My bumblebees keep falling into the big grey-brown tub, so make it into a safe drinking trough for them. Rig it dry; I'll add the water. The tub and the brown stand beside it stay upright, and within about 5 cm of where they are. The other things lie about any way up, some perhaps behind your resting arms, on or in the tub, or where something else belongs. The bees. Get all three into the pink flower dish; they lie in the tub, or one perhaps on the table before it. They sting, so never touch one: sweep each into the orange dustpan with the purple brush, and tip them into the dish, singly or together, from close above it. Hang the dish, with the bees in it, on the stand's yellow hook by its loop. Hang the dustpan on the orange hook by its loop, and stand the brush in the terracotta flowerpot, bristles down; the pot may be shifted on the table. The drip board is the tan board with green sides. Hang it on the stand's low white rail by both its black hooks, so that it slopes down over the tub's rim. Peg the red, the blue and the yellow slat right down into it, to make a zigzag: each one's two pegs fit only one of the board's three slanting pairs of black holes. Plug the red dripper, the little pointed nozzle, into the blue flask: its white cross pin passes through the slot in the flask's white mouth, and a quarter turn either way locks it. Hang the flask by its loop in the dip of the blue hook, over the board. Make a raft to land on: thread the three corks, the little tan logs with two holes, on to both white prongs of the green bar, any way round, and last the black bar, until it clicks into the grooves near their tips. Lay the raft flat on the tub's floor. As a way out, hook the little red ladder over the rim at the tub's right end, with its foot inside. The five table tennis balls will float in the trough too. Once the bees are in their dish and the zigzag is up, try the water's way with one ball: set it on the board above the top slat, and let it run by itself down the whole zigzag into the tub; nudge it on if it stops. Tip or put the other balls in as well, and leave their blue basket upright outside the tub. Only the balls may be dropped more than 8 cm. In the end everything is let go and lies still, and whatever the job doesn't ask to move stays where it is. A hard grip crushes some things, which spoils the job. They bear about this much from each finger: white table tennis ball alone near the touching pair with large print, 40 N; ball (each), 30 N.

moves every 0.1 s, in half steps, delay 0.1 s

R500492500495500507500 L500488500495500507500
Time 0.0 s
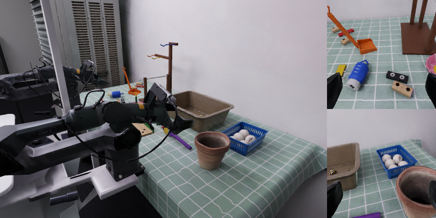C523 R517567391587525543542510410101 L419572519572537559561508421101

R498484501487498513500 L498476501490498513500
R500476503479496522500 L498462501484498521500
R497472505475494529500 L500454500479498525500
R496474508472492531500 L501454502475498529500
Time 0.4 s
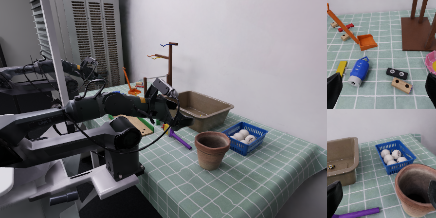C523 R517565390584535542542507410101 L419569519568546557561508421101

R495476509468490534500 L504456502473498530500
R494480515470488536500 L510458502472500531500
R491480518470486536500 L514458504472502531500
R491482520471484534500 L518460506469504531500
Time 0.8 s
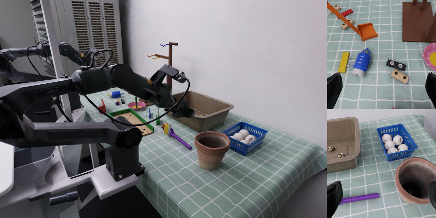C523 R516560391573557538546501411101 L419561519557565550560508420101

R489482522471482534500 L522462505467504530500
R489482527474478535500 L525466505468506527500
R489484527476478533500 L525470505471504524500
R491488520484484524500 L519478505478504518500
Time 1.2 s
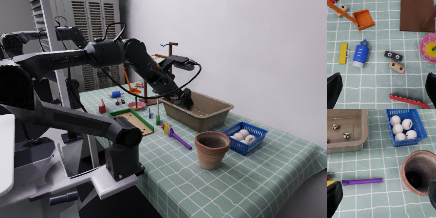C523 R514556395557575535554498416101 L422555521545581537558505418101

R491488518485486520500 L515484503482504513500
R493488516487486519500 L514488501485502510500
R491488518488486517500 L514490501488502507500
R491490518490486516500 L513490503489502506500
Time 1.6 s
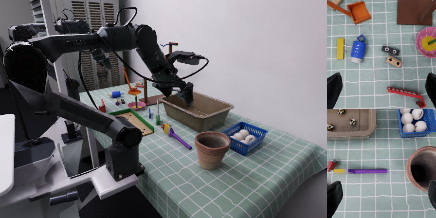C523 R513554397545584531560498420101 L424552522539588528556502417101

R493490516490488513500 L508492501493502504500
R493490519489486515500 L507494499
R494490518490486513500 L506496498
R495494512493490511500 L506496498
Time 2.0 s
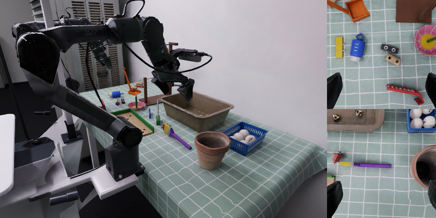C523 R513552399536589529565498424101 L425552522536590525555501417101

R495496507497494505500 L506496498
R498498504 L506496498
R500496503 L504496499
R501496504 L503498497
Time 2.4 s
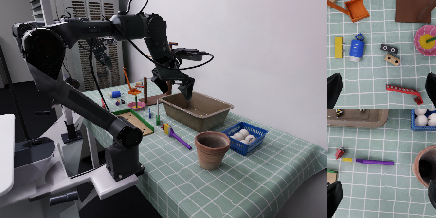C523 R512552400533590528567499426101 L425551522537590525555500417101

R501496504
R500498503
hold
hold
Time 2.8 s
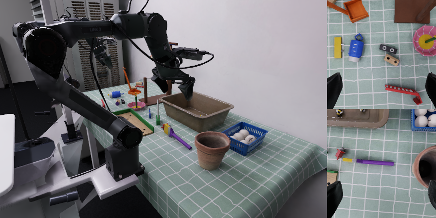C523 R512551400532590528567499426101 L426551522537590524555500416101

hold
hold
L521500478499510498495
L540500454499520496495
L535500461499516496500
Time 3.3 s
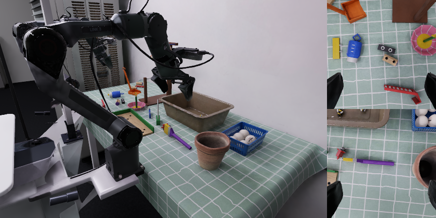C523 R512551400532590528568499426101 L427551520538590522552499415097

L539500460502518496491
L547502456503520495492
L558502444503526495500
L543502461503518495500
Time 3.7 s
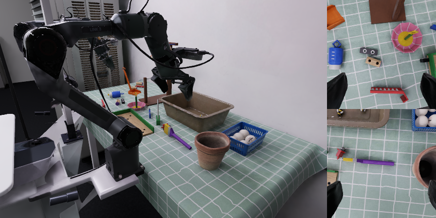C523 R512551400532590528568499426101 L434552511542589515540497408088

L545502460503518495492
L551500455502520493492
L561502445502526493495
L548498460502520493500
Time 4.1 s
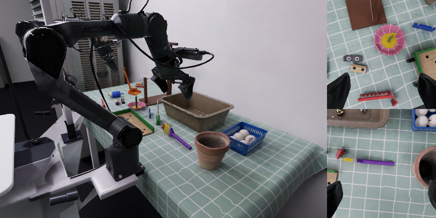C523 R512551400532590528568499426101 L441553502545589509528496404081

L549500459504520492492
L554504452504522492492
L562502440502526490500
L550498456502520490500
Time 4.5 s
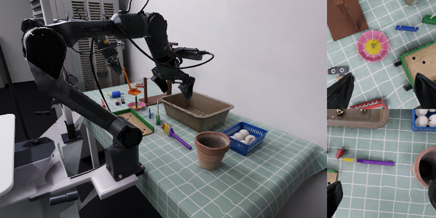C523 R512551400532590528568499426101 L449555494546589502515495401073

L550500456502520490492
L554502450501524492492
L564504439501528492500
L550500453501522492500
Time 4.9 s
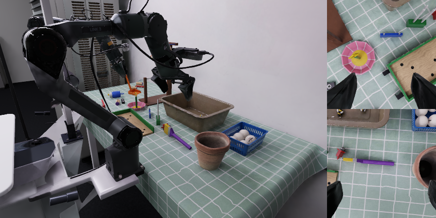C523 R512551400532590528568499426101 L457556486548588497502495400065

L550500451500522490492
L553502445500526490492
L562504433500530490495
L547502448500522490500
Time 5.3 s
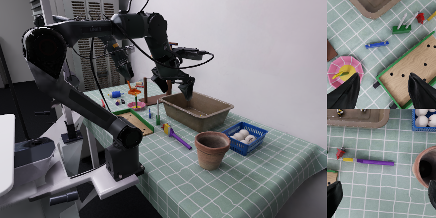C523 R512551400532590528568499426101 L465557478549587490489495401057

L547504448500522490492
L554506442500526490492
L562508433500530490500
L547504448500522490500
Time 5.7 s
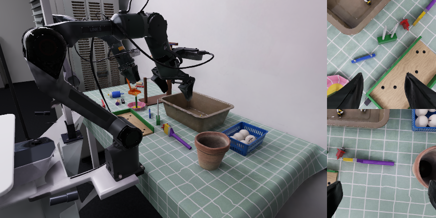C523 R512551400532590528568499426101 L473560469549585483475495403049

L547504448500522490492
L552506444498524491492
L560510435500530490500
L544506450498522491500
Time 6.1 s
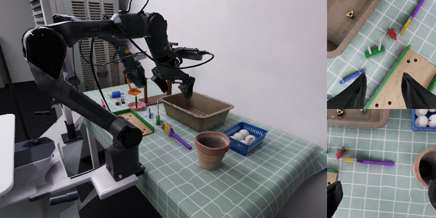C523 R512551400532590528568499426101 L481562461548584476463495407041

L543510449498522491494
L549512444498524491494
L559516433500528490500
L543510449500522490500
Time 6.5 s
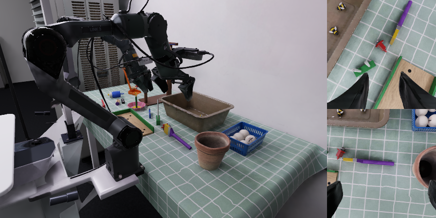C523 R512551400532590528568499426101 L488566452546583468450495413036

L542514450500522490500
L546518446498522491500
L557524437498526491500
L541518453499520493500
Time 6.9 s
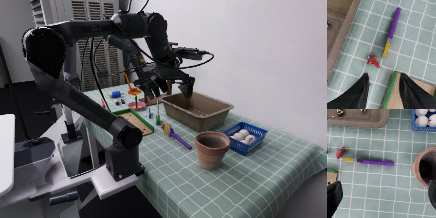C523 R512551400532590528568499426101 L496570444544582462439496421036

L537524454499520493500
L537530451499520493500
L545540442499524493500
L532528458499518493500
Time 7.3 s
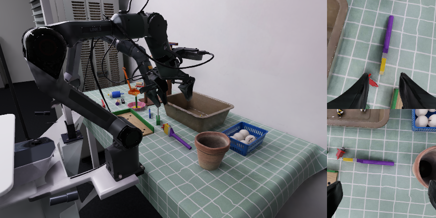C523 R512551400532590528568499426101 L503576436541581457431497428036

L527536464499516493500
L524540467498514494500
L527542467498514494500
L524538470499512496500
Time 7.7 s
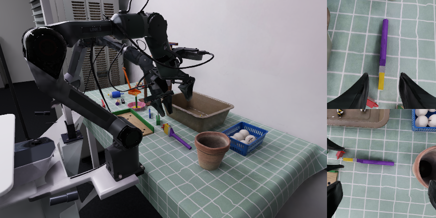C523 R512551400532590528568499426101 L507584431537580453424497435036

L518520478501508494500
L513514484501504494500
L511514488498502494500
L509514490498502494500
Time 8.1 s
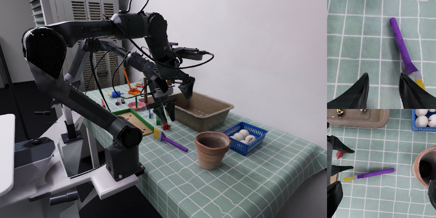C523 R512551400532590528568499426101 L509590428535580451421497439036

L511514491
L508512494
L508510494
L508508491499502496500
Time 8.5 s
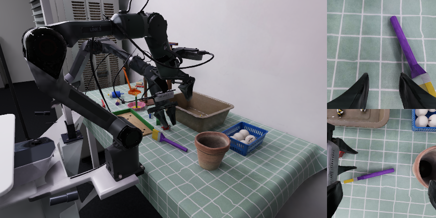C523 R512551400532590528568499426101 L510594427535579450421497439036

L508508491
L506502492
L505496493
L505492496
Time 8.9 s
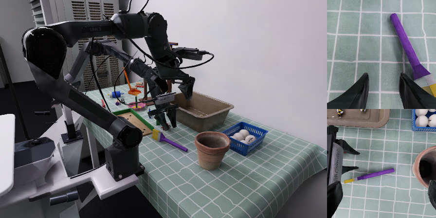C523 R512551400532590528568499426101 L511596427535579450420497440036

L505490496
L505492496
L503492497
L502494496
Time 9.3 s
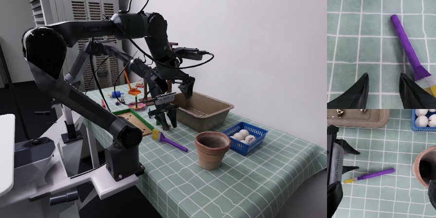C523 R512551400532590528568499426101 L511596426536579450420498440036

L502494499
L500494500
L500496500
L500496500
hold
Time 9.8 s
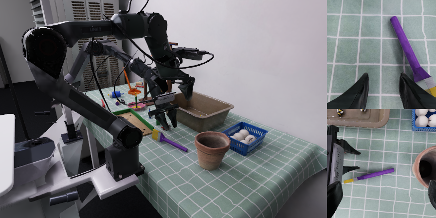C523 R512551400532590528568499426101 L511596426536578450420498440036

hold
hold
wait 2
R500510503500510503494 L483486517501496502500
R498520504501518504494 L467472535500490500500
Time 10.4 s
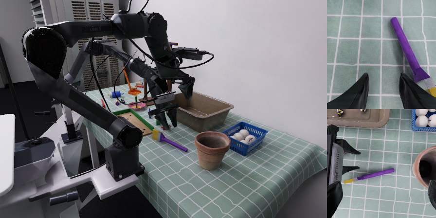C523 R512551400532590528568499426100 L511595426536578450420499440036

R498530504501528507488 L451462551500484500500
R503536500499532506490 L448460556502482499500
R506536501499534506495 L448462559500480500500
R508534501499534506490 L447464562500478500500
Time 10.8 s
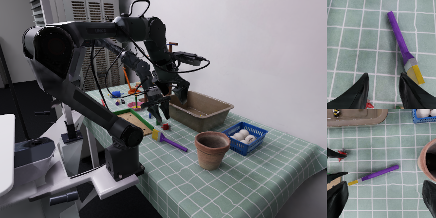C523 R510555402531592525558503418086 L503588432540578452424500435036

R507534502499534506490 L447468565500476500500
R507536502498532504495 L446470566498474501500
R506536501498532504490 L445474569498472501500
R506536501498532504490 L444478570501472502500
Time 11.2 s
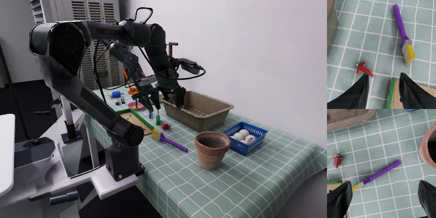C523 R510560403531593519542505410075 L493581441546577457432500427036

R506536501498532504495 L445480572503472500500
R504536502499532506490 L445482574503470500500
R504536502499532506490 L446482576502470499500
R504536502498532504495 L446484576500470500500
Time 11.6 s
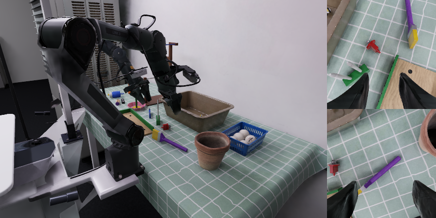C523 R509565404529595514526506404061 L484576451553577465444500417036

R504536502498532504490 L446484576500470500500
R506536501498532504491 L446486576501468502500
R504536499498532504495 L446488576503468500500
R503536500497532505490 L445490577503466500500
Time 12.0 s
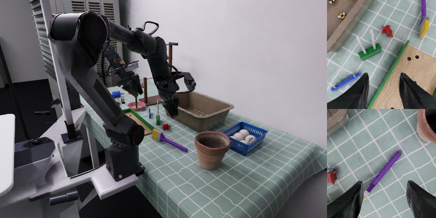C523 R509570406527596508508506401049 L474571462558577473459500409036

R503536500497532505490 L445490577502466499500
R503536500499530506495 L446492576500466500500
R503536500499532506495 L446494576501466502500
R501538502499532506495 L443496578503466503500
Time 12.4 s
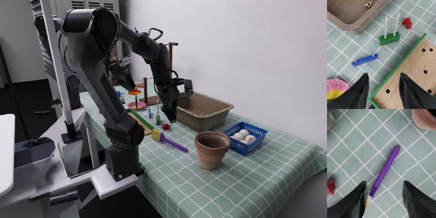C523 R509576407524597502490505401039 L465568474564575484476500403036

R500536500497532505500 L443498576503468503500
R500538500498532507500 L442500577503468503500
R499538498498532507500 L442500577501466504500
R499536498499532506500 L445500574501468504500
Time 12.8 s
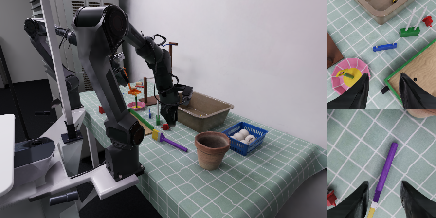C523 R509581409520598498473503404035 L457565485567574496494500400036

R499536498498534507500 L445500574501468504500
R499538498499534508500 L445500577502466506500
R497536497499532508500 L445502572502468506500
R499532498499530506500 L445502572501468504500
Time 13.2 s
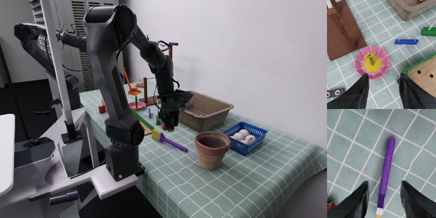C523 R509586410516599494458501409035 L448563496567574508512500401036

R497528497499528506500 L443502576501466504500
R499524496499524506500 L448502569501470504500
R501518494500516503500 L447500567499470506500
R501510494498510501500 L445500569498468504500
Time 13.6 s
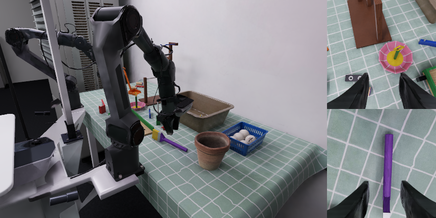C523 R509590411512599493447500415035 L440561508565573521530501405036

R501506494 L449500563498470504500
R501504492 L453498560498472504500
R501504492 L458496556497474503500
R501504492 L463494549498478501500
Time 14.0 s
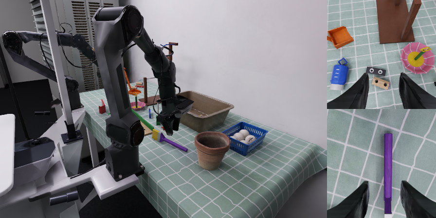C523 R509590412512599492445500417035 L432560518560573532547500412036

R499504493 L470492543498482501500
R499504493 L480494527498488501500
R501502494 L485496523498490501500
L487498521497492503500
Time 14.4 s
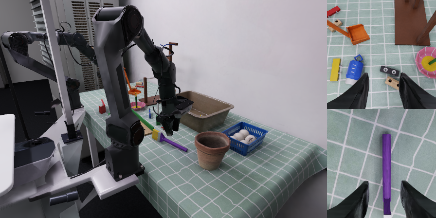C523 R509591411512599492444500417035 L428558525557572539556501417036

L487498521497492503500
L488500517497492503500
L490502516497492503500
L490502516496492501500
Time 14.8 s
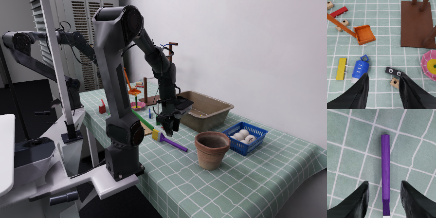C523 R509591411512599492444500417035 L426557527556572542559501419036

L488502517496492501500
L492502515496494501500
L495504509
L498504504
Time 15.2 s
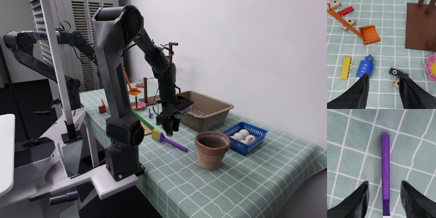C523 R509591411512599492444500417035 L424557530555571544562500422036

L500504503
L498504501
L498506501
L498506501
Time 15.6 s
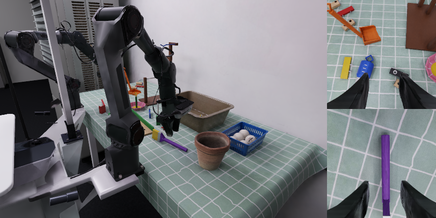C523 R509591411512599492444500417035 L424557530554572543562500422036

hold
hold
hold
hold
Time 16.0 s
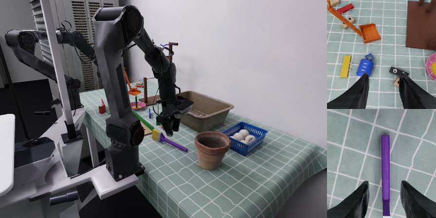C523 R509591411512599492444500417035 L424557530554573543563499422036

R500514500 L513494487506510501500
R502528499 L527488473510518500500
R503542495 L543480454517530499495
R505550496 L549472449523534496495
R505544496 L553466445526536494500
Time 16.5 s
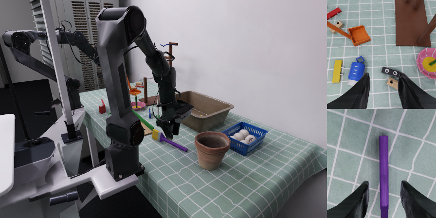C523 R509595410511599491444499417035 L429557524558572538552502415032

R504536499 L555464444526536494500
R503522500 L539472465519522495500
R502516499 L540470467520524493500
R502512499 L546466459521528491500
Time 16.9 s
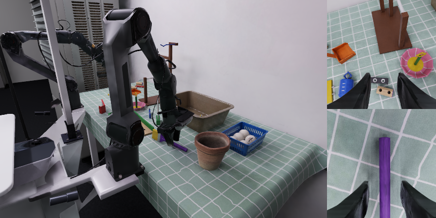C523 R509601410512599492444500417035 L437553516566568533535512407031

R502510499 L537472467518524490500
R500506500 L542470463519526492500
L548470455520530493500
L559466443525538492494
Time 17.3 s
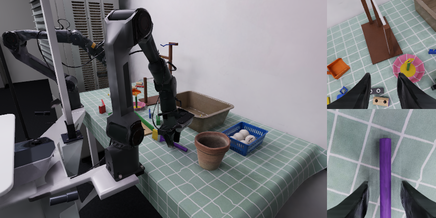C523 R510602409512599492444500417035 L443550509572564528521520404031

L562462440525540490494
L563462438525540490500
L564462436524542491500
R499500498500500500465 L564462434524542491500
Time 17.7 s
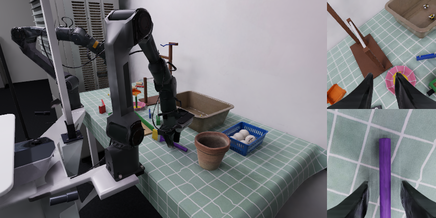C523 R510602409512599492444500417035 L452545500578559520500531405026

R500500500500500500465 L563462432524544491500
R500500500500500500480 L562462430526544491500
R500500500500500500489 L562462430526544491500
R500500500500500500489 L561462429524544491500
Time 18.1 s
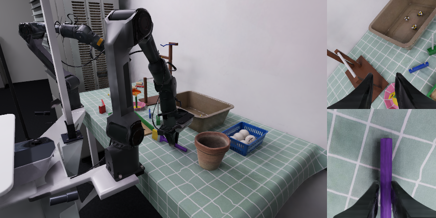C523 R509602409512599492444500417012 L462541490582556509480543412026

R500500500500500500489 L561464429524544491500
L553468435519540492500
L545470442516534492500
R500484500 L528478461511522494500
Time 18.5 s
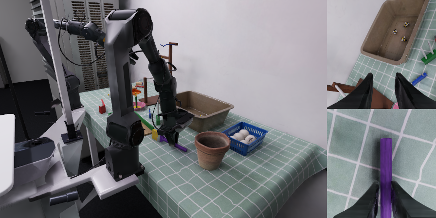C523 R509602409512599492444500417012 L472537481583555497462554425026

R498468501 L515486477505512493500
R494444518504498499490 L505490488501506494500
R491426536512496498490 L504490492499504496500
R491438536513498500490 L502492493
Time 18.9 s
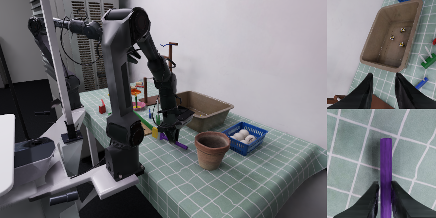C523 R510598409513599491444500417012 L474536478584555494458557429026

R487444547516496500490 L502492493
R483442558518494500490 L502492496
R480434573523494499490 L502494496
R485450554518496500490 L500496497
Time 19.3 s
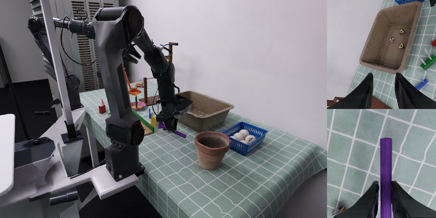C523 R508590417513599499446507416012 L475535477584554492457557430026

R482450554518496500490
R482446559520494499490
R478434573524494498490
R483446558520496499490
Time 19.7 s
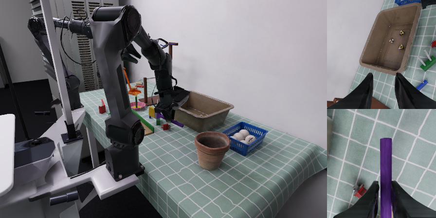C523 R506583425514599508449514415012 L475535477584553492457557430026

R482444557521498501490
R480440561521496501490
R478432573526494500490
R482444557521496501490
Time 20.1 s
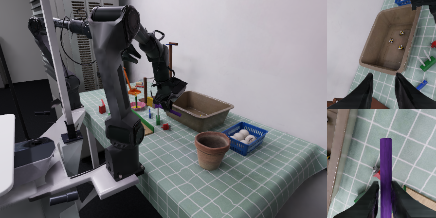C523 R504576434515597518451523416012 L475535477584553492457556429026

R482444557521496501490
R479440562521496501490
R475430573526494500490
R481446555520496502490
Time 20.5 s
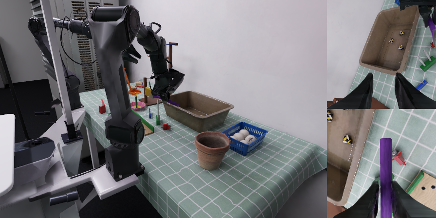C523 R502569443515595528453532417012 L475535477584553492457557429026

R479448556520496502490
R479446562520494502490
R476436574524494501490
R480448558520496502490
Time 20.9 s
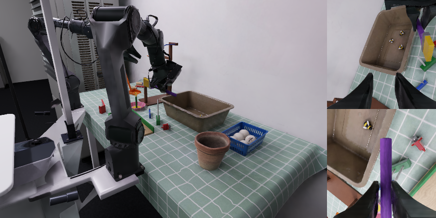C523 R500561452515592537456540420012 L475535477584553492457557429026

R479448559521496501490
R480446561521494501490
R478442565523494502490
R482446559521494501490
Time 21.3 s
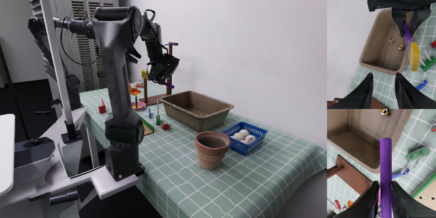C523 R498555460515588545457547422012 L475535477584553492457557429026

R485460544517496502490
R485464536514496501490
R486466533514498501490
R486466533514496501490
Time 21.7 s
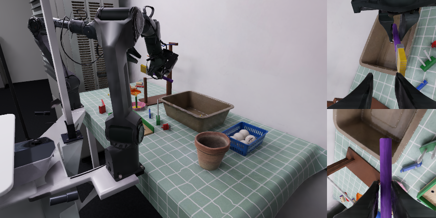C523 R497551465514585550459551425012 L475535477584553492457557429026

R487468531514496501490
R487468529511496501490
R489470527511496501490
R488470526511496501490
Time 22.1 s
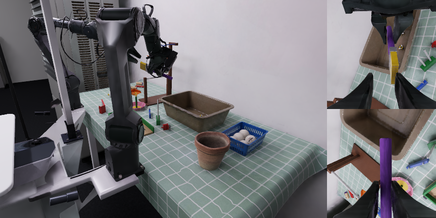C523 R496548468514584553460554426012 L475535477584553492457557429026

R486472524511496501490
R487474521511498501490
R488476517510498502490
R492478515508498501490
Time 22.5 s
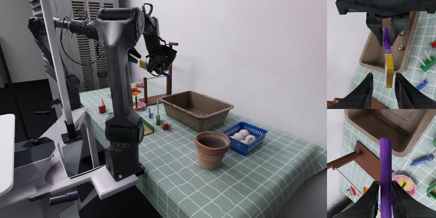C523 R496547470514582555460555427012 L475535477584553492457557429026

R492480512507498502490
R492482512507498502490
R492482512507498502490
R492484509506498501490
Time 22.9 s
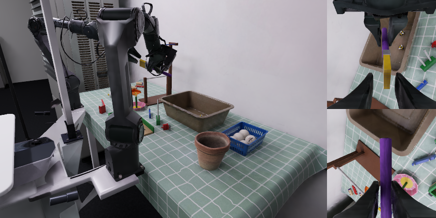C523 R495546471513582556460556428012 L475535477584553492457557429026

R495490507
R498494504
hold
hold
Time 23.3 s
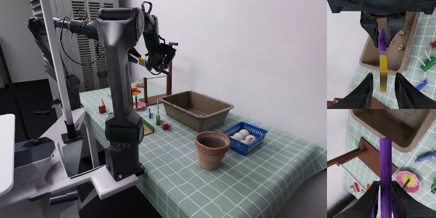C523 R495545472513581557460557428012 L475535477584553492457557429026

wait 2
L513506503
L524512504499498498500
L534518503
L538524502
L534522503
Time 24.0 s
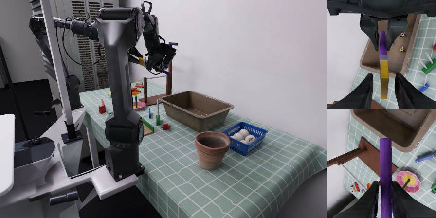C523 R495544472513581558460557428012 L478536476585552492458557429026

L524516504
L521512503
L519512505498496501500
L521514503
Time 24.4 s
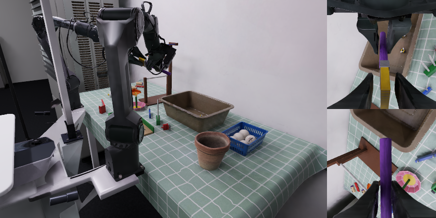C523 R495544472513581558460557428013 L481538476585552492458557429026

L517512504
L517512504
L518512503
L515510503
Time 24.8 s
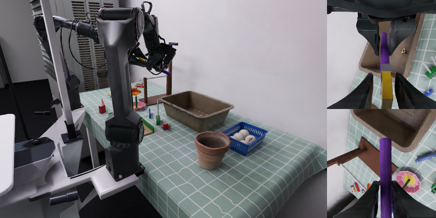C523 R495544472513581558460557428013 L483539476585553492459556429026

L511510504
L507508505
L504506505
L504508505497498500474
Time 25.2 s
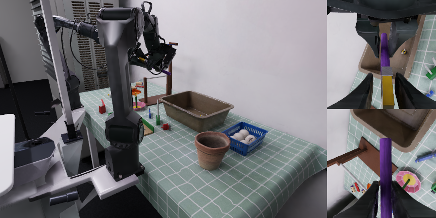C523 R495544472513581558460557428013 L484540476585553492459556429026

L504508505497498500474
L504508505498500501488
L504506505498498501490
L501506504498498501490
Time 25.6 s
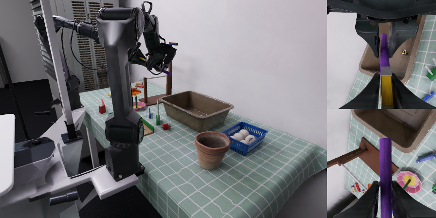C523 R495544472513580558460558429012 L485540476585552492459557429011

R496500498 L500506503498498501490
R496502498 L500506503
R496502498 L500504503
R496500498 L500504503
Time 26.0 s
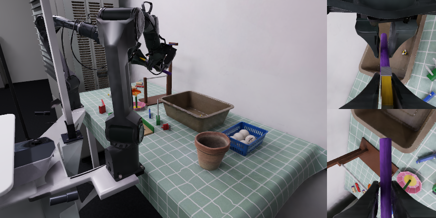C523 R495544472513580558460558429012 L485540476585552492459557429011

R496500498 L500504503
R496500498 L500504503
R496500498 L500504503
R496500498
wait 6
R499500498500500500514
R499500498500500500513
R499502498500500500511
R512502498 L497492490506506498490
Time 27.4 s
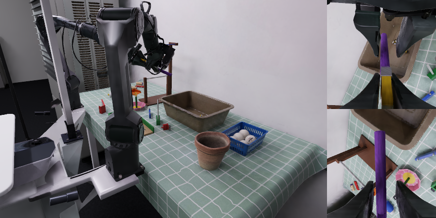C523 R493544472512581558461558428024 L485542478584553494461554425011

R516502497 L497486484506508495490
R514502498 L497488487505508496490
R508486488 L498488488505506496490
R505472478 L499490493503504497490
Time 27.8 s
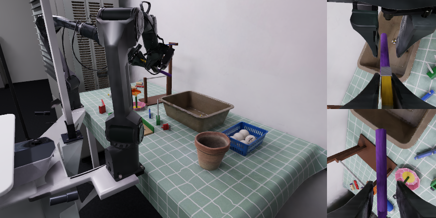C523 R493544472512581558461557428025 L485542478584554494459555427011

R510454465502498499500 L499490496
R517442458504496499500 L499492498
R526444465513486500500 L509494508495498491490
R530452473520478499500 L517496514490494485490
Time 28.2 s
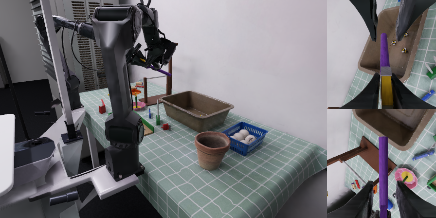C523 R495538466512580559461558429025 L485541477585553493459556428011

R524470482524468498500 L525498521479494478490
R518484487529464497500 L530504527474492475490
R514496491532462497500 L528508524468496474490
R512500493533464499500 L524512519464500475490
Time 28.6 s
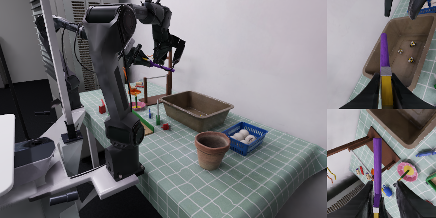C523 R499534461500572569472566431025 L488540480591542492468553422011

R512504495530468499500 L514514507461506478490
R510504497526472497500 L503516497461512481490
R504502499516482497500 L495518491459514485490
R500500500509490498500 L489518486459516488490
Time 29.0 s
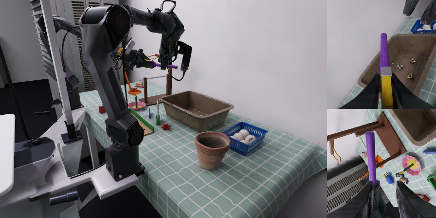C523 R501535459488561578482576438025 L490542482595527483473540413011

L484516484462516492490
L483514486468514496490
L484514487472512497490
L488514492479508499490
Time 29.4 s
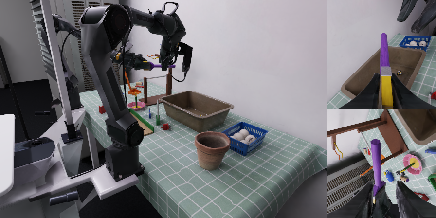C523 R501535459487559579485578439025 L488543479594517471468525409011

L488514492480508501490
L486514493480508501490
L486514493481508503490
L492514496487506503490
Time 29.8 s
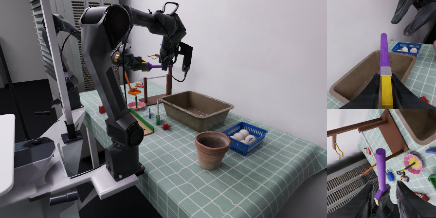C523 R501535459486559580485578440025 L486544478593513466464516408011

L497512500491502502490
L500512503
L500512503
L499510506
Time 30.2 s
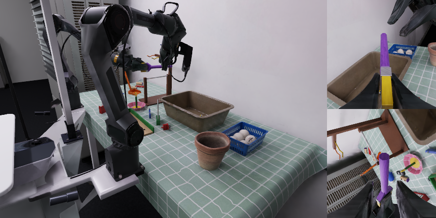C523 R501535459486559580485578440025 L485544477592512463462513409011

L499508506
L501504504
hold
hold
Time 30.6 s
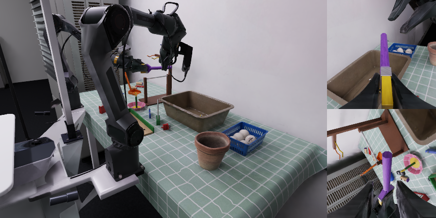C523 R501535459486559580485578440025 L485546477592512463462512408011

hold
hold
hold
R497508513
R495518522497498500500
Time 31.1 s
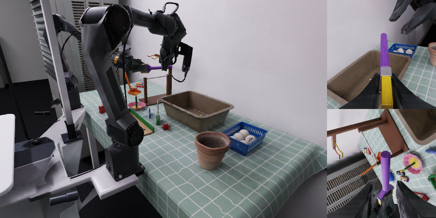C523 R501535459486559580485578439025 L485546477592512464462511408011

R497524531
R496522532
R499516530500502497500
R499508521
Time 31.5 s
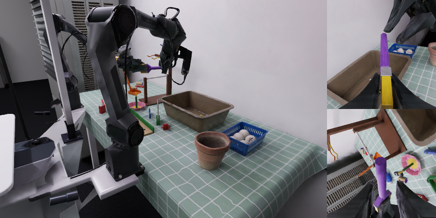C523 R501539463485561578484576437025 L485546477592512464462511408011

R500506518
R500506518
R498508520499502498500
R498504517
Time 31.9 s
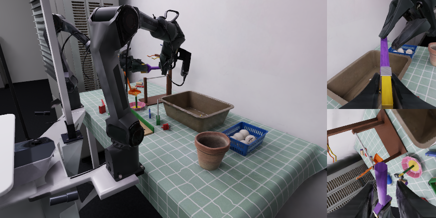C523 R501541465485561578484576437025 L485546477592512464462511408011

R500504516
R501502517
R502500514
R502496512
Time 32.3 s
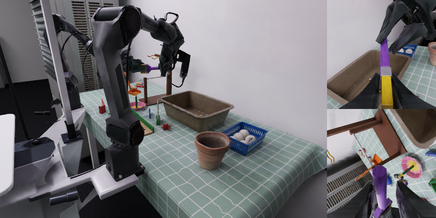C523 R500543467485562577483575436025 L485546477592512464462511408011

R501494507
R502492506
R502492506
R502492506
R502492506502500496475
R503494503500500497475
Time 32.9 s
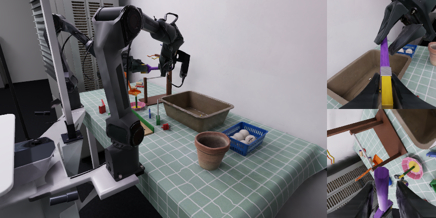C523 R500543468486561578484576437019 L485546477592513464462511408011

R501498502500500497488 L500496500
R500500500499500498489
R500500500499500498489
hold
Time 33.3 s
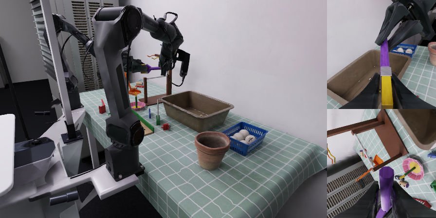C523 R500543468486562578485576437013 L485546477592512464462511408011

hold
hold
hold
L501498502501500502514
L501498502501500502511
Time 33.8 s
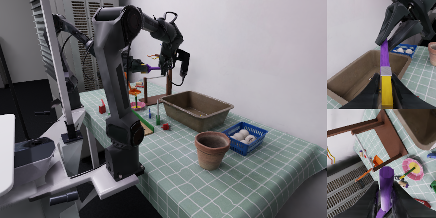C523 R500543468486562577485576437013 L485546477592512464462511408012

L500500500500500500509
L498506501
L498508501
L498508501
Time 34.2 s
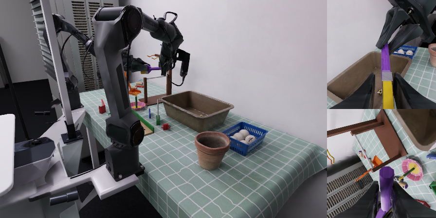C523 R500543468487562577485576436013 L485545477592511464463512408021

L481504505
L463502512
L446504529498498504500
L439504543498496504500
R518502487 L449514558495490507500
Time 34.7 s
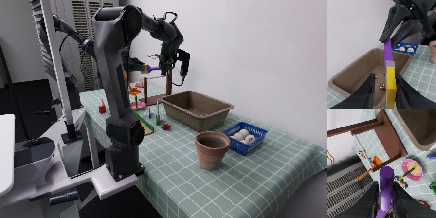C523 R500543468487562577485576436013 L480545481593513465464512408021

R538504477 L462522570492484509500
R544508469 L476524574492480509500
R553510461 L479528575489480509500
R558510457 L478530570488480510500
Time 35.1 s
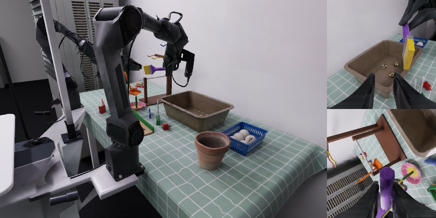C523 R506543465488562578485576437013 L474548493595516474472508404022

R564510452 L478534573485480513500
R543506467 L484528547488488510500
R543502467 L480530548485488510505
R552500465 L475534554482484510505
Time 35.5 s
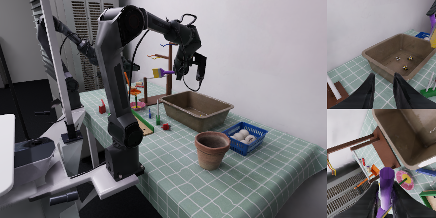C523 R516545459488562577485576436012 L470552504597520484483502401023

R562502456 L470540567481480511500
R559502459 L462540568478480511500
R550502463 L458540566478482511500
R541500468 L457538564475482510500
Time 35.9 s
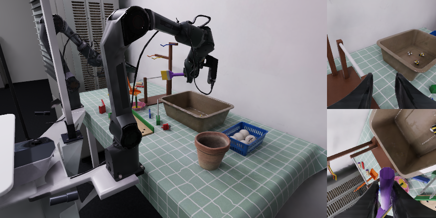C523 R526546453488563577485576436012 L465557516597524493495492400026

R525496480 L453536562476482509500
R511494488 L451532564478482508500
R499494496 L449528563480482507500
R497494497 L466518541485488504500
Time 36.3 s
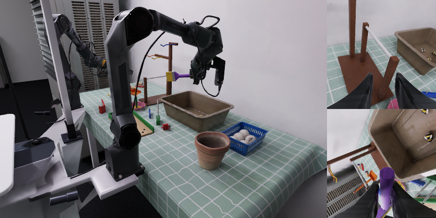C523 R530546450488562577485576436012 L457562527596529502508481402026

R499494498 L468514542487488503505
R499496498 L461514550488486505505
R497496500 L451516564488484505500
L466510544490490503500
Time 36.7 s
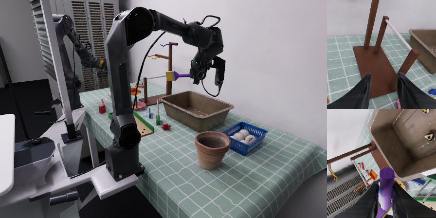C523 R530546449487562577485576437012 L450565536594532509518475405031

L466510544491490502500
L461510550491488502500
L451514564490484503500
L466510547493490504500
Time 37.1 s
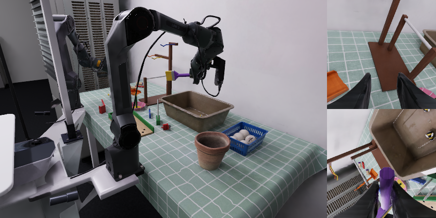C523 R530546449486561578485576437012 L443567544592535515526471408031

L467512548494490502500
L465514555493490504500
L455518568494488505500
L469512547495492504500
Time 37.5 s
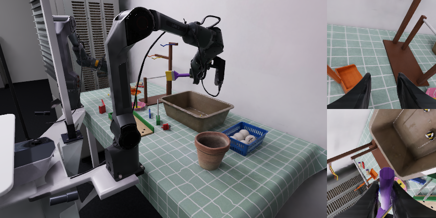C523 R530546449486561578485576437012 L437569553590538520533470411031

L476516549495494504500
L481520552494494505500
L479524559495492507500
L479522553495492507500
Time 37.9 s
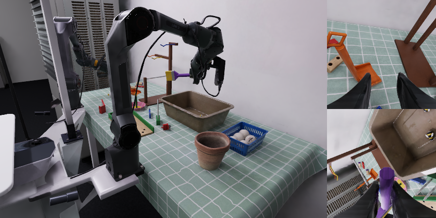C523 R530546449486561578485576437012 L433571562589540523537469412031

L484518537497494505500
L491516530497496505500
L496516527
L498516525
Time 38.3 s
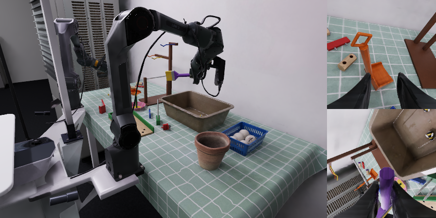C523 R530546449486561578485576437012 L431573568587543525540469414031

L498516523498498504500
L499514521
L501514520
L501514517498500504500
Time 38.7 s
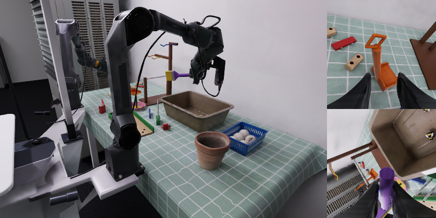C523 R530546449486561578485576437012 L430575572586544526541469414031

L502512514
L502510509
L504508505
L504508502
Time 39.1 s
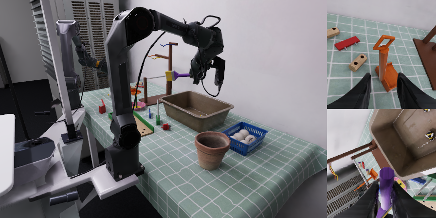C523 R530546449486561578485576437012 L430575573586545525542469415031

L504506502
L501506502
L501506502
L501506502
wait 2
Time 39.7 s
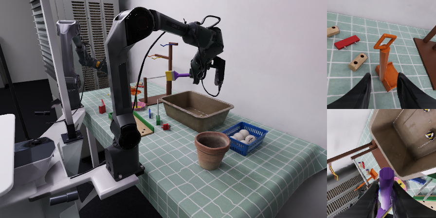C523 R530546449486561578485576437012 L430576574585545525542469415031

hold
hold
R509496495500506490490 L512504505
R518490490500510482490 L525510508
R529486481500518472490 L537516513
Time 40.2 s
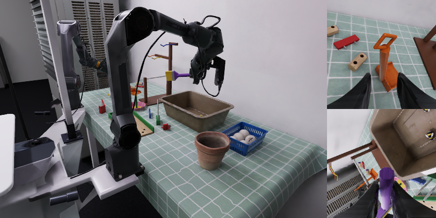C523 R530546449487561578485576437012 L431577574585546524541469414031

R538486474498522463490 L542518520
R541492471494524458490 L538514521
R543498470490524456490 L531510519504500499500
R541506468487522456490 L523506515
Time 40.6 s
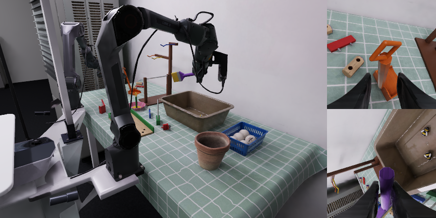C523 R536544446508562578492578438012 L438581575585547523541468415031

R540510470484520456490 L517504512
R538516471481518456490 L509500508
R539518472480516454490 L504498507
R538518477480514454490 L501496507
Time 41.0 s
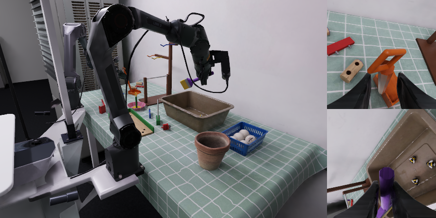C523 R542547443529564571502574432012 L440582576585547523540468414031

R537518479480512454490 L499496506
R534514485480508451490 L499494506502498499469
R532512489480504451490 L499494506502498499469
R529508497482498450490 L501496504502498499483
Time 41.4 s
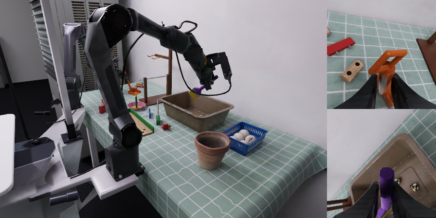C523 R547552440547563562514564424012 L440582577585547523540469414015

R525506502483494449490 L500496503502498499488
R517506512485490450490 L501496502502500499488
R513508518483484452490 L502498499500500497488
R505510525484480453490
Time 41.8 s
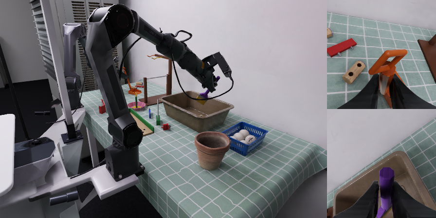C523 R551555440560555558530552420013 L440582577585547524541469414013

R500508528486474455490
R490510535490470456490 L500484497
R480510542492466460490 L501470494
R469514544493462464490 L508442488
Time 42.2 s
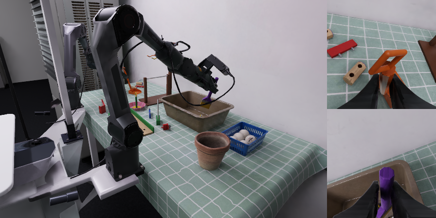C523 R552558443564546561550536421013 L440581578585546525542469414013

R462514545494460468490 L515422480502500499490
R467510535496468477490 L513436481
R466510528497472481490 L516438476504496499490
R465512524499472483490 L517438470504494499490
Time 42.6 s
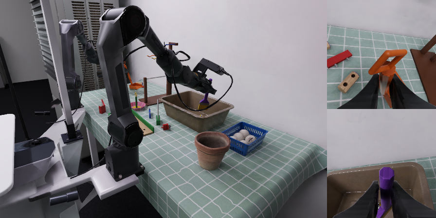C523 R548561448559540570567524430013 L442571576586544526542470414013

R462516523497470484490 L519432463504492499490
R457520523498468486490 L520428458505490496490
R454522520498468488490 L517428455505488493490
R452524517500466490490 L517430455505488493490
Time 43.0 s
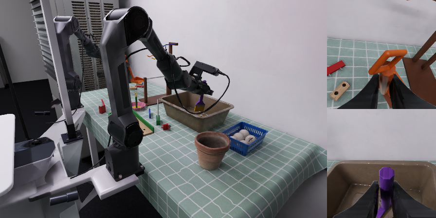C523 R543564451551537578578518440013 L446559570586542530544473414013

R455522514499468493490 L517430452506490492490
R458520512501472494490 L518432449506492492490
R458518509500474497490 L519434448506492492490
R470512507502482499490 L521438444507496489490
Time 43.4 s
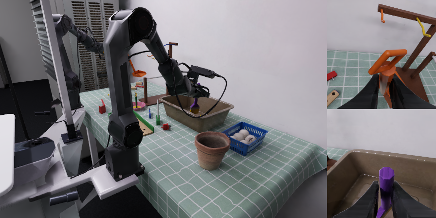C523 R538568452540537584587514452013 L449547561586537535545476414013

R480506504502488499490 L522442442507500489490
R484502503502494499490 L524444441508502491490
R488500502 L527446439508506491490
R488500502 L527450436508508491490
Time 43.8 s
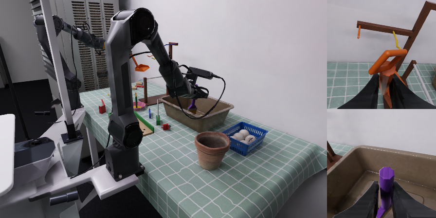C523 R536569452537537585589513456013 L454537551589530535542479412013

R491498502 L527452436508510491490
R491498502 L517468458505504493490
R494498502 L517470458506506495490
R496498501 L522468451506510495490
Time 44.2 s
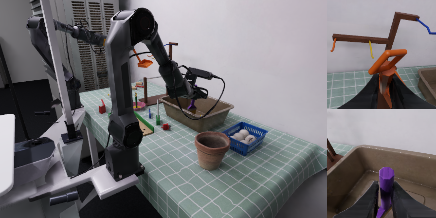C523 R536569452536536586589513457013 L459530541593524529534482408013

L529462437508514494490
L520470458506510495490
L523468455509512495490
L527466451509516495490
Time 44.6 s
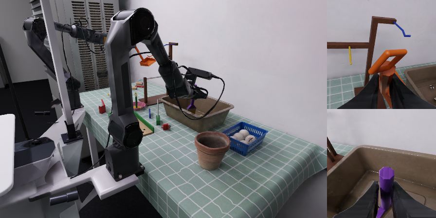C523 R535569452536536586589513457013 L464526532595521521525484405013

L536460437511520494490
L539460431512524495490
L541464430513526497490
L542470434513524497490
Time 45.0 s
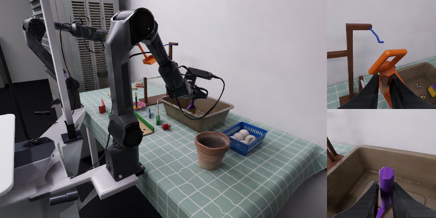C523 R535569452536536586589513457013 L470521521598518509511487401013

L546482436513524500490
L551492439511526501490
L552496444510524502490
L557504447509524505490
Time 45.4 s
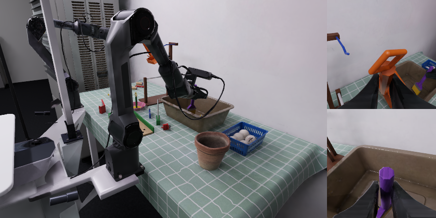C523 R535569452536536586589513457013 L478518509598517493494492400013

L562510446508524506490
L563518450508524506490
L565530459506520508490
L566538464506518508490
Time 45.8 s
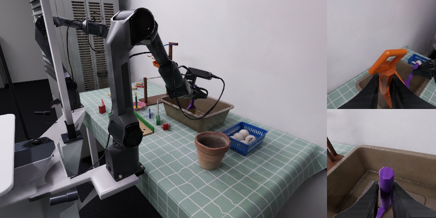C523 R535569452536536586589513457013 L488521499595521479479494402013

L566540466505516509490
L565544475500514510490
L566550482499510511490
L564554486499508511490
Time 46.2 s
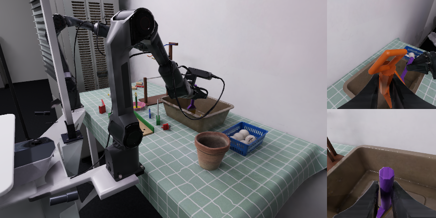C523 R535569452536536586589513457013 L498529493591527469470493405013

L560560491497504513490
L557562497497502513490
L554564502497500513490
L550566508495498512490
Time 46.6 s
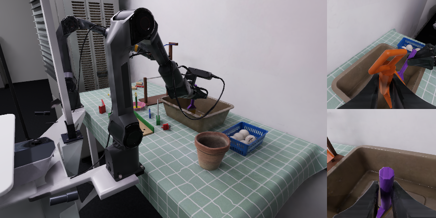C523 R535569452536536586589513457013 L507540491587534464466488407013

L549570512495494512490
L548570514493492514490
L544570515494492515490
L538566515495492512490
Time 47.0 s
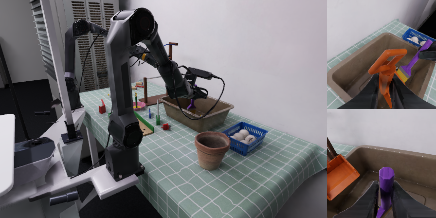C523 R535569452536536586589513457013 L515553492584540464469482407013

L530556514495492512490
L526546512495492509490
L519526510497492505490
L515520508498494504490
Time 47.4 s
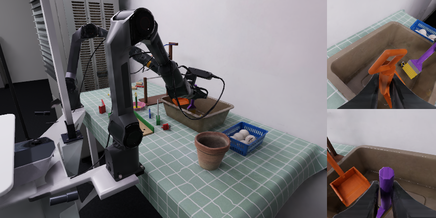C523 R535569452536536586589513457013 L519564493582545465473477407013

L514518507498494504490
L514516507498494504490
L514514507497494503490
L512512508497494503490
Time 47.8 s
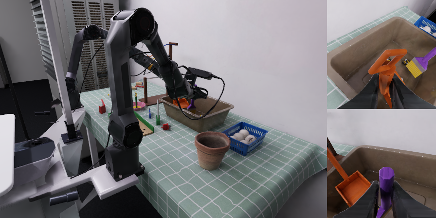C523 R535569452536536586589513457013 L520568494581547466475475406013

L512512508497494503490
L511510507498494504490
L511510507498494504490
L509504505
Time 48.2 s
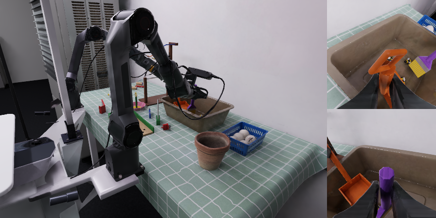C523 R535569452536536586589513457013 L521571494581548466477473407013

L507500505
L504498505
L504496505
L503496503
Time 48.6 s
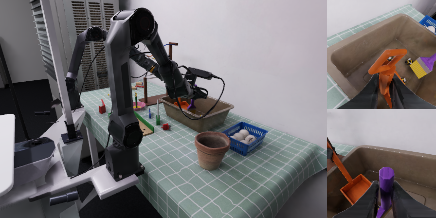C523 R535569452536536586589513457013 L521571494581548467478472407013

L503496503
L503498503
hold
hold
hold
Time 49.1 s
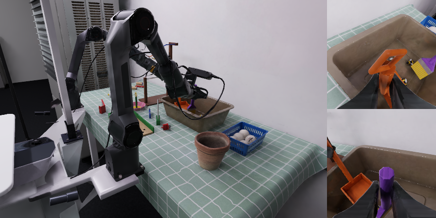C523 R535569452536536586589513457013 L522571495581549468479472406013

hold
R498514504498498501490 L500512500
R495530507 L500526500502502499490
R494542508497498503490 L502540499503504500490
R492552509 L499552498
R496542508 L496548495501504502490
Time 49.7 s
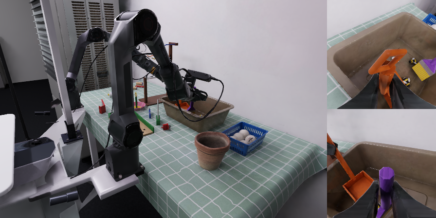C523 R535572453535537586590512458013 L522574495581549468478474406013

R498532507498500504490 L496538495
R499520506 L495522494
R498514504 L496512493
R496508511 L495506491
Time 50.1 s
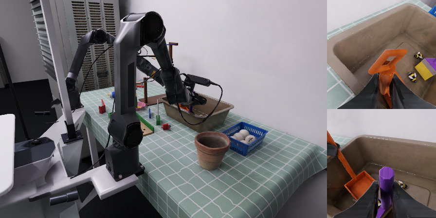C523 R534576453534538586590513458013 L522579496581550468478476406013

R495506519 L495506491
R491506530 L494506492
R493506535 L495506494
R494506539 L495506494
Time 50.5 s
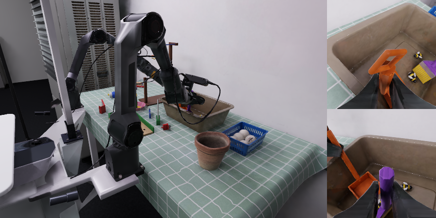C523 R532576456533538586590513459013 L522580495580550468477476406013

R494508539 L497504497
R494506539
R494506539
R495506538
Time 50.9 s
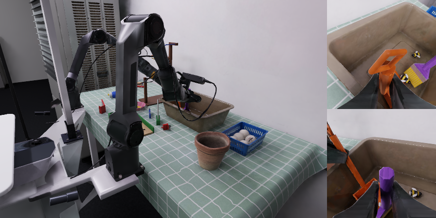C523 R530576462533538586590513459013 L522580495580549467477475406013

R495506535
R496506532
R496504532
R496504529501502502490
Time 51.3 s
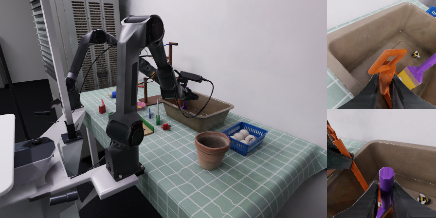C523 R529576467534538586590513459013 L522580494580549467477475406013

R496506527
R500506518
R500504513
R509496495
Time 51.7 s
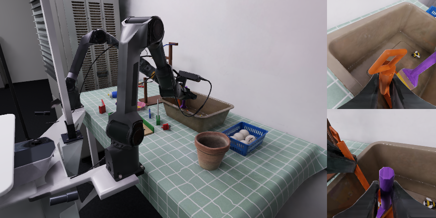C523 R528576470534538586590513459013 L522580494580549467477475406013

R514488483
R517478473
R514472470
R511474473
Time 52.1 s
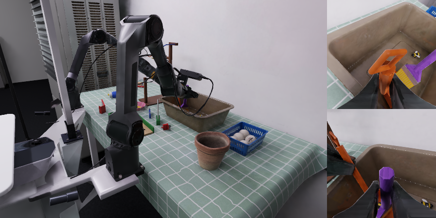C523 R529573468534537587590514459013 L522580494580549467477475406013

R508482478
R506486482
R504488486
R505488488
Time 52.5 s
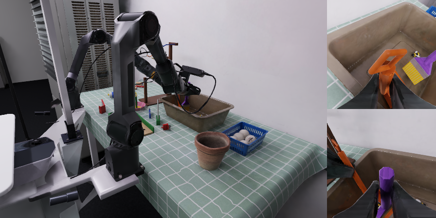C523 R530569465534537587590514459013 L522580494580549467477475406013

R505488488
R505488488
R507488489
R506494492
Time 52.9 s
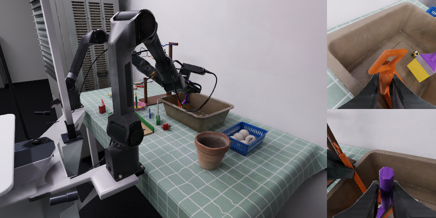C523 R530567463534537587590514459013 L522580494580549467477475406013

R505498496
R504498499
R506500498
R504498499
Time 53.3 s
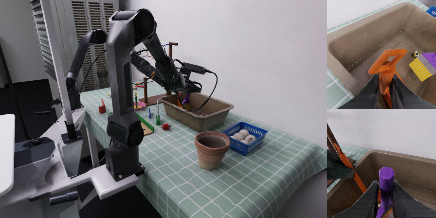C523 R530566463533537587590514459013 L522580494580549467477475406013

R504498499
R504498499
R503498500
R503498500
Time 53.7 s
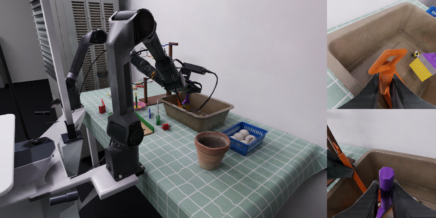C523 R531567462534538586590514459013 L522580494580549467477475406013

R503496500
R503496500
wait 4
R503492495497496500490 L501494502496500498490
R508486488497492500490 L500490503493500498490
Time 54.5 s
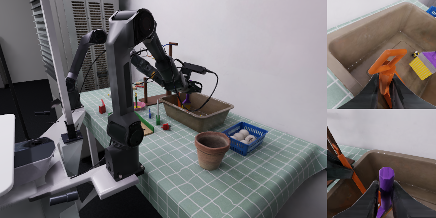C523 R531566462534538586590514459013 L522580494580549466476474406013

R525480480497486500490 L504484499493498498490
R536480475497482500490 L509478498490496498490
R555486475500480500490 L516476497493490498490
R563496479501480502490 L524472498494486499490
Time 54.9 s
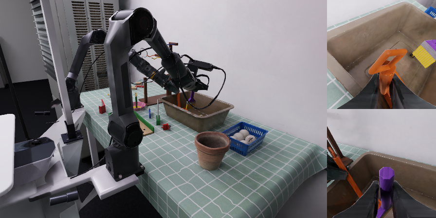C523 R537562459529538588592512464013 L522580494580549465477472407013

R553508485500484503490 L526472500497486500490
R552524491498484504490 L529470504499484498490
R550530495498484504490 L529472507500484497490
R550532498498484504490 L528472508500484497490
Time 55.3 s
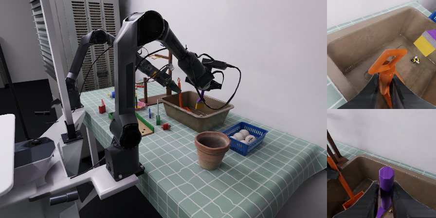C523 R548562456522538590595512472013 L524579493581550470483470406013

R533526499501488504490 L522474508500486497490
R523526502501488504490 L525472508500484497490
R518526503501488504490 L528470508500482497490
R519528505500488503490 L529466507502482496490
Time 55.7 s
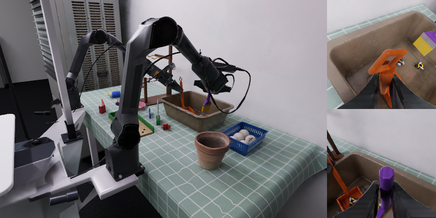C523 R555565455516538591597512478013 L527578494583551475489472405013

R514524504500490503490 L526468507502486496490
R505520503501494504490 L524470504502486496490
R500514503501496504490 L523470502502488496490
R498512501 L523470502502488496490
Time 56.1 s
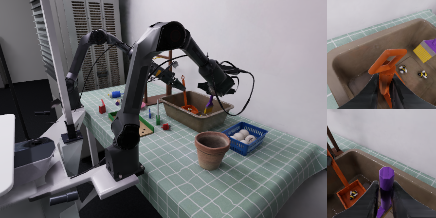C523 R557567456512538592598512482013 L530576494584551482495473404013

R498510501 L523470502502488496490
R497512503 L521470503502488496490
R497512503 L515474503502492496490
R498510501 L511478504502494496490
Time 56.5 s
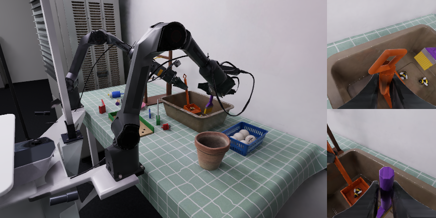C523 R557567456511538592598512483013 L532575493585551486500473404013

R498504501 L508480504
L508480504
L508480504
L508480506
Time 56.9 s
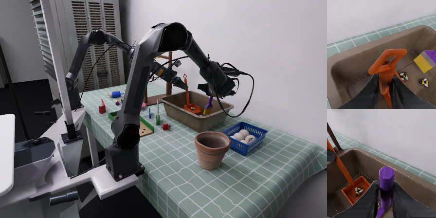C523 R557568456511538592598513483013 L532574493585551487501474404013

L507482505
L504486502
L501490502
L501492502
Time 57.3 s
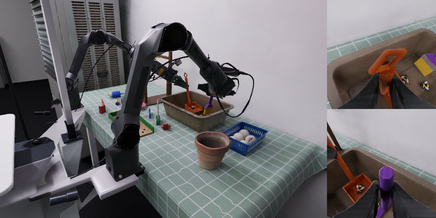C523 R557568456511538592598513483013 L533573494586550488501475403013

L502492499
L500494500
L500494500
hold
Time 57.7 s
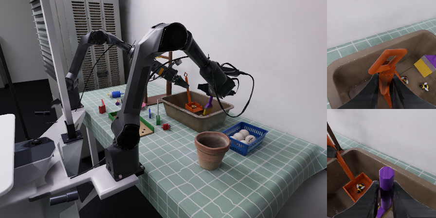C523 R557568456511538592598513483013 L533573494586550488502474403013

hold
hold
hold
R497516505 L500512500
R492530509 L500524500
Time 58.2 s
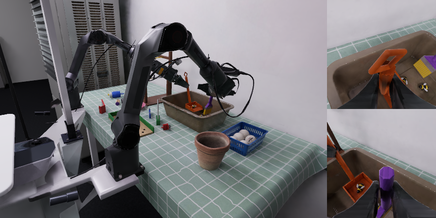C523 R557568456511538592598513483013 L533572494586549488502474404013

R492542512 L500536500
R490550513498500501490 L499550498
R489542512 L495554497500502503490
R492532509 L495546494
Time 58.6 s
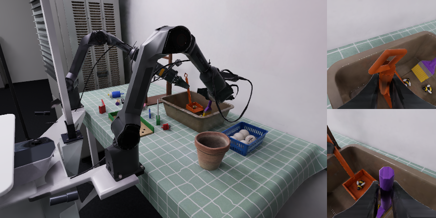C523 R557574457511537592597514482013 L534575495587548490503475403013

R494520505 L495532491
R495512504 L498520491
R491508508 L497518490
R486506514 L497518490
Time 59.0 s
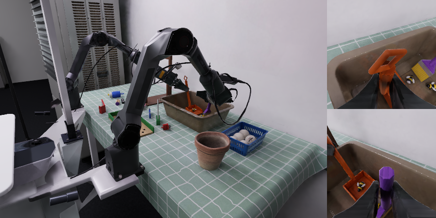C523 R556576458511537592597514482013 L534577495587549490503475403013

R479508522 L497518490
R476506528 L496518493
R476506530 L496516493
R476504530 L497510497
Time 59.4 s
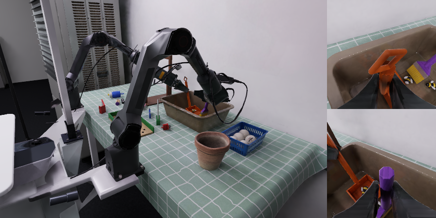C523 R554577462511537592597515483013 L533579494587549489502475403013

R477502529
R477500529
R475498529
R476498528
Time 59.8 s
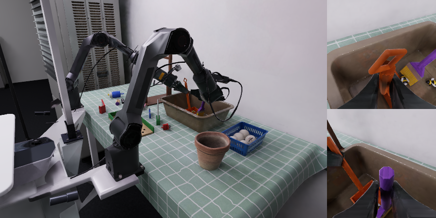C523 R550577466511538592597515482013 L533580494586549488501475403013

R479496525
R481494524
R481494521
R480496519
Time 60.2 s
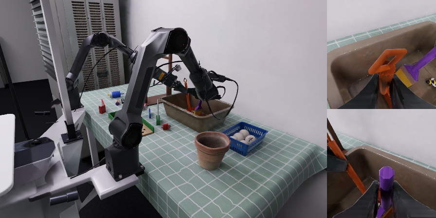C523 R548577470511538592597515482013 L533580494586549488501475403013

R485498513
R489500509
R502490493
R512482480
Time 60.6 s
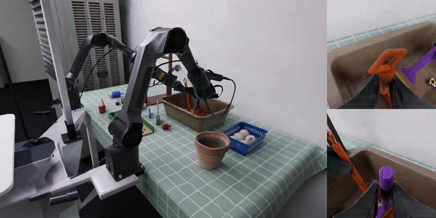C523 R546577472511538592597515482013 L533580494586549488501475403013

R517470473
R518460472
R515458477
R510462484
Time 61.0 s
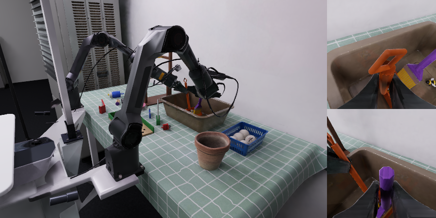C523 R548574469511539591597516481013 L533580494586549488502474403013

R507466489
R505468491
R504468492
R505468491
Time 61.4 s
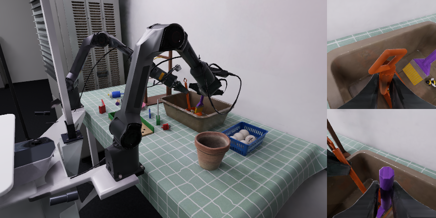C523 R550571467511539591597516482013 L533580494586549488502474403013

R505468491
R504470492
R503474495
R500480497
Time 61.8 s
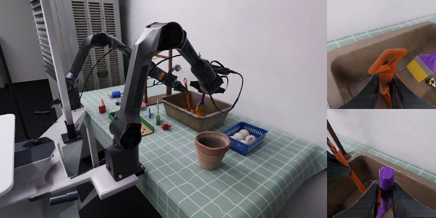C523 R550568466511539592597516482013 L533580494586549488502474403013

R500484497
R500484497
R500484497
R500484497
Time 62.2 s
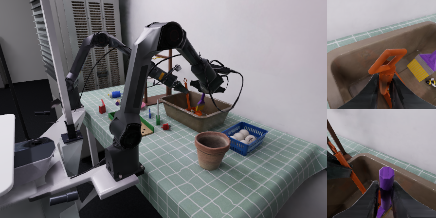C523 R550568466511539592597516482013 L533580494586549488502474403013

R502488499
R500492500
hold
hold
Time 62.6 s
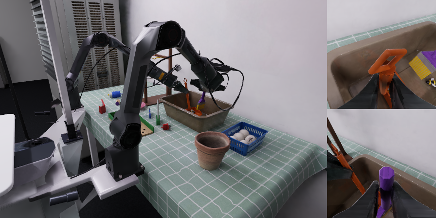C523 R550566466511538592597514483013 L533580494586549488502474403013

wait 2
R507496481498506501490 L500490497497500497490
R514492460498512501490 L501482494493502495490
R509496433498518501490 L503476482493510495490
R504506417497522503490 L504472471495516497490
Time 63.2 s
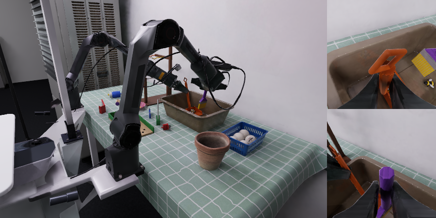C523 R552564462514538592597513480013 L533579493587548487500473404013

R498510429498518501490 L504478473499516498490
R496514436498518501490 L504480471502518499490
R494516443500516500490 L504484471503518500490
R492516447501516502490 L504486471504518502490
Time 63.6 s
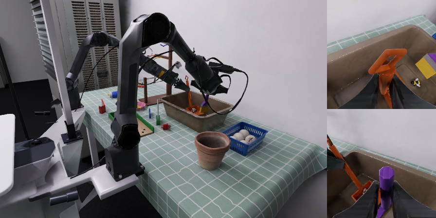C523 R551564450522539589595513470013 L534575488586546478491472404013

R493516454501514502490 L503490472503514503490
R494510468501510502490 L502498480503510503490
R495510475501508502490 L501502486501508504490
R498512478501508502490 L501502486503508503490
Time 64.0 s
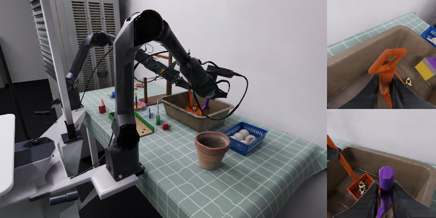C523 R550566444528539588592513464013 L535572485584547472483474405013

R498512478501508502490 L501504486501506504490
R497512481501508502490 L503508487501506504490
R497512481501508502490 L503508487501506504490
R497512481501508502490 L503508487503506503490
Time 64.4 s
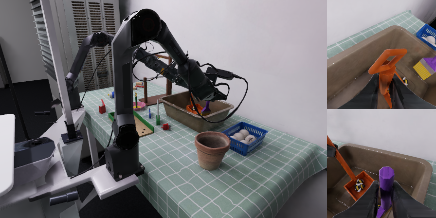C523 R550567440531539587591514461013 L536570482582547469479474406013

R496512483501506502490 L501508489503506503490
R498510488 L501510492
R498506494 L500512497
R497504497 L500512500
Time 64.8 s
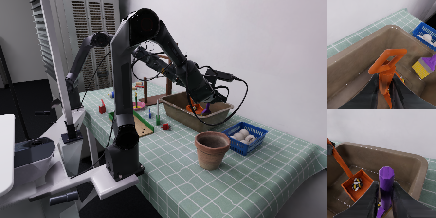C523 R550568438534539586590514459013 L536570481581548466476475406013

R496506498 L501512502
R496506498 L501512502
R496506498 L501510502
R499504498 L501506502
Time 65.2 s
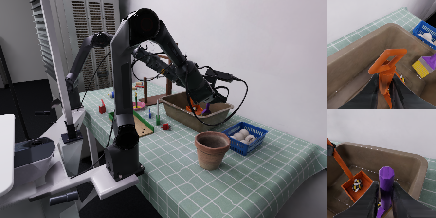C523 R549568438534539586590514458013 L536571481581549466476475406013

hold
hold
hold
R498516504 L501514502
R495530509 L500526500
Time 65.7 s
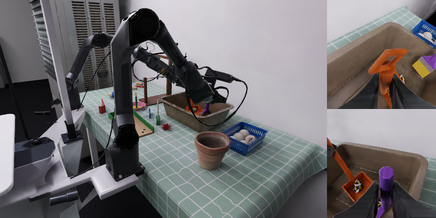C523 R549568438534538586590514458013 L536571481580549466476475406013

R495542512 L500538500
R493550514 L499546498
R493542514 L498542501
R493532511 L497536503
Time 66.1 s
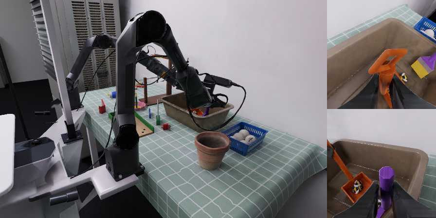C523 R549573439536538585589514457013 L536576480580548466475475406013

R495520509 L497522503
R494514508 L497512503
R490510516 L497508503
R486510524 L496506501
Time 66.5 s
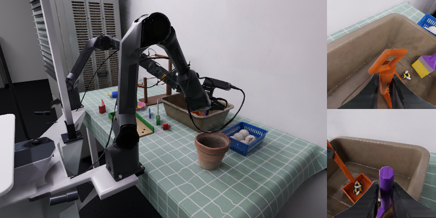C523 R549575439536538585589513457013 L536579481581549466476475406013

R484510534 L496506501
R484512540 L496508501
R485514541 L497506503
R485512541
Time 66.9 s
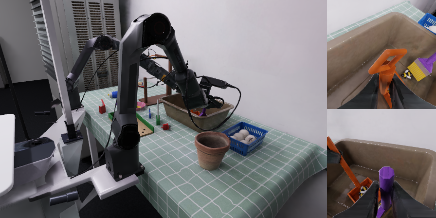C523 R547575444535537586590514458013 L536580481581549466476475406013

R488510541
R490508542
R492506540
R491506539
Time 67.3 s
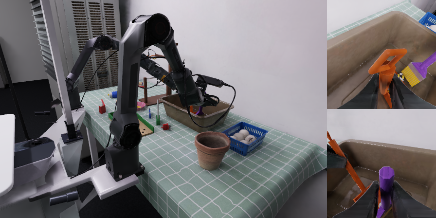C523 R544575450535537586589514458013 L536580481580549467476475406013

R491504533
R493504529
R497506521
R499506514
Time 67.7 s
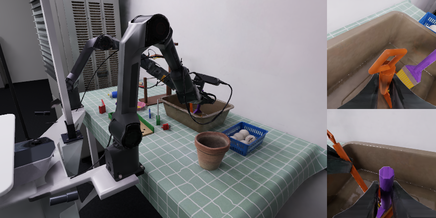C523 R543575454535538586589514457013 L536580481580549467476475406013

R504498499
R510490487497500500490
R510478481
R511468478
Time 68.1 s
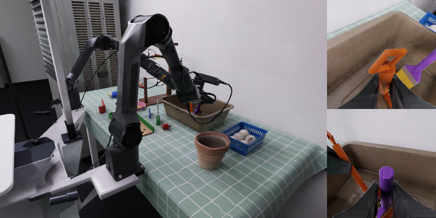C523 R543575454535538585589515457013 L536580481580549467476475406013

R507468481
R505474488
R505478491
R506480492
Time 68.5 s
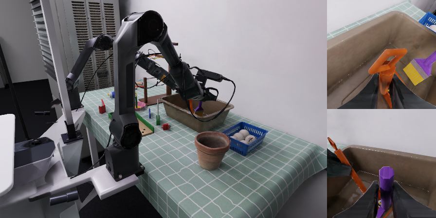C523 R544570451535538586589515457013 L536580481580549467476475406013

R506480492
R508480494
R508480494
R506482495
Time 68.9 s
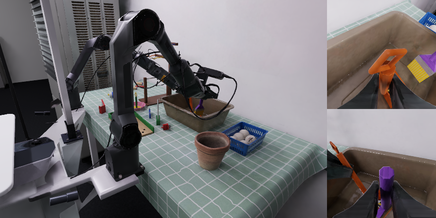C523 R545568449535538586589515457013 L536580481580549467476475406013

R505488496
R504492499
R506496501
R506496501
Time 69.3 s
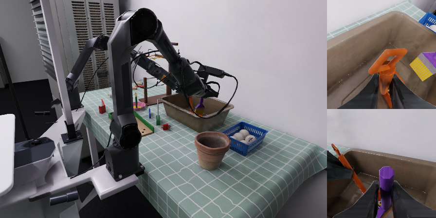C523 R545566449534538586589515457013 L536580481580549467476475406013

R506496501
R506496501
R504496499
R503498500
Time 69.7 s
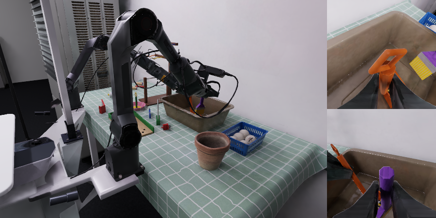C523 R545566449535538586589514457013 L536580481580549467476475406013

hold
hold
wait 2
R500472497505502493490 L497488503494496499490
R498442494510502484490 L494474508490494498490
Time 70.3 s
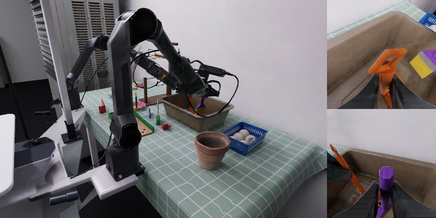C523 R546565449535538585589514457013 L536580481580549467477475406013

R507410481513508471490 L482454515490486498490
R517394470513516466490 L471434521492480496490
R530396452513526466490 L458422534496472495490
R540404438510532468490 L452420542499466496490
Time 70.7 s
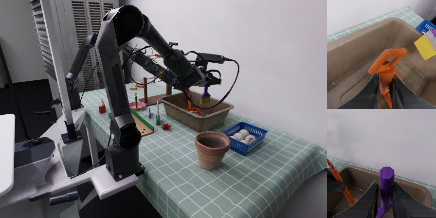C523 R547551446544526586589502454013 L532574482583547470482471406013

R548416424505538472490 L443426544500464497490
R552424415504540476490 L438430544502466499490
R548440416500540482490 L438440535500470500490
R543448420500538484490 L442448533500474500490
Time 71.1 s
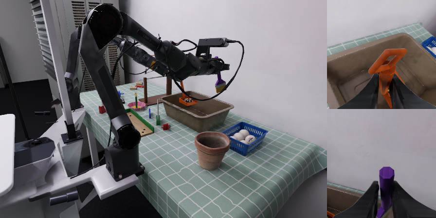C523 R555536435563514576577489438013 L523561488588545485499471404013

R536456431500532487490 L449458527500476500490
R532458429501532489490 L449462527499478498490
R530458423501532492490 L445464528497478500490
R528462425499532493490 L445466528499480498490
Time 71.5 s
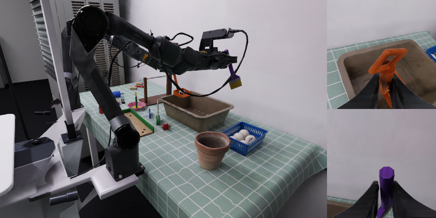C523 R561529423577509563564484425013 L514553492589545496510470405013

R524466420499534496490 L442468527500480500490
R522470417497534497490 L442470527500478500490
R518474418499534498490 L442474527498478501490
R513478416498532501490 L441476529497478500490
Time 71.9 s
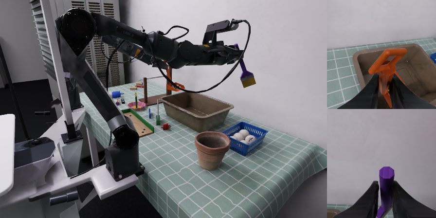C523 R564523411588508548548481415013 L505548496590544505520470407013

R510482411498534504490 L438478528496478498490
R507486414498532504490 L439480527496480498490
R501492413498532507490 L438480528499480498490
R494498411499530511490 L436480530499480498490
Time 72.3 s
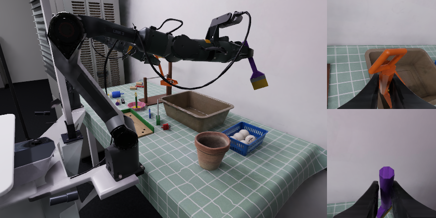C523 R565520397595510531532480407013 L495544500589543513530467410013

R492500418500528513490 L438484528500482500490
R483508420500526518490 L433486529499480498490
R476516421501526523490 L429488530499480498490
R475518432502522522490 L438490528499480498490
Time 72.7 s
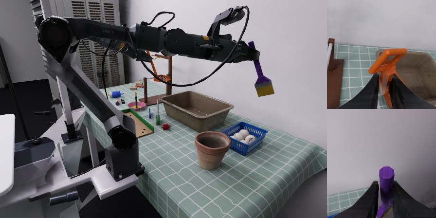C523 R563520383597518514518480404013 L485540503588542521538465414013

R467530444505514527490 L432494531499480498490
R459538456508506532490 L426496533496478498490
R465534474507500528490 L438500528497482500490
R465538498510492528490 L435504528496480501490
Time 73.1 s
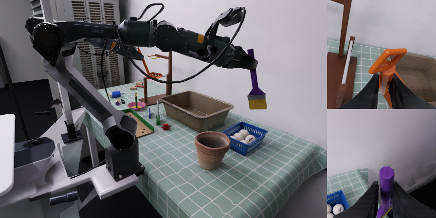C523 R557525373594533505510485402013 L474539507586541529545463419013

R464542509513488528490 L426510530496478501490
R469536510510488525490 L436510527497482500490
R474542522513482525490 L435520525497482503490
R476548528516478526490 L431526523494482502490
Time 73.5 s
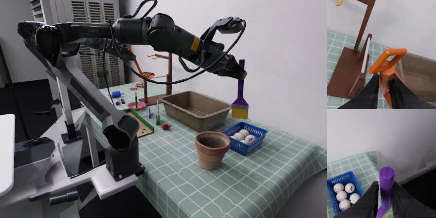C523 R550531373588546512517493402013 L463540511584541537552461424013

R482542525515482521490 L441522520495484504490
R488558526516482526490 L443530519495484504490
R491578523518484532490 L442536517497486505490
R494570518515486527490 L455530514497490505490
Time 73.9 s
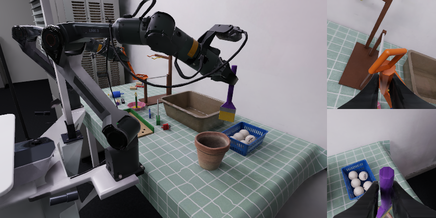C523 R547536376581554523526502404013 L454543513580543541558459430013

R494574515515490527490 L461530512498490507490
R496574511515492527490 L466530510498492507490
R498558507512494521490 L469530510499492506490
R499540506509496514490 L474528509499494506490
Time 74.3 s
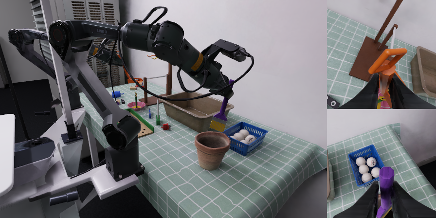C523 R546545378572563530530511405013 L447548514577546544562459433013

R499524506506498508490 L480524507499496506490
R499516506505500506490 L481522505499496506490
R501514504505500506490 L481522505501496507490
R501514504505500506490 L481524508501496507490
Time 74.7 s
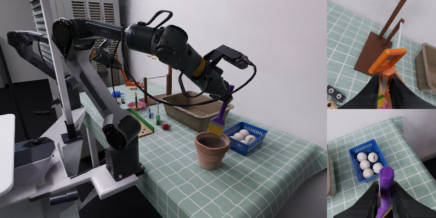C523 R545548378569565532531513406013 L444552514576548544564459435013

R501512504504500505490 L481526505501496507490
R499510506 L483526504501498507490
R500504503 L482524507501498507490
L484522506501498507490
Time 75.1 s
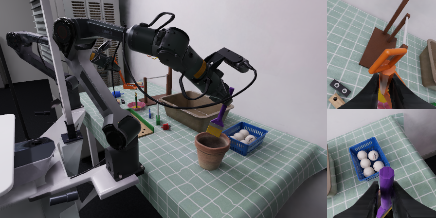C523 R545549378568566533530516406013 L442555514574551544565459436013

L484524503502498509490
L486524502501498507490
L484524503501498507490
L484522506504498507490
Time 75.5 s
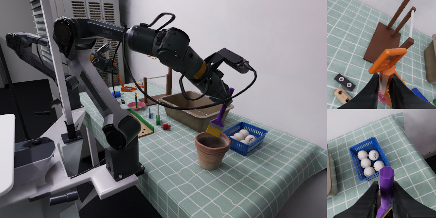C523 R545549378568566533530516406013 L439559513572554543567461437013

L484524506504498507490
L485524504501498507490
L488516505502498506490
L489514506
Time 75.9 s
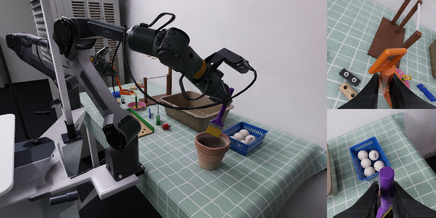C523 R545549378568566533530516406013 L437563513571556543568463437013

L489514506502498506490
L488516505502498506490
L490514503
L488516505502498506490
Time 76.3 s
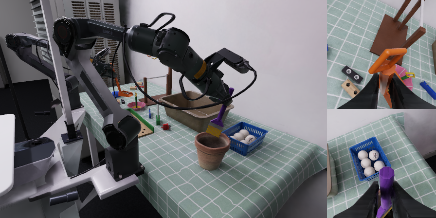C523 R545549378568566533530516406013 L436565513570557543569464437013

L492510506
L494504508
L495502507
L495502507
L495502507
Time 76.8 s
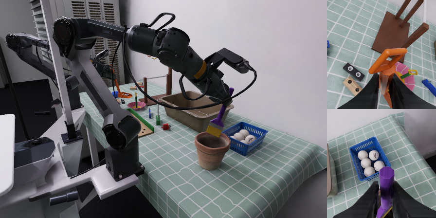C523 R545549378568566533530516406013 L436566513569558543569464437013

L496502508
L498500507
L498500504
hold
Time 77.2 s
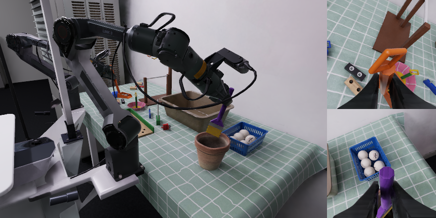C523 R545549378568566533530516406013 L435566513569559543569465437013

hold
hold
hold
hold
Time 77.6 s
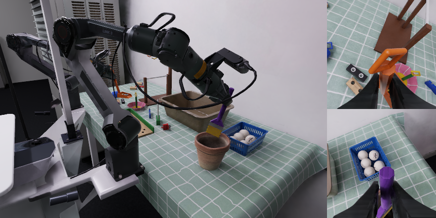C523 R545549378568566533530516406013 L435566514568558544570466437013

R500522500 L504506502500502503490
R500544500 L508510506501502507490
R500572500 L519506505503508513490
R498588501 L530498501503512519490
R498570501 L530490499502512514490
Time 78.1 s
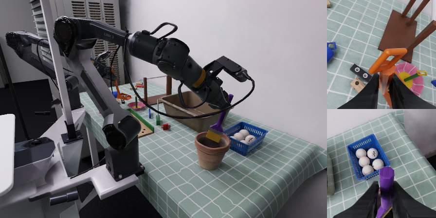C523 R546556378568565533530516406013 L436568515565562545571472436013

R498568501500498500490 L536482496504514517490
R498572501 L540482498505516522490
R497572503 L544480497506516526490
R496566501 L543482498507516528490
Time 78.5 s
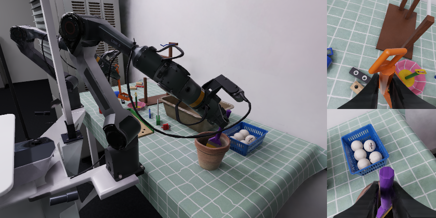C523 R546568379568565534530517406013 L441566515560568542569483429013

R497540503 L539486496506514526490
R497522503 L537486495506514526490
R495510504498496501515 L538488492506514526490
R494508505498496501515 L536490491506514526490
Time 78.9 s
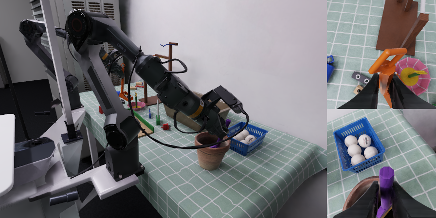C523 R546573378569565532529516406014 L447565515551576541565497424013

R492508506500496503512 L536490491508514525490
R492508506 L535492489508514525490
R494506505 L535492489506512523490
R494506505 L534494488506512523490
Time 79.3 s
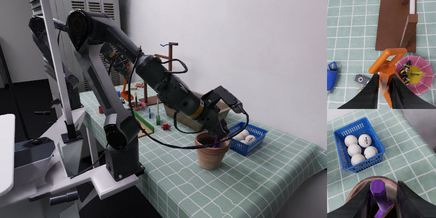C523 R546574378569565532529516406026 L452563515542581541559511420013

R495506504 L533494486508512522490
R495504504 L533496486508512522490
R497502503 L530496486508512522490
L531496487509512524490
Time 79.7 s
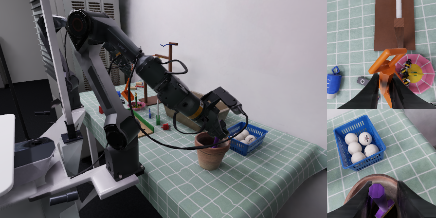C523 R546574378568566533530516406026 L458563513534584543551522417013

L527496488509512521490
L522496489507510518490
L513496494505506512490
L509496498502504506490
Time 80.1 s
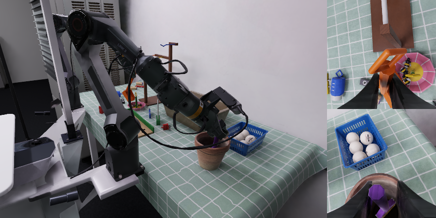C523 R545574379567566533531516406026 L462563511527585545543531415013

L504496499
L503496497
L500486500
L497478503
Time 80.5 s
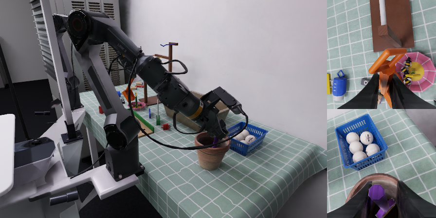C523 R545574379567566533531516406026 L462563511526585545542532415013

L495476504
L497480503
L496480501
L494480502
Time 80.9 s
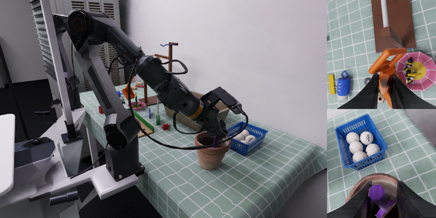C523 R545574379567566533531516406026 L462561511526585546540534415013

L493478504
L493476504
L496482501
L497488500
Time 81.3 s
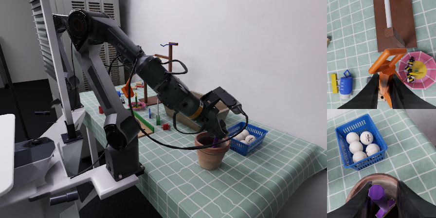C523 R545574379567566533531516406026 L461558512526585546540534415013

L497492500
L497492500
L499492498
L499494498
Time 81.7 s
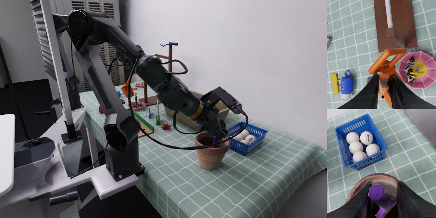C523 R545574379567566533531516406026 L461558512526585546540534415013

L499494498
L500496500
hold
hold
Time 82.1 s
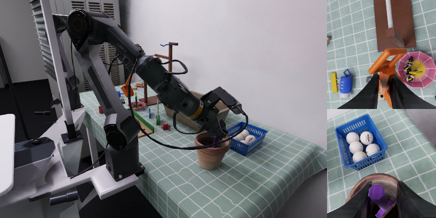C523 R545574379567566533531516406026 L461557512526585545541532415013

hold
R488488492 L505490527498506494490
R477476485 L509482555497514487490
R470470483 L513480575497520484490
R472468485 L517482580497524481490
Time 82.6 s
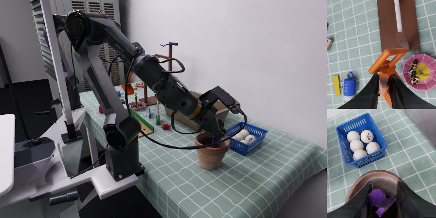C523 R543573378567566534531517406026 L461555518530585543541530413013

R477466485 L517488577497526484490
R488474489 L518492578497526484490
R496480493 L518494578496524483490
R502486496 L519494570497520484490
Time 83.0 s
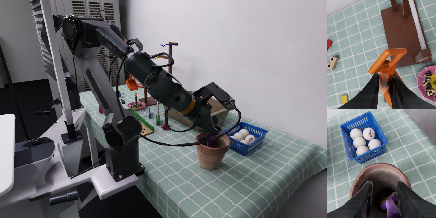C523 R539570376566567535532518407026 L462553532541584536532524408013

R506486495499504496500 L522498573497520484490
R506486495499504496500 L524500579497520484490
R506486495498504494500 L522500573498518486490
R506490495 L523502575500518484490
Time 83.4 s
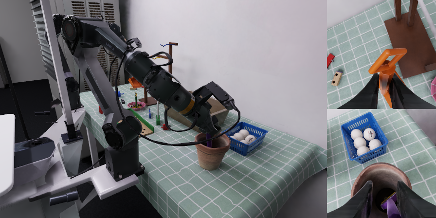C523 R539570376566566535531518407026 L464553544551581528524518405013

R505494496 L522506580499518483490
R503496495 L521508584499518483490
R503496497 L519512586497518484490
L517516577496518485490
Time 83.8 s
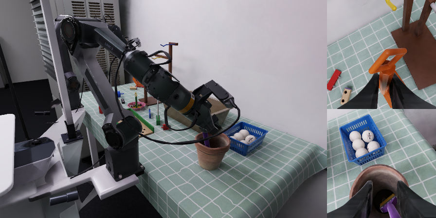C523 R539569376568566533531516406026 L466554557560577522515516402013

L515518565494518487490
L513516554494516487490
L511512532495510491490
L509510526496508493490
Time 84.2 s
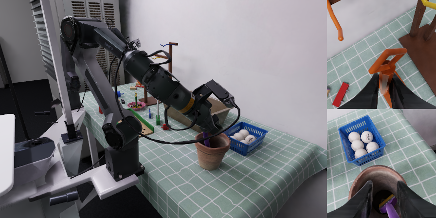C523 R540569375568566533530516406026 L468556569567573515508513401013

L509512521495508494490
L508512522495508494490
L507512520495506494490
L507512518495506494490
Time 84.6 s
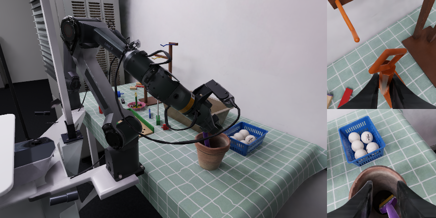C523 R540569375568565533530516406026 L469557573570571512504512401013

L507510515496504495490
L507510515496504495490
L507510515496504495490
L505508509496504495490
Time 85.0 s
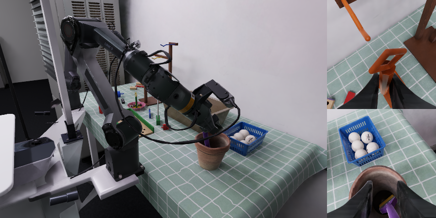C523 R540569375568565533530516406026 L469558576571570509502512401013

L504506505
L504504499
L504504499
L504504499
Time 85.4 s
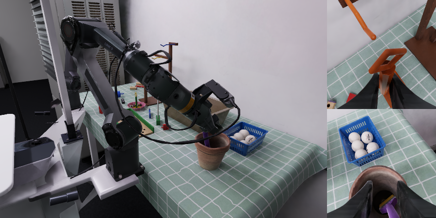C523 R540569375568565533530516406026 L469558577572569508500512401013

L504506499
L504504499
L502504499
hold
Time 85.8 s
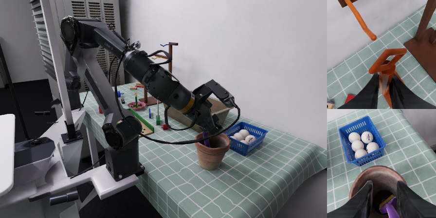C523 R540569375568565533530516406026 L470559577573568507500510401013

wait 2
L507502499
L514500501
L525500508
L534500513499500498490
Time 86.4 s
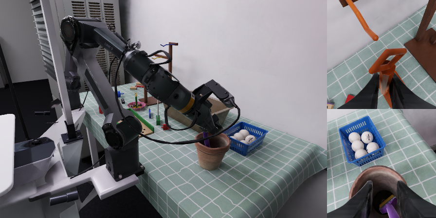C523 R540569375568565533530516406026 L470559578573568507501510401013

L526502510
L523506509
L520506509
L522506508
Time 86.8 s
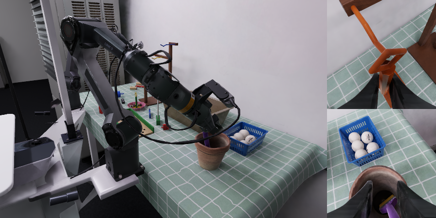C523 R540569375568565533530516406026 L474560580573567507501509400013

L518506506
L516508507
L515508508
L512506505
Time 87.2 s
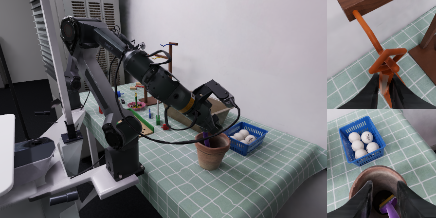C523 R540569375568565533530516406026 L477561581574567506500509400013

L511508504
L509510505
L507506505
L505502503
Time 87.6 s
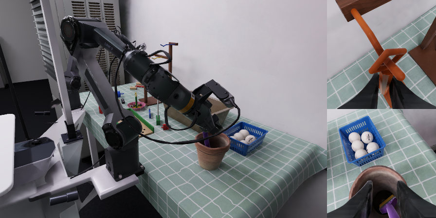C523 R540569375568565533530516406026 L478563581573568505500508400013

L505498503504500502514
L503498503504500502512
L503498503504498502509
hold
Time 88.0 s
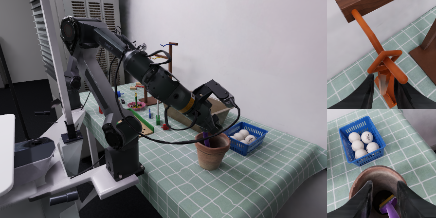C523 R540569375568565533530516406026 L479563581574567505499508400023

hold
hold
hold
hold
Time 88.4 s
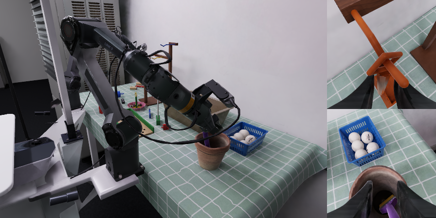C523 R540569375568565533530516406026 L479563582573568506500509400023

hold
hold
hold
hold
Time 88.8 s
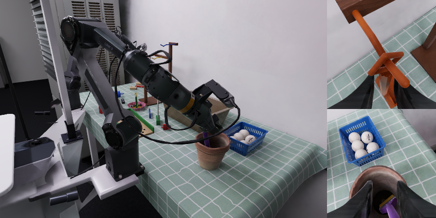C523 R540569375568565533530516406026 L479563582573568507500509400023

hold
hold
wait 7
L484486500
L466472500
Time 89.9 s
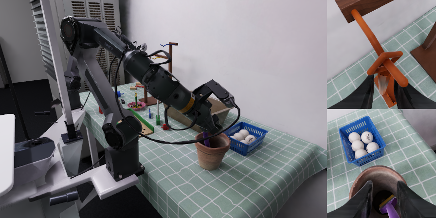C523 R540569375568565533530516406026 L479563581573568507500509400023

L448454481496494501500
L431444467493488504500
L441456442491484505500
L459470425489484506500
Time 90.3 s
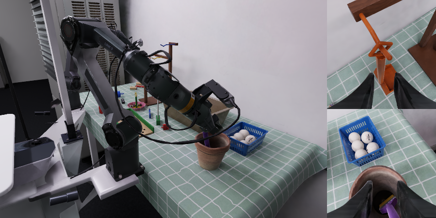C523 R540569375568565533530516406026 L472555578572568510505509401023

L470484421491484508500
L486496418494486505500
L496504417497486505500
L502510418498488504500
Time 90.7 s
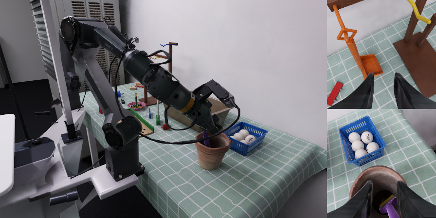C523 R540569375568565533530516406026 L467551564569572512513505401023

L502508443500492503500
L505512446502492499500
L509514438503492497500
L510518427505492496500
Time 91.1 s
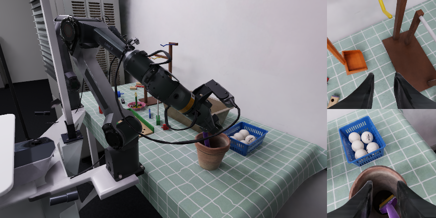C523 R540569375568565533530516406026 L467553552567572515517505402023

L508512447503494497500
L508512447505494493500
L510514440505494491500
L511520426505494488500
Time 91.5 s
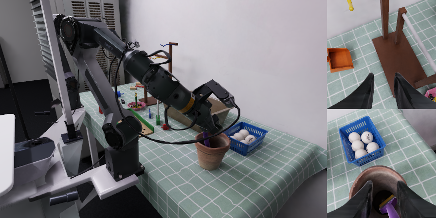C523 R540569375568565533530516406026 L468555541568571518520506402023

L509514445504494489500
L506512448503492485505
L505514441502490480505
L505518428502490477500
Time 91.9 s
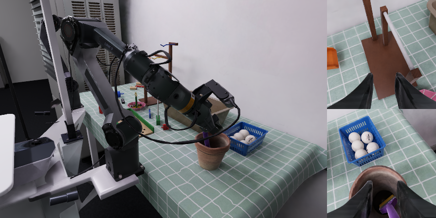C523 R540569375568565533530516406026 L469559529572566522523507403027

L505510449499490483500
L499512452496488480500
L494518445495484475500
L490526438495484473500
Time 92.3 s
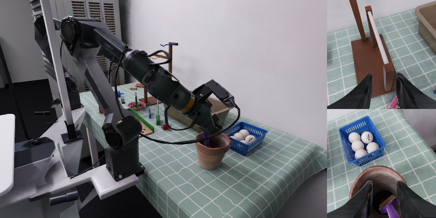C523 R540569375568565533530516406026 L469562518577558525528504404028

L478536445492480475500
L472542453489478478500
L467546457489476481500
L466554466493476488500
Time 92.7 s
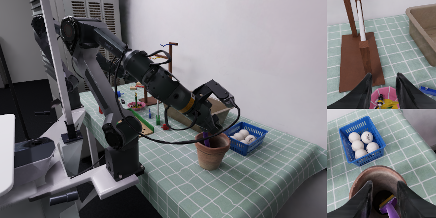C523 R540569375568565533530516406026 L465569507582550529535497407028

L467560476499478496500
L469560484502480499500
L473550489503484500500
L481534495503488500500
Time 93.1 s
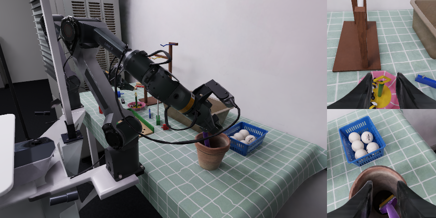C523 R540569375568565533530516406026 L460578502580548536544494411028

L487528497504490502500
L489528499505492503500
L489530499507492505500
L490526500507494505500
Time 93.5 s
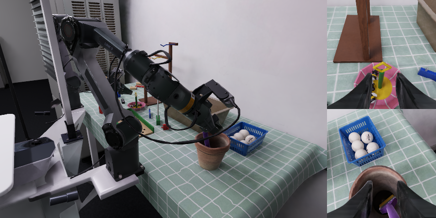C523 R540569375568565533530516406026 L458582500578547540548496412028

L491522502507494505500
L491520502505494503500
L493520501505494503500
L493520501505494503500
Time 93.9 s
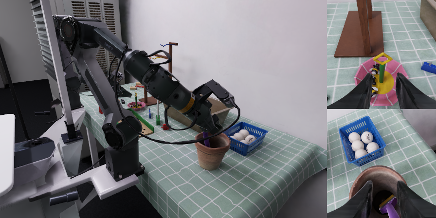C523 R540569375568565533530516406026 L457586499577548543549498413028

L494516502505496503500
L497508505
L499504506
L499504506
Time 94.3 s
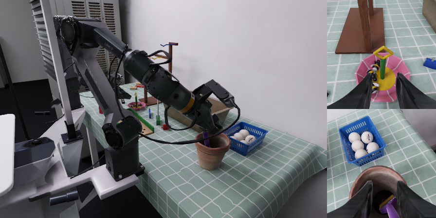C523 R540569375568565533530516406026 L456587499576548544550500414028

L499502506
L499502506
L498502504
hold
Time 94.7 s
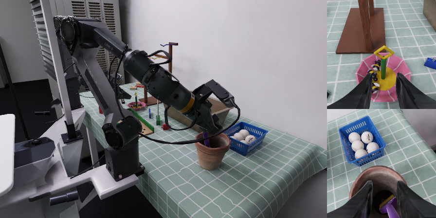C523 R540569375568565533530516406026 L456588499576548545551501414028

hold
hold
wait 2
L511506507
L523512515499498498500
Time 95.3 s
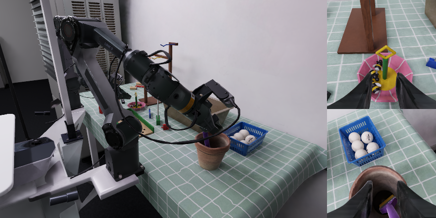C523 R540569375568565533530516406026 L456588499575548546551502414028

L535518520
L544520518
L543518514
L537514511
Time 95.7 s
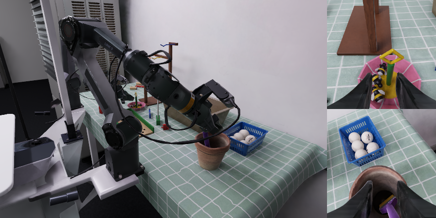C523 R540569375568565533530516406026 L460592503574549547553502415028

L529508507
L522504505
L517500502
L513498500
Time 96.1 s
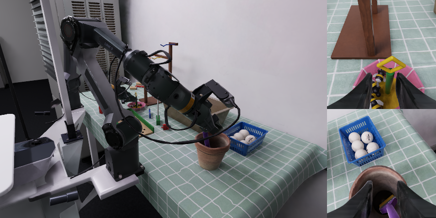C523 R540569375568565533530516406026 L463594505574549547553501415028

L509496498
L507498499
L506498498
L506496498
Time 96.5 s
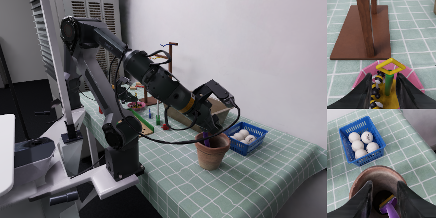C523 R540569375568565533530516406026 L464594505574549547553501415028

L506496498499502498472
L504498499497502500472
L503498500497502500486
L502500499498500501492
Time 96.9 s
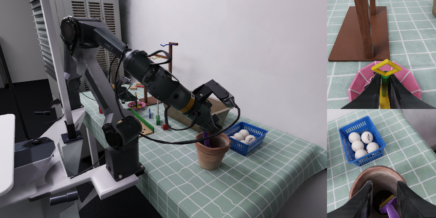C523 R540569375568565533530516406026 L464594505575548546552501415009

L500500497498500501492
L499500498500500500492
L499486498
L498474501
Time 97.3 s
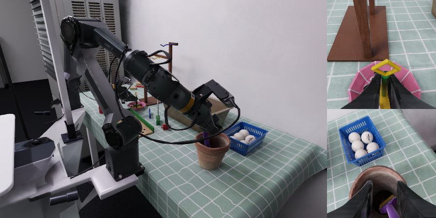C523 R540569375568565533530516406026 L465594505575549545552500414009

L491456495498502501492
L483446488494506502492
L468440496494506505492
L457442505494508508492
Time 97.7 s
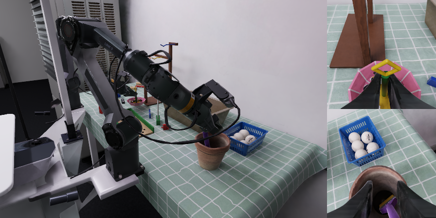C523 R540569375568565533530516406026 L464585503577548542550497414009

L454460535502502514492
L457474561507496518492
L469490554508496516492
L477498560507494518492
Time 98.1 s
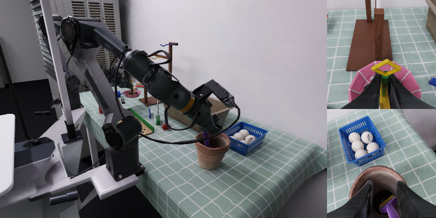C523 R540569375568565533530516406026 L458577509575552542550499413009

L483500571507490518492
L488498573506490516492
L500490575506494516492
L510486575503500516492
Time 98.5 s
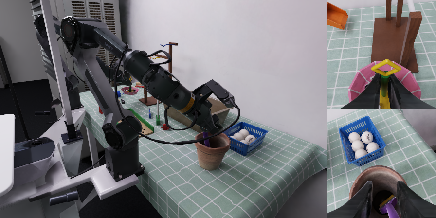C523 R540569375568565533530516406026 L455576521567556548555506416009

L515486563502502514492
L529482554502510512492
L539474551500514510492
L543474545498514507492
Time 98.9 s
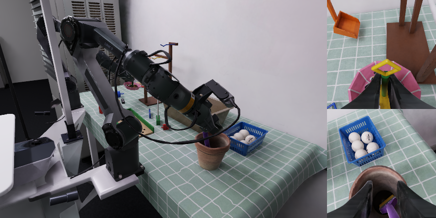C523 R540569375568565533530516406026 L458572532564559549554510417009

L555462548503520503492
L565454550499520498492
L570444559499522493492
L569440565501524489492
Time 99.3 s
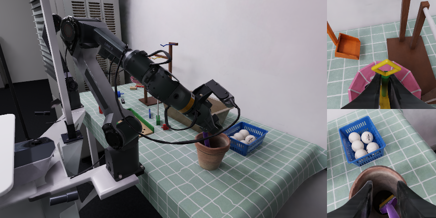C523 R540569375568565533530516406026 L467564541568559543547510412009

L559444558498526486492
L551446549495524481492
L539456528491522479492
L529466507489522481492
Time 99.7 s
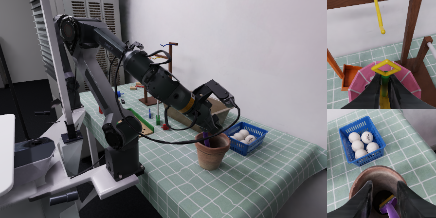C523 R540569375568565533530516406026 L476555552577553536538507408009

L520482496490516488492
L513492494494510492492
L509498495495506497492
L507500496
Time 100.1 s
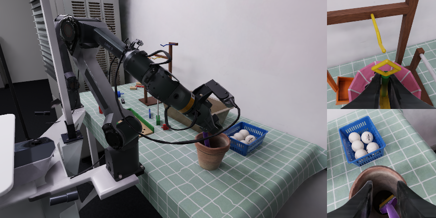C523 R540569375568565533530516406026 L479552553582549528531502405009

L506500498
L505500496
L505502496
hold
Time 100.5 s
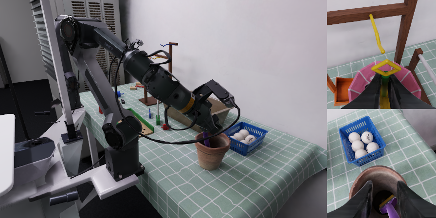C523 R540569375568565533530516406026 L479552553583549527530501405009

hold
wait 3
L506498501
L514500501502498499492
L524502506
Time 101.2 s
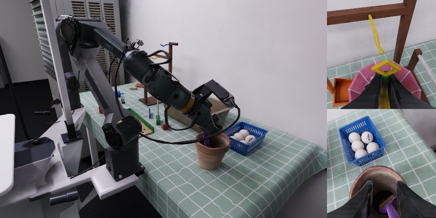C523 R540569375568565533530516406026 L480552553583549526530500405009

L530504514
L529506520
L525506518
L520506515
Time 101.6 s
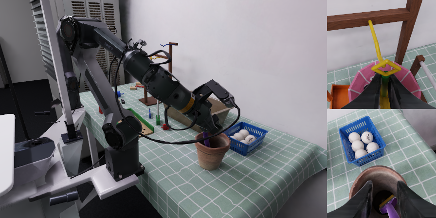C523 R540569375568565533530516406026 L484553555584548526530499405009

L516508513
L513508510
L513510510
L511508507
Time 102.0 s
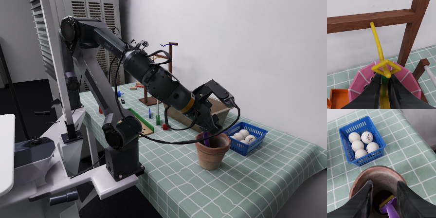C523 R540569375568565533530516406026 L487554556583549526531499405009

L508508506
L507508505
L504506505
L503504503
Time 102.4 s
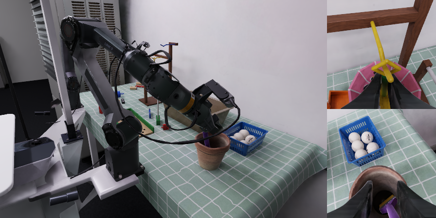C523 R540569375568565533530516406026 L488556557583549526531499405009

L503502503503500500514
L501500502503500500513
L501500502503500500510
hold
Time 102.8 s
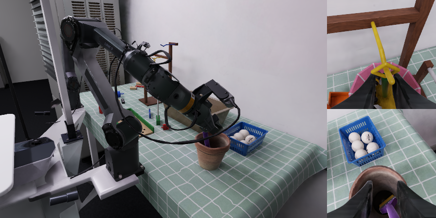C523 R540569375568565533530516406026 L489556557584548526531499405020

hold
hold
hold
hold
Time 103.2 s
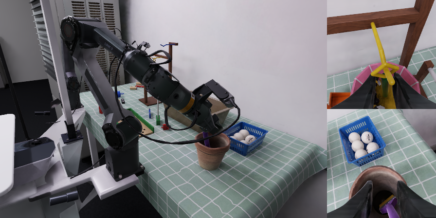C523 R540569375568565533530516406026 L489555557584548527530500405020

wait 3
L481492495
L462484492
L443478472501504504500
L430476459502510509500
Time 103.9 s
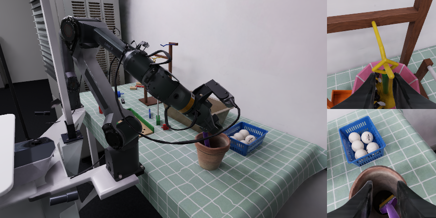C523 R540569375568565533530516406026 L486554557583548527531501405020

L448484463501510507500
L453498450502518512500
L455510436504524517500
L459514438504524517500
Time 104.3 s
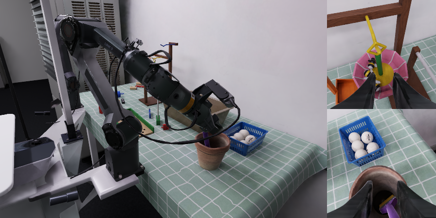C523 R540569375568565533530516406026 L478551551583551523525504403020

L461520431504526520500
L461526425504528520500
L464526428503526519500
L466530424504528520500
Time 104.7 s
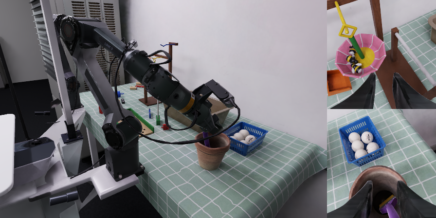C523 R540569375568565533530516406026 L472553541580558514510509401020

L465534420504530523500
L470532429504526520500
L468534427505528522500
L469538422505530522500
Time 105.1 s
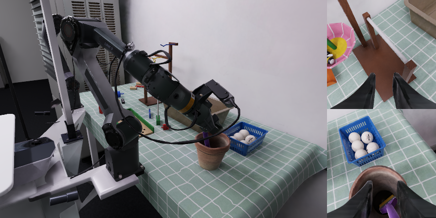C523 R540569375568565533530516406026 L468557530575566504494513401020

L472534432504526520500
L471536431505526522500
L471538428505528525500
L475534438504524520500
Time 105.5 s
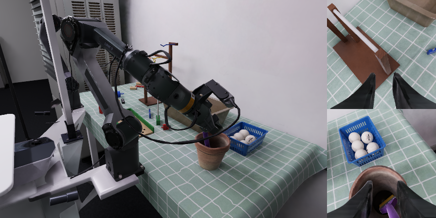C523 R540569375568565533530516406026 L465562519568573495478515404020

L475538435505526522505
L474542431506528523505
L477536444504524520500
L478538443505526522500
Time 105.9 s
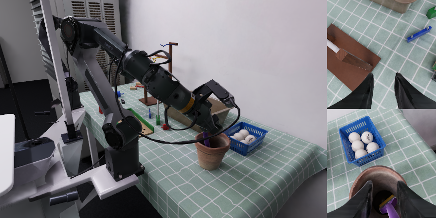C523 R540569375568565533530516406026 L463567508559580488461515409025

L479544434508528525500
L482538447505522522500
L482544447506524523500
L484550443507528528500
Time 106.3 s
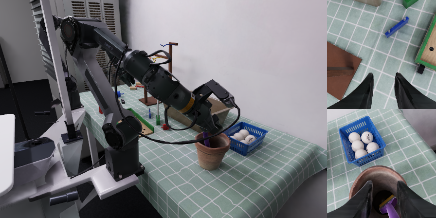C523 R540569375568565533530516406026 L461572499548586483447513417025

L489558434510536531500
L494554440509534529500
L495536460507524520500
L497530468507520518500
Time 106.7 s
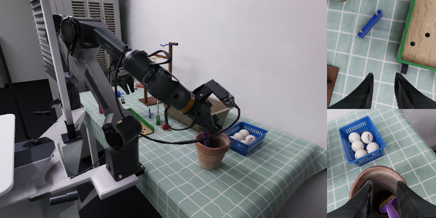C523 R540569375568565533530516406026 L461580488533592479431508428025

L500528474507520518500
L501528476507518518500
L499524480507516515500
L498518488505510512500
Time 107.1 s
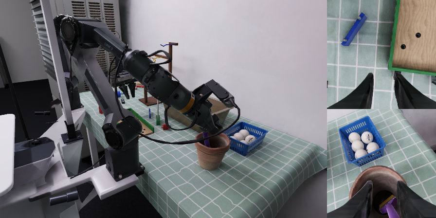C523 R540569375568565533530516406026 L462584483523595478423504437025

L498514491505508509500
L498514494505508509500
L499514493505510509500
L499514493503510510500
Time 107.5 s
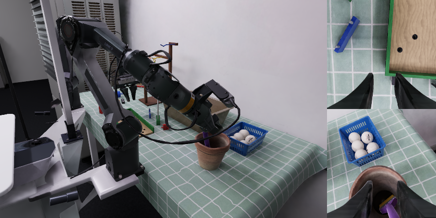C523 R540569375568565533530516406026 L463586481518596479419502441025

L499514493503510510500
L498512494504508507500
L494508499502506506500
L494506502504504505500
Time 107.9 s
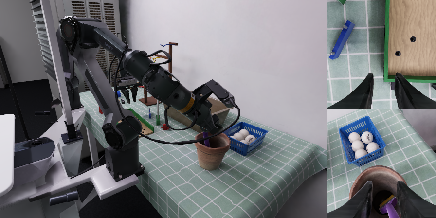C523 R540569375568565533530516406026 L464588479514597479417500444025

L494504505
L494502505
L494502505
L494502505
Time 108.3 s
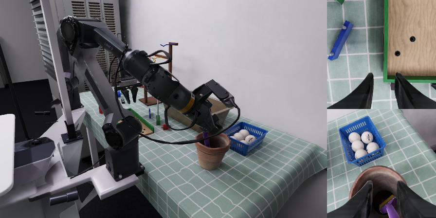C523 R540569375568565533530516406026 L464588479514597479417500445025

L495502504
hold
hold
hold
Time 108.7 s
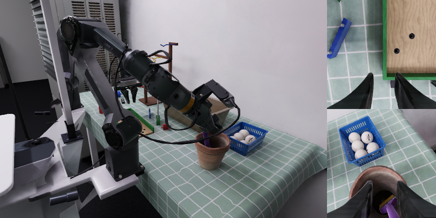C523 R540569375568565533530516406026 L463588480512597480416499446025

hold
hold
R493498519497490500500 L503514497
R485496541493480501500 L503528495
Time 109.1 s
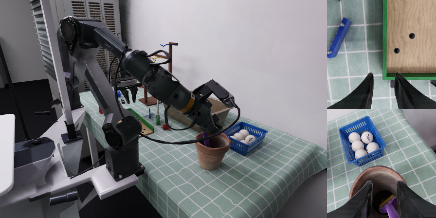C523 R540569376568565533530516406026 L463589480512597480416499446025

R474496563489468499500 L506542492
R466496575484460500500 L508552491499498498500
R475496552486472499500 L506540492
R471498550486470499500 L506532492
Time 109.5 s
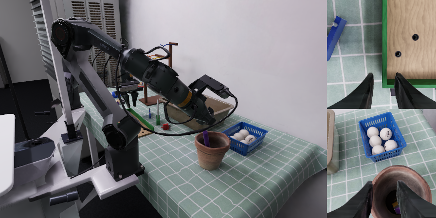C523 R536568385562567541546511412026 L463595479510598481416498445025

R467496554485468497500 L505528493
R457496561481460495500 L502526493
R455498561479458494500 L501524494
R454498554479458494500 L501514494
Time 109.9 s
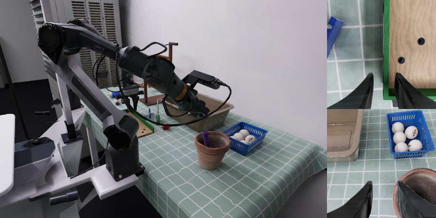C523 R530567395553569548564504423026 L464599478511597480416498445025

R453498550480458491500 L500508497
R452498545480458491500 L500504497
R452500542480458491500 L499504498
R454500538480460488500 L499504498497500500475
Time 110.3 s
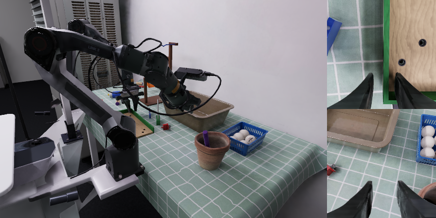C523 R522567404543573554581495442026 L464600478511597480416498445025

R456498534480460488500 L499504498497500500475
R457498530480460485496 L499504498500498500488
R459498529480458485500 L500504500500498500495
R458498527482458484500 L498504501500498500495
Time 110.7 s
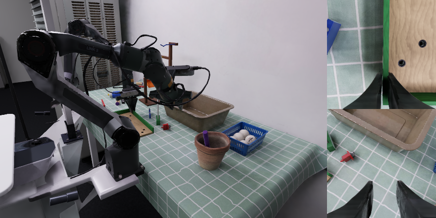C523 R514567410533577555593486465024 L464600477511597480416498446006

R459496526483460483500 L498502501500498500495
R461496525485460482500
R462496523485460482500
R464496522486460480500 L500486500
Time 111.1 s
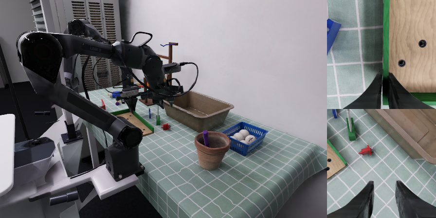C523 R506567414524580555597477492023 L464600477511597480416498446006

R464496522486460480500 L498472501
R467496522488460479500 L498442501503496497495
R467494522488462479500 L500414503508496491495
R480494517492474484500 L503420503507498489495
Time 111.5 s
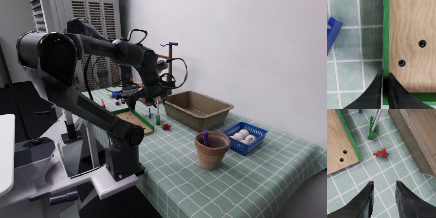C523 R499566418518582554593468517023 L464597478512597481417499444006

R484494516493478485500 L508414501508496485495
R482498515493476485500 L510406500513492481495
R476500518493474485500 L510394500516490479495
R473500520493470485500 L514388504518488475495
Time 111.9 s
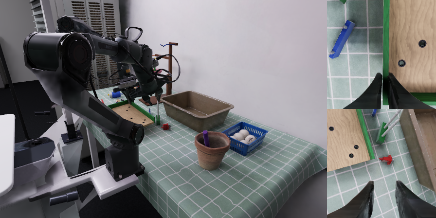C523 R495565421516582554587462532023 L463586478518597486419507441006

R471500521493470485500 L516390507520488473495
R473500520491472486500 L516402507518488475495
R468500521491474486500 L520414515518486472495
R467502520493476488500 L520426517518486472495
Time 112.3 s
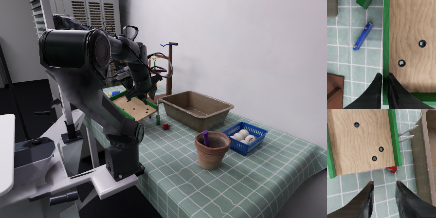C523 R489565424512583554577458548023 L464574478529596497424521438006

R470504517494478489500 L519434520517488473495
R477504514495482491500 L520442517514490476495
R483504511495486491500 L518450516510492481495
R486502511496488493500 L517458514509494482495
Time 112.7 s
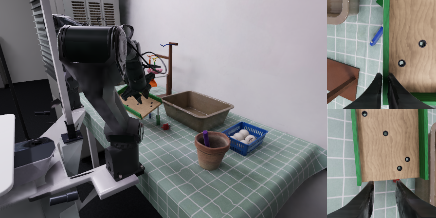C523 R484565426509584553568456558023 L465568480537593507430533436006

R488502510496490493500 L514462514507494484495
R489502509496492495500 L514460514506496482495
R488504507496492495500 L516462513506496482495
R488504507496492495500 L517462512506496482495
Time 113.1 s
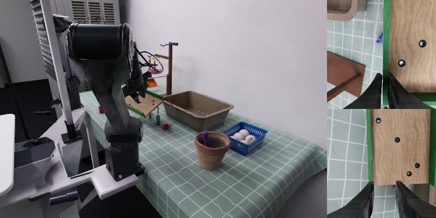C523 R481565428508584553564455562023 L466567482540591512433538436006

R492504506498494494500 L516464507504496483495
R499502506 L515466503503498485495
R504502505 L514468501501500486495
R505502503 L514468501501500489495
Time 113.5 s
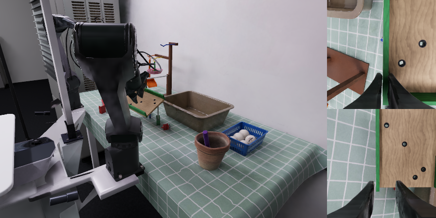C523 R480565428507584553561454565023 L466566483542590514435541436006

R504502505 L514466501501500489495
R504502505 L513470500500500490495
R503502503 L510478500499500493495
L506488501
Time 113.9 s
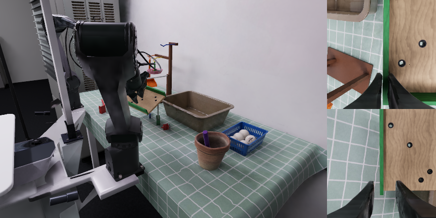C523 R480565428508585553561454565023 L467563483545588514437543436006

L503496500
hold
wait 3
R504512507
R504526515498502501500
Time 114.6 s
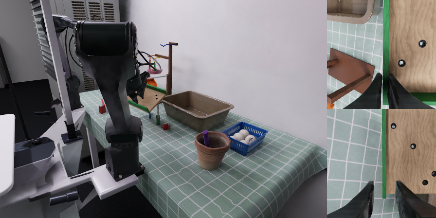C523 R480565429508585552560454565023 L468562483547587514437544436006

R505536522
R505540522
R505536519
R505524512
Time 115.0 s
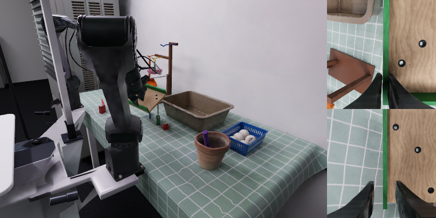C523 R480570432508586551561455566023 L468562483547587514437544436006

R505520509
R506518508
R506522508
R505520506
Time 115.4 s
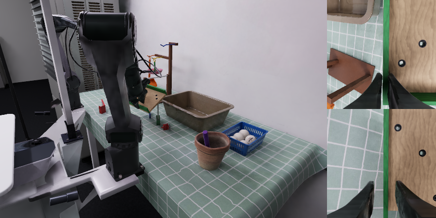C523 R480573434508586551560455566023 L468562483547587514437544436006

R505520506
R506520508
R507516505
R504510502
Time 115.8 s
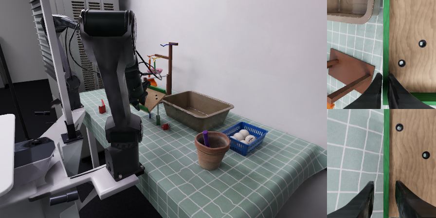C523 R481575435508586551560455566023 L468562483547587514437544436006

R504506499
R503506497
R503506497
R503506497500502500477
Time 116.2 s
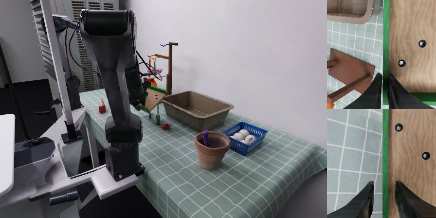C523 R481576435508586551560455566023 L468562483547587514437544436006

R503506497500502500477
R503504497500502500491
R502502499500500500495
R502502499500500500495
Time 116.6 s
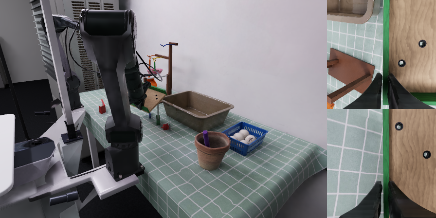C523 R481576435508585551561455565006 L468562483546587514437544436006

R503502497500500500495
hold
hold
hold
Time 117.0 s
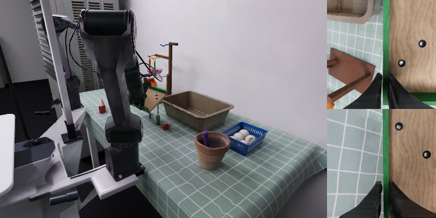C523 R481576436508585552561454565006 L468562483546587514437544436006

hold
hold
hold
hold
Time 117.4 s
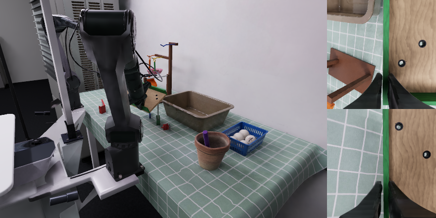C523 R481576436508585552561454565006 L468562483546587514437544436006

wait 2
L500500500500500500514
L500500500500500500513
L500500500500500500509
R495490509
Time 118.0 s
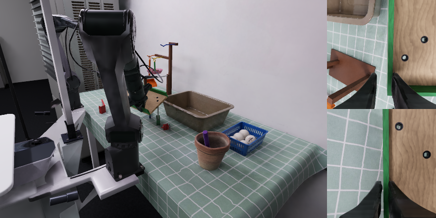C523 R482578434509586550561456566006 L468562483547587514437544436018

R493490511
R495490509
R498490510 L487482497
R496490511 L476464494
R498490510 L465450493
R498490510 L460448492
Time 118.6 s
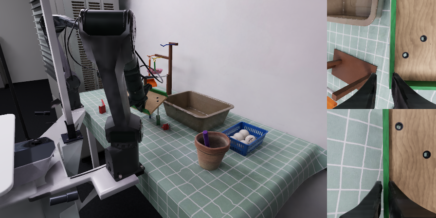C523 R482578434509587549562456566006 L467558482549586514438545436018

R506482526501502507495 L469468494
R515476543499506514495 L479488497
R527468558497508521495 L487504497
R537468560495510525495 L492506499
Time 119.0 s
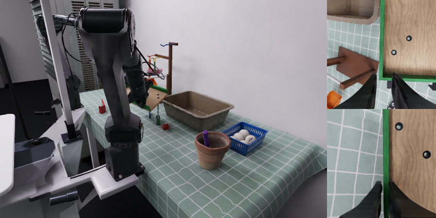C523 R483575439506586550564458565006 L464551482549586515438546436018

R537470557495508525495 L493506498
R542474556494506524495 L493506498
R546478555494504524495 L494506499
R549480556494504524495 L496504498
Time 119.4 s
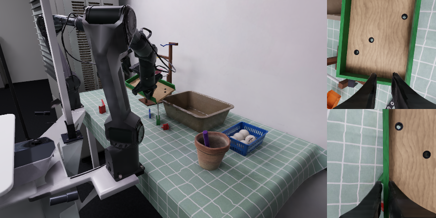C523 R490569449498588548572468562006 L463552482548587515438545436018

R552486556495506525495
R553492557496506527495
R554498556496508527495
R546506558495506528495
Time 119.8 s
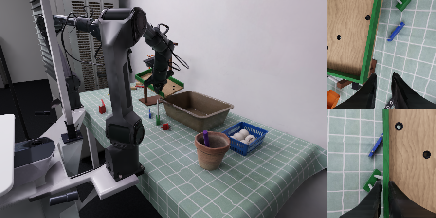C523 R499567459489588546578479559006 L463552482547587514437545436018

R536512553496506527495
R526514546498504525495
R518514537498502523495
R509508524498500517495
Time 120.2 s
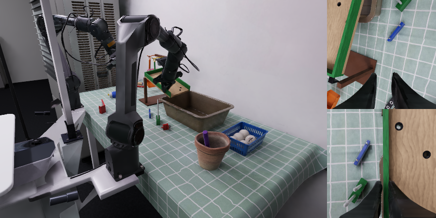C523 R506570469480587545582490556006 L463552481547587514437545436018

R504506520499500514495
R500504518499500514495
R498504517499500514495
R497504515500500513495
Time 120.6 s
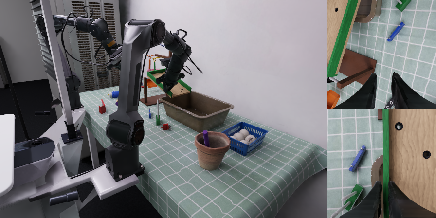C523 R508571473476586544583495556006 L463552481547587514437545436018

R497504513500500513495
R497504513500500513495
R497502513500500513495
R498502510499500511495
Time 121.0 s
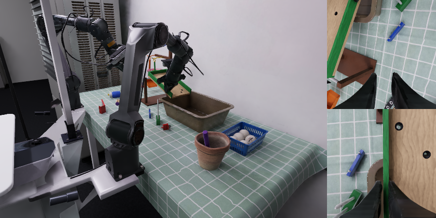C523 R508573476473585544583498555006 L463552481547587514437545436018

R495498504499498508495
R494498499499500508495
R495496497499500506495
R495496497499500506495
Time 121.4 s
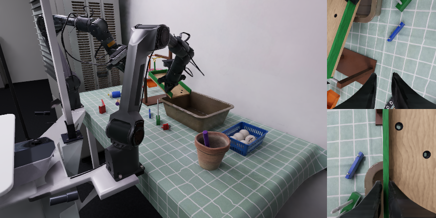C523 R508573477472585544583499555006 L463552481547587514437545436018

R495498497499500506495
R495498497
R495498497
R497498497
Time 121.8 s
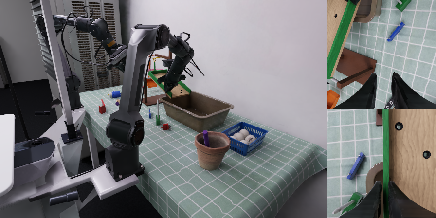C523 R508573477471585544584501555006 L463552481547587514437545436018

hold
hold
hold
hold
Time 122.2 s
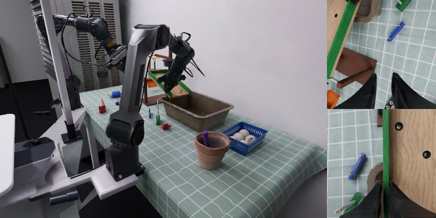C523 R508573477470585544584502555006 L463552481547587514437545436018

R500506503
R499512506501500502495
R498520507
R496526508
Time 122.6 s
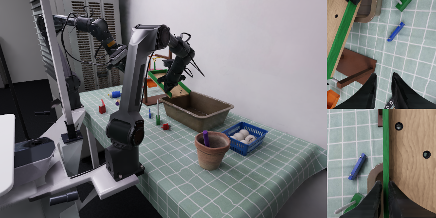C523 R508573477469584544583502555006 L463552481547587514437545436018

R498526507
R496524508
R495522507502500499495
R495522507
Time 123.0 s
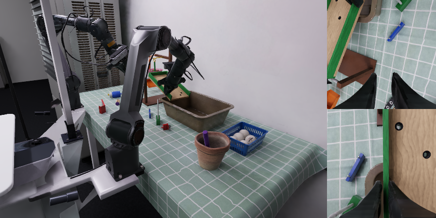C523 R508576478469584544584502555006 L463552481547587514437545436018

R492522506
R492522506
R492518506
R493514504
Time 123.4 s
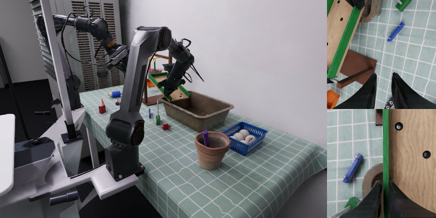C523 R508578479469584545584502555006 L463552481547587514437545436018

R494510502500500500515
R496508501500500500515
R494508499497498500512
R495510497
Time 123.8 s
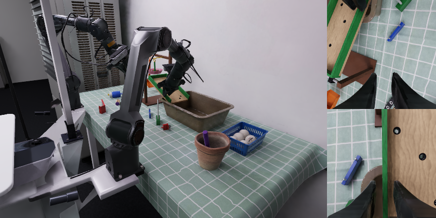C523 R507579479469583546584501555019 L463552481547587514437545436018

R495510497
R496510495
R499508496
R500508497
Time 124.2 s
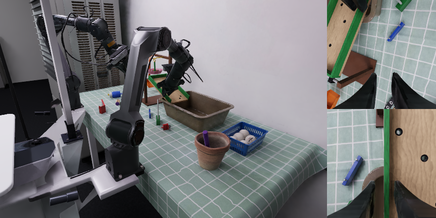C523 R507579479469583546583501555020 L463552481547587514437545436018

R500506497
hold
hold
hold
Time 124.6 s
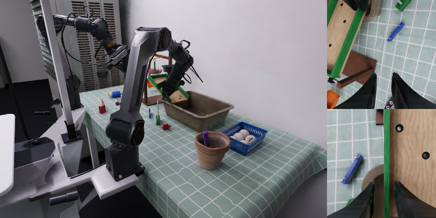C523 R507580479469584545583501555020 L463552481547587514437545436018

hold
R506486492 L499500514498488501505
R513474484500502500500 L496500529498478504505
R518462478 L492500550495464507509
R518452475 L491496565494456508507
R517458480 L490494573492452506511
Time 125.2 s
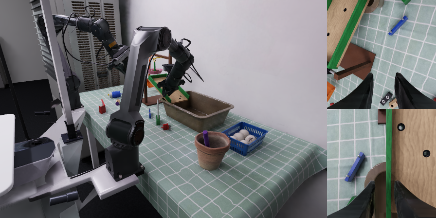C523 R508578477468584544583502556020 L461553486543589519444542428027

R511472488 L490496576492450506508
R508484494 L490498581489450506511
R506488495 L489498584488450505507
R506486495 L489498587487452503510
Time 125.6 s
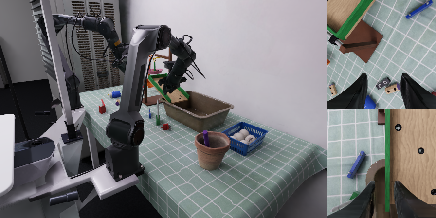C523 R509575476468584544583502555020 L459553499533591526465537414041

R506488495 L488498588487454500507
R505488496 L493498563492468499500
R503492497 L494498565490468498508
L495496572489466496508
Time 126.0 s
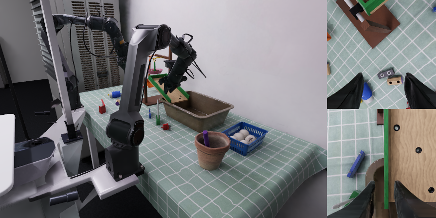C523 R509573476469584545583502555020 L457554511525593527486531406051

L494496565492470496500
L495494569493470495507
L496494576492470494507
L496492571492472494500
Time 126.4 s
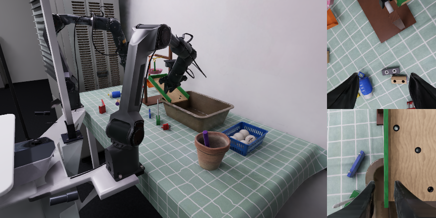C523 R509573476469584545583501555020 L456554522521594526504526404061

L499490574494472492508
L498490579495470491508
L499490577495472491500
L500490581497472490507
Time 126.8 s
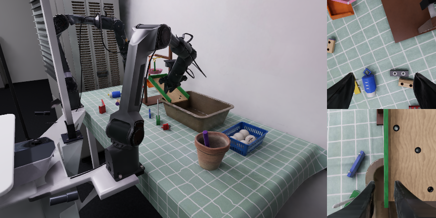C523 R509573476469584545583501555020 L454554534519595526522522405070

L501490585497470490507
L501490585498470488500
L500492588498470488508
L499492589498468488507
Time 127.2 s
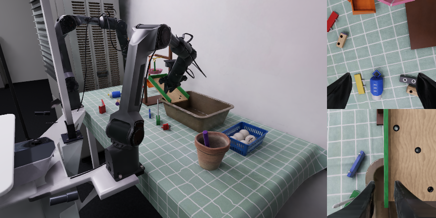C523 R509573476469584545583501555020 L453555546517595526539518410079

L500492591500468487500
L499494592500468487506
L497498593498468488506
L497500596500468490500
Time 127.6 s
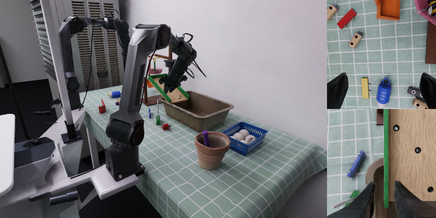C523 R509573476469584545583501555020 L453556560516595527555514418088

L498498567501478492500
L497504565499478493500
L496510571499476493500
L493516586498470491500
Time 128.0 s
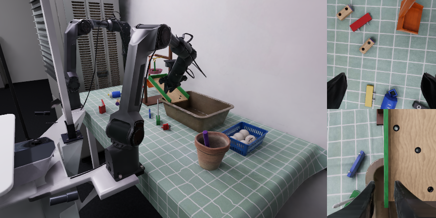C523 R509573476469584545583501555020 L452558572515595529566512426089

L491510565499476493500
L494516562499478493500
L497524565498476494500
L497532578496472493500
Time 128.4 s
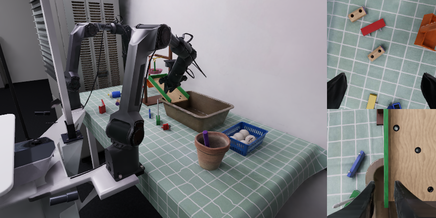C523 R509573476469584545583501555020 L451562582513595529576509436089

L495524559498478494500
L497530552498478494500
L501538551498478494500
L503550560496474495500
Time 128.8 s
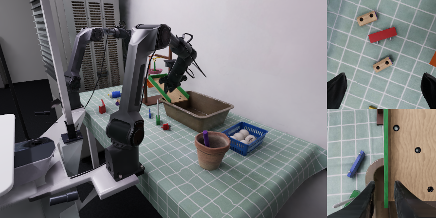C523 R509573476469584545583501555020 L451570591511595528584506446089

L501536548499480496500
L506540542498480494500
L509542536501480494500
L512546537501480494500
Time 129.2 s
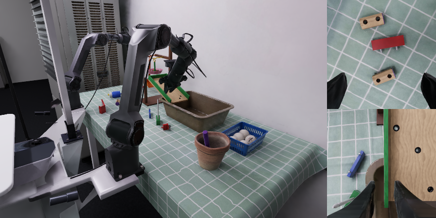C523 R509573476469584545583501555020 L452579597509596525590503456089

L512542534501482494500
L509520526503488495500
L511510522506492495500
L513506518506492495500
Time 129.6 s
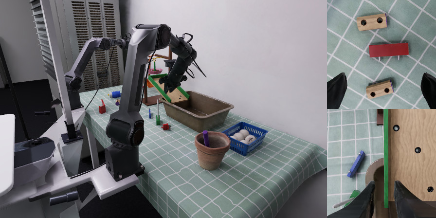C523 R509573476469584545583501555020 L453588600507597523593502464089

L514508517506494495500
L513508515505494496500
L514506514505496496500
L514502514505496496500
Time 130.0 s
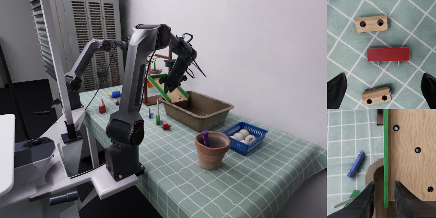C523 R509573476469584545583501555020 L454592601507597523595500469089

L513502513505496496500
L513500513506496498500
L510498512507498496500
L510492512507500496500
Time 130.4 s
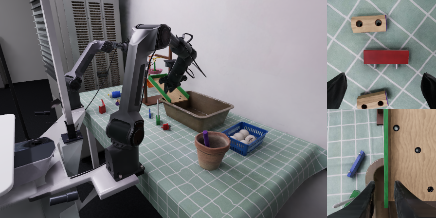C523 R509573476469584545583501555020 L456594601507597523596500472089

L507488512506502498500
L502490509
L502490509
L501488507
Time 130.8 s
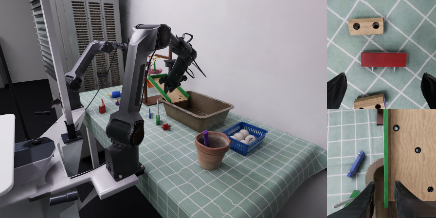C523 R509573476469584545583501555020 L457594602508597524596499472089

L501488507
L501490507
L502490506
L500494503
hold
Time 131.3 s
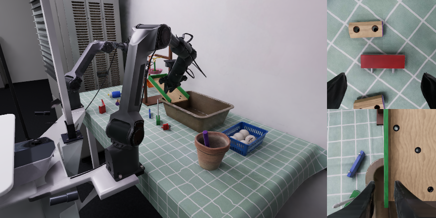C523 R509573476469584545583501555020 L457593602509596525596499472089

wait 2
R480486491501506507500 L500514503
R457472479502510512500 L501528507
R440456472500516518500 L499538511
R436446473501520523500 L496550511
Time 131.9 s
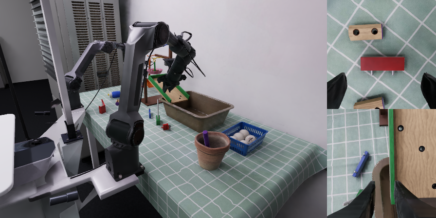C523 R507570473468583546585504552020 L457594603509596526596499471089

R434446477501520523500 L496552511
R432442478500520526500 L493544511
R432438481500520526500 L492538509
R435438484500520526500 L491532510
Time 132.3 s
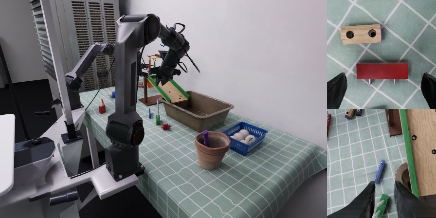C523 R498561468466579550590512541020 L458600604509596526595499470089

R431438489500522528500 L492526509
R427440493499524530500 L494524508
R435450497499520527500 L495520507
R436462501499518524500 L495514507
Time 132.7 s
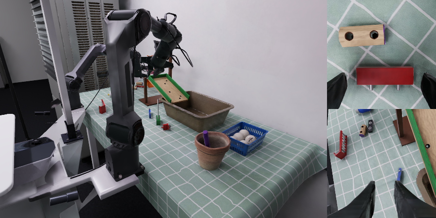C523 R488550466463575555593524529020 L457603605509596526596499470089

R436470504499516524500 L495510507
R453482506500512516500 L495506507
R474490506500508510500 L495506507
R489498506501504504500 L495506507
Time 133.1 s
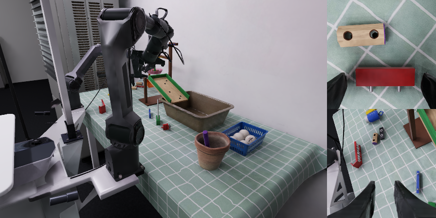C523 R480546466460572557592533522020 L457604605509596525596499470089

R494500505 L495506504
R494500505 L498504501500498500460
R494502505 L500502500500498500460
R494500505 L502502499500498500460
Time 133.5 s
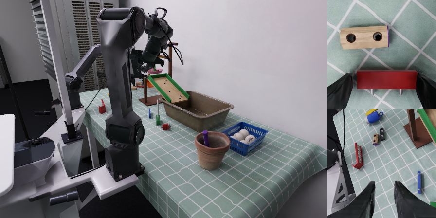C523 R479546466460572557592534521020 L457605606509596526596499471073

R495500504 L502502499500500500460
L502502499500500500460
L502502499500500500460
L500488497
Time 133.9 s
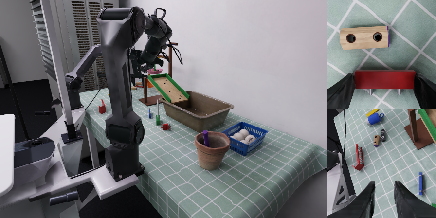C523 R478546466460571558591535521020 L457605606509596526596499471070

L499476498
L491460492499500498490
L483444486497502497490
L468440464498506491490
L455446446495510488490
L457462429501516486490
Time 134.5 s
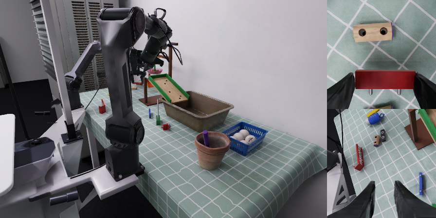C523 R478546466460571558591535521020 L453598603510596525595498470070

L466470424506520485490
L479478437508518485490
L490480435513520487490
L495482429515522487490
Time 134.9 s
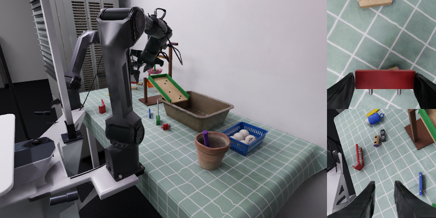C523 R478546466460571558591535521020 L447594592519595525591492460070

L499484436515518490490
L505482431519520489490
L511478423522522489490
L511480439519520492490
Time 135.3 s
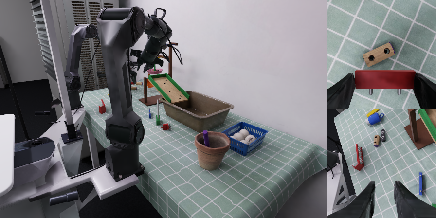C523 R478546466460571558591535521020 L445592581527591531586492450070

L516478438519520492490
L519474432521520491490
L517478442518516490490
L521474438518518490490
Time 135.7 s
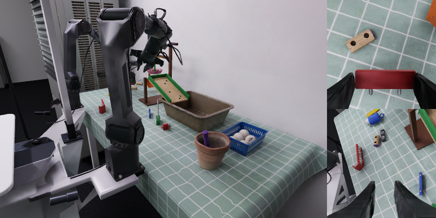C523 R478546466460571558591535521020 L447589571534586537580495440070

L525470433521520491490
L521474441518516490490
L523474437518518490490
L523472431519518489490
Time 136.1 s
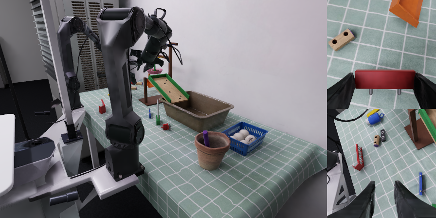C523 R478546466460571558591535521020 L450585561542581542573498431070

L521474438515516490490
L523472434517518489490
L525470430517520486490
L522474435515518487490
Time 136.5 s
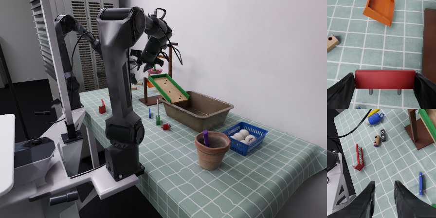C523 R478546466460571558591535521020 L454581551550574544565501424070

L520474434515518487490
L519474429517520486490
L516476438514516489490
L516476435514518486490
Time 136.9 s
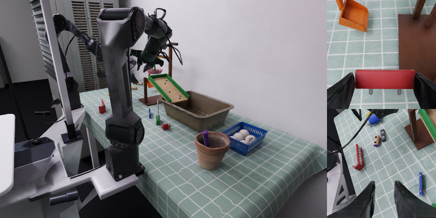C523 R478546466460571558591535521020 L458577540560567544556505417070

L517474429514518486490
L514478439513516487490
L512476436513518487490
L512474430513520484490
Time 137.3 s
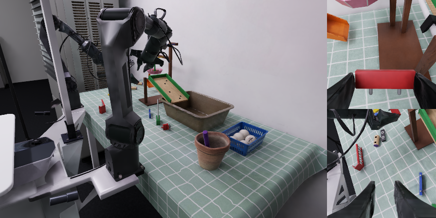C523 R478546466460571558591535521020 L461574529569559541546508412070

L508478441511516485490
L509476438511516485490
L508474431512518483490
L505478444511516485490
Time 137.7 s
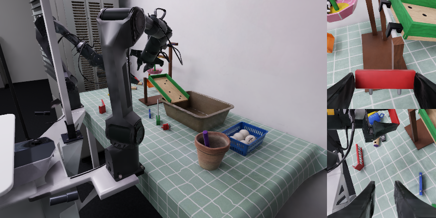C523 R478546466460571558591535521020 L463570518578551536536510407070

L505476444513516484490
L509472435513518481490
L505476446511516485490
L505474446510516484490
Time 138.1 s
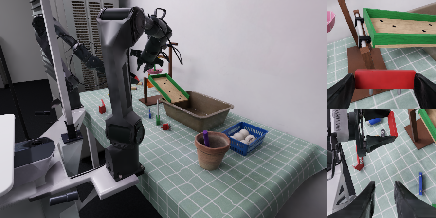C523 R478546466460571558591535521020 L466567508586541530526514405070

L506470438513518481490
L505476449511514485490
L508472450513512484490
L509472445514514483490
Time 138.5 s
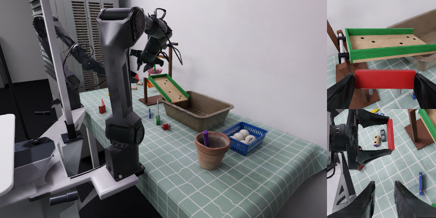C523 R478546466460571558591535521020 L468562498592531523518518403070

L507478452511512485490
L507478458511510485490
L506482464511508488490
L507482465511506488490
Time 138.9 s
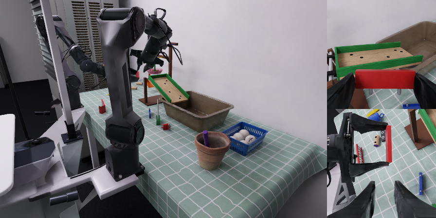C523 R478546466460571558591535521020 L470557490596521517512523403070

L507484471509504490490
L506488482506502492490
L504486486505502493490
L505488488503502495490
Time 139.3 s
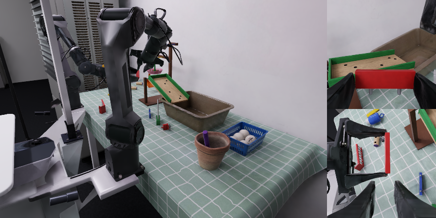C523 R478546466460571558591535521020 L471555485598515514509528404070

L506488485505502493490
L507488486505502493490
L505488488505502493490
L505488488505502493490
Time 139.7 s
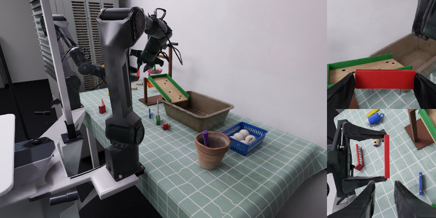C523 R478546466460571558591535521020 L472554483598512512508529405070

L504490489
L504492492
L502494496
L500498497
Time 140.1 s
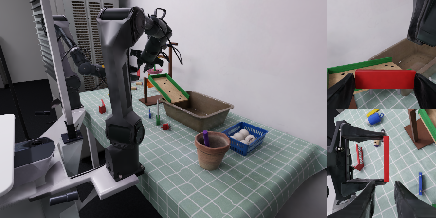C523 R478546466460571558591535521020 L472553481599510512508530405070

L500498497
hold
hold
hold
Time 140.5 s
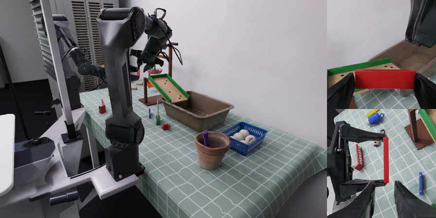C523 R478546466460571558591535521020 L472553481599510511508531405070

hold
hold
hold
R496510508502502499500
R491520518502502496500
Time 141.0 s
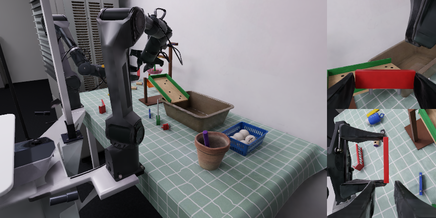C523 R478546466460571558591535521020 L472552481599509511508531405070

R488528526503504495500
R489530527502504493500
R492530525502504493500
R496522517
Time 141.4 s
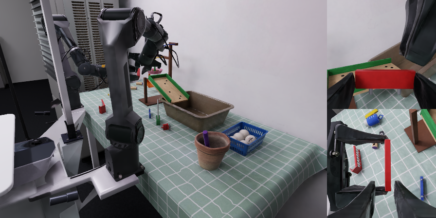C523 R476549470462571560592532521020 L472552481599509512508531405070

R499520514
R500518513
R499520514499502496500
R499518511
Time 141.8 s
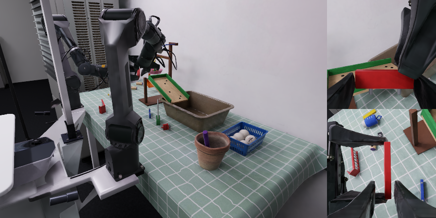C523 R475551472464571561593531520020 L472552481599509512508531405070

R499518511501502494500
R499518511501502494500
R501516507
R504512505
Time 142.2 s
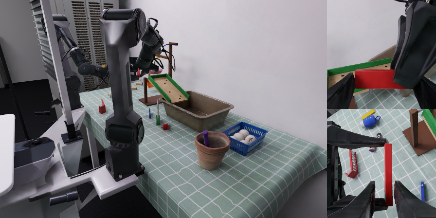C523 R473553473465571562594529519020 L472552481599509512508531405070

R504508502
R504508502
R504508502
R504508502497500497480
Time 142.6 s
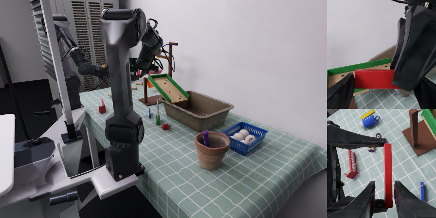C523 R473554474466571562594529519020 L472552481599509512508531405070

R503506500497500497480
R501504502499500498493
R500502500499500498494
R498500501500500500494
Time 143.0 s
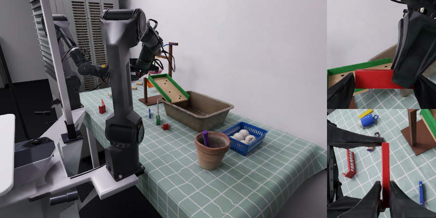C523 R474554474466571561594528519008 L472553481599510512508531405070

R498500501500500500494
hold
hold
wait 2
L501500502500500500514
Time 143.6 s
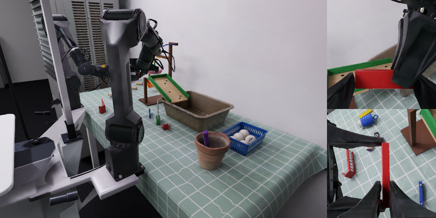C523 R474554474467572561594528519008 L472553481599510512508531405070

L501500502500500500514
L500500500500500500512
R503496500
R503494500
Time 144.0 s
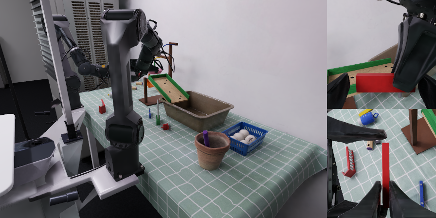C523 R474555474466572561594528519007 L472552481599510512508531405083

R503494500
R503496500
R503496500 L477498498
R503496500 L456496495
R502496499 L438498494
R500496500 L431500498
R521498519500506500494 L450502502
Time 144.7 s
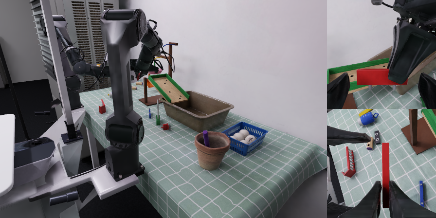C523 R474555474466572561594528519007 L466551479599509510507531405083

R539500538499510498494 L472504507
R557504556497516500494 L489504506
R567514562494518499494 L493504504
R564518556493516498494 L494504502
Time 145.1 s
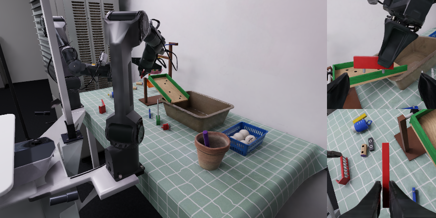C523 R479554480470572563595527514007 L462551479599509512509531405083

R564520556493516498494 L494506502
R566520554493516498494 L497506503
R565520553493516501494 L497504503
R565522553492518499494
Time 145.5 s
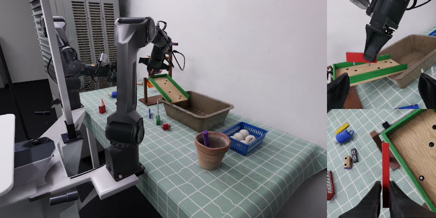C523 R489556490477573564596526505007 L461551479599509512508532405083

R564524556492518499494
R560524554492518499494
R541520534493514501494
R531518528493512501494
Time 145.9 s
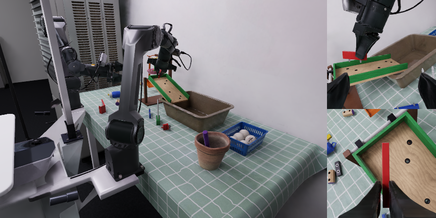C523 R498559499483575564597526495007 L461551479599509512508532406083

R527518527494512499494
R527518530494512499494
R523518525494512499494
R519516520494510499494
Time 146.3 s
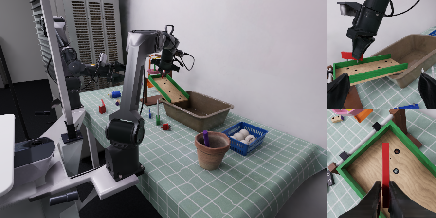C523 R503561504488576564596525489007 L461551479599509512508532405083

R516514516494508499494
R511514514494506499494
R507516512
R505518512
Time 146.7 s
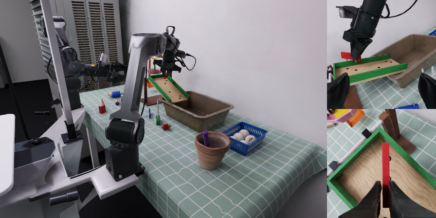C523 R505562507491577563595525484007 L461551479599509512508531405083

R500518513497504500494
R499514508
R498510507
R498504507
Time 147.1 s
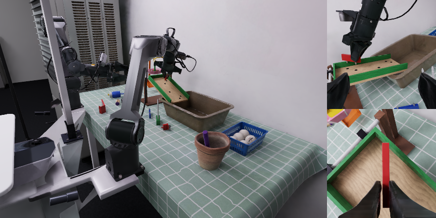C523 R506565508491578562595525482007 L461551479599509512508531405083

R498502504
R498502504
R497504503
R497504503
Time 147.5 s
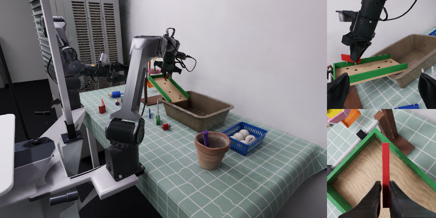C523 R506565509492578562595525482007 L461551479599509512508531405083

R500502503
hold
hold
hold
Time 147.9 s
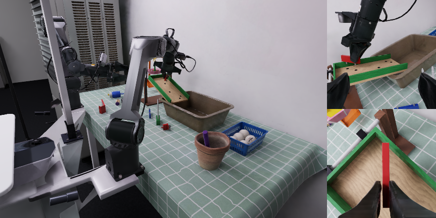C523 R506565509492578562595525481007 L461551479599509512508531405083

hold
R500500500
R501502502
R500506503
R500512503
R498514501500498500494
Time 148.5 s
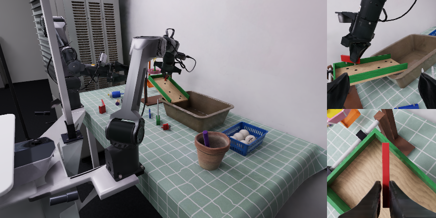C523 R506565510492578562595525481007 L461551479599509512508531405083

R497516503
R496518501
R494518499
R493516498
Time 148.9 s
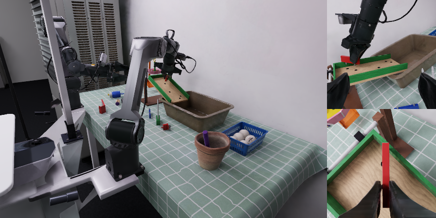C523 R506566510493577563595524482007 L461551479599509512508531405083

R493512498
R493510498
R493510498
R493512498
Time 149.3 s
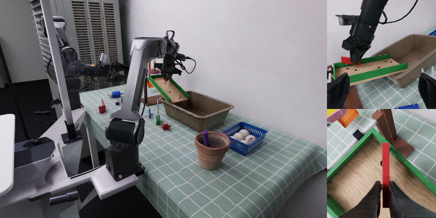C523 R506567510493578563596523482007 L461551479599509512508531405083

R494510499
R497510503
R497510503
R497510503
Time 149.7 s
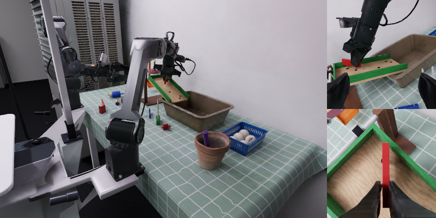C523 R506569510492578562595524482007 L461551479599509512508531405083

R497508503
R497506503
hold
hold
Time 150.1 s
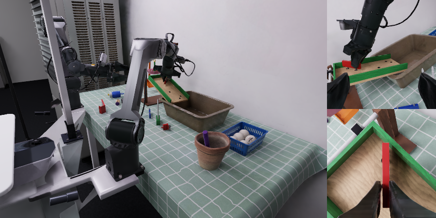C523 R505570511492578562596524482007 L461551479599509512508531405083

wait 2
R500502500
R498506501
R498508501
R497508500497500500494
R499506498
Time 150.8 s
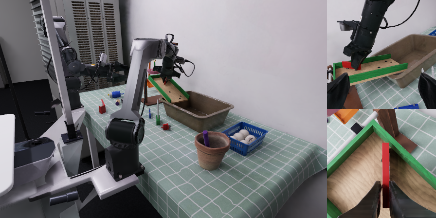C523 R505571511492578562595524482007 L461551479599509512508531405083

hold
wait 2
R499502498497500500514 L508504516492496506500
R499502498497500500509 L517508536486492511500
R499500498497500500506 L523512556478488518500
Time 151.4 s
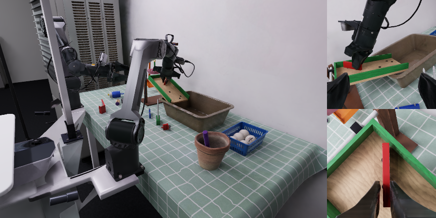C523 R505572511492578562595525482013 L462552482599511514510530405083

L527512564474488522500
R503494500 L520508543480494517500
R506482492503500497500 L511506548481494518500
R510470481 L504504559481490518500
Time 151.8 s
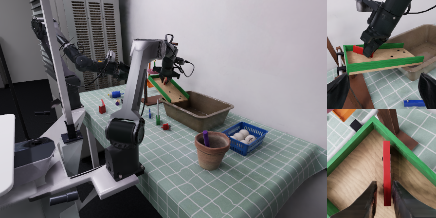C523 R504572511492579561595524482016 L464554492595523520516519403083

R511466478 L503500560483490517500
R512446477508498494500 L493500560484490516500
R512432477512496490500 L483500564484490518500
R513428479515496487500 L478500565484488518500
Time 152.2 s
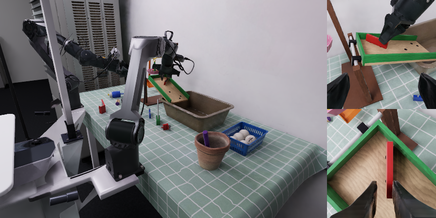C523 R504567509492578562596523484016 L463555503591533525523511403083

R506424485518492485511 L469500562485488520500
R495424491522488482511 L459500563488486520500
R491426495522488479506 L455500558490486519500
R478434495519484479507 L447500552487484519500
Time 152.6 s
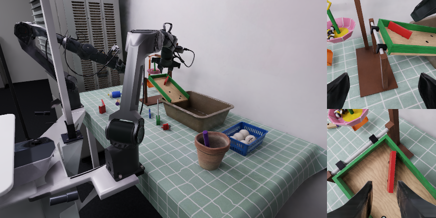C523 R505556506495573568598516491026 L457556515584544531532505405083

R465442495516480479507 L439502548488482520500
R459454495513478481500 L440504544488482520500
R451466494510474481507 L434506539487480521500
R447474492509472480507 L428504536487478521500
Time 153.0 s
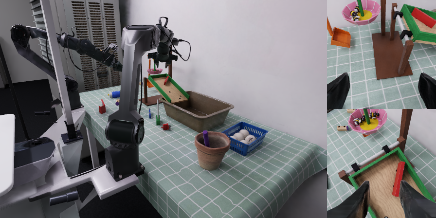C523 R500549506494569572600505503035 L447556523575555536542502409083

R451478494506474482500 L435504528487482519500
R445486493503472482508 L430506525487480519500
R440492490500470482507 L423506520485478520500
R447496489500474484500 L438502513488484517500
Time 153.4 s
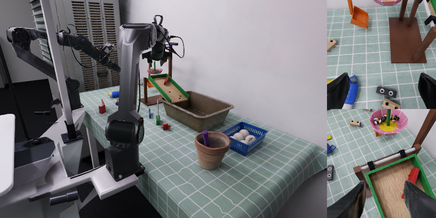C523 R493547505490569572598495518045 L436558529564565541553500415083

R443506485497470484507 L442502509489484515500
R439514480495466481507 L443502506489484515500
R434522477492460478511 L459500503492488509500
R430528475491458476508 L479498499495496507500
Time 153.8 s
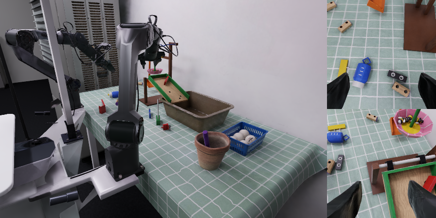C523 R484549504484571568592486536055 L426558530555572543562500421083

R436534473490458475511 L493496498
R442540470487460475507 L497494500
R449548470485460473510 L497494500
R453556469484460474507 L497494500
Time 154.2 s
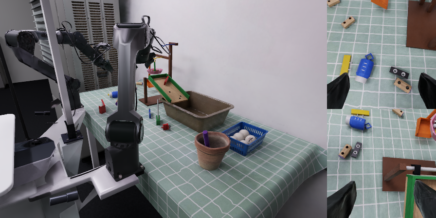C523 R473553501479577560579478556068 L424558530553573543563499422083

R460562468483460473511 L500496500
R466566466481460474508
R473566465481460474511
R479568463481460474507
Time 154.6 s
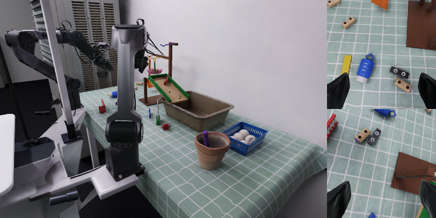C523 R467560497478584549561473574082 L424557530553573543563500422083

R489568462480460473508
R494570461478460474505
R504570461477462472500
R512568461477464472500
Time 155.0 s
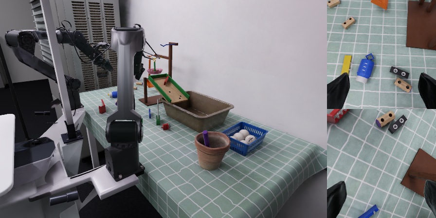C523 R465569492481591536539474588091 L424557530553573543562500422083

R524566460477464469500
R532566460477464469500
R545566460474466469500
R554566458474468469500
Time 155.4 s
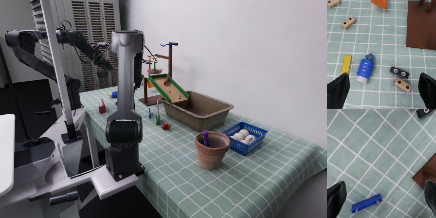C523 R469578488490597523517479596091 L424557530553573543562500422083

R541548468481478480500
R544538471483482483500
R546534474484484484500
R548534473483486483500
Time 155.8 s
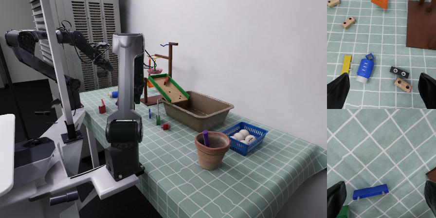C523 R474584485500599514501486599091 L424557530553573543562500422083

R548534473484488484500
R539528475484492487500
R533524478487494490500
R530520480488494492500
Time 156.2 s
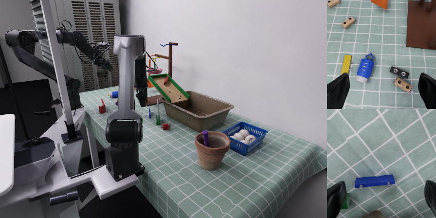C523 R480587483507599508494492599091 L424557530553573543562500422083

R527516483492494494500
R526516484492496494500
R526518484491496495500
R524518485491496495500
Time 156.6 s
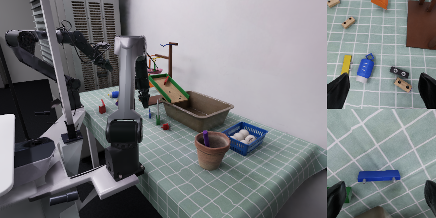C523 R483588482510599506490495599091 L424557530553573543562500422083

R520514486492498496500
R515510487495500497500
R511508488
R509508490
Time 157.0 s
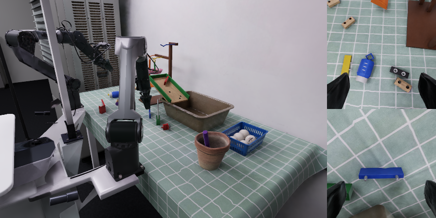C523 R485590481512599504488497599091 L424557530553573543562500422083

R507506489
R507506489
R506506492
R506502495
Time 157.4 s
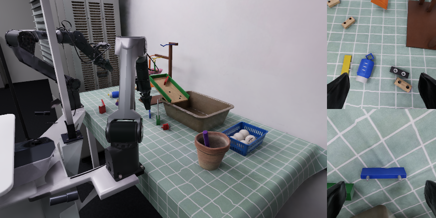C523 R485590480512599503489498599091 L424557530553573543562500422083

hold
hold
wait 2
R503514500
R506528501
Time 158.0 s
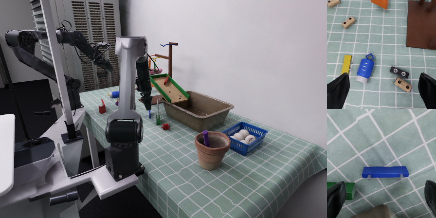C523 R486591480513599503489499599091 L424557530553573543562500422083

R508546504
R509558508
R509556511
R508548509
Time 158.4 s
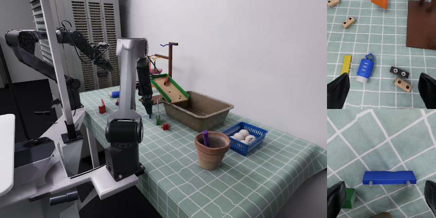C523 R487597479513599501489500599091 L424557530553573543562500422083

R505534509
R504526507
R502516506
R501510504
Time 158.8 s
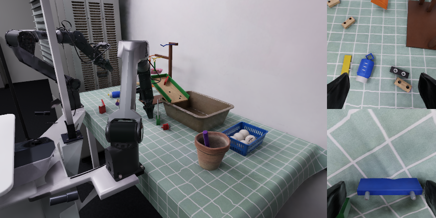C523 R488602479513599502489500599091 L424557530553573543562500422083

R499506506
R499506506
R499506506
R499506506
R499504506502500499460
R500502503502500499460
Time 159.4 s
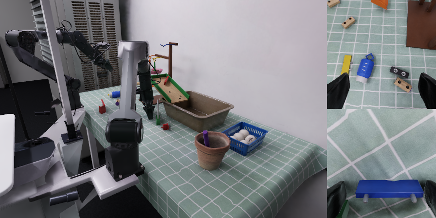C523 R488603480513599502489500599085 L424557530553573543562500422083

R500500503500500500460
R498500501500500500460
R498500501500500500460
R498500501500500500460
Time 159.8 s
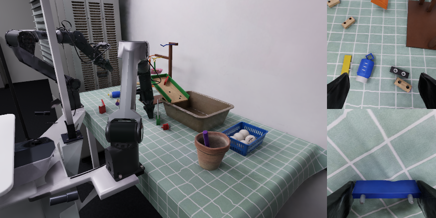C523 R488603480513599502489499599070 L424557530553573543562500422083

R500484500 L500500497492496499500
R500470500 L503500495482492500500
R499446498506498495490 L510500487469488500490
R496426495512496493490 L513502479459486500490
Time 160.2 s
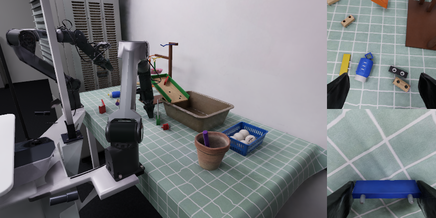C523 R488602480513599502489499599070 L424557530552575540564496423081

R499410493524494488490 L523504468453484500488
R498410491531492484490 L528506461450484500493
R500412497540490485490 L534506453450482500491
R502412506545490486490 L539504450450482500493
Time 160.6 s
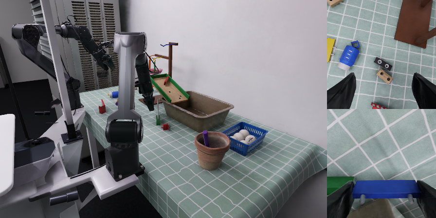C523 R489589478519597514486489598070 L428557526550583526570479432066

R511412507548490489490 L544502443452482501490
R516414507549490490490 L547502440452482501493
R519418505549488493490 L552502434450482502491
R523420502549488493490 L555500431449480501494
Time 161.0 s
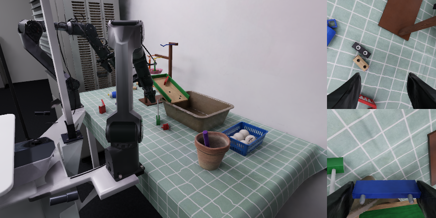C523 R491577479524589538479467592070 L435557518547588508576464446053

R527426498549488493490 L561498426448480499490
R529430494549486493490 L564498424448480499493
R519450497535490495490 L544496443463486499500
R516456494533486493490 L544496443465488498493
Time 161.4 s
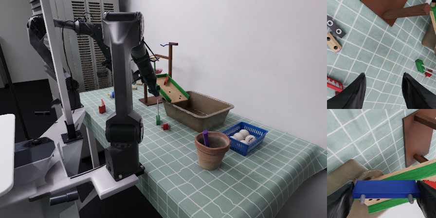C523 R495568478523577560471447580070 L445558508546588490582453466043

R515458490535482492490 L550496438460488499493
R511464491529486494490 L540496448467490498500
R505466491530482493490 L545496445465486498494
R501468489533476493490 L551494439460486499494
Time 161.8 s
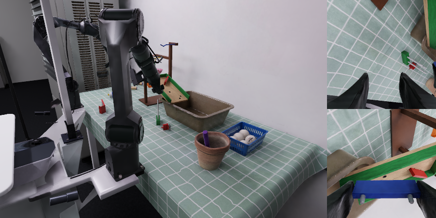C523 R497564476520566572463437568070 L452558500547586478583449479035

R492472484537470495490 L562492433455482499491
R483476483536466496490 L566490432452480498494
R470480483536462499490 L564490434451480497494
R464482485533460502490 L560490437452480498500
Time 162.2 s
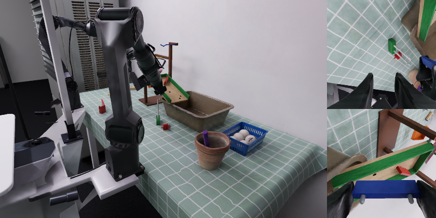C523 R497562473509553585453428550070 L460558491549579464585447498024

R468482490525472502490 L541490456465486498500
R468484490522472505490 L535492461466488500500
R471492490520474509490 L533492462466488500500
R473496489518476509490 L530492464467488498500
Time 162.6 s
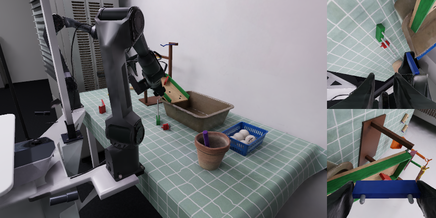C523 R493560472494540591447421531070 L467558484552571453584449515022

R471498490515476511490 L527492467467488498500
R474496490515478511490 L523494471469488500500
R478494489513480513490 L517498473472490500500
R480496491512484511490 L514498476474492500500
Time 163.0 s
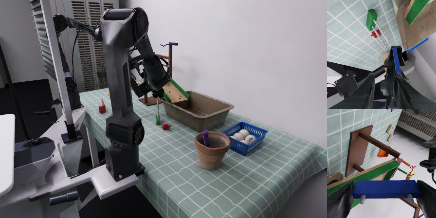C523 R489560471480532593448416518070 L472556480556563446583451529022

R481494490510484512490 L512498477472490500500
R484494490511484514490 L511498478466488500500
R485494489510486512490 L509498480467490501500
R488494492508490509490 L507496484469490500500
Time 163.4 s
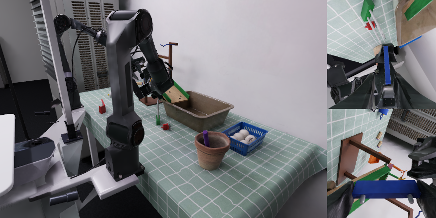C523 R487560470470525592452413509070 L475557477560555442580456541022

R492496494505496506490 L503494485467492498500
R496498495 L500494487476494499500
R497500497 L497494490484498500500
L495494491492500499500
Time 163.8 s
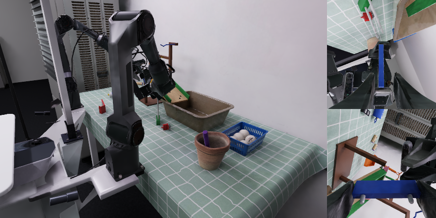C523 R486559469467523592454411505070 L477557476563548438578462550022

L494496492492502499500
L494496492492502499500
L494496492493502501500
L495496491
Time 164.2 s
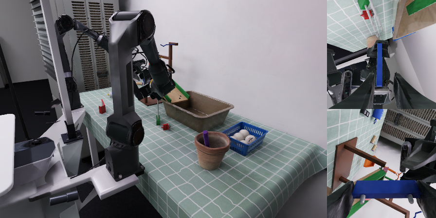C523 R485559469467522592455411505070 L476556476563546437578463551022

L496498495
hold
hold
hold
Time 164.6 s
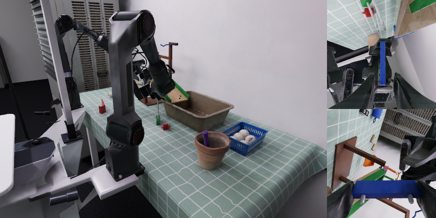C523 R486559469467522592455411505070 L476556475562546436578464551022

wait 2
L508504488
L516510479
L522516474
L524522475
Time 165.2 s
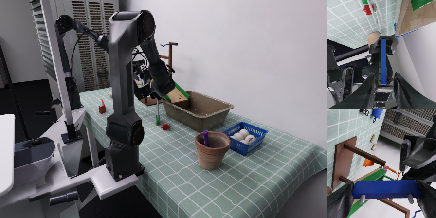C523 R486559469467522592455411505070 L477556473562545435579465551022

L522522482
L515516490
L514514491
L514514491
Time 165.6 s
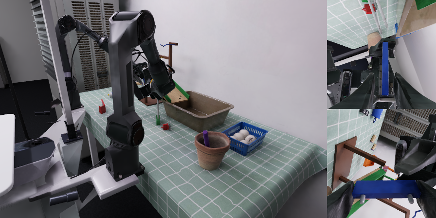C523 R486559469467522592455411505070 L479558470562545436578465551022

L515516490504498499500
L513514494
L513512494
L512514493
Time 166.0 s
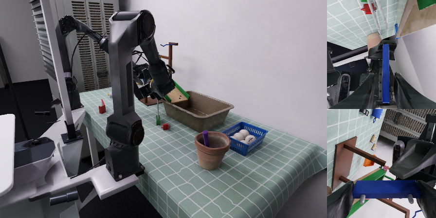C523 R486559469467522592455411505070 L481559468563545436578465552022

L509512495
L507510499
L506508501
L506506501
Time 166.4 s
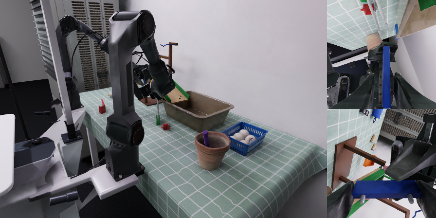C523 R486559469467522592455411505070 L482560467563545436578465552022

L504506502504498499478
L504506502504498499478
L504506502503500500491
L501504502503500500493
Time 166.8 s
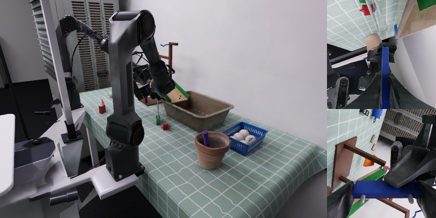C523 R486559469467522592455411505070 L482560467563545437578464552007

L501504502503500500493
L501504502503500500493
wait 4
R500498500500500500514
R500498500500500500514
R500498500500500500512
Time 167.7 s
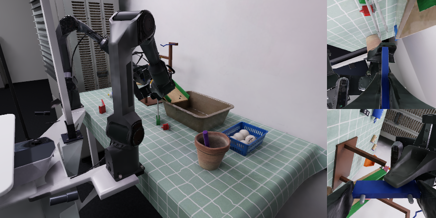C523 R486560469467522592455411505076 L482561468563546438577464552007

L497494497
L496492495
L496492495
L496492495
R507494484 L497492497
R513492466 L499494498
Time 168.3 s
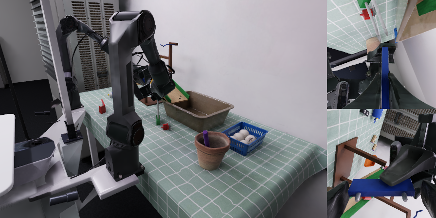C523 R486559469467522592456411506083 L482562468563547438578464552007

R523488450498502501500 L500494500
R525488440497504503500 L502496499
R538486455495516504500 L503498500507506496493
R549486472495526507500 L504498502513512494493
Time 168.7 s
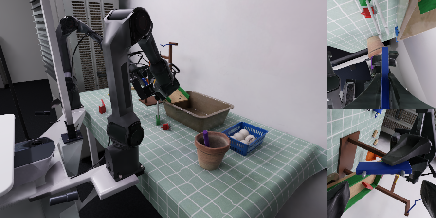C523 R491557462471522593456411507083 L482562467562546437578464551007

R561488486495536509500 L505502503525520490493
R573490491492542512500 L505506503532526489493
R579488492494548515500 L507510505537528488493
R582486489496548517500 L505512506538530489493
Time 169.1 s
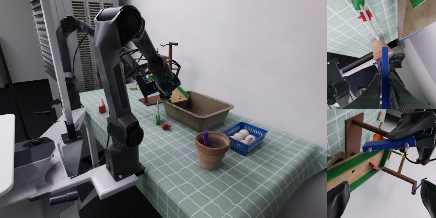C523 R501554460487523596461409516083 L483560468559551437580453537007

R581486485497548518500 L507514505538532489493
R579486479497548518500 L507512505538532489493
R576484473498548520500 L508512506538532489493
R575482469501546520500 L508512506538530489493
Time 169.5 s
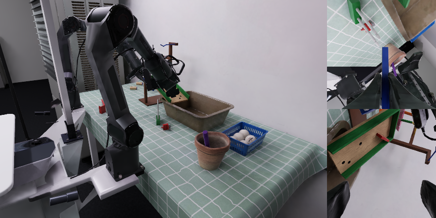C523 R513551457510524597475407526083 L484561469552560439580442512007

R573482466502546522500 L510512509539530488493
R570482463504546523500 L510510509539532488493
R565482459505544525500 L513510513539532488493
R562480456506544523500 L511508514539532488493
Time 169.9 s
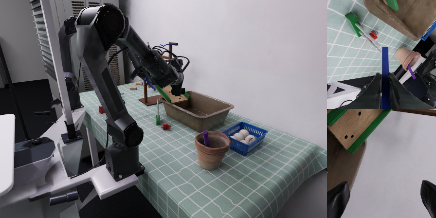C523 R523549452531526592492405529083 L486561471546568444576436485007

R558480454508544525500 L513508515539530488493
R556480451509542524500 L516508516539530488493
R552482449512542527500 L517506517539530488493
R547482448512540527500 L517506517539532488493
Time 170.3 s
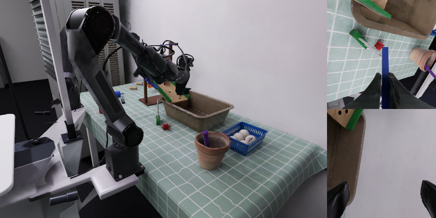C523 R532546444548528583511404525083 L488561473542576451566437459008

R542484447513540528500 L518506519538532487493
R538486445513540528500 L519506520538532487493
R531490443514538530500 L521504522538530487493
R528492443514536530500 L524502522540530485493
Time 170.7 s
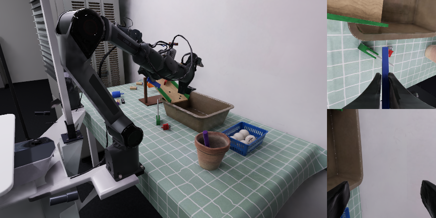C523 R537545435561531573530406515083 L490561476540583460552444436008

R521492444516536531500 L525502524540530485493
R518494446516536531500 L526502525540530485493
R512496446516534531500 L527502527540530485493
R508500447517534533500 L529500528540530485493
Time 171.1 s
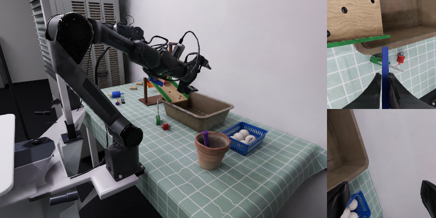C523 R540545427568537563547412500083 L493561480540587471536456417008

R503500448518532532500 L530500530540532485493
R499502449520532533500 L533500530540532485493
R494504453520530533500 L533500530538530484493
R490504454520528533500 L533500530538528484493
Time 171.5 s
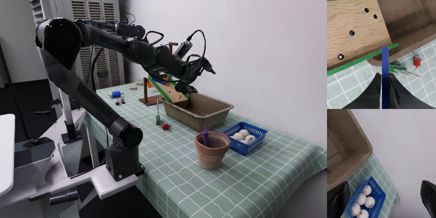C523 R540546418572544554560422482083 L496561485541589482517473405008

R485506457521528535500 L533500527533526483493
R481508458521526535500 L532500523530522486493
R477510462521526535500 L529500520525520487493
R473510465521526535500 L528500518523516486493
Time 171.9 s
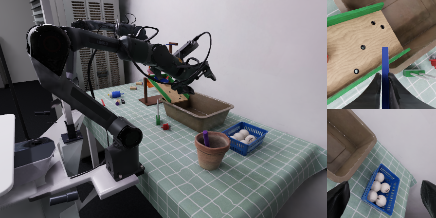C523 R537548412571552548570438464083 L499561489544589491502489401008

R470510467521526535500 L527502517520516486493
R469510469521524535500 L526504515520516486493
R466512471522524536500 L523508515519516489493
R463514474522524536500 L520512515521516491493
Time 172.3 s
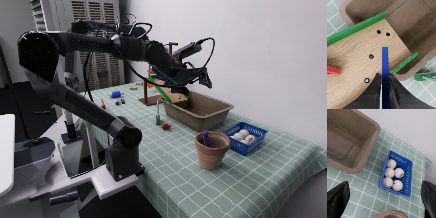C523 R531550406567560544573457447083 L502560492548588496492499400008

R460516476521524537500 L519516513521516491493
R459516479519522536500 L517520512521516491493
R473510486513516525500 L516516507514510491493
R474508488512514521500 L515516506512510493493
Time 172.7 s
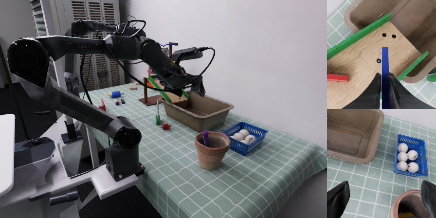C523 R525553403560568543572479434083 L503562494551586500484510402008

R477508488511514519500 L514518504512510493493
R477510488511514519500 L511520504512510493493
R482508491507510515500 L510516502511508494493
R486508493506508513500 L510514502508506494493
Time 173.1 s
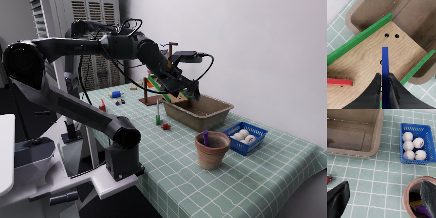C523 R521554401555571543568491427083 L504564495552585503480516403008

R486508493506508513500 L511514501508506494493
R485510492506508513500 L508518501508506494493
R486508493503506510500 L508516501506506495493
R491506495501504507500 L508516501503504495493
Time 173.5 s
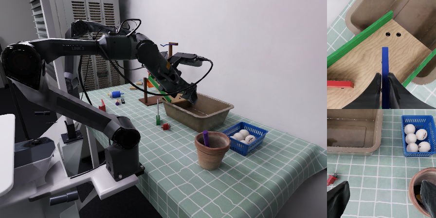C523 R519556401553574543565498424083 L504566496553585504477519405008

R495504497 L508516501503504495493
R497502497 L508512501503502495493
R497502497 L508510501
L507506499
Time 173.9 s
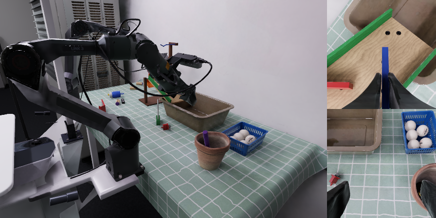C523 R518556400551574543563501422083 L504567496554584505476521405008

L507506499
L506506498
L509504498
L506504498
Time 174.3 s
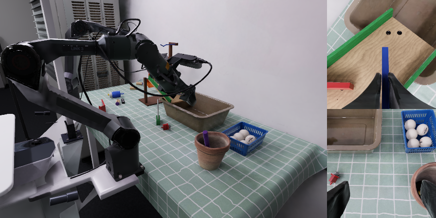C523 R518556400551575542563500422083 L504567496554584505475522406008

L504502499
hold
hold
hold
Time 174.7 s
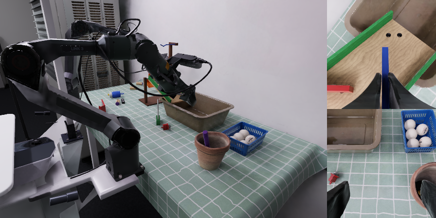C523 R518556400551575542563500423083 L505568496555583505476522406008

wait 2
L498504501
L497508503498500501493
L497510505
L496512508498498501493
L498508507
L499504506
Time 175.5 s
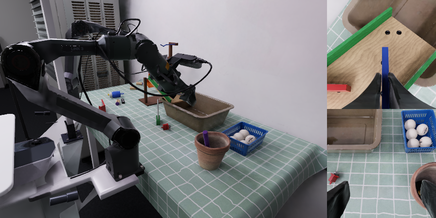C523 R518556400551575542563500423083 L504569496555584505475522406008

L499502506
L499504508
L499508508
L498510510
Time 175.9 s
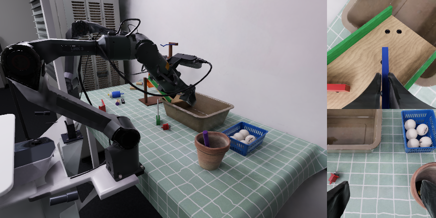C523 R518556400551575542563500423083 L504570496555583505476522406008

L496510508
L496512508
L497510505
L497506505
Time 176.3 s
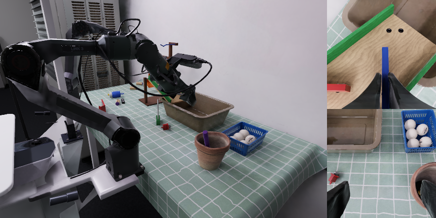C523 R518556400551575542563500423083 L504571497555583505476522406008

L498502504
L498502504
L498502504
L498502504
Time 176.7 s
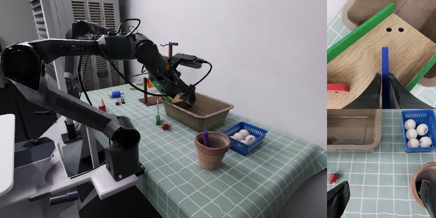C523 R518556400551575542563500423083 L504572497555583505476522405008

hold
hold
hold
hold
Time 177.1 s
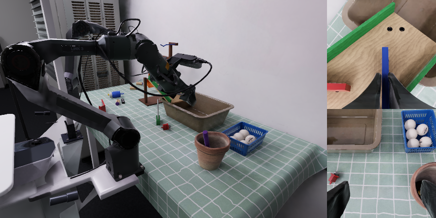C523 R518556400551575542563500423083 L504572498555583505476521405008

hold
L498504501
L498506501
L498510501
L502512499497502500493
L502510499
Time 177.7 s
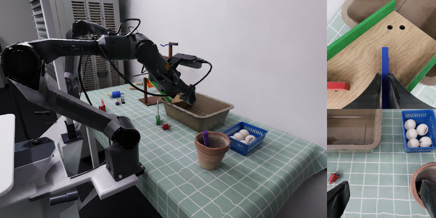C523 R518556400551575542563500423083 L504573498555584505476521405008

L500510500
L500508500
L498508501
L498508501
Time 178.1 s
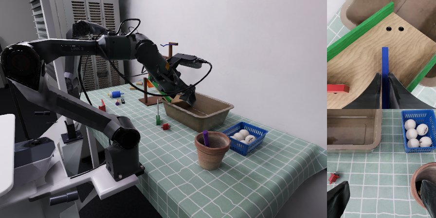C523 R518556400551575542563500423083 L504573498556583503475521405008

L498508501
L498508501
L498508501
L498508501
L497506500
L497506500
L497506500
L497506500
L497506500
L497506500
L497506500
L497504500
L497504500
L497504500
L498504501
L498504501
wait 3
L500504500
L503504497
L503504495
L505504491
L504504492
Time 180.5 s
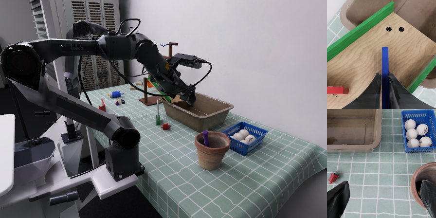C523 R518556400551575542563500423083 L504574498555583503475520405008

L504488492
L505488493
L505488493
L504488492
L502488493
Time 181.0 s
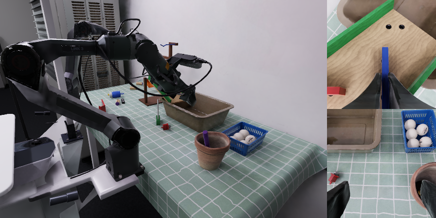C523 R518556400551575542563500423083 L504575498554584504476520405008

L503488495
L503488495
L503488495
L503490495
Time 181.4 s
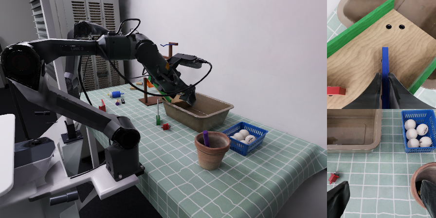C523 R518556400551575542563500423083 L504575498554584504476520405008

L503490495
L502492496
L502492496
L503492497
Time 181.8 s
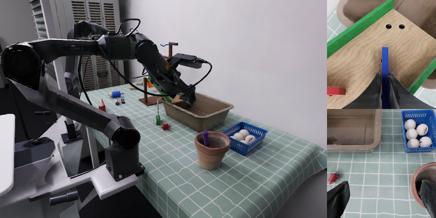C523 R518556400551575542563500423083 L504575497554584504476520405008

L503492497
L503494497
L503494497
L503494497
L503494497
L503494497
L503494497
L503496497
L503496497
L502494499
L502496499
L502496499
L502496499
L502496499
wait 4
L501502502
L501504504
L500506503
L498506501503500497493
L498506501
L498506501
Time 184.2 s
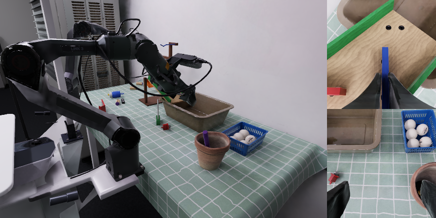C523 R518556400551575542563500423083 L504575497555584504475521405008

L498506501
L498506501
L498506501
L498506501
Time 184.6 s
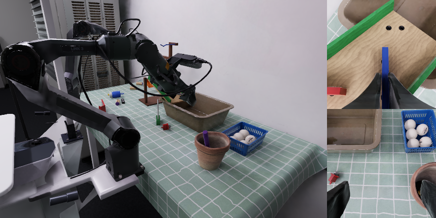C523 R518556400551575542563500423083 L504575497555583505476522405008

L498506501
L498506501
L498506501
L498504501
L498504501
L498504501
L500504500
L498504501
L498504501
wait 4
L500502500498500501514
L500502500498500501508
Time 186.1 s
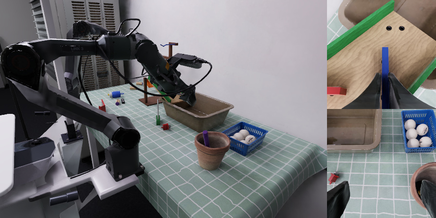C523 R518556400551575542563500423083 L504575497556583505476522405009

L500502500500500503505
L498500507
L498498507
L498498507
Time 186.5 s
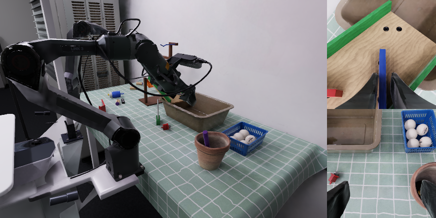C523 R518556400551575542563500423083 L504575496556583504475521405015

L498498507
L491486505
L481474503
L475456513503500497500
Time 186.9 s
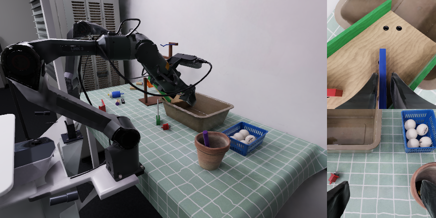C523 R518556400551575542563500423083 L504575496555584504475521405015

L469440526505500493500
L470428548510500487511
L471422565514500483511
L465420583520502481514
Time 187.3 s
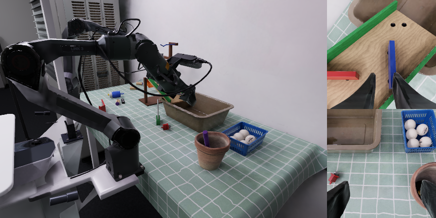C523 R518556400551575542563500423083 L499567501557582507475525406023

L461420594525502480509
L459430591526504484513
L460440583527504485509
L460448574527504488505
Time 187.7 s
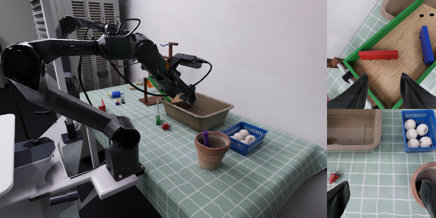C523 R518556400551575542563500423083 L493556515562577515475538411040

L472460554518502490500
L469466554519502492509
L460470559522502495509
L451470569527502498505
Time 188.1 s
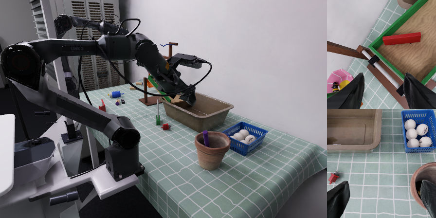C523 R518556400551575542563500423083 L487552525564574522474547416049

L464472553520502496500
L463478552521502501509
L455486555524502504508
L444488564526502507500
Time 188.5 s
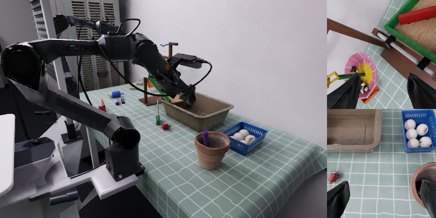C523 R518556400551575542563500423083 L480549534563572529471556422057

L456490550522502505500
L453494550522504508509
L447500552520504512509
L436506561524504516505
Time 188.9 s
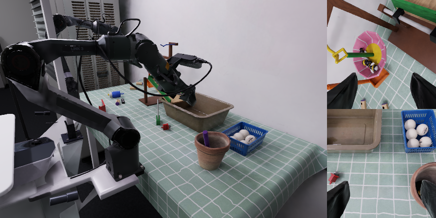C523 R518556400551575542563500423083 L472550542559573535466561428065

L452504545517502512500
L449512539514504514509
L444518542514504520509
L433526545515506524505
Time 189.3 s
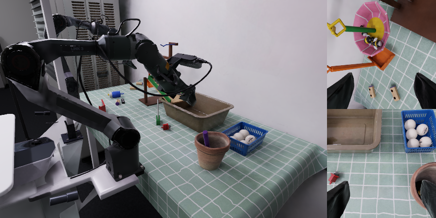C523 R518556400551575542563500423083 L464552550553575540459564435074

L450520531510504518500
L448526528509504521509
L442534530506506523509
L431544536506506529500
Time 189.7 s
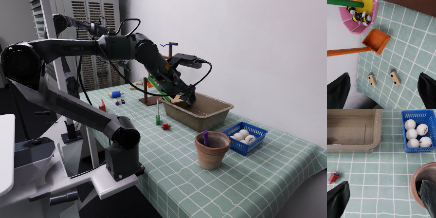C523 R518556400551575542563500423083 L455556555545579542450561439083

L427552534502508534506
L428560529498508535505
L431558526495508535500
L431562521491508533500
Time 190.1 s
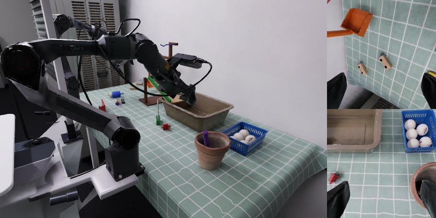C523 R518556400551575542563500423083 L445564560533585540438552441090

L432564515488508533500
L438560513489508530500
L438562507484508531500
L436566504481508534500
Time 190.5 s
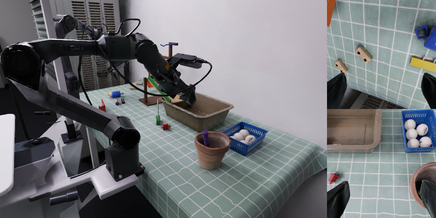C523 R518556400551575542563500423083 L435574563520592533428537441090

L444558502482508528500
L452550501482506525500
L460540502485504520500
L463536502487504519500
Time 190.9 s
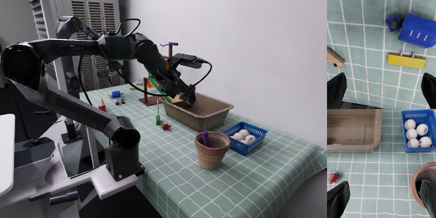C523 R518556400551575542563500423083 L428584562507597522422519440090

L467530501488504517500
L477520504492504512500
L480514504493502511500
L483512504495502509500
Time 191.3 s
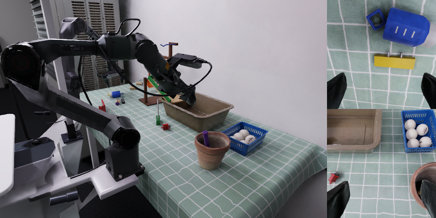C523 R518556400551575542563500423083 L424589562500599514420509440090

L481512503495502509500
L483512501495502509500
L483512501494502508500
L484512503494502508500
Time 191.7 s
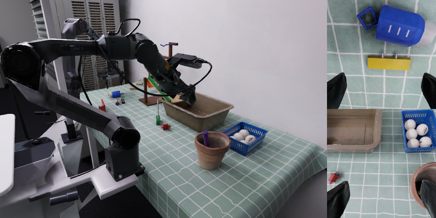C523 R518556400551575542563500423083 L422592562496599511420503441090

L485508504495502507500
L490504503
L491500505
L493498504
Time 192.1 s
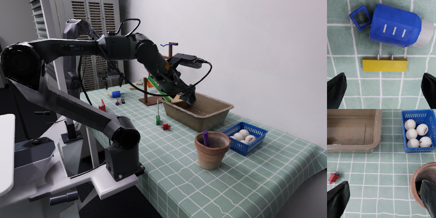C523 R518556400551575542563500423083 L421594561494600507419499441090

L493496504
L493496504
L495496504
L497498503
hold
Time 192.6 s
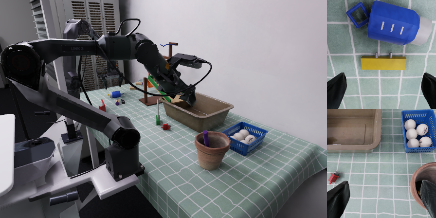C523 R518556400551575542563500423083 L420594562493599508419499441090

hold
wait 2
R494494521503490500494 L500512503
R486490540505480503494 L498528504
R480482563507470505486 L498542507503502500500
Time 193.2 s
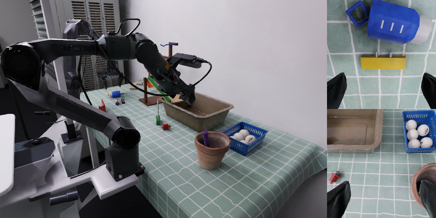C523 R517556401551574543565500424079 L420594562492599507419498441090

R473480580509464508489 L496554508
R478490565505472509494 L497544505
R478492565505470509488 L497536503
R476490572506468511489 L497532503
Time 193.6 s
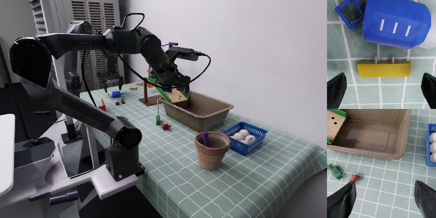C523 R514552411541573554577504436064 L419600563492599509418499443090

R481492562505472509494 L497526500
R478490568506470511489 L497524500
R476488574506466511489 L500520500
R479492562505470509494 L499516498
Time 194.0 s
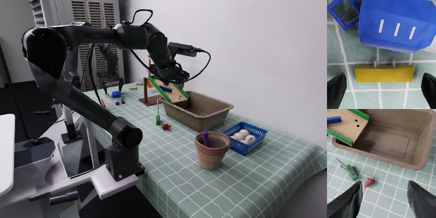C523 R512550421529573562586509450049 L419603564492599509418498443090

R474490566505468509489 L497512497
R472490573505466512489 L497510497
R476492562503470510494 L499510496
R474492566505468509490 L499510496
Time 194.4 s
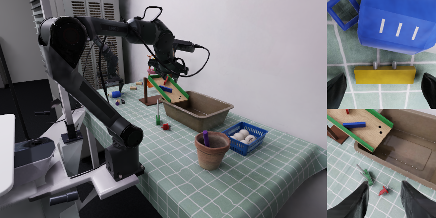C523 R509547432515571568593513466035 L419604564492599509418498443090

R471492571506466511491 L500506497
R475492560505470509495
R473490564505468512500
R471488571505464512500
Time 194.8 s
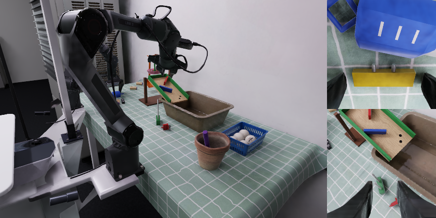C523 R506545442501570572597518482026 L419605563492599509418499442090

R473490559505470509500
R471490563505468509500 L500502500500500500460
R469488570506464511500 L500502500500500500460
R473492559503470510500 L500500500500500500460
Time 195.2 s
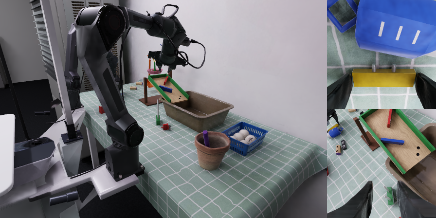C523 R504543452486567573598521499026 L419605563492599509419499442073

R472492551503472510500 L500500500500500500460
R474492550505474509500 L500500500500500500460
R480496535504480507500 L500500500500500500460
R485500520502488506500
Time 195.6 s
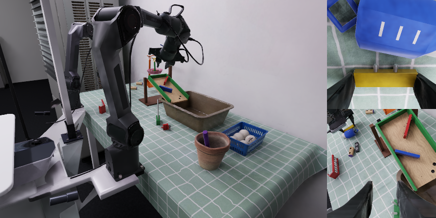C523 R501541461474565571596524513026 L419605563492599509419499442070

R491504508499494506500
R493504504499496506500
R493504504499496506500 L500486500
R494506502499496506500 L500472500
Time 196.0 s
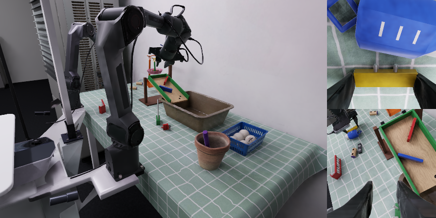C523 R500540463472564571596524516026 L419605563492599509419499442070

R496504501 L507450496503496497490
L516432494506492495490
L528422493512484490490
L538422487516476484490
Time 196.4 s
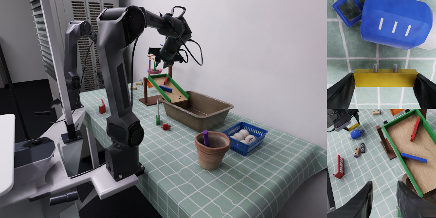C523 R499541463469564571595526518026 L419599563493599511420501440070

L546426483517468480490
L549432478516464476490
L547442472514464473490
L547448469513464471490
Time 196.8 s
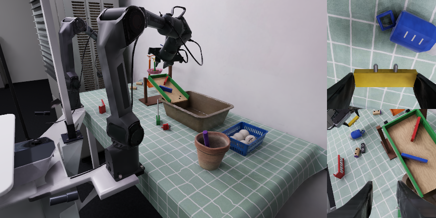C523 R499541463469564571595526518026 L426588561500598521431515429070

L550450469510464468490
L555452472507464465490
L558454473508466462490
L558454473506466461490
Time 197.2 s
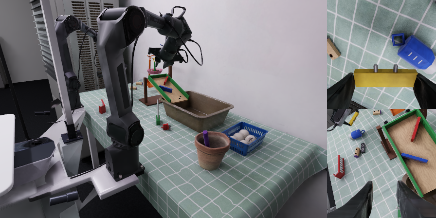C523 R499541463469564571595526518026 L432581556509596527449527419070

L558456470504466461490
L557456468501466460490
L557458468498468460490
L557460468497470459490
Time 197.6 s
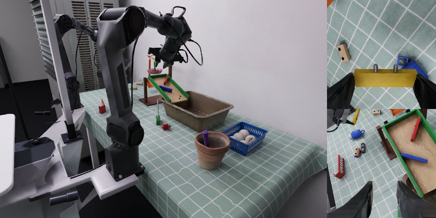C523 R499541463469564571595526518026 L440576552521593532470537412070

L556460467495470457490
L557460466493470457490
L541468477494478468490
L536470478494482471490
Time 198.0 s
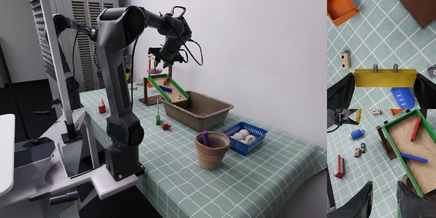C523 R499541463469564571595526518026 L447572546533588534491538408070

L535472479493484472490
L535472476493484472490
L528476484495488478490
L524478485496488480490
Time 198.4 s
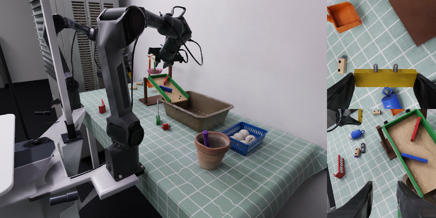C523 R499541463469564571595526518026 L451569543539586534503535407070

L523478486496490483490
L523476486495490481490
L524476488496492483490
L524476488497492481490
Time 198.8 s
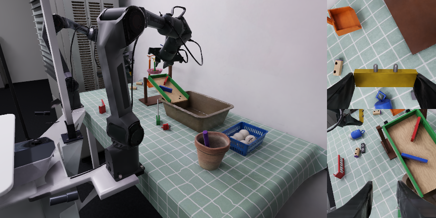C523 R499541463469564571595526518026 L453569541542584534510533406070

L523476486496492480490
L518478490497492484490
L513482494498496488490
L512484495500498490490
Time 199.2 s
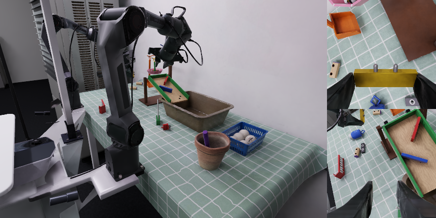C523 R499541463469564571595526518026 L455568540546582534516530406070

L510484500501500492490
L510484500502500493490
L509484498502500493490
L507484499
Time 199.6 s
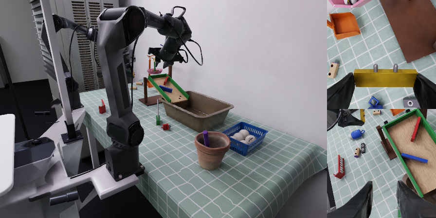C523 R499541463469564571595526518026 L455567539547582534517529406070

L506488501
L506494501
L503496500
L503496500
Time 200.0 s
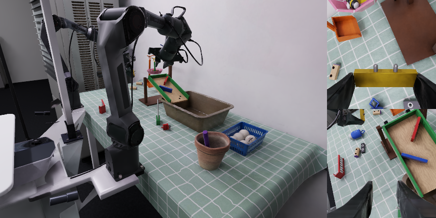C523 R499541463469564571595526518026 L456566539548581534517530406070

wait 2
L514490489493492488490
L526484475486484477490
L536478465480480470490
L536480462478478467490
L533484462476478468490
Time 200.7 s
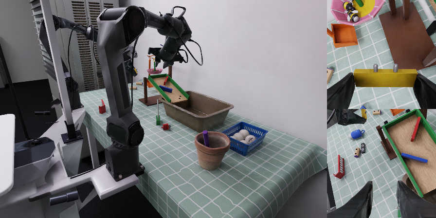C523 R499541463469564571595527518026 L461563536555576533528521406070

L531488459473478470490
L529488460470478470490
L528488459470478470490
L526488460470480470490
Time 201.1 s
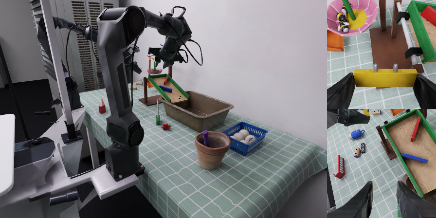C523 R499541463469564571595527518026 L467559529565570530541502409070

L524490460469480472490
L522490461468482474490
L522490461465482474490
L522490461465482474490
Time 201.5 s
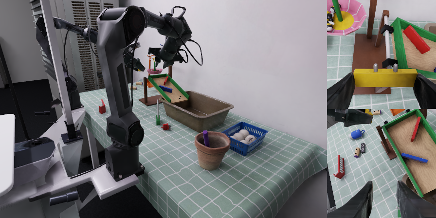C523 R499541463469564571595527518026 L472557522573563527549479415070

L521490462465482474490
L519490461465482477490
L518492462465484477490
L516492463464484478490
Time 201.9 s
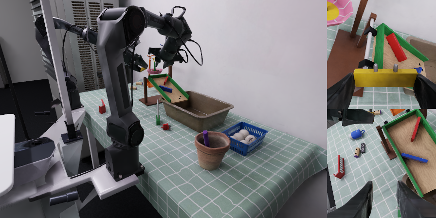C523 R499541463469564571595527518026 L476554515579557523553455428070

L515492464466486478490
L515492464464486478490
L513492463462486479490
L512492464461486481490
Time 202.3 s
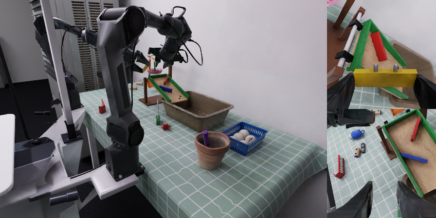C523 R499541463469564571595527518026 L479552509584550519551436443070

L512492464461486481490
L510494465462488482490
L510494465462488482490
L510496468460488484490
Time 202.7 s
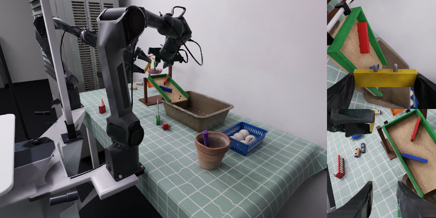C523 R499541463469564571595527518026 L482549502589544515546420462070

L510496468460488484490
L509498470459488485490
L509502470460490486490
L507504471459490488490
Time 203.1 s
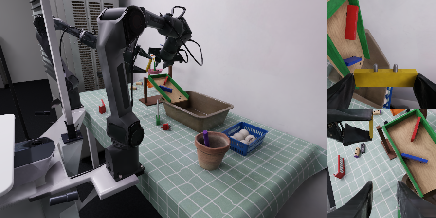C523 R499541463469564571595527518026 L484546496592537512538409485070

L509506470460490489490
L509506470460490489490
L510508471460490489490
L510508474458490490490
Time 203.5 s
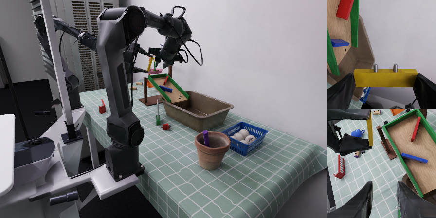C523 R499541463469564571595527518026 L486544491595531510530405509070

L510510474458490490490
L510510474460490492490
L510512474460490492490
L511512475460490492490
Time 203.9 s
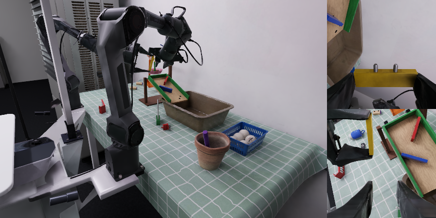C523 R499541463469564571595527518026 L488542486596526508522409534070

L514512476460492492490
L515514474460490492490
L518514472460490492490
L513512481472494495490
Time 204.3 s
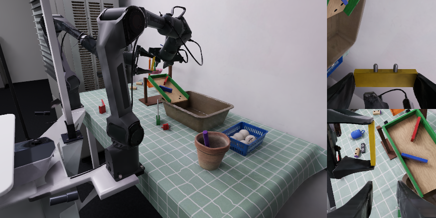C523 R499541463469564571595527518026 L490542481597522508514418556070

L515510487478494495490
L515508487481494495490
L517510483482496494490
L514510486483496496490
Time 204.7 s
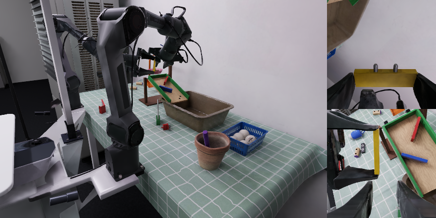C523 R499541463469564571595527518026 L493543478598520509509427568070

L514510489486496496490
L514510489487496497490
L514510489487496497490
L511510491489496499490
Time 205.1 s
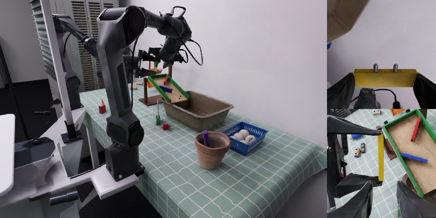C523 R499541463469564571595527518026 L495544476598518510505434575070

L508510494
L505508496
L503508500
L503508500
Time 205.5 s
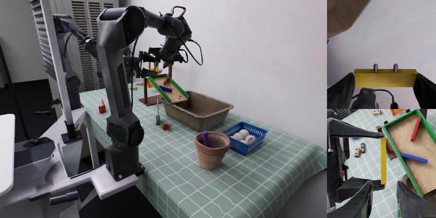C523 R499541463469564571595527518026 L495544475598518511503438578070

L503508500
L502506499
hold
hold
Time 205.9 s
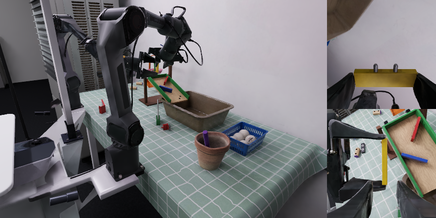C523 R499541463469564571595527518026 L496545475598518511503438578070

hold
R496508511
R491518520499502498500
R489524527
R489526530
R492528525
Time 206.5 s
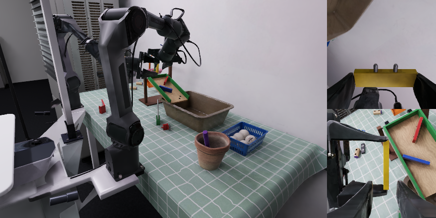C523 R498543466469564570595526518026 L496545475598518511503437578070

R496522517
R496520514
R495518512
R493518514
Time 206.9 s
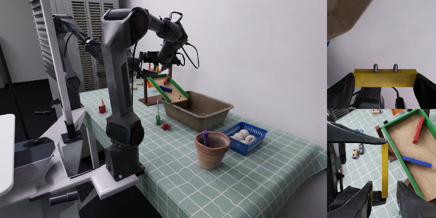C523 R497545469470564570595526518026 L496545475598518511503437578070

R495516512
R495516512499504498500
R495516512
R496514508
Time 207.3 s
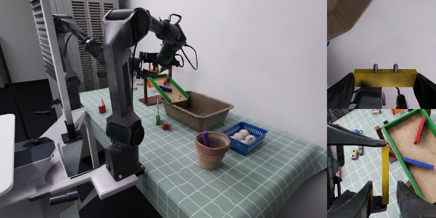C523 R496547471470564570595526517026 L496545475598518511503437578070

R498514504
R498512501
R500510500
R500510500498502501474
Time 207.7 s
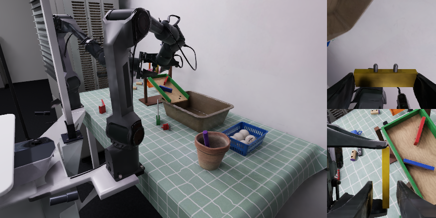C523 R496547471471564571595525517026 L496545475598518511503437578070

R500510500498502501474
R500508500498502501488
R500506500500502500494
R500504500500502500494
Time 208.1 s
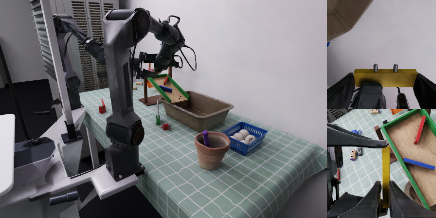C523 R496548471471564571595525517007 L496545475598519511503437578070

R500504500500500500494
hold
hold
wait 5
L500498500502500499514
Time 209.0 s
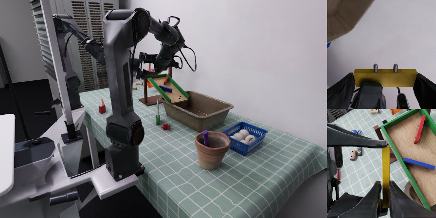C523 R496548471471564571595526516007 L496546475598519511504437577070

L500498500502500499514
L500498500502500499511
R500496500
R498492501 L500504500
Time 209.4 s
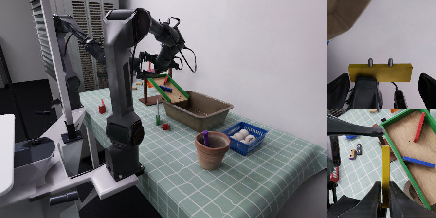C523 R496549471471565570595526516007 L496545475598518511503437577082

R498492501 L500504500
R500492500 L477502498
R498494501 L456498497
R498494501 L438498497
R500496500 L432502502
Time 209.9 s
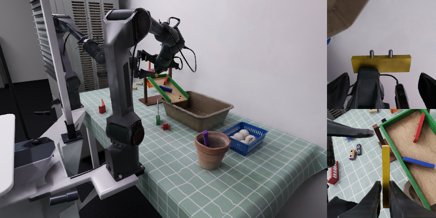C523 R496549471471565571595526516007 L492543474598516509503435576082

R521516506492504499494 L453508506497496505500
R543536511482510500494 L474510506497496505500
R561554514474514500494 L489512506
R568566513469516500494 L494514505
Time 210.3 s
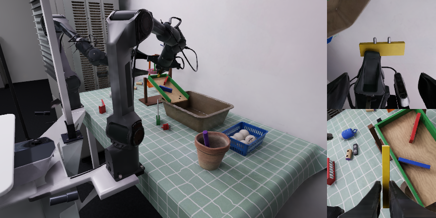C523 R499551473473568568596526513007 L485541474598516510503436577082

R570566512470516499494 L495514504
R571564514470516499494 L495516504
R573564512470516499494 L497512503
R573564512470516499494 L497508503
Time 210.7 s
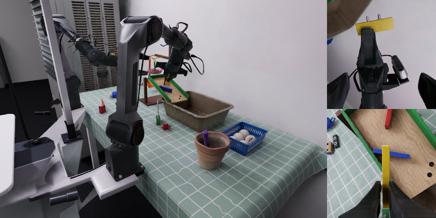C523 R508561477477578558596527502007 L485542474598517511503436577082

R551546505479512499494 L498504501
R547540503482510500494
R542536504483510498494
R544536505483510498494
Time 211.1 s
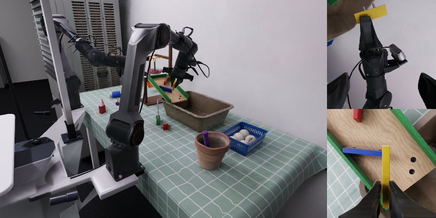C523 R516568479480584550596526494007 L485543474598518511503437577082

R540534501483510498494
R536530499486508499494
R529522497490506500494
R523518496492506499494
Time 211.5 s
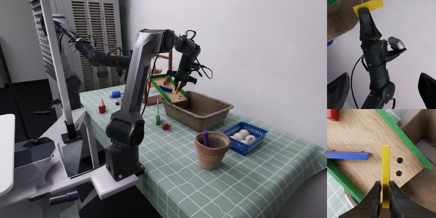C523 R520573480482588544596525488007 L485543474598518511503437577082

R522516498494506499494
R520518499493506498494
R520518499493506498494
R519520497493504498494
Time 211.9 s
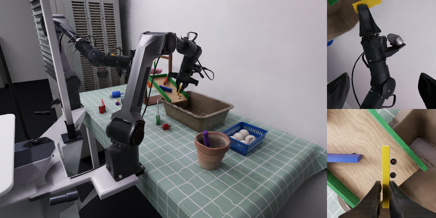C523 R522575481483589542596525486007 L485543474598518511503437577082

R514514498494504499494
R510510497
R509506495
R509504495
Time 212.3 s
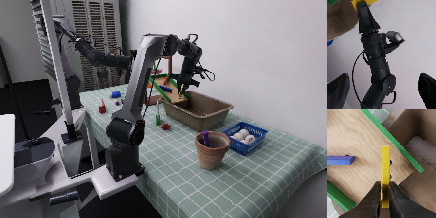C523 R523577481483590540596525484007 L485543474598518511503437577082

R509502495
R508502494
R506502495
R505502496
R505502496
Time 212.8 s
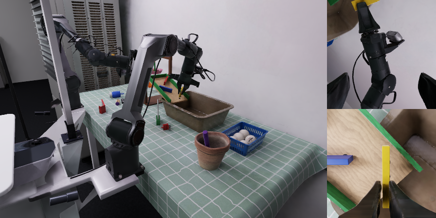C523 R524577481484590539596524484007 L485543474598518511503437577082

hold
hold
hold
hold
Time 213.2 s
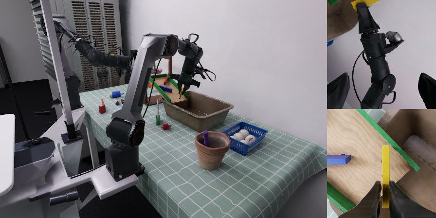C523 R524577481484591539596524483007 L485543474598518511503437577082

hold
R498504501
R497506503
R495508504500498500494
R494512505
R495510504
R498508504
R498506507
R496506508500498500494
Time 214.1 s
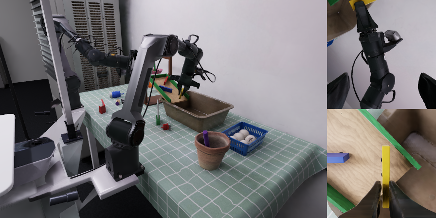C523 R524578480484591539595524483007 L485543474598518511503437577082

R495510509
R495510509
R495508509
R495506512
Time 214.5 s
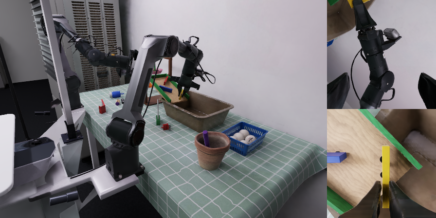C523 R524580480483591538595525483007 L485543474598518511503437577082

R493504511
R493504511
R494502508
R494502508
R494502508
R492502509
R494502508
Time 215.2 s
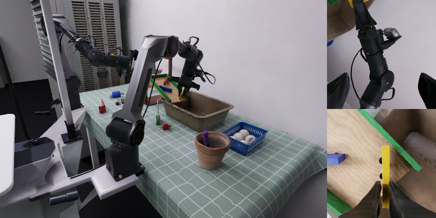C523 R524580481484591538595525482007 L485543474598518511503437577082

R494502505
R495502504
R495502504
R494504502
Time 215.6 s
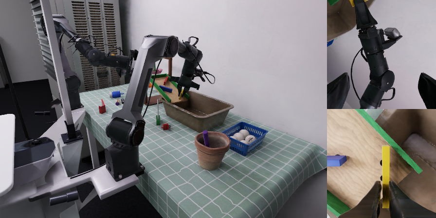C523 R524580481484591539596524483007 L485543474598518511503437577082

R500502500
hold
R502496499
R502496499
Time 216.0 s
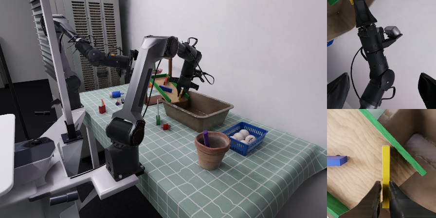C523 R523581482484591538596524484007 L485543474598518511503437577082

R502496499
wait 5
R500500500
R498502501
R498506501
R498510501
R498510501
R498508501
R498508501
R498508501
R498508501
R498508501
R500508500
R500506500
R500504500
hold
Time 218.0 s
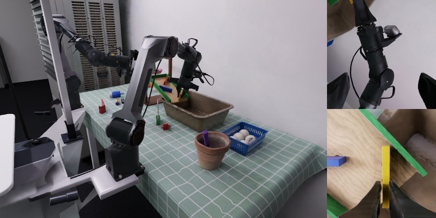C523 R523582482483591539596524483007 L485543474598518511503437577082

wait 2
R500502500500500500514 L498508501508504504500
R500502500500500500509 L497514503515506506500
R500500500500500500505 L493524501525510511500
L491528502533512514500
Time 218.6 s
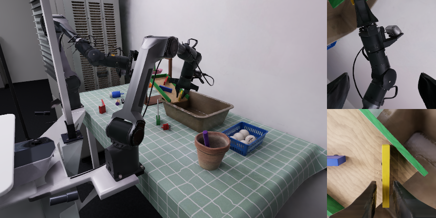C523 R523582482483591538596525483017 L484544474598520510506434575082

R506484495 L488532502537516516500
R510470487 L487532503540516516500
R512460483 L487532503540518516500
R512448480 L488530505540518516500
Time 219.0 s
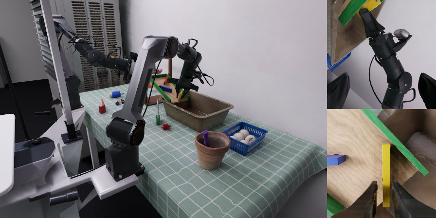C523 R523582481483591538595525484015 L482549474596527506518423561082

R513452484 L487530506538518515500
R509464490 L485528507540518514500
R509474495 L485526510540518514495
R507480496 L486526511540520514495
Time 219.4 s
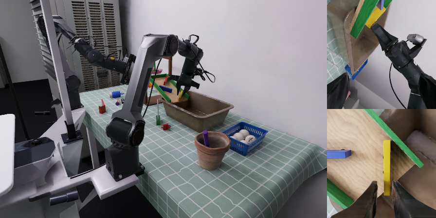C523 R524578479482591538595526484015 L479554475594534502530414542082

R507480496 L486524514540520514500
R507480496 L484524516540520514500
R507482496 L484524516541520512500
R506488498 L484522518541518512500
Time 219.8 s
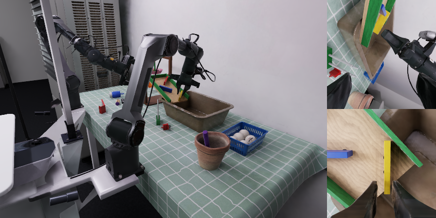C523 R524577479482591538595525484015 L477558477591541500540411520078

R503496497 L485522520541518512500
L484520521540520514500
L482520525538518515500
L483522527540518514500
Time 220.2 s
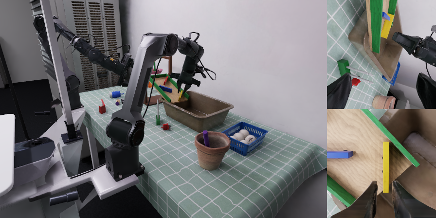C523 R524576479483591539596525484015 L474561480588547499547412496078

L483520530540520514495
L484520531537518513495
L483520532537518513500
L483520532540520514500
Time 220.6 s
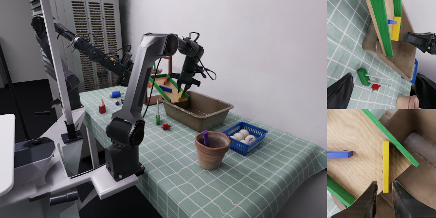C523 R524576479483591539596525484015 L471564484584554500552419473074

L480520535540520514500
L479520538540520516500
L478522539538520518500
L476522540538520518500
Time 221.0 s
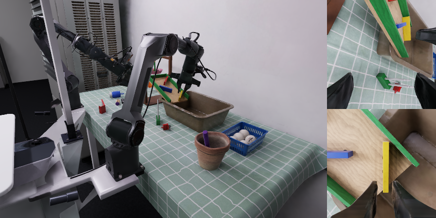C523 R524576479483591539596525484015 L468567490580560502554431452073

L478520542538522518500
L477520545535522517500
L476522546534522519500
L475520545532522520500
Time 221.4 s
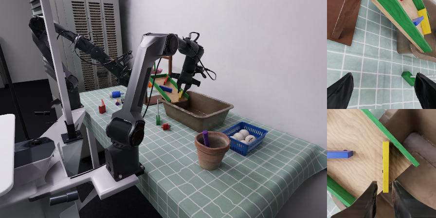C523 R524576479483591539596525484015 L464571496573568506553448432073

L475522545531520521495
L470524546529520523495
L467528548529522525500
L464532548527524527500
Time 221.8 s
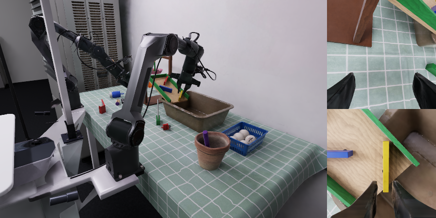C523 R524576479483591538596525484015 L458575503566575509549466420069

L460536546524526529500
L457538546523526531500
L452540545520526530500
L448542543517526530500
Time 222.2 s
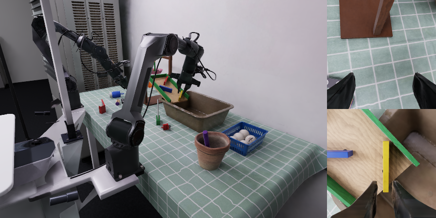C523 R524576479483591538596525484015 L452580510555583510541484410069

L442544540514528533500
L440546531510528534500
L453536521505520525500
L457532515502516522500
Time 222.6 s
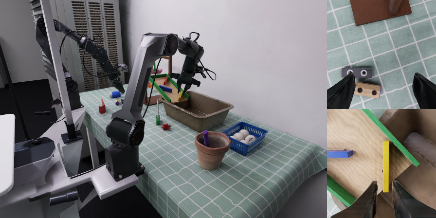C523 R524576479483591538596525484015 L443585516544590509528496404069

L461530512498514520500
L459530510498514520500
L462528508497512518500
L473520505499508514500
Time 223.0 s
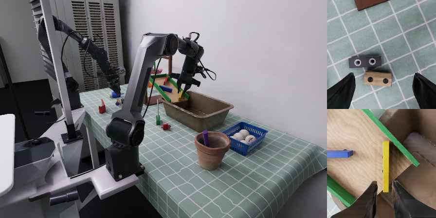C523 R524576479483591538596525484015 L438589518536593507520499402069

L474518503497506513500
L476518502498504510500
L476520502496506511500
L476520502496506511500
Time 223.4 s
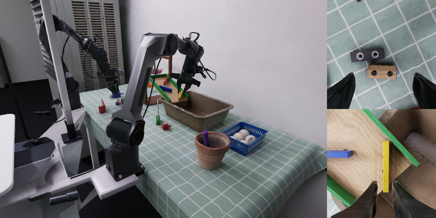C523 R524576479483591538596525484015 L435590519533594505516500401069

L474518500496506511500
L477516501498504510500
L482514500496502508500
L486512499495500507500
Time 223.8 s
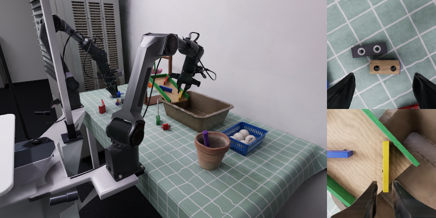C523 R524576479483591538596525484015 L433592520530595504512501401069

L489510499497500505500
L490508498
L492508499
L492508499
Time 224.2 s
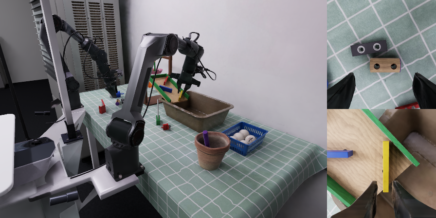C523 R524576479483591538596525484015 L433592520529596504512500401069

L493508498
L496504498
L497502500
hold
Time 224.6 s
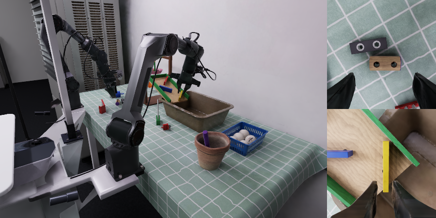C523 R524576479483591538596525484015 L432593520528596503512500401069

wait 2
L504514499
L509528498
L514542498
L521546503
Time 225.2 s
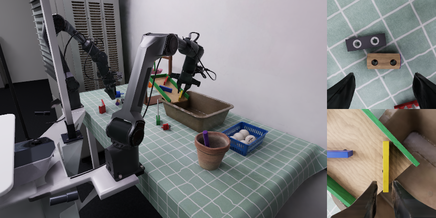C523 R524576479483591538596525484015 L431596519525597501512498401069

L522540505
L519534505
L517524504
L514516504
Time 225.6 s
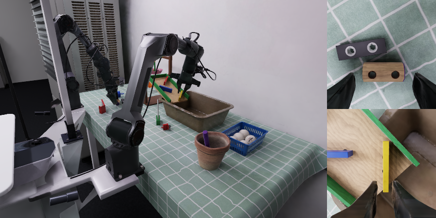C523 R524576479483591538596525484015 L433603519525597501512498401069

L511508504
L508502504
L507500502
L506500501
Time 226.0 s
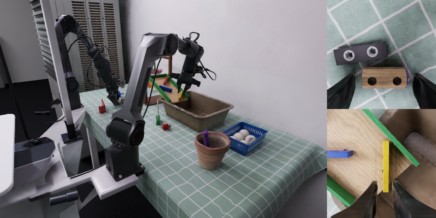C523 R524576479483591538596525484015 L434604520526597501512498401069

L506500501502500499460
L506500501502500499460
L504498502502500499460
L504498502502500499460
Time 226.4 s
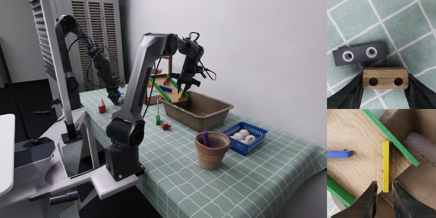C523 R524576479483591538596525484015 L434605519526597502511499401048

L504498502500498500460
L503498500500500500460
L503484500
L503468500
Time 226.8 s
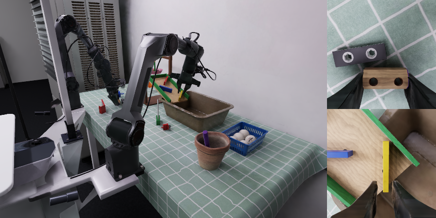C523 R524576479483591538596525484015 L434605519526596502512499401048

L514450486
L526438468
L537444451
L542452441500502500490
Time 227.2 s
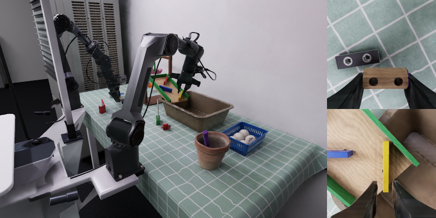C523 R524576479483591538596525484015 L437598516527596502511499401048

L544460437
L549462436
L550462438502500499490
L551462439502502499490
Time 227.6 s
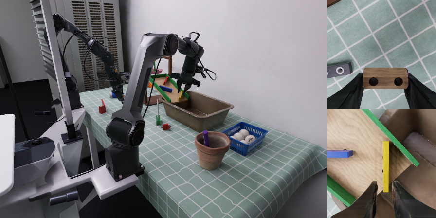C523 R524576479483591538596525484015 L445592505526596501510499400048

L535470458
L535472458
L539474452
L545468442501502502490
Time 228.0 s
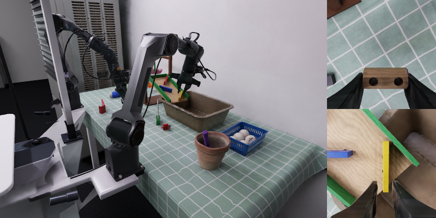C523 R524576479483591538596525484015 L452588497528596501509499400048

L534476459
L534476459
L537474454
L546468443501500502490
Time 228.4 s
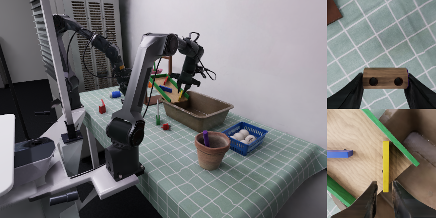C523 R524576479483591538596525484015 L459584488527596501508498400048

L535474461
L535474461
L538472455503502500490
L546466443
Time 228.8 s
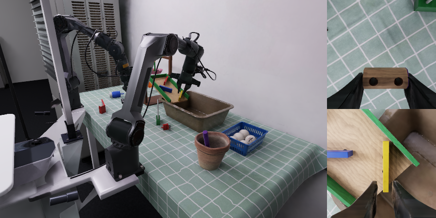C523 R524576479483591538596525484015 L465580479527596500507498400048

L535472461
L535472461
L538472458503500500490
L543468451
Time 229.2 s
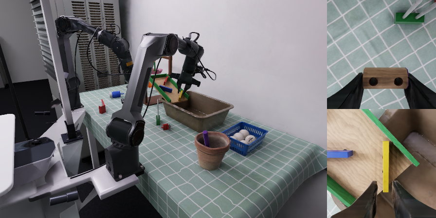C523 R524576479483591538596525484015 L472576471527596500506498400048

L535474463
L532480473
L529484481503500500490
L528484484
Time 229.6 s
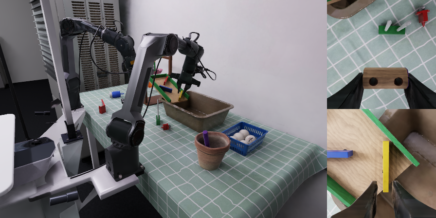C523 R524576479483591538596525484015 L478573463527596499505498400048

L525486487
L519486489
L515488493
L514492498
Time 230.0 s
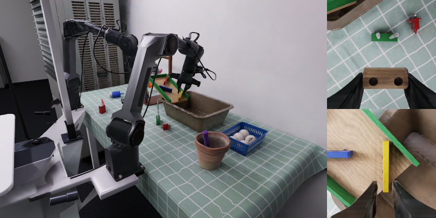C523 R524576479483591538596525484015 L482573460527596499505498400048

L517494504
L518496506
L519496507
L515494508
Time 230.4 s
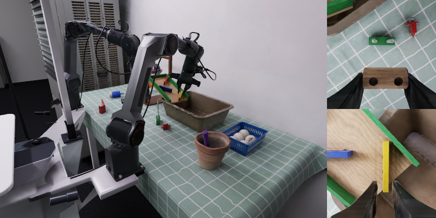C523 R524576479483591538596525484015 L485573459527596499505498400048

L509492511
L505492512
L503492510
L503492510
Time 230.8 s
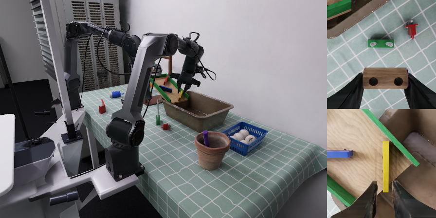C523 R524576479483591538596525484015 L485573458527596499505498400048

L503492510
L503492510
L502494509
L502496506
hold
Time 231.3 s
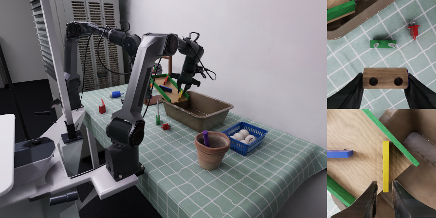C523 R524576479483591538596525484015 L486573460527596500505499400048

hold
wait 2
L514500501
L528500503
L537504503
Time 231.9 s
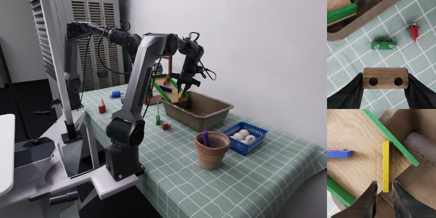C523 R524576479483591538596525484015 L487572460528596500505499400048

L533510502
L526512500
L520510499
L514512498
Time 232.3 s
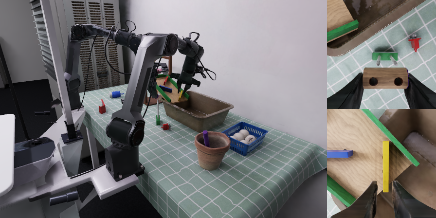C523 R524576479483591538596525484015 L493573461528596501505500400048

L510516497
L507516496
L505518496
L503518495
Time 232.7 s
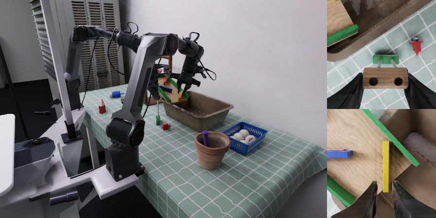C523 R524576479483591538596525484015 L494574461527596502505500400048

L503514495
L503510495
L502510496
L501510494
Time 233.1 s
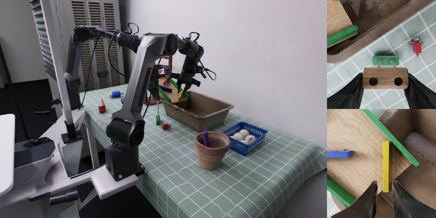C523 R524576479483591538596525484015 L495575461527596501505500400048

L501510494
L501510494
L499508496
L497506497
L497504497
hold
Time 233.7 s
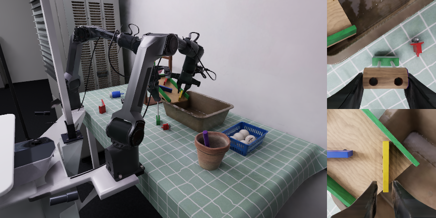C523 R524576479483591538596525484015 L495576461527596501505500400048

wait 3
L500504500
L500506500
L502510499
L500514500
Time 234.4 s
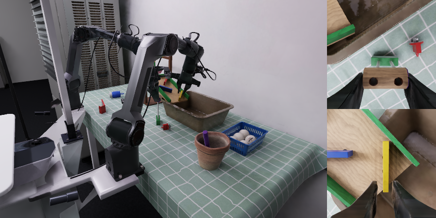C523 R524576479483591538596525484015 L495577461527596501505499400048

L500516500
L500514500
L500510500
L500504500
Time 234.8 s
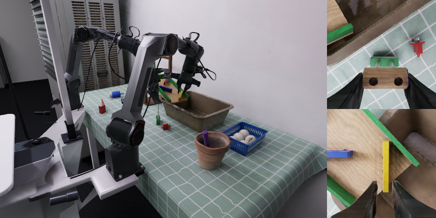C523 R524576479483591538596525484015 L495579461527596501505499400048

hold
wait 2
L500512500
L500522500
L501538502
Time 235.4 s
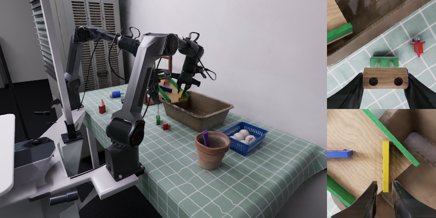C523 R524576479483591538596525484015 L495580461527596500505499400048

L503544500
L501536502
L503530500
L503524500
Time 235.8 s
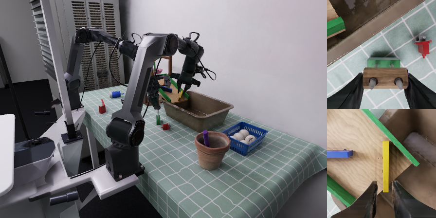C523 R524576479483591538596525484015 L495586460526596500504499400048

L503522500
L501522502
L501514502
L501512502
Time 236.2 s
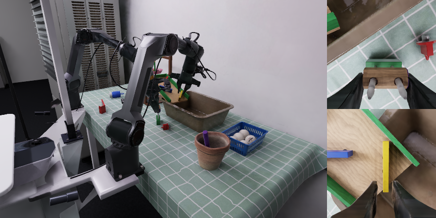C523 R524576479483591538596525484015 L495590460527596500505499400048

L503514503
L503516503
L503516503
L501510502
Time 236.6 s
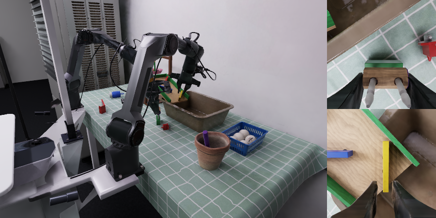C523 R524576479483591538596525484015 L495592460527596500505498400048

L501504502
L503500503503500497514
L503500503503500497511
L503500503503500497509
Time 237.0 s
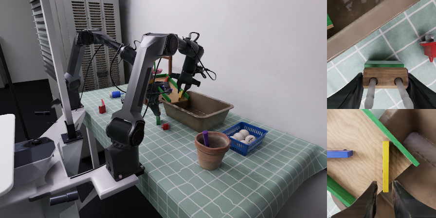C523 R524576479483591538596525484015 L495593460527596500505499400053

hold
hold
hold
hold
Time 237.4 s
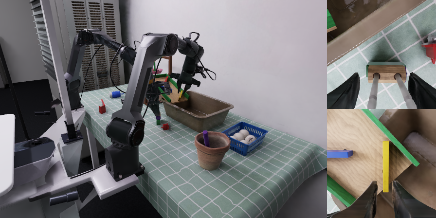C523 R524576479483591538596525484015 L495593461528596501505500400058

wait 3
R510482481503506497500
R519464461503510495500
R526450444506516492500
R530446436506518492500
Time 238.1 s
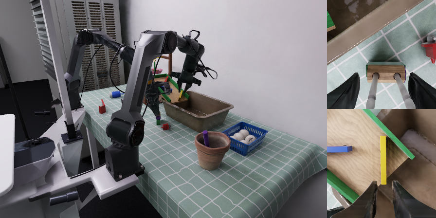C523 R526573475485590540595524481015 L495593461528596501505500400058

R527448436505518491500
R523452431505520491500 L497490500
R518454428505520491500 L494480499
R517456426505520491500 L492472499
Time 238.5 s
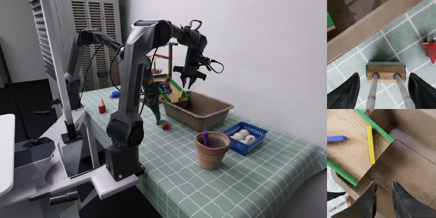C523 R529564464494590544594520473015 L495593461528596501505500400058

R516460425505520491500 L484466500
R513464422505520491500 L477462501501498504500
R510466421505520491500 L474460503501496504500
R506470420504522489500 L465464511499488506500
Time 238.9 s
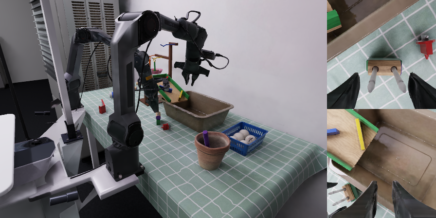C523 R531557452504588547591516463015 L493588460528596501505500400058

R502472418505522488500 L459466516499484506500
R499474418505522488500 L453470521499480506500
R495480416505524488500 L446470535501476504500
R491486414505524488500 L442470546501472504500
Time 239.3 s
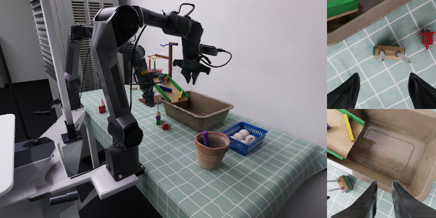C523 R530552438515586549587512453015 L488583462527596503513499401058

R489490415505524488500 L438468554501470504500
R486496418505524488500 L437470562501470504500
R484500418505524488500 L438470570503470503500
R481502417505524488500 L436472574503472503500
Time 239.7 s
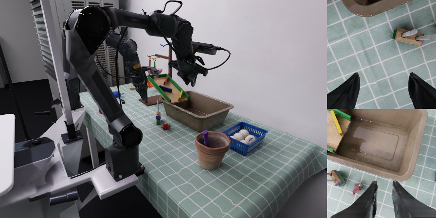C523 R527550424527583549581508442015 L478577469526596507528499404058

R488502445504516492500 L454480551501480502500
R488508448502518490500 L455484553500482503504
R483516442504520489500 L452486561500480503500
R477520428504524486500 L444484573500478503500
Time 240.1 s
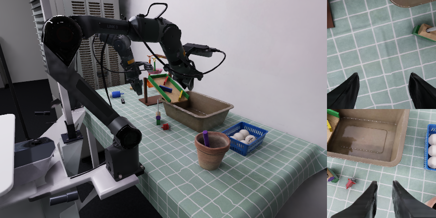C523 R523551414537580548575505434015 L471574478525596510538500408060

R485516447502518490500 L457490554500484503500
R490516459502514490500 L455492553501484504500
R489516462504514492500 L450494559501484504500
R487520456504516492500 L442494571500482503500
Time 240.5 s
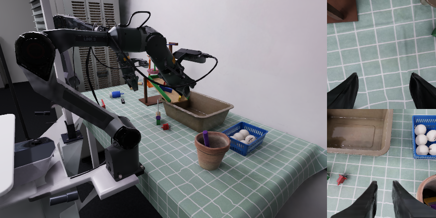C523 R519554405546577545568502427015 L464572487524596513547500412061

R491514471501512494500 L457496554500486503500
R497506487500506497500 L458500553498488504500
L456502560498488504500
L448504572498486504500
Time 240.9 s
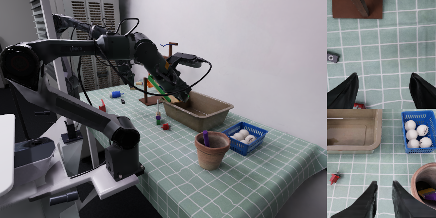C523 R518556400552574542563500423015 L457571497523596515555501416061

L461502550497490503500
L466504549497490500500
L468506558497488500500
L462508570497486500500
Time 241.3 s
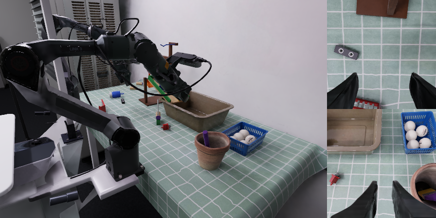C523 R518555400552574543563500422015 L450572507520596517560501420061

L472506551497490500500
L477506553497490497505
L479508562497488497505
L477510576497486497500
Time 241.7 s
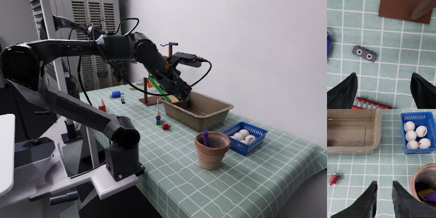C523 R518555400552574542563500422015 L445573517519597518566501425065

L483508555499490498500
L486512556499490498500
L487516566499488498500
L485518580499486498500
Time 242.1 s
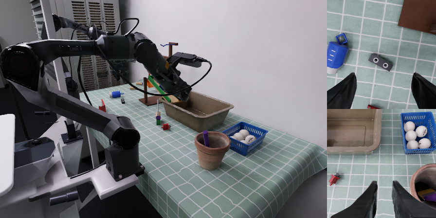C523 R518555400552574542563500422015 L442574528519596520571500430066

L492512559499490498500
L497510562499488498500
L499510571499486496500
L498512585499482496500
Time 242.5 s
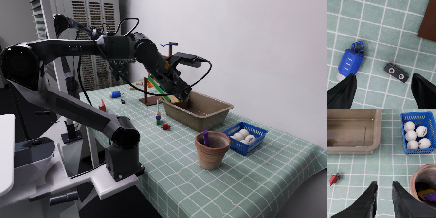C523 R518555400552574542563500422015 L439577538517596521576501435066

L500508562500488497500
L501510564500486497500
L500514572500482497500
L500518588500478497500
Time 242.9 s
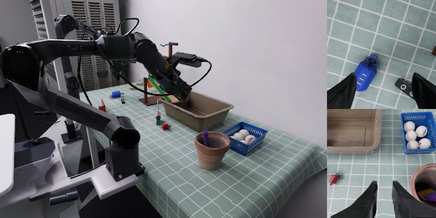C523 R518555400552574542563500422015 L438579549515596522581500442066

L501512564500484497500
L504514564500482497500
L506518573500478497500
L508524587500472497500
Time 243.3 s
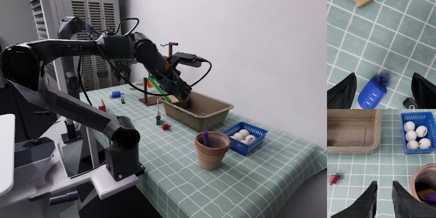C523 R518555400552574542563500422015 L439583559513596523587500450066

L504518564500480497500
L508518563500476497500
L515520568500472497500
L519524576500470497500
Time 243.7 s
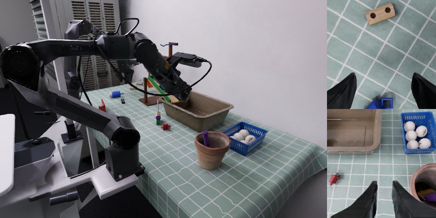C523 R518555400552574542563500422015 L440587569511596525592499461066

L509516552500478500500
L509512542498480501500
L511510535498478501500
L514512535498478501500
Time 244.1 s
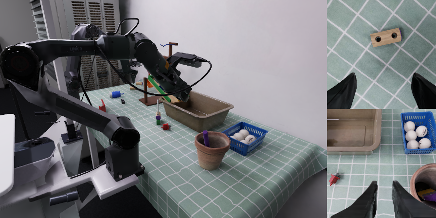C523 R518555400552574542563500422015 L443590578509596527596499473066

L511512529498480501500
L509508524498484501500
L508506516498486501500
L507504515498488501500
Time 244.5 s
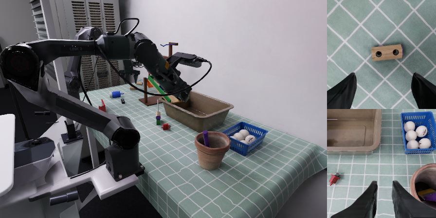C523 R518555400552574542563500422015 L445592583506596528599499484066

L507502515497488503500
L507502515497486503500
L506502513497486503500
L504502507498490501500
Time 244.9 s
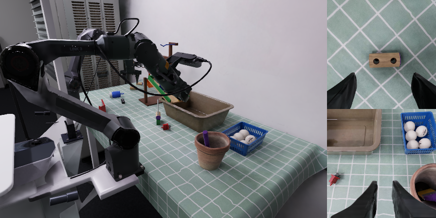C523 R518555400552574542563500422015 L447592586504596528600499491066

hold
hold
hold
hold
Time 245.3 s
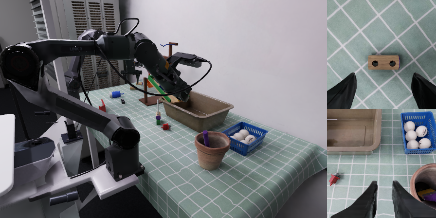C523 R518555400552574542563500422015 L447593586503596528600499494066

hold
hold
hold
hold
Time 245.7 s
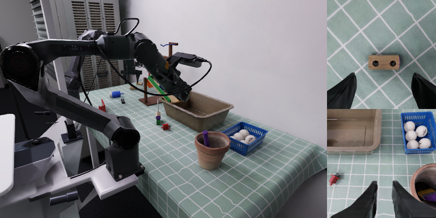C523 R518555400552574542563500422015 L447593586502596528600499494066

L499514506
L499526508
L499542514
L499548521
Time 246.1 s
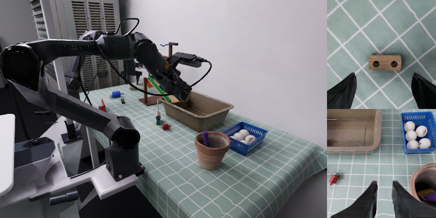C523 R518555400552574542563500422015 L447595586501596527600500494066

L499544521
L497538518
L497526515
L497518513
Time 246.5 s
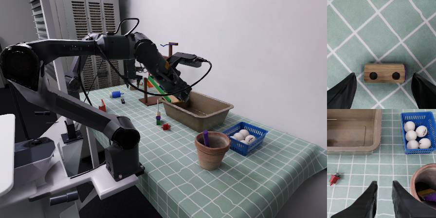C523 R518555400552574542563500422015 L448602588501596526600500493066

L496512511
L496506508
L496502508
L496500508
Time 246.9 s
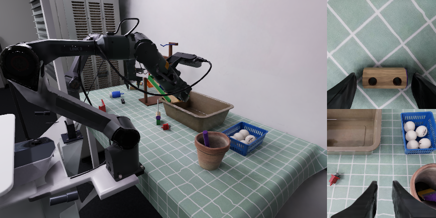C523 R518555400552574542563500422015 L448604589501596526600500493066

L495500507500498497460
L495500507500498497460
L497500505502500499460
L501500502502500499460
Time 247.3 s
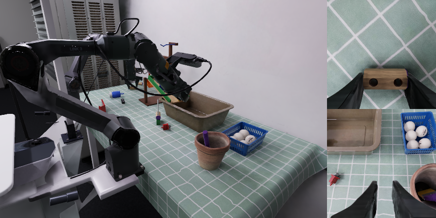C523 R518555400552574542563500422015 L447604589502596527600500494048

L502502499500500500460
L500502497500500500460
L499486496
L501472494
L496452477497508500490
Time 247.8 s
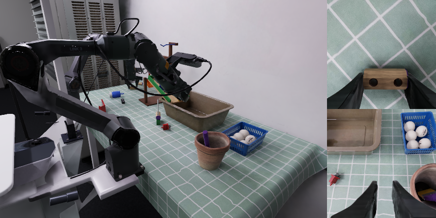C523 R518555400552574542563500422015 L447604590502596528600499494048

L491436461497514500490
L484436440496524501490
L477444425493528501490
L475456422493530501490
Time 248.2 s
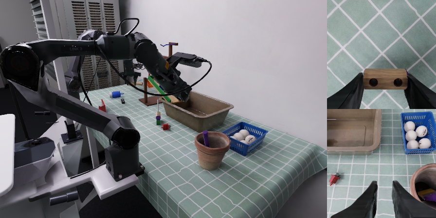C523 R518555400552574542563500422015 L445595585505596527599499486048

L478458420493530501490
L480458420496532501490
L484456418497532500490
L491458414497534500490
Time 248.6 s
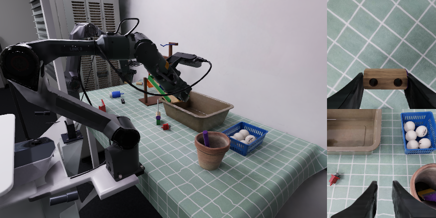C523 R518555400552574542563500422015 L441588573509597523595499470048

L497462409497534500490
L500464409497534500490
L504468408497534500490
L509470407497534500490
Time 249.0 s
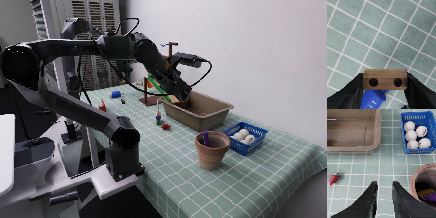C523 R518555400552574542563500422015 L440581560513597522588498453048

L513472406497532500490
L516474406497532500490
L517476405498532501490
L519478404497532503490
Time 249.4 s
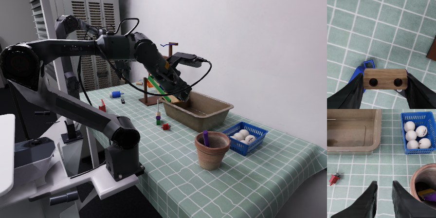C523 R518555400552574542563500422015 L442577547517597519578498438048

L512486430497522503490
L512488433497522503490
L517488426498524501490
L521486412498530501490
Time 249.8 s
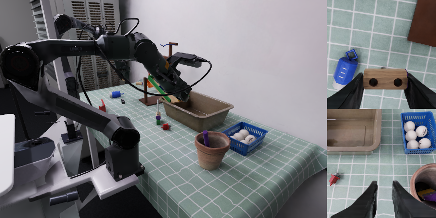C523 R518555400552574542563500422015 L445574536520597516569498427048

L515488433498522501490
L515490433498520501490
L518490428498522501490
L522488414500526503490
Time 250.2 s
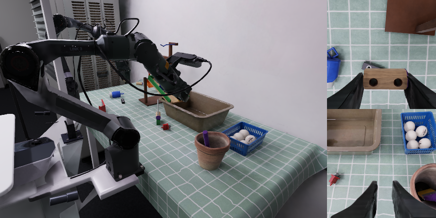C523 R518555400552574542563500422015 L449572525523597513558498418048

L513490437500518503490
L515490440500516503490
L522488435501518502490
L531486422501522502490
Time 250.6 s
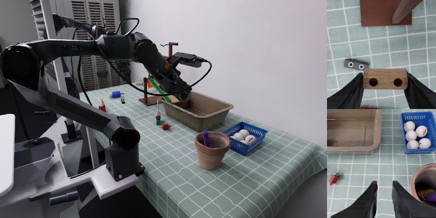C523 R518555400552574542563500422015 L453572514523597510548498412048

L524486444502516499490
L526488444500516500490
L530492439501516502490
L538490424501520502490
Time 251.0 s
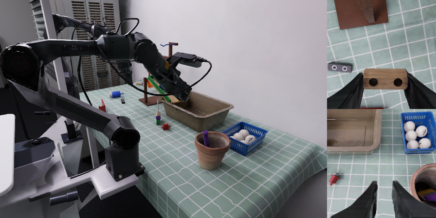C523 R518555400552574542563500422015 L457570503525596508538498407048

L528492446501514502490
L528494446501512502490
L531496440501514502490
L538496427501516502490
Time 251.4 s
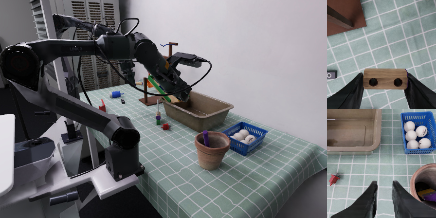C523 R518555400552574542563500422015 L463569493526596506529498404048

L529496447501512502490
L529496447503512500490
L533498439503512500490
L540498426503514500490
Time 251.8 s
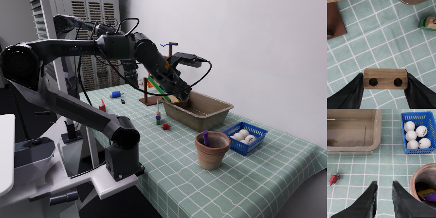C523 R518555400552574542563500422015 L469569484527596504521498402048

L528500446500510500490
L526500447501510502490
L530500442501512502490
L536500434501512502490
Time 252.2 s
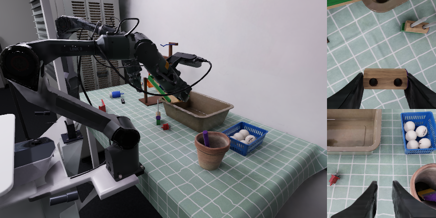C523 R518555400552574542563500422015 L474570474527596502514498401048

L526500447501510502490
L522502458501508502490
L522502466501506502490
L523502471
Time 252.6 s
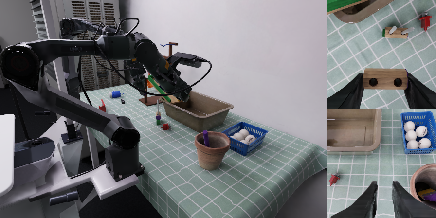C523 R518555400552574542563500422015 L480571465528596500508498400048

L520502473503504500490
L513500479
L510498484
L511500491501502502490
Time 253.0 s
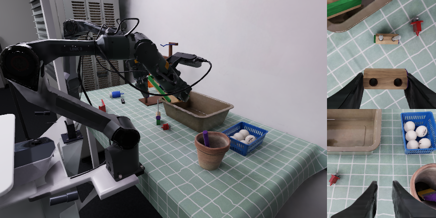C523 R518555400552574542563500422015 L483571461528596500506498400048

L512500495
L513502497
L515502496
L509500498
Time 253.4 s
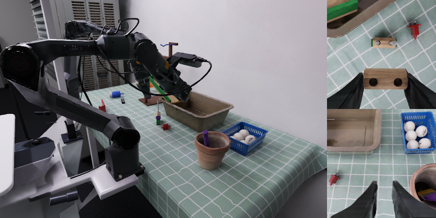C523 R518555400552574542563500422015 L485572460528596500505499400048

hold
hold
hold
hold
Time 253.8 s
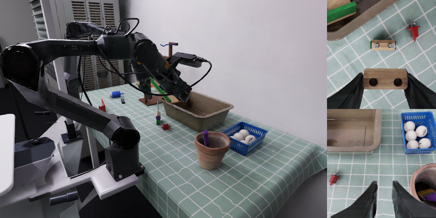C523 R518555400552574542563500422015 L486573460528596500505499400048

hold
hold
hold
hold
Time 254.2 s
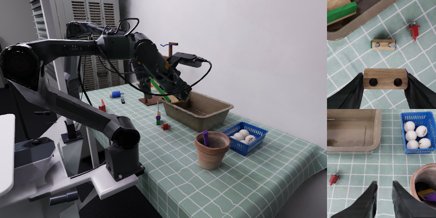C523 R518555400552574542563500422015 L486572460527596500505499400048

L515500503
L531498506
L525498505
L525500505
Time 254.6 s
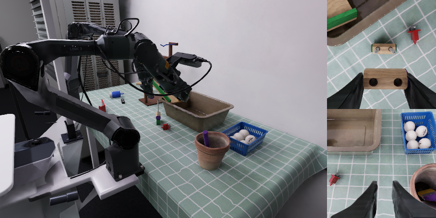C523 R518555400552574542563500422015 L489572460527596501504500400048

L524502501
L526502500
L521502501
L516506500
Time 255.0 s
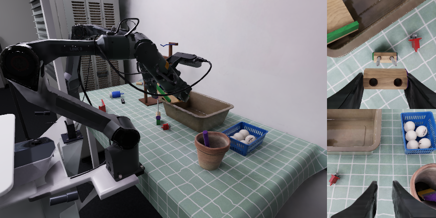C523 R518555400552574542563500422015 L493572461527596501504500400048

L511510501500500500490
L507510499
L506512498
L506510498
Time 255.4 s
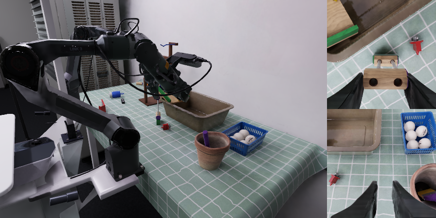C523 R518555400552574542563500422015 L494574461526596502504501400048

L506506498
L506504498
L504502499
L503502497
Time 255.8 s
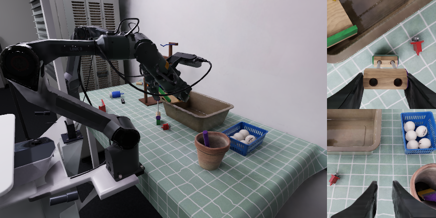C523 R518555400552574542563500422015 L495575461526596502504501400048

L503502497
L503502497
hold
hold
hold
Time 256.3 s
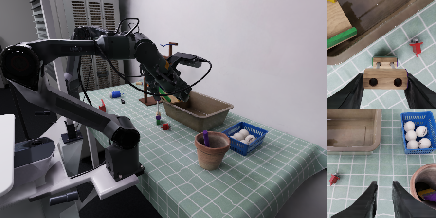C523 R518555400552574542563500422015 L495575461527596501504500400048

hold
L500504500
L500506500
L500510500
L500514500
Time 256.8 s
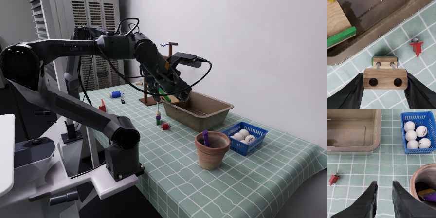C523 R518555400552574542563500422015 L495576461527596501504500400048

L500514500
L500514500
L500510500
L500506500
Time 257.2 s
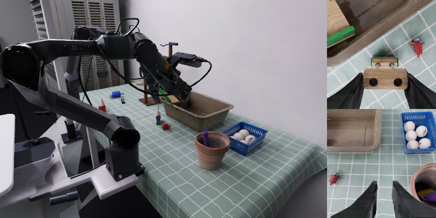C523 R518555400552574542563500422015 L495577461528596501504500400048

L500504500
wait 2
L500512500
L500522500
L500536500
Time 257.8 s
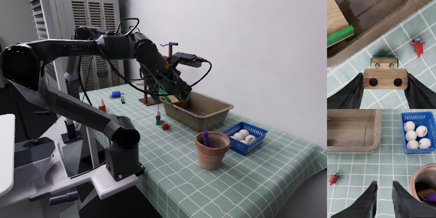C523 R518555400552574542563500422015 L495579461527596501504500400048

L500544500
L502534499
L503528500
L503522500
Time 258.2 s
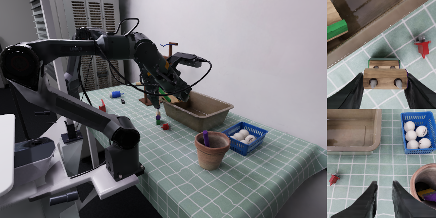C523 R518555400552574542563500422015 L495585461527596501504500400048

L503522500
L501522502
L501514502
L501512502
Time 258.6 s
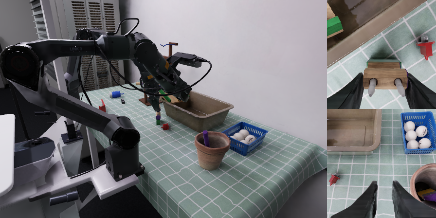C523 R518555400552574542563500422015 L495588461527596500504499400048

L501514502
L501516502
L501516502
L501510502
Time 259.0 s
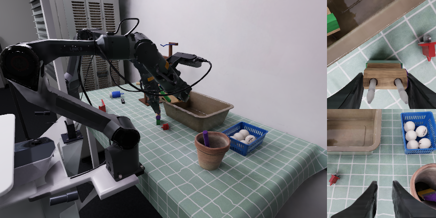C523 R518555400552574542563500422015 L495591461527596500504499400048

L501504502
L501500502502500499514
L501500502502500499511
L501500502502500499509
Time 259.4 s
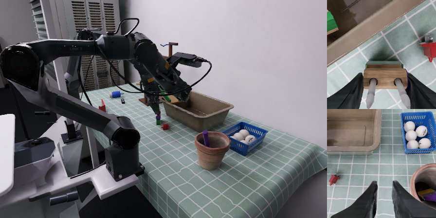C523 R518555400552574542563500422015 L495592461527596501504499400053

hold
hold
hold
hold
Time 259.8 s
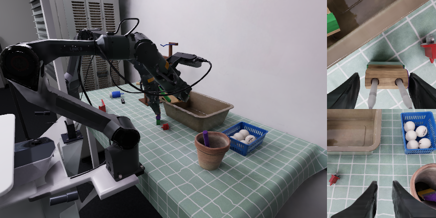C523 R518555400552574542563500422015 L495592461527596501505500400058

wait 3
L494478499
L489458499
L490422500496498495500
L493394504492496491500
L502368509485496482500
L507356512478494477500
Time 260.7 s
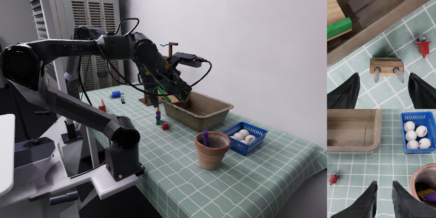C523 R518555400552574542563500422015 L494581461531595500505498400058

L506352523475494474500
L503352529475492474500
L495354535477494472500
L489356537480492473500
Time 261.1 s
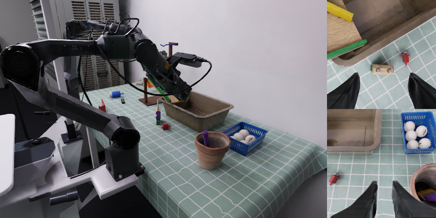C523 R518555400552574542563500422015 L496559465545589491509485401058

L485358544481492471500
L480360548483492473500
L475362554486490470500
L469366557489490471500
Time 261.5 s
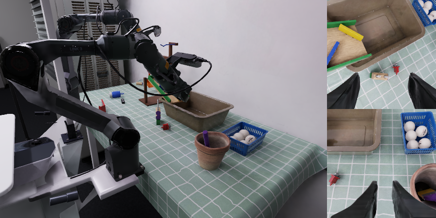C523 R518555400552574542563500422015 L494537473559579486512474404058

L464370563491488471500
L460374567493486472500
L455380574495482473505
L451384579498480473505
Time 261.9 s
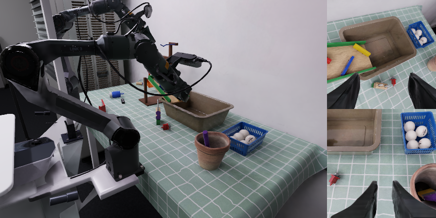C523 R518555400552574542563500422015 L490518484572568489516468407059

L448392585502476475500
L445400590504474476500
L450418583505474481500
L454434580504474486500
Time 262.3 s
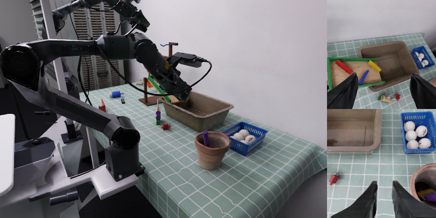C523 R518555400552574542563500422015 L482502499582558501525466409062

L459446573504476489500
L470462548505484493500
L471468553505482496500
L469470562505476496500
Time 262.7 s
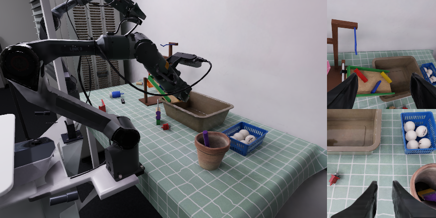C523 R518555400552574542563500422015 L477494510584553513535467412062

L463468578506470495500
L462474586506468498500
L463478588506468498500
L465484586506468501500
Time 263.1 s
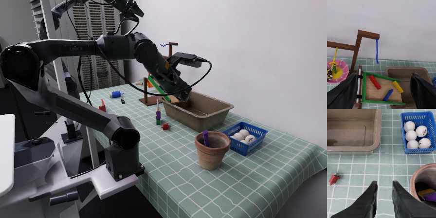C523 R518555400552574542563500422015 L473491522581551527547469418062

L469496588503468503500
L473504590502468506500
L474510591501468507500
L476516590501468507500
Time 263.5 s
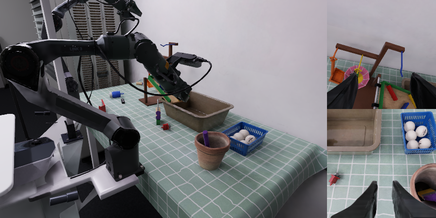C523 R518555400552574542563500422015 L468491536574552542562471427062

L476518590501470507500
L476522590501470507500
L483512564502480506500
L484514562502480506505
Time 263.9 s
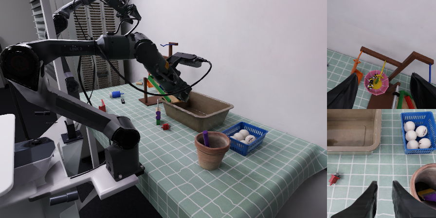C523 R518555400552574542563500422015 L464495550564556554574475438062

L487516568502478506505
L482524582501474507500
L487516563501480504500
L489520561501482504500
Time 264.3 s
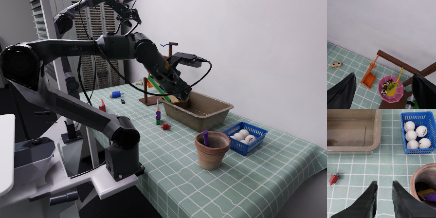C523 R518555400552574542563500422015 L462500560554559560582479447067

L488524564502482506500
L486532577501480507500
L489524559501484507500
L488528557501486507500
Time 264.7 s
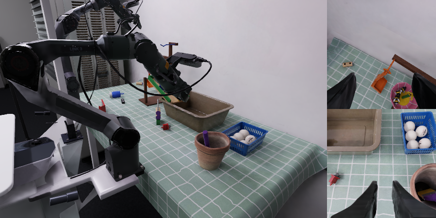C523 R518555400552574542563500422015 L460506570545562564588483456067

L489532559501486507500
L488540570499482508500
L491530555499486506500
L491534552499488506500
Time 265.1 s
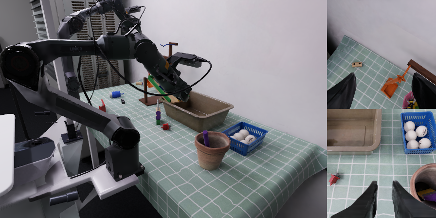C523 R518555400552574542563500422015 L459513578536566567592487463067

L491538555501488507500
L490550563499486508500
L491538549501490507500
L491542546498492507500
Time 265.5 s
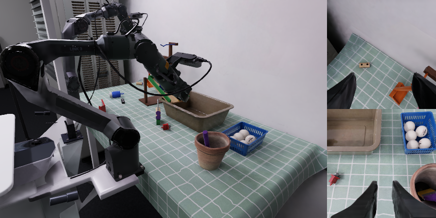C523 R518555400552574542563500422015 L458521586528568568595491469067

L493548548498492507500
L491562555498490510500
L493546542498492507500
L492550540496494508500
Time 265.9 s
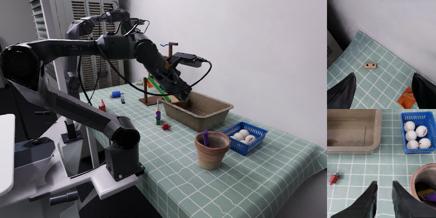C523 R518555400552574542563500422015 L457530593522571567596495473067

L492556540496494508500
L491568546496494508500
L494550536498494507500
L494554534497496505500
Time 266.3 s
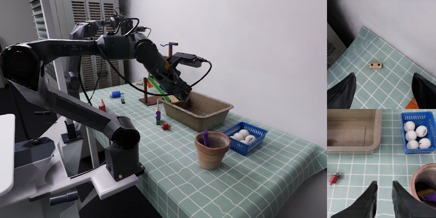C523 R518555400552574542563500422015 L456540599516574566597500476067

L494560534495496507500
L494572539495496507500
L493556529495496507500
L492558528494498505500
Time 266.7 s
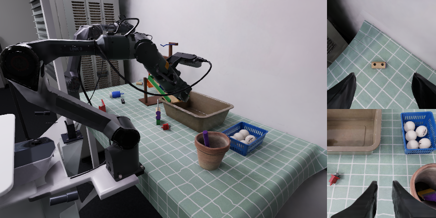C523 R518555400552574542563500422015 L456551603512576563597503478067

L493562526494498505500
L493574532494500505500
L495558522494500502500
L494562521494500502500
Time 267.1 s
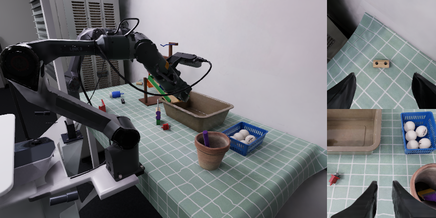C523 R518555400552574542563500422015 L455561607510579561597505478067

L494566521493500501500
L496578524491502502500
L496562517493502501500
L496564517492502499500
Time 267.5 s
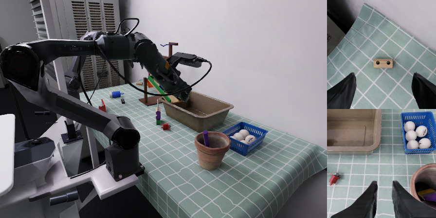C523 R518555400552574542563500422015 L455572610508581558597506478067

L497562515492502496500
L498562517492500496500
L496558514492500496500
L498538510495500497500
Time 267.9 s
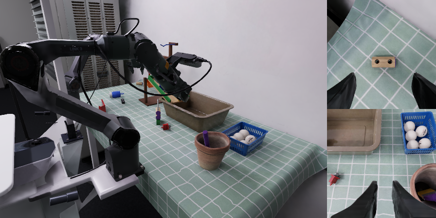C523 R518555400552574542563500422015 L454583612509584554597505477067

L498528510
L498524510496500495500
L496526508496500495500
L495524507
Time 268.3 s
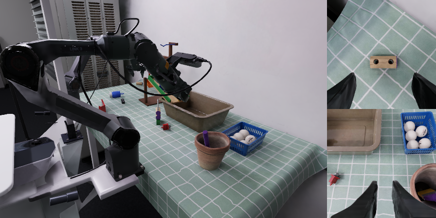C523 R518555400552574542563500422015 L454588613510585552597503477067

L496520508
L496518508497500497500
L496518508
L495518507496500495500
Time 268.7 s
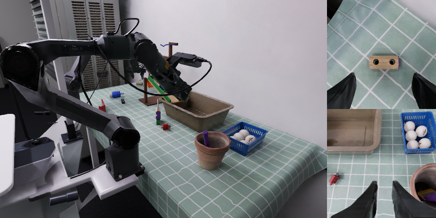C523 R518555400552574542563500422015 L454592613510585551597502477067

L497510505
L498504504
hold
hold
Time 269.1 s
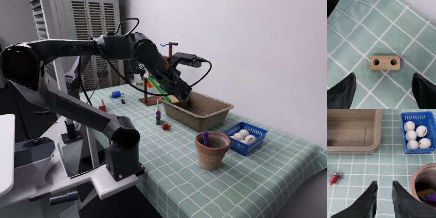C523 R518555400552574542563500422015 L454594614511586550597501477067

hold
hold
hold
hold
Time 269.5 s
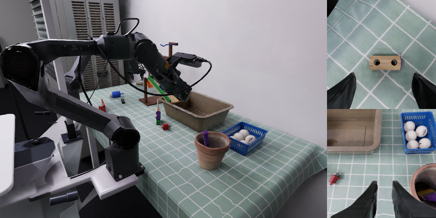C523 R518555400552574542563500422015 L453594614512586550597500477067

hold
L502510509
L504522515
L505534522
L507538528
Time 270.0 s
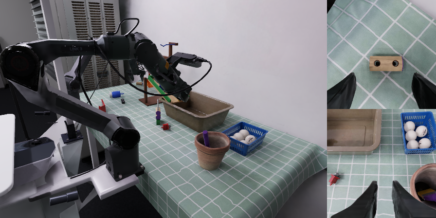C523 R518555400552574542563500422015 L453597615511586549597500477067

L509532526
L509524524
L507514518
L507506515
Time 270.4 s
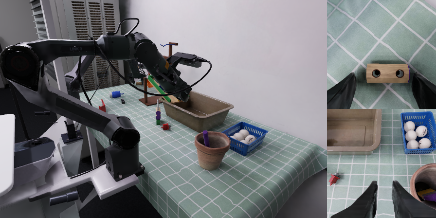C523 R518555400552574542563500422015 L454604618511587549597501477067

L505498512
L505494509
L504490507
L504490505
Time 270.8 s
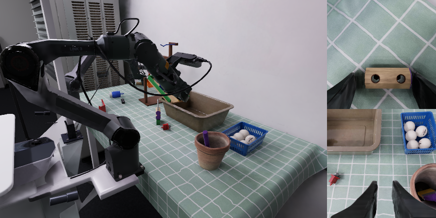C523 R518555400552574542563500422015 L454605619511587549597500477067

L504492505503502497460
L504492505503502497460
L503492503502500499460
L500494500500500500460
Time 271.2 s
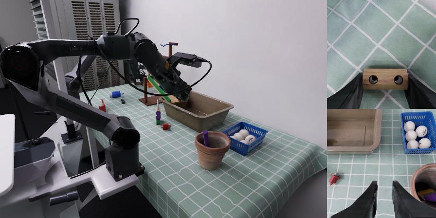C523 R518555400552574542563500422015 L455605619512586550597500476048

L500496500500500500460
L500496500501500502460
L499480498
L499466498
L495454478498506501490
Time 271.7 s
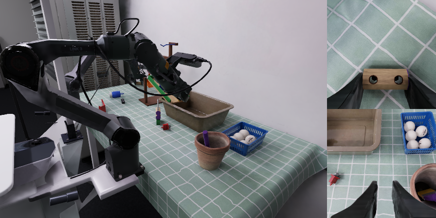C523 R518555400552574542563500422015 L455604619512586550597500476048

L491448461498514501490
L482460437495522504490
L473476424493526504490
L471486425494528502490
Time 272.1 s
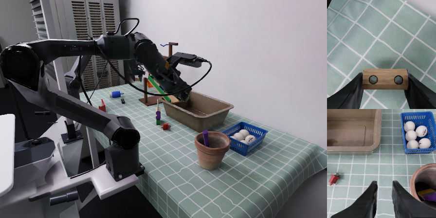C523 R518555400552574542563500422015 L453596613515587547595500469048

L473484424496528501490
L475480422497528500490
L475478420497528500490
L484484446498518501490
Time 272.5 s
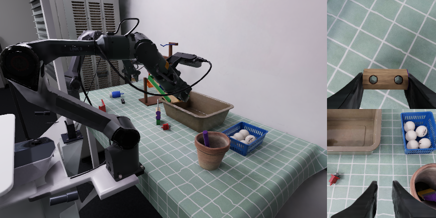C523 R518555400552574542563500422015 L448592600522589541589499454048

L491484445500518500490
L496482436500518500490
L498478419500524500490
L501484439500518500490
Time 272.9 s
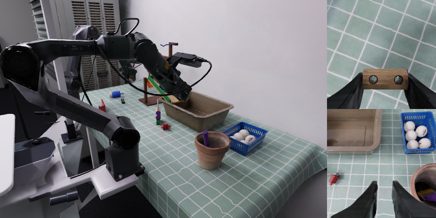C523 R518555400552574542563500422015 L445588590526589538584499445048

L507482437500518500490
L511482429500518500490
L511478413499520498490
L512486436499516498490
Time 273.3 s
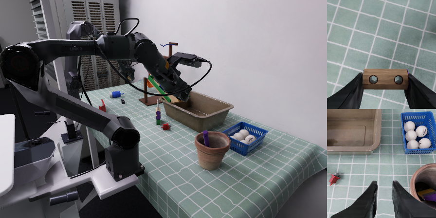C523 R518555400552574542563500422015 L445584580530589536578499437048

L512488436500516500490
L514488426500518500490
L514486410500520500490
L512492433500516500490
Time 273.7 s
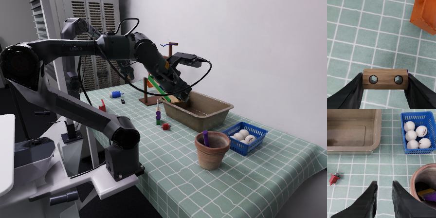C523 R518555400552574542563500422015 L447580569534588533572499430048

L513494434498514501490
L516492425498516501490
L517490411497518500490
L509496433497514503490
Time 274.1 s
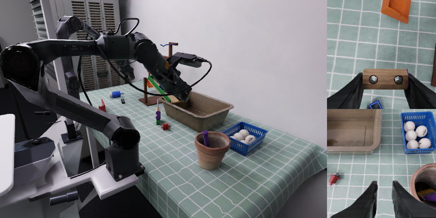C523 R518555400552574542563500422015 L450577559538587531565499424048

L508500431497514503490
L511498423497514503490
L513496409497518503490
L506500432498512504490
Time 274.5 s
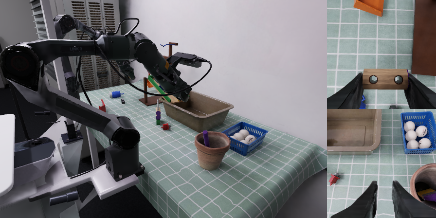C523 R518555400552574542563500422015 L453575548541587528559498419048

L506502432497512505490
L508502425497514505490
L512500412498516504490
L506502432498512504490
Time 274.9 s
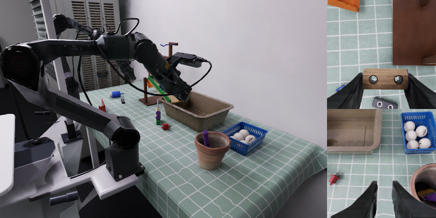C523 R518555400552574542563500422015 L456573537543587524552498415048

L508502434498510504490
L511502429499512506490
L515500415499514506490
L507502437499510506490
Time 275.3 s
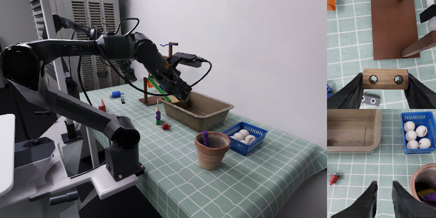C523 R518555400552574542563500422015 L459571525545587521546498411048

L509502438500510503490
L515502433500512503490
L522500420500514503490
L514502442501508504490
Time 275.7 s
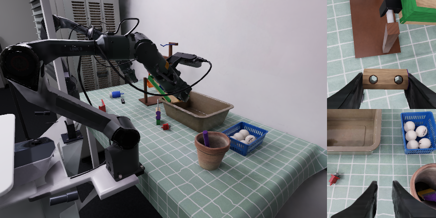C523 R518555400552574542563500422015 L462570514546587518540498408048

L518498443501508502490
L523496437503510500490
L531496422503512500490
L522500445501508502490
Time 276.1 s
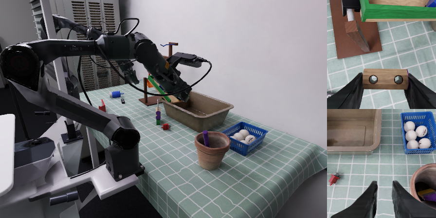C523 R518555400552574542563500422015 L466569504548586516534498406048

L522502445501508502490
L525504440503510503490
L533504424503514503490
L524506444503510503490
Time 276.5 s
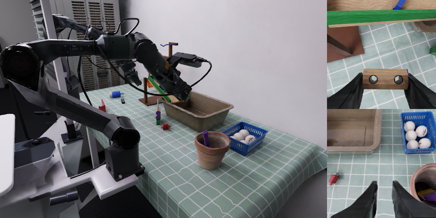C523 R518555400552574542563500422015 L471568493550586513528498404048

L521508444503510503490
L523510437503512503490
L527510423503514503490
L519508445501510502490
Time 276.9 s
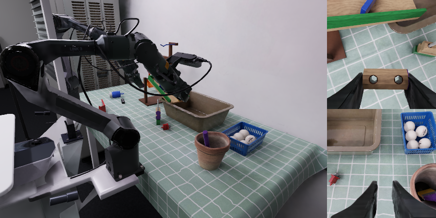C523 R518555400552574542563500422015 L475568483551586509522498402048

L518510443503512503490
L517512436504514502490
L521512428504516502490
L515512443504514502490
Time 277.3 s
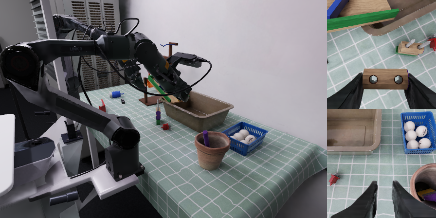C523 R518555400552574542563500422015 L479569472551586505514498401048

L517512455504510502490
L516512463504508502490
L517512468503508503490
L514514473503508503490
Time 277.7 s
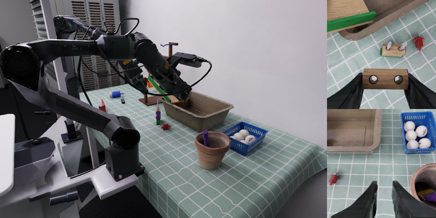C523 R518555400552574542563500422015 L482569465552585503508498400048

L511512478504506502490
L504512483503506503490
L507512486
L512512493
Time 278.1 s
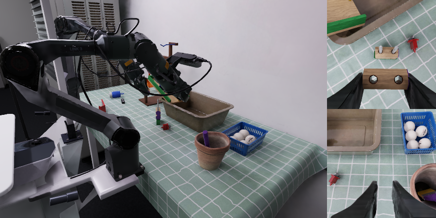C523 R518555400552574542563500422015 L484570462552585502506498400048

L515514496
L516514497
L510512497
L506510498
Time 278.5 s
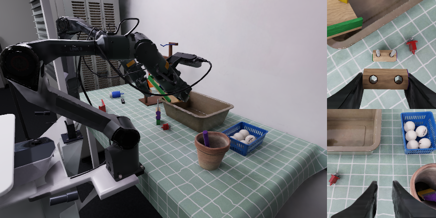C523 R518555400552574542563500422015 L486571461551586501505499400048

L502508499
L502508499
L502508499
L502508499
L502506499
hold
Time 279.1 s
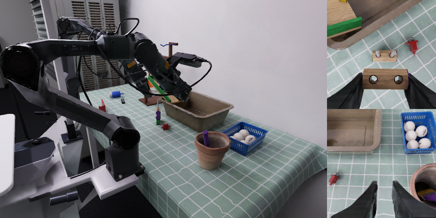C523 R518555400552574542563500422015 L486572461551586502504499400048

hold
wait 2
L516500500
L528502500
L537504501502500499490
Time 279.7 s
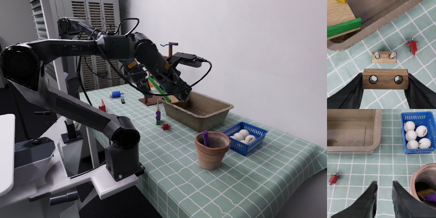C523 R518555400552574542563500422015 L488572461551586502504499400048

L533506502
L528506503
L521504503
L515508503
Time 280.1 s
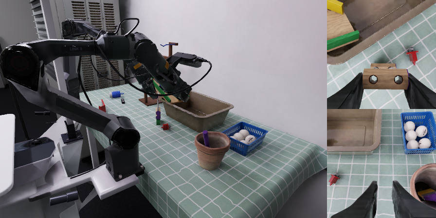C523 R518555400552574542563500422015 L493573460551586502504500400048

L510512502
L507512502
L506512501
L503512500
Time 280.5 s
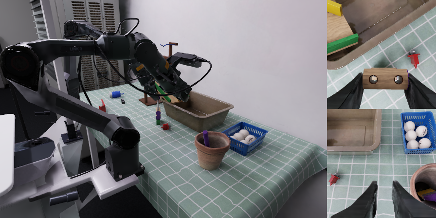C523 R518555400552574542563500422015 L495575461551586502504500400048

L501508502
L500504503
L497504503
L495506504
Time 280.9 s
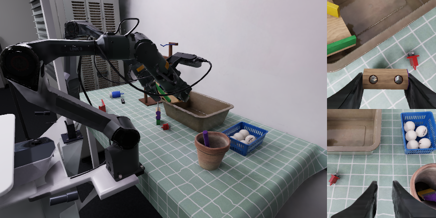C523 R518555400552574542563500422015 L496576460552586501504499400048

L495506504
L495506504
L495504504
L497504503
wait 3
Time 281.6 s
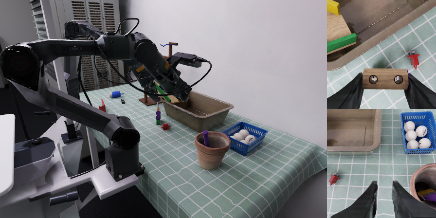C523 R518555400552574542563500422015 L495576460551586502504499400048

L501502502
L501506502
L500512500
L500516500
L500516500
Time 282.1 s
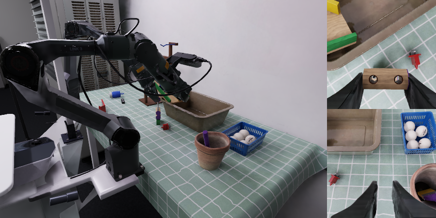C523 R518555400552574542563500422015 L495577461551586502504500400048

L502512499
L502508499
L502504499
hold
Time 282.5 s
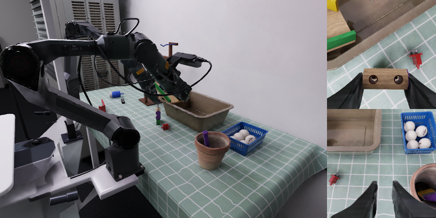C523 R518555400552574542563500422015 L495579461551586502504500400048

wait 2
L502514499
L502524499
L500528500
L500520500
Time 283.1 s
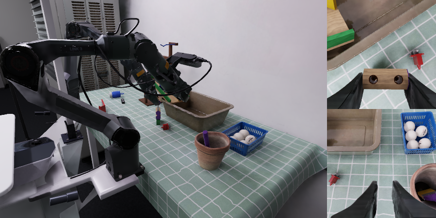C523 R518555400552574542563500422015 L495581461551586502504500400048

L502516499501502502490
L502514499
L500516500
L500516500
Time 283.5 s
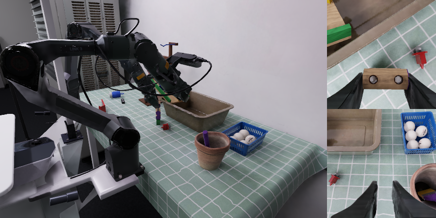C523 R518555400552574542563500422015 L495585461550586502504500400048

L500518500
L500514500
L500508500
hold
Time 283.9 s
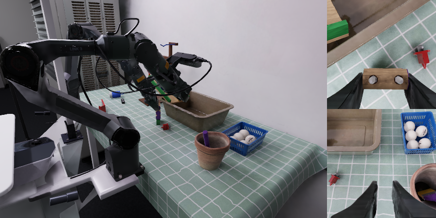C523 R518555400552574542563500422015 L495587461550586502503500400048

L500500500500500500514
L500500500500500500511
L500500500500500500509
hold
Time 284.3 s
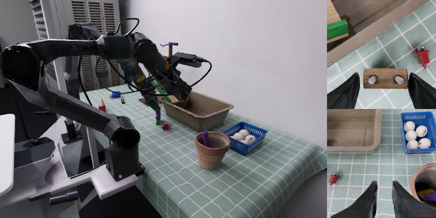C523 R518555400552574542563500422015 L495587461550586502503500400058

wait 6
L494492499
L489484499
L482472497
L478460495
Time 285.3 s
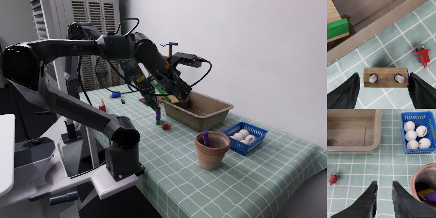C523 R518555400552574542563500422015 L495587461551586502504500400058

L470462504
L466470512500498503500
L459486526499496506500
L455496537499496508500
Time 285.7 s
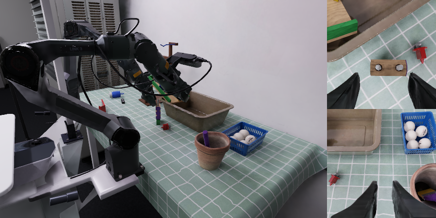C523 R518555400552574542563500422015 L491581462551586502504500400058

L451504551499494508508
L448508559498494510508
L446510563496492508508
L446510563498494507500
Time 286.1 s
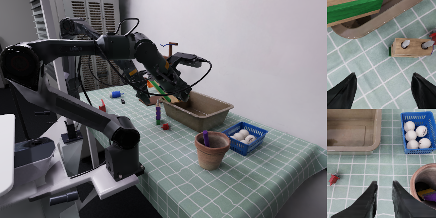C523 R518555400552574542563500422015 L483583471547588504508501400066

L452506555497494505500
L454506557497494505500
L450506559497494505500
L449508563497494505500
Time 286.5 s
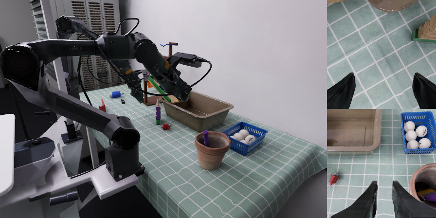C523 R518555400552574542563500422015 L475585481542590506512501401069

L447510565497494505507
L449510563497494505507
L446510563497494505500
L447510562497494505500
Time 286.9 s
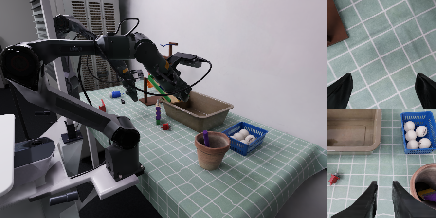C523 R518555400552574542563500422015 L465587493538592506516500401075

L447510562497494505500
L449510563498494504500
L466504541
L466504541497498503500
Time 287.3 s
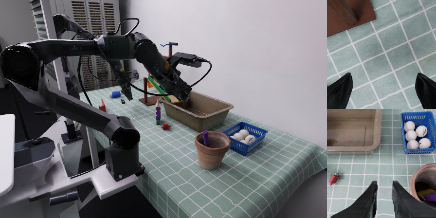C523 R518555400552574542563500422015 L456589503534594507520500402075

L461504548497496503500
L450508559497494505500
L462506539498496504500
L461508538497498505500
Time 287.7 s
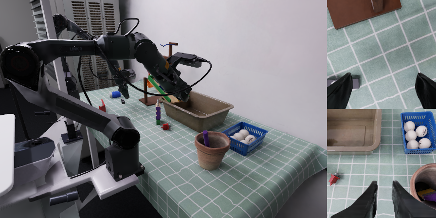C523 R518555400552574542563500422015 L450591512532594508524500403075

L461508538497496505500
L456508541495496507500
L462508532495498507500
L473506517497500505500
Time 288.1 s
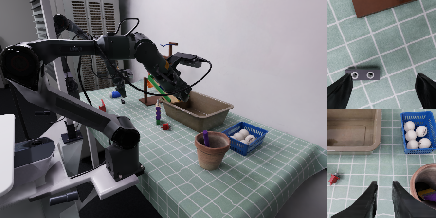C523 R518555400552574542563500422015 L444592520530595508526500404075

L476506512495500504500
L479508509495498504500
L481508511495498504500
L482508507495500504500
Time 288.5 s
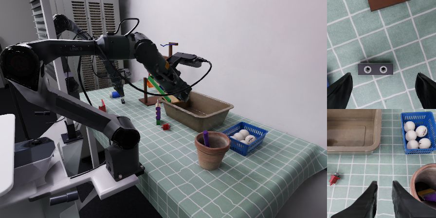C523 R518555400552574542563500422015 L441592524529595509527501404075

L484508506494500505500
L484508503494500505500
L484506503493498504500
L488504505494498502500
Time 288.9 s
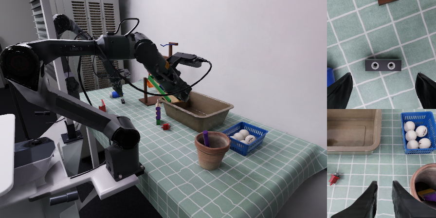C523 R518555400552574542563500422015 L439593526527596509528501404075

L493504498
L498502494
L499502493
L499502493
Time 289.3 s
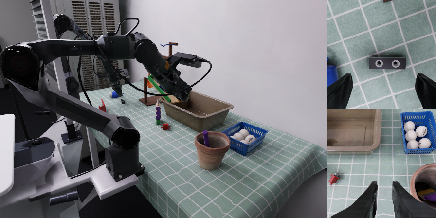C523 R518555400552574542563500422015 L438593527527596509529501404075

L499502493
L499502493
L499500493
L500500497
hold
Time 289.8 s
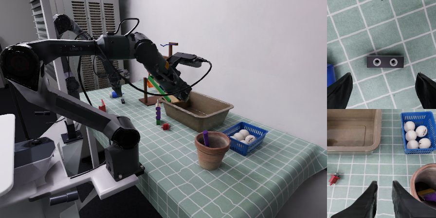C523 R518555400552574542563500422015 L437593527526596507529499404075

hold
hold
hold
L506512501
L511526501500502500500
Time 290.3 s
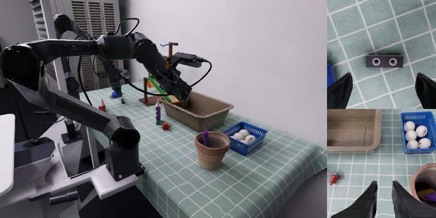C523 R518555400552574542563500422015 L437594526526596506529499404075

L515540503
L518548506
L517546504
L513540503
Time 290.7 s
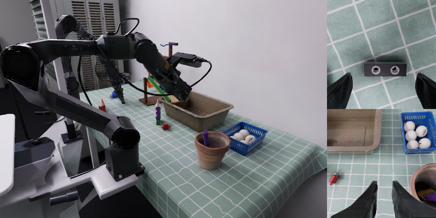C523 R518555400552574542563500422015 L439600527526597505529498404075

L507528499
L504522499
L502514499
L500508497
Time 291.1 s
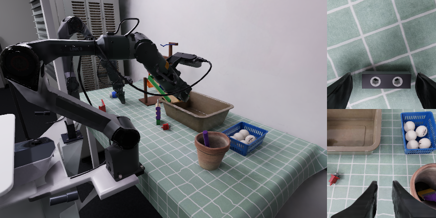C523 R518555400552574542563500422015 L441604528526596506529498404075

L499504496
L499504496
L497504497503502500460
L497504497503502500460
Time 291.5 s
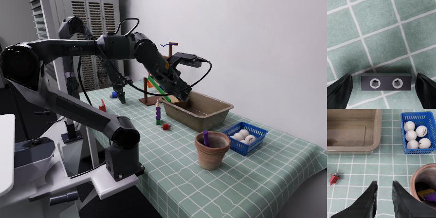C523 R518555400552574542563500422015 L441604528526596506528498404069

L497504497503500500460
L497502497503500500460
L497502497500500500460
L496502498498500501460
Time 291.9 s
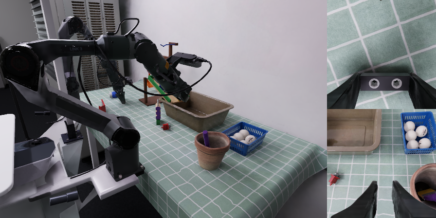C523 R518555400552574542563500422015 L441604528527596507528499404057

L496488498
L497474497
L506458482498504501490
L517444470500506500490
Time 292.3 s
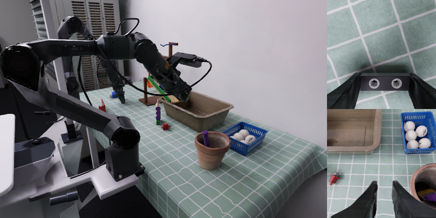C523 R518555400552574542563500422015 L441603527526596507528499404057

L534442453502510499490
L542446444500510497490
L541454443500510497490
L546454443500508497490
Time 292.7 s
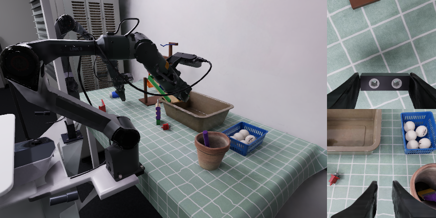C523 R518555400552574542563500422015 L445597519525597505522499402057

L550452441500508497490
L551450439500508497490
L551448439500506497490
L551448439500506497490
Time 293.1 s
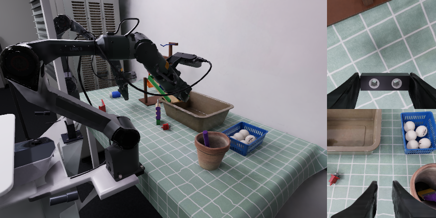C523 R518555400552574542563500422015 L452591508526597503517498401057

L550446441500506497490
L550446441500506497490
L550448441502504499490
L548450442502504499490
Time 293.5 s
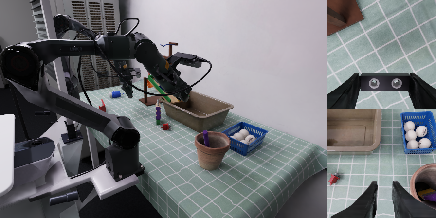C523 R518555400552574542563500422015 L460584497527596502512498401057

L547452440502504499490
L548452439
L548454439500504500490
L547456438
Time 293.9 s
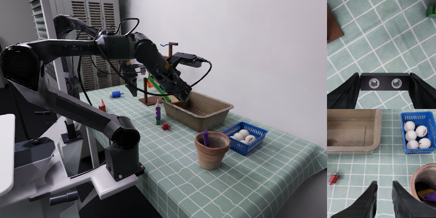C523 R518555400552574542563500422015 L467578487527596501509499400057

L546456436500504500490
L543458436
L540464433502504499490
L536470434
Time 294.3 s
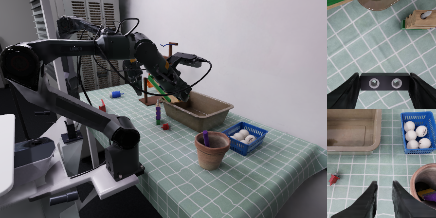C523 R518555400552574542563500422015 L475573475527596500505499400057

L533476439
L525480458502500499490
L524484470
L524488475
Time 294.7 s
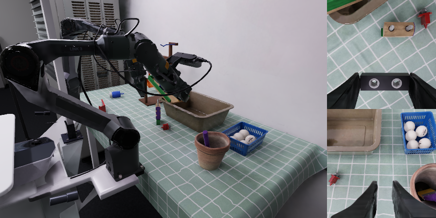C523 R518555400552574542563500422015 L479572465527596500503499400057

L523490478
L520490481500500497490
L517488486
L514486491
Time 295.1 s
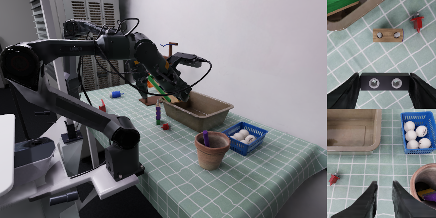C523 R518555400552574542563500422015 L482573461526596500503499400057

L516488497
L518490500
L521490501
L520490502
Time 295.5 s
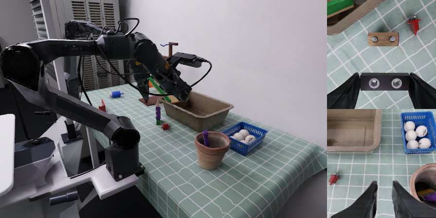C523 R518555400552574542563500422015 L484574460527596500502499400057

L515488503
L509486505
L508484506
L508482506
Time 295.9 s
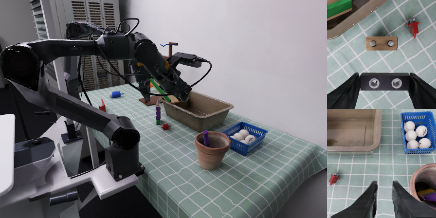C523 R518555400552574542563500422015 L485574459527596500502499400057

L508484506
L508484506
L505488506
L503492503
L503494503
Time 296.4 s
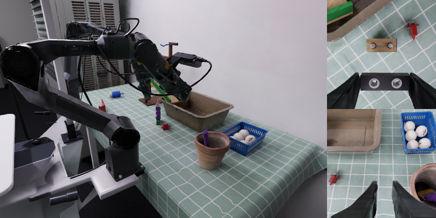C523 R518555400552574542563500422015 L486573459527596500502499400057

L503496503
hold
hold
hold
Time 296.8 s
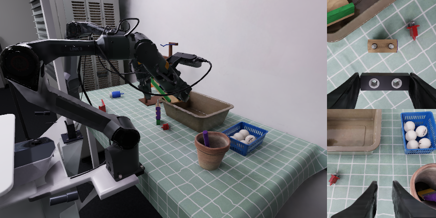C523 R518555400552574542563500422015 L486572460527596500503499400057

hold
L511498504
L524498506
L535498507
L538502505
L531504503
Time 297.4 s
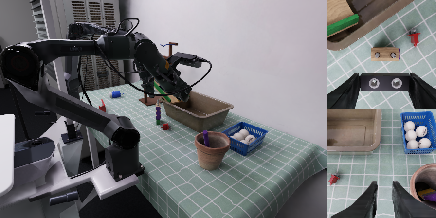C523 R518555400552574542563500422015 L491571461529596501504500400057

L526508500498500504490
L520510499
L516510497
L509508495
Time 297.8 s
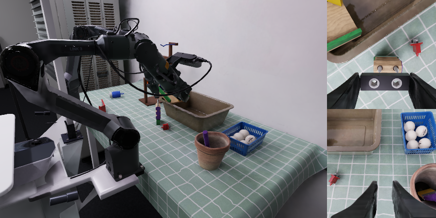C523 R518555400552574542563500422015 L495572462528596501504500400057

L505512493
L503516495
L502518493
L502518493
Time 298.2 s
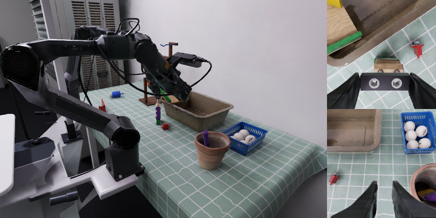C523 R518555400552574542563500422015 L496573462527596502504501400057

L501514492
L501512492
L499512493
L499512493
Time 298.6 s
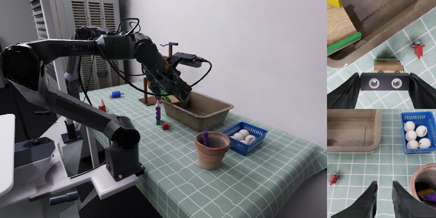C523 R518555400552574542563500422015 L497574462527596502504501400057

L499510493
L501508494
L499506496
hold
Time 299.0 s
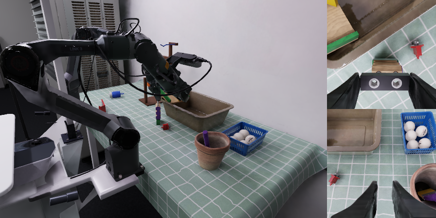C523 R518555400552574542563500422015 L497575462527596500504499400057

hold
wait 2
L500502500
L500508500
L500512500
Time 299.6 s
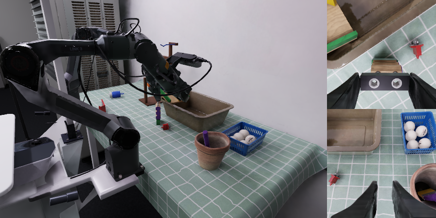C523 R518555400552574542563500422015 L497575462527596500504499400057

L500514500
L502510499
L498510501
L496508501
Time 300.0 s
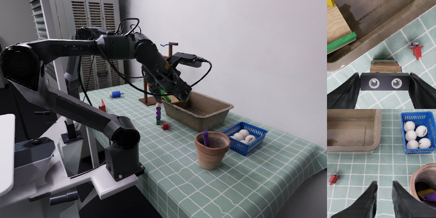C523 R518555400552574542563500422015 L497577461528596500504499400057

L497504500
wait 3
L500506500
L500510500
L500516500
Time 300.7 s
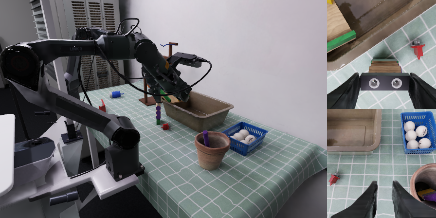C523 R518555400552574542563500422015 L497578461527596500504499400057

L500520500
L500520500500500497490
L500518500
L500514500
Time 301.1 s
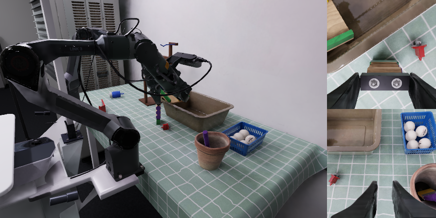C523 R518555400552574542563500422015 L497580461527596500503499400057

L501506502
L501494502
L500488503
L498470501
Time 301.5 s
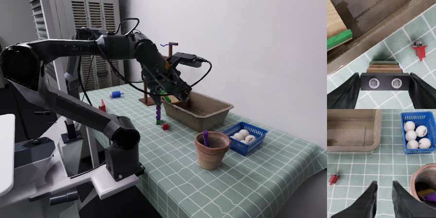C523 R518555400552574542563500422015 L497581461528596499503498400057

L498454501
L498442501
L500436503
L500448503
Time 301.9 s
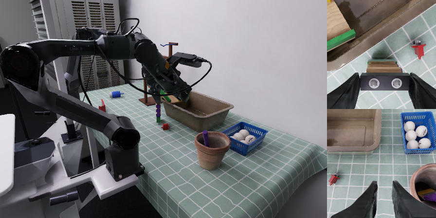C523 R518555400552574542563500422015 L497577462526596500504499400057

L500464500
L500476500
L500480500
L500480500
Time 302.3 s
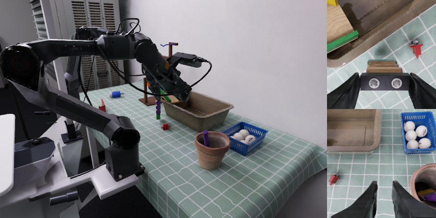C523 R518555400552574542563500422015 L496574462526596500504499400057

L500480500
L502482499
L503486500
L500494500
hold
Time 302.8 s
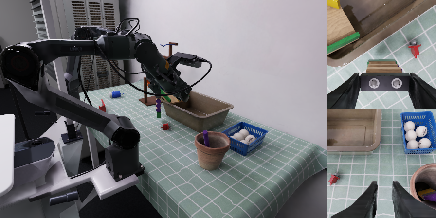C523 R518555400552574542563500422015 L497572462528596500504499400057

hold
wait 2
R495500509504504507500 L492494496499508498490
R491500518507506515500 L486484493496516495490
R489500527512514527510 L484466487493528488490
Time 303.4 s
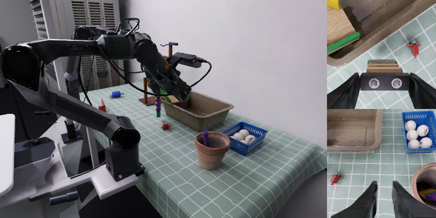C523 R517556401551575543563502422015 L496571462528596500502499400057

R487498531512518534510 L486452480489534481490
R484496534513520538512 L493436482490534472490
R483498535515522540507 L497428484492534468490
R483498535513522541510 L503422487495532465490
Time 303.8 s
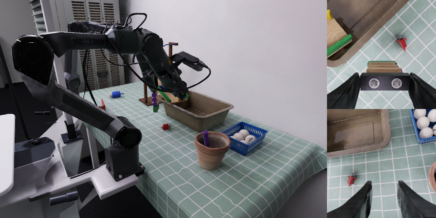C523 R515555406541580544553519417029 L493563459536593490483496402057

R481498537515522543507 L505420491498530463490
R479498538516520541510 L506420492499528462490
R478496542517520543506 L505422493501526460490
R478496542517520543509 L503426495502526459490
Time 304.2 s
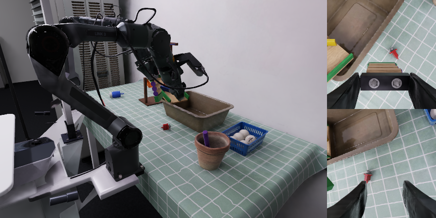C523 R513555412529584546536534413042 L493550458551584481465500406057

R478494542517520543507 L503428495505526459490
R478494542517522543510 L502434496508526460490
R478494542517522543507 L501438494509524461490
R479494541517522543510 L498452494513524463490
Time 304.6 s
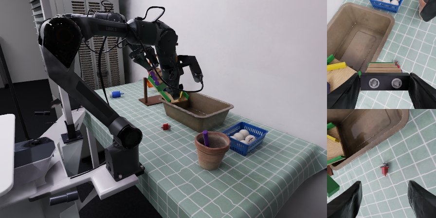C523 R510555418516585550516548414054 L492539457563573475452512413057

R479494541517520543507 L498464494516526466490
R479494541517520543510 L494484489520528468490
R479494541517522543506 L490500485523530471490
R480492542517522543507 L489524483525530477490
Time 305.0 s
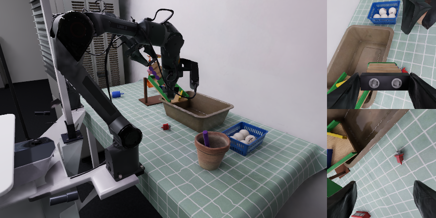C523 R507555425502583556494556417066 L491534457571565471442530424057

R482490541517522543500 L487542482526530481490
R482490541517522543500 L487550485523526486490
R481490539519520542500 L489550486521522491490
R486490527513514531500 L494530489512514493490
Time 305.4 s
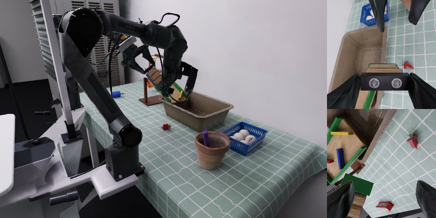C523 R504554432492577563471559424072 L488542455570564469433545441057

R485494528513514531500 L501510492503506495490
R485496528512516534500 L506498495
R486498524511514529500 L506494495496498495490
R485498523510512528500 L506494495496498495490
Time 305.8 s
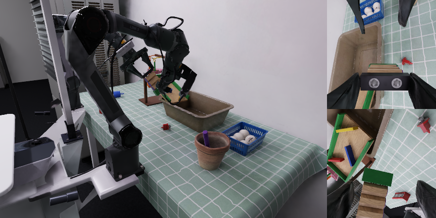C523 R503552437486571569455558432072 L487545454569565468430548447057

R485498520509510524500 L506494495496498495490
R485498520509510524500 L506496498
R488498520508510522500
R488498520508510522500
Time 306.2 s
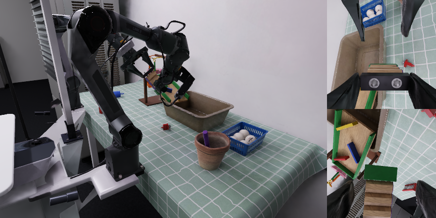C523 R502552440482566573444554437072 L487544454571563468432550447057

R488498520508510522500
R490498519509508521500
R492498512507506515500
R494498508504502507500
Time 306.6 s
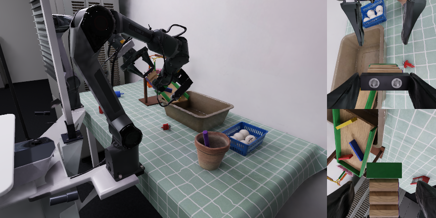C523 R501552442480562576436551442072 L487544454571563468432549446057

R495500504
R495500504
R497500503
R497500503
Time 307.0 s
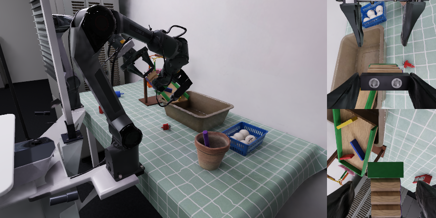C523 R501552443480561577435550443072 L487544454571563468432549446057

R497500503
R496498501
R496498501
hold
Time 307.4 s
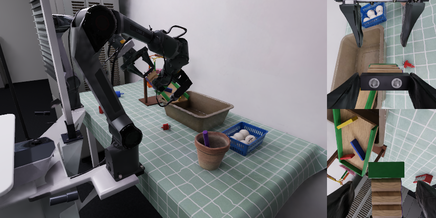C523 R501551443480560577434550444072 L487544454571563468432549446057

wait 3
R495508512503500503500
R491516523504498505500
R488524533505498503500
R494524534
R497522531504498499500
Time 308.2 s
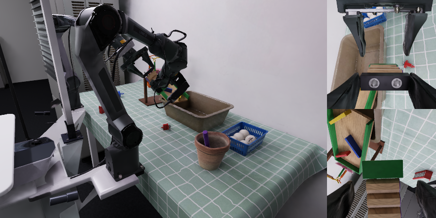C523 R498554446476558578433548443072 L487544454571563468432549446057

R502514522
R500512518
R500510516503500497500
R500510516
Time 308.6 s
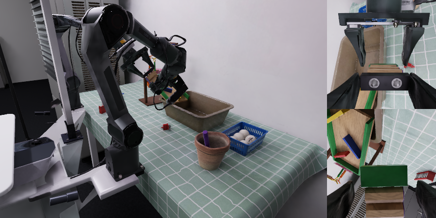C523 R497556450475557578434549443072 L487544454571563468432549446057

R502510514503500497500
R502510514
R502512514502498499500
R502510512
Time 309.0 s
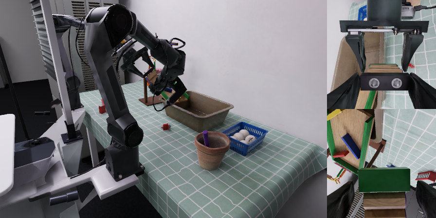C523 R496558452475556579434549444072 L487544454571563468432549446057

R502506506
R505502503
R504500502
R504500502
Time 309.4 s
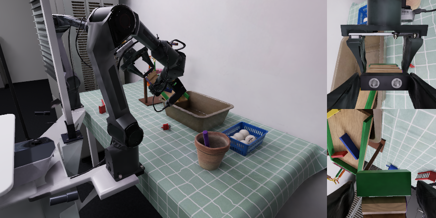C523 R496559453474556579434549444072 L487544454571563468432549446057

R506500501500502497460
R506500501500502497460
R503500500502500499460
R503500500502500499460
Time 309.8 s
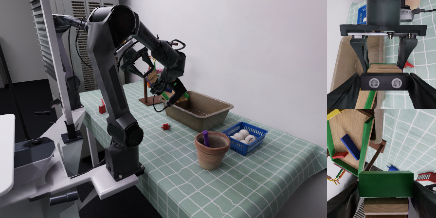C523 R496559453475556579434550444058 L487544454571563468432549446057

R503500500502500499460
hold
hold
hold
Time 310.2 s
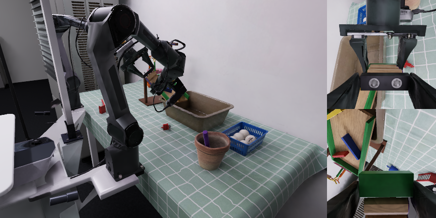C523 R496559454475555579434551444058 L487544454571563468432549446057

hold
L500498500500500500514
L500498500500500500513
L500498500500500500511
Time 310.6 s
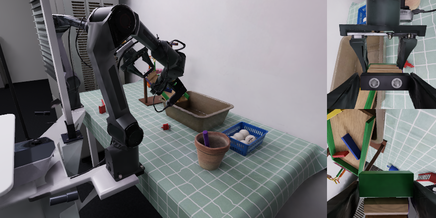C523 R496559454475555579434550444058 L487544454571563468432549446063

hold
hold
hold
L484486508
L467474517
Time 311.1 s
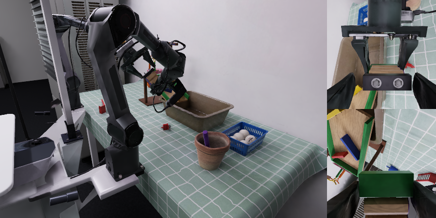C523 R496559453475556579434550444058 L487544454571562468432549446069

L452464524
L446464526
R501498502496494493490 L460484520
R504498502493488488490 L475502513502498506500
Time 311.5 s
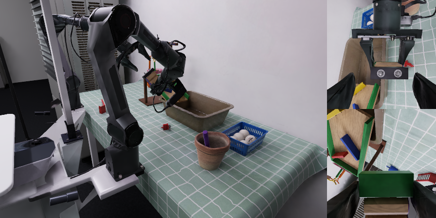C523 R496559453475556579434550444058 L482536456572560466433550445069

R513500503488480479490 L488512510502498506500
R517502504483474473490 L492514509502498506500
R524504506482470468490 L492514506502500506500
R530506509480468467490 L492514506
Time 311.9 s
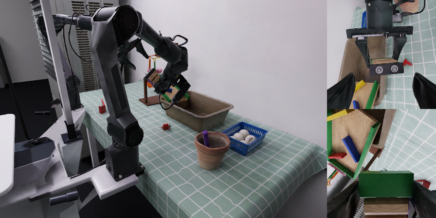C523 R499559454474563574446554435058 L480535457572561467433550445069

R541508512479468465490 L494510505
R548510514478470467490 L495506504
R557512515479470465490
R562512516479470465490
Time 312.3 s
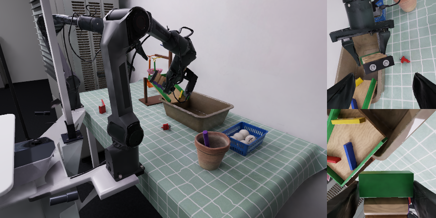C523 R506560457475574562468554422058 L479537457571563467432548445069

R567514518479468465490
R571516519479468465490
R573518520478468464490
R576520520479468463490
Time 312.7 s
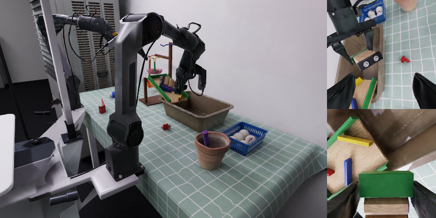C523 R517563460479584550490549414058 L479537457571563467432548445069

R578524521479468463490
R578526521479468463490
R576530520479468463490
R573532520479468463490
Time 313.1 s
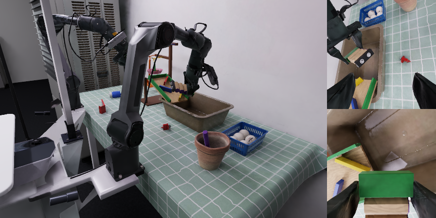C523 R529568464488592538514540409058 L479537457571563467432548445069

R569538518482468463490
R568540519482468463490
R561546517481468461490
R557546518484470462490
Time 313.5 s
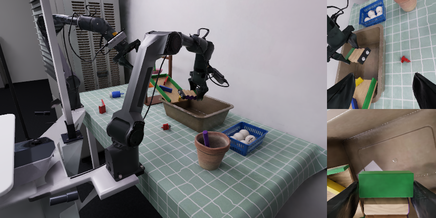C523 R539575466497596527535526410058 L479537457571563467432549445069

R543530514489478471490
R536526515493482472490
R530522514494484474490
R527524514494484474490
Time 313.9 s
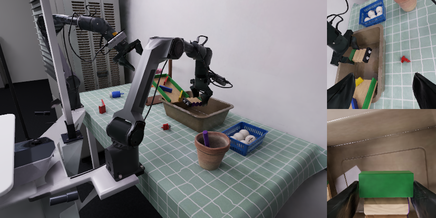C523 R545583467507598519548514414058 L479537457571563467432549445069

R523524509492484478490
R517518504494488484490
R514514504496490485490
R511510504497492487490
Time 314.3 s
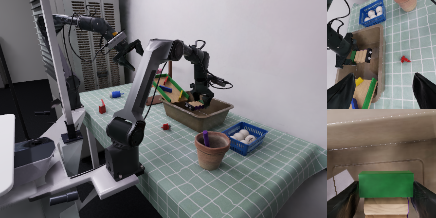C523 R547587468513598517555507417058 L479537457571563467432549445069

R511512507497490487490
R511514507497490487490
R511516507496490485490
R509512505497492487490
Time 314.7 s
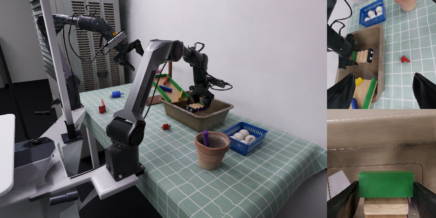C523 R547590468516598515558503419058 L479537457571563467432549445069

R509506505498494488490
R508500504501496492490
R508496504502498493490
R507496505502498493490
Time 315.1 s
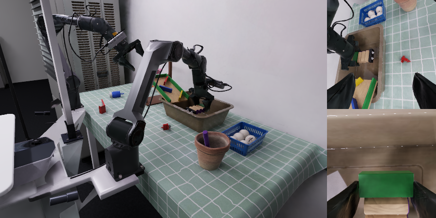C523 R548592468518597514560501420058 L479537457571563467432549445069

R508494506502498493490
R507492505501498494490
R504494505
R503494503
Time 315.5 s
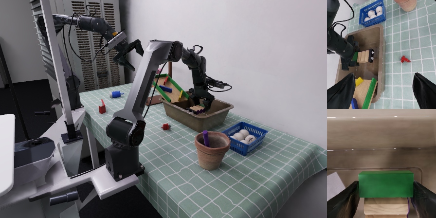C523 R548592468520597515561499421058 L479537457571563467432549445069

R503494503
R501494502
R501496502
R501496502
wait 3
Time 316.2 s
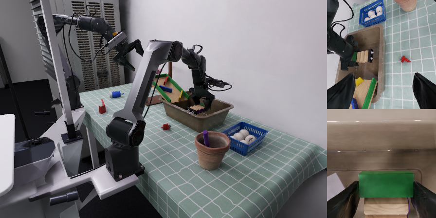C523 R549591469521597515561499421058 L479537457571563467432549445069

hold
R499510498
R499518498
R499530498
R499542498
R499540498
R497540497
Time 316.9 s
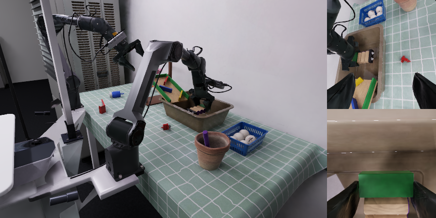C523 R549593469521596516561499421058 L479537457571563467432549445069

R497536497
R499536498500500503490
R499534498
R499532496
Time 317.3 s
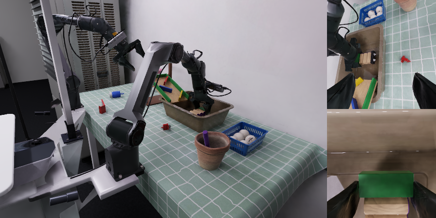C523 R549597469521596516561500421058 L479537457571563467432549445069

R499532496
R499534496
R498528494
R499522493
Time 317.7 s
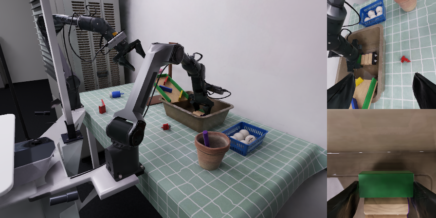C523 R549600469521596516561500421058 L479537457571563467432549445069

R499518493498502504514
R501516494498502504510
R499514496498502504508
R499514496
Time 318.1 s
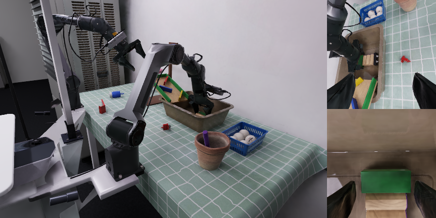C523 R549600469521597516561500421067 L479537457571563467432549445069

R497512497
R497508497
R499504498
hold
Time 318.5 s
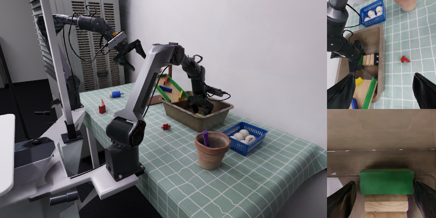C523 R548602469520597515561500421067 L479537457571563467432549445069

hold
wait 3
R496480495 L498514525505496503500
R491462492 L492526550509492508500
R490450491 L484538568513490513490
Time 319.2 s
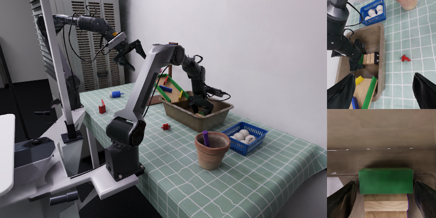C523 R548602468519597514561500420067 L479538459571564469432549445069

R489442493 L479544575513490515490
R489446493 L476546572513490515495
R492462496 L472548567511492517493
R494476499 L467550564510492518493
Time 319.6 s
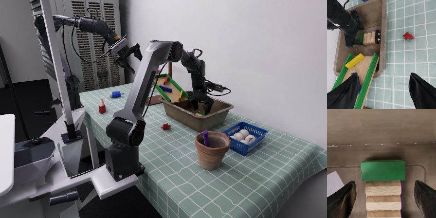C523 R547595467519597514560500420067 L476544472567571478432547444058

R496484501 L464552563510492518500
R495486504 L460554559507494520493
R495486504 L457556554507494520493
R497490503 L453558550505496522500
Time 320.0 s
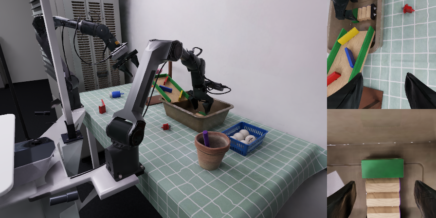C523 R547594467519597514560500420067 L470553483560579486430543443048

R498494501 L449558545505496522493
L446558542504496523493
L444556539504498523500
L440556537504500523493
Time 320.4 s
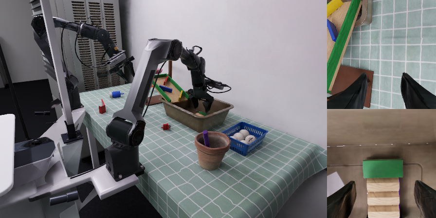C523 R547592467520597515560500420067 L462562491550586490426537443040

L438554535503500526493
L436554532503502526500
L432554531503504526495
L427554532505506525500
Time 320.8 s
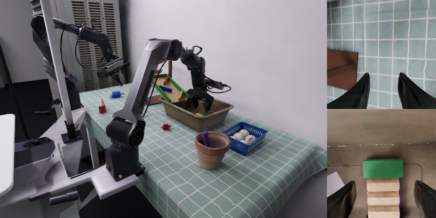C523 R547592467520597515560500420067 L452570497539592492423528443032

L426552530505508525500
L424548527505508527500
L421544527505510527500
L418544526505512527500
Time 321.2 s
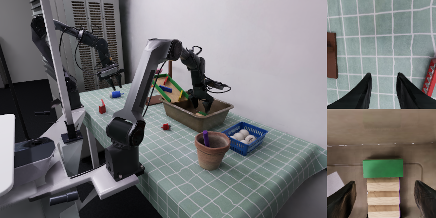C523 R547593467519597515560500420067 L441578503527596494418519446029

L417540525505514527500
L424532521505516525500
L434526518504514523500
L445522515503512519500
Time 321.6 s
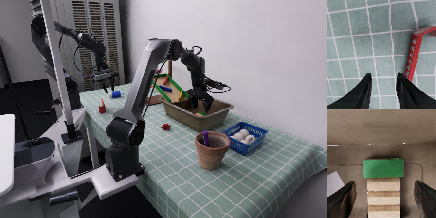C523 R547593467519597515560500420067 L429584507513599496413510451029

L458516509502510514500
L464512507500508513500
L468510506500508513500
L470510504500506510500
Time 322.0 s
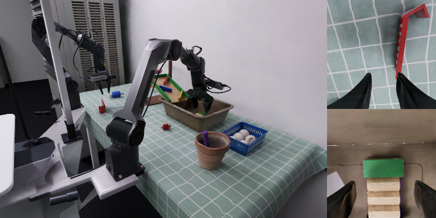C523 R547593467519597515560500420067 L423586509507600497411505455029

L473508502500506510500
L476508502500506510500
L476508502500506510500
L474508503499506508500
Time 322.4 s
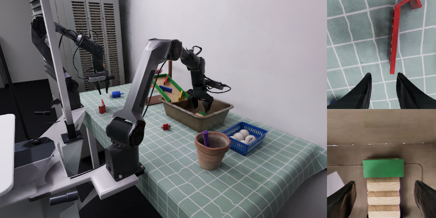C523 R547593467519597515560500420067 L420587510503600498409502458029

L477508501499504508500
L483506498498504507500
L489504496497502505500
L492502496
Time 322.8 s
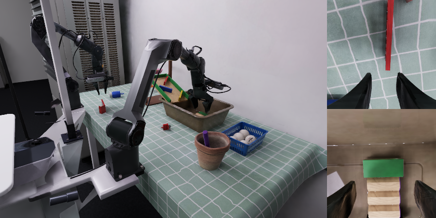C523 R547593467519597515560500420067 L418587511501600499409501459029

L492502496
L493504495
L495502497
L496502498
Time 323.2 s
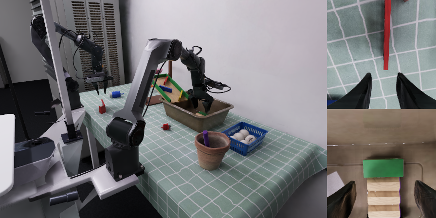C523 R547593467519597515560500420067 L417587511500600498409500459029

L497502497
hold
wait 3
R486484502507494502500 L500516500
R472470500515488506500 L500530500
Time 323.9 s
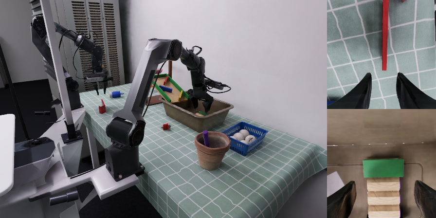C523 R547593467519597515561500420067 L416588511499600497408498460029

R454452504523482509500 L503542500
R447440508530480511500 L508546504503502497500
R455450509528484508500 L511538504505502496500
R454450507528486508495 L511530504503502495500
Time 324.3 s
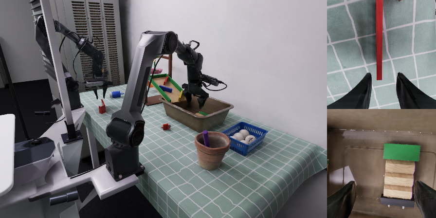C523 R538585467511596527568513428067 L415594510497600496408496460029

R451450507526484510495 L509524505
R453452506525486508500 L508520504
R448450507526484510500 L508516504
R445448506528484508500 L508514504
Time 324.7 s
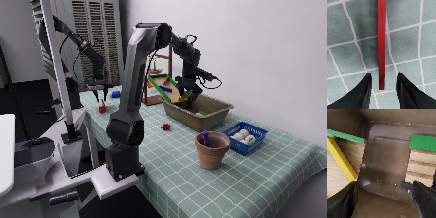C523 R529578468502591541573526437062 L416598510497600497408496460029

R448452507526484510500 L508510504
R445452509526484510500 L507506502
R440452509526484510500 L507504502
R438454507526484510500 L507502502
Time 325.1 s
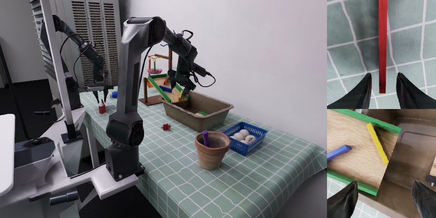C523 R519570468492585553577539449062 L416600510497600497408497461029

R435452507527482511494 L507500502
R431452508527480511494 L507500502
R434456508525482511500 L506500501
R428458508526480512500 L506500501
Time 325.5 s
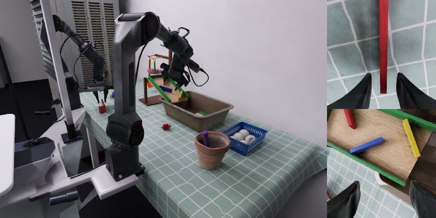C523 R509563469482575564578550463057 L416600511498600498408497461029

R423458507527478514500
R431464505525480511500
R427462506526480512500 L502500499500500500471
R424460506529478513500 L500500500500500500471
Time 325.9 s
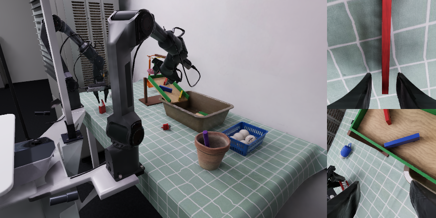C523 R498557470472564571578559478057 L416600511499600498408498460022

R439468504525480511500 L500500500500500500485
R434468505529478513500 L500500500500500500494
R429468505531476516500 L500500500500500500494
R427470503531476516500 L500500500500500500494
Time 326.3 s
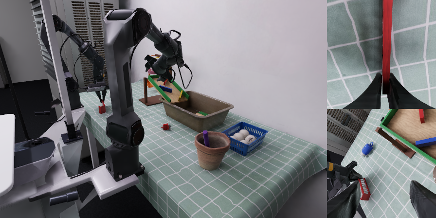C523 R488553471460551576575566495057 L416600511499600498408498460006

R436472504530478514500
R460480502520486509500
R478488502511492504500
R491496502504496502500 L502484499
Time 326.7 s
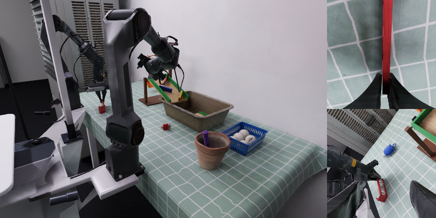C523 R480549472450538578571570511057 L416600511499600498408498460006

R494500499 L502468499
L518444493502504493494
L535428489505506488494
L531444490504504489494
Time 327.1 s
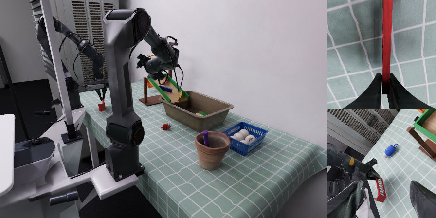C523 R479549472450537578571569513057 L418595510501600499407500462006

L540448485504502486494
L550448482505504481494
L566440479507506474494
L550454485506504479494
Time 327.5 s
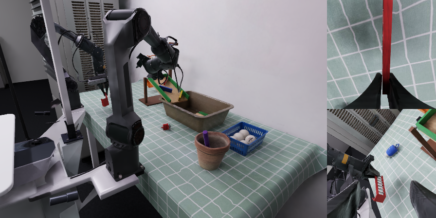C523 R479549472449536578570570514057 L425587508510600502406510467006

L551454483506504479494
L558448483506504476494
L570438481510506471494
L555450488508504478494
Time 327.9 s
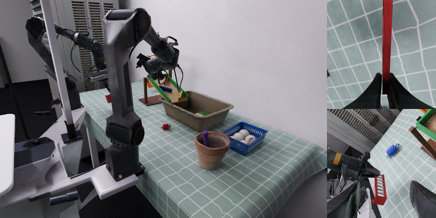C523 R479549472449536578570570514057 L433580504520598503407521471007

L556450490509504477494
L564444489511506473494
L574436486512506467494
L560446491510504474494
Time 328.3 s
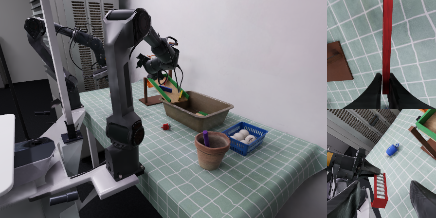C523 R479549472449537578570570513057 L442574501531595506408532475007

L560444491510504474494
L565440488510506471494
L575432484512508467494
L561446489510506474494
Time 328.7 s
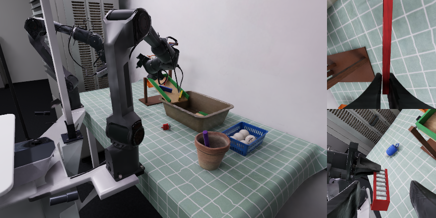C523 R479549472449537578570570513057 L451567498544590508413544481007

L561446489510506474494
L562446487510506474494
L564444486508506472494
L559446487507504474494
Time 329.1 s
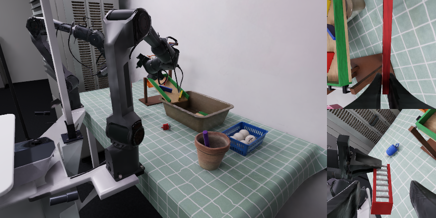C523 R479549472449537578570570513057 L459560495555583510418555487007

L543458493505502481494
L537464495504502483494
L533466496504502486494
L532466494504502486494
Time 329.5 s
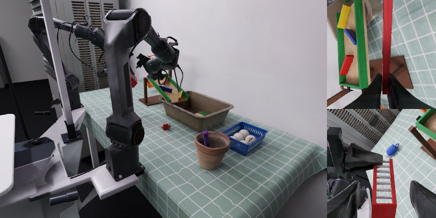C523 R479549472449537578570570513057 L465556494561578511422562490007

L530468496504502486494
L527470495503502487494
L526470497503502487494
L525470495503502487494
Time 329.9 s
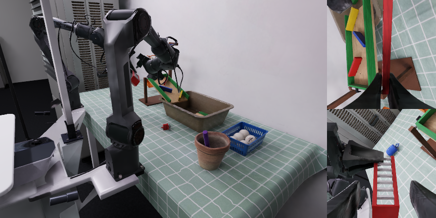C523 R479549472449537578570570513057 L468554493564576511424565492007

L525470495503502487494
L522474498501500489494
L517478499500500490494
L513480500501500492494
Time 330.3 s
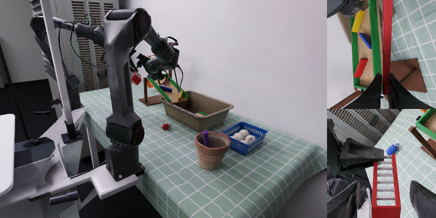C523 R479549472449537578570570513057 L470552492566574511426567493007

L511482501502500493494
L511482501502500493494
L510482500501500494494
L510486500
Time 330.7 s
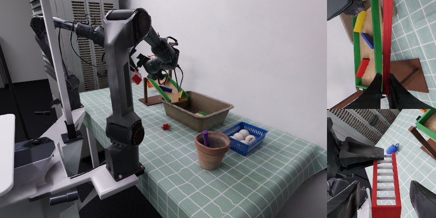C523 R479549472449537578570570513057 L471551492567573511427568493007

L506490501
L503496500
hold
hold
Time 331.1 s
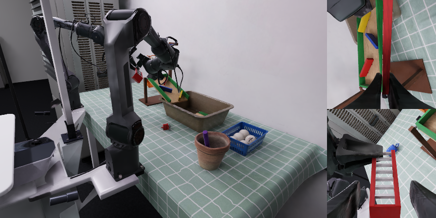C523 R479549472449537578570570513057 L472550492569572511428569494007

hold
R493504511
R485510523
R479512531
R480512532
R484506531
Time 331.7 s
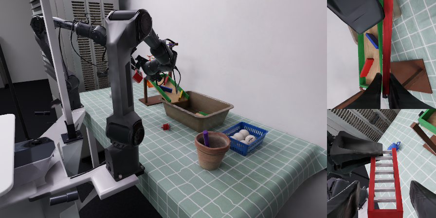C523 R476551474448537577569571513057 L472550492569572511428569494007

R492500525504502499500
R494498521
R494498521
R491498520
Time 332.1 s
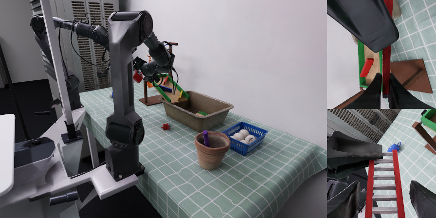C523 R474553477448536577569571513057 L472550492569572511428569494007

R493498519
R494498518
R495498519
R497496515
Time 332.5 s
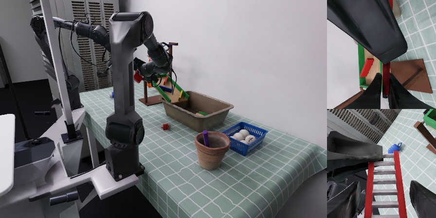C523 R472554479448536577569571513057 L472550492569572511428569494007

R499496511
R499494508
R501492507
R501494507
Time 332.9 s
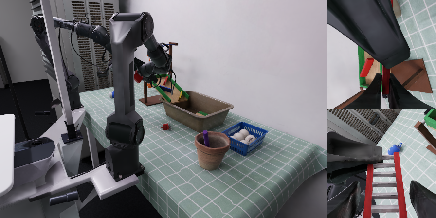C523 R472554480448536577569571513057 L472550492569572511428569494007

R501494507
R502494506
R501496504502500499460
R501498502500500500460
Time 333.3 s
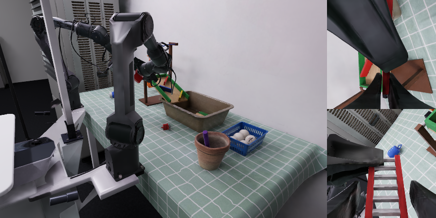C523 R472554481448536578570571514050 L472550492569572511428569494007

R500500500500500500460
R500500500500500500461
R500500500500500500461
R500500500500500500461
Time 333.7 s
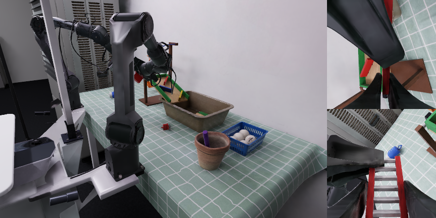C523 R472554481448536578570570514040 L472550492569572511428569494007

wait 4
L500500500500500500514
L500500500500500500513
L500500500500500500510
hold
hold
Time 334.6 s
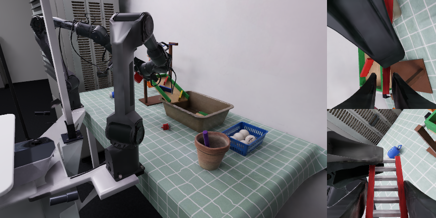C523 R472554481449536578570570514040 L472549492569572511428569494018

hold
L483484496
L468470493
L452458493
L447452492
R517510489498496491490 L461468496
R535520479495492481490 L476486496
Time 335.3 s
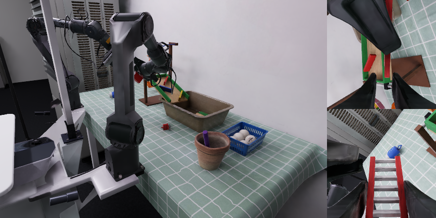C523 R472554481449536578570570514040 L466543491569571512429570494019

R553530464493486470490 L487498497
R567538455489482462490 L492500496
R568538451487478459490 L492500499
R568536451487476456490 L492500499
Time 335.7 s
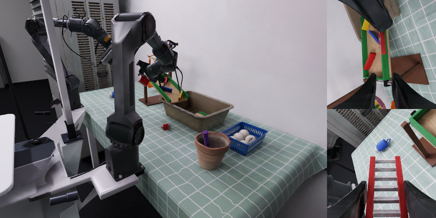C523 R480557476450546573579559517040 L465542491569571512429570495019

R568536451484478456490 L493500498
R570536453484480456490 L496500498
R572536456481480456490
R575536456481482456490
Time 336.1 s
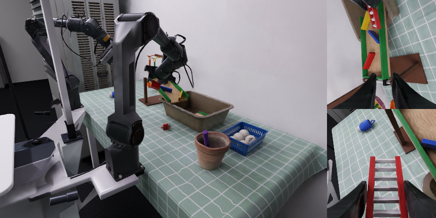C523 R492562470455562564589539524040 L464542491569572512428570494019

R579534455479482455490
R582534455479484455490
R586534457477484457490
R589534457477486457490
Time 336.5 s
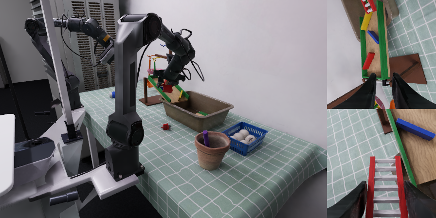C523 R505565464467578553593519531040 L464542491569572512428569494019

R591534456476486458490
R592532457473486458490
R566524466480490470490
R567524468479492471490
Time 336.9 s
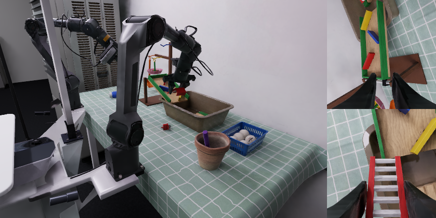C523 R518569459481589542593502538040 L464542491569572512428569494019

R573526466477492469490
R562522472482494476490
R570524468478494474490
R577526467476492471490
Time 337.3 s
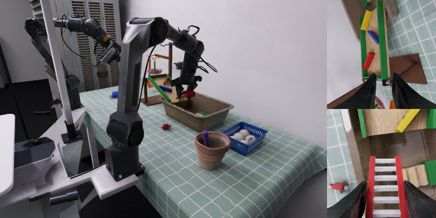C523 R527572456492594532590493543040 L464542491569572512428569494019

R562520472480492475490
R570524468475492474490
R577528467473492470490
R562522472478494477490
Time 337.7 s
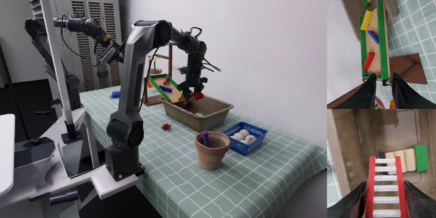C523 R537575453504598522586486549040 L464542491569572512428570494019

R567526471474492475490
R568526472474490475490
R559520477478492479490
R553522477478492479490
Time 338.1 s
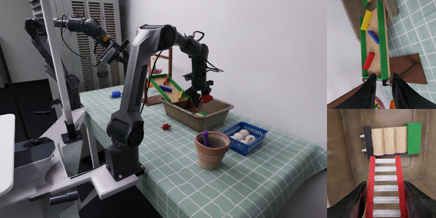C523 R546579450515598510580482557040 L464542491569572512428570494019

R549520480479492481490
R546520480480494483490
R541516484482494484490
R528510487488496489490
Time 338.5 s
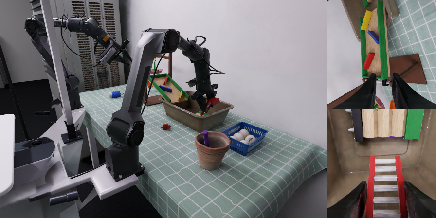C523 R553582448524597500576481563040 L464542491569572512428570494019

R524508491490496491490
R521506491491498492490
R522508492490496491490
R521508491490496491490
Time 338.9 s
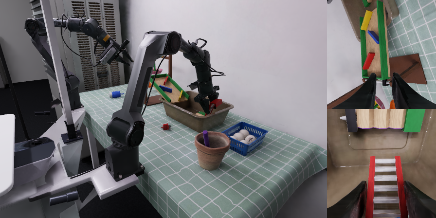C523 R556584447527596496573482566040 L464542491569572512428570494019

R521508491490496491490
R521506491492498491490
R516504494494500492490
R512500495496500495490
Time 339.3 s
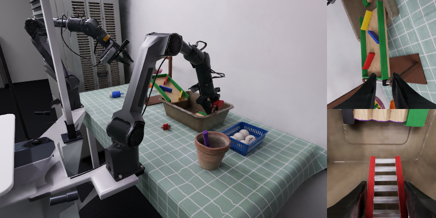C523 R558585446530595493571483568040 L464542491569572512428570494019

R509498498
R507498496
R506498495
R506498495
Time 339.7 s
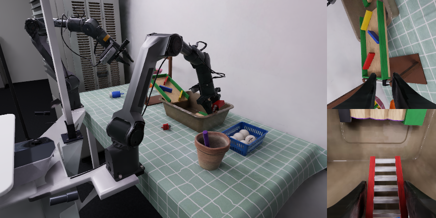C523 R559585447531595493571482568040 L464542491569572512428570494019

R506500495
R503500495
hold
hold
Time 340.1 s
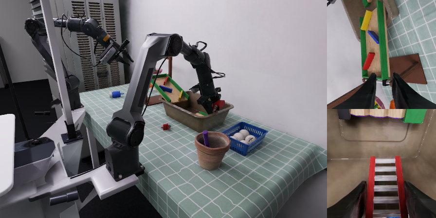C523 R560585446532594492570482569040 L464542491569572512428570494019

hold
hold
R499508496501500502490
R499516493504498502490
R498522494505496503490
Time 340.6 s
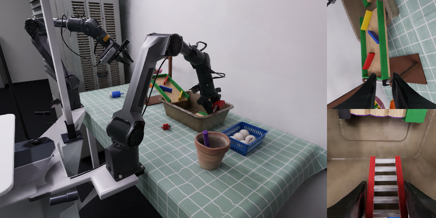C523 R559586446532594492570482569040 L464542491569572512428570494019

R499522498507496502490
R498514501507496502490
R497512505507498502490
R496512508507498502490
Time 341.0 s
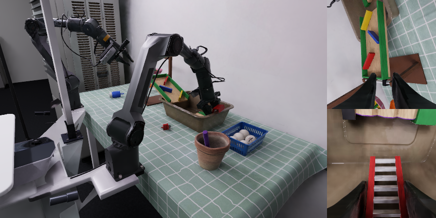C523 R559590445531595493569482570040 L464542491569572512428570494019

R496510508
R496512508
R494514508
R494512508
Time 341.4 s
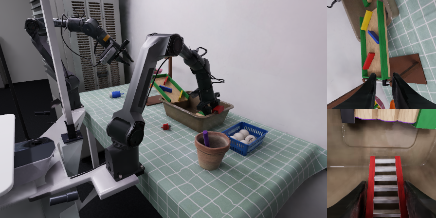C523 R559591446531595495569481570040 L464542491569572512428570494019

R495510507
R495506504503500503514
R495506504503500503512
R495506504503500503510
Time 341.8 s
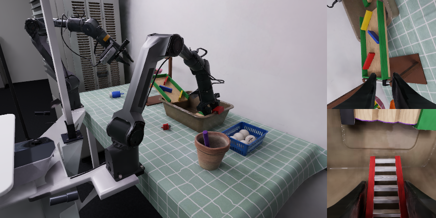C523 R559592446531595495569481570046 L464542491569572512428570494019

R497504505
R497504505
R497504503
hold
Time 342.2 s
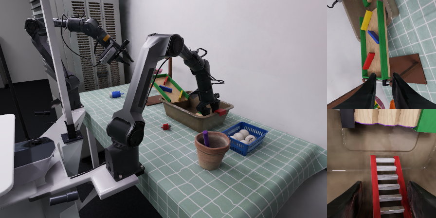C523 R558592446530595496569481570051 L464542491569572512428570494019

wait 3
R497494500
R493486501
R490476500
R490466500
R488454502500500497500
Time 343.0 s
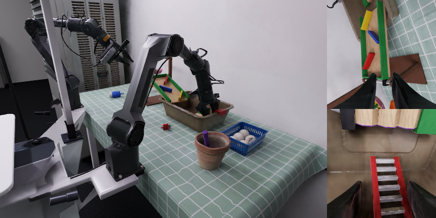C523 R558592446530595496569482570051 L464542491569572512428570494019

R489444506505498496500
R493436511508496494500
R496434511511496491500
R499432511512496490500
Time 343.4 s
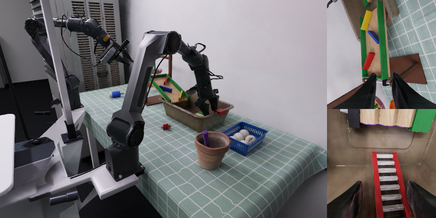C523 R557586446531595497568480570051 L464542491569572512428570494019

R502432509514496491500
R505436503514496491500
R512438498514496491500
R523440494512498490500
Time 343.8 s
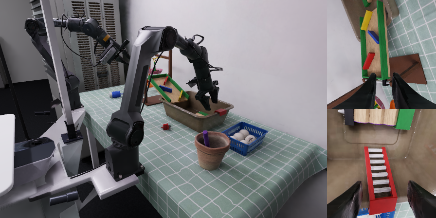C523 R557578448535594504565473571051 L464542491569572512428570494019

R534444488514498489500
R552454475512500490500
R568460467511502488500
R557470471508502491500
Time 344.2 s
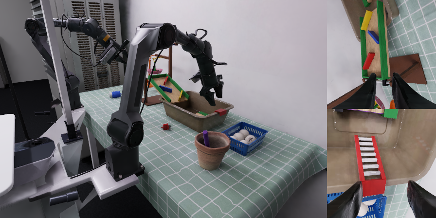C523 R562572445538592509563467570051 L464542491569572512428570494019

R557482466502502493495
R559494459499504496495
R567504449496504495500
R550506463
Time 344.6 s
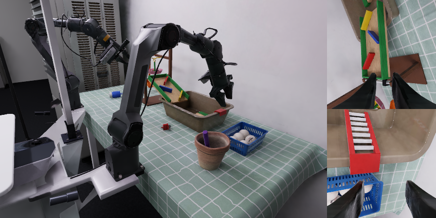C523 R571571439540591509564465569047 L464542491569572512428570494019

R542516460494502499500
R541522453491502502500
R545530445488502502500
R539522452490504500500
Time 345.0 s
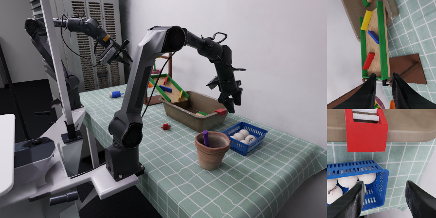C523 R577576431539592504565469569047 L464542491569572512428570494019

R530526449487502503500
R526528447485502504500
R525530443483500504500
R522528445484500503500
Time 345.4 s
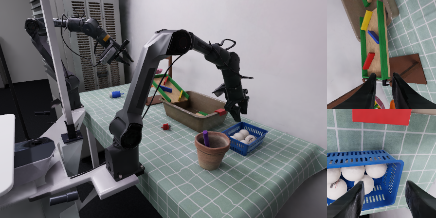C523 R581582423536593498567476570047 L464542491569572512428570494019

R515516459488500502500
R510512465490500503500
R506512466490500503500
R506514466488500505500
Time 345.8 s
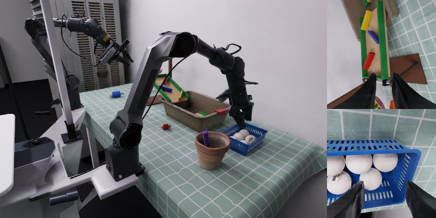C523 R584585418534594494568480571047 L464542491569572512428570494019

R504512468490500503500
R501512470490500503500
R503510472490502503500
R501510473490502503500
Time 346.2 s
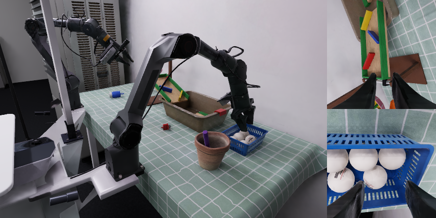C523 R584587415533594491568483572047 L464542491569572512428570494019

R501510473490502503500
R502506477491500502500
R502502480494500502500
R500500484
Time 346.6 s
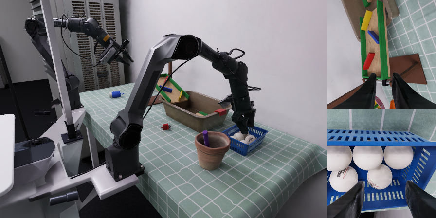C523 R585589413532594489568486572047 L464542491569572512428570494019

R500498487
R498498488
R498498488
R500500490
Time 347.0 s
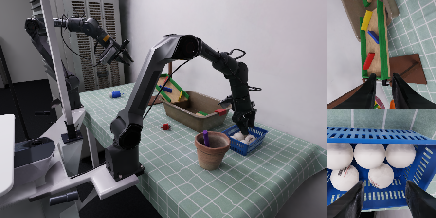C523 R585589413531594488568487572047 L464542491569572512428570494019

R502498493
R502498496
hold
hold
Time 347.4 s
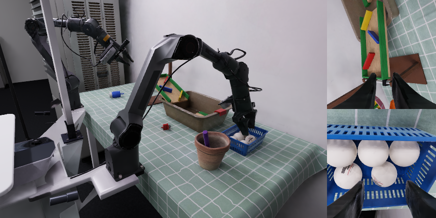C523 R584589412531594487568488572047 L464542491569572512428570494019

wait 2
R503508497
R505516496
R509530495
R512540493
R515542496
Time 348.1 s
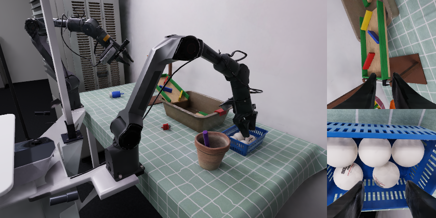C523 R585591410530594486568489572047 L464542491569572512428570494019

R513538497
R512532498
R510528500
R508524501
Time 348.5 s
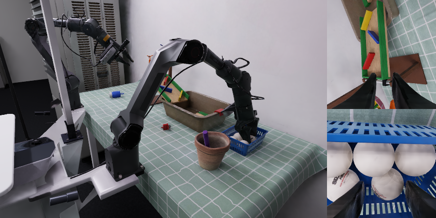C523 R587597409530594486568489573047 L464542491569572512428570494019

R506520501
R504514502
R504508502
R501506502
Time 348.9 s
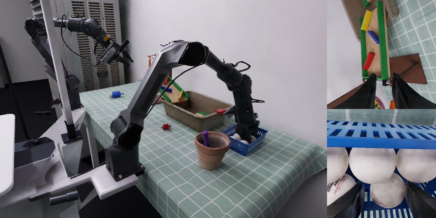C523 R588599409530594486568489573047 L464542491569572512428570494019

R501504502
R501504504
R500504503
R500504503502502499495
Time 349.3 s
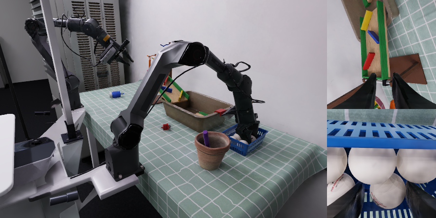C523 R588599409530594486568489573047 L464542491569572512428570494019

R500502503500502500495
R501500502500500500495
R500500503500500500495
R500498503500500500495
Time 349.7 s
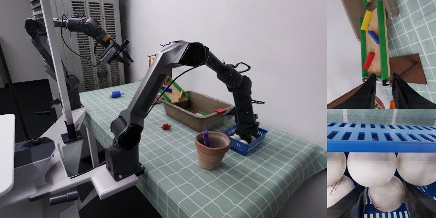C523 R588600409530594486568489572040 L464542491569572512428570494019

R501498502500500500495
R501498502500500500495
R501498502500500500495
R500484500500500500508
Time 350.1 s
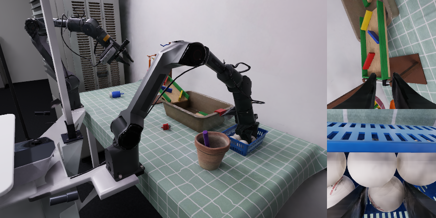C523 R588600409530594486568489572039 L464542491569572512428570494019

R500468500
R498446501
R498426504
R495412525509498495500
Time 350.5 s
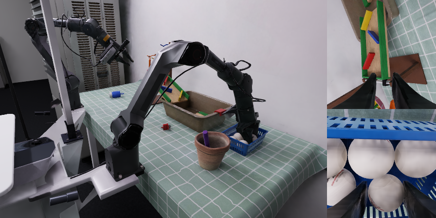C523 R588597409530594485568489572039 L464542491569572512428570494019

R490406547516498492500
R481410578526496491500
R475412604532494492500
R470426605532494494500
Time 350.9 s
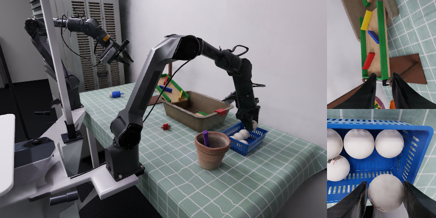C523 R588584415534594493567481571039 L464542491569572512428570494019

R468438599529494497500
R469446591527494498500
R477460560519496497500
R475462560518496500500
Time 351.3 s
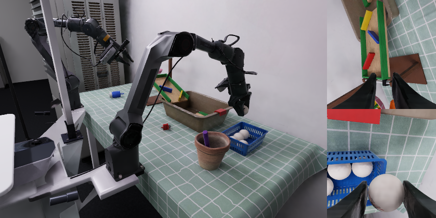C523 R584576430536593507564470571039 L464542491569572512428570494019

R471462568520494502500
R465456583524494501500
R471464565518494500500
R467466564517494502500
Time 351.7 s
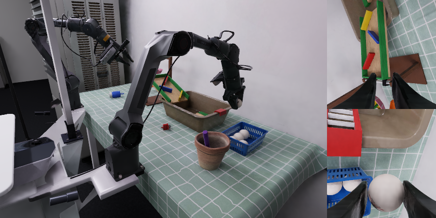C523 R580573439535593515562465570039 L464542491569572512428570494019

R465464568518494503500
R458460581522492505500
R466468562518494503500
R462474560517494504500
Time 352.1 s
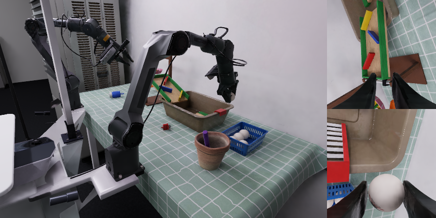C523 R576570449533591524560460569039 L464542491569572512428570494019

R458474566516494507500
R451468579519492507500
R460476562516494507500
R456484560515494508500
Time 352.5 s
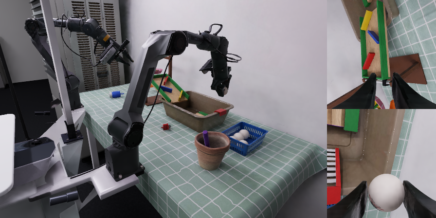C523 R570566459530590532558456569039 L464542491569572512428570494019

R451488564515492511500
R445482574517490512500
R455486555513492510500
R452486555513492510500
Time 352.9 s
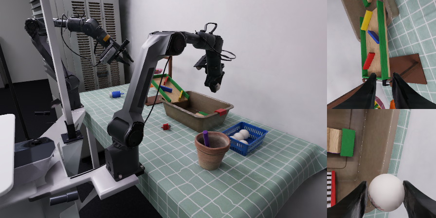C523 R564564468525589539557454568039 L464542491569572512428570494019

R448486559513492513500
R437484571516490513500
R448486553512494511500
R445486553513494513500
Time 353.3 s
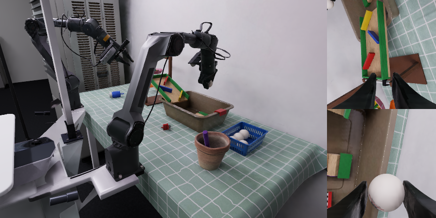C523 R557563477519587545556452568039 L464542491569572512428570494019

R442486556514492514500
R433484566516490516500
R447486549511492514500
R444486549511492514500
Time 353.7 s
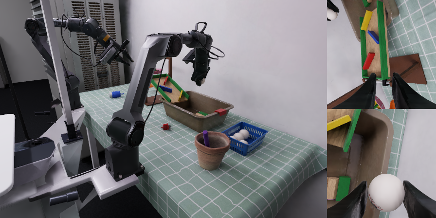C523 R549562485512585551556451567039 L464542491569572512428570494019

R438486551513492515500
R426486561514490517500
R442488546511492514500
R439486545510494515500
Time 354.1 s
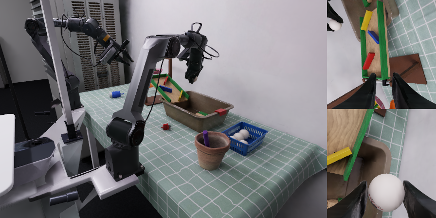C523 R541561493505583556556451567039 L464542491569572512428570494019

R436484548511494517500
R424484555514492520500
R414484559514490523500
R411484558513490525500
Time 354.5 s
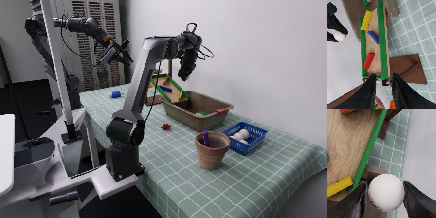C523 R532560500497580560557452567039 L464542491569572512428570494019

R411484556513490525500
R413484552512492527500
R417484548512492527500
R427484540509494524500
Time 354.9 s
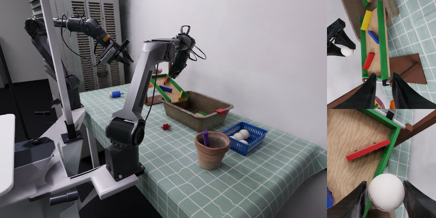C523 R519560509485575564559455567039 L464542491569572512428570494019

R439486533509494521500
R454486523507496515500
R461486519506498513500
R466486518506498513500
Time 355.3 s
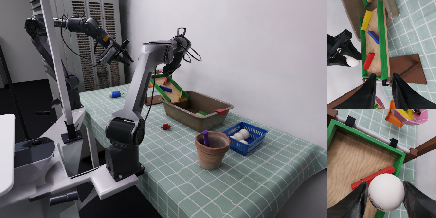C523 R511560514477572566561458567039 L464542491569572512428570494019

R467486517506498513500
R470488517505498512500
R472488516505498512500
R472488513503498510500
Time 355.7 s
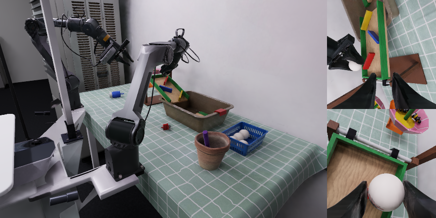C523 R508560516473570567563460567039 L464542491569572511428570494019

R471488511503498510500
R472488510505498509500
R478488508504498507500
R484490506504500507500
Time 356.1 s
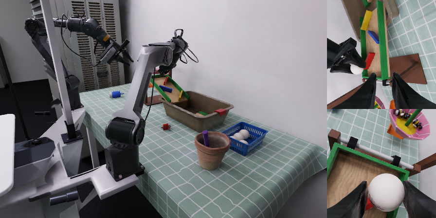C523 R505559517471568567564462567039 L464542491569572511428570494019

R488490505
R490490503
R490492503
R491492505
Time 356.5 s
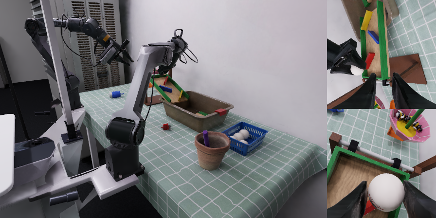C523 R505559517470568567564462567039 L464542491569572511428570494019

R493494504
R494494502
R498496501
hold
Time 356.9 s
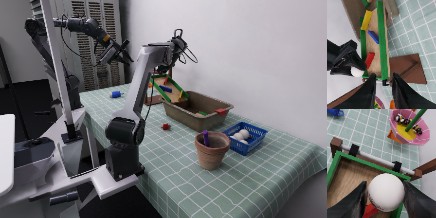C523 R504559518469567568565463566039 L464542491569572511428570494019

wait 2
R498506501
R497516505
R496522508
R495522509
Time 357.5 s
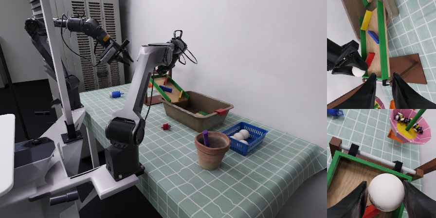C523 R503560518469566568566463566039 L464542491569572511428570494019

R495524507
R497528505
R497528505
R497528505
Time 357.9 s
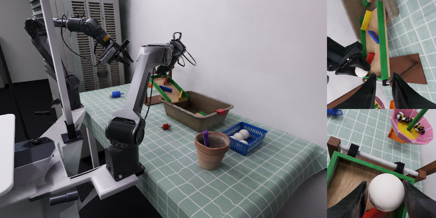C523 R503562519469566569566463565039 L464542491569572511428570494019

R495528507
R497524505
R498518504
R500512503
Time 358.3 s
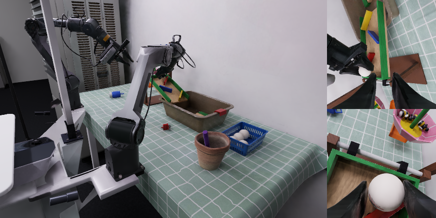C523 R502565520469566569566463565039 L464542491569572511428570494019

R500510500499498498514
R500510500499498498514
R500508500500498497508
R500508500
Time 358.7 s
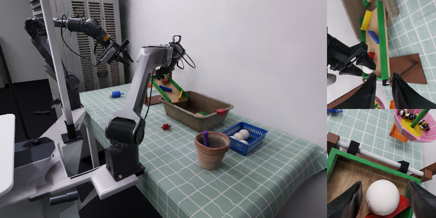C523 R502565520469566568566462566052 L464542491569572511428570494019

R500506500
hold
hold
hold
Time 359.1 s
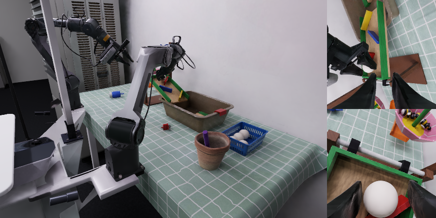C523 R502566520470566568565462566052 L464542491569572511428570494019

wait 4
R508486485
R517474470
R535450458502506499500
R550426451506510495500
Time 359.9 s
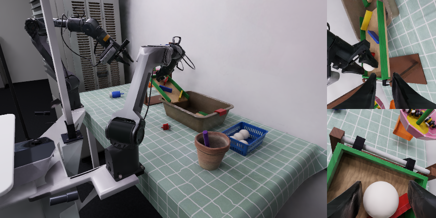C523 R502566518469567567565463567052 L464542491569572511428570494019

R578414456511522491500
R594414463515530487500
R602430470515534487495
R602442473514538489495
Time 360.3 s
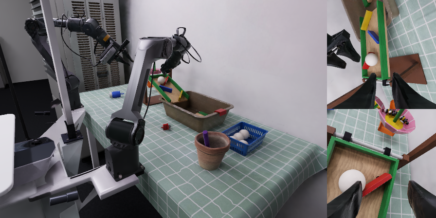C523 R512555512479564574570457557051 L464542491569572511428570494019

R590454474509534490500
R588460471508534491500
R591464466508536491500
R586466465509534492500
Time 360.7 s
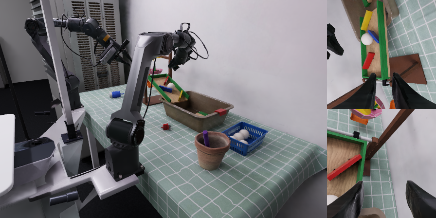C523 R525549509495561579577451542048 L464542491569572511428570494019

R589468463508534494500
R590470459508536494500
R585474458506534495500
R587476454508536494493
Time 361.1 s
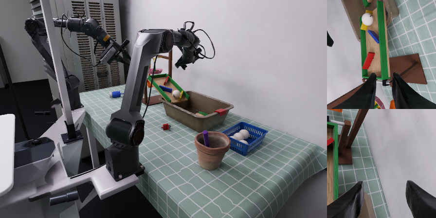C523 R537547503511558581582448526048 L464542491569572511428570494019

R590478452509536495493
R585478453509534495500
R586480447507534496500
R585482443507536496500
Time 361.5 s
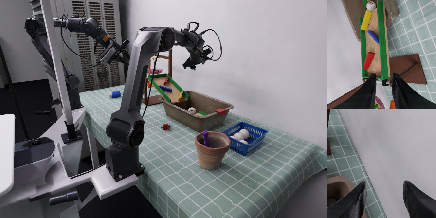C523 R549547497526555579584447509041 L464542491569572511428570494019

R582482442507534496500
R582484439509534495500
R583484437509534495500
R581486435511534494500
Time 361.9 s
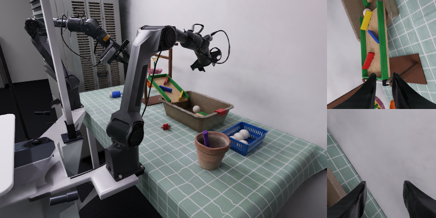C523 R560547489540554575585447493041 L464542491569572511428570494019

R582486432511534494493
R579488429511532494493
R578488428512532495500
R556484448509524495500
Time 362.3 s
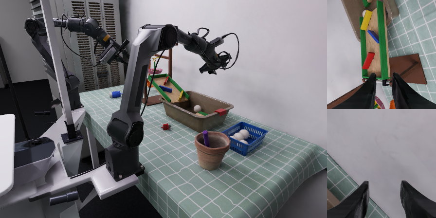C523 R571549479552551568582448476035 L464542491569572511428570494019

R552484447511522494500
R555488438511524494500
R563492429511526494500
R552486444511522494500
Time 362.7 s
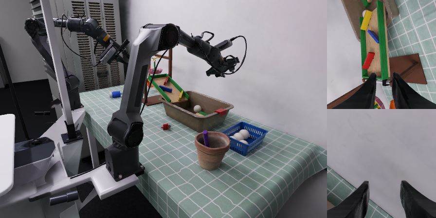C523 R579551471561548563578449464035 L464542491569572511428570494019

R550488441511520494500
R550492435511520494500
R555496426513522494500
R544490440511516494500
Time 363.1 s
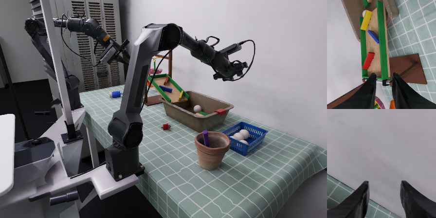C523 R586554462568545558573451452035 L464542491569572511428570494019

R541490440511514494494
R539496434512514495494
R544502422515516496500
R535494439512512495500
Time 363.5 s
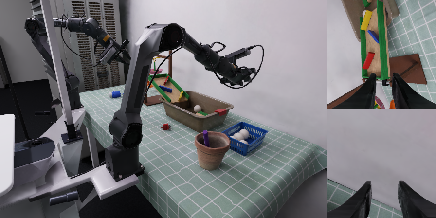C523 R592557453574543553568453443029 L464542491569572511428570494019

R531496440512512495500
R530504436512510498500
R530514426513512500500
R525508440509508498500
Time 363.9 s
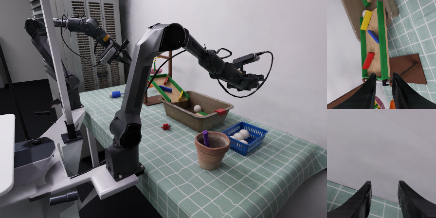C523 R597560443577540550564458435029 L464542491569572511428570494019

R518514441510506500500
R514522436513506503500
R516534425515506506500
R512524443511504504500
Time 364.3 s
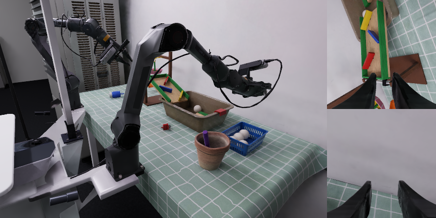C523 R599563432579538548561463430029 L464542491569572511428570494019

R507530445511502507500
R498536442510500509500
R495546434513500513500
R497536446510500509500
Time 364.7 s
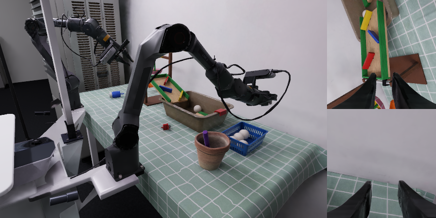C523 R600569423578539549561471426029 L464542491569572511428570494019

R489538449511500514500
R482540447513498515500
R476550437514498520500
R482540453510498515500
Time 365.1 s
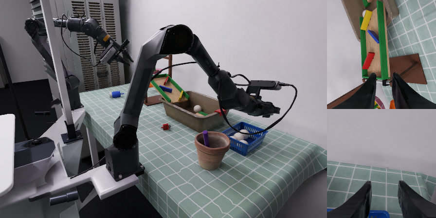C523 R598576414576541551562482423029 L464542491569572511428570494019

R474538456511496517500
R471536459513496518500
R468538459513496518500
R471536462511496517500
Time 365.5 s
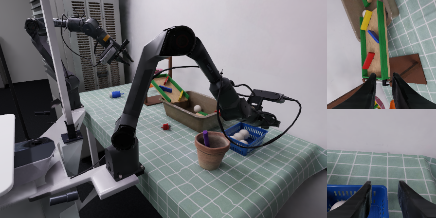C523 R593582407571545554563493423029 L464542491569572511428570494019

R478526474507496512500
R482520478506498511500
R482516481505498509500
R482516481505498509500
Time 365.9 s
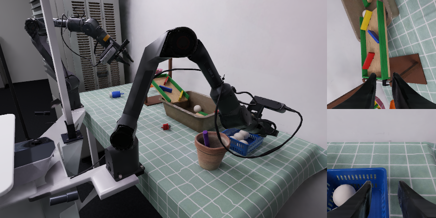C523 R590586403567547557564501423029 L464542491569572511428570494019

R483516483504498507500
R486514486504498507500
R486514486504498507500
R486514486504498507500
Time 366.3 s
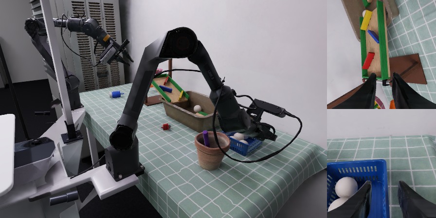C523 R587587401566548558564505423029 L464542491569572511428570494019

R487514487504498507500
R491510489
R495506494
R496504495
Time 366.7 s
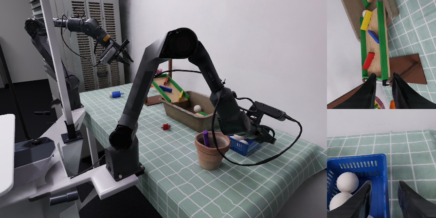C523 R586589400564549559564509424029 L464542491569572511428570494019

R496504495
R496504495
R497504497
hold
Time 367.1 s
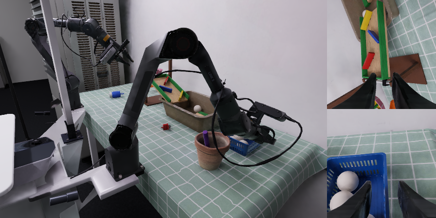C523 R586589399564549559564509424029 L464542491569572511428570494019

hold
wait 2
R509506511
R518512522500498500500
R528518531
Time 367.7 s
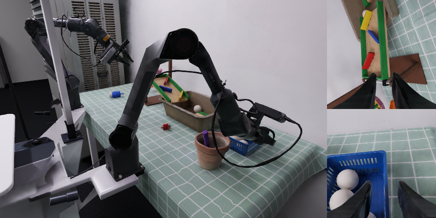C523 R586590399563550560564510424029 L464542491569572511428570494019

R539518538
R538516533
R535512526
R528508518
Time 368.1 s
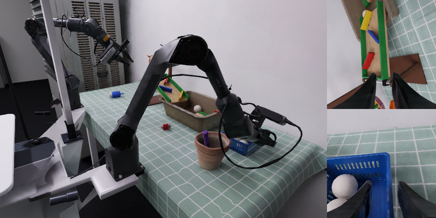C523 R590594404562550561565511425029 L464542491569572511428570494019

R524504514
R518500509
R514496504
R513494503
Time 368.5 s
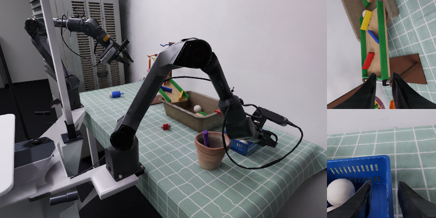C523 R592596406562550561565511425029 L464542491569572511428570494019

R511494504
R510494502
R510496502
R508496501499500498471
R506496501499500498471
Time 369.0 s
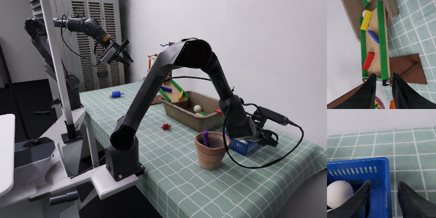C523 R593596406562550560565510425022 L464542491569572511428570494019

R501498502500500500486
hold
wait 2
R498484501
R498468501
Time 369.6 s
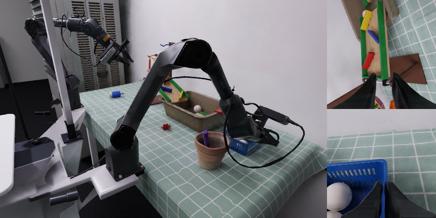C523 R593595406563549560564510424004 L464542491569572511428570494019

R496438508501496494497
R495410519500494487497
R493384542501490473497
R490372560502488465497
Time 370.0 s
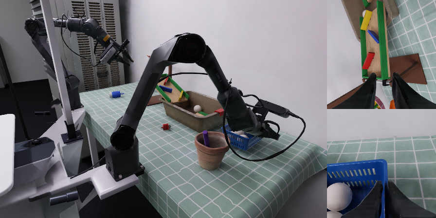C523 R593588408563549560566507425005 L464542491569572511428570494019

R488370573498488457497
R486374574497490453497
R484380575493494451497
R483386577492496450497
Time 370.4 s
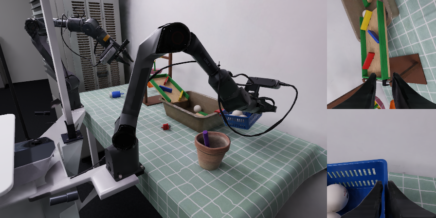C523 R592569420568535564571490430005 L464542491569572511428570494019

R477392579488500451497
R471394581486502452497
R466414575484502459497
R462430568483502467497
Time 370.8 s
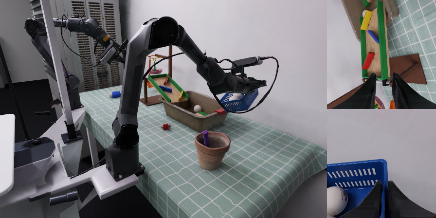C523 R589554434574522564567465434005 L464542491569572511428570494019

R461440563484502472497
R457454564481500477497
R453464565479498481497
R449472563479498484497
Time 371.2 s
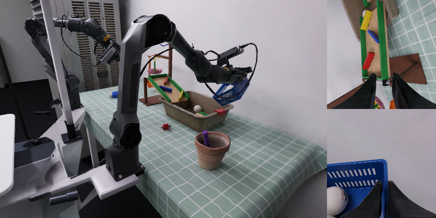C523 R583549446576520562562449441005 L464542491569572511428570494019

R466474541487500487497
R465486537485496492497
R459496539485494494497
R450506547481490495497
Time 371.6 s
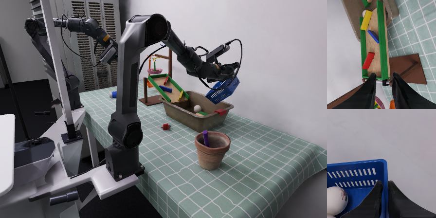C523 R575549455574525562562439450005 L464542491569572511428570494019

R463498536486492496497
R463506531485494494497
R462518532482492494497
R463518528484494493497
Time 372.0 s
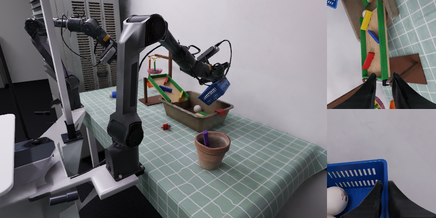C523 R568553461571532563564434462005 L464542491569572511428570494019

R468526521483496486497
R473530515482500478497
R476530509482502468497
R478524508482504463497
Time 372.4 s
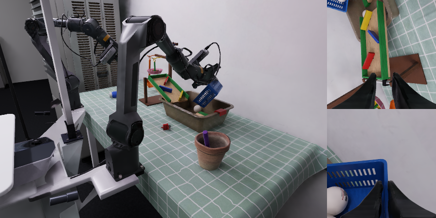C523 R561557466570534563561425473005 L464542491569572511428570494019

R481518505485506460497
R481514505485506457497
R483508504487506459497
R481504503487504462497
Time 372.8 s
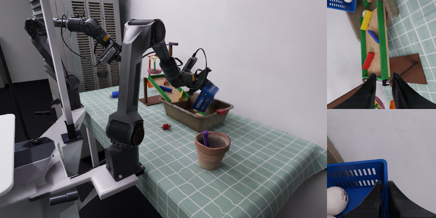C523 R556562468576526560544412482005 L464542491569572511428570494019

R481498503488504463497
R481496503489504465497
R481494503490504466497
R483494501490504469497
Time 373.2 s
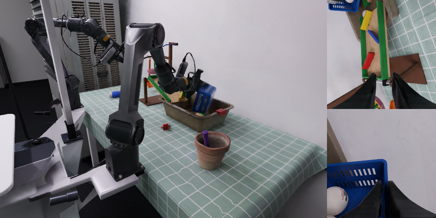C523 R552563470579516559527404490005 L464542491569572511428570494019

R490494498494504477497
R492492496495504478497
R492494496496504480497
R489494499495504478497
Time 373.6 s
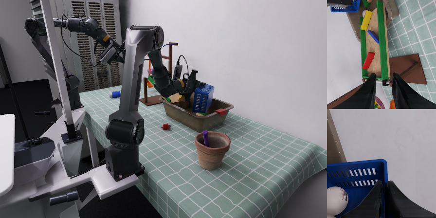C523 R550563472581510558516401495005 L464542491569572511428570494019

R492494496496504483497
R492494496496504483497
R492492496495504481497
R495492497497504484497
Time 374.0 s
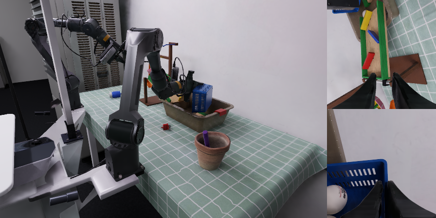C523 R548563473582505557507400498005 L464542491569572511428570494019

R498492494500502490497
R502490493502502493497
R504490492
R504490492
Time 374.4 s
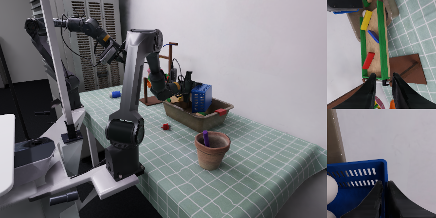C523 R547563473582503557504400500005 L464542491569572511428570494019

R504492492
R502494493
R502496496
R503498497
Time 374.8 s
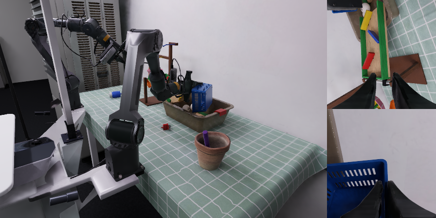C523 R547562472583501556502400500005 L464542491569572511428570494019

hold
hold
hold
hold
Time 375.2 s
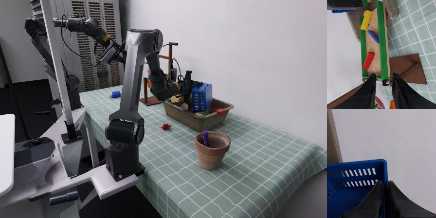C523 R547562472582501557501400499005 L464542491569572511428570494019

hold
hold
hold
hold
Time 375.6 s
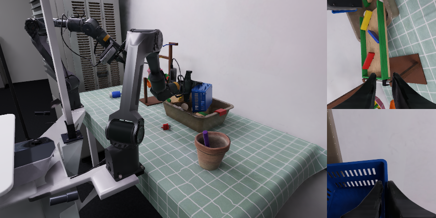C523 R547562472582501557501400499005 L464542491569572511428570494019

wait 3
R509496495503500510497
R519492489508502519497
R530488486514500530497
R536478483519500539497
R537472482522500542497
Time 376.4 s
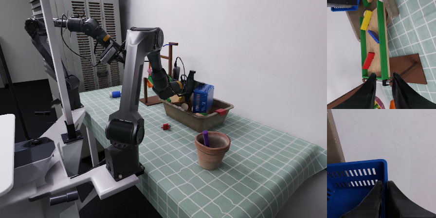C523 R550562470582507556512401495005 L464542491569572511428570494019

R535466486524498542497
R530454486526500541497
R526444484529502541497
R525436474530506540497
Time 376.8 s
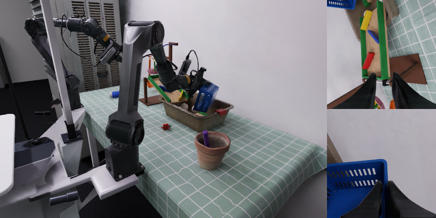C523 R556560467580520557534407484005 L464542491569572511428570494019

R529434460532510538497
R535442445531512537497
R540450436531512534497
R532462448526508528497
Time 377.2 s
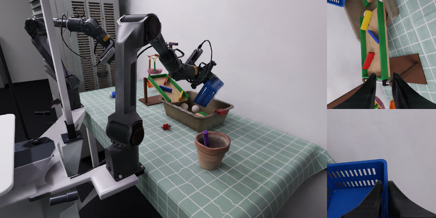C523 R561552460578528555551420468005 L464542491569572511428570494019

R533468446523506525497
R534472443522504523497
R529476450518504519497
R529480450518504519497
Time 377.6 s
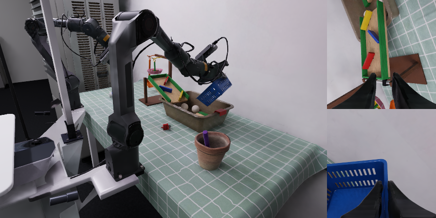C523 R567550450577533555559433456005 L464542491569572511428570494019

R530484449517504517497
R531488446515504518497
R529490450514504517497
R526492453513504515497
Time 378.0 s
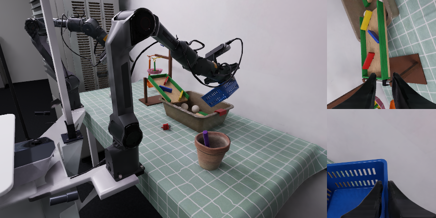C523 R572550441575536555565444449005 L464542491569572511428570494019

R527492454514504514497
R533494446516504516497
R538498440518506516497
R541506437520506517497
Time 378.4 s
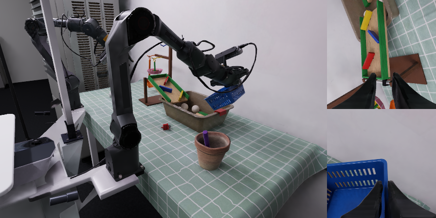C523 R577552432573540555568454443005 L464542491569572511428570494019

R544516437518506519497
R542520444518506519497
R541528446518508519497
R542534447518508519497
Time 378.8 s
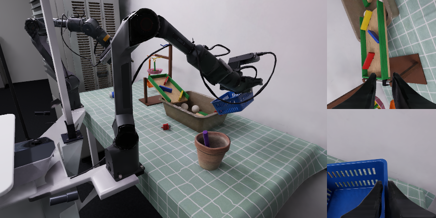C523 R583557422571543556570468436005 L464542491569572511428570494019

R544540443519508520497
R532524460514506514497
R529530466513506513497
R530540467514506514497
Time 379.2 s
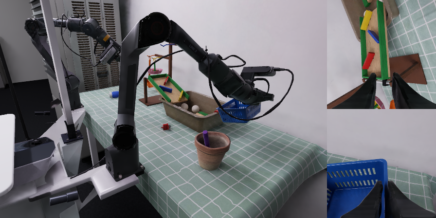C523 R588564414568547557570482431005 L464542491569572511428570494019

R532554463518508516497
R527536470513508513497
R523540478512508511497
R524546482515508511497
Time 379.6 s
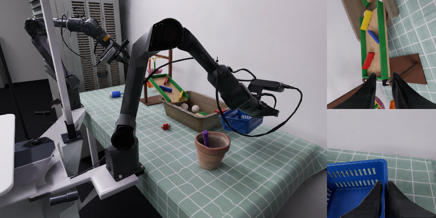C523 R590574409565549558569494428005 L464542491569572511428570494019

R523560481516508513497
R520540483512508508497
R518532487508506504497
R518526493507504499497
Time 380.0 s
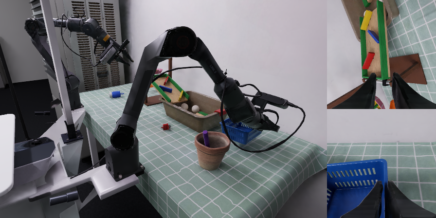C523 R591584407562551560567506426005 L464542491569572511428570494019

R516530494507504499497
R516526494506506501497
R516518494504506499497
R513514494
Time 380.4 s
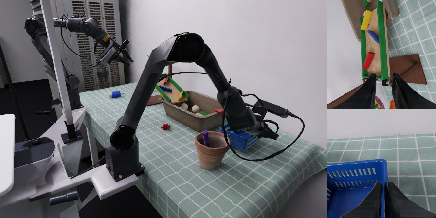C523 R591591407561551561566510426005 L464542491569572511428570494019

R513510494
R512508495
R512510495
R512510495
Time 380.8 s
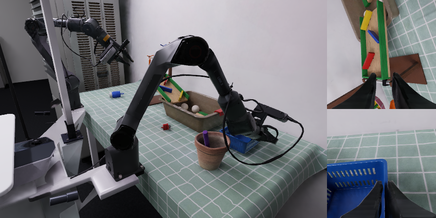C523 R592594407561551561566510425005 L464542491569572511428570494019

R512508495
R510502497
R509498495
R509498495497502497514
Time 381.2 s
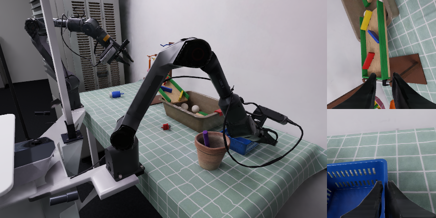C523 R592595407561550561566511425005 L464542491569572511428570494019

R508500494497502497510
R508498494497502497507
R508498494
R506498495
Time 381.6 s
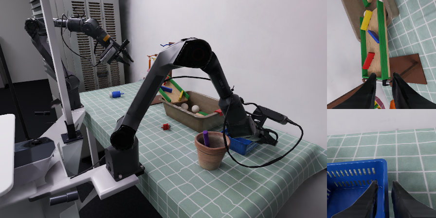C523 R592595407562550561566510425014 L464542491569572511428570494019

R506498495
R505500496
hold
hold
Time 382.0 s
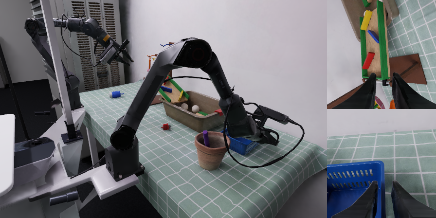C523 R593595406562549561565509425014 L464542491569572511428570494019

hold
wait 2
R490492491 L495510512496490501500
R478484479 L489518525493482504500
R466476471 L479532538485470507507
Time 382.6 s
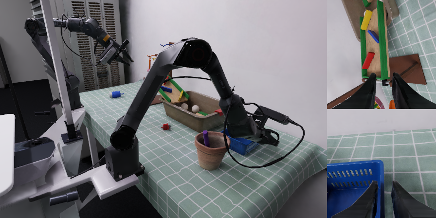C523 R593595405563550560565509424014 L464542491568572512429569492019

R460470471 L473542549482462510507
R467474486 L467548554481458511508
R479482499 L464548553479456512505
R485488507 L464550553477456514506
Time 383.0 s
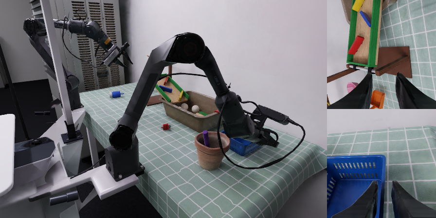C523 R589592400563551558564509423014 L460547499563576519430565472029

R489490509 L464550551477456514500
R489490509 L466552549477456514507
R489490509 L466556549477456514505
R491490508 L466556549476456515507
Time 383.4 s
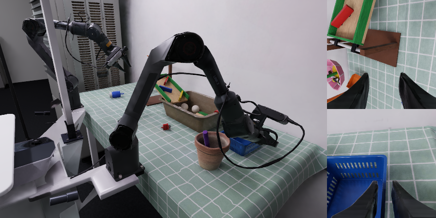C523 R589592400563550559564509424014 L455553508554581524437558449037

R494494505 L464556551476456515505
R497498503 L464556548476456515506
L464556548476456515500
L463556546475456513507
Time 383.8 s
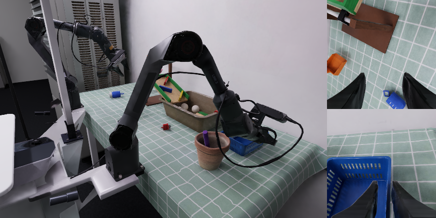C523 R588591401563549560565509425014 L450560517543586526449548429045

L463556546475456513505
L462556545475456513507
L462556545476456515505
L463554543476456515506
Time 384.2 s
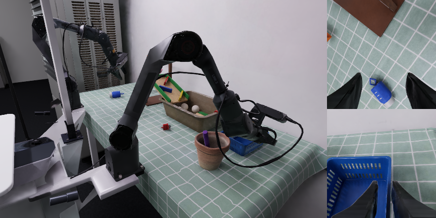C523 R588591401563549560565509425014 L445567525532591525466536413053

L465552545475456513500
L467548545476454512500
L469546547476456509500
L469544544478456511500
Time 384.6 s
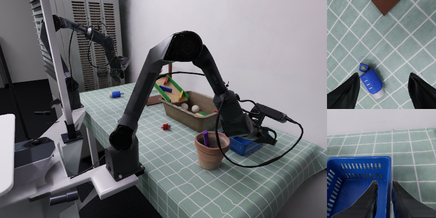C523 R588591401563549560565509425014 L439575533520596520486523404058

L469544544478456511500
L469544544476456509500
L469542541476458509500
L478530526482470507500
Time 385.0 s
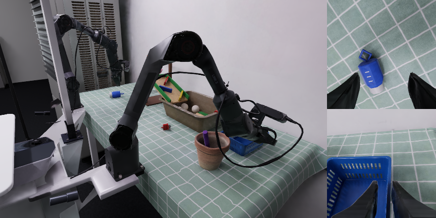C523 R588591401563549560565509425014 L434582541511599513509512401058

L482526522485474507500
L481524518485476507500
L483524520485476507500
L484522516487480506500
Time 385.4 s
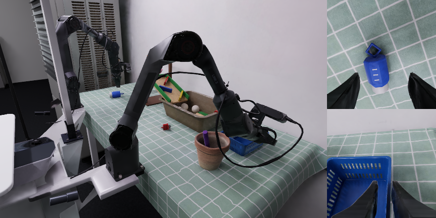C523 R588591401563549560565509425014 L432585546506599508523506403058

L488516507490486503500
L491514505491488502500
L491514505493488504500
L489514506491486505500
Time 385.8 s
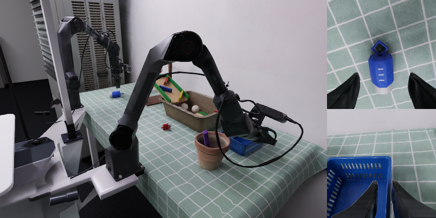C523 R588591401563549560565509425014 L430588548504600505530503405058

L489514506491486505500
L488514507490488503500
L491512502493492504500
L493508498494494502500
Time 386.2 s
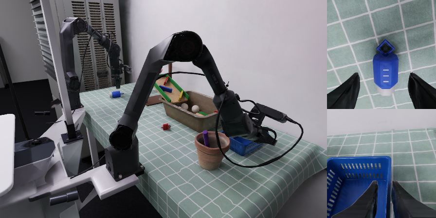C523 R588591401563549560565509425014 L429589550503600502536501407058

L496506495
L496504495
L496504495
L498504494
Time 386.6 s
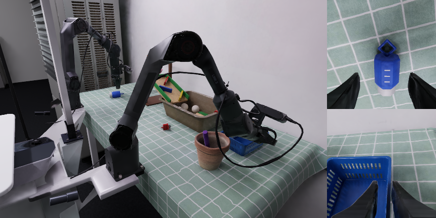C523 R588591401563549560565509425014 L429589551502600502537501407058

L498504494
L499502496
hold
hold
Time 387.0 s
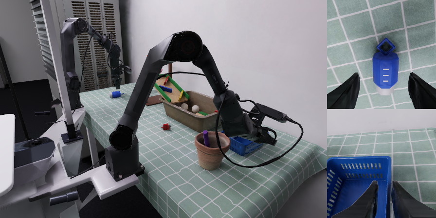C523 R588591401563549560565509425014 L428590550502600500538500408058

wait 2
R489474506 L500516500
R478450511500504500500 L500530500
R462436516500506497500 L500540500
R448436519499508498500 L500542500
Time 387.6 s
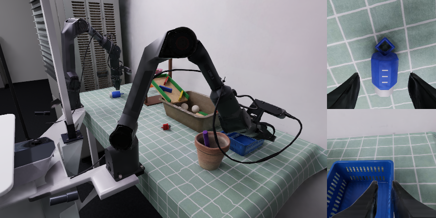C523 R585586402564549560565509424014 L428592550501600499538499408058

R444442520499508498500 L500540500
R440452521500510500500 L502534499
R435462522502510499500 L503530500
R428468523500510500500 L503526500
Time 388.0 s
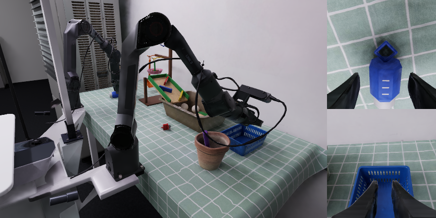C523 R575576406566548558563507423014 L428598549501600499539499408058

R453478513500508500500 L502518499
R452482514500508500505 L502514499
R443486519500508500505 L502512496
R427486524500508500500 L503512497
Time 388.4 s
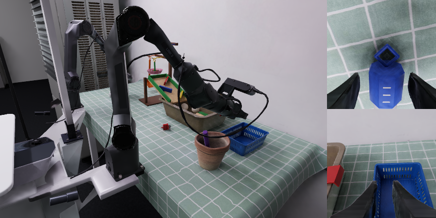C523 R565572410568548556561506421017 L428600550501600499539499408058

R450490515500506500500 L502510496
R450492515500506500500 L502508499
R440494519500506500500 L500506497
R437496521500506500500 L500506497
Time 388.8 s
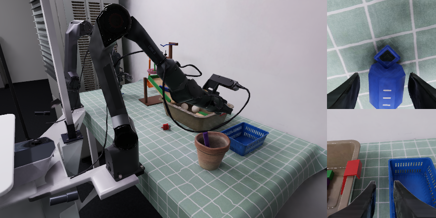C523 R555570414569547555560505420019 L428601550501600499539499408058

R437498518500508500500 L500504497
R439500517500508500500 L502504499
R440502516500508500505 L502504499502504499460
R445506515500508503505 L502502499502502499460
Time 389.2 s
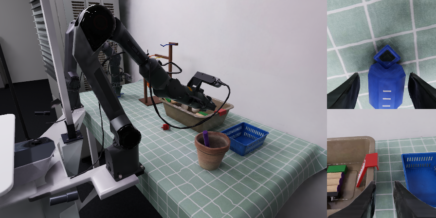C523 R544569418571546554559504419020 L428602550501600499539499408051

R447508515500508503505 L502500499500502500460
R447510515500506503500 L502500499500502500461
R440512516498506501500 L502500499500502500461
R437510518500508500500 L502500499500502500461
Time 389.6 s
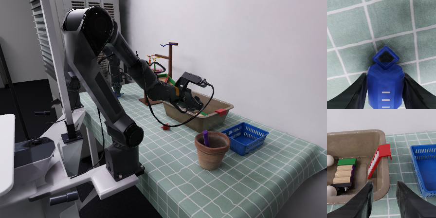C523 R534571421571547552558504418026 L428602550501600500539499408040

R430514519499508498500
R429518518499510498500
R439520514499510498500
R441528513497510500500 L502490499
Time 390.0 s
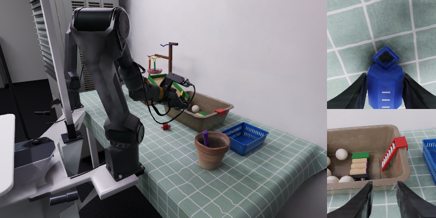C523 R522572426573545552556503418026 L428602550501600499539499408040

R436534517497510500500 L502478499
R429538520500510500500 L500470497
R431540523502510499500 L505452491502498496490
R432544525503510497500 L510440484502496496490
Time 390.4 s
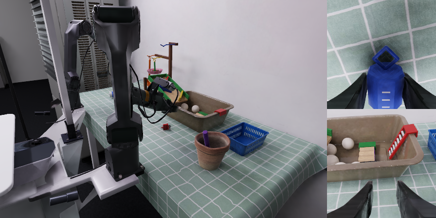C523 R511577429575545549554500416026 L428600549502600500538499407040

R432548525502510499500 L516434479503496495490
R454534517503508500500 L511450485
R462542513503508500500 L518448478502494493490
R463554512502508499500 L524440467505492491490
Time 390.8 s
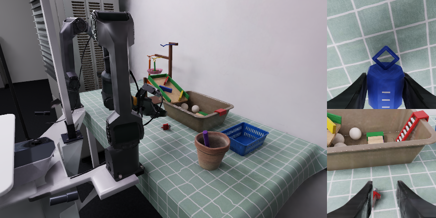C523 R501584432577544546552499414026 L430592546504600501538500407040

R456568516503508497500 L533428455505492488490
R468550511504506499500 L522446466504492492490
R480542507504506499500 L519448463502492493490
R488542505502506499500 L522444458504492492490
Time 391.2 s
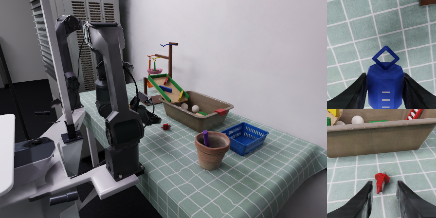C523 R495593435578543544550499413026 L436583540510599505539501408040

R488550505502506499500 L529432450504492489490
R488538505 L520446465504492492490
R493522504 L522444466505492491490
R494510502 L523440465505492491490
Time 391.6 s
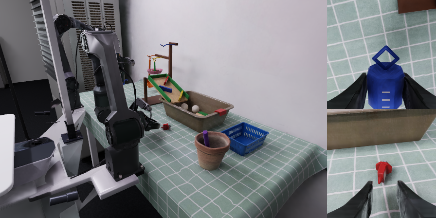C523 R494599435580542543547499412026 L440576532514599507541500409040

R496508501 L526436465507492489490
R497506503 L521442472506492492490
R497506503 L510458484506494495490
R498504501 L507464489506494498490
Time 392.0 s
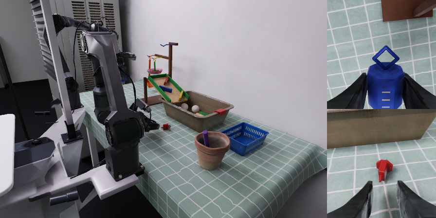C523 R494599435580542543547499412026 L444569526519598509544499410039

L506466492506494498490
L506466495505494496490
L505468496505496496490
L503470497505496496490
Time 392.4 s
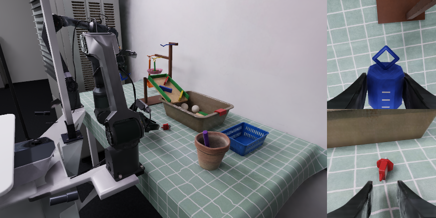C523 R494600435580542542547499412026 L446565523521597510545500411039

L503472497506496498490
L504472499506496498490
L504472499506496498490
L501476502506496498490
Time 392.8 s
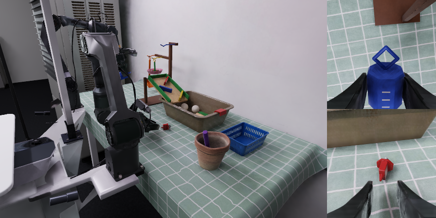C523 R494600435580542542547499412026 L447563521522597511545500411039

L499480506504496499490
L496482508
L495484509
L496486511
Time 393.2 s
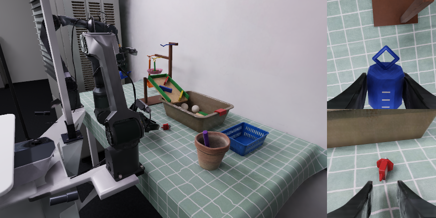C523 R494600435580542542547499412026 L447562520522597512546500411039

L498486510
L496488508
L497492505
L498496504
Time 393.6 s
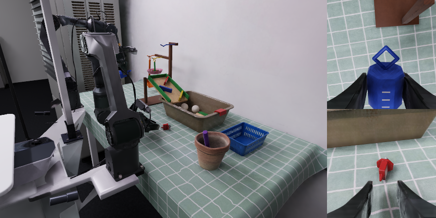C523 R494600435580542542547499412026 L447561521522597513546501411040

hold
hold
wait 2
R514506507 L511500485493494498490
R527512514 L524500472485490497490
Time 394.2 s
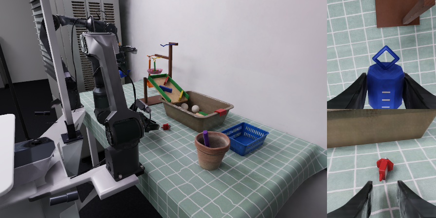C523 R494600435580542543547499412026 L447560521522597513547501412040

R536518522 L539502452473482496490
R543520527 L552506434464478494490
R536518525 L558508423458476493490
R529516523 L561506420456474495490
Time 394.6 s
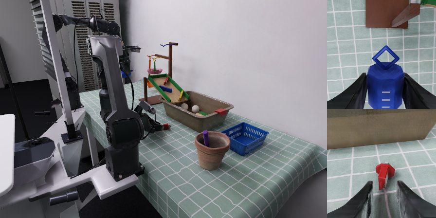C523 R499603438580542542547499412026 L453560516524597505556490417040

R521510516 L561504420455474496490
R516508513 L561504420455474496490
R512504508 L560504419456474495490
R507502505 L560504419456474495490
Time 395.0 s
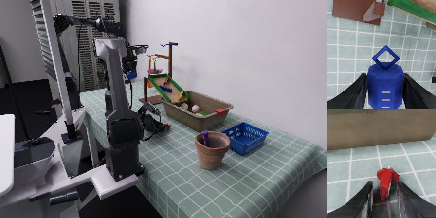C523 R502605440580543543548499412026 L462560504528595488567472431040

R505500503 L564502421456474495490
R504498502 L568500423457474492490
R504498502500502500475 L570498424457474492490
R504498502500502500475 L568498423457472492490
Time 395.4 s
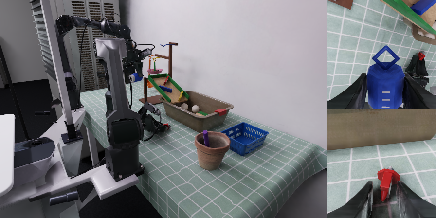C523 R502605441580543543548499412019 L471561493532590471575457449040

R504498502500502500488 L568498425457472492490
R503498500500500500492 L568498425458472490490
R502498499500500500492 L568498425457472492490
R500498500500500500492 L565502425458472493490
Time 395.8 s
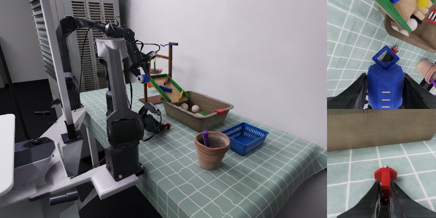C523 R503605441580543542547499412009 L481560481542581459578445471040

L562504425456472495490
L561506426458472496490
R500484500 L554504437462474498490
R500470500 L546504446466478497490
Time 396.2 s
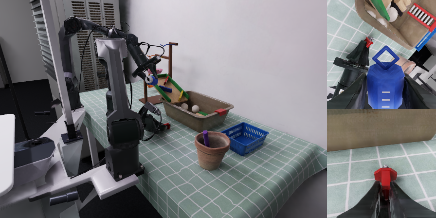C523 R503605441580543542547499412009 L491560470551569449579439496040

R496456498501496504492 L529506466479484499490
R493448495499492508492 L513508481487492500490
R490450491500482516492 L505510491496496501490
R486456486499476521492 L501510494
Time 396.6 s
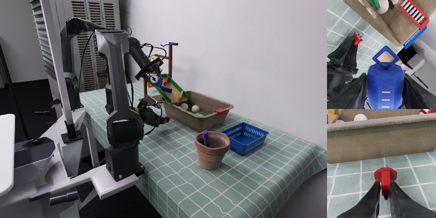C523 R502597443577543547551503414009 L495559465556563446578438508040

R484458484502470527492 L501512494
R481458487503464529492 L501510494
R481454487506462526492 L501508494
R480452488509458524492 L500506497
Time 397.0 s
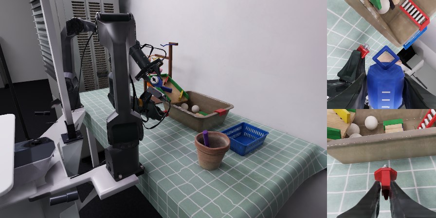C523 R500588440563552558562513422009 L495560465556563446578438510040

R475450492508456516492
R469448494508454509492
R462450498503452500492
R460454499501450494492
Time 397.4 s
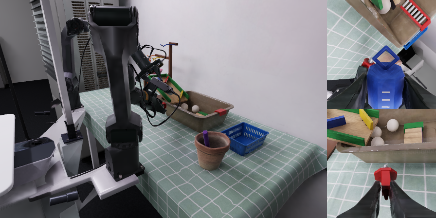C523 R498578438543552574575525439009 L496560464556563446578439510040

R459462500494452487492
R459466500492452484492
R460470502486456480492
R464468504485458479492
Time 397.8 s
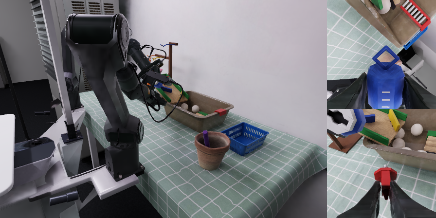C523 R493572438527551582589519459009 L496560464556563446578439510040

R468472503481460477492
R472474500480462475492
R477478498475466474492
R483482496474470472492
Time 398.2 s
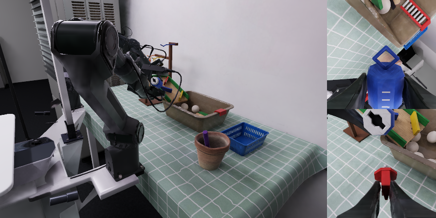C523 R490567438515556581598505478009 L496560464556563446578439510040

R492482494471476472492
R499482493470478470492
R506480495469482472492
R509480495467486470492
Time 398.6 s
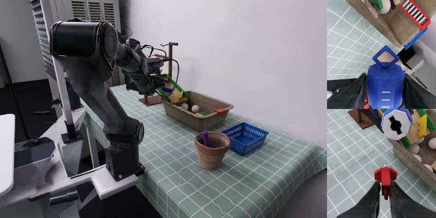C523 R490563437514565574599486494009 L496560464556563446578439510040

R513480497467492470492
R518482500466496468492
R523482502466500466492
R522480505468502464492
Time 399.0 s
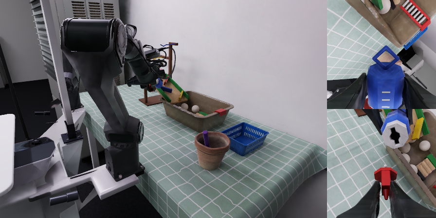C523 R492558437522573564595468503009 L496560464556563446578439510040

R521480506469506463492
R519480507471508462492
R514486504481508474492
R510488502485508476492
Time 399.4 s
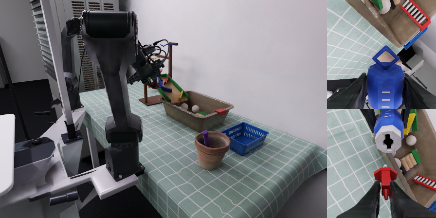C523 R495555439538577552587451510009 L496560464556563446578439510040

R505488503487508475492
R499488506488508479492
R496488508492506484492
R497492505494506489492
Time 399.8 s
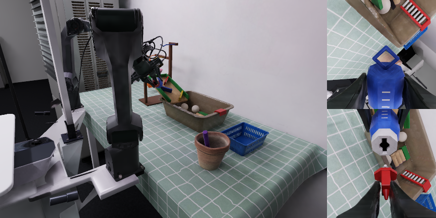C523 R495552440548575546580442512009 L496560464556563446578439510040

R494494505496504493492
R494494505497504497492
R495496504
R498496501
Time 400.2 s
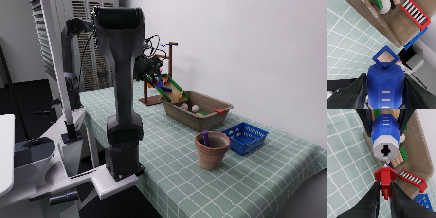C523 R494551442550574546579440512009 L496560464556563446578439510040

hold
hold
hold
hold
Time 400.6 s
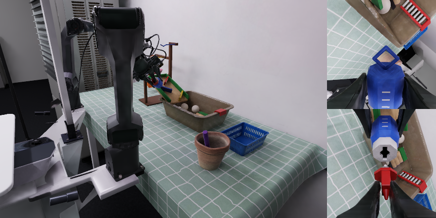C523 R494551442550574545579440512009 L496560464556563446578439510040

hold
hold
hold
hold
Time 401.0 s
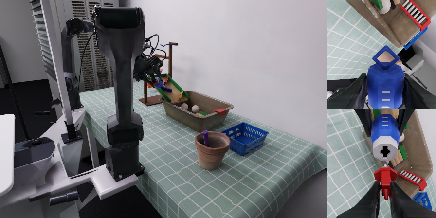C523 R493551441551574544579439512009 L496560464556563446578439510040

hold
R497496505502498499492
R493492511504498499492
R490488516507496499492
R488488517508496501492
R492492515506498501492
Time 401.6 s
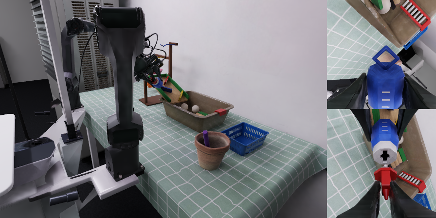C523 R492550443551573546578439511009 L496560464556563446578439510040

R495496512
R496498508
R498500507
R501500507
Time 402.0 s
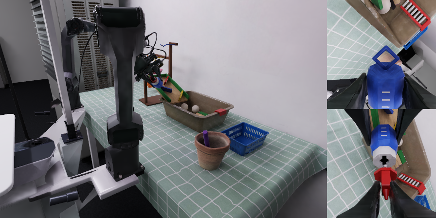C523 R492550444551573547578439510009 L496560464556563446578439510040

R503502510
R504504515
R505506519
R507506520
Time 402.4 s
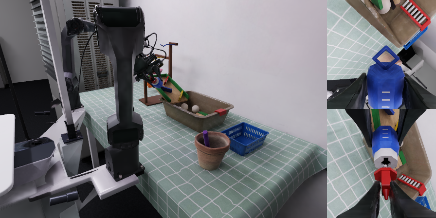C523 R492550445550573547578439511009 L496560464556563446578438510040

R507506520
R504506520
R504506520 L496496495
R501504517 L496496493
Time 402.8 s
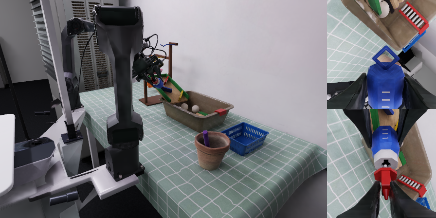C523 R493551446551573546578439510009 L496561466557563448578438511040

R502502514 L495494491
R500502513 L494494489
R499502511 L495494488
R499502511 L495494488
R499502511 L495494491
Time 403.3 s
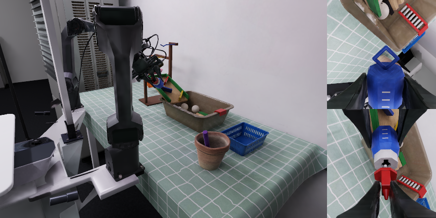C523 R493551447551573546578439510009 L497561466558563448578438511040

R499502511 L495494491
L500496500
hold
hold
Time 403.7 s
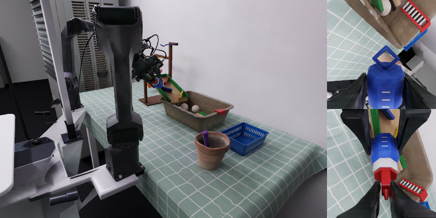C523 R493552449550572548579439511009 L496561465556563447578439510040

hold
R502500499504506507492
R502500499506510516492
R499500498509516529492
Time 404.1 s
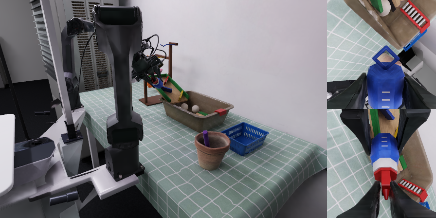C523 R493552449549573548579440510009 L496561465557563447578439510040

R497500497513522538492
R496498495515524543492 L499498496
R495498494514524545492 L498498494
R493498495516526547492 L498500494
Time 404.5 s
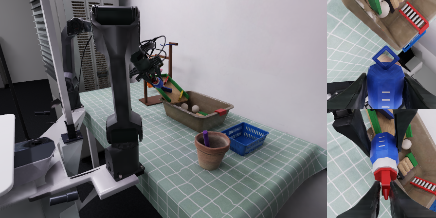C523 R493552449541578548589454499009 L496561466557563448578438511040

R493498495517528548492 L499500496
R493498495517528548492 L499498496
R493496495517526548492 L499498496
R493498495516526547492
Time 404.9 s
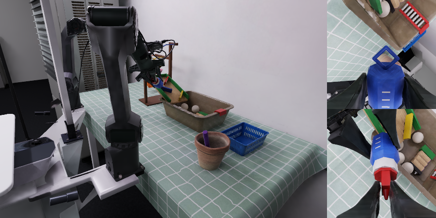C523 R492553449528582549596478482009 L496561465557563447578439511040

R492496496517524546492
R493496498516524544492
R493496498516524544492
R493498498516524544492
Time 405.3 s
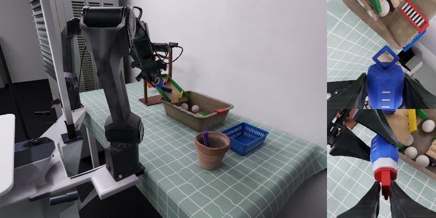C523 R492552449515584552595503468009 L496561465557563447578438511040

R492498499517524546492
R492498499517524546492
R493498501517524546492
R493498501519524544492
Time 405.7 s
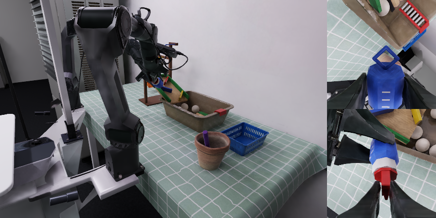C523 R491552449503582557586527456009 L496561465557563447578438510040

R493498501517524543492
R493496501517524543492
R493496501516524544492
R493496501515520540492
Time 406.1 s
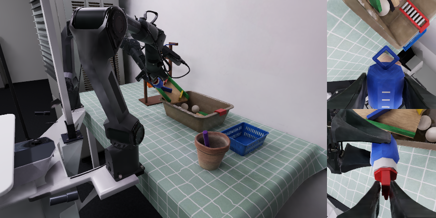C523 R490552449493577563570549448009 L496561465557563447578438510040

R493496501515518534492
R493496501511512522492
R496496501507508512492
R495494497505504506492
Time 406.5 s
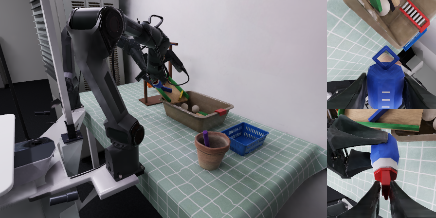C523 R490552449487572568557562446009 L496561465557563447578438510040

R492494494
R492492491
R491490489
R492490491 L502502506
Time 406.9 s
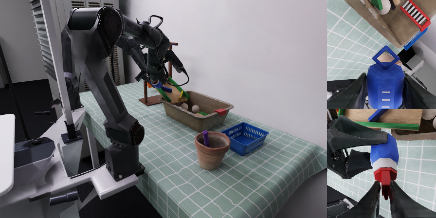C523 R489552449487571569556563446009 L496560464556563446578439510040

R493492495 L502502506
R495494497 L504504507
R495494497 L504504507
R495494497 L504504507
R495494497 L504504507
R495494497 L504504507
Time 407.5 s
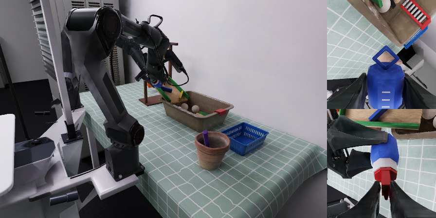C523 R489552448487571569555563446009 L495560464556563446578438509040

R496496498 L502504509
R496496498 L503504510
R497496500 L503504510
L504504507
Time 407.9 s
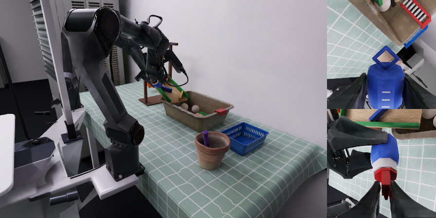C523 R489551448487571570554564446009 L495560463556563445578439510040

L502504506
L502504506
L502504506
L501504504
L501504504
L501504504
L501502504
L501502504
L500502503
L501502504
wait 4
R500500503499498498492
R501502504
R499502506
R499502508499496496492
R499502508
R502502509
R502502506497498497514
R502502506497498497514
R502504506499498498511
R500508503 L498498488
R500510503 L497496484
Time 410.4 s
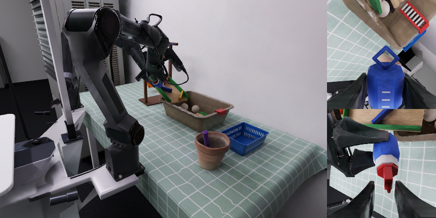C523 R489550449487570570555564446022 L496561466557563447578438510040

R500510503 L497496487
R501508502 L497496487
R500504500 L498498488
L499498493
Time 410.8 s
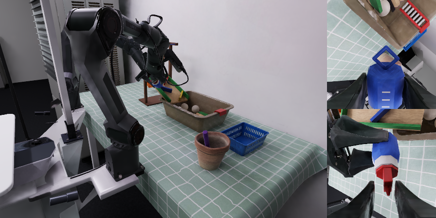C523 R489551449487571569555563446022 L496561465556563447578438510040

hold
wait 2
R504488486
R508474472
R516466450498502494500
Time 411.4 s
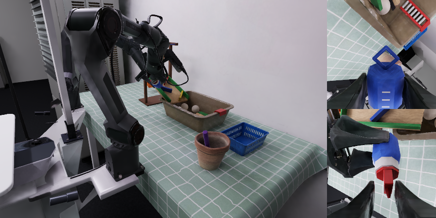C523 R489551448486571569556563446022 L496560464556563447578438510040

R523460434495504488500
R533476424492506478509 L505500509508500494490
R539494418487510472509 L508502519514498489490
R531502438489510478505 L507500518514498489490
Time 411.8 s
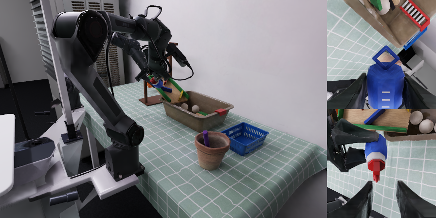C523 R493546439494574567560557444028 L496561465557563447578437508040

R533514436488510476508 L512498527520496483490
R538520430487512475508 L514494533526496478490
R533518439488510479500 L511492529525496480490
R536518434487510475507 L512490534529496479490
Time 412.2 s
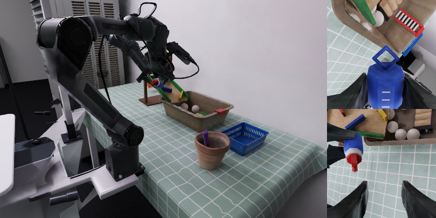C523 R500548430508577563564544437038 L497562469562564455572431502040

R539518428486512470507 L511488538531494477490
R531516438488510476500 L510488534527496480490
R537516435487510472505 L509488536530496480490
R542516431487512469505 L509486539533494480490
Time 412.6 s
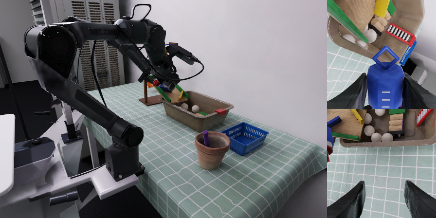C523 R505551420522580556566530432045 L499562474569563465565424492040

R537514441491510474500 L508486535527494483490
R540514438490510472500 L506482539532494482490
R543514433489512468500 L505480543537496482490
R535510445491510474500 L504482536531496484490
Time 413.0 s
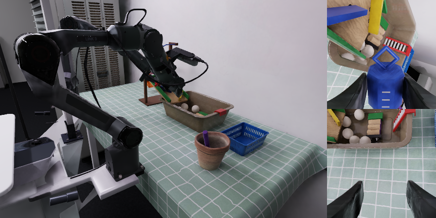C523 R511553410536579550566516427049 L500561479576561477558421482040

R535510448490510475500 L503478541536496483490
R533510449491508476500 L503476547542496481490
R523508462493506482500 L501470554547494479490
R512504480498504488500 L499466558552494478490
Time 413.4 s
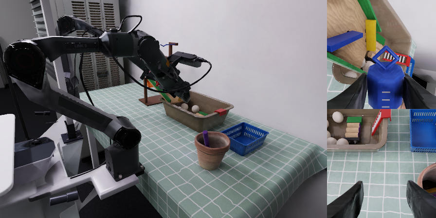C523 R517556401549576542564501423049 L501559485581558489552421468040

R502498496 L497462559552492481490
L496458558550492482490
L493454558550492482490
L492452556553492482490
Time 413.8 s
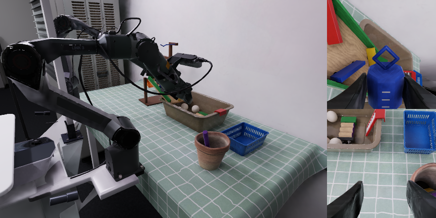C523 R518556400551575541564499423049 L500555494586551506547427450040

L491450555554490484490
L489448553554490484490
L487444553553490485490
L482442551551490483490
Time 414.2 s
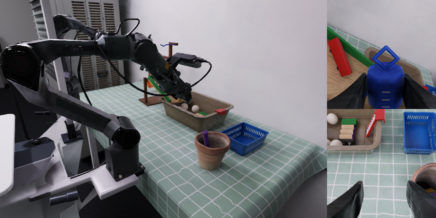C523 R518556400552575542564500423049 L499550502589540522544439434040

L483440548553490485490
L483438545554490487490
L482436544554488487490
L480434542555488488490
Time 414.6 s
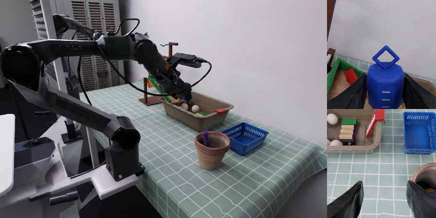C523 R518556400552574542563500423049 L496543510589528536545456422040

L479434541554488489490
L481438537552490491490
L488450526539492491490
L492460525535494495490
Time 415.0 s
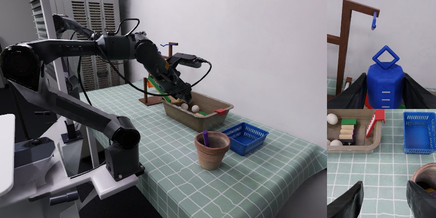C523 R518556400552574542563500423049 L494536516588514546548475416040

L493466526532494494490
L493470526532494497490
L495474525527494498490
L501482523524494501490
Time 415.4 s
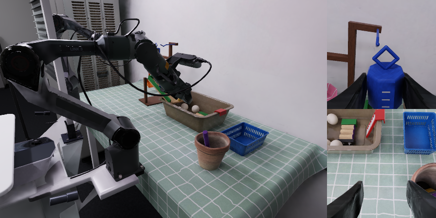C523 R518556400552574542563500423049 L493532520587506550550487414040

L505490522521496501490
L508492522520496502490
L508490519520496502490
L506488513516498500490
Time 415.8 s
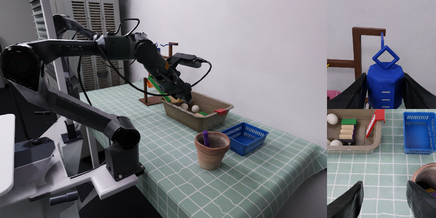C523 R518556400552574542563500423049 L493532523586504552552496414040

L503484510510498497490
L504480507508500494490
L502482506506500495490
L502482506506500495490
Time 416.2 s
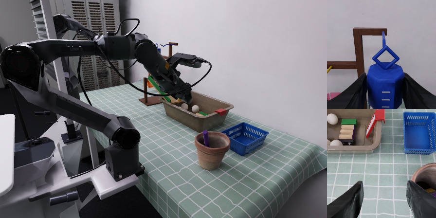C523 R518556400552574542563500423049 L493533523585503552552501415040

L502484506503498495490
L503486503503498495490
L501488502
L500492500
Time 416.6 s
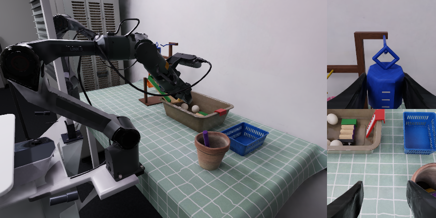C523 R518556400552574542563500423049 L494531524585501553553502415040

hold
hold
hold
L507500502
L515502506
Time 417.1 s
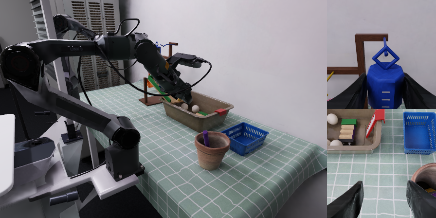C523 R518556400552574542563500423049 L494530524585500553553501415040

L525504511498500501490
L530508517
L521508513
L521512513
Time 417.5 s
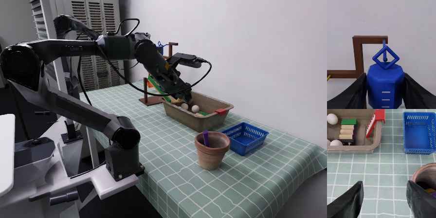C523 R518556400552574542563500423049 L497530526585500553553501415040

L520510512
L517508512
L516510510
L515514508
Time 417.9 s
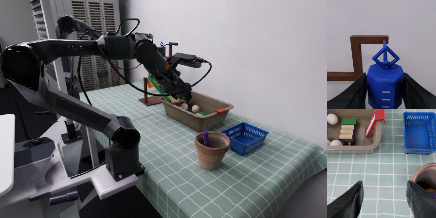C523 R518556400552574542563500423049 L500531528585500553553501415040

L515516508
L509514505
L508514504
L507516505
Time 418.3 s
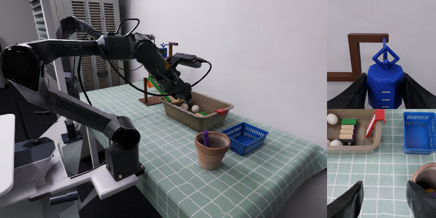C523 R518556400552574542563500423049 L502533529585500553553501415040

L504512505
L503508503
L500504503500500500514
L500502503500500500513
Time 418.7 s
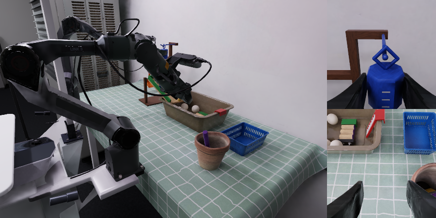C523 R518556400552574542563500423049 L503534529585501553553501415040

L500502503500500500511
L500504503
L500504503
L498504501
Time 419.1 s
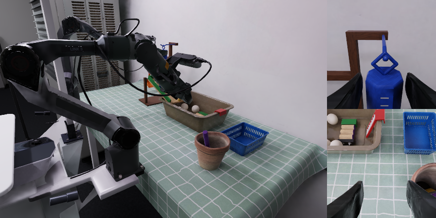C523 R518556400552574542563500423049 L503534529585500553553501415051

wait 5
L481502487
L465502474
L441488476496502501500
L426472483493502501500
L442474493493502501500
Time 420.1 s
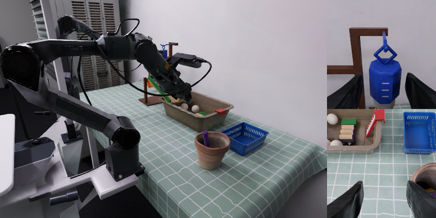C523 R518556400552574542563500423049 L497533527586501552552500414051

L444484510489502509500
L436492527487502516500
L430496532485504520500
L425508529486504524500
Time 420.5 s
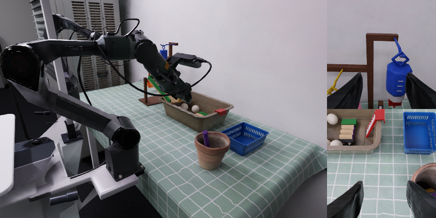C523 R518556400552574542563500423049 L487529529586505551551497414051

L422520525486504527500
L420528522489504530500
L443526513491504523500
L443530506491504523500
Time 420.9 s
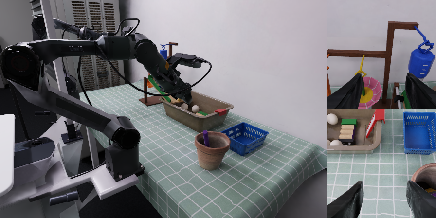C523 R518556400552574542563500423049 L474530535584520551552497415051

L434534505491502523500
L421540505490502529500
L442532499492502522500
L442536493491502523500
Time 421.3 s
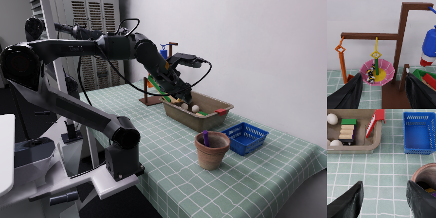C523 R518556400552574542563500423049 L463534538581532550552499415051

L435540491488498523500
L423546491486496527500
L441538492488498520500
L442540486488498520500
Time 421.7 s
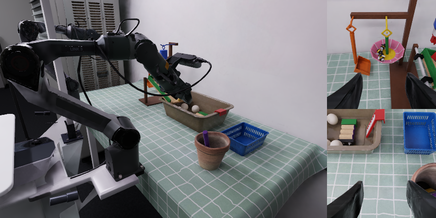C523 R518556400552574542563500423049 L453539538575544549554502416051

L436544483487498521500
L425550479484496524500
L443540482485498520500
L445544478485498520500
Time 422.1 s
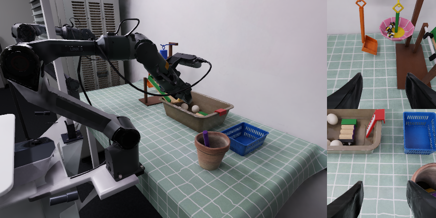C523 R518556400552574542563500423049 L442545537568555548557502418051

L444544476485498520500
L443546475485496520500
L450542474486498517500
L466530481491500510500
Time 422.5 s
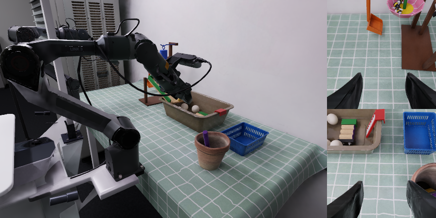C523 R518556400552574542563500423049 L433550534561564546560501420051

L473526483492500509500
L480522483492500506500
L482520481491500505500
L482520484491500505500
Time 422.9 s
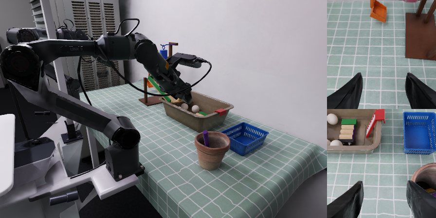C523 R518556400552574542563500423049 L428554533557569545561502421051

L484520484491500505500
L489518483493500504500
L490516485493500504500
L489516486493500504500
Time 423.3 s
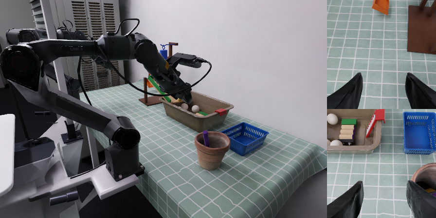C523 R518556400552574542563500423049 L426556532554571544562501422051

L491512486493500504500
L495510488
L500506490
L500504490
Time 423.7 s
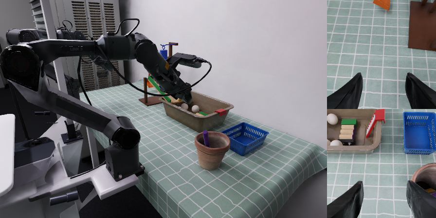C523 R518556400552574542563500423049 L424557531553573543563501422051

L500504490
L500504490
L501504492
L501502494
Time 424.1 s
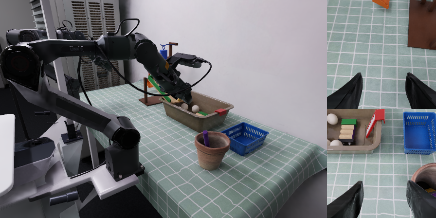C523 R518556400552574542563500423049 L424558531553574543563500422051

hold
hold
hold
hold
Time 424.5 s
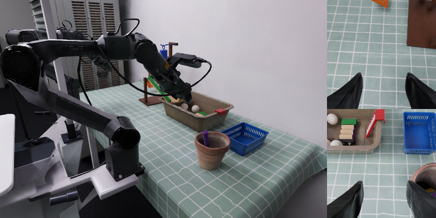C523 R518556400552574542563500423049 L424558530553574542563500422051

hold
hold
hold
hold
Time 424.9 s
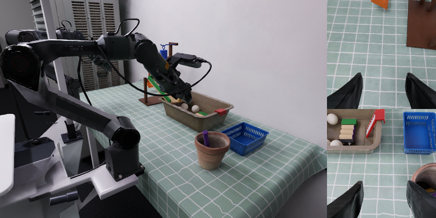C523 R518556400552574542563500423049 L424557530553573543562500422051

hold
hold
hold
hold
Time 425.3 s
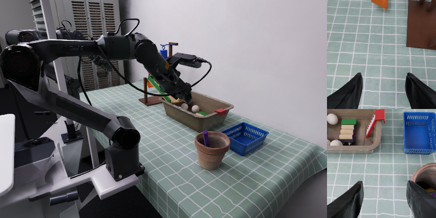C523 R518556400552574542563500423049 L424557530553573543562500422051

hold
hold
hold
hold
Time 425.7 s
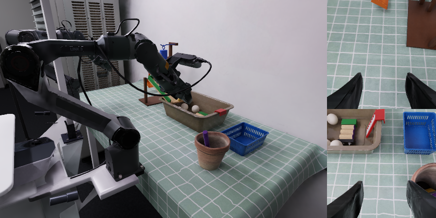C523 R518556400552574542563500423049 L424557530553573543562500422051

hold
hold
hold
hold
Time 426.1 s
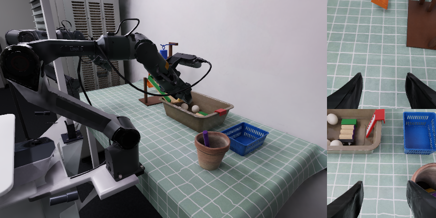C523 R518556400552574542563500423049 L424557530553573543562500422051

done
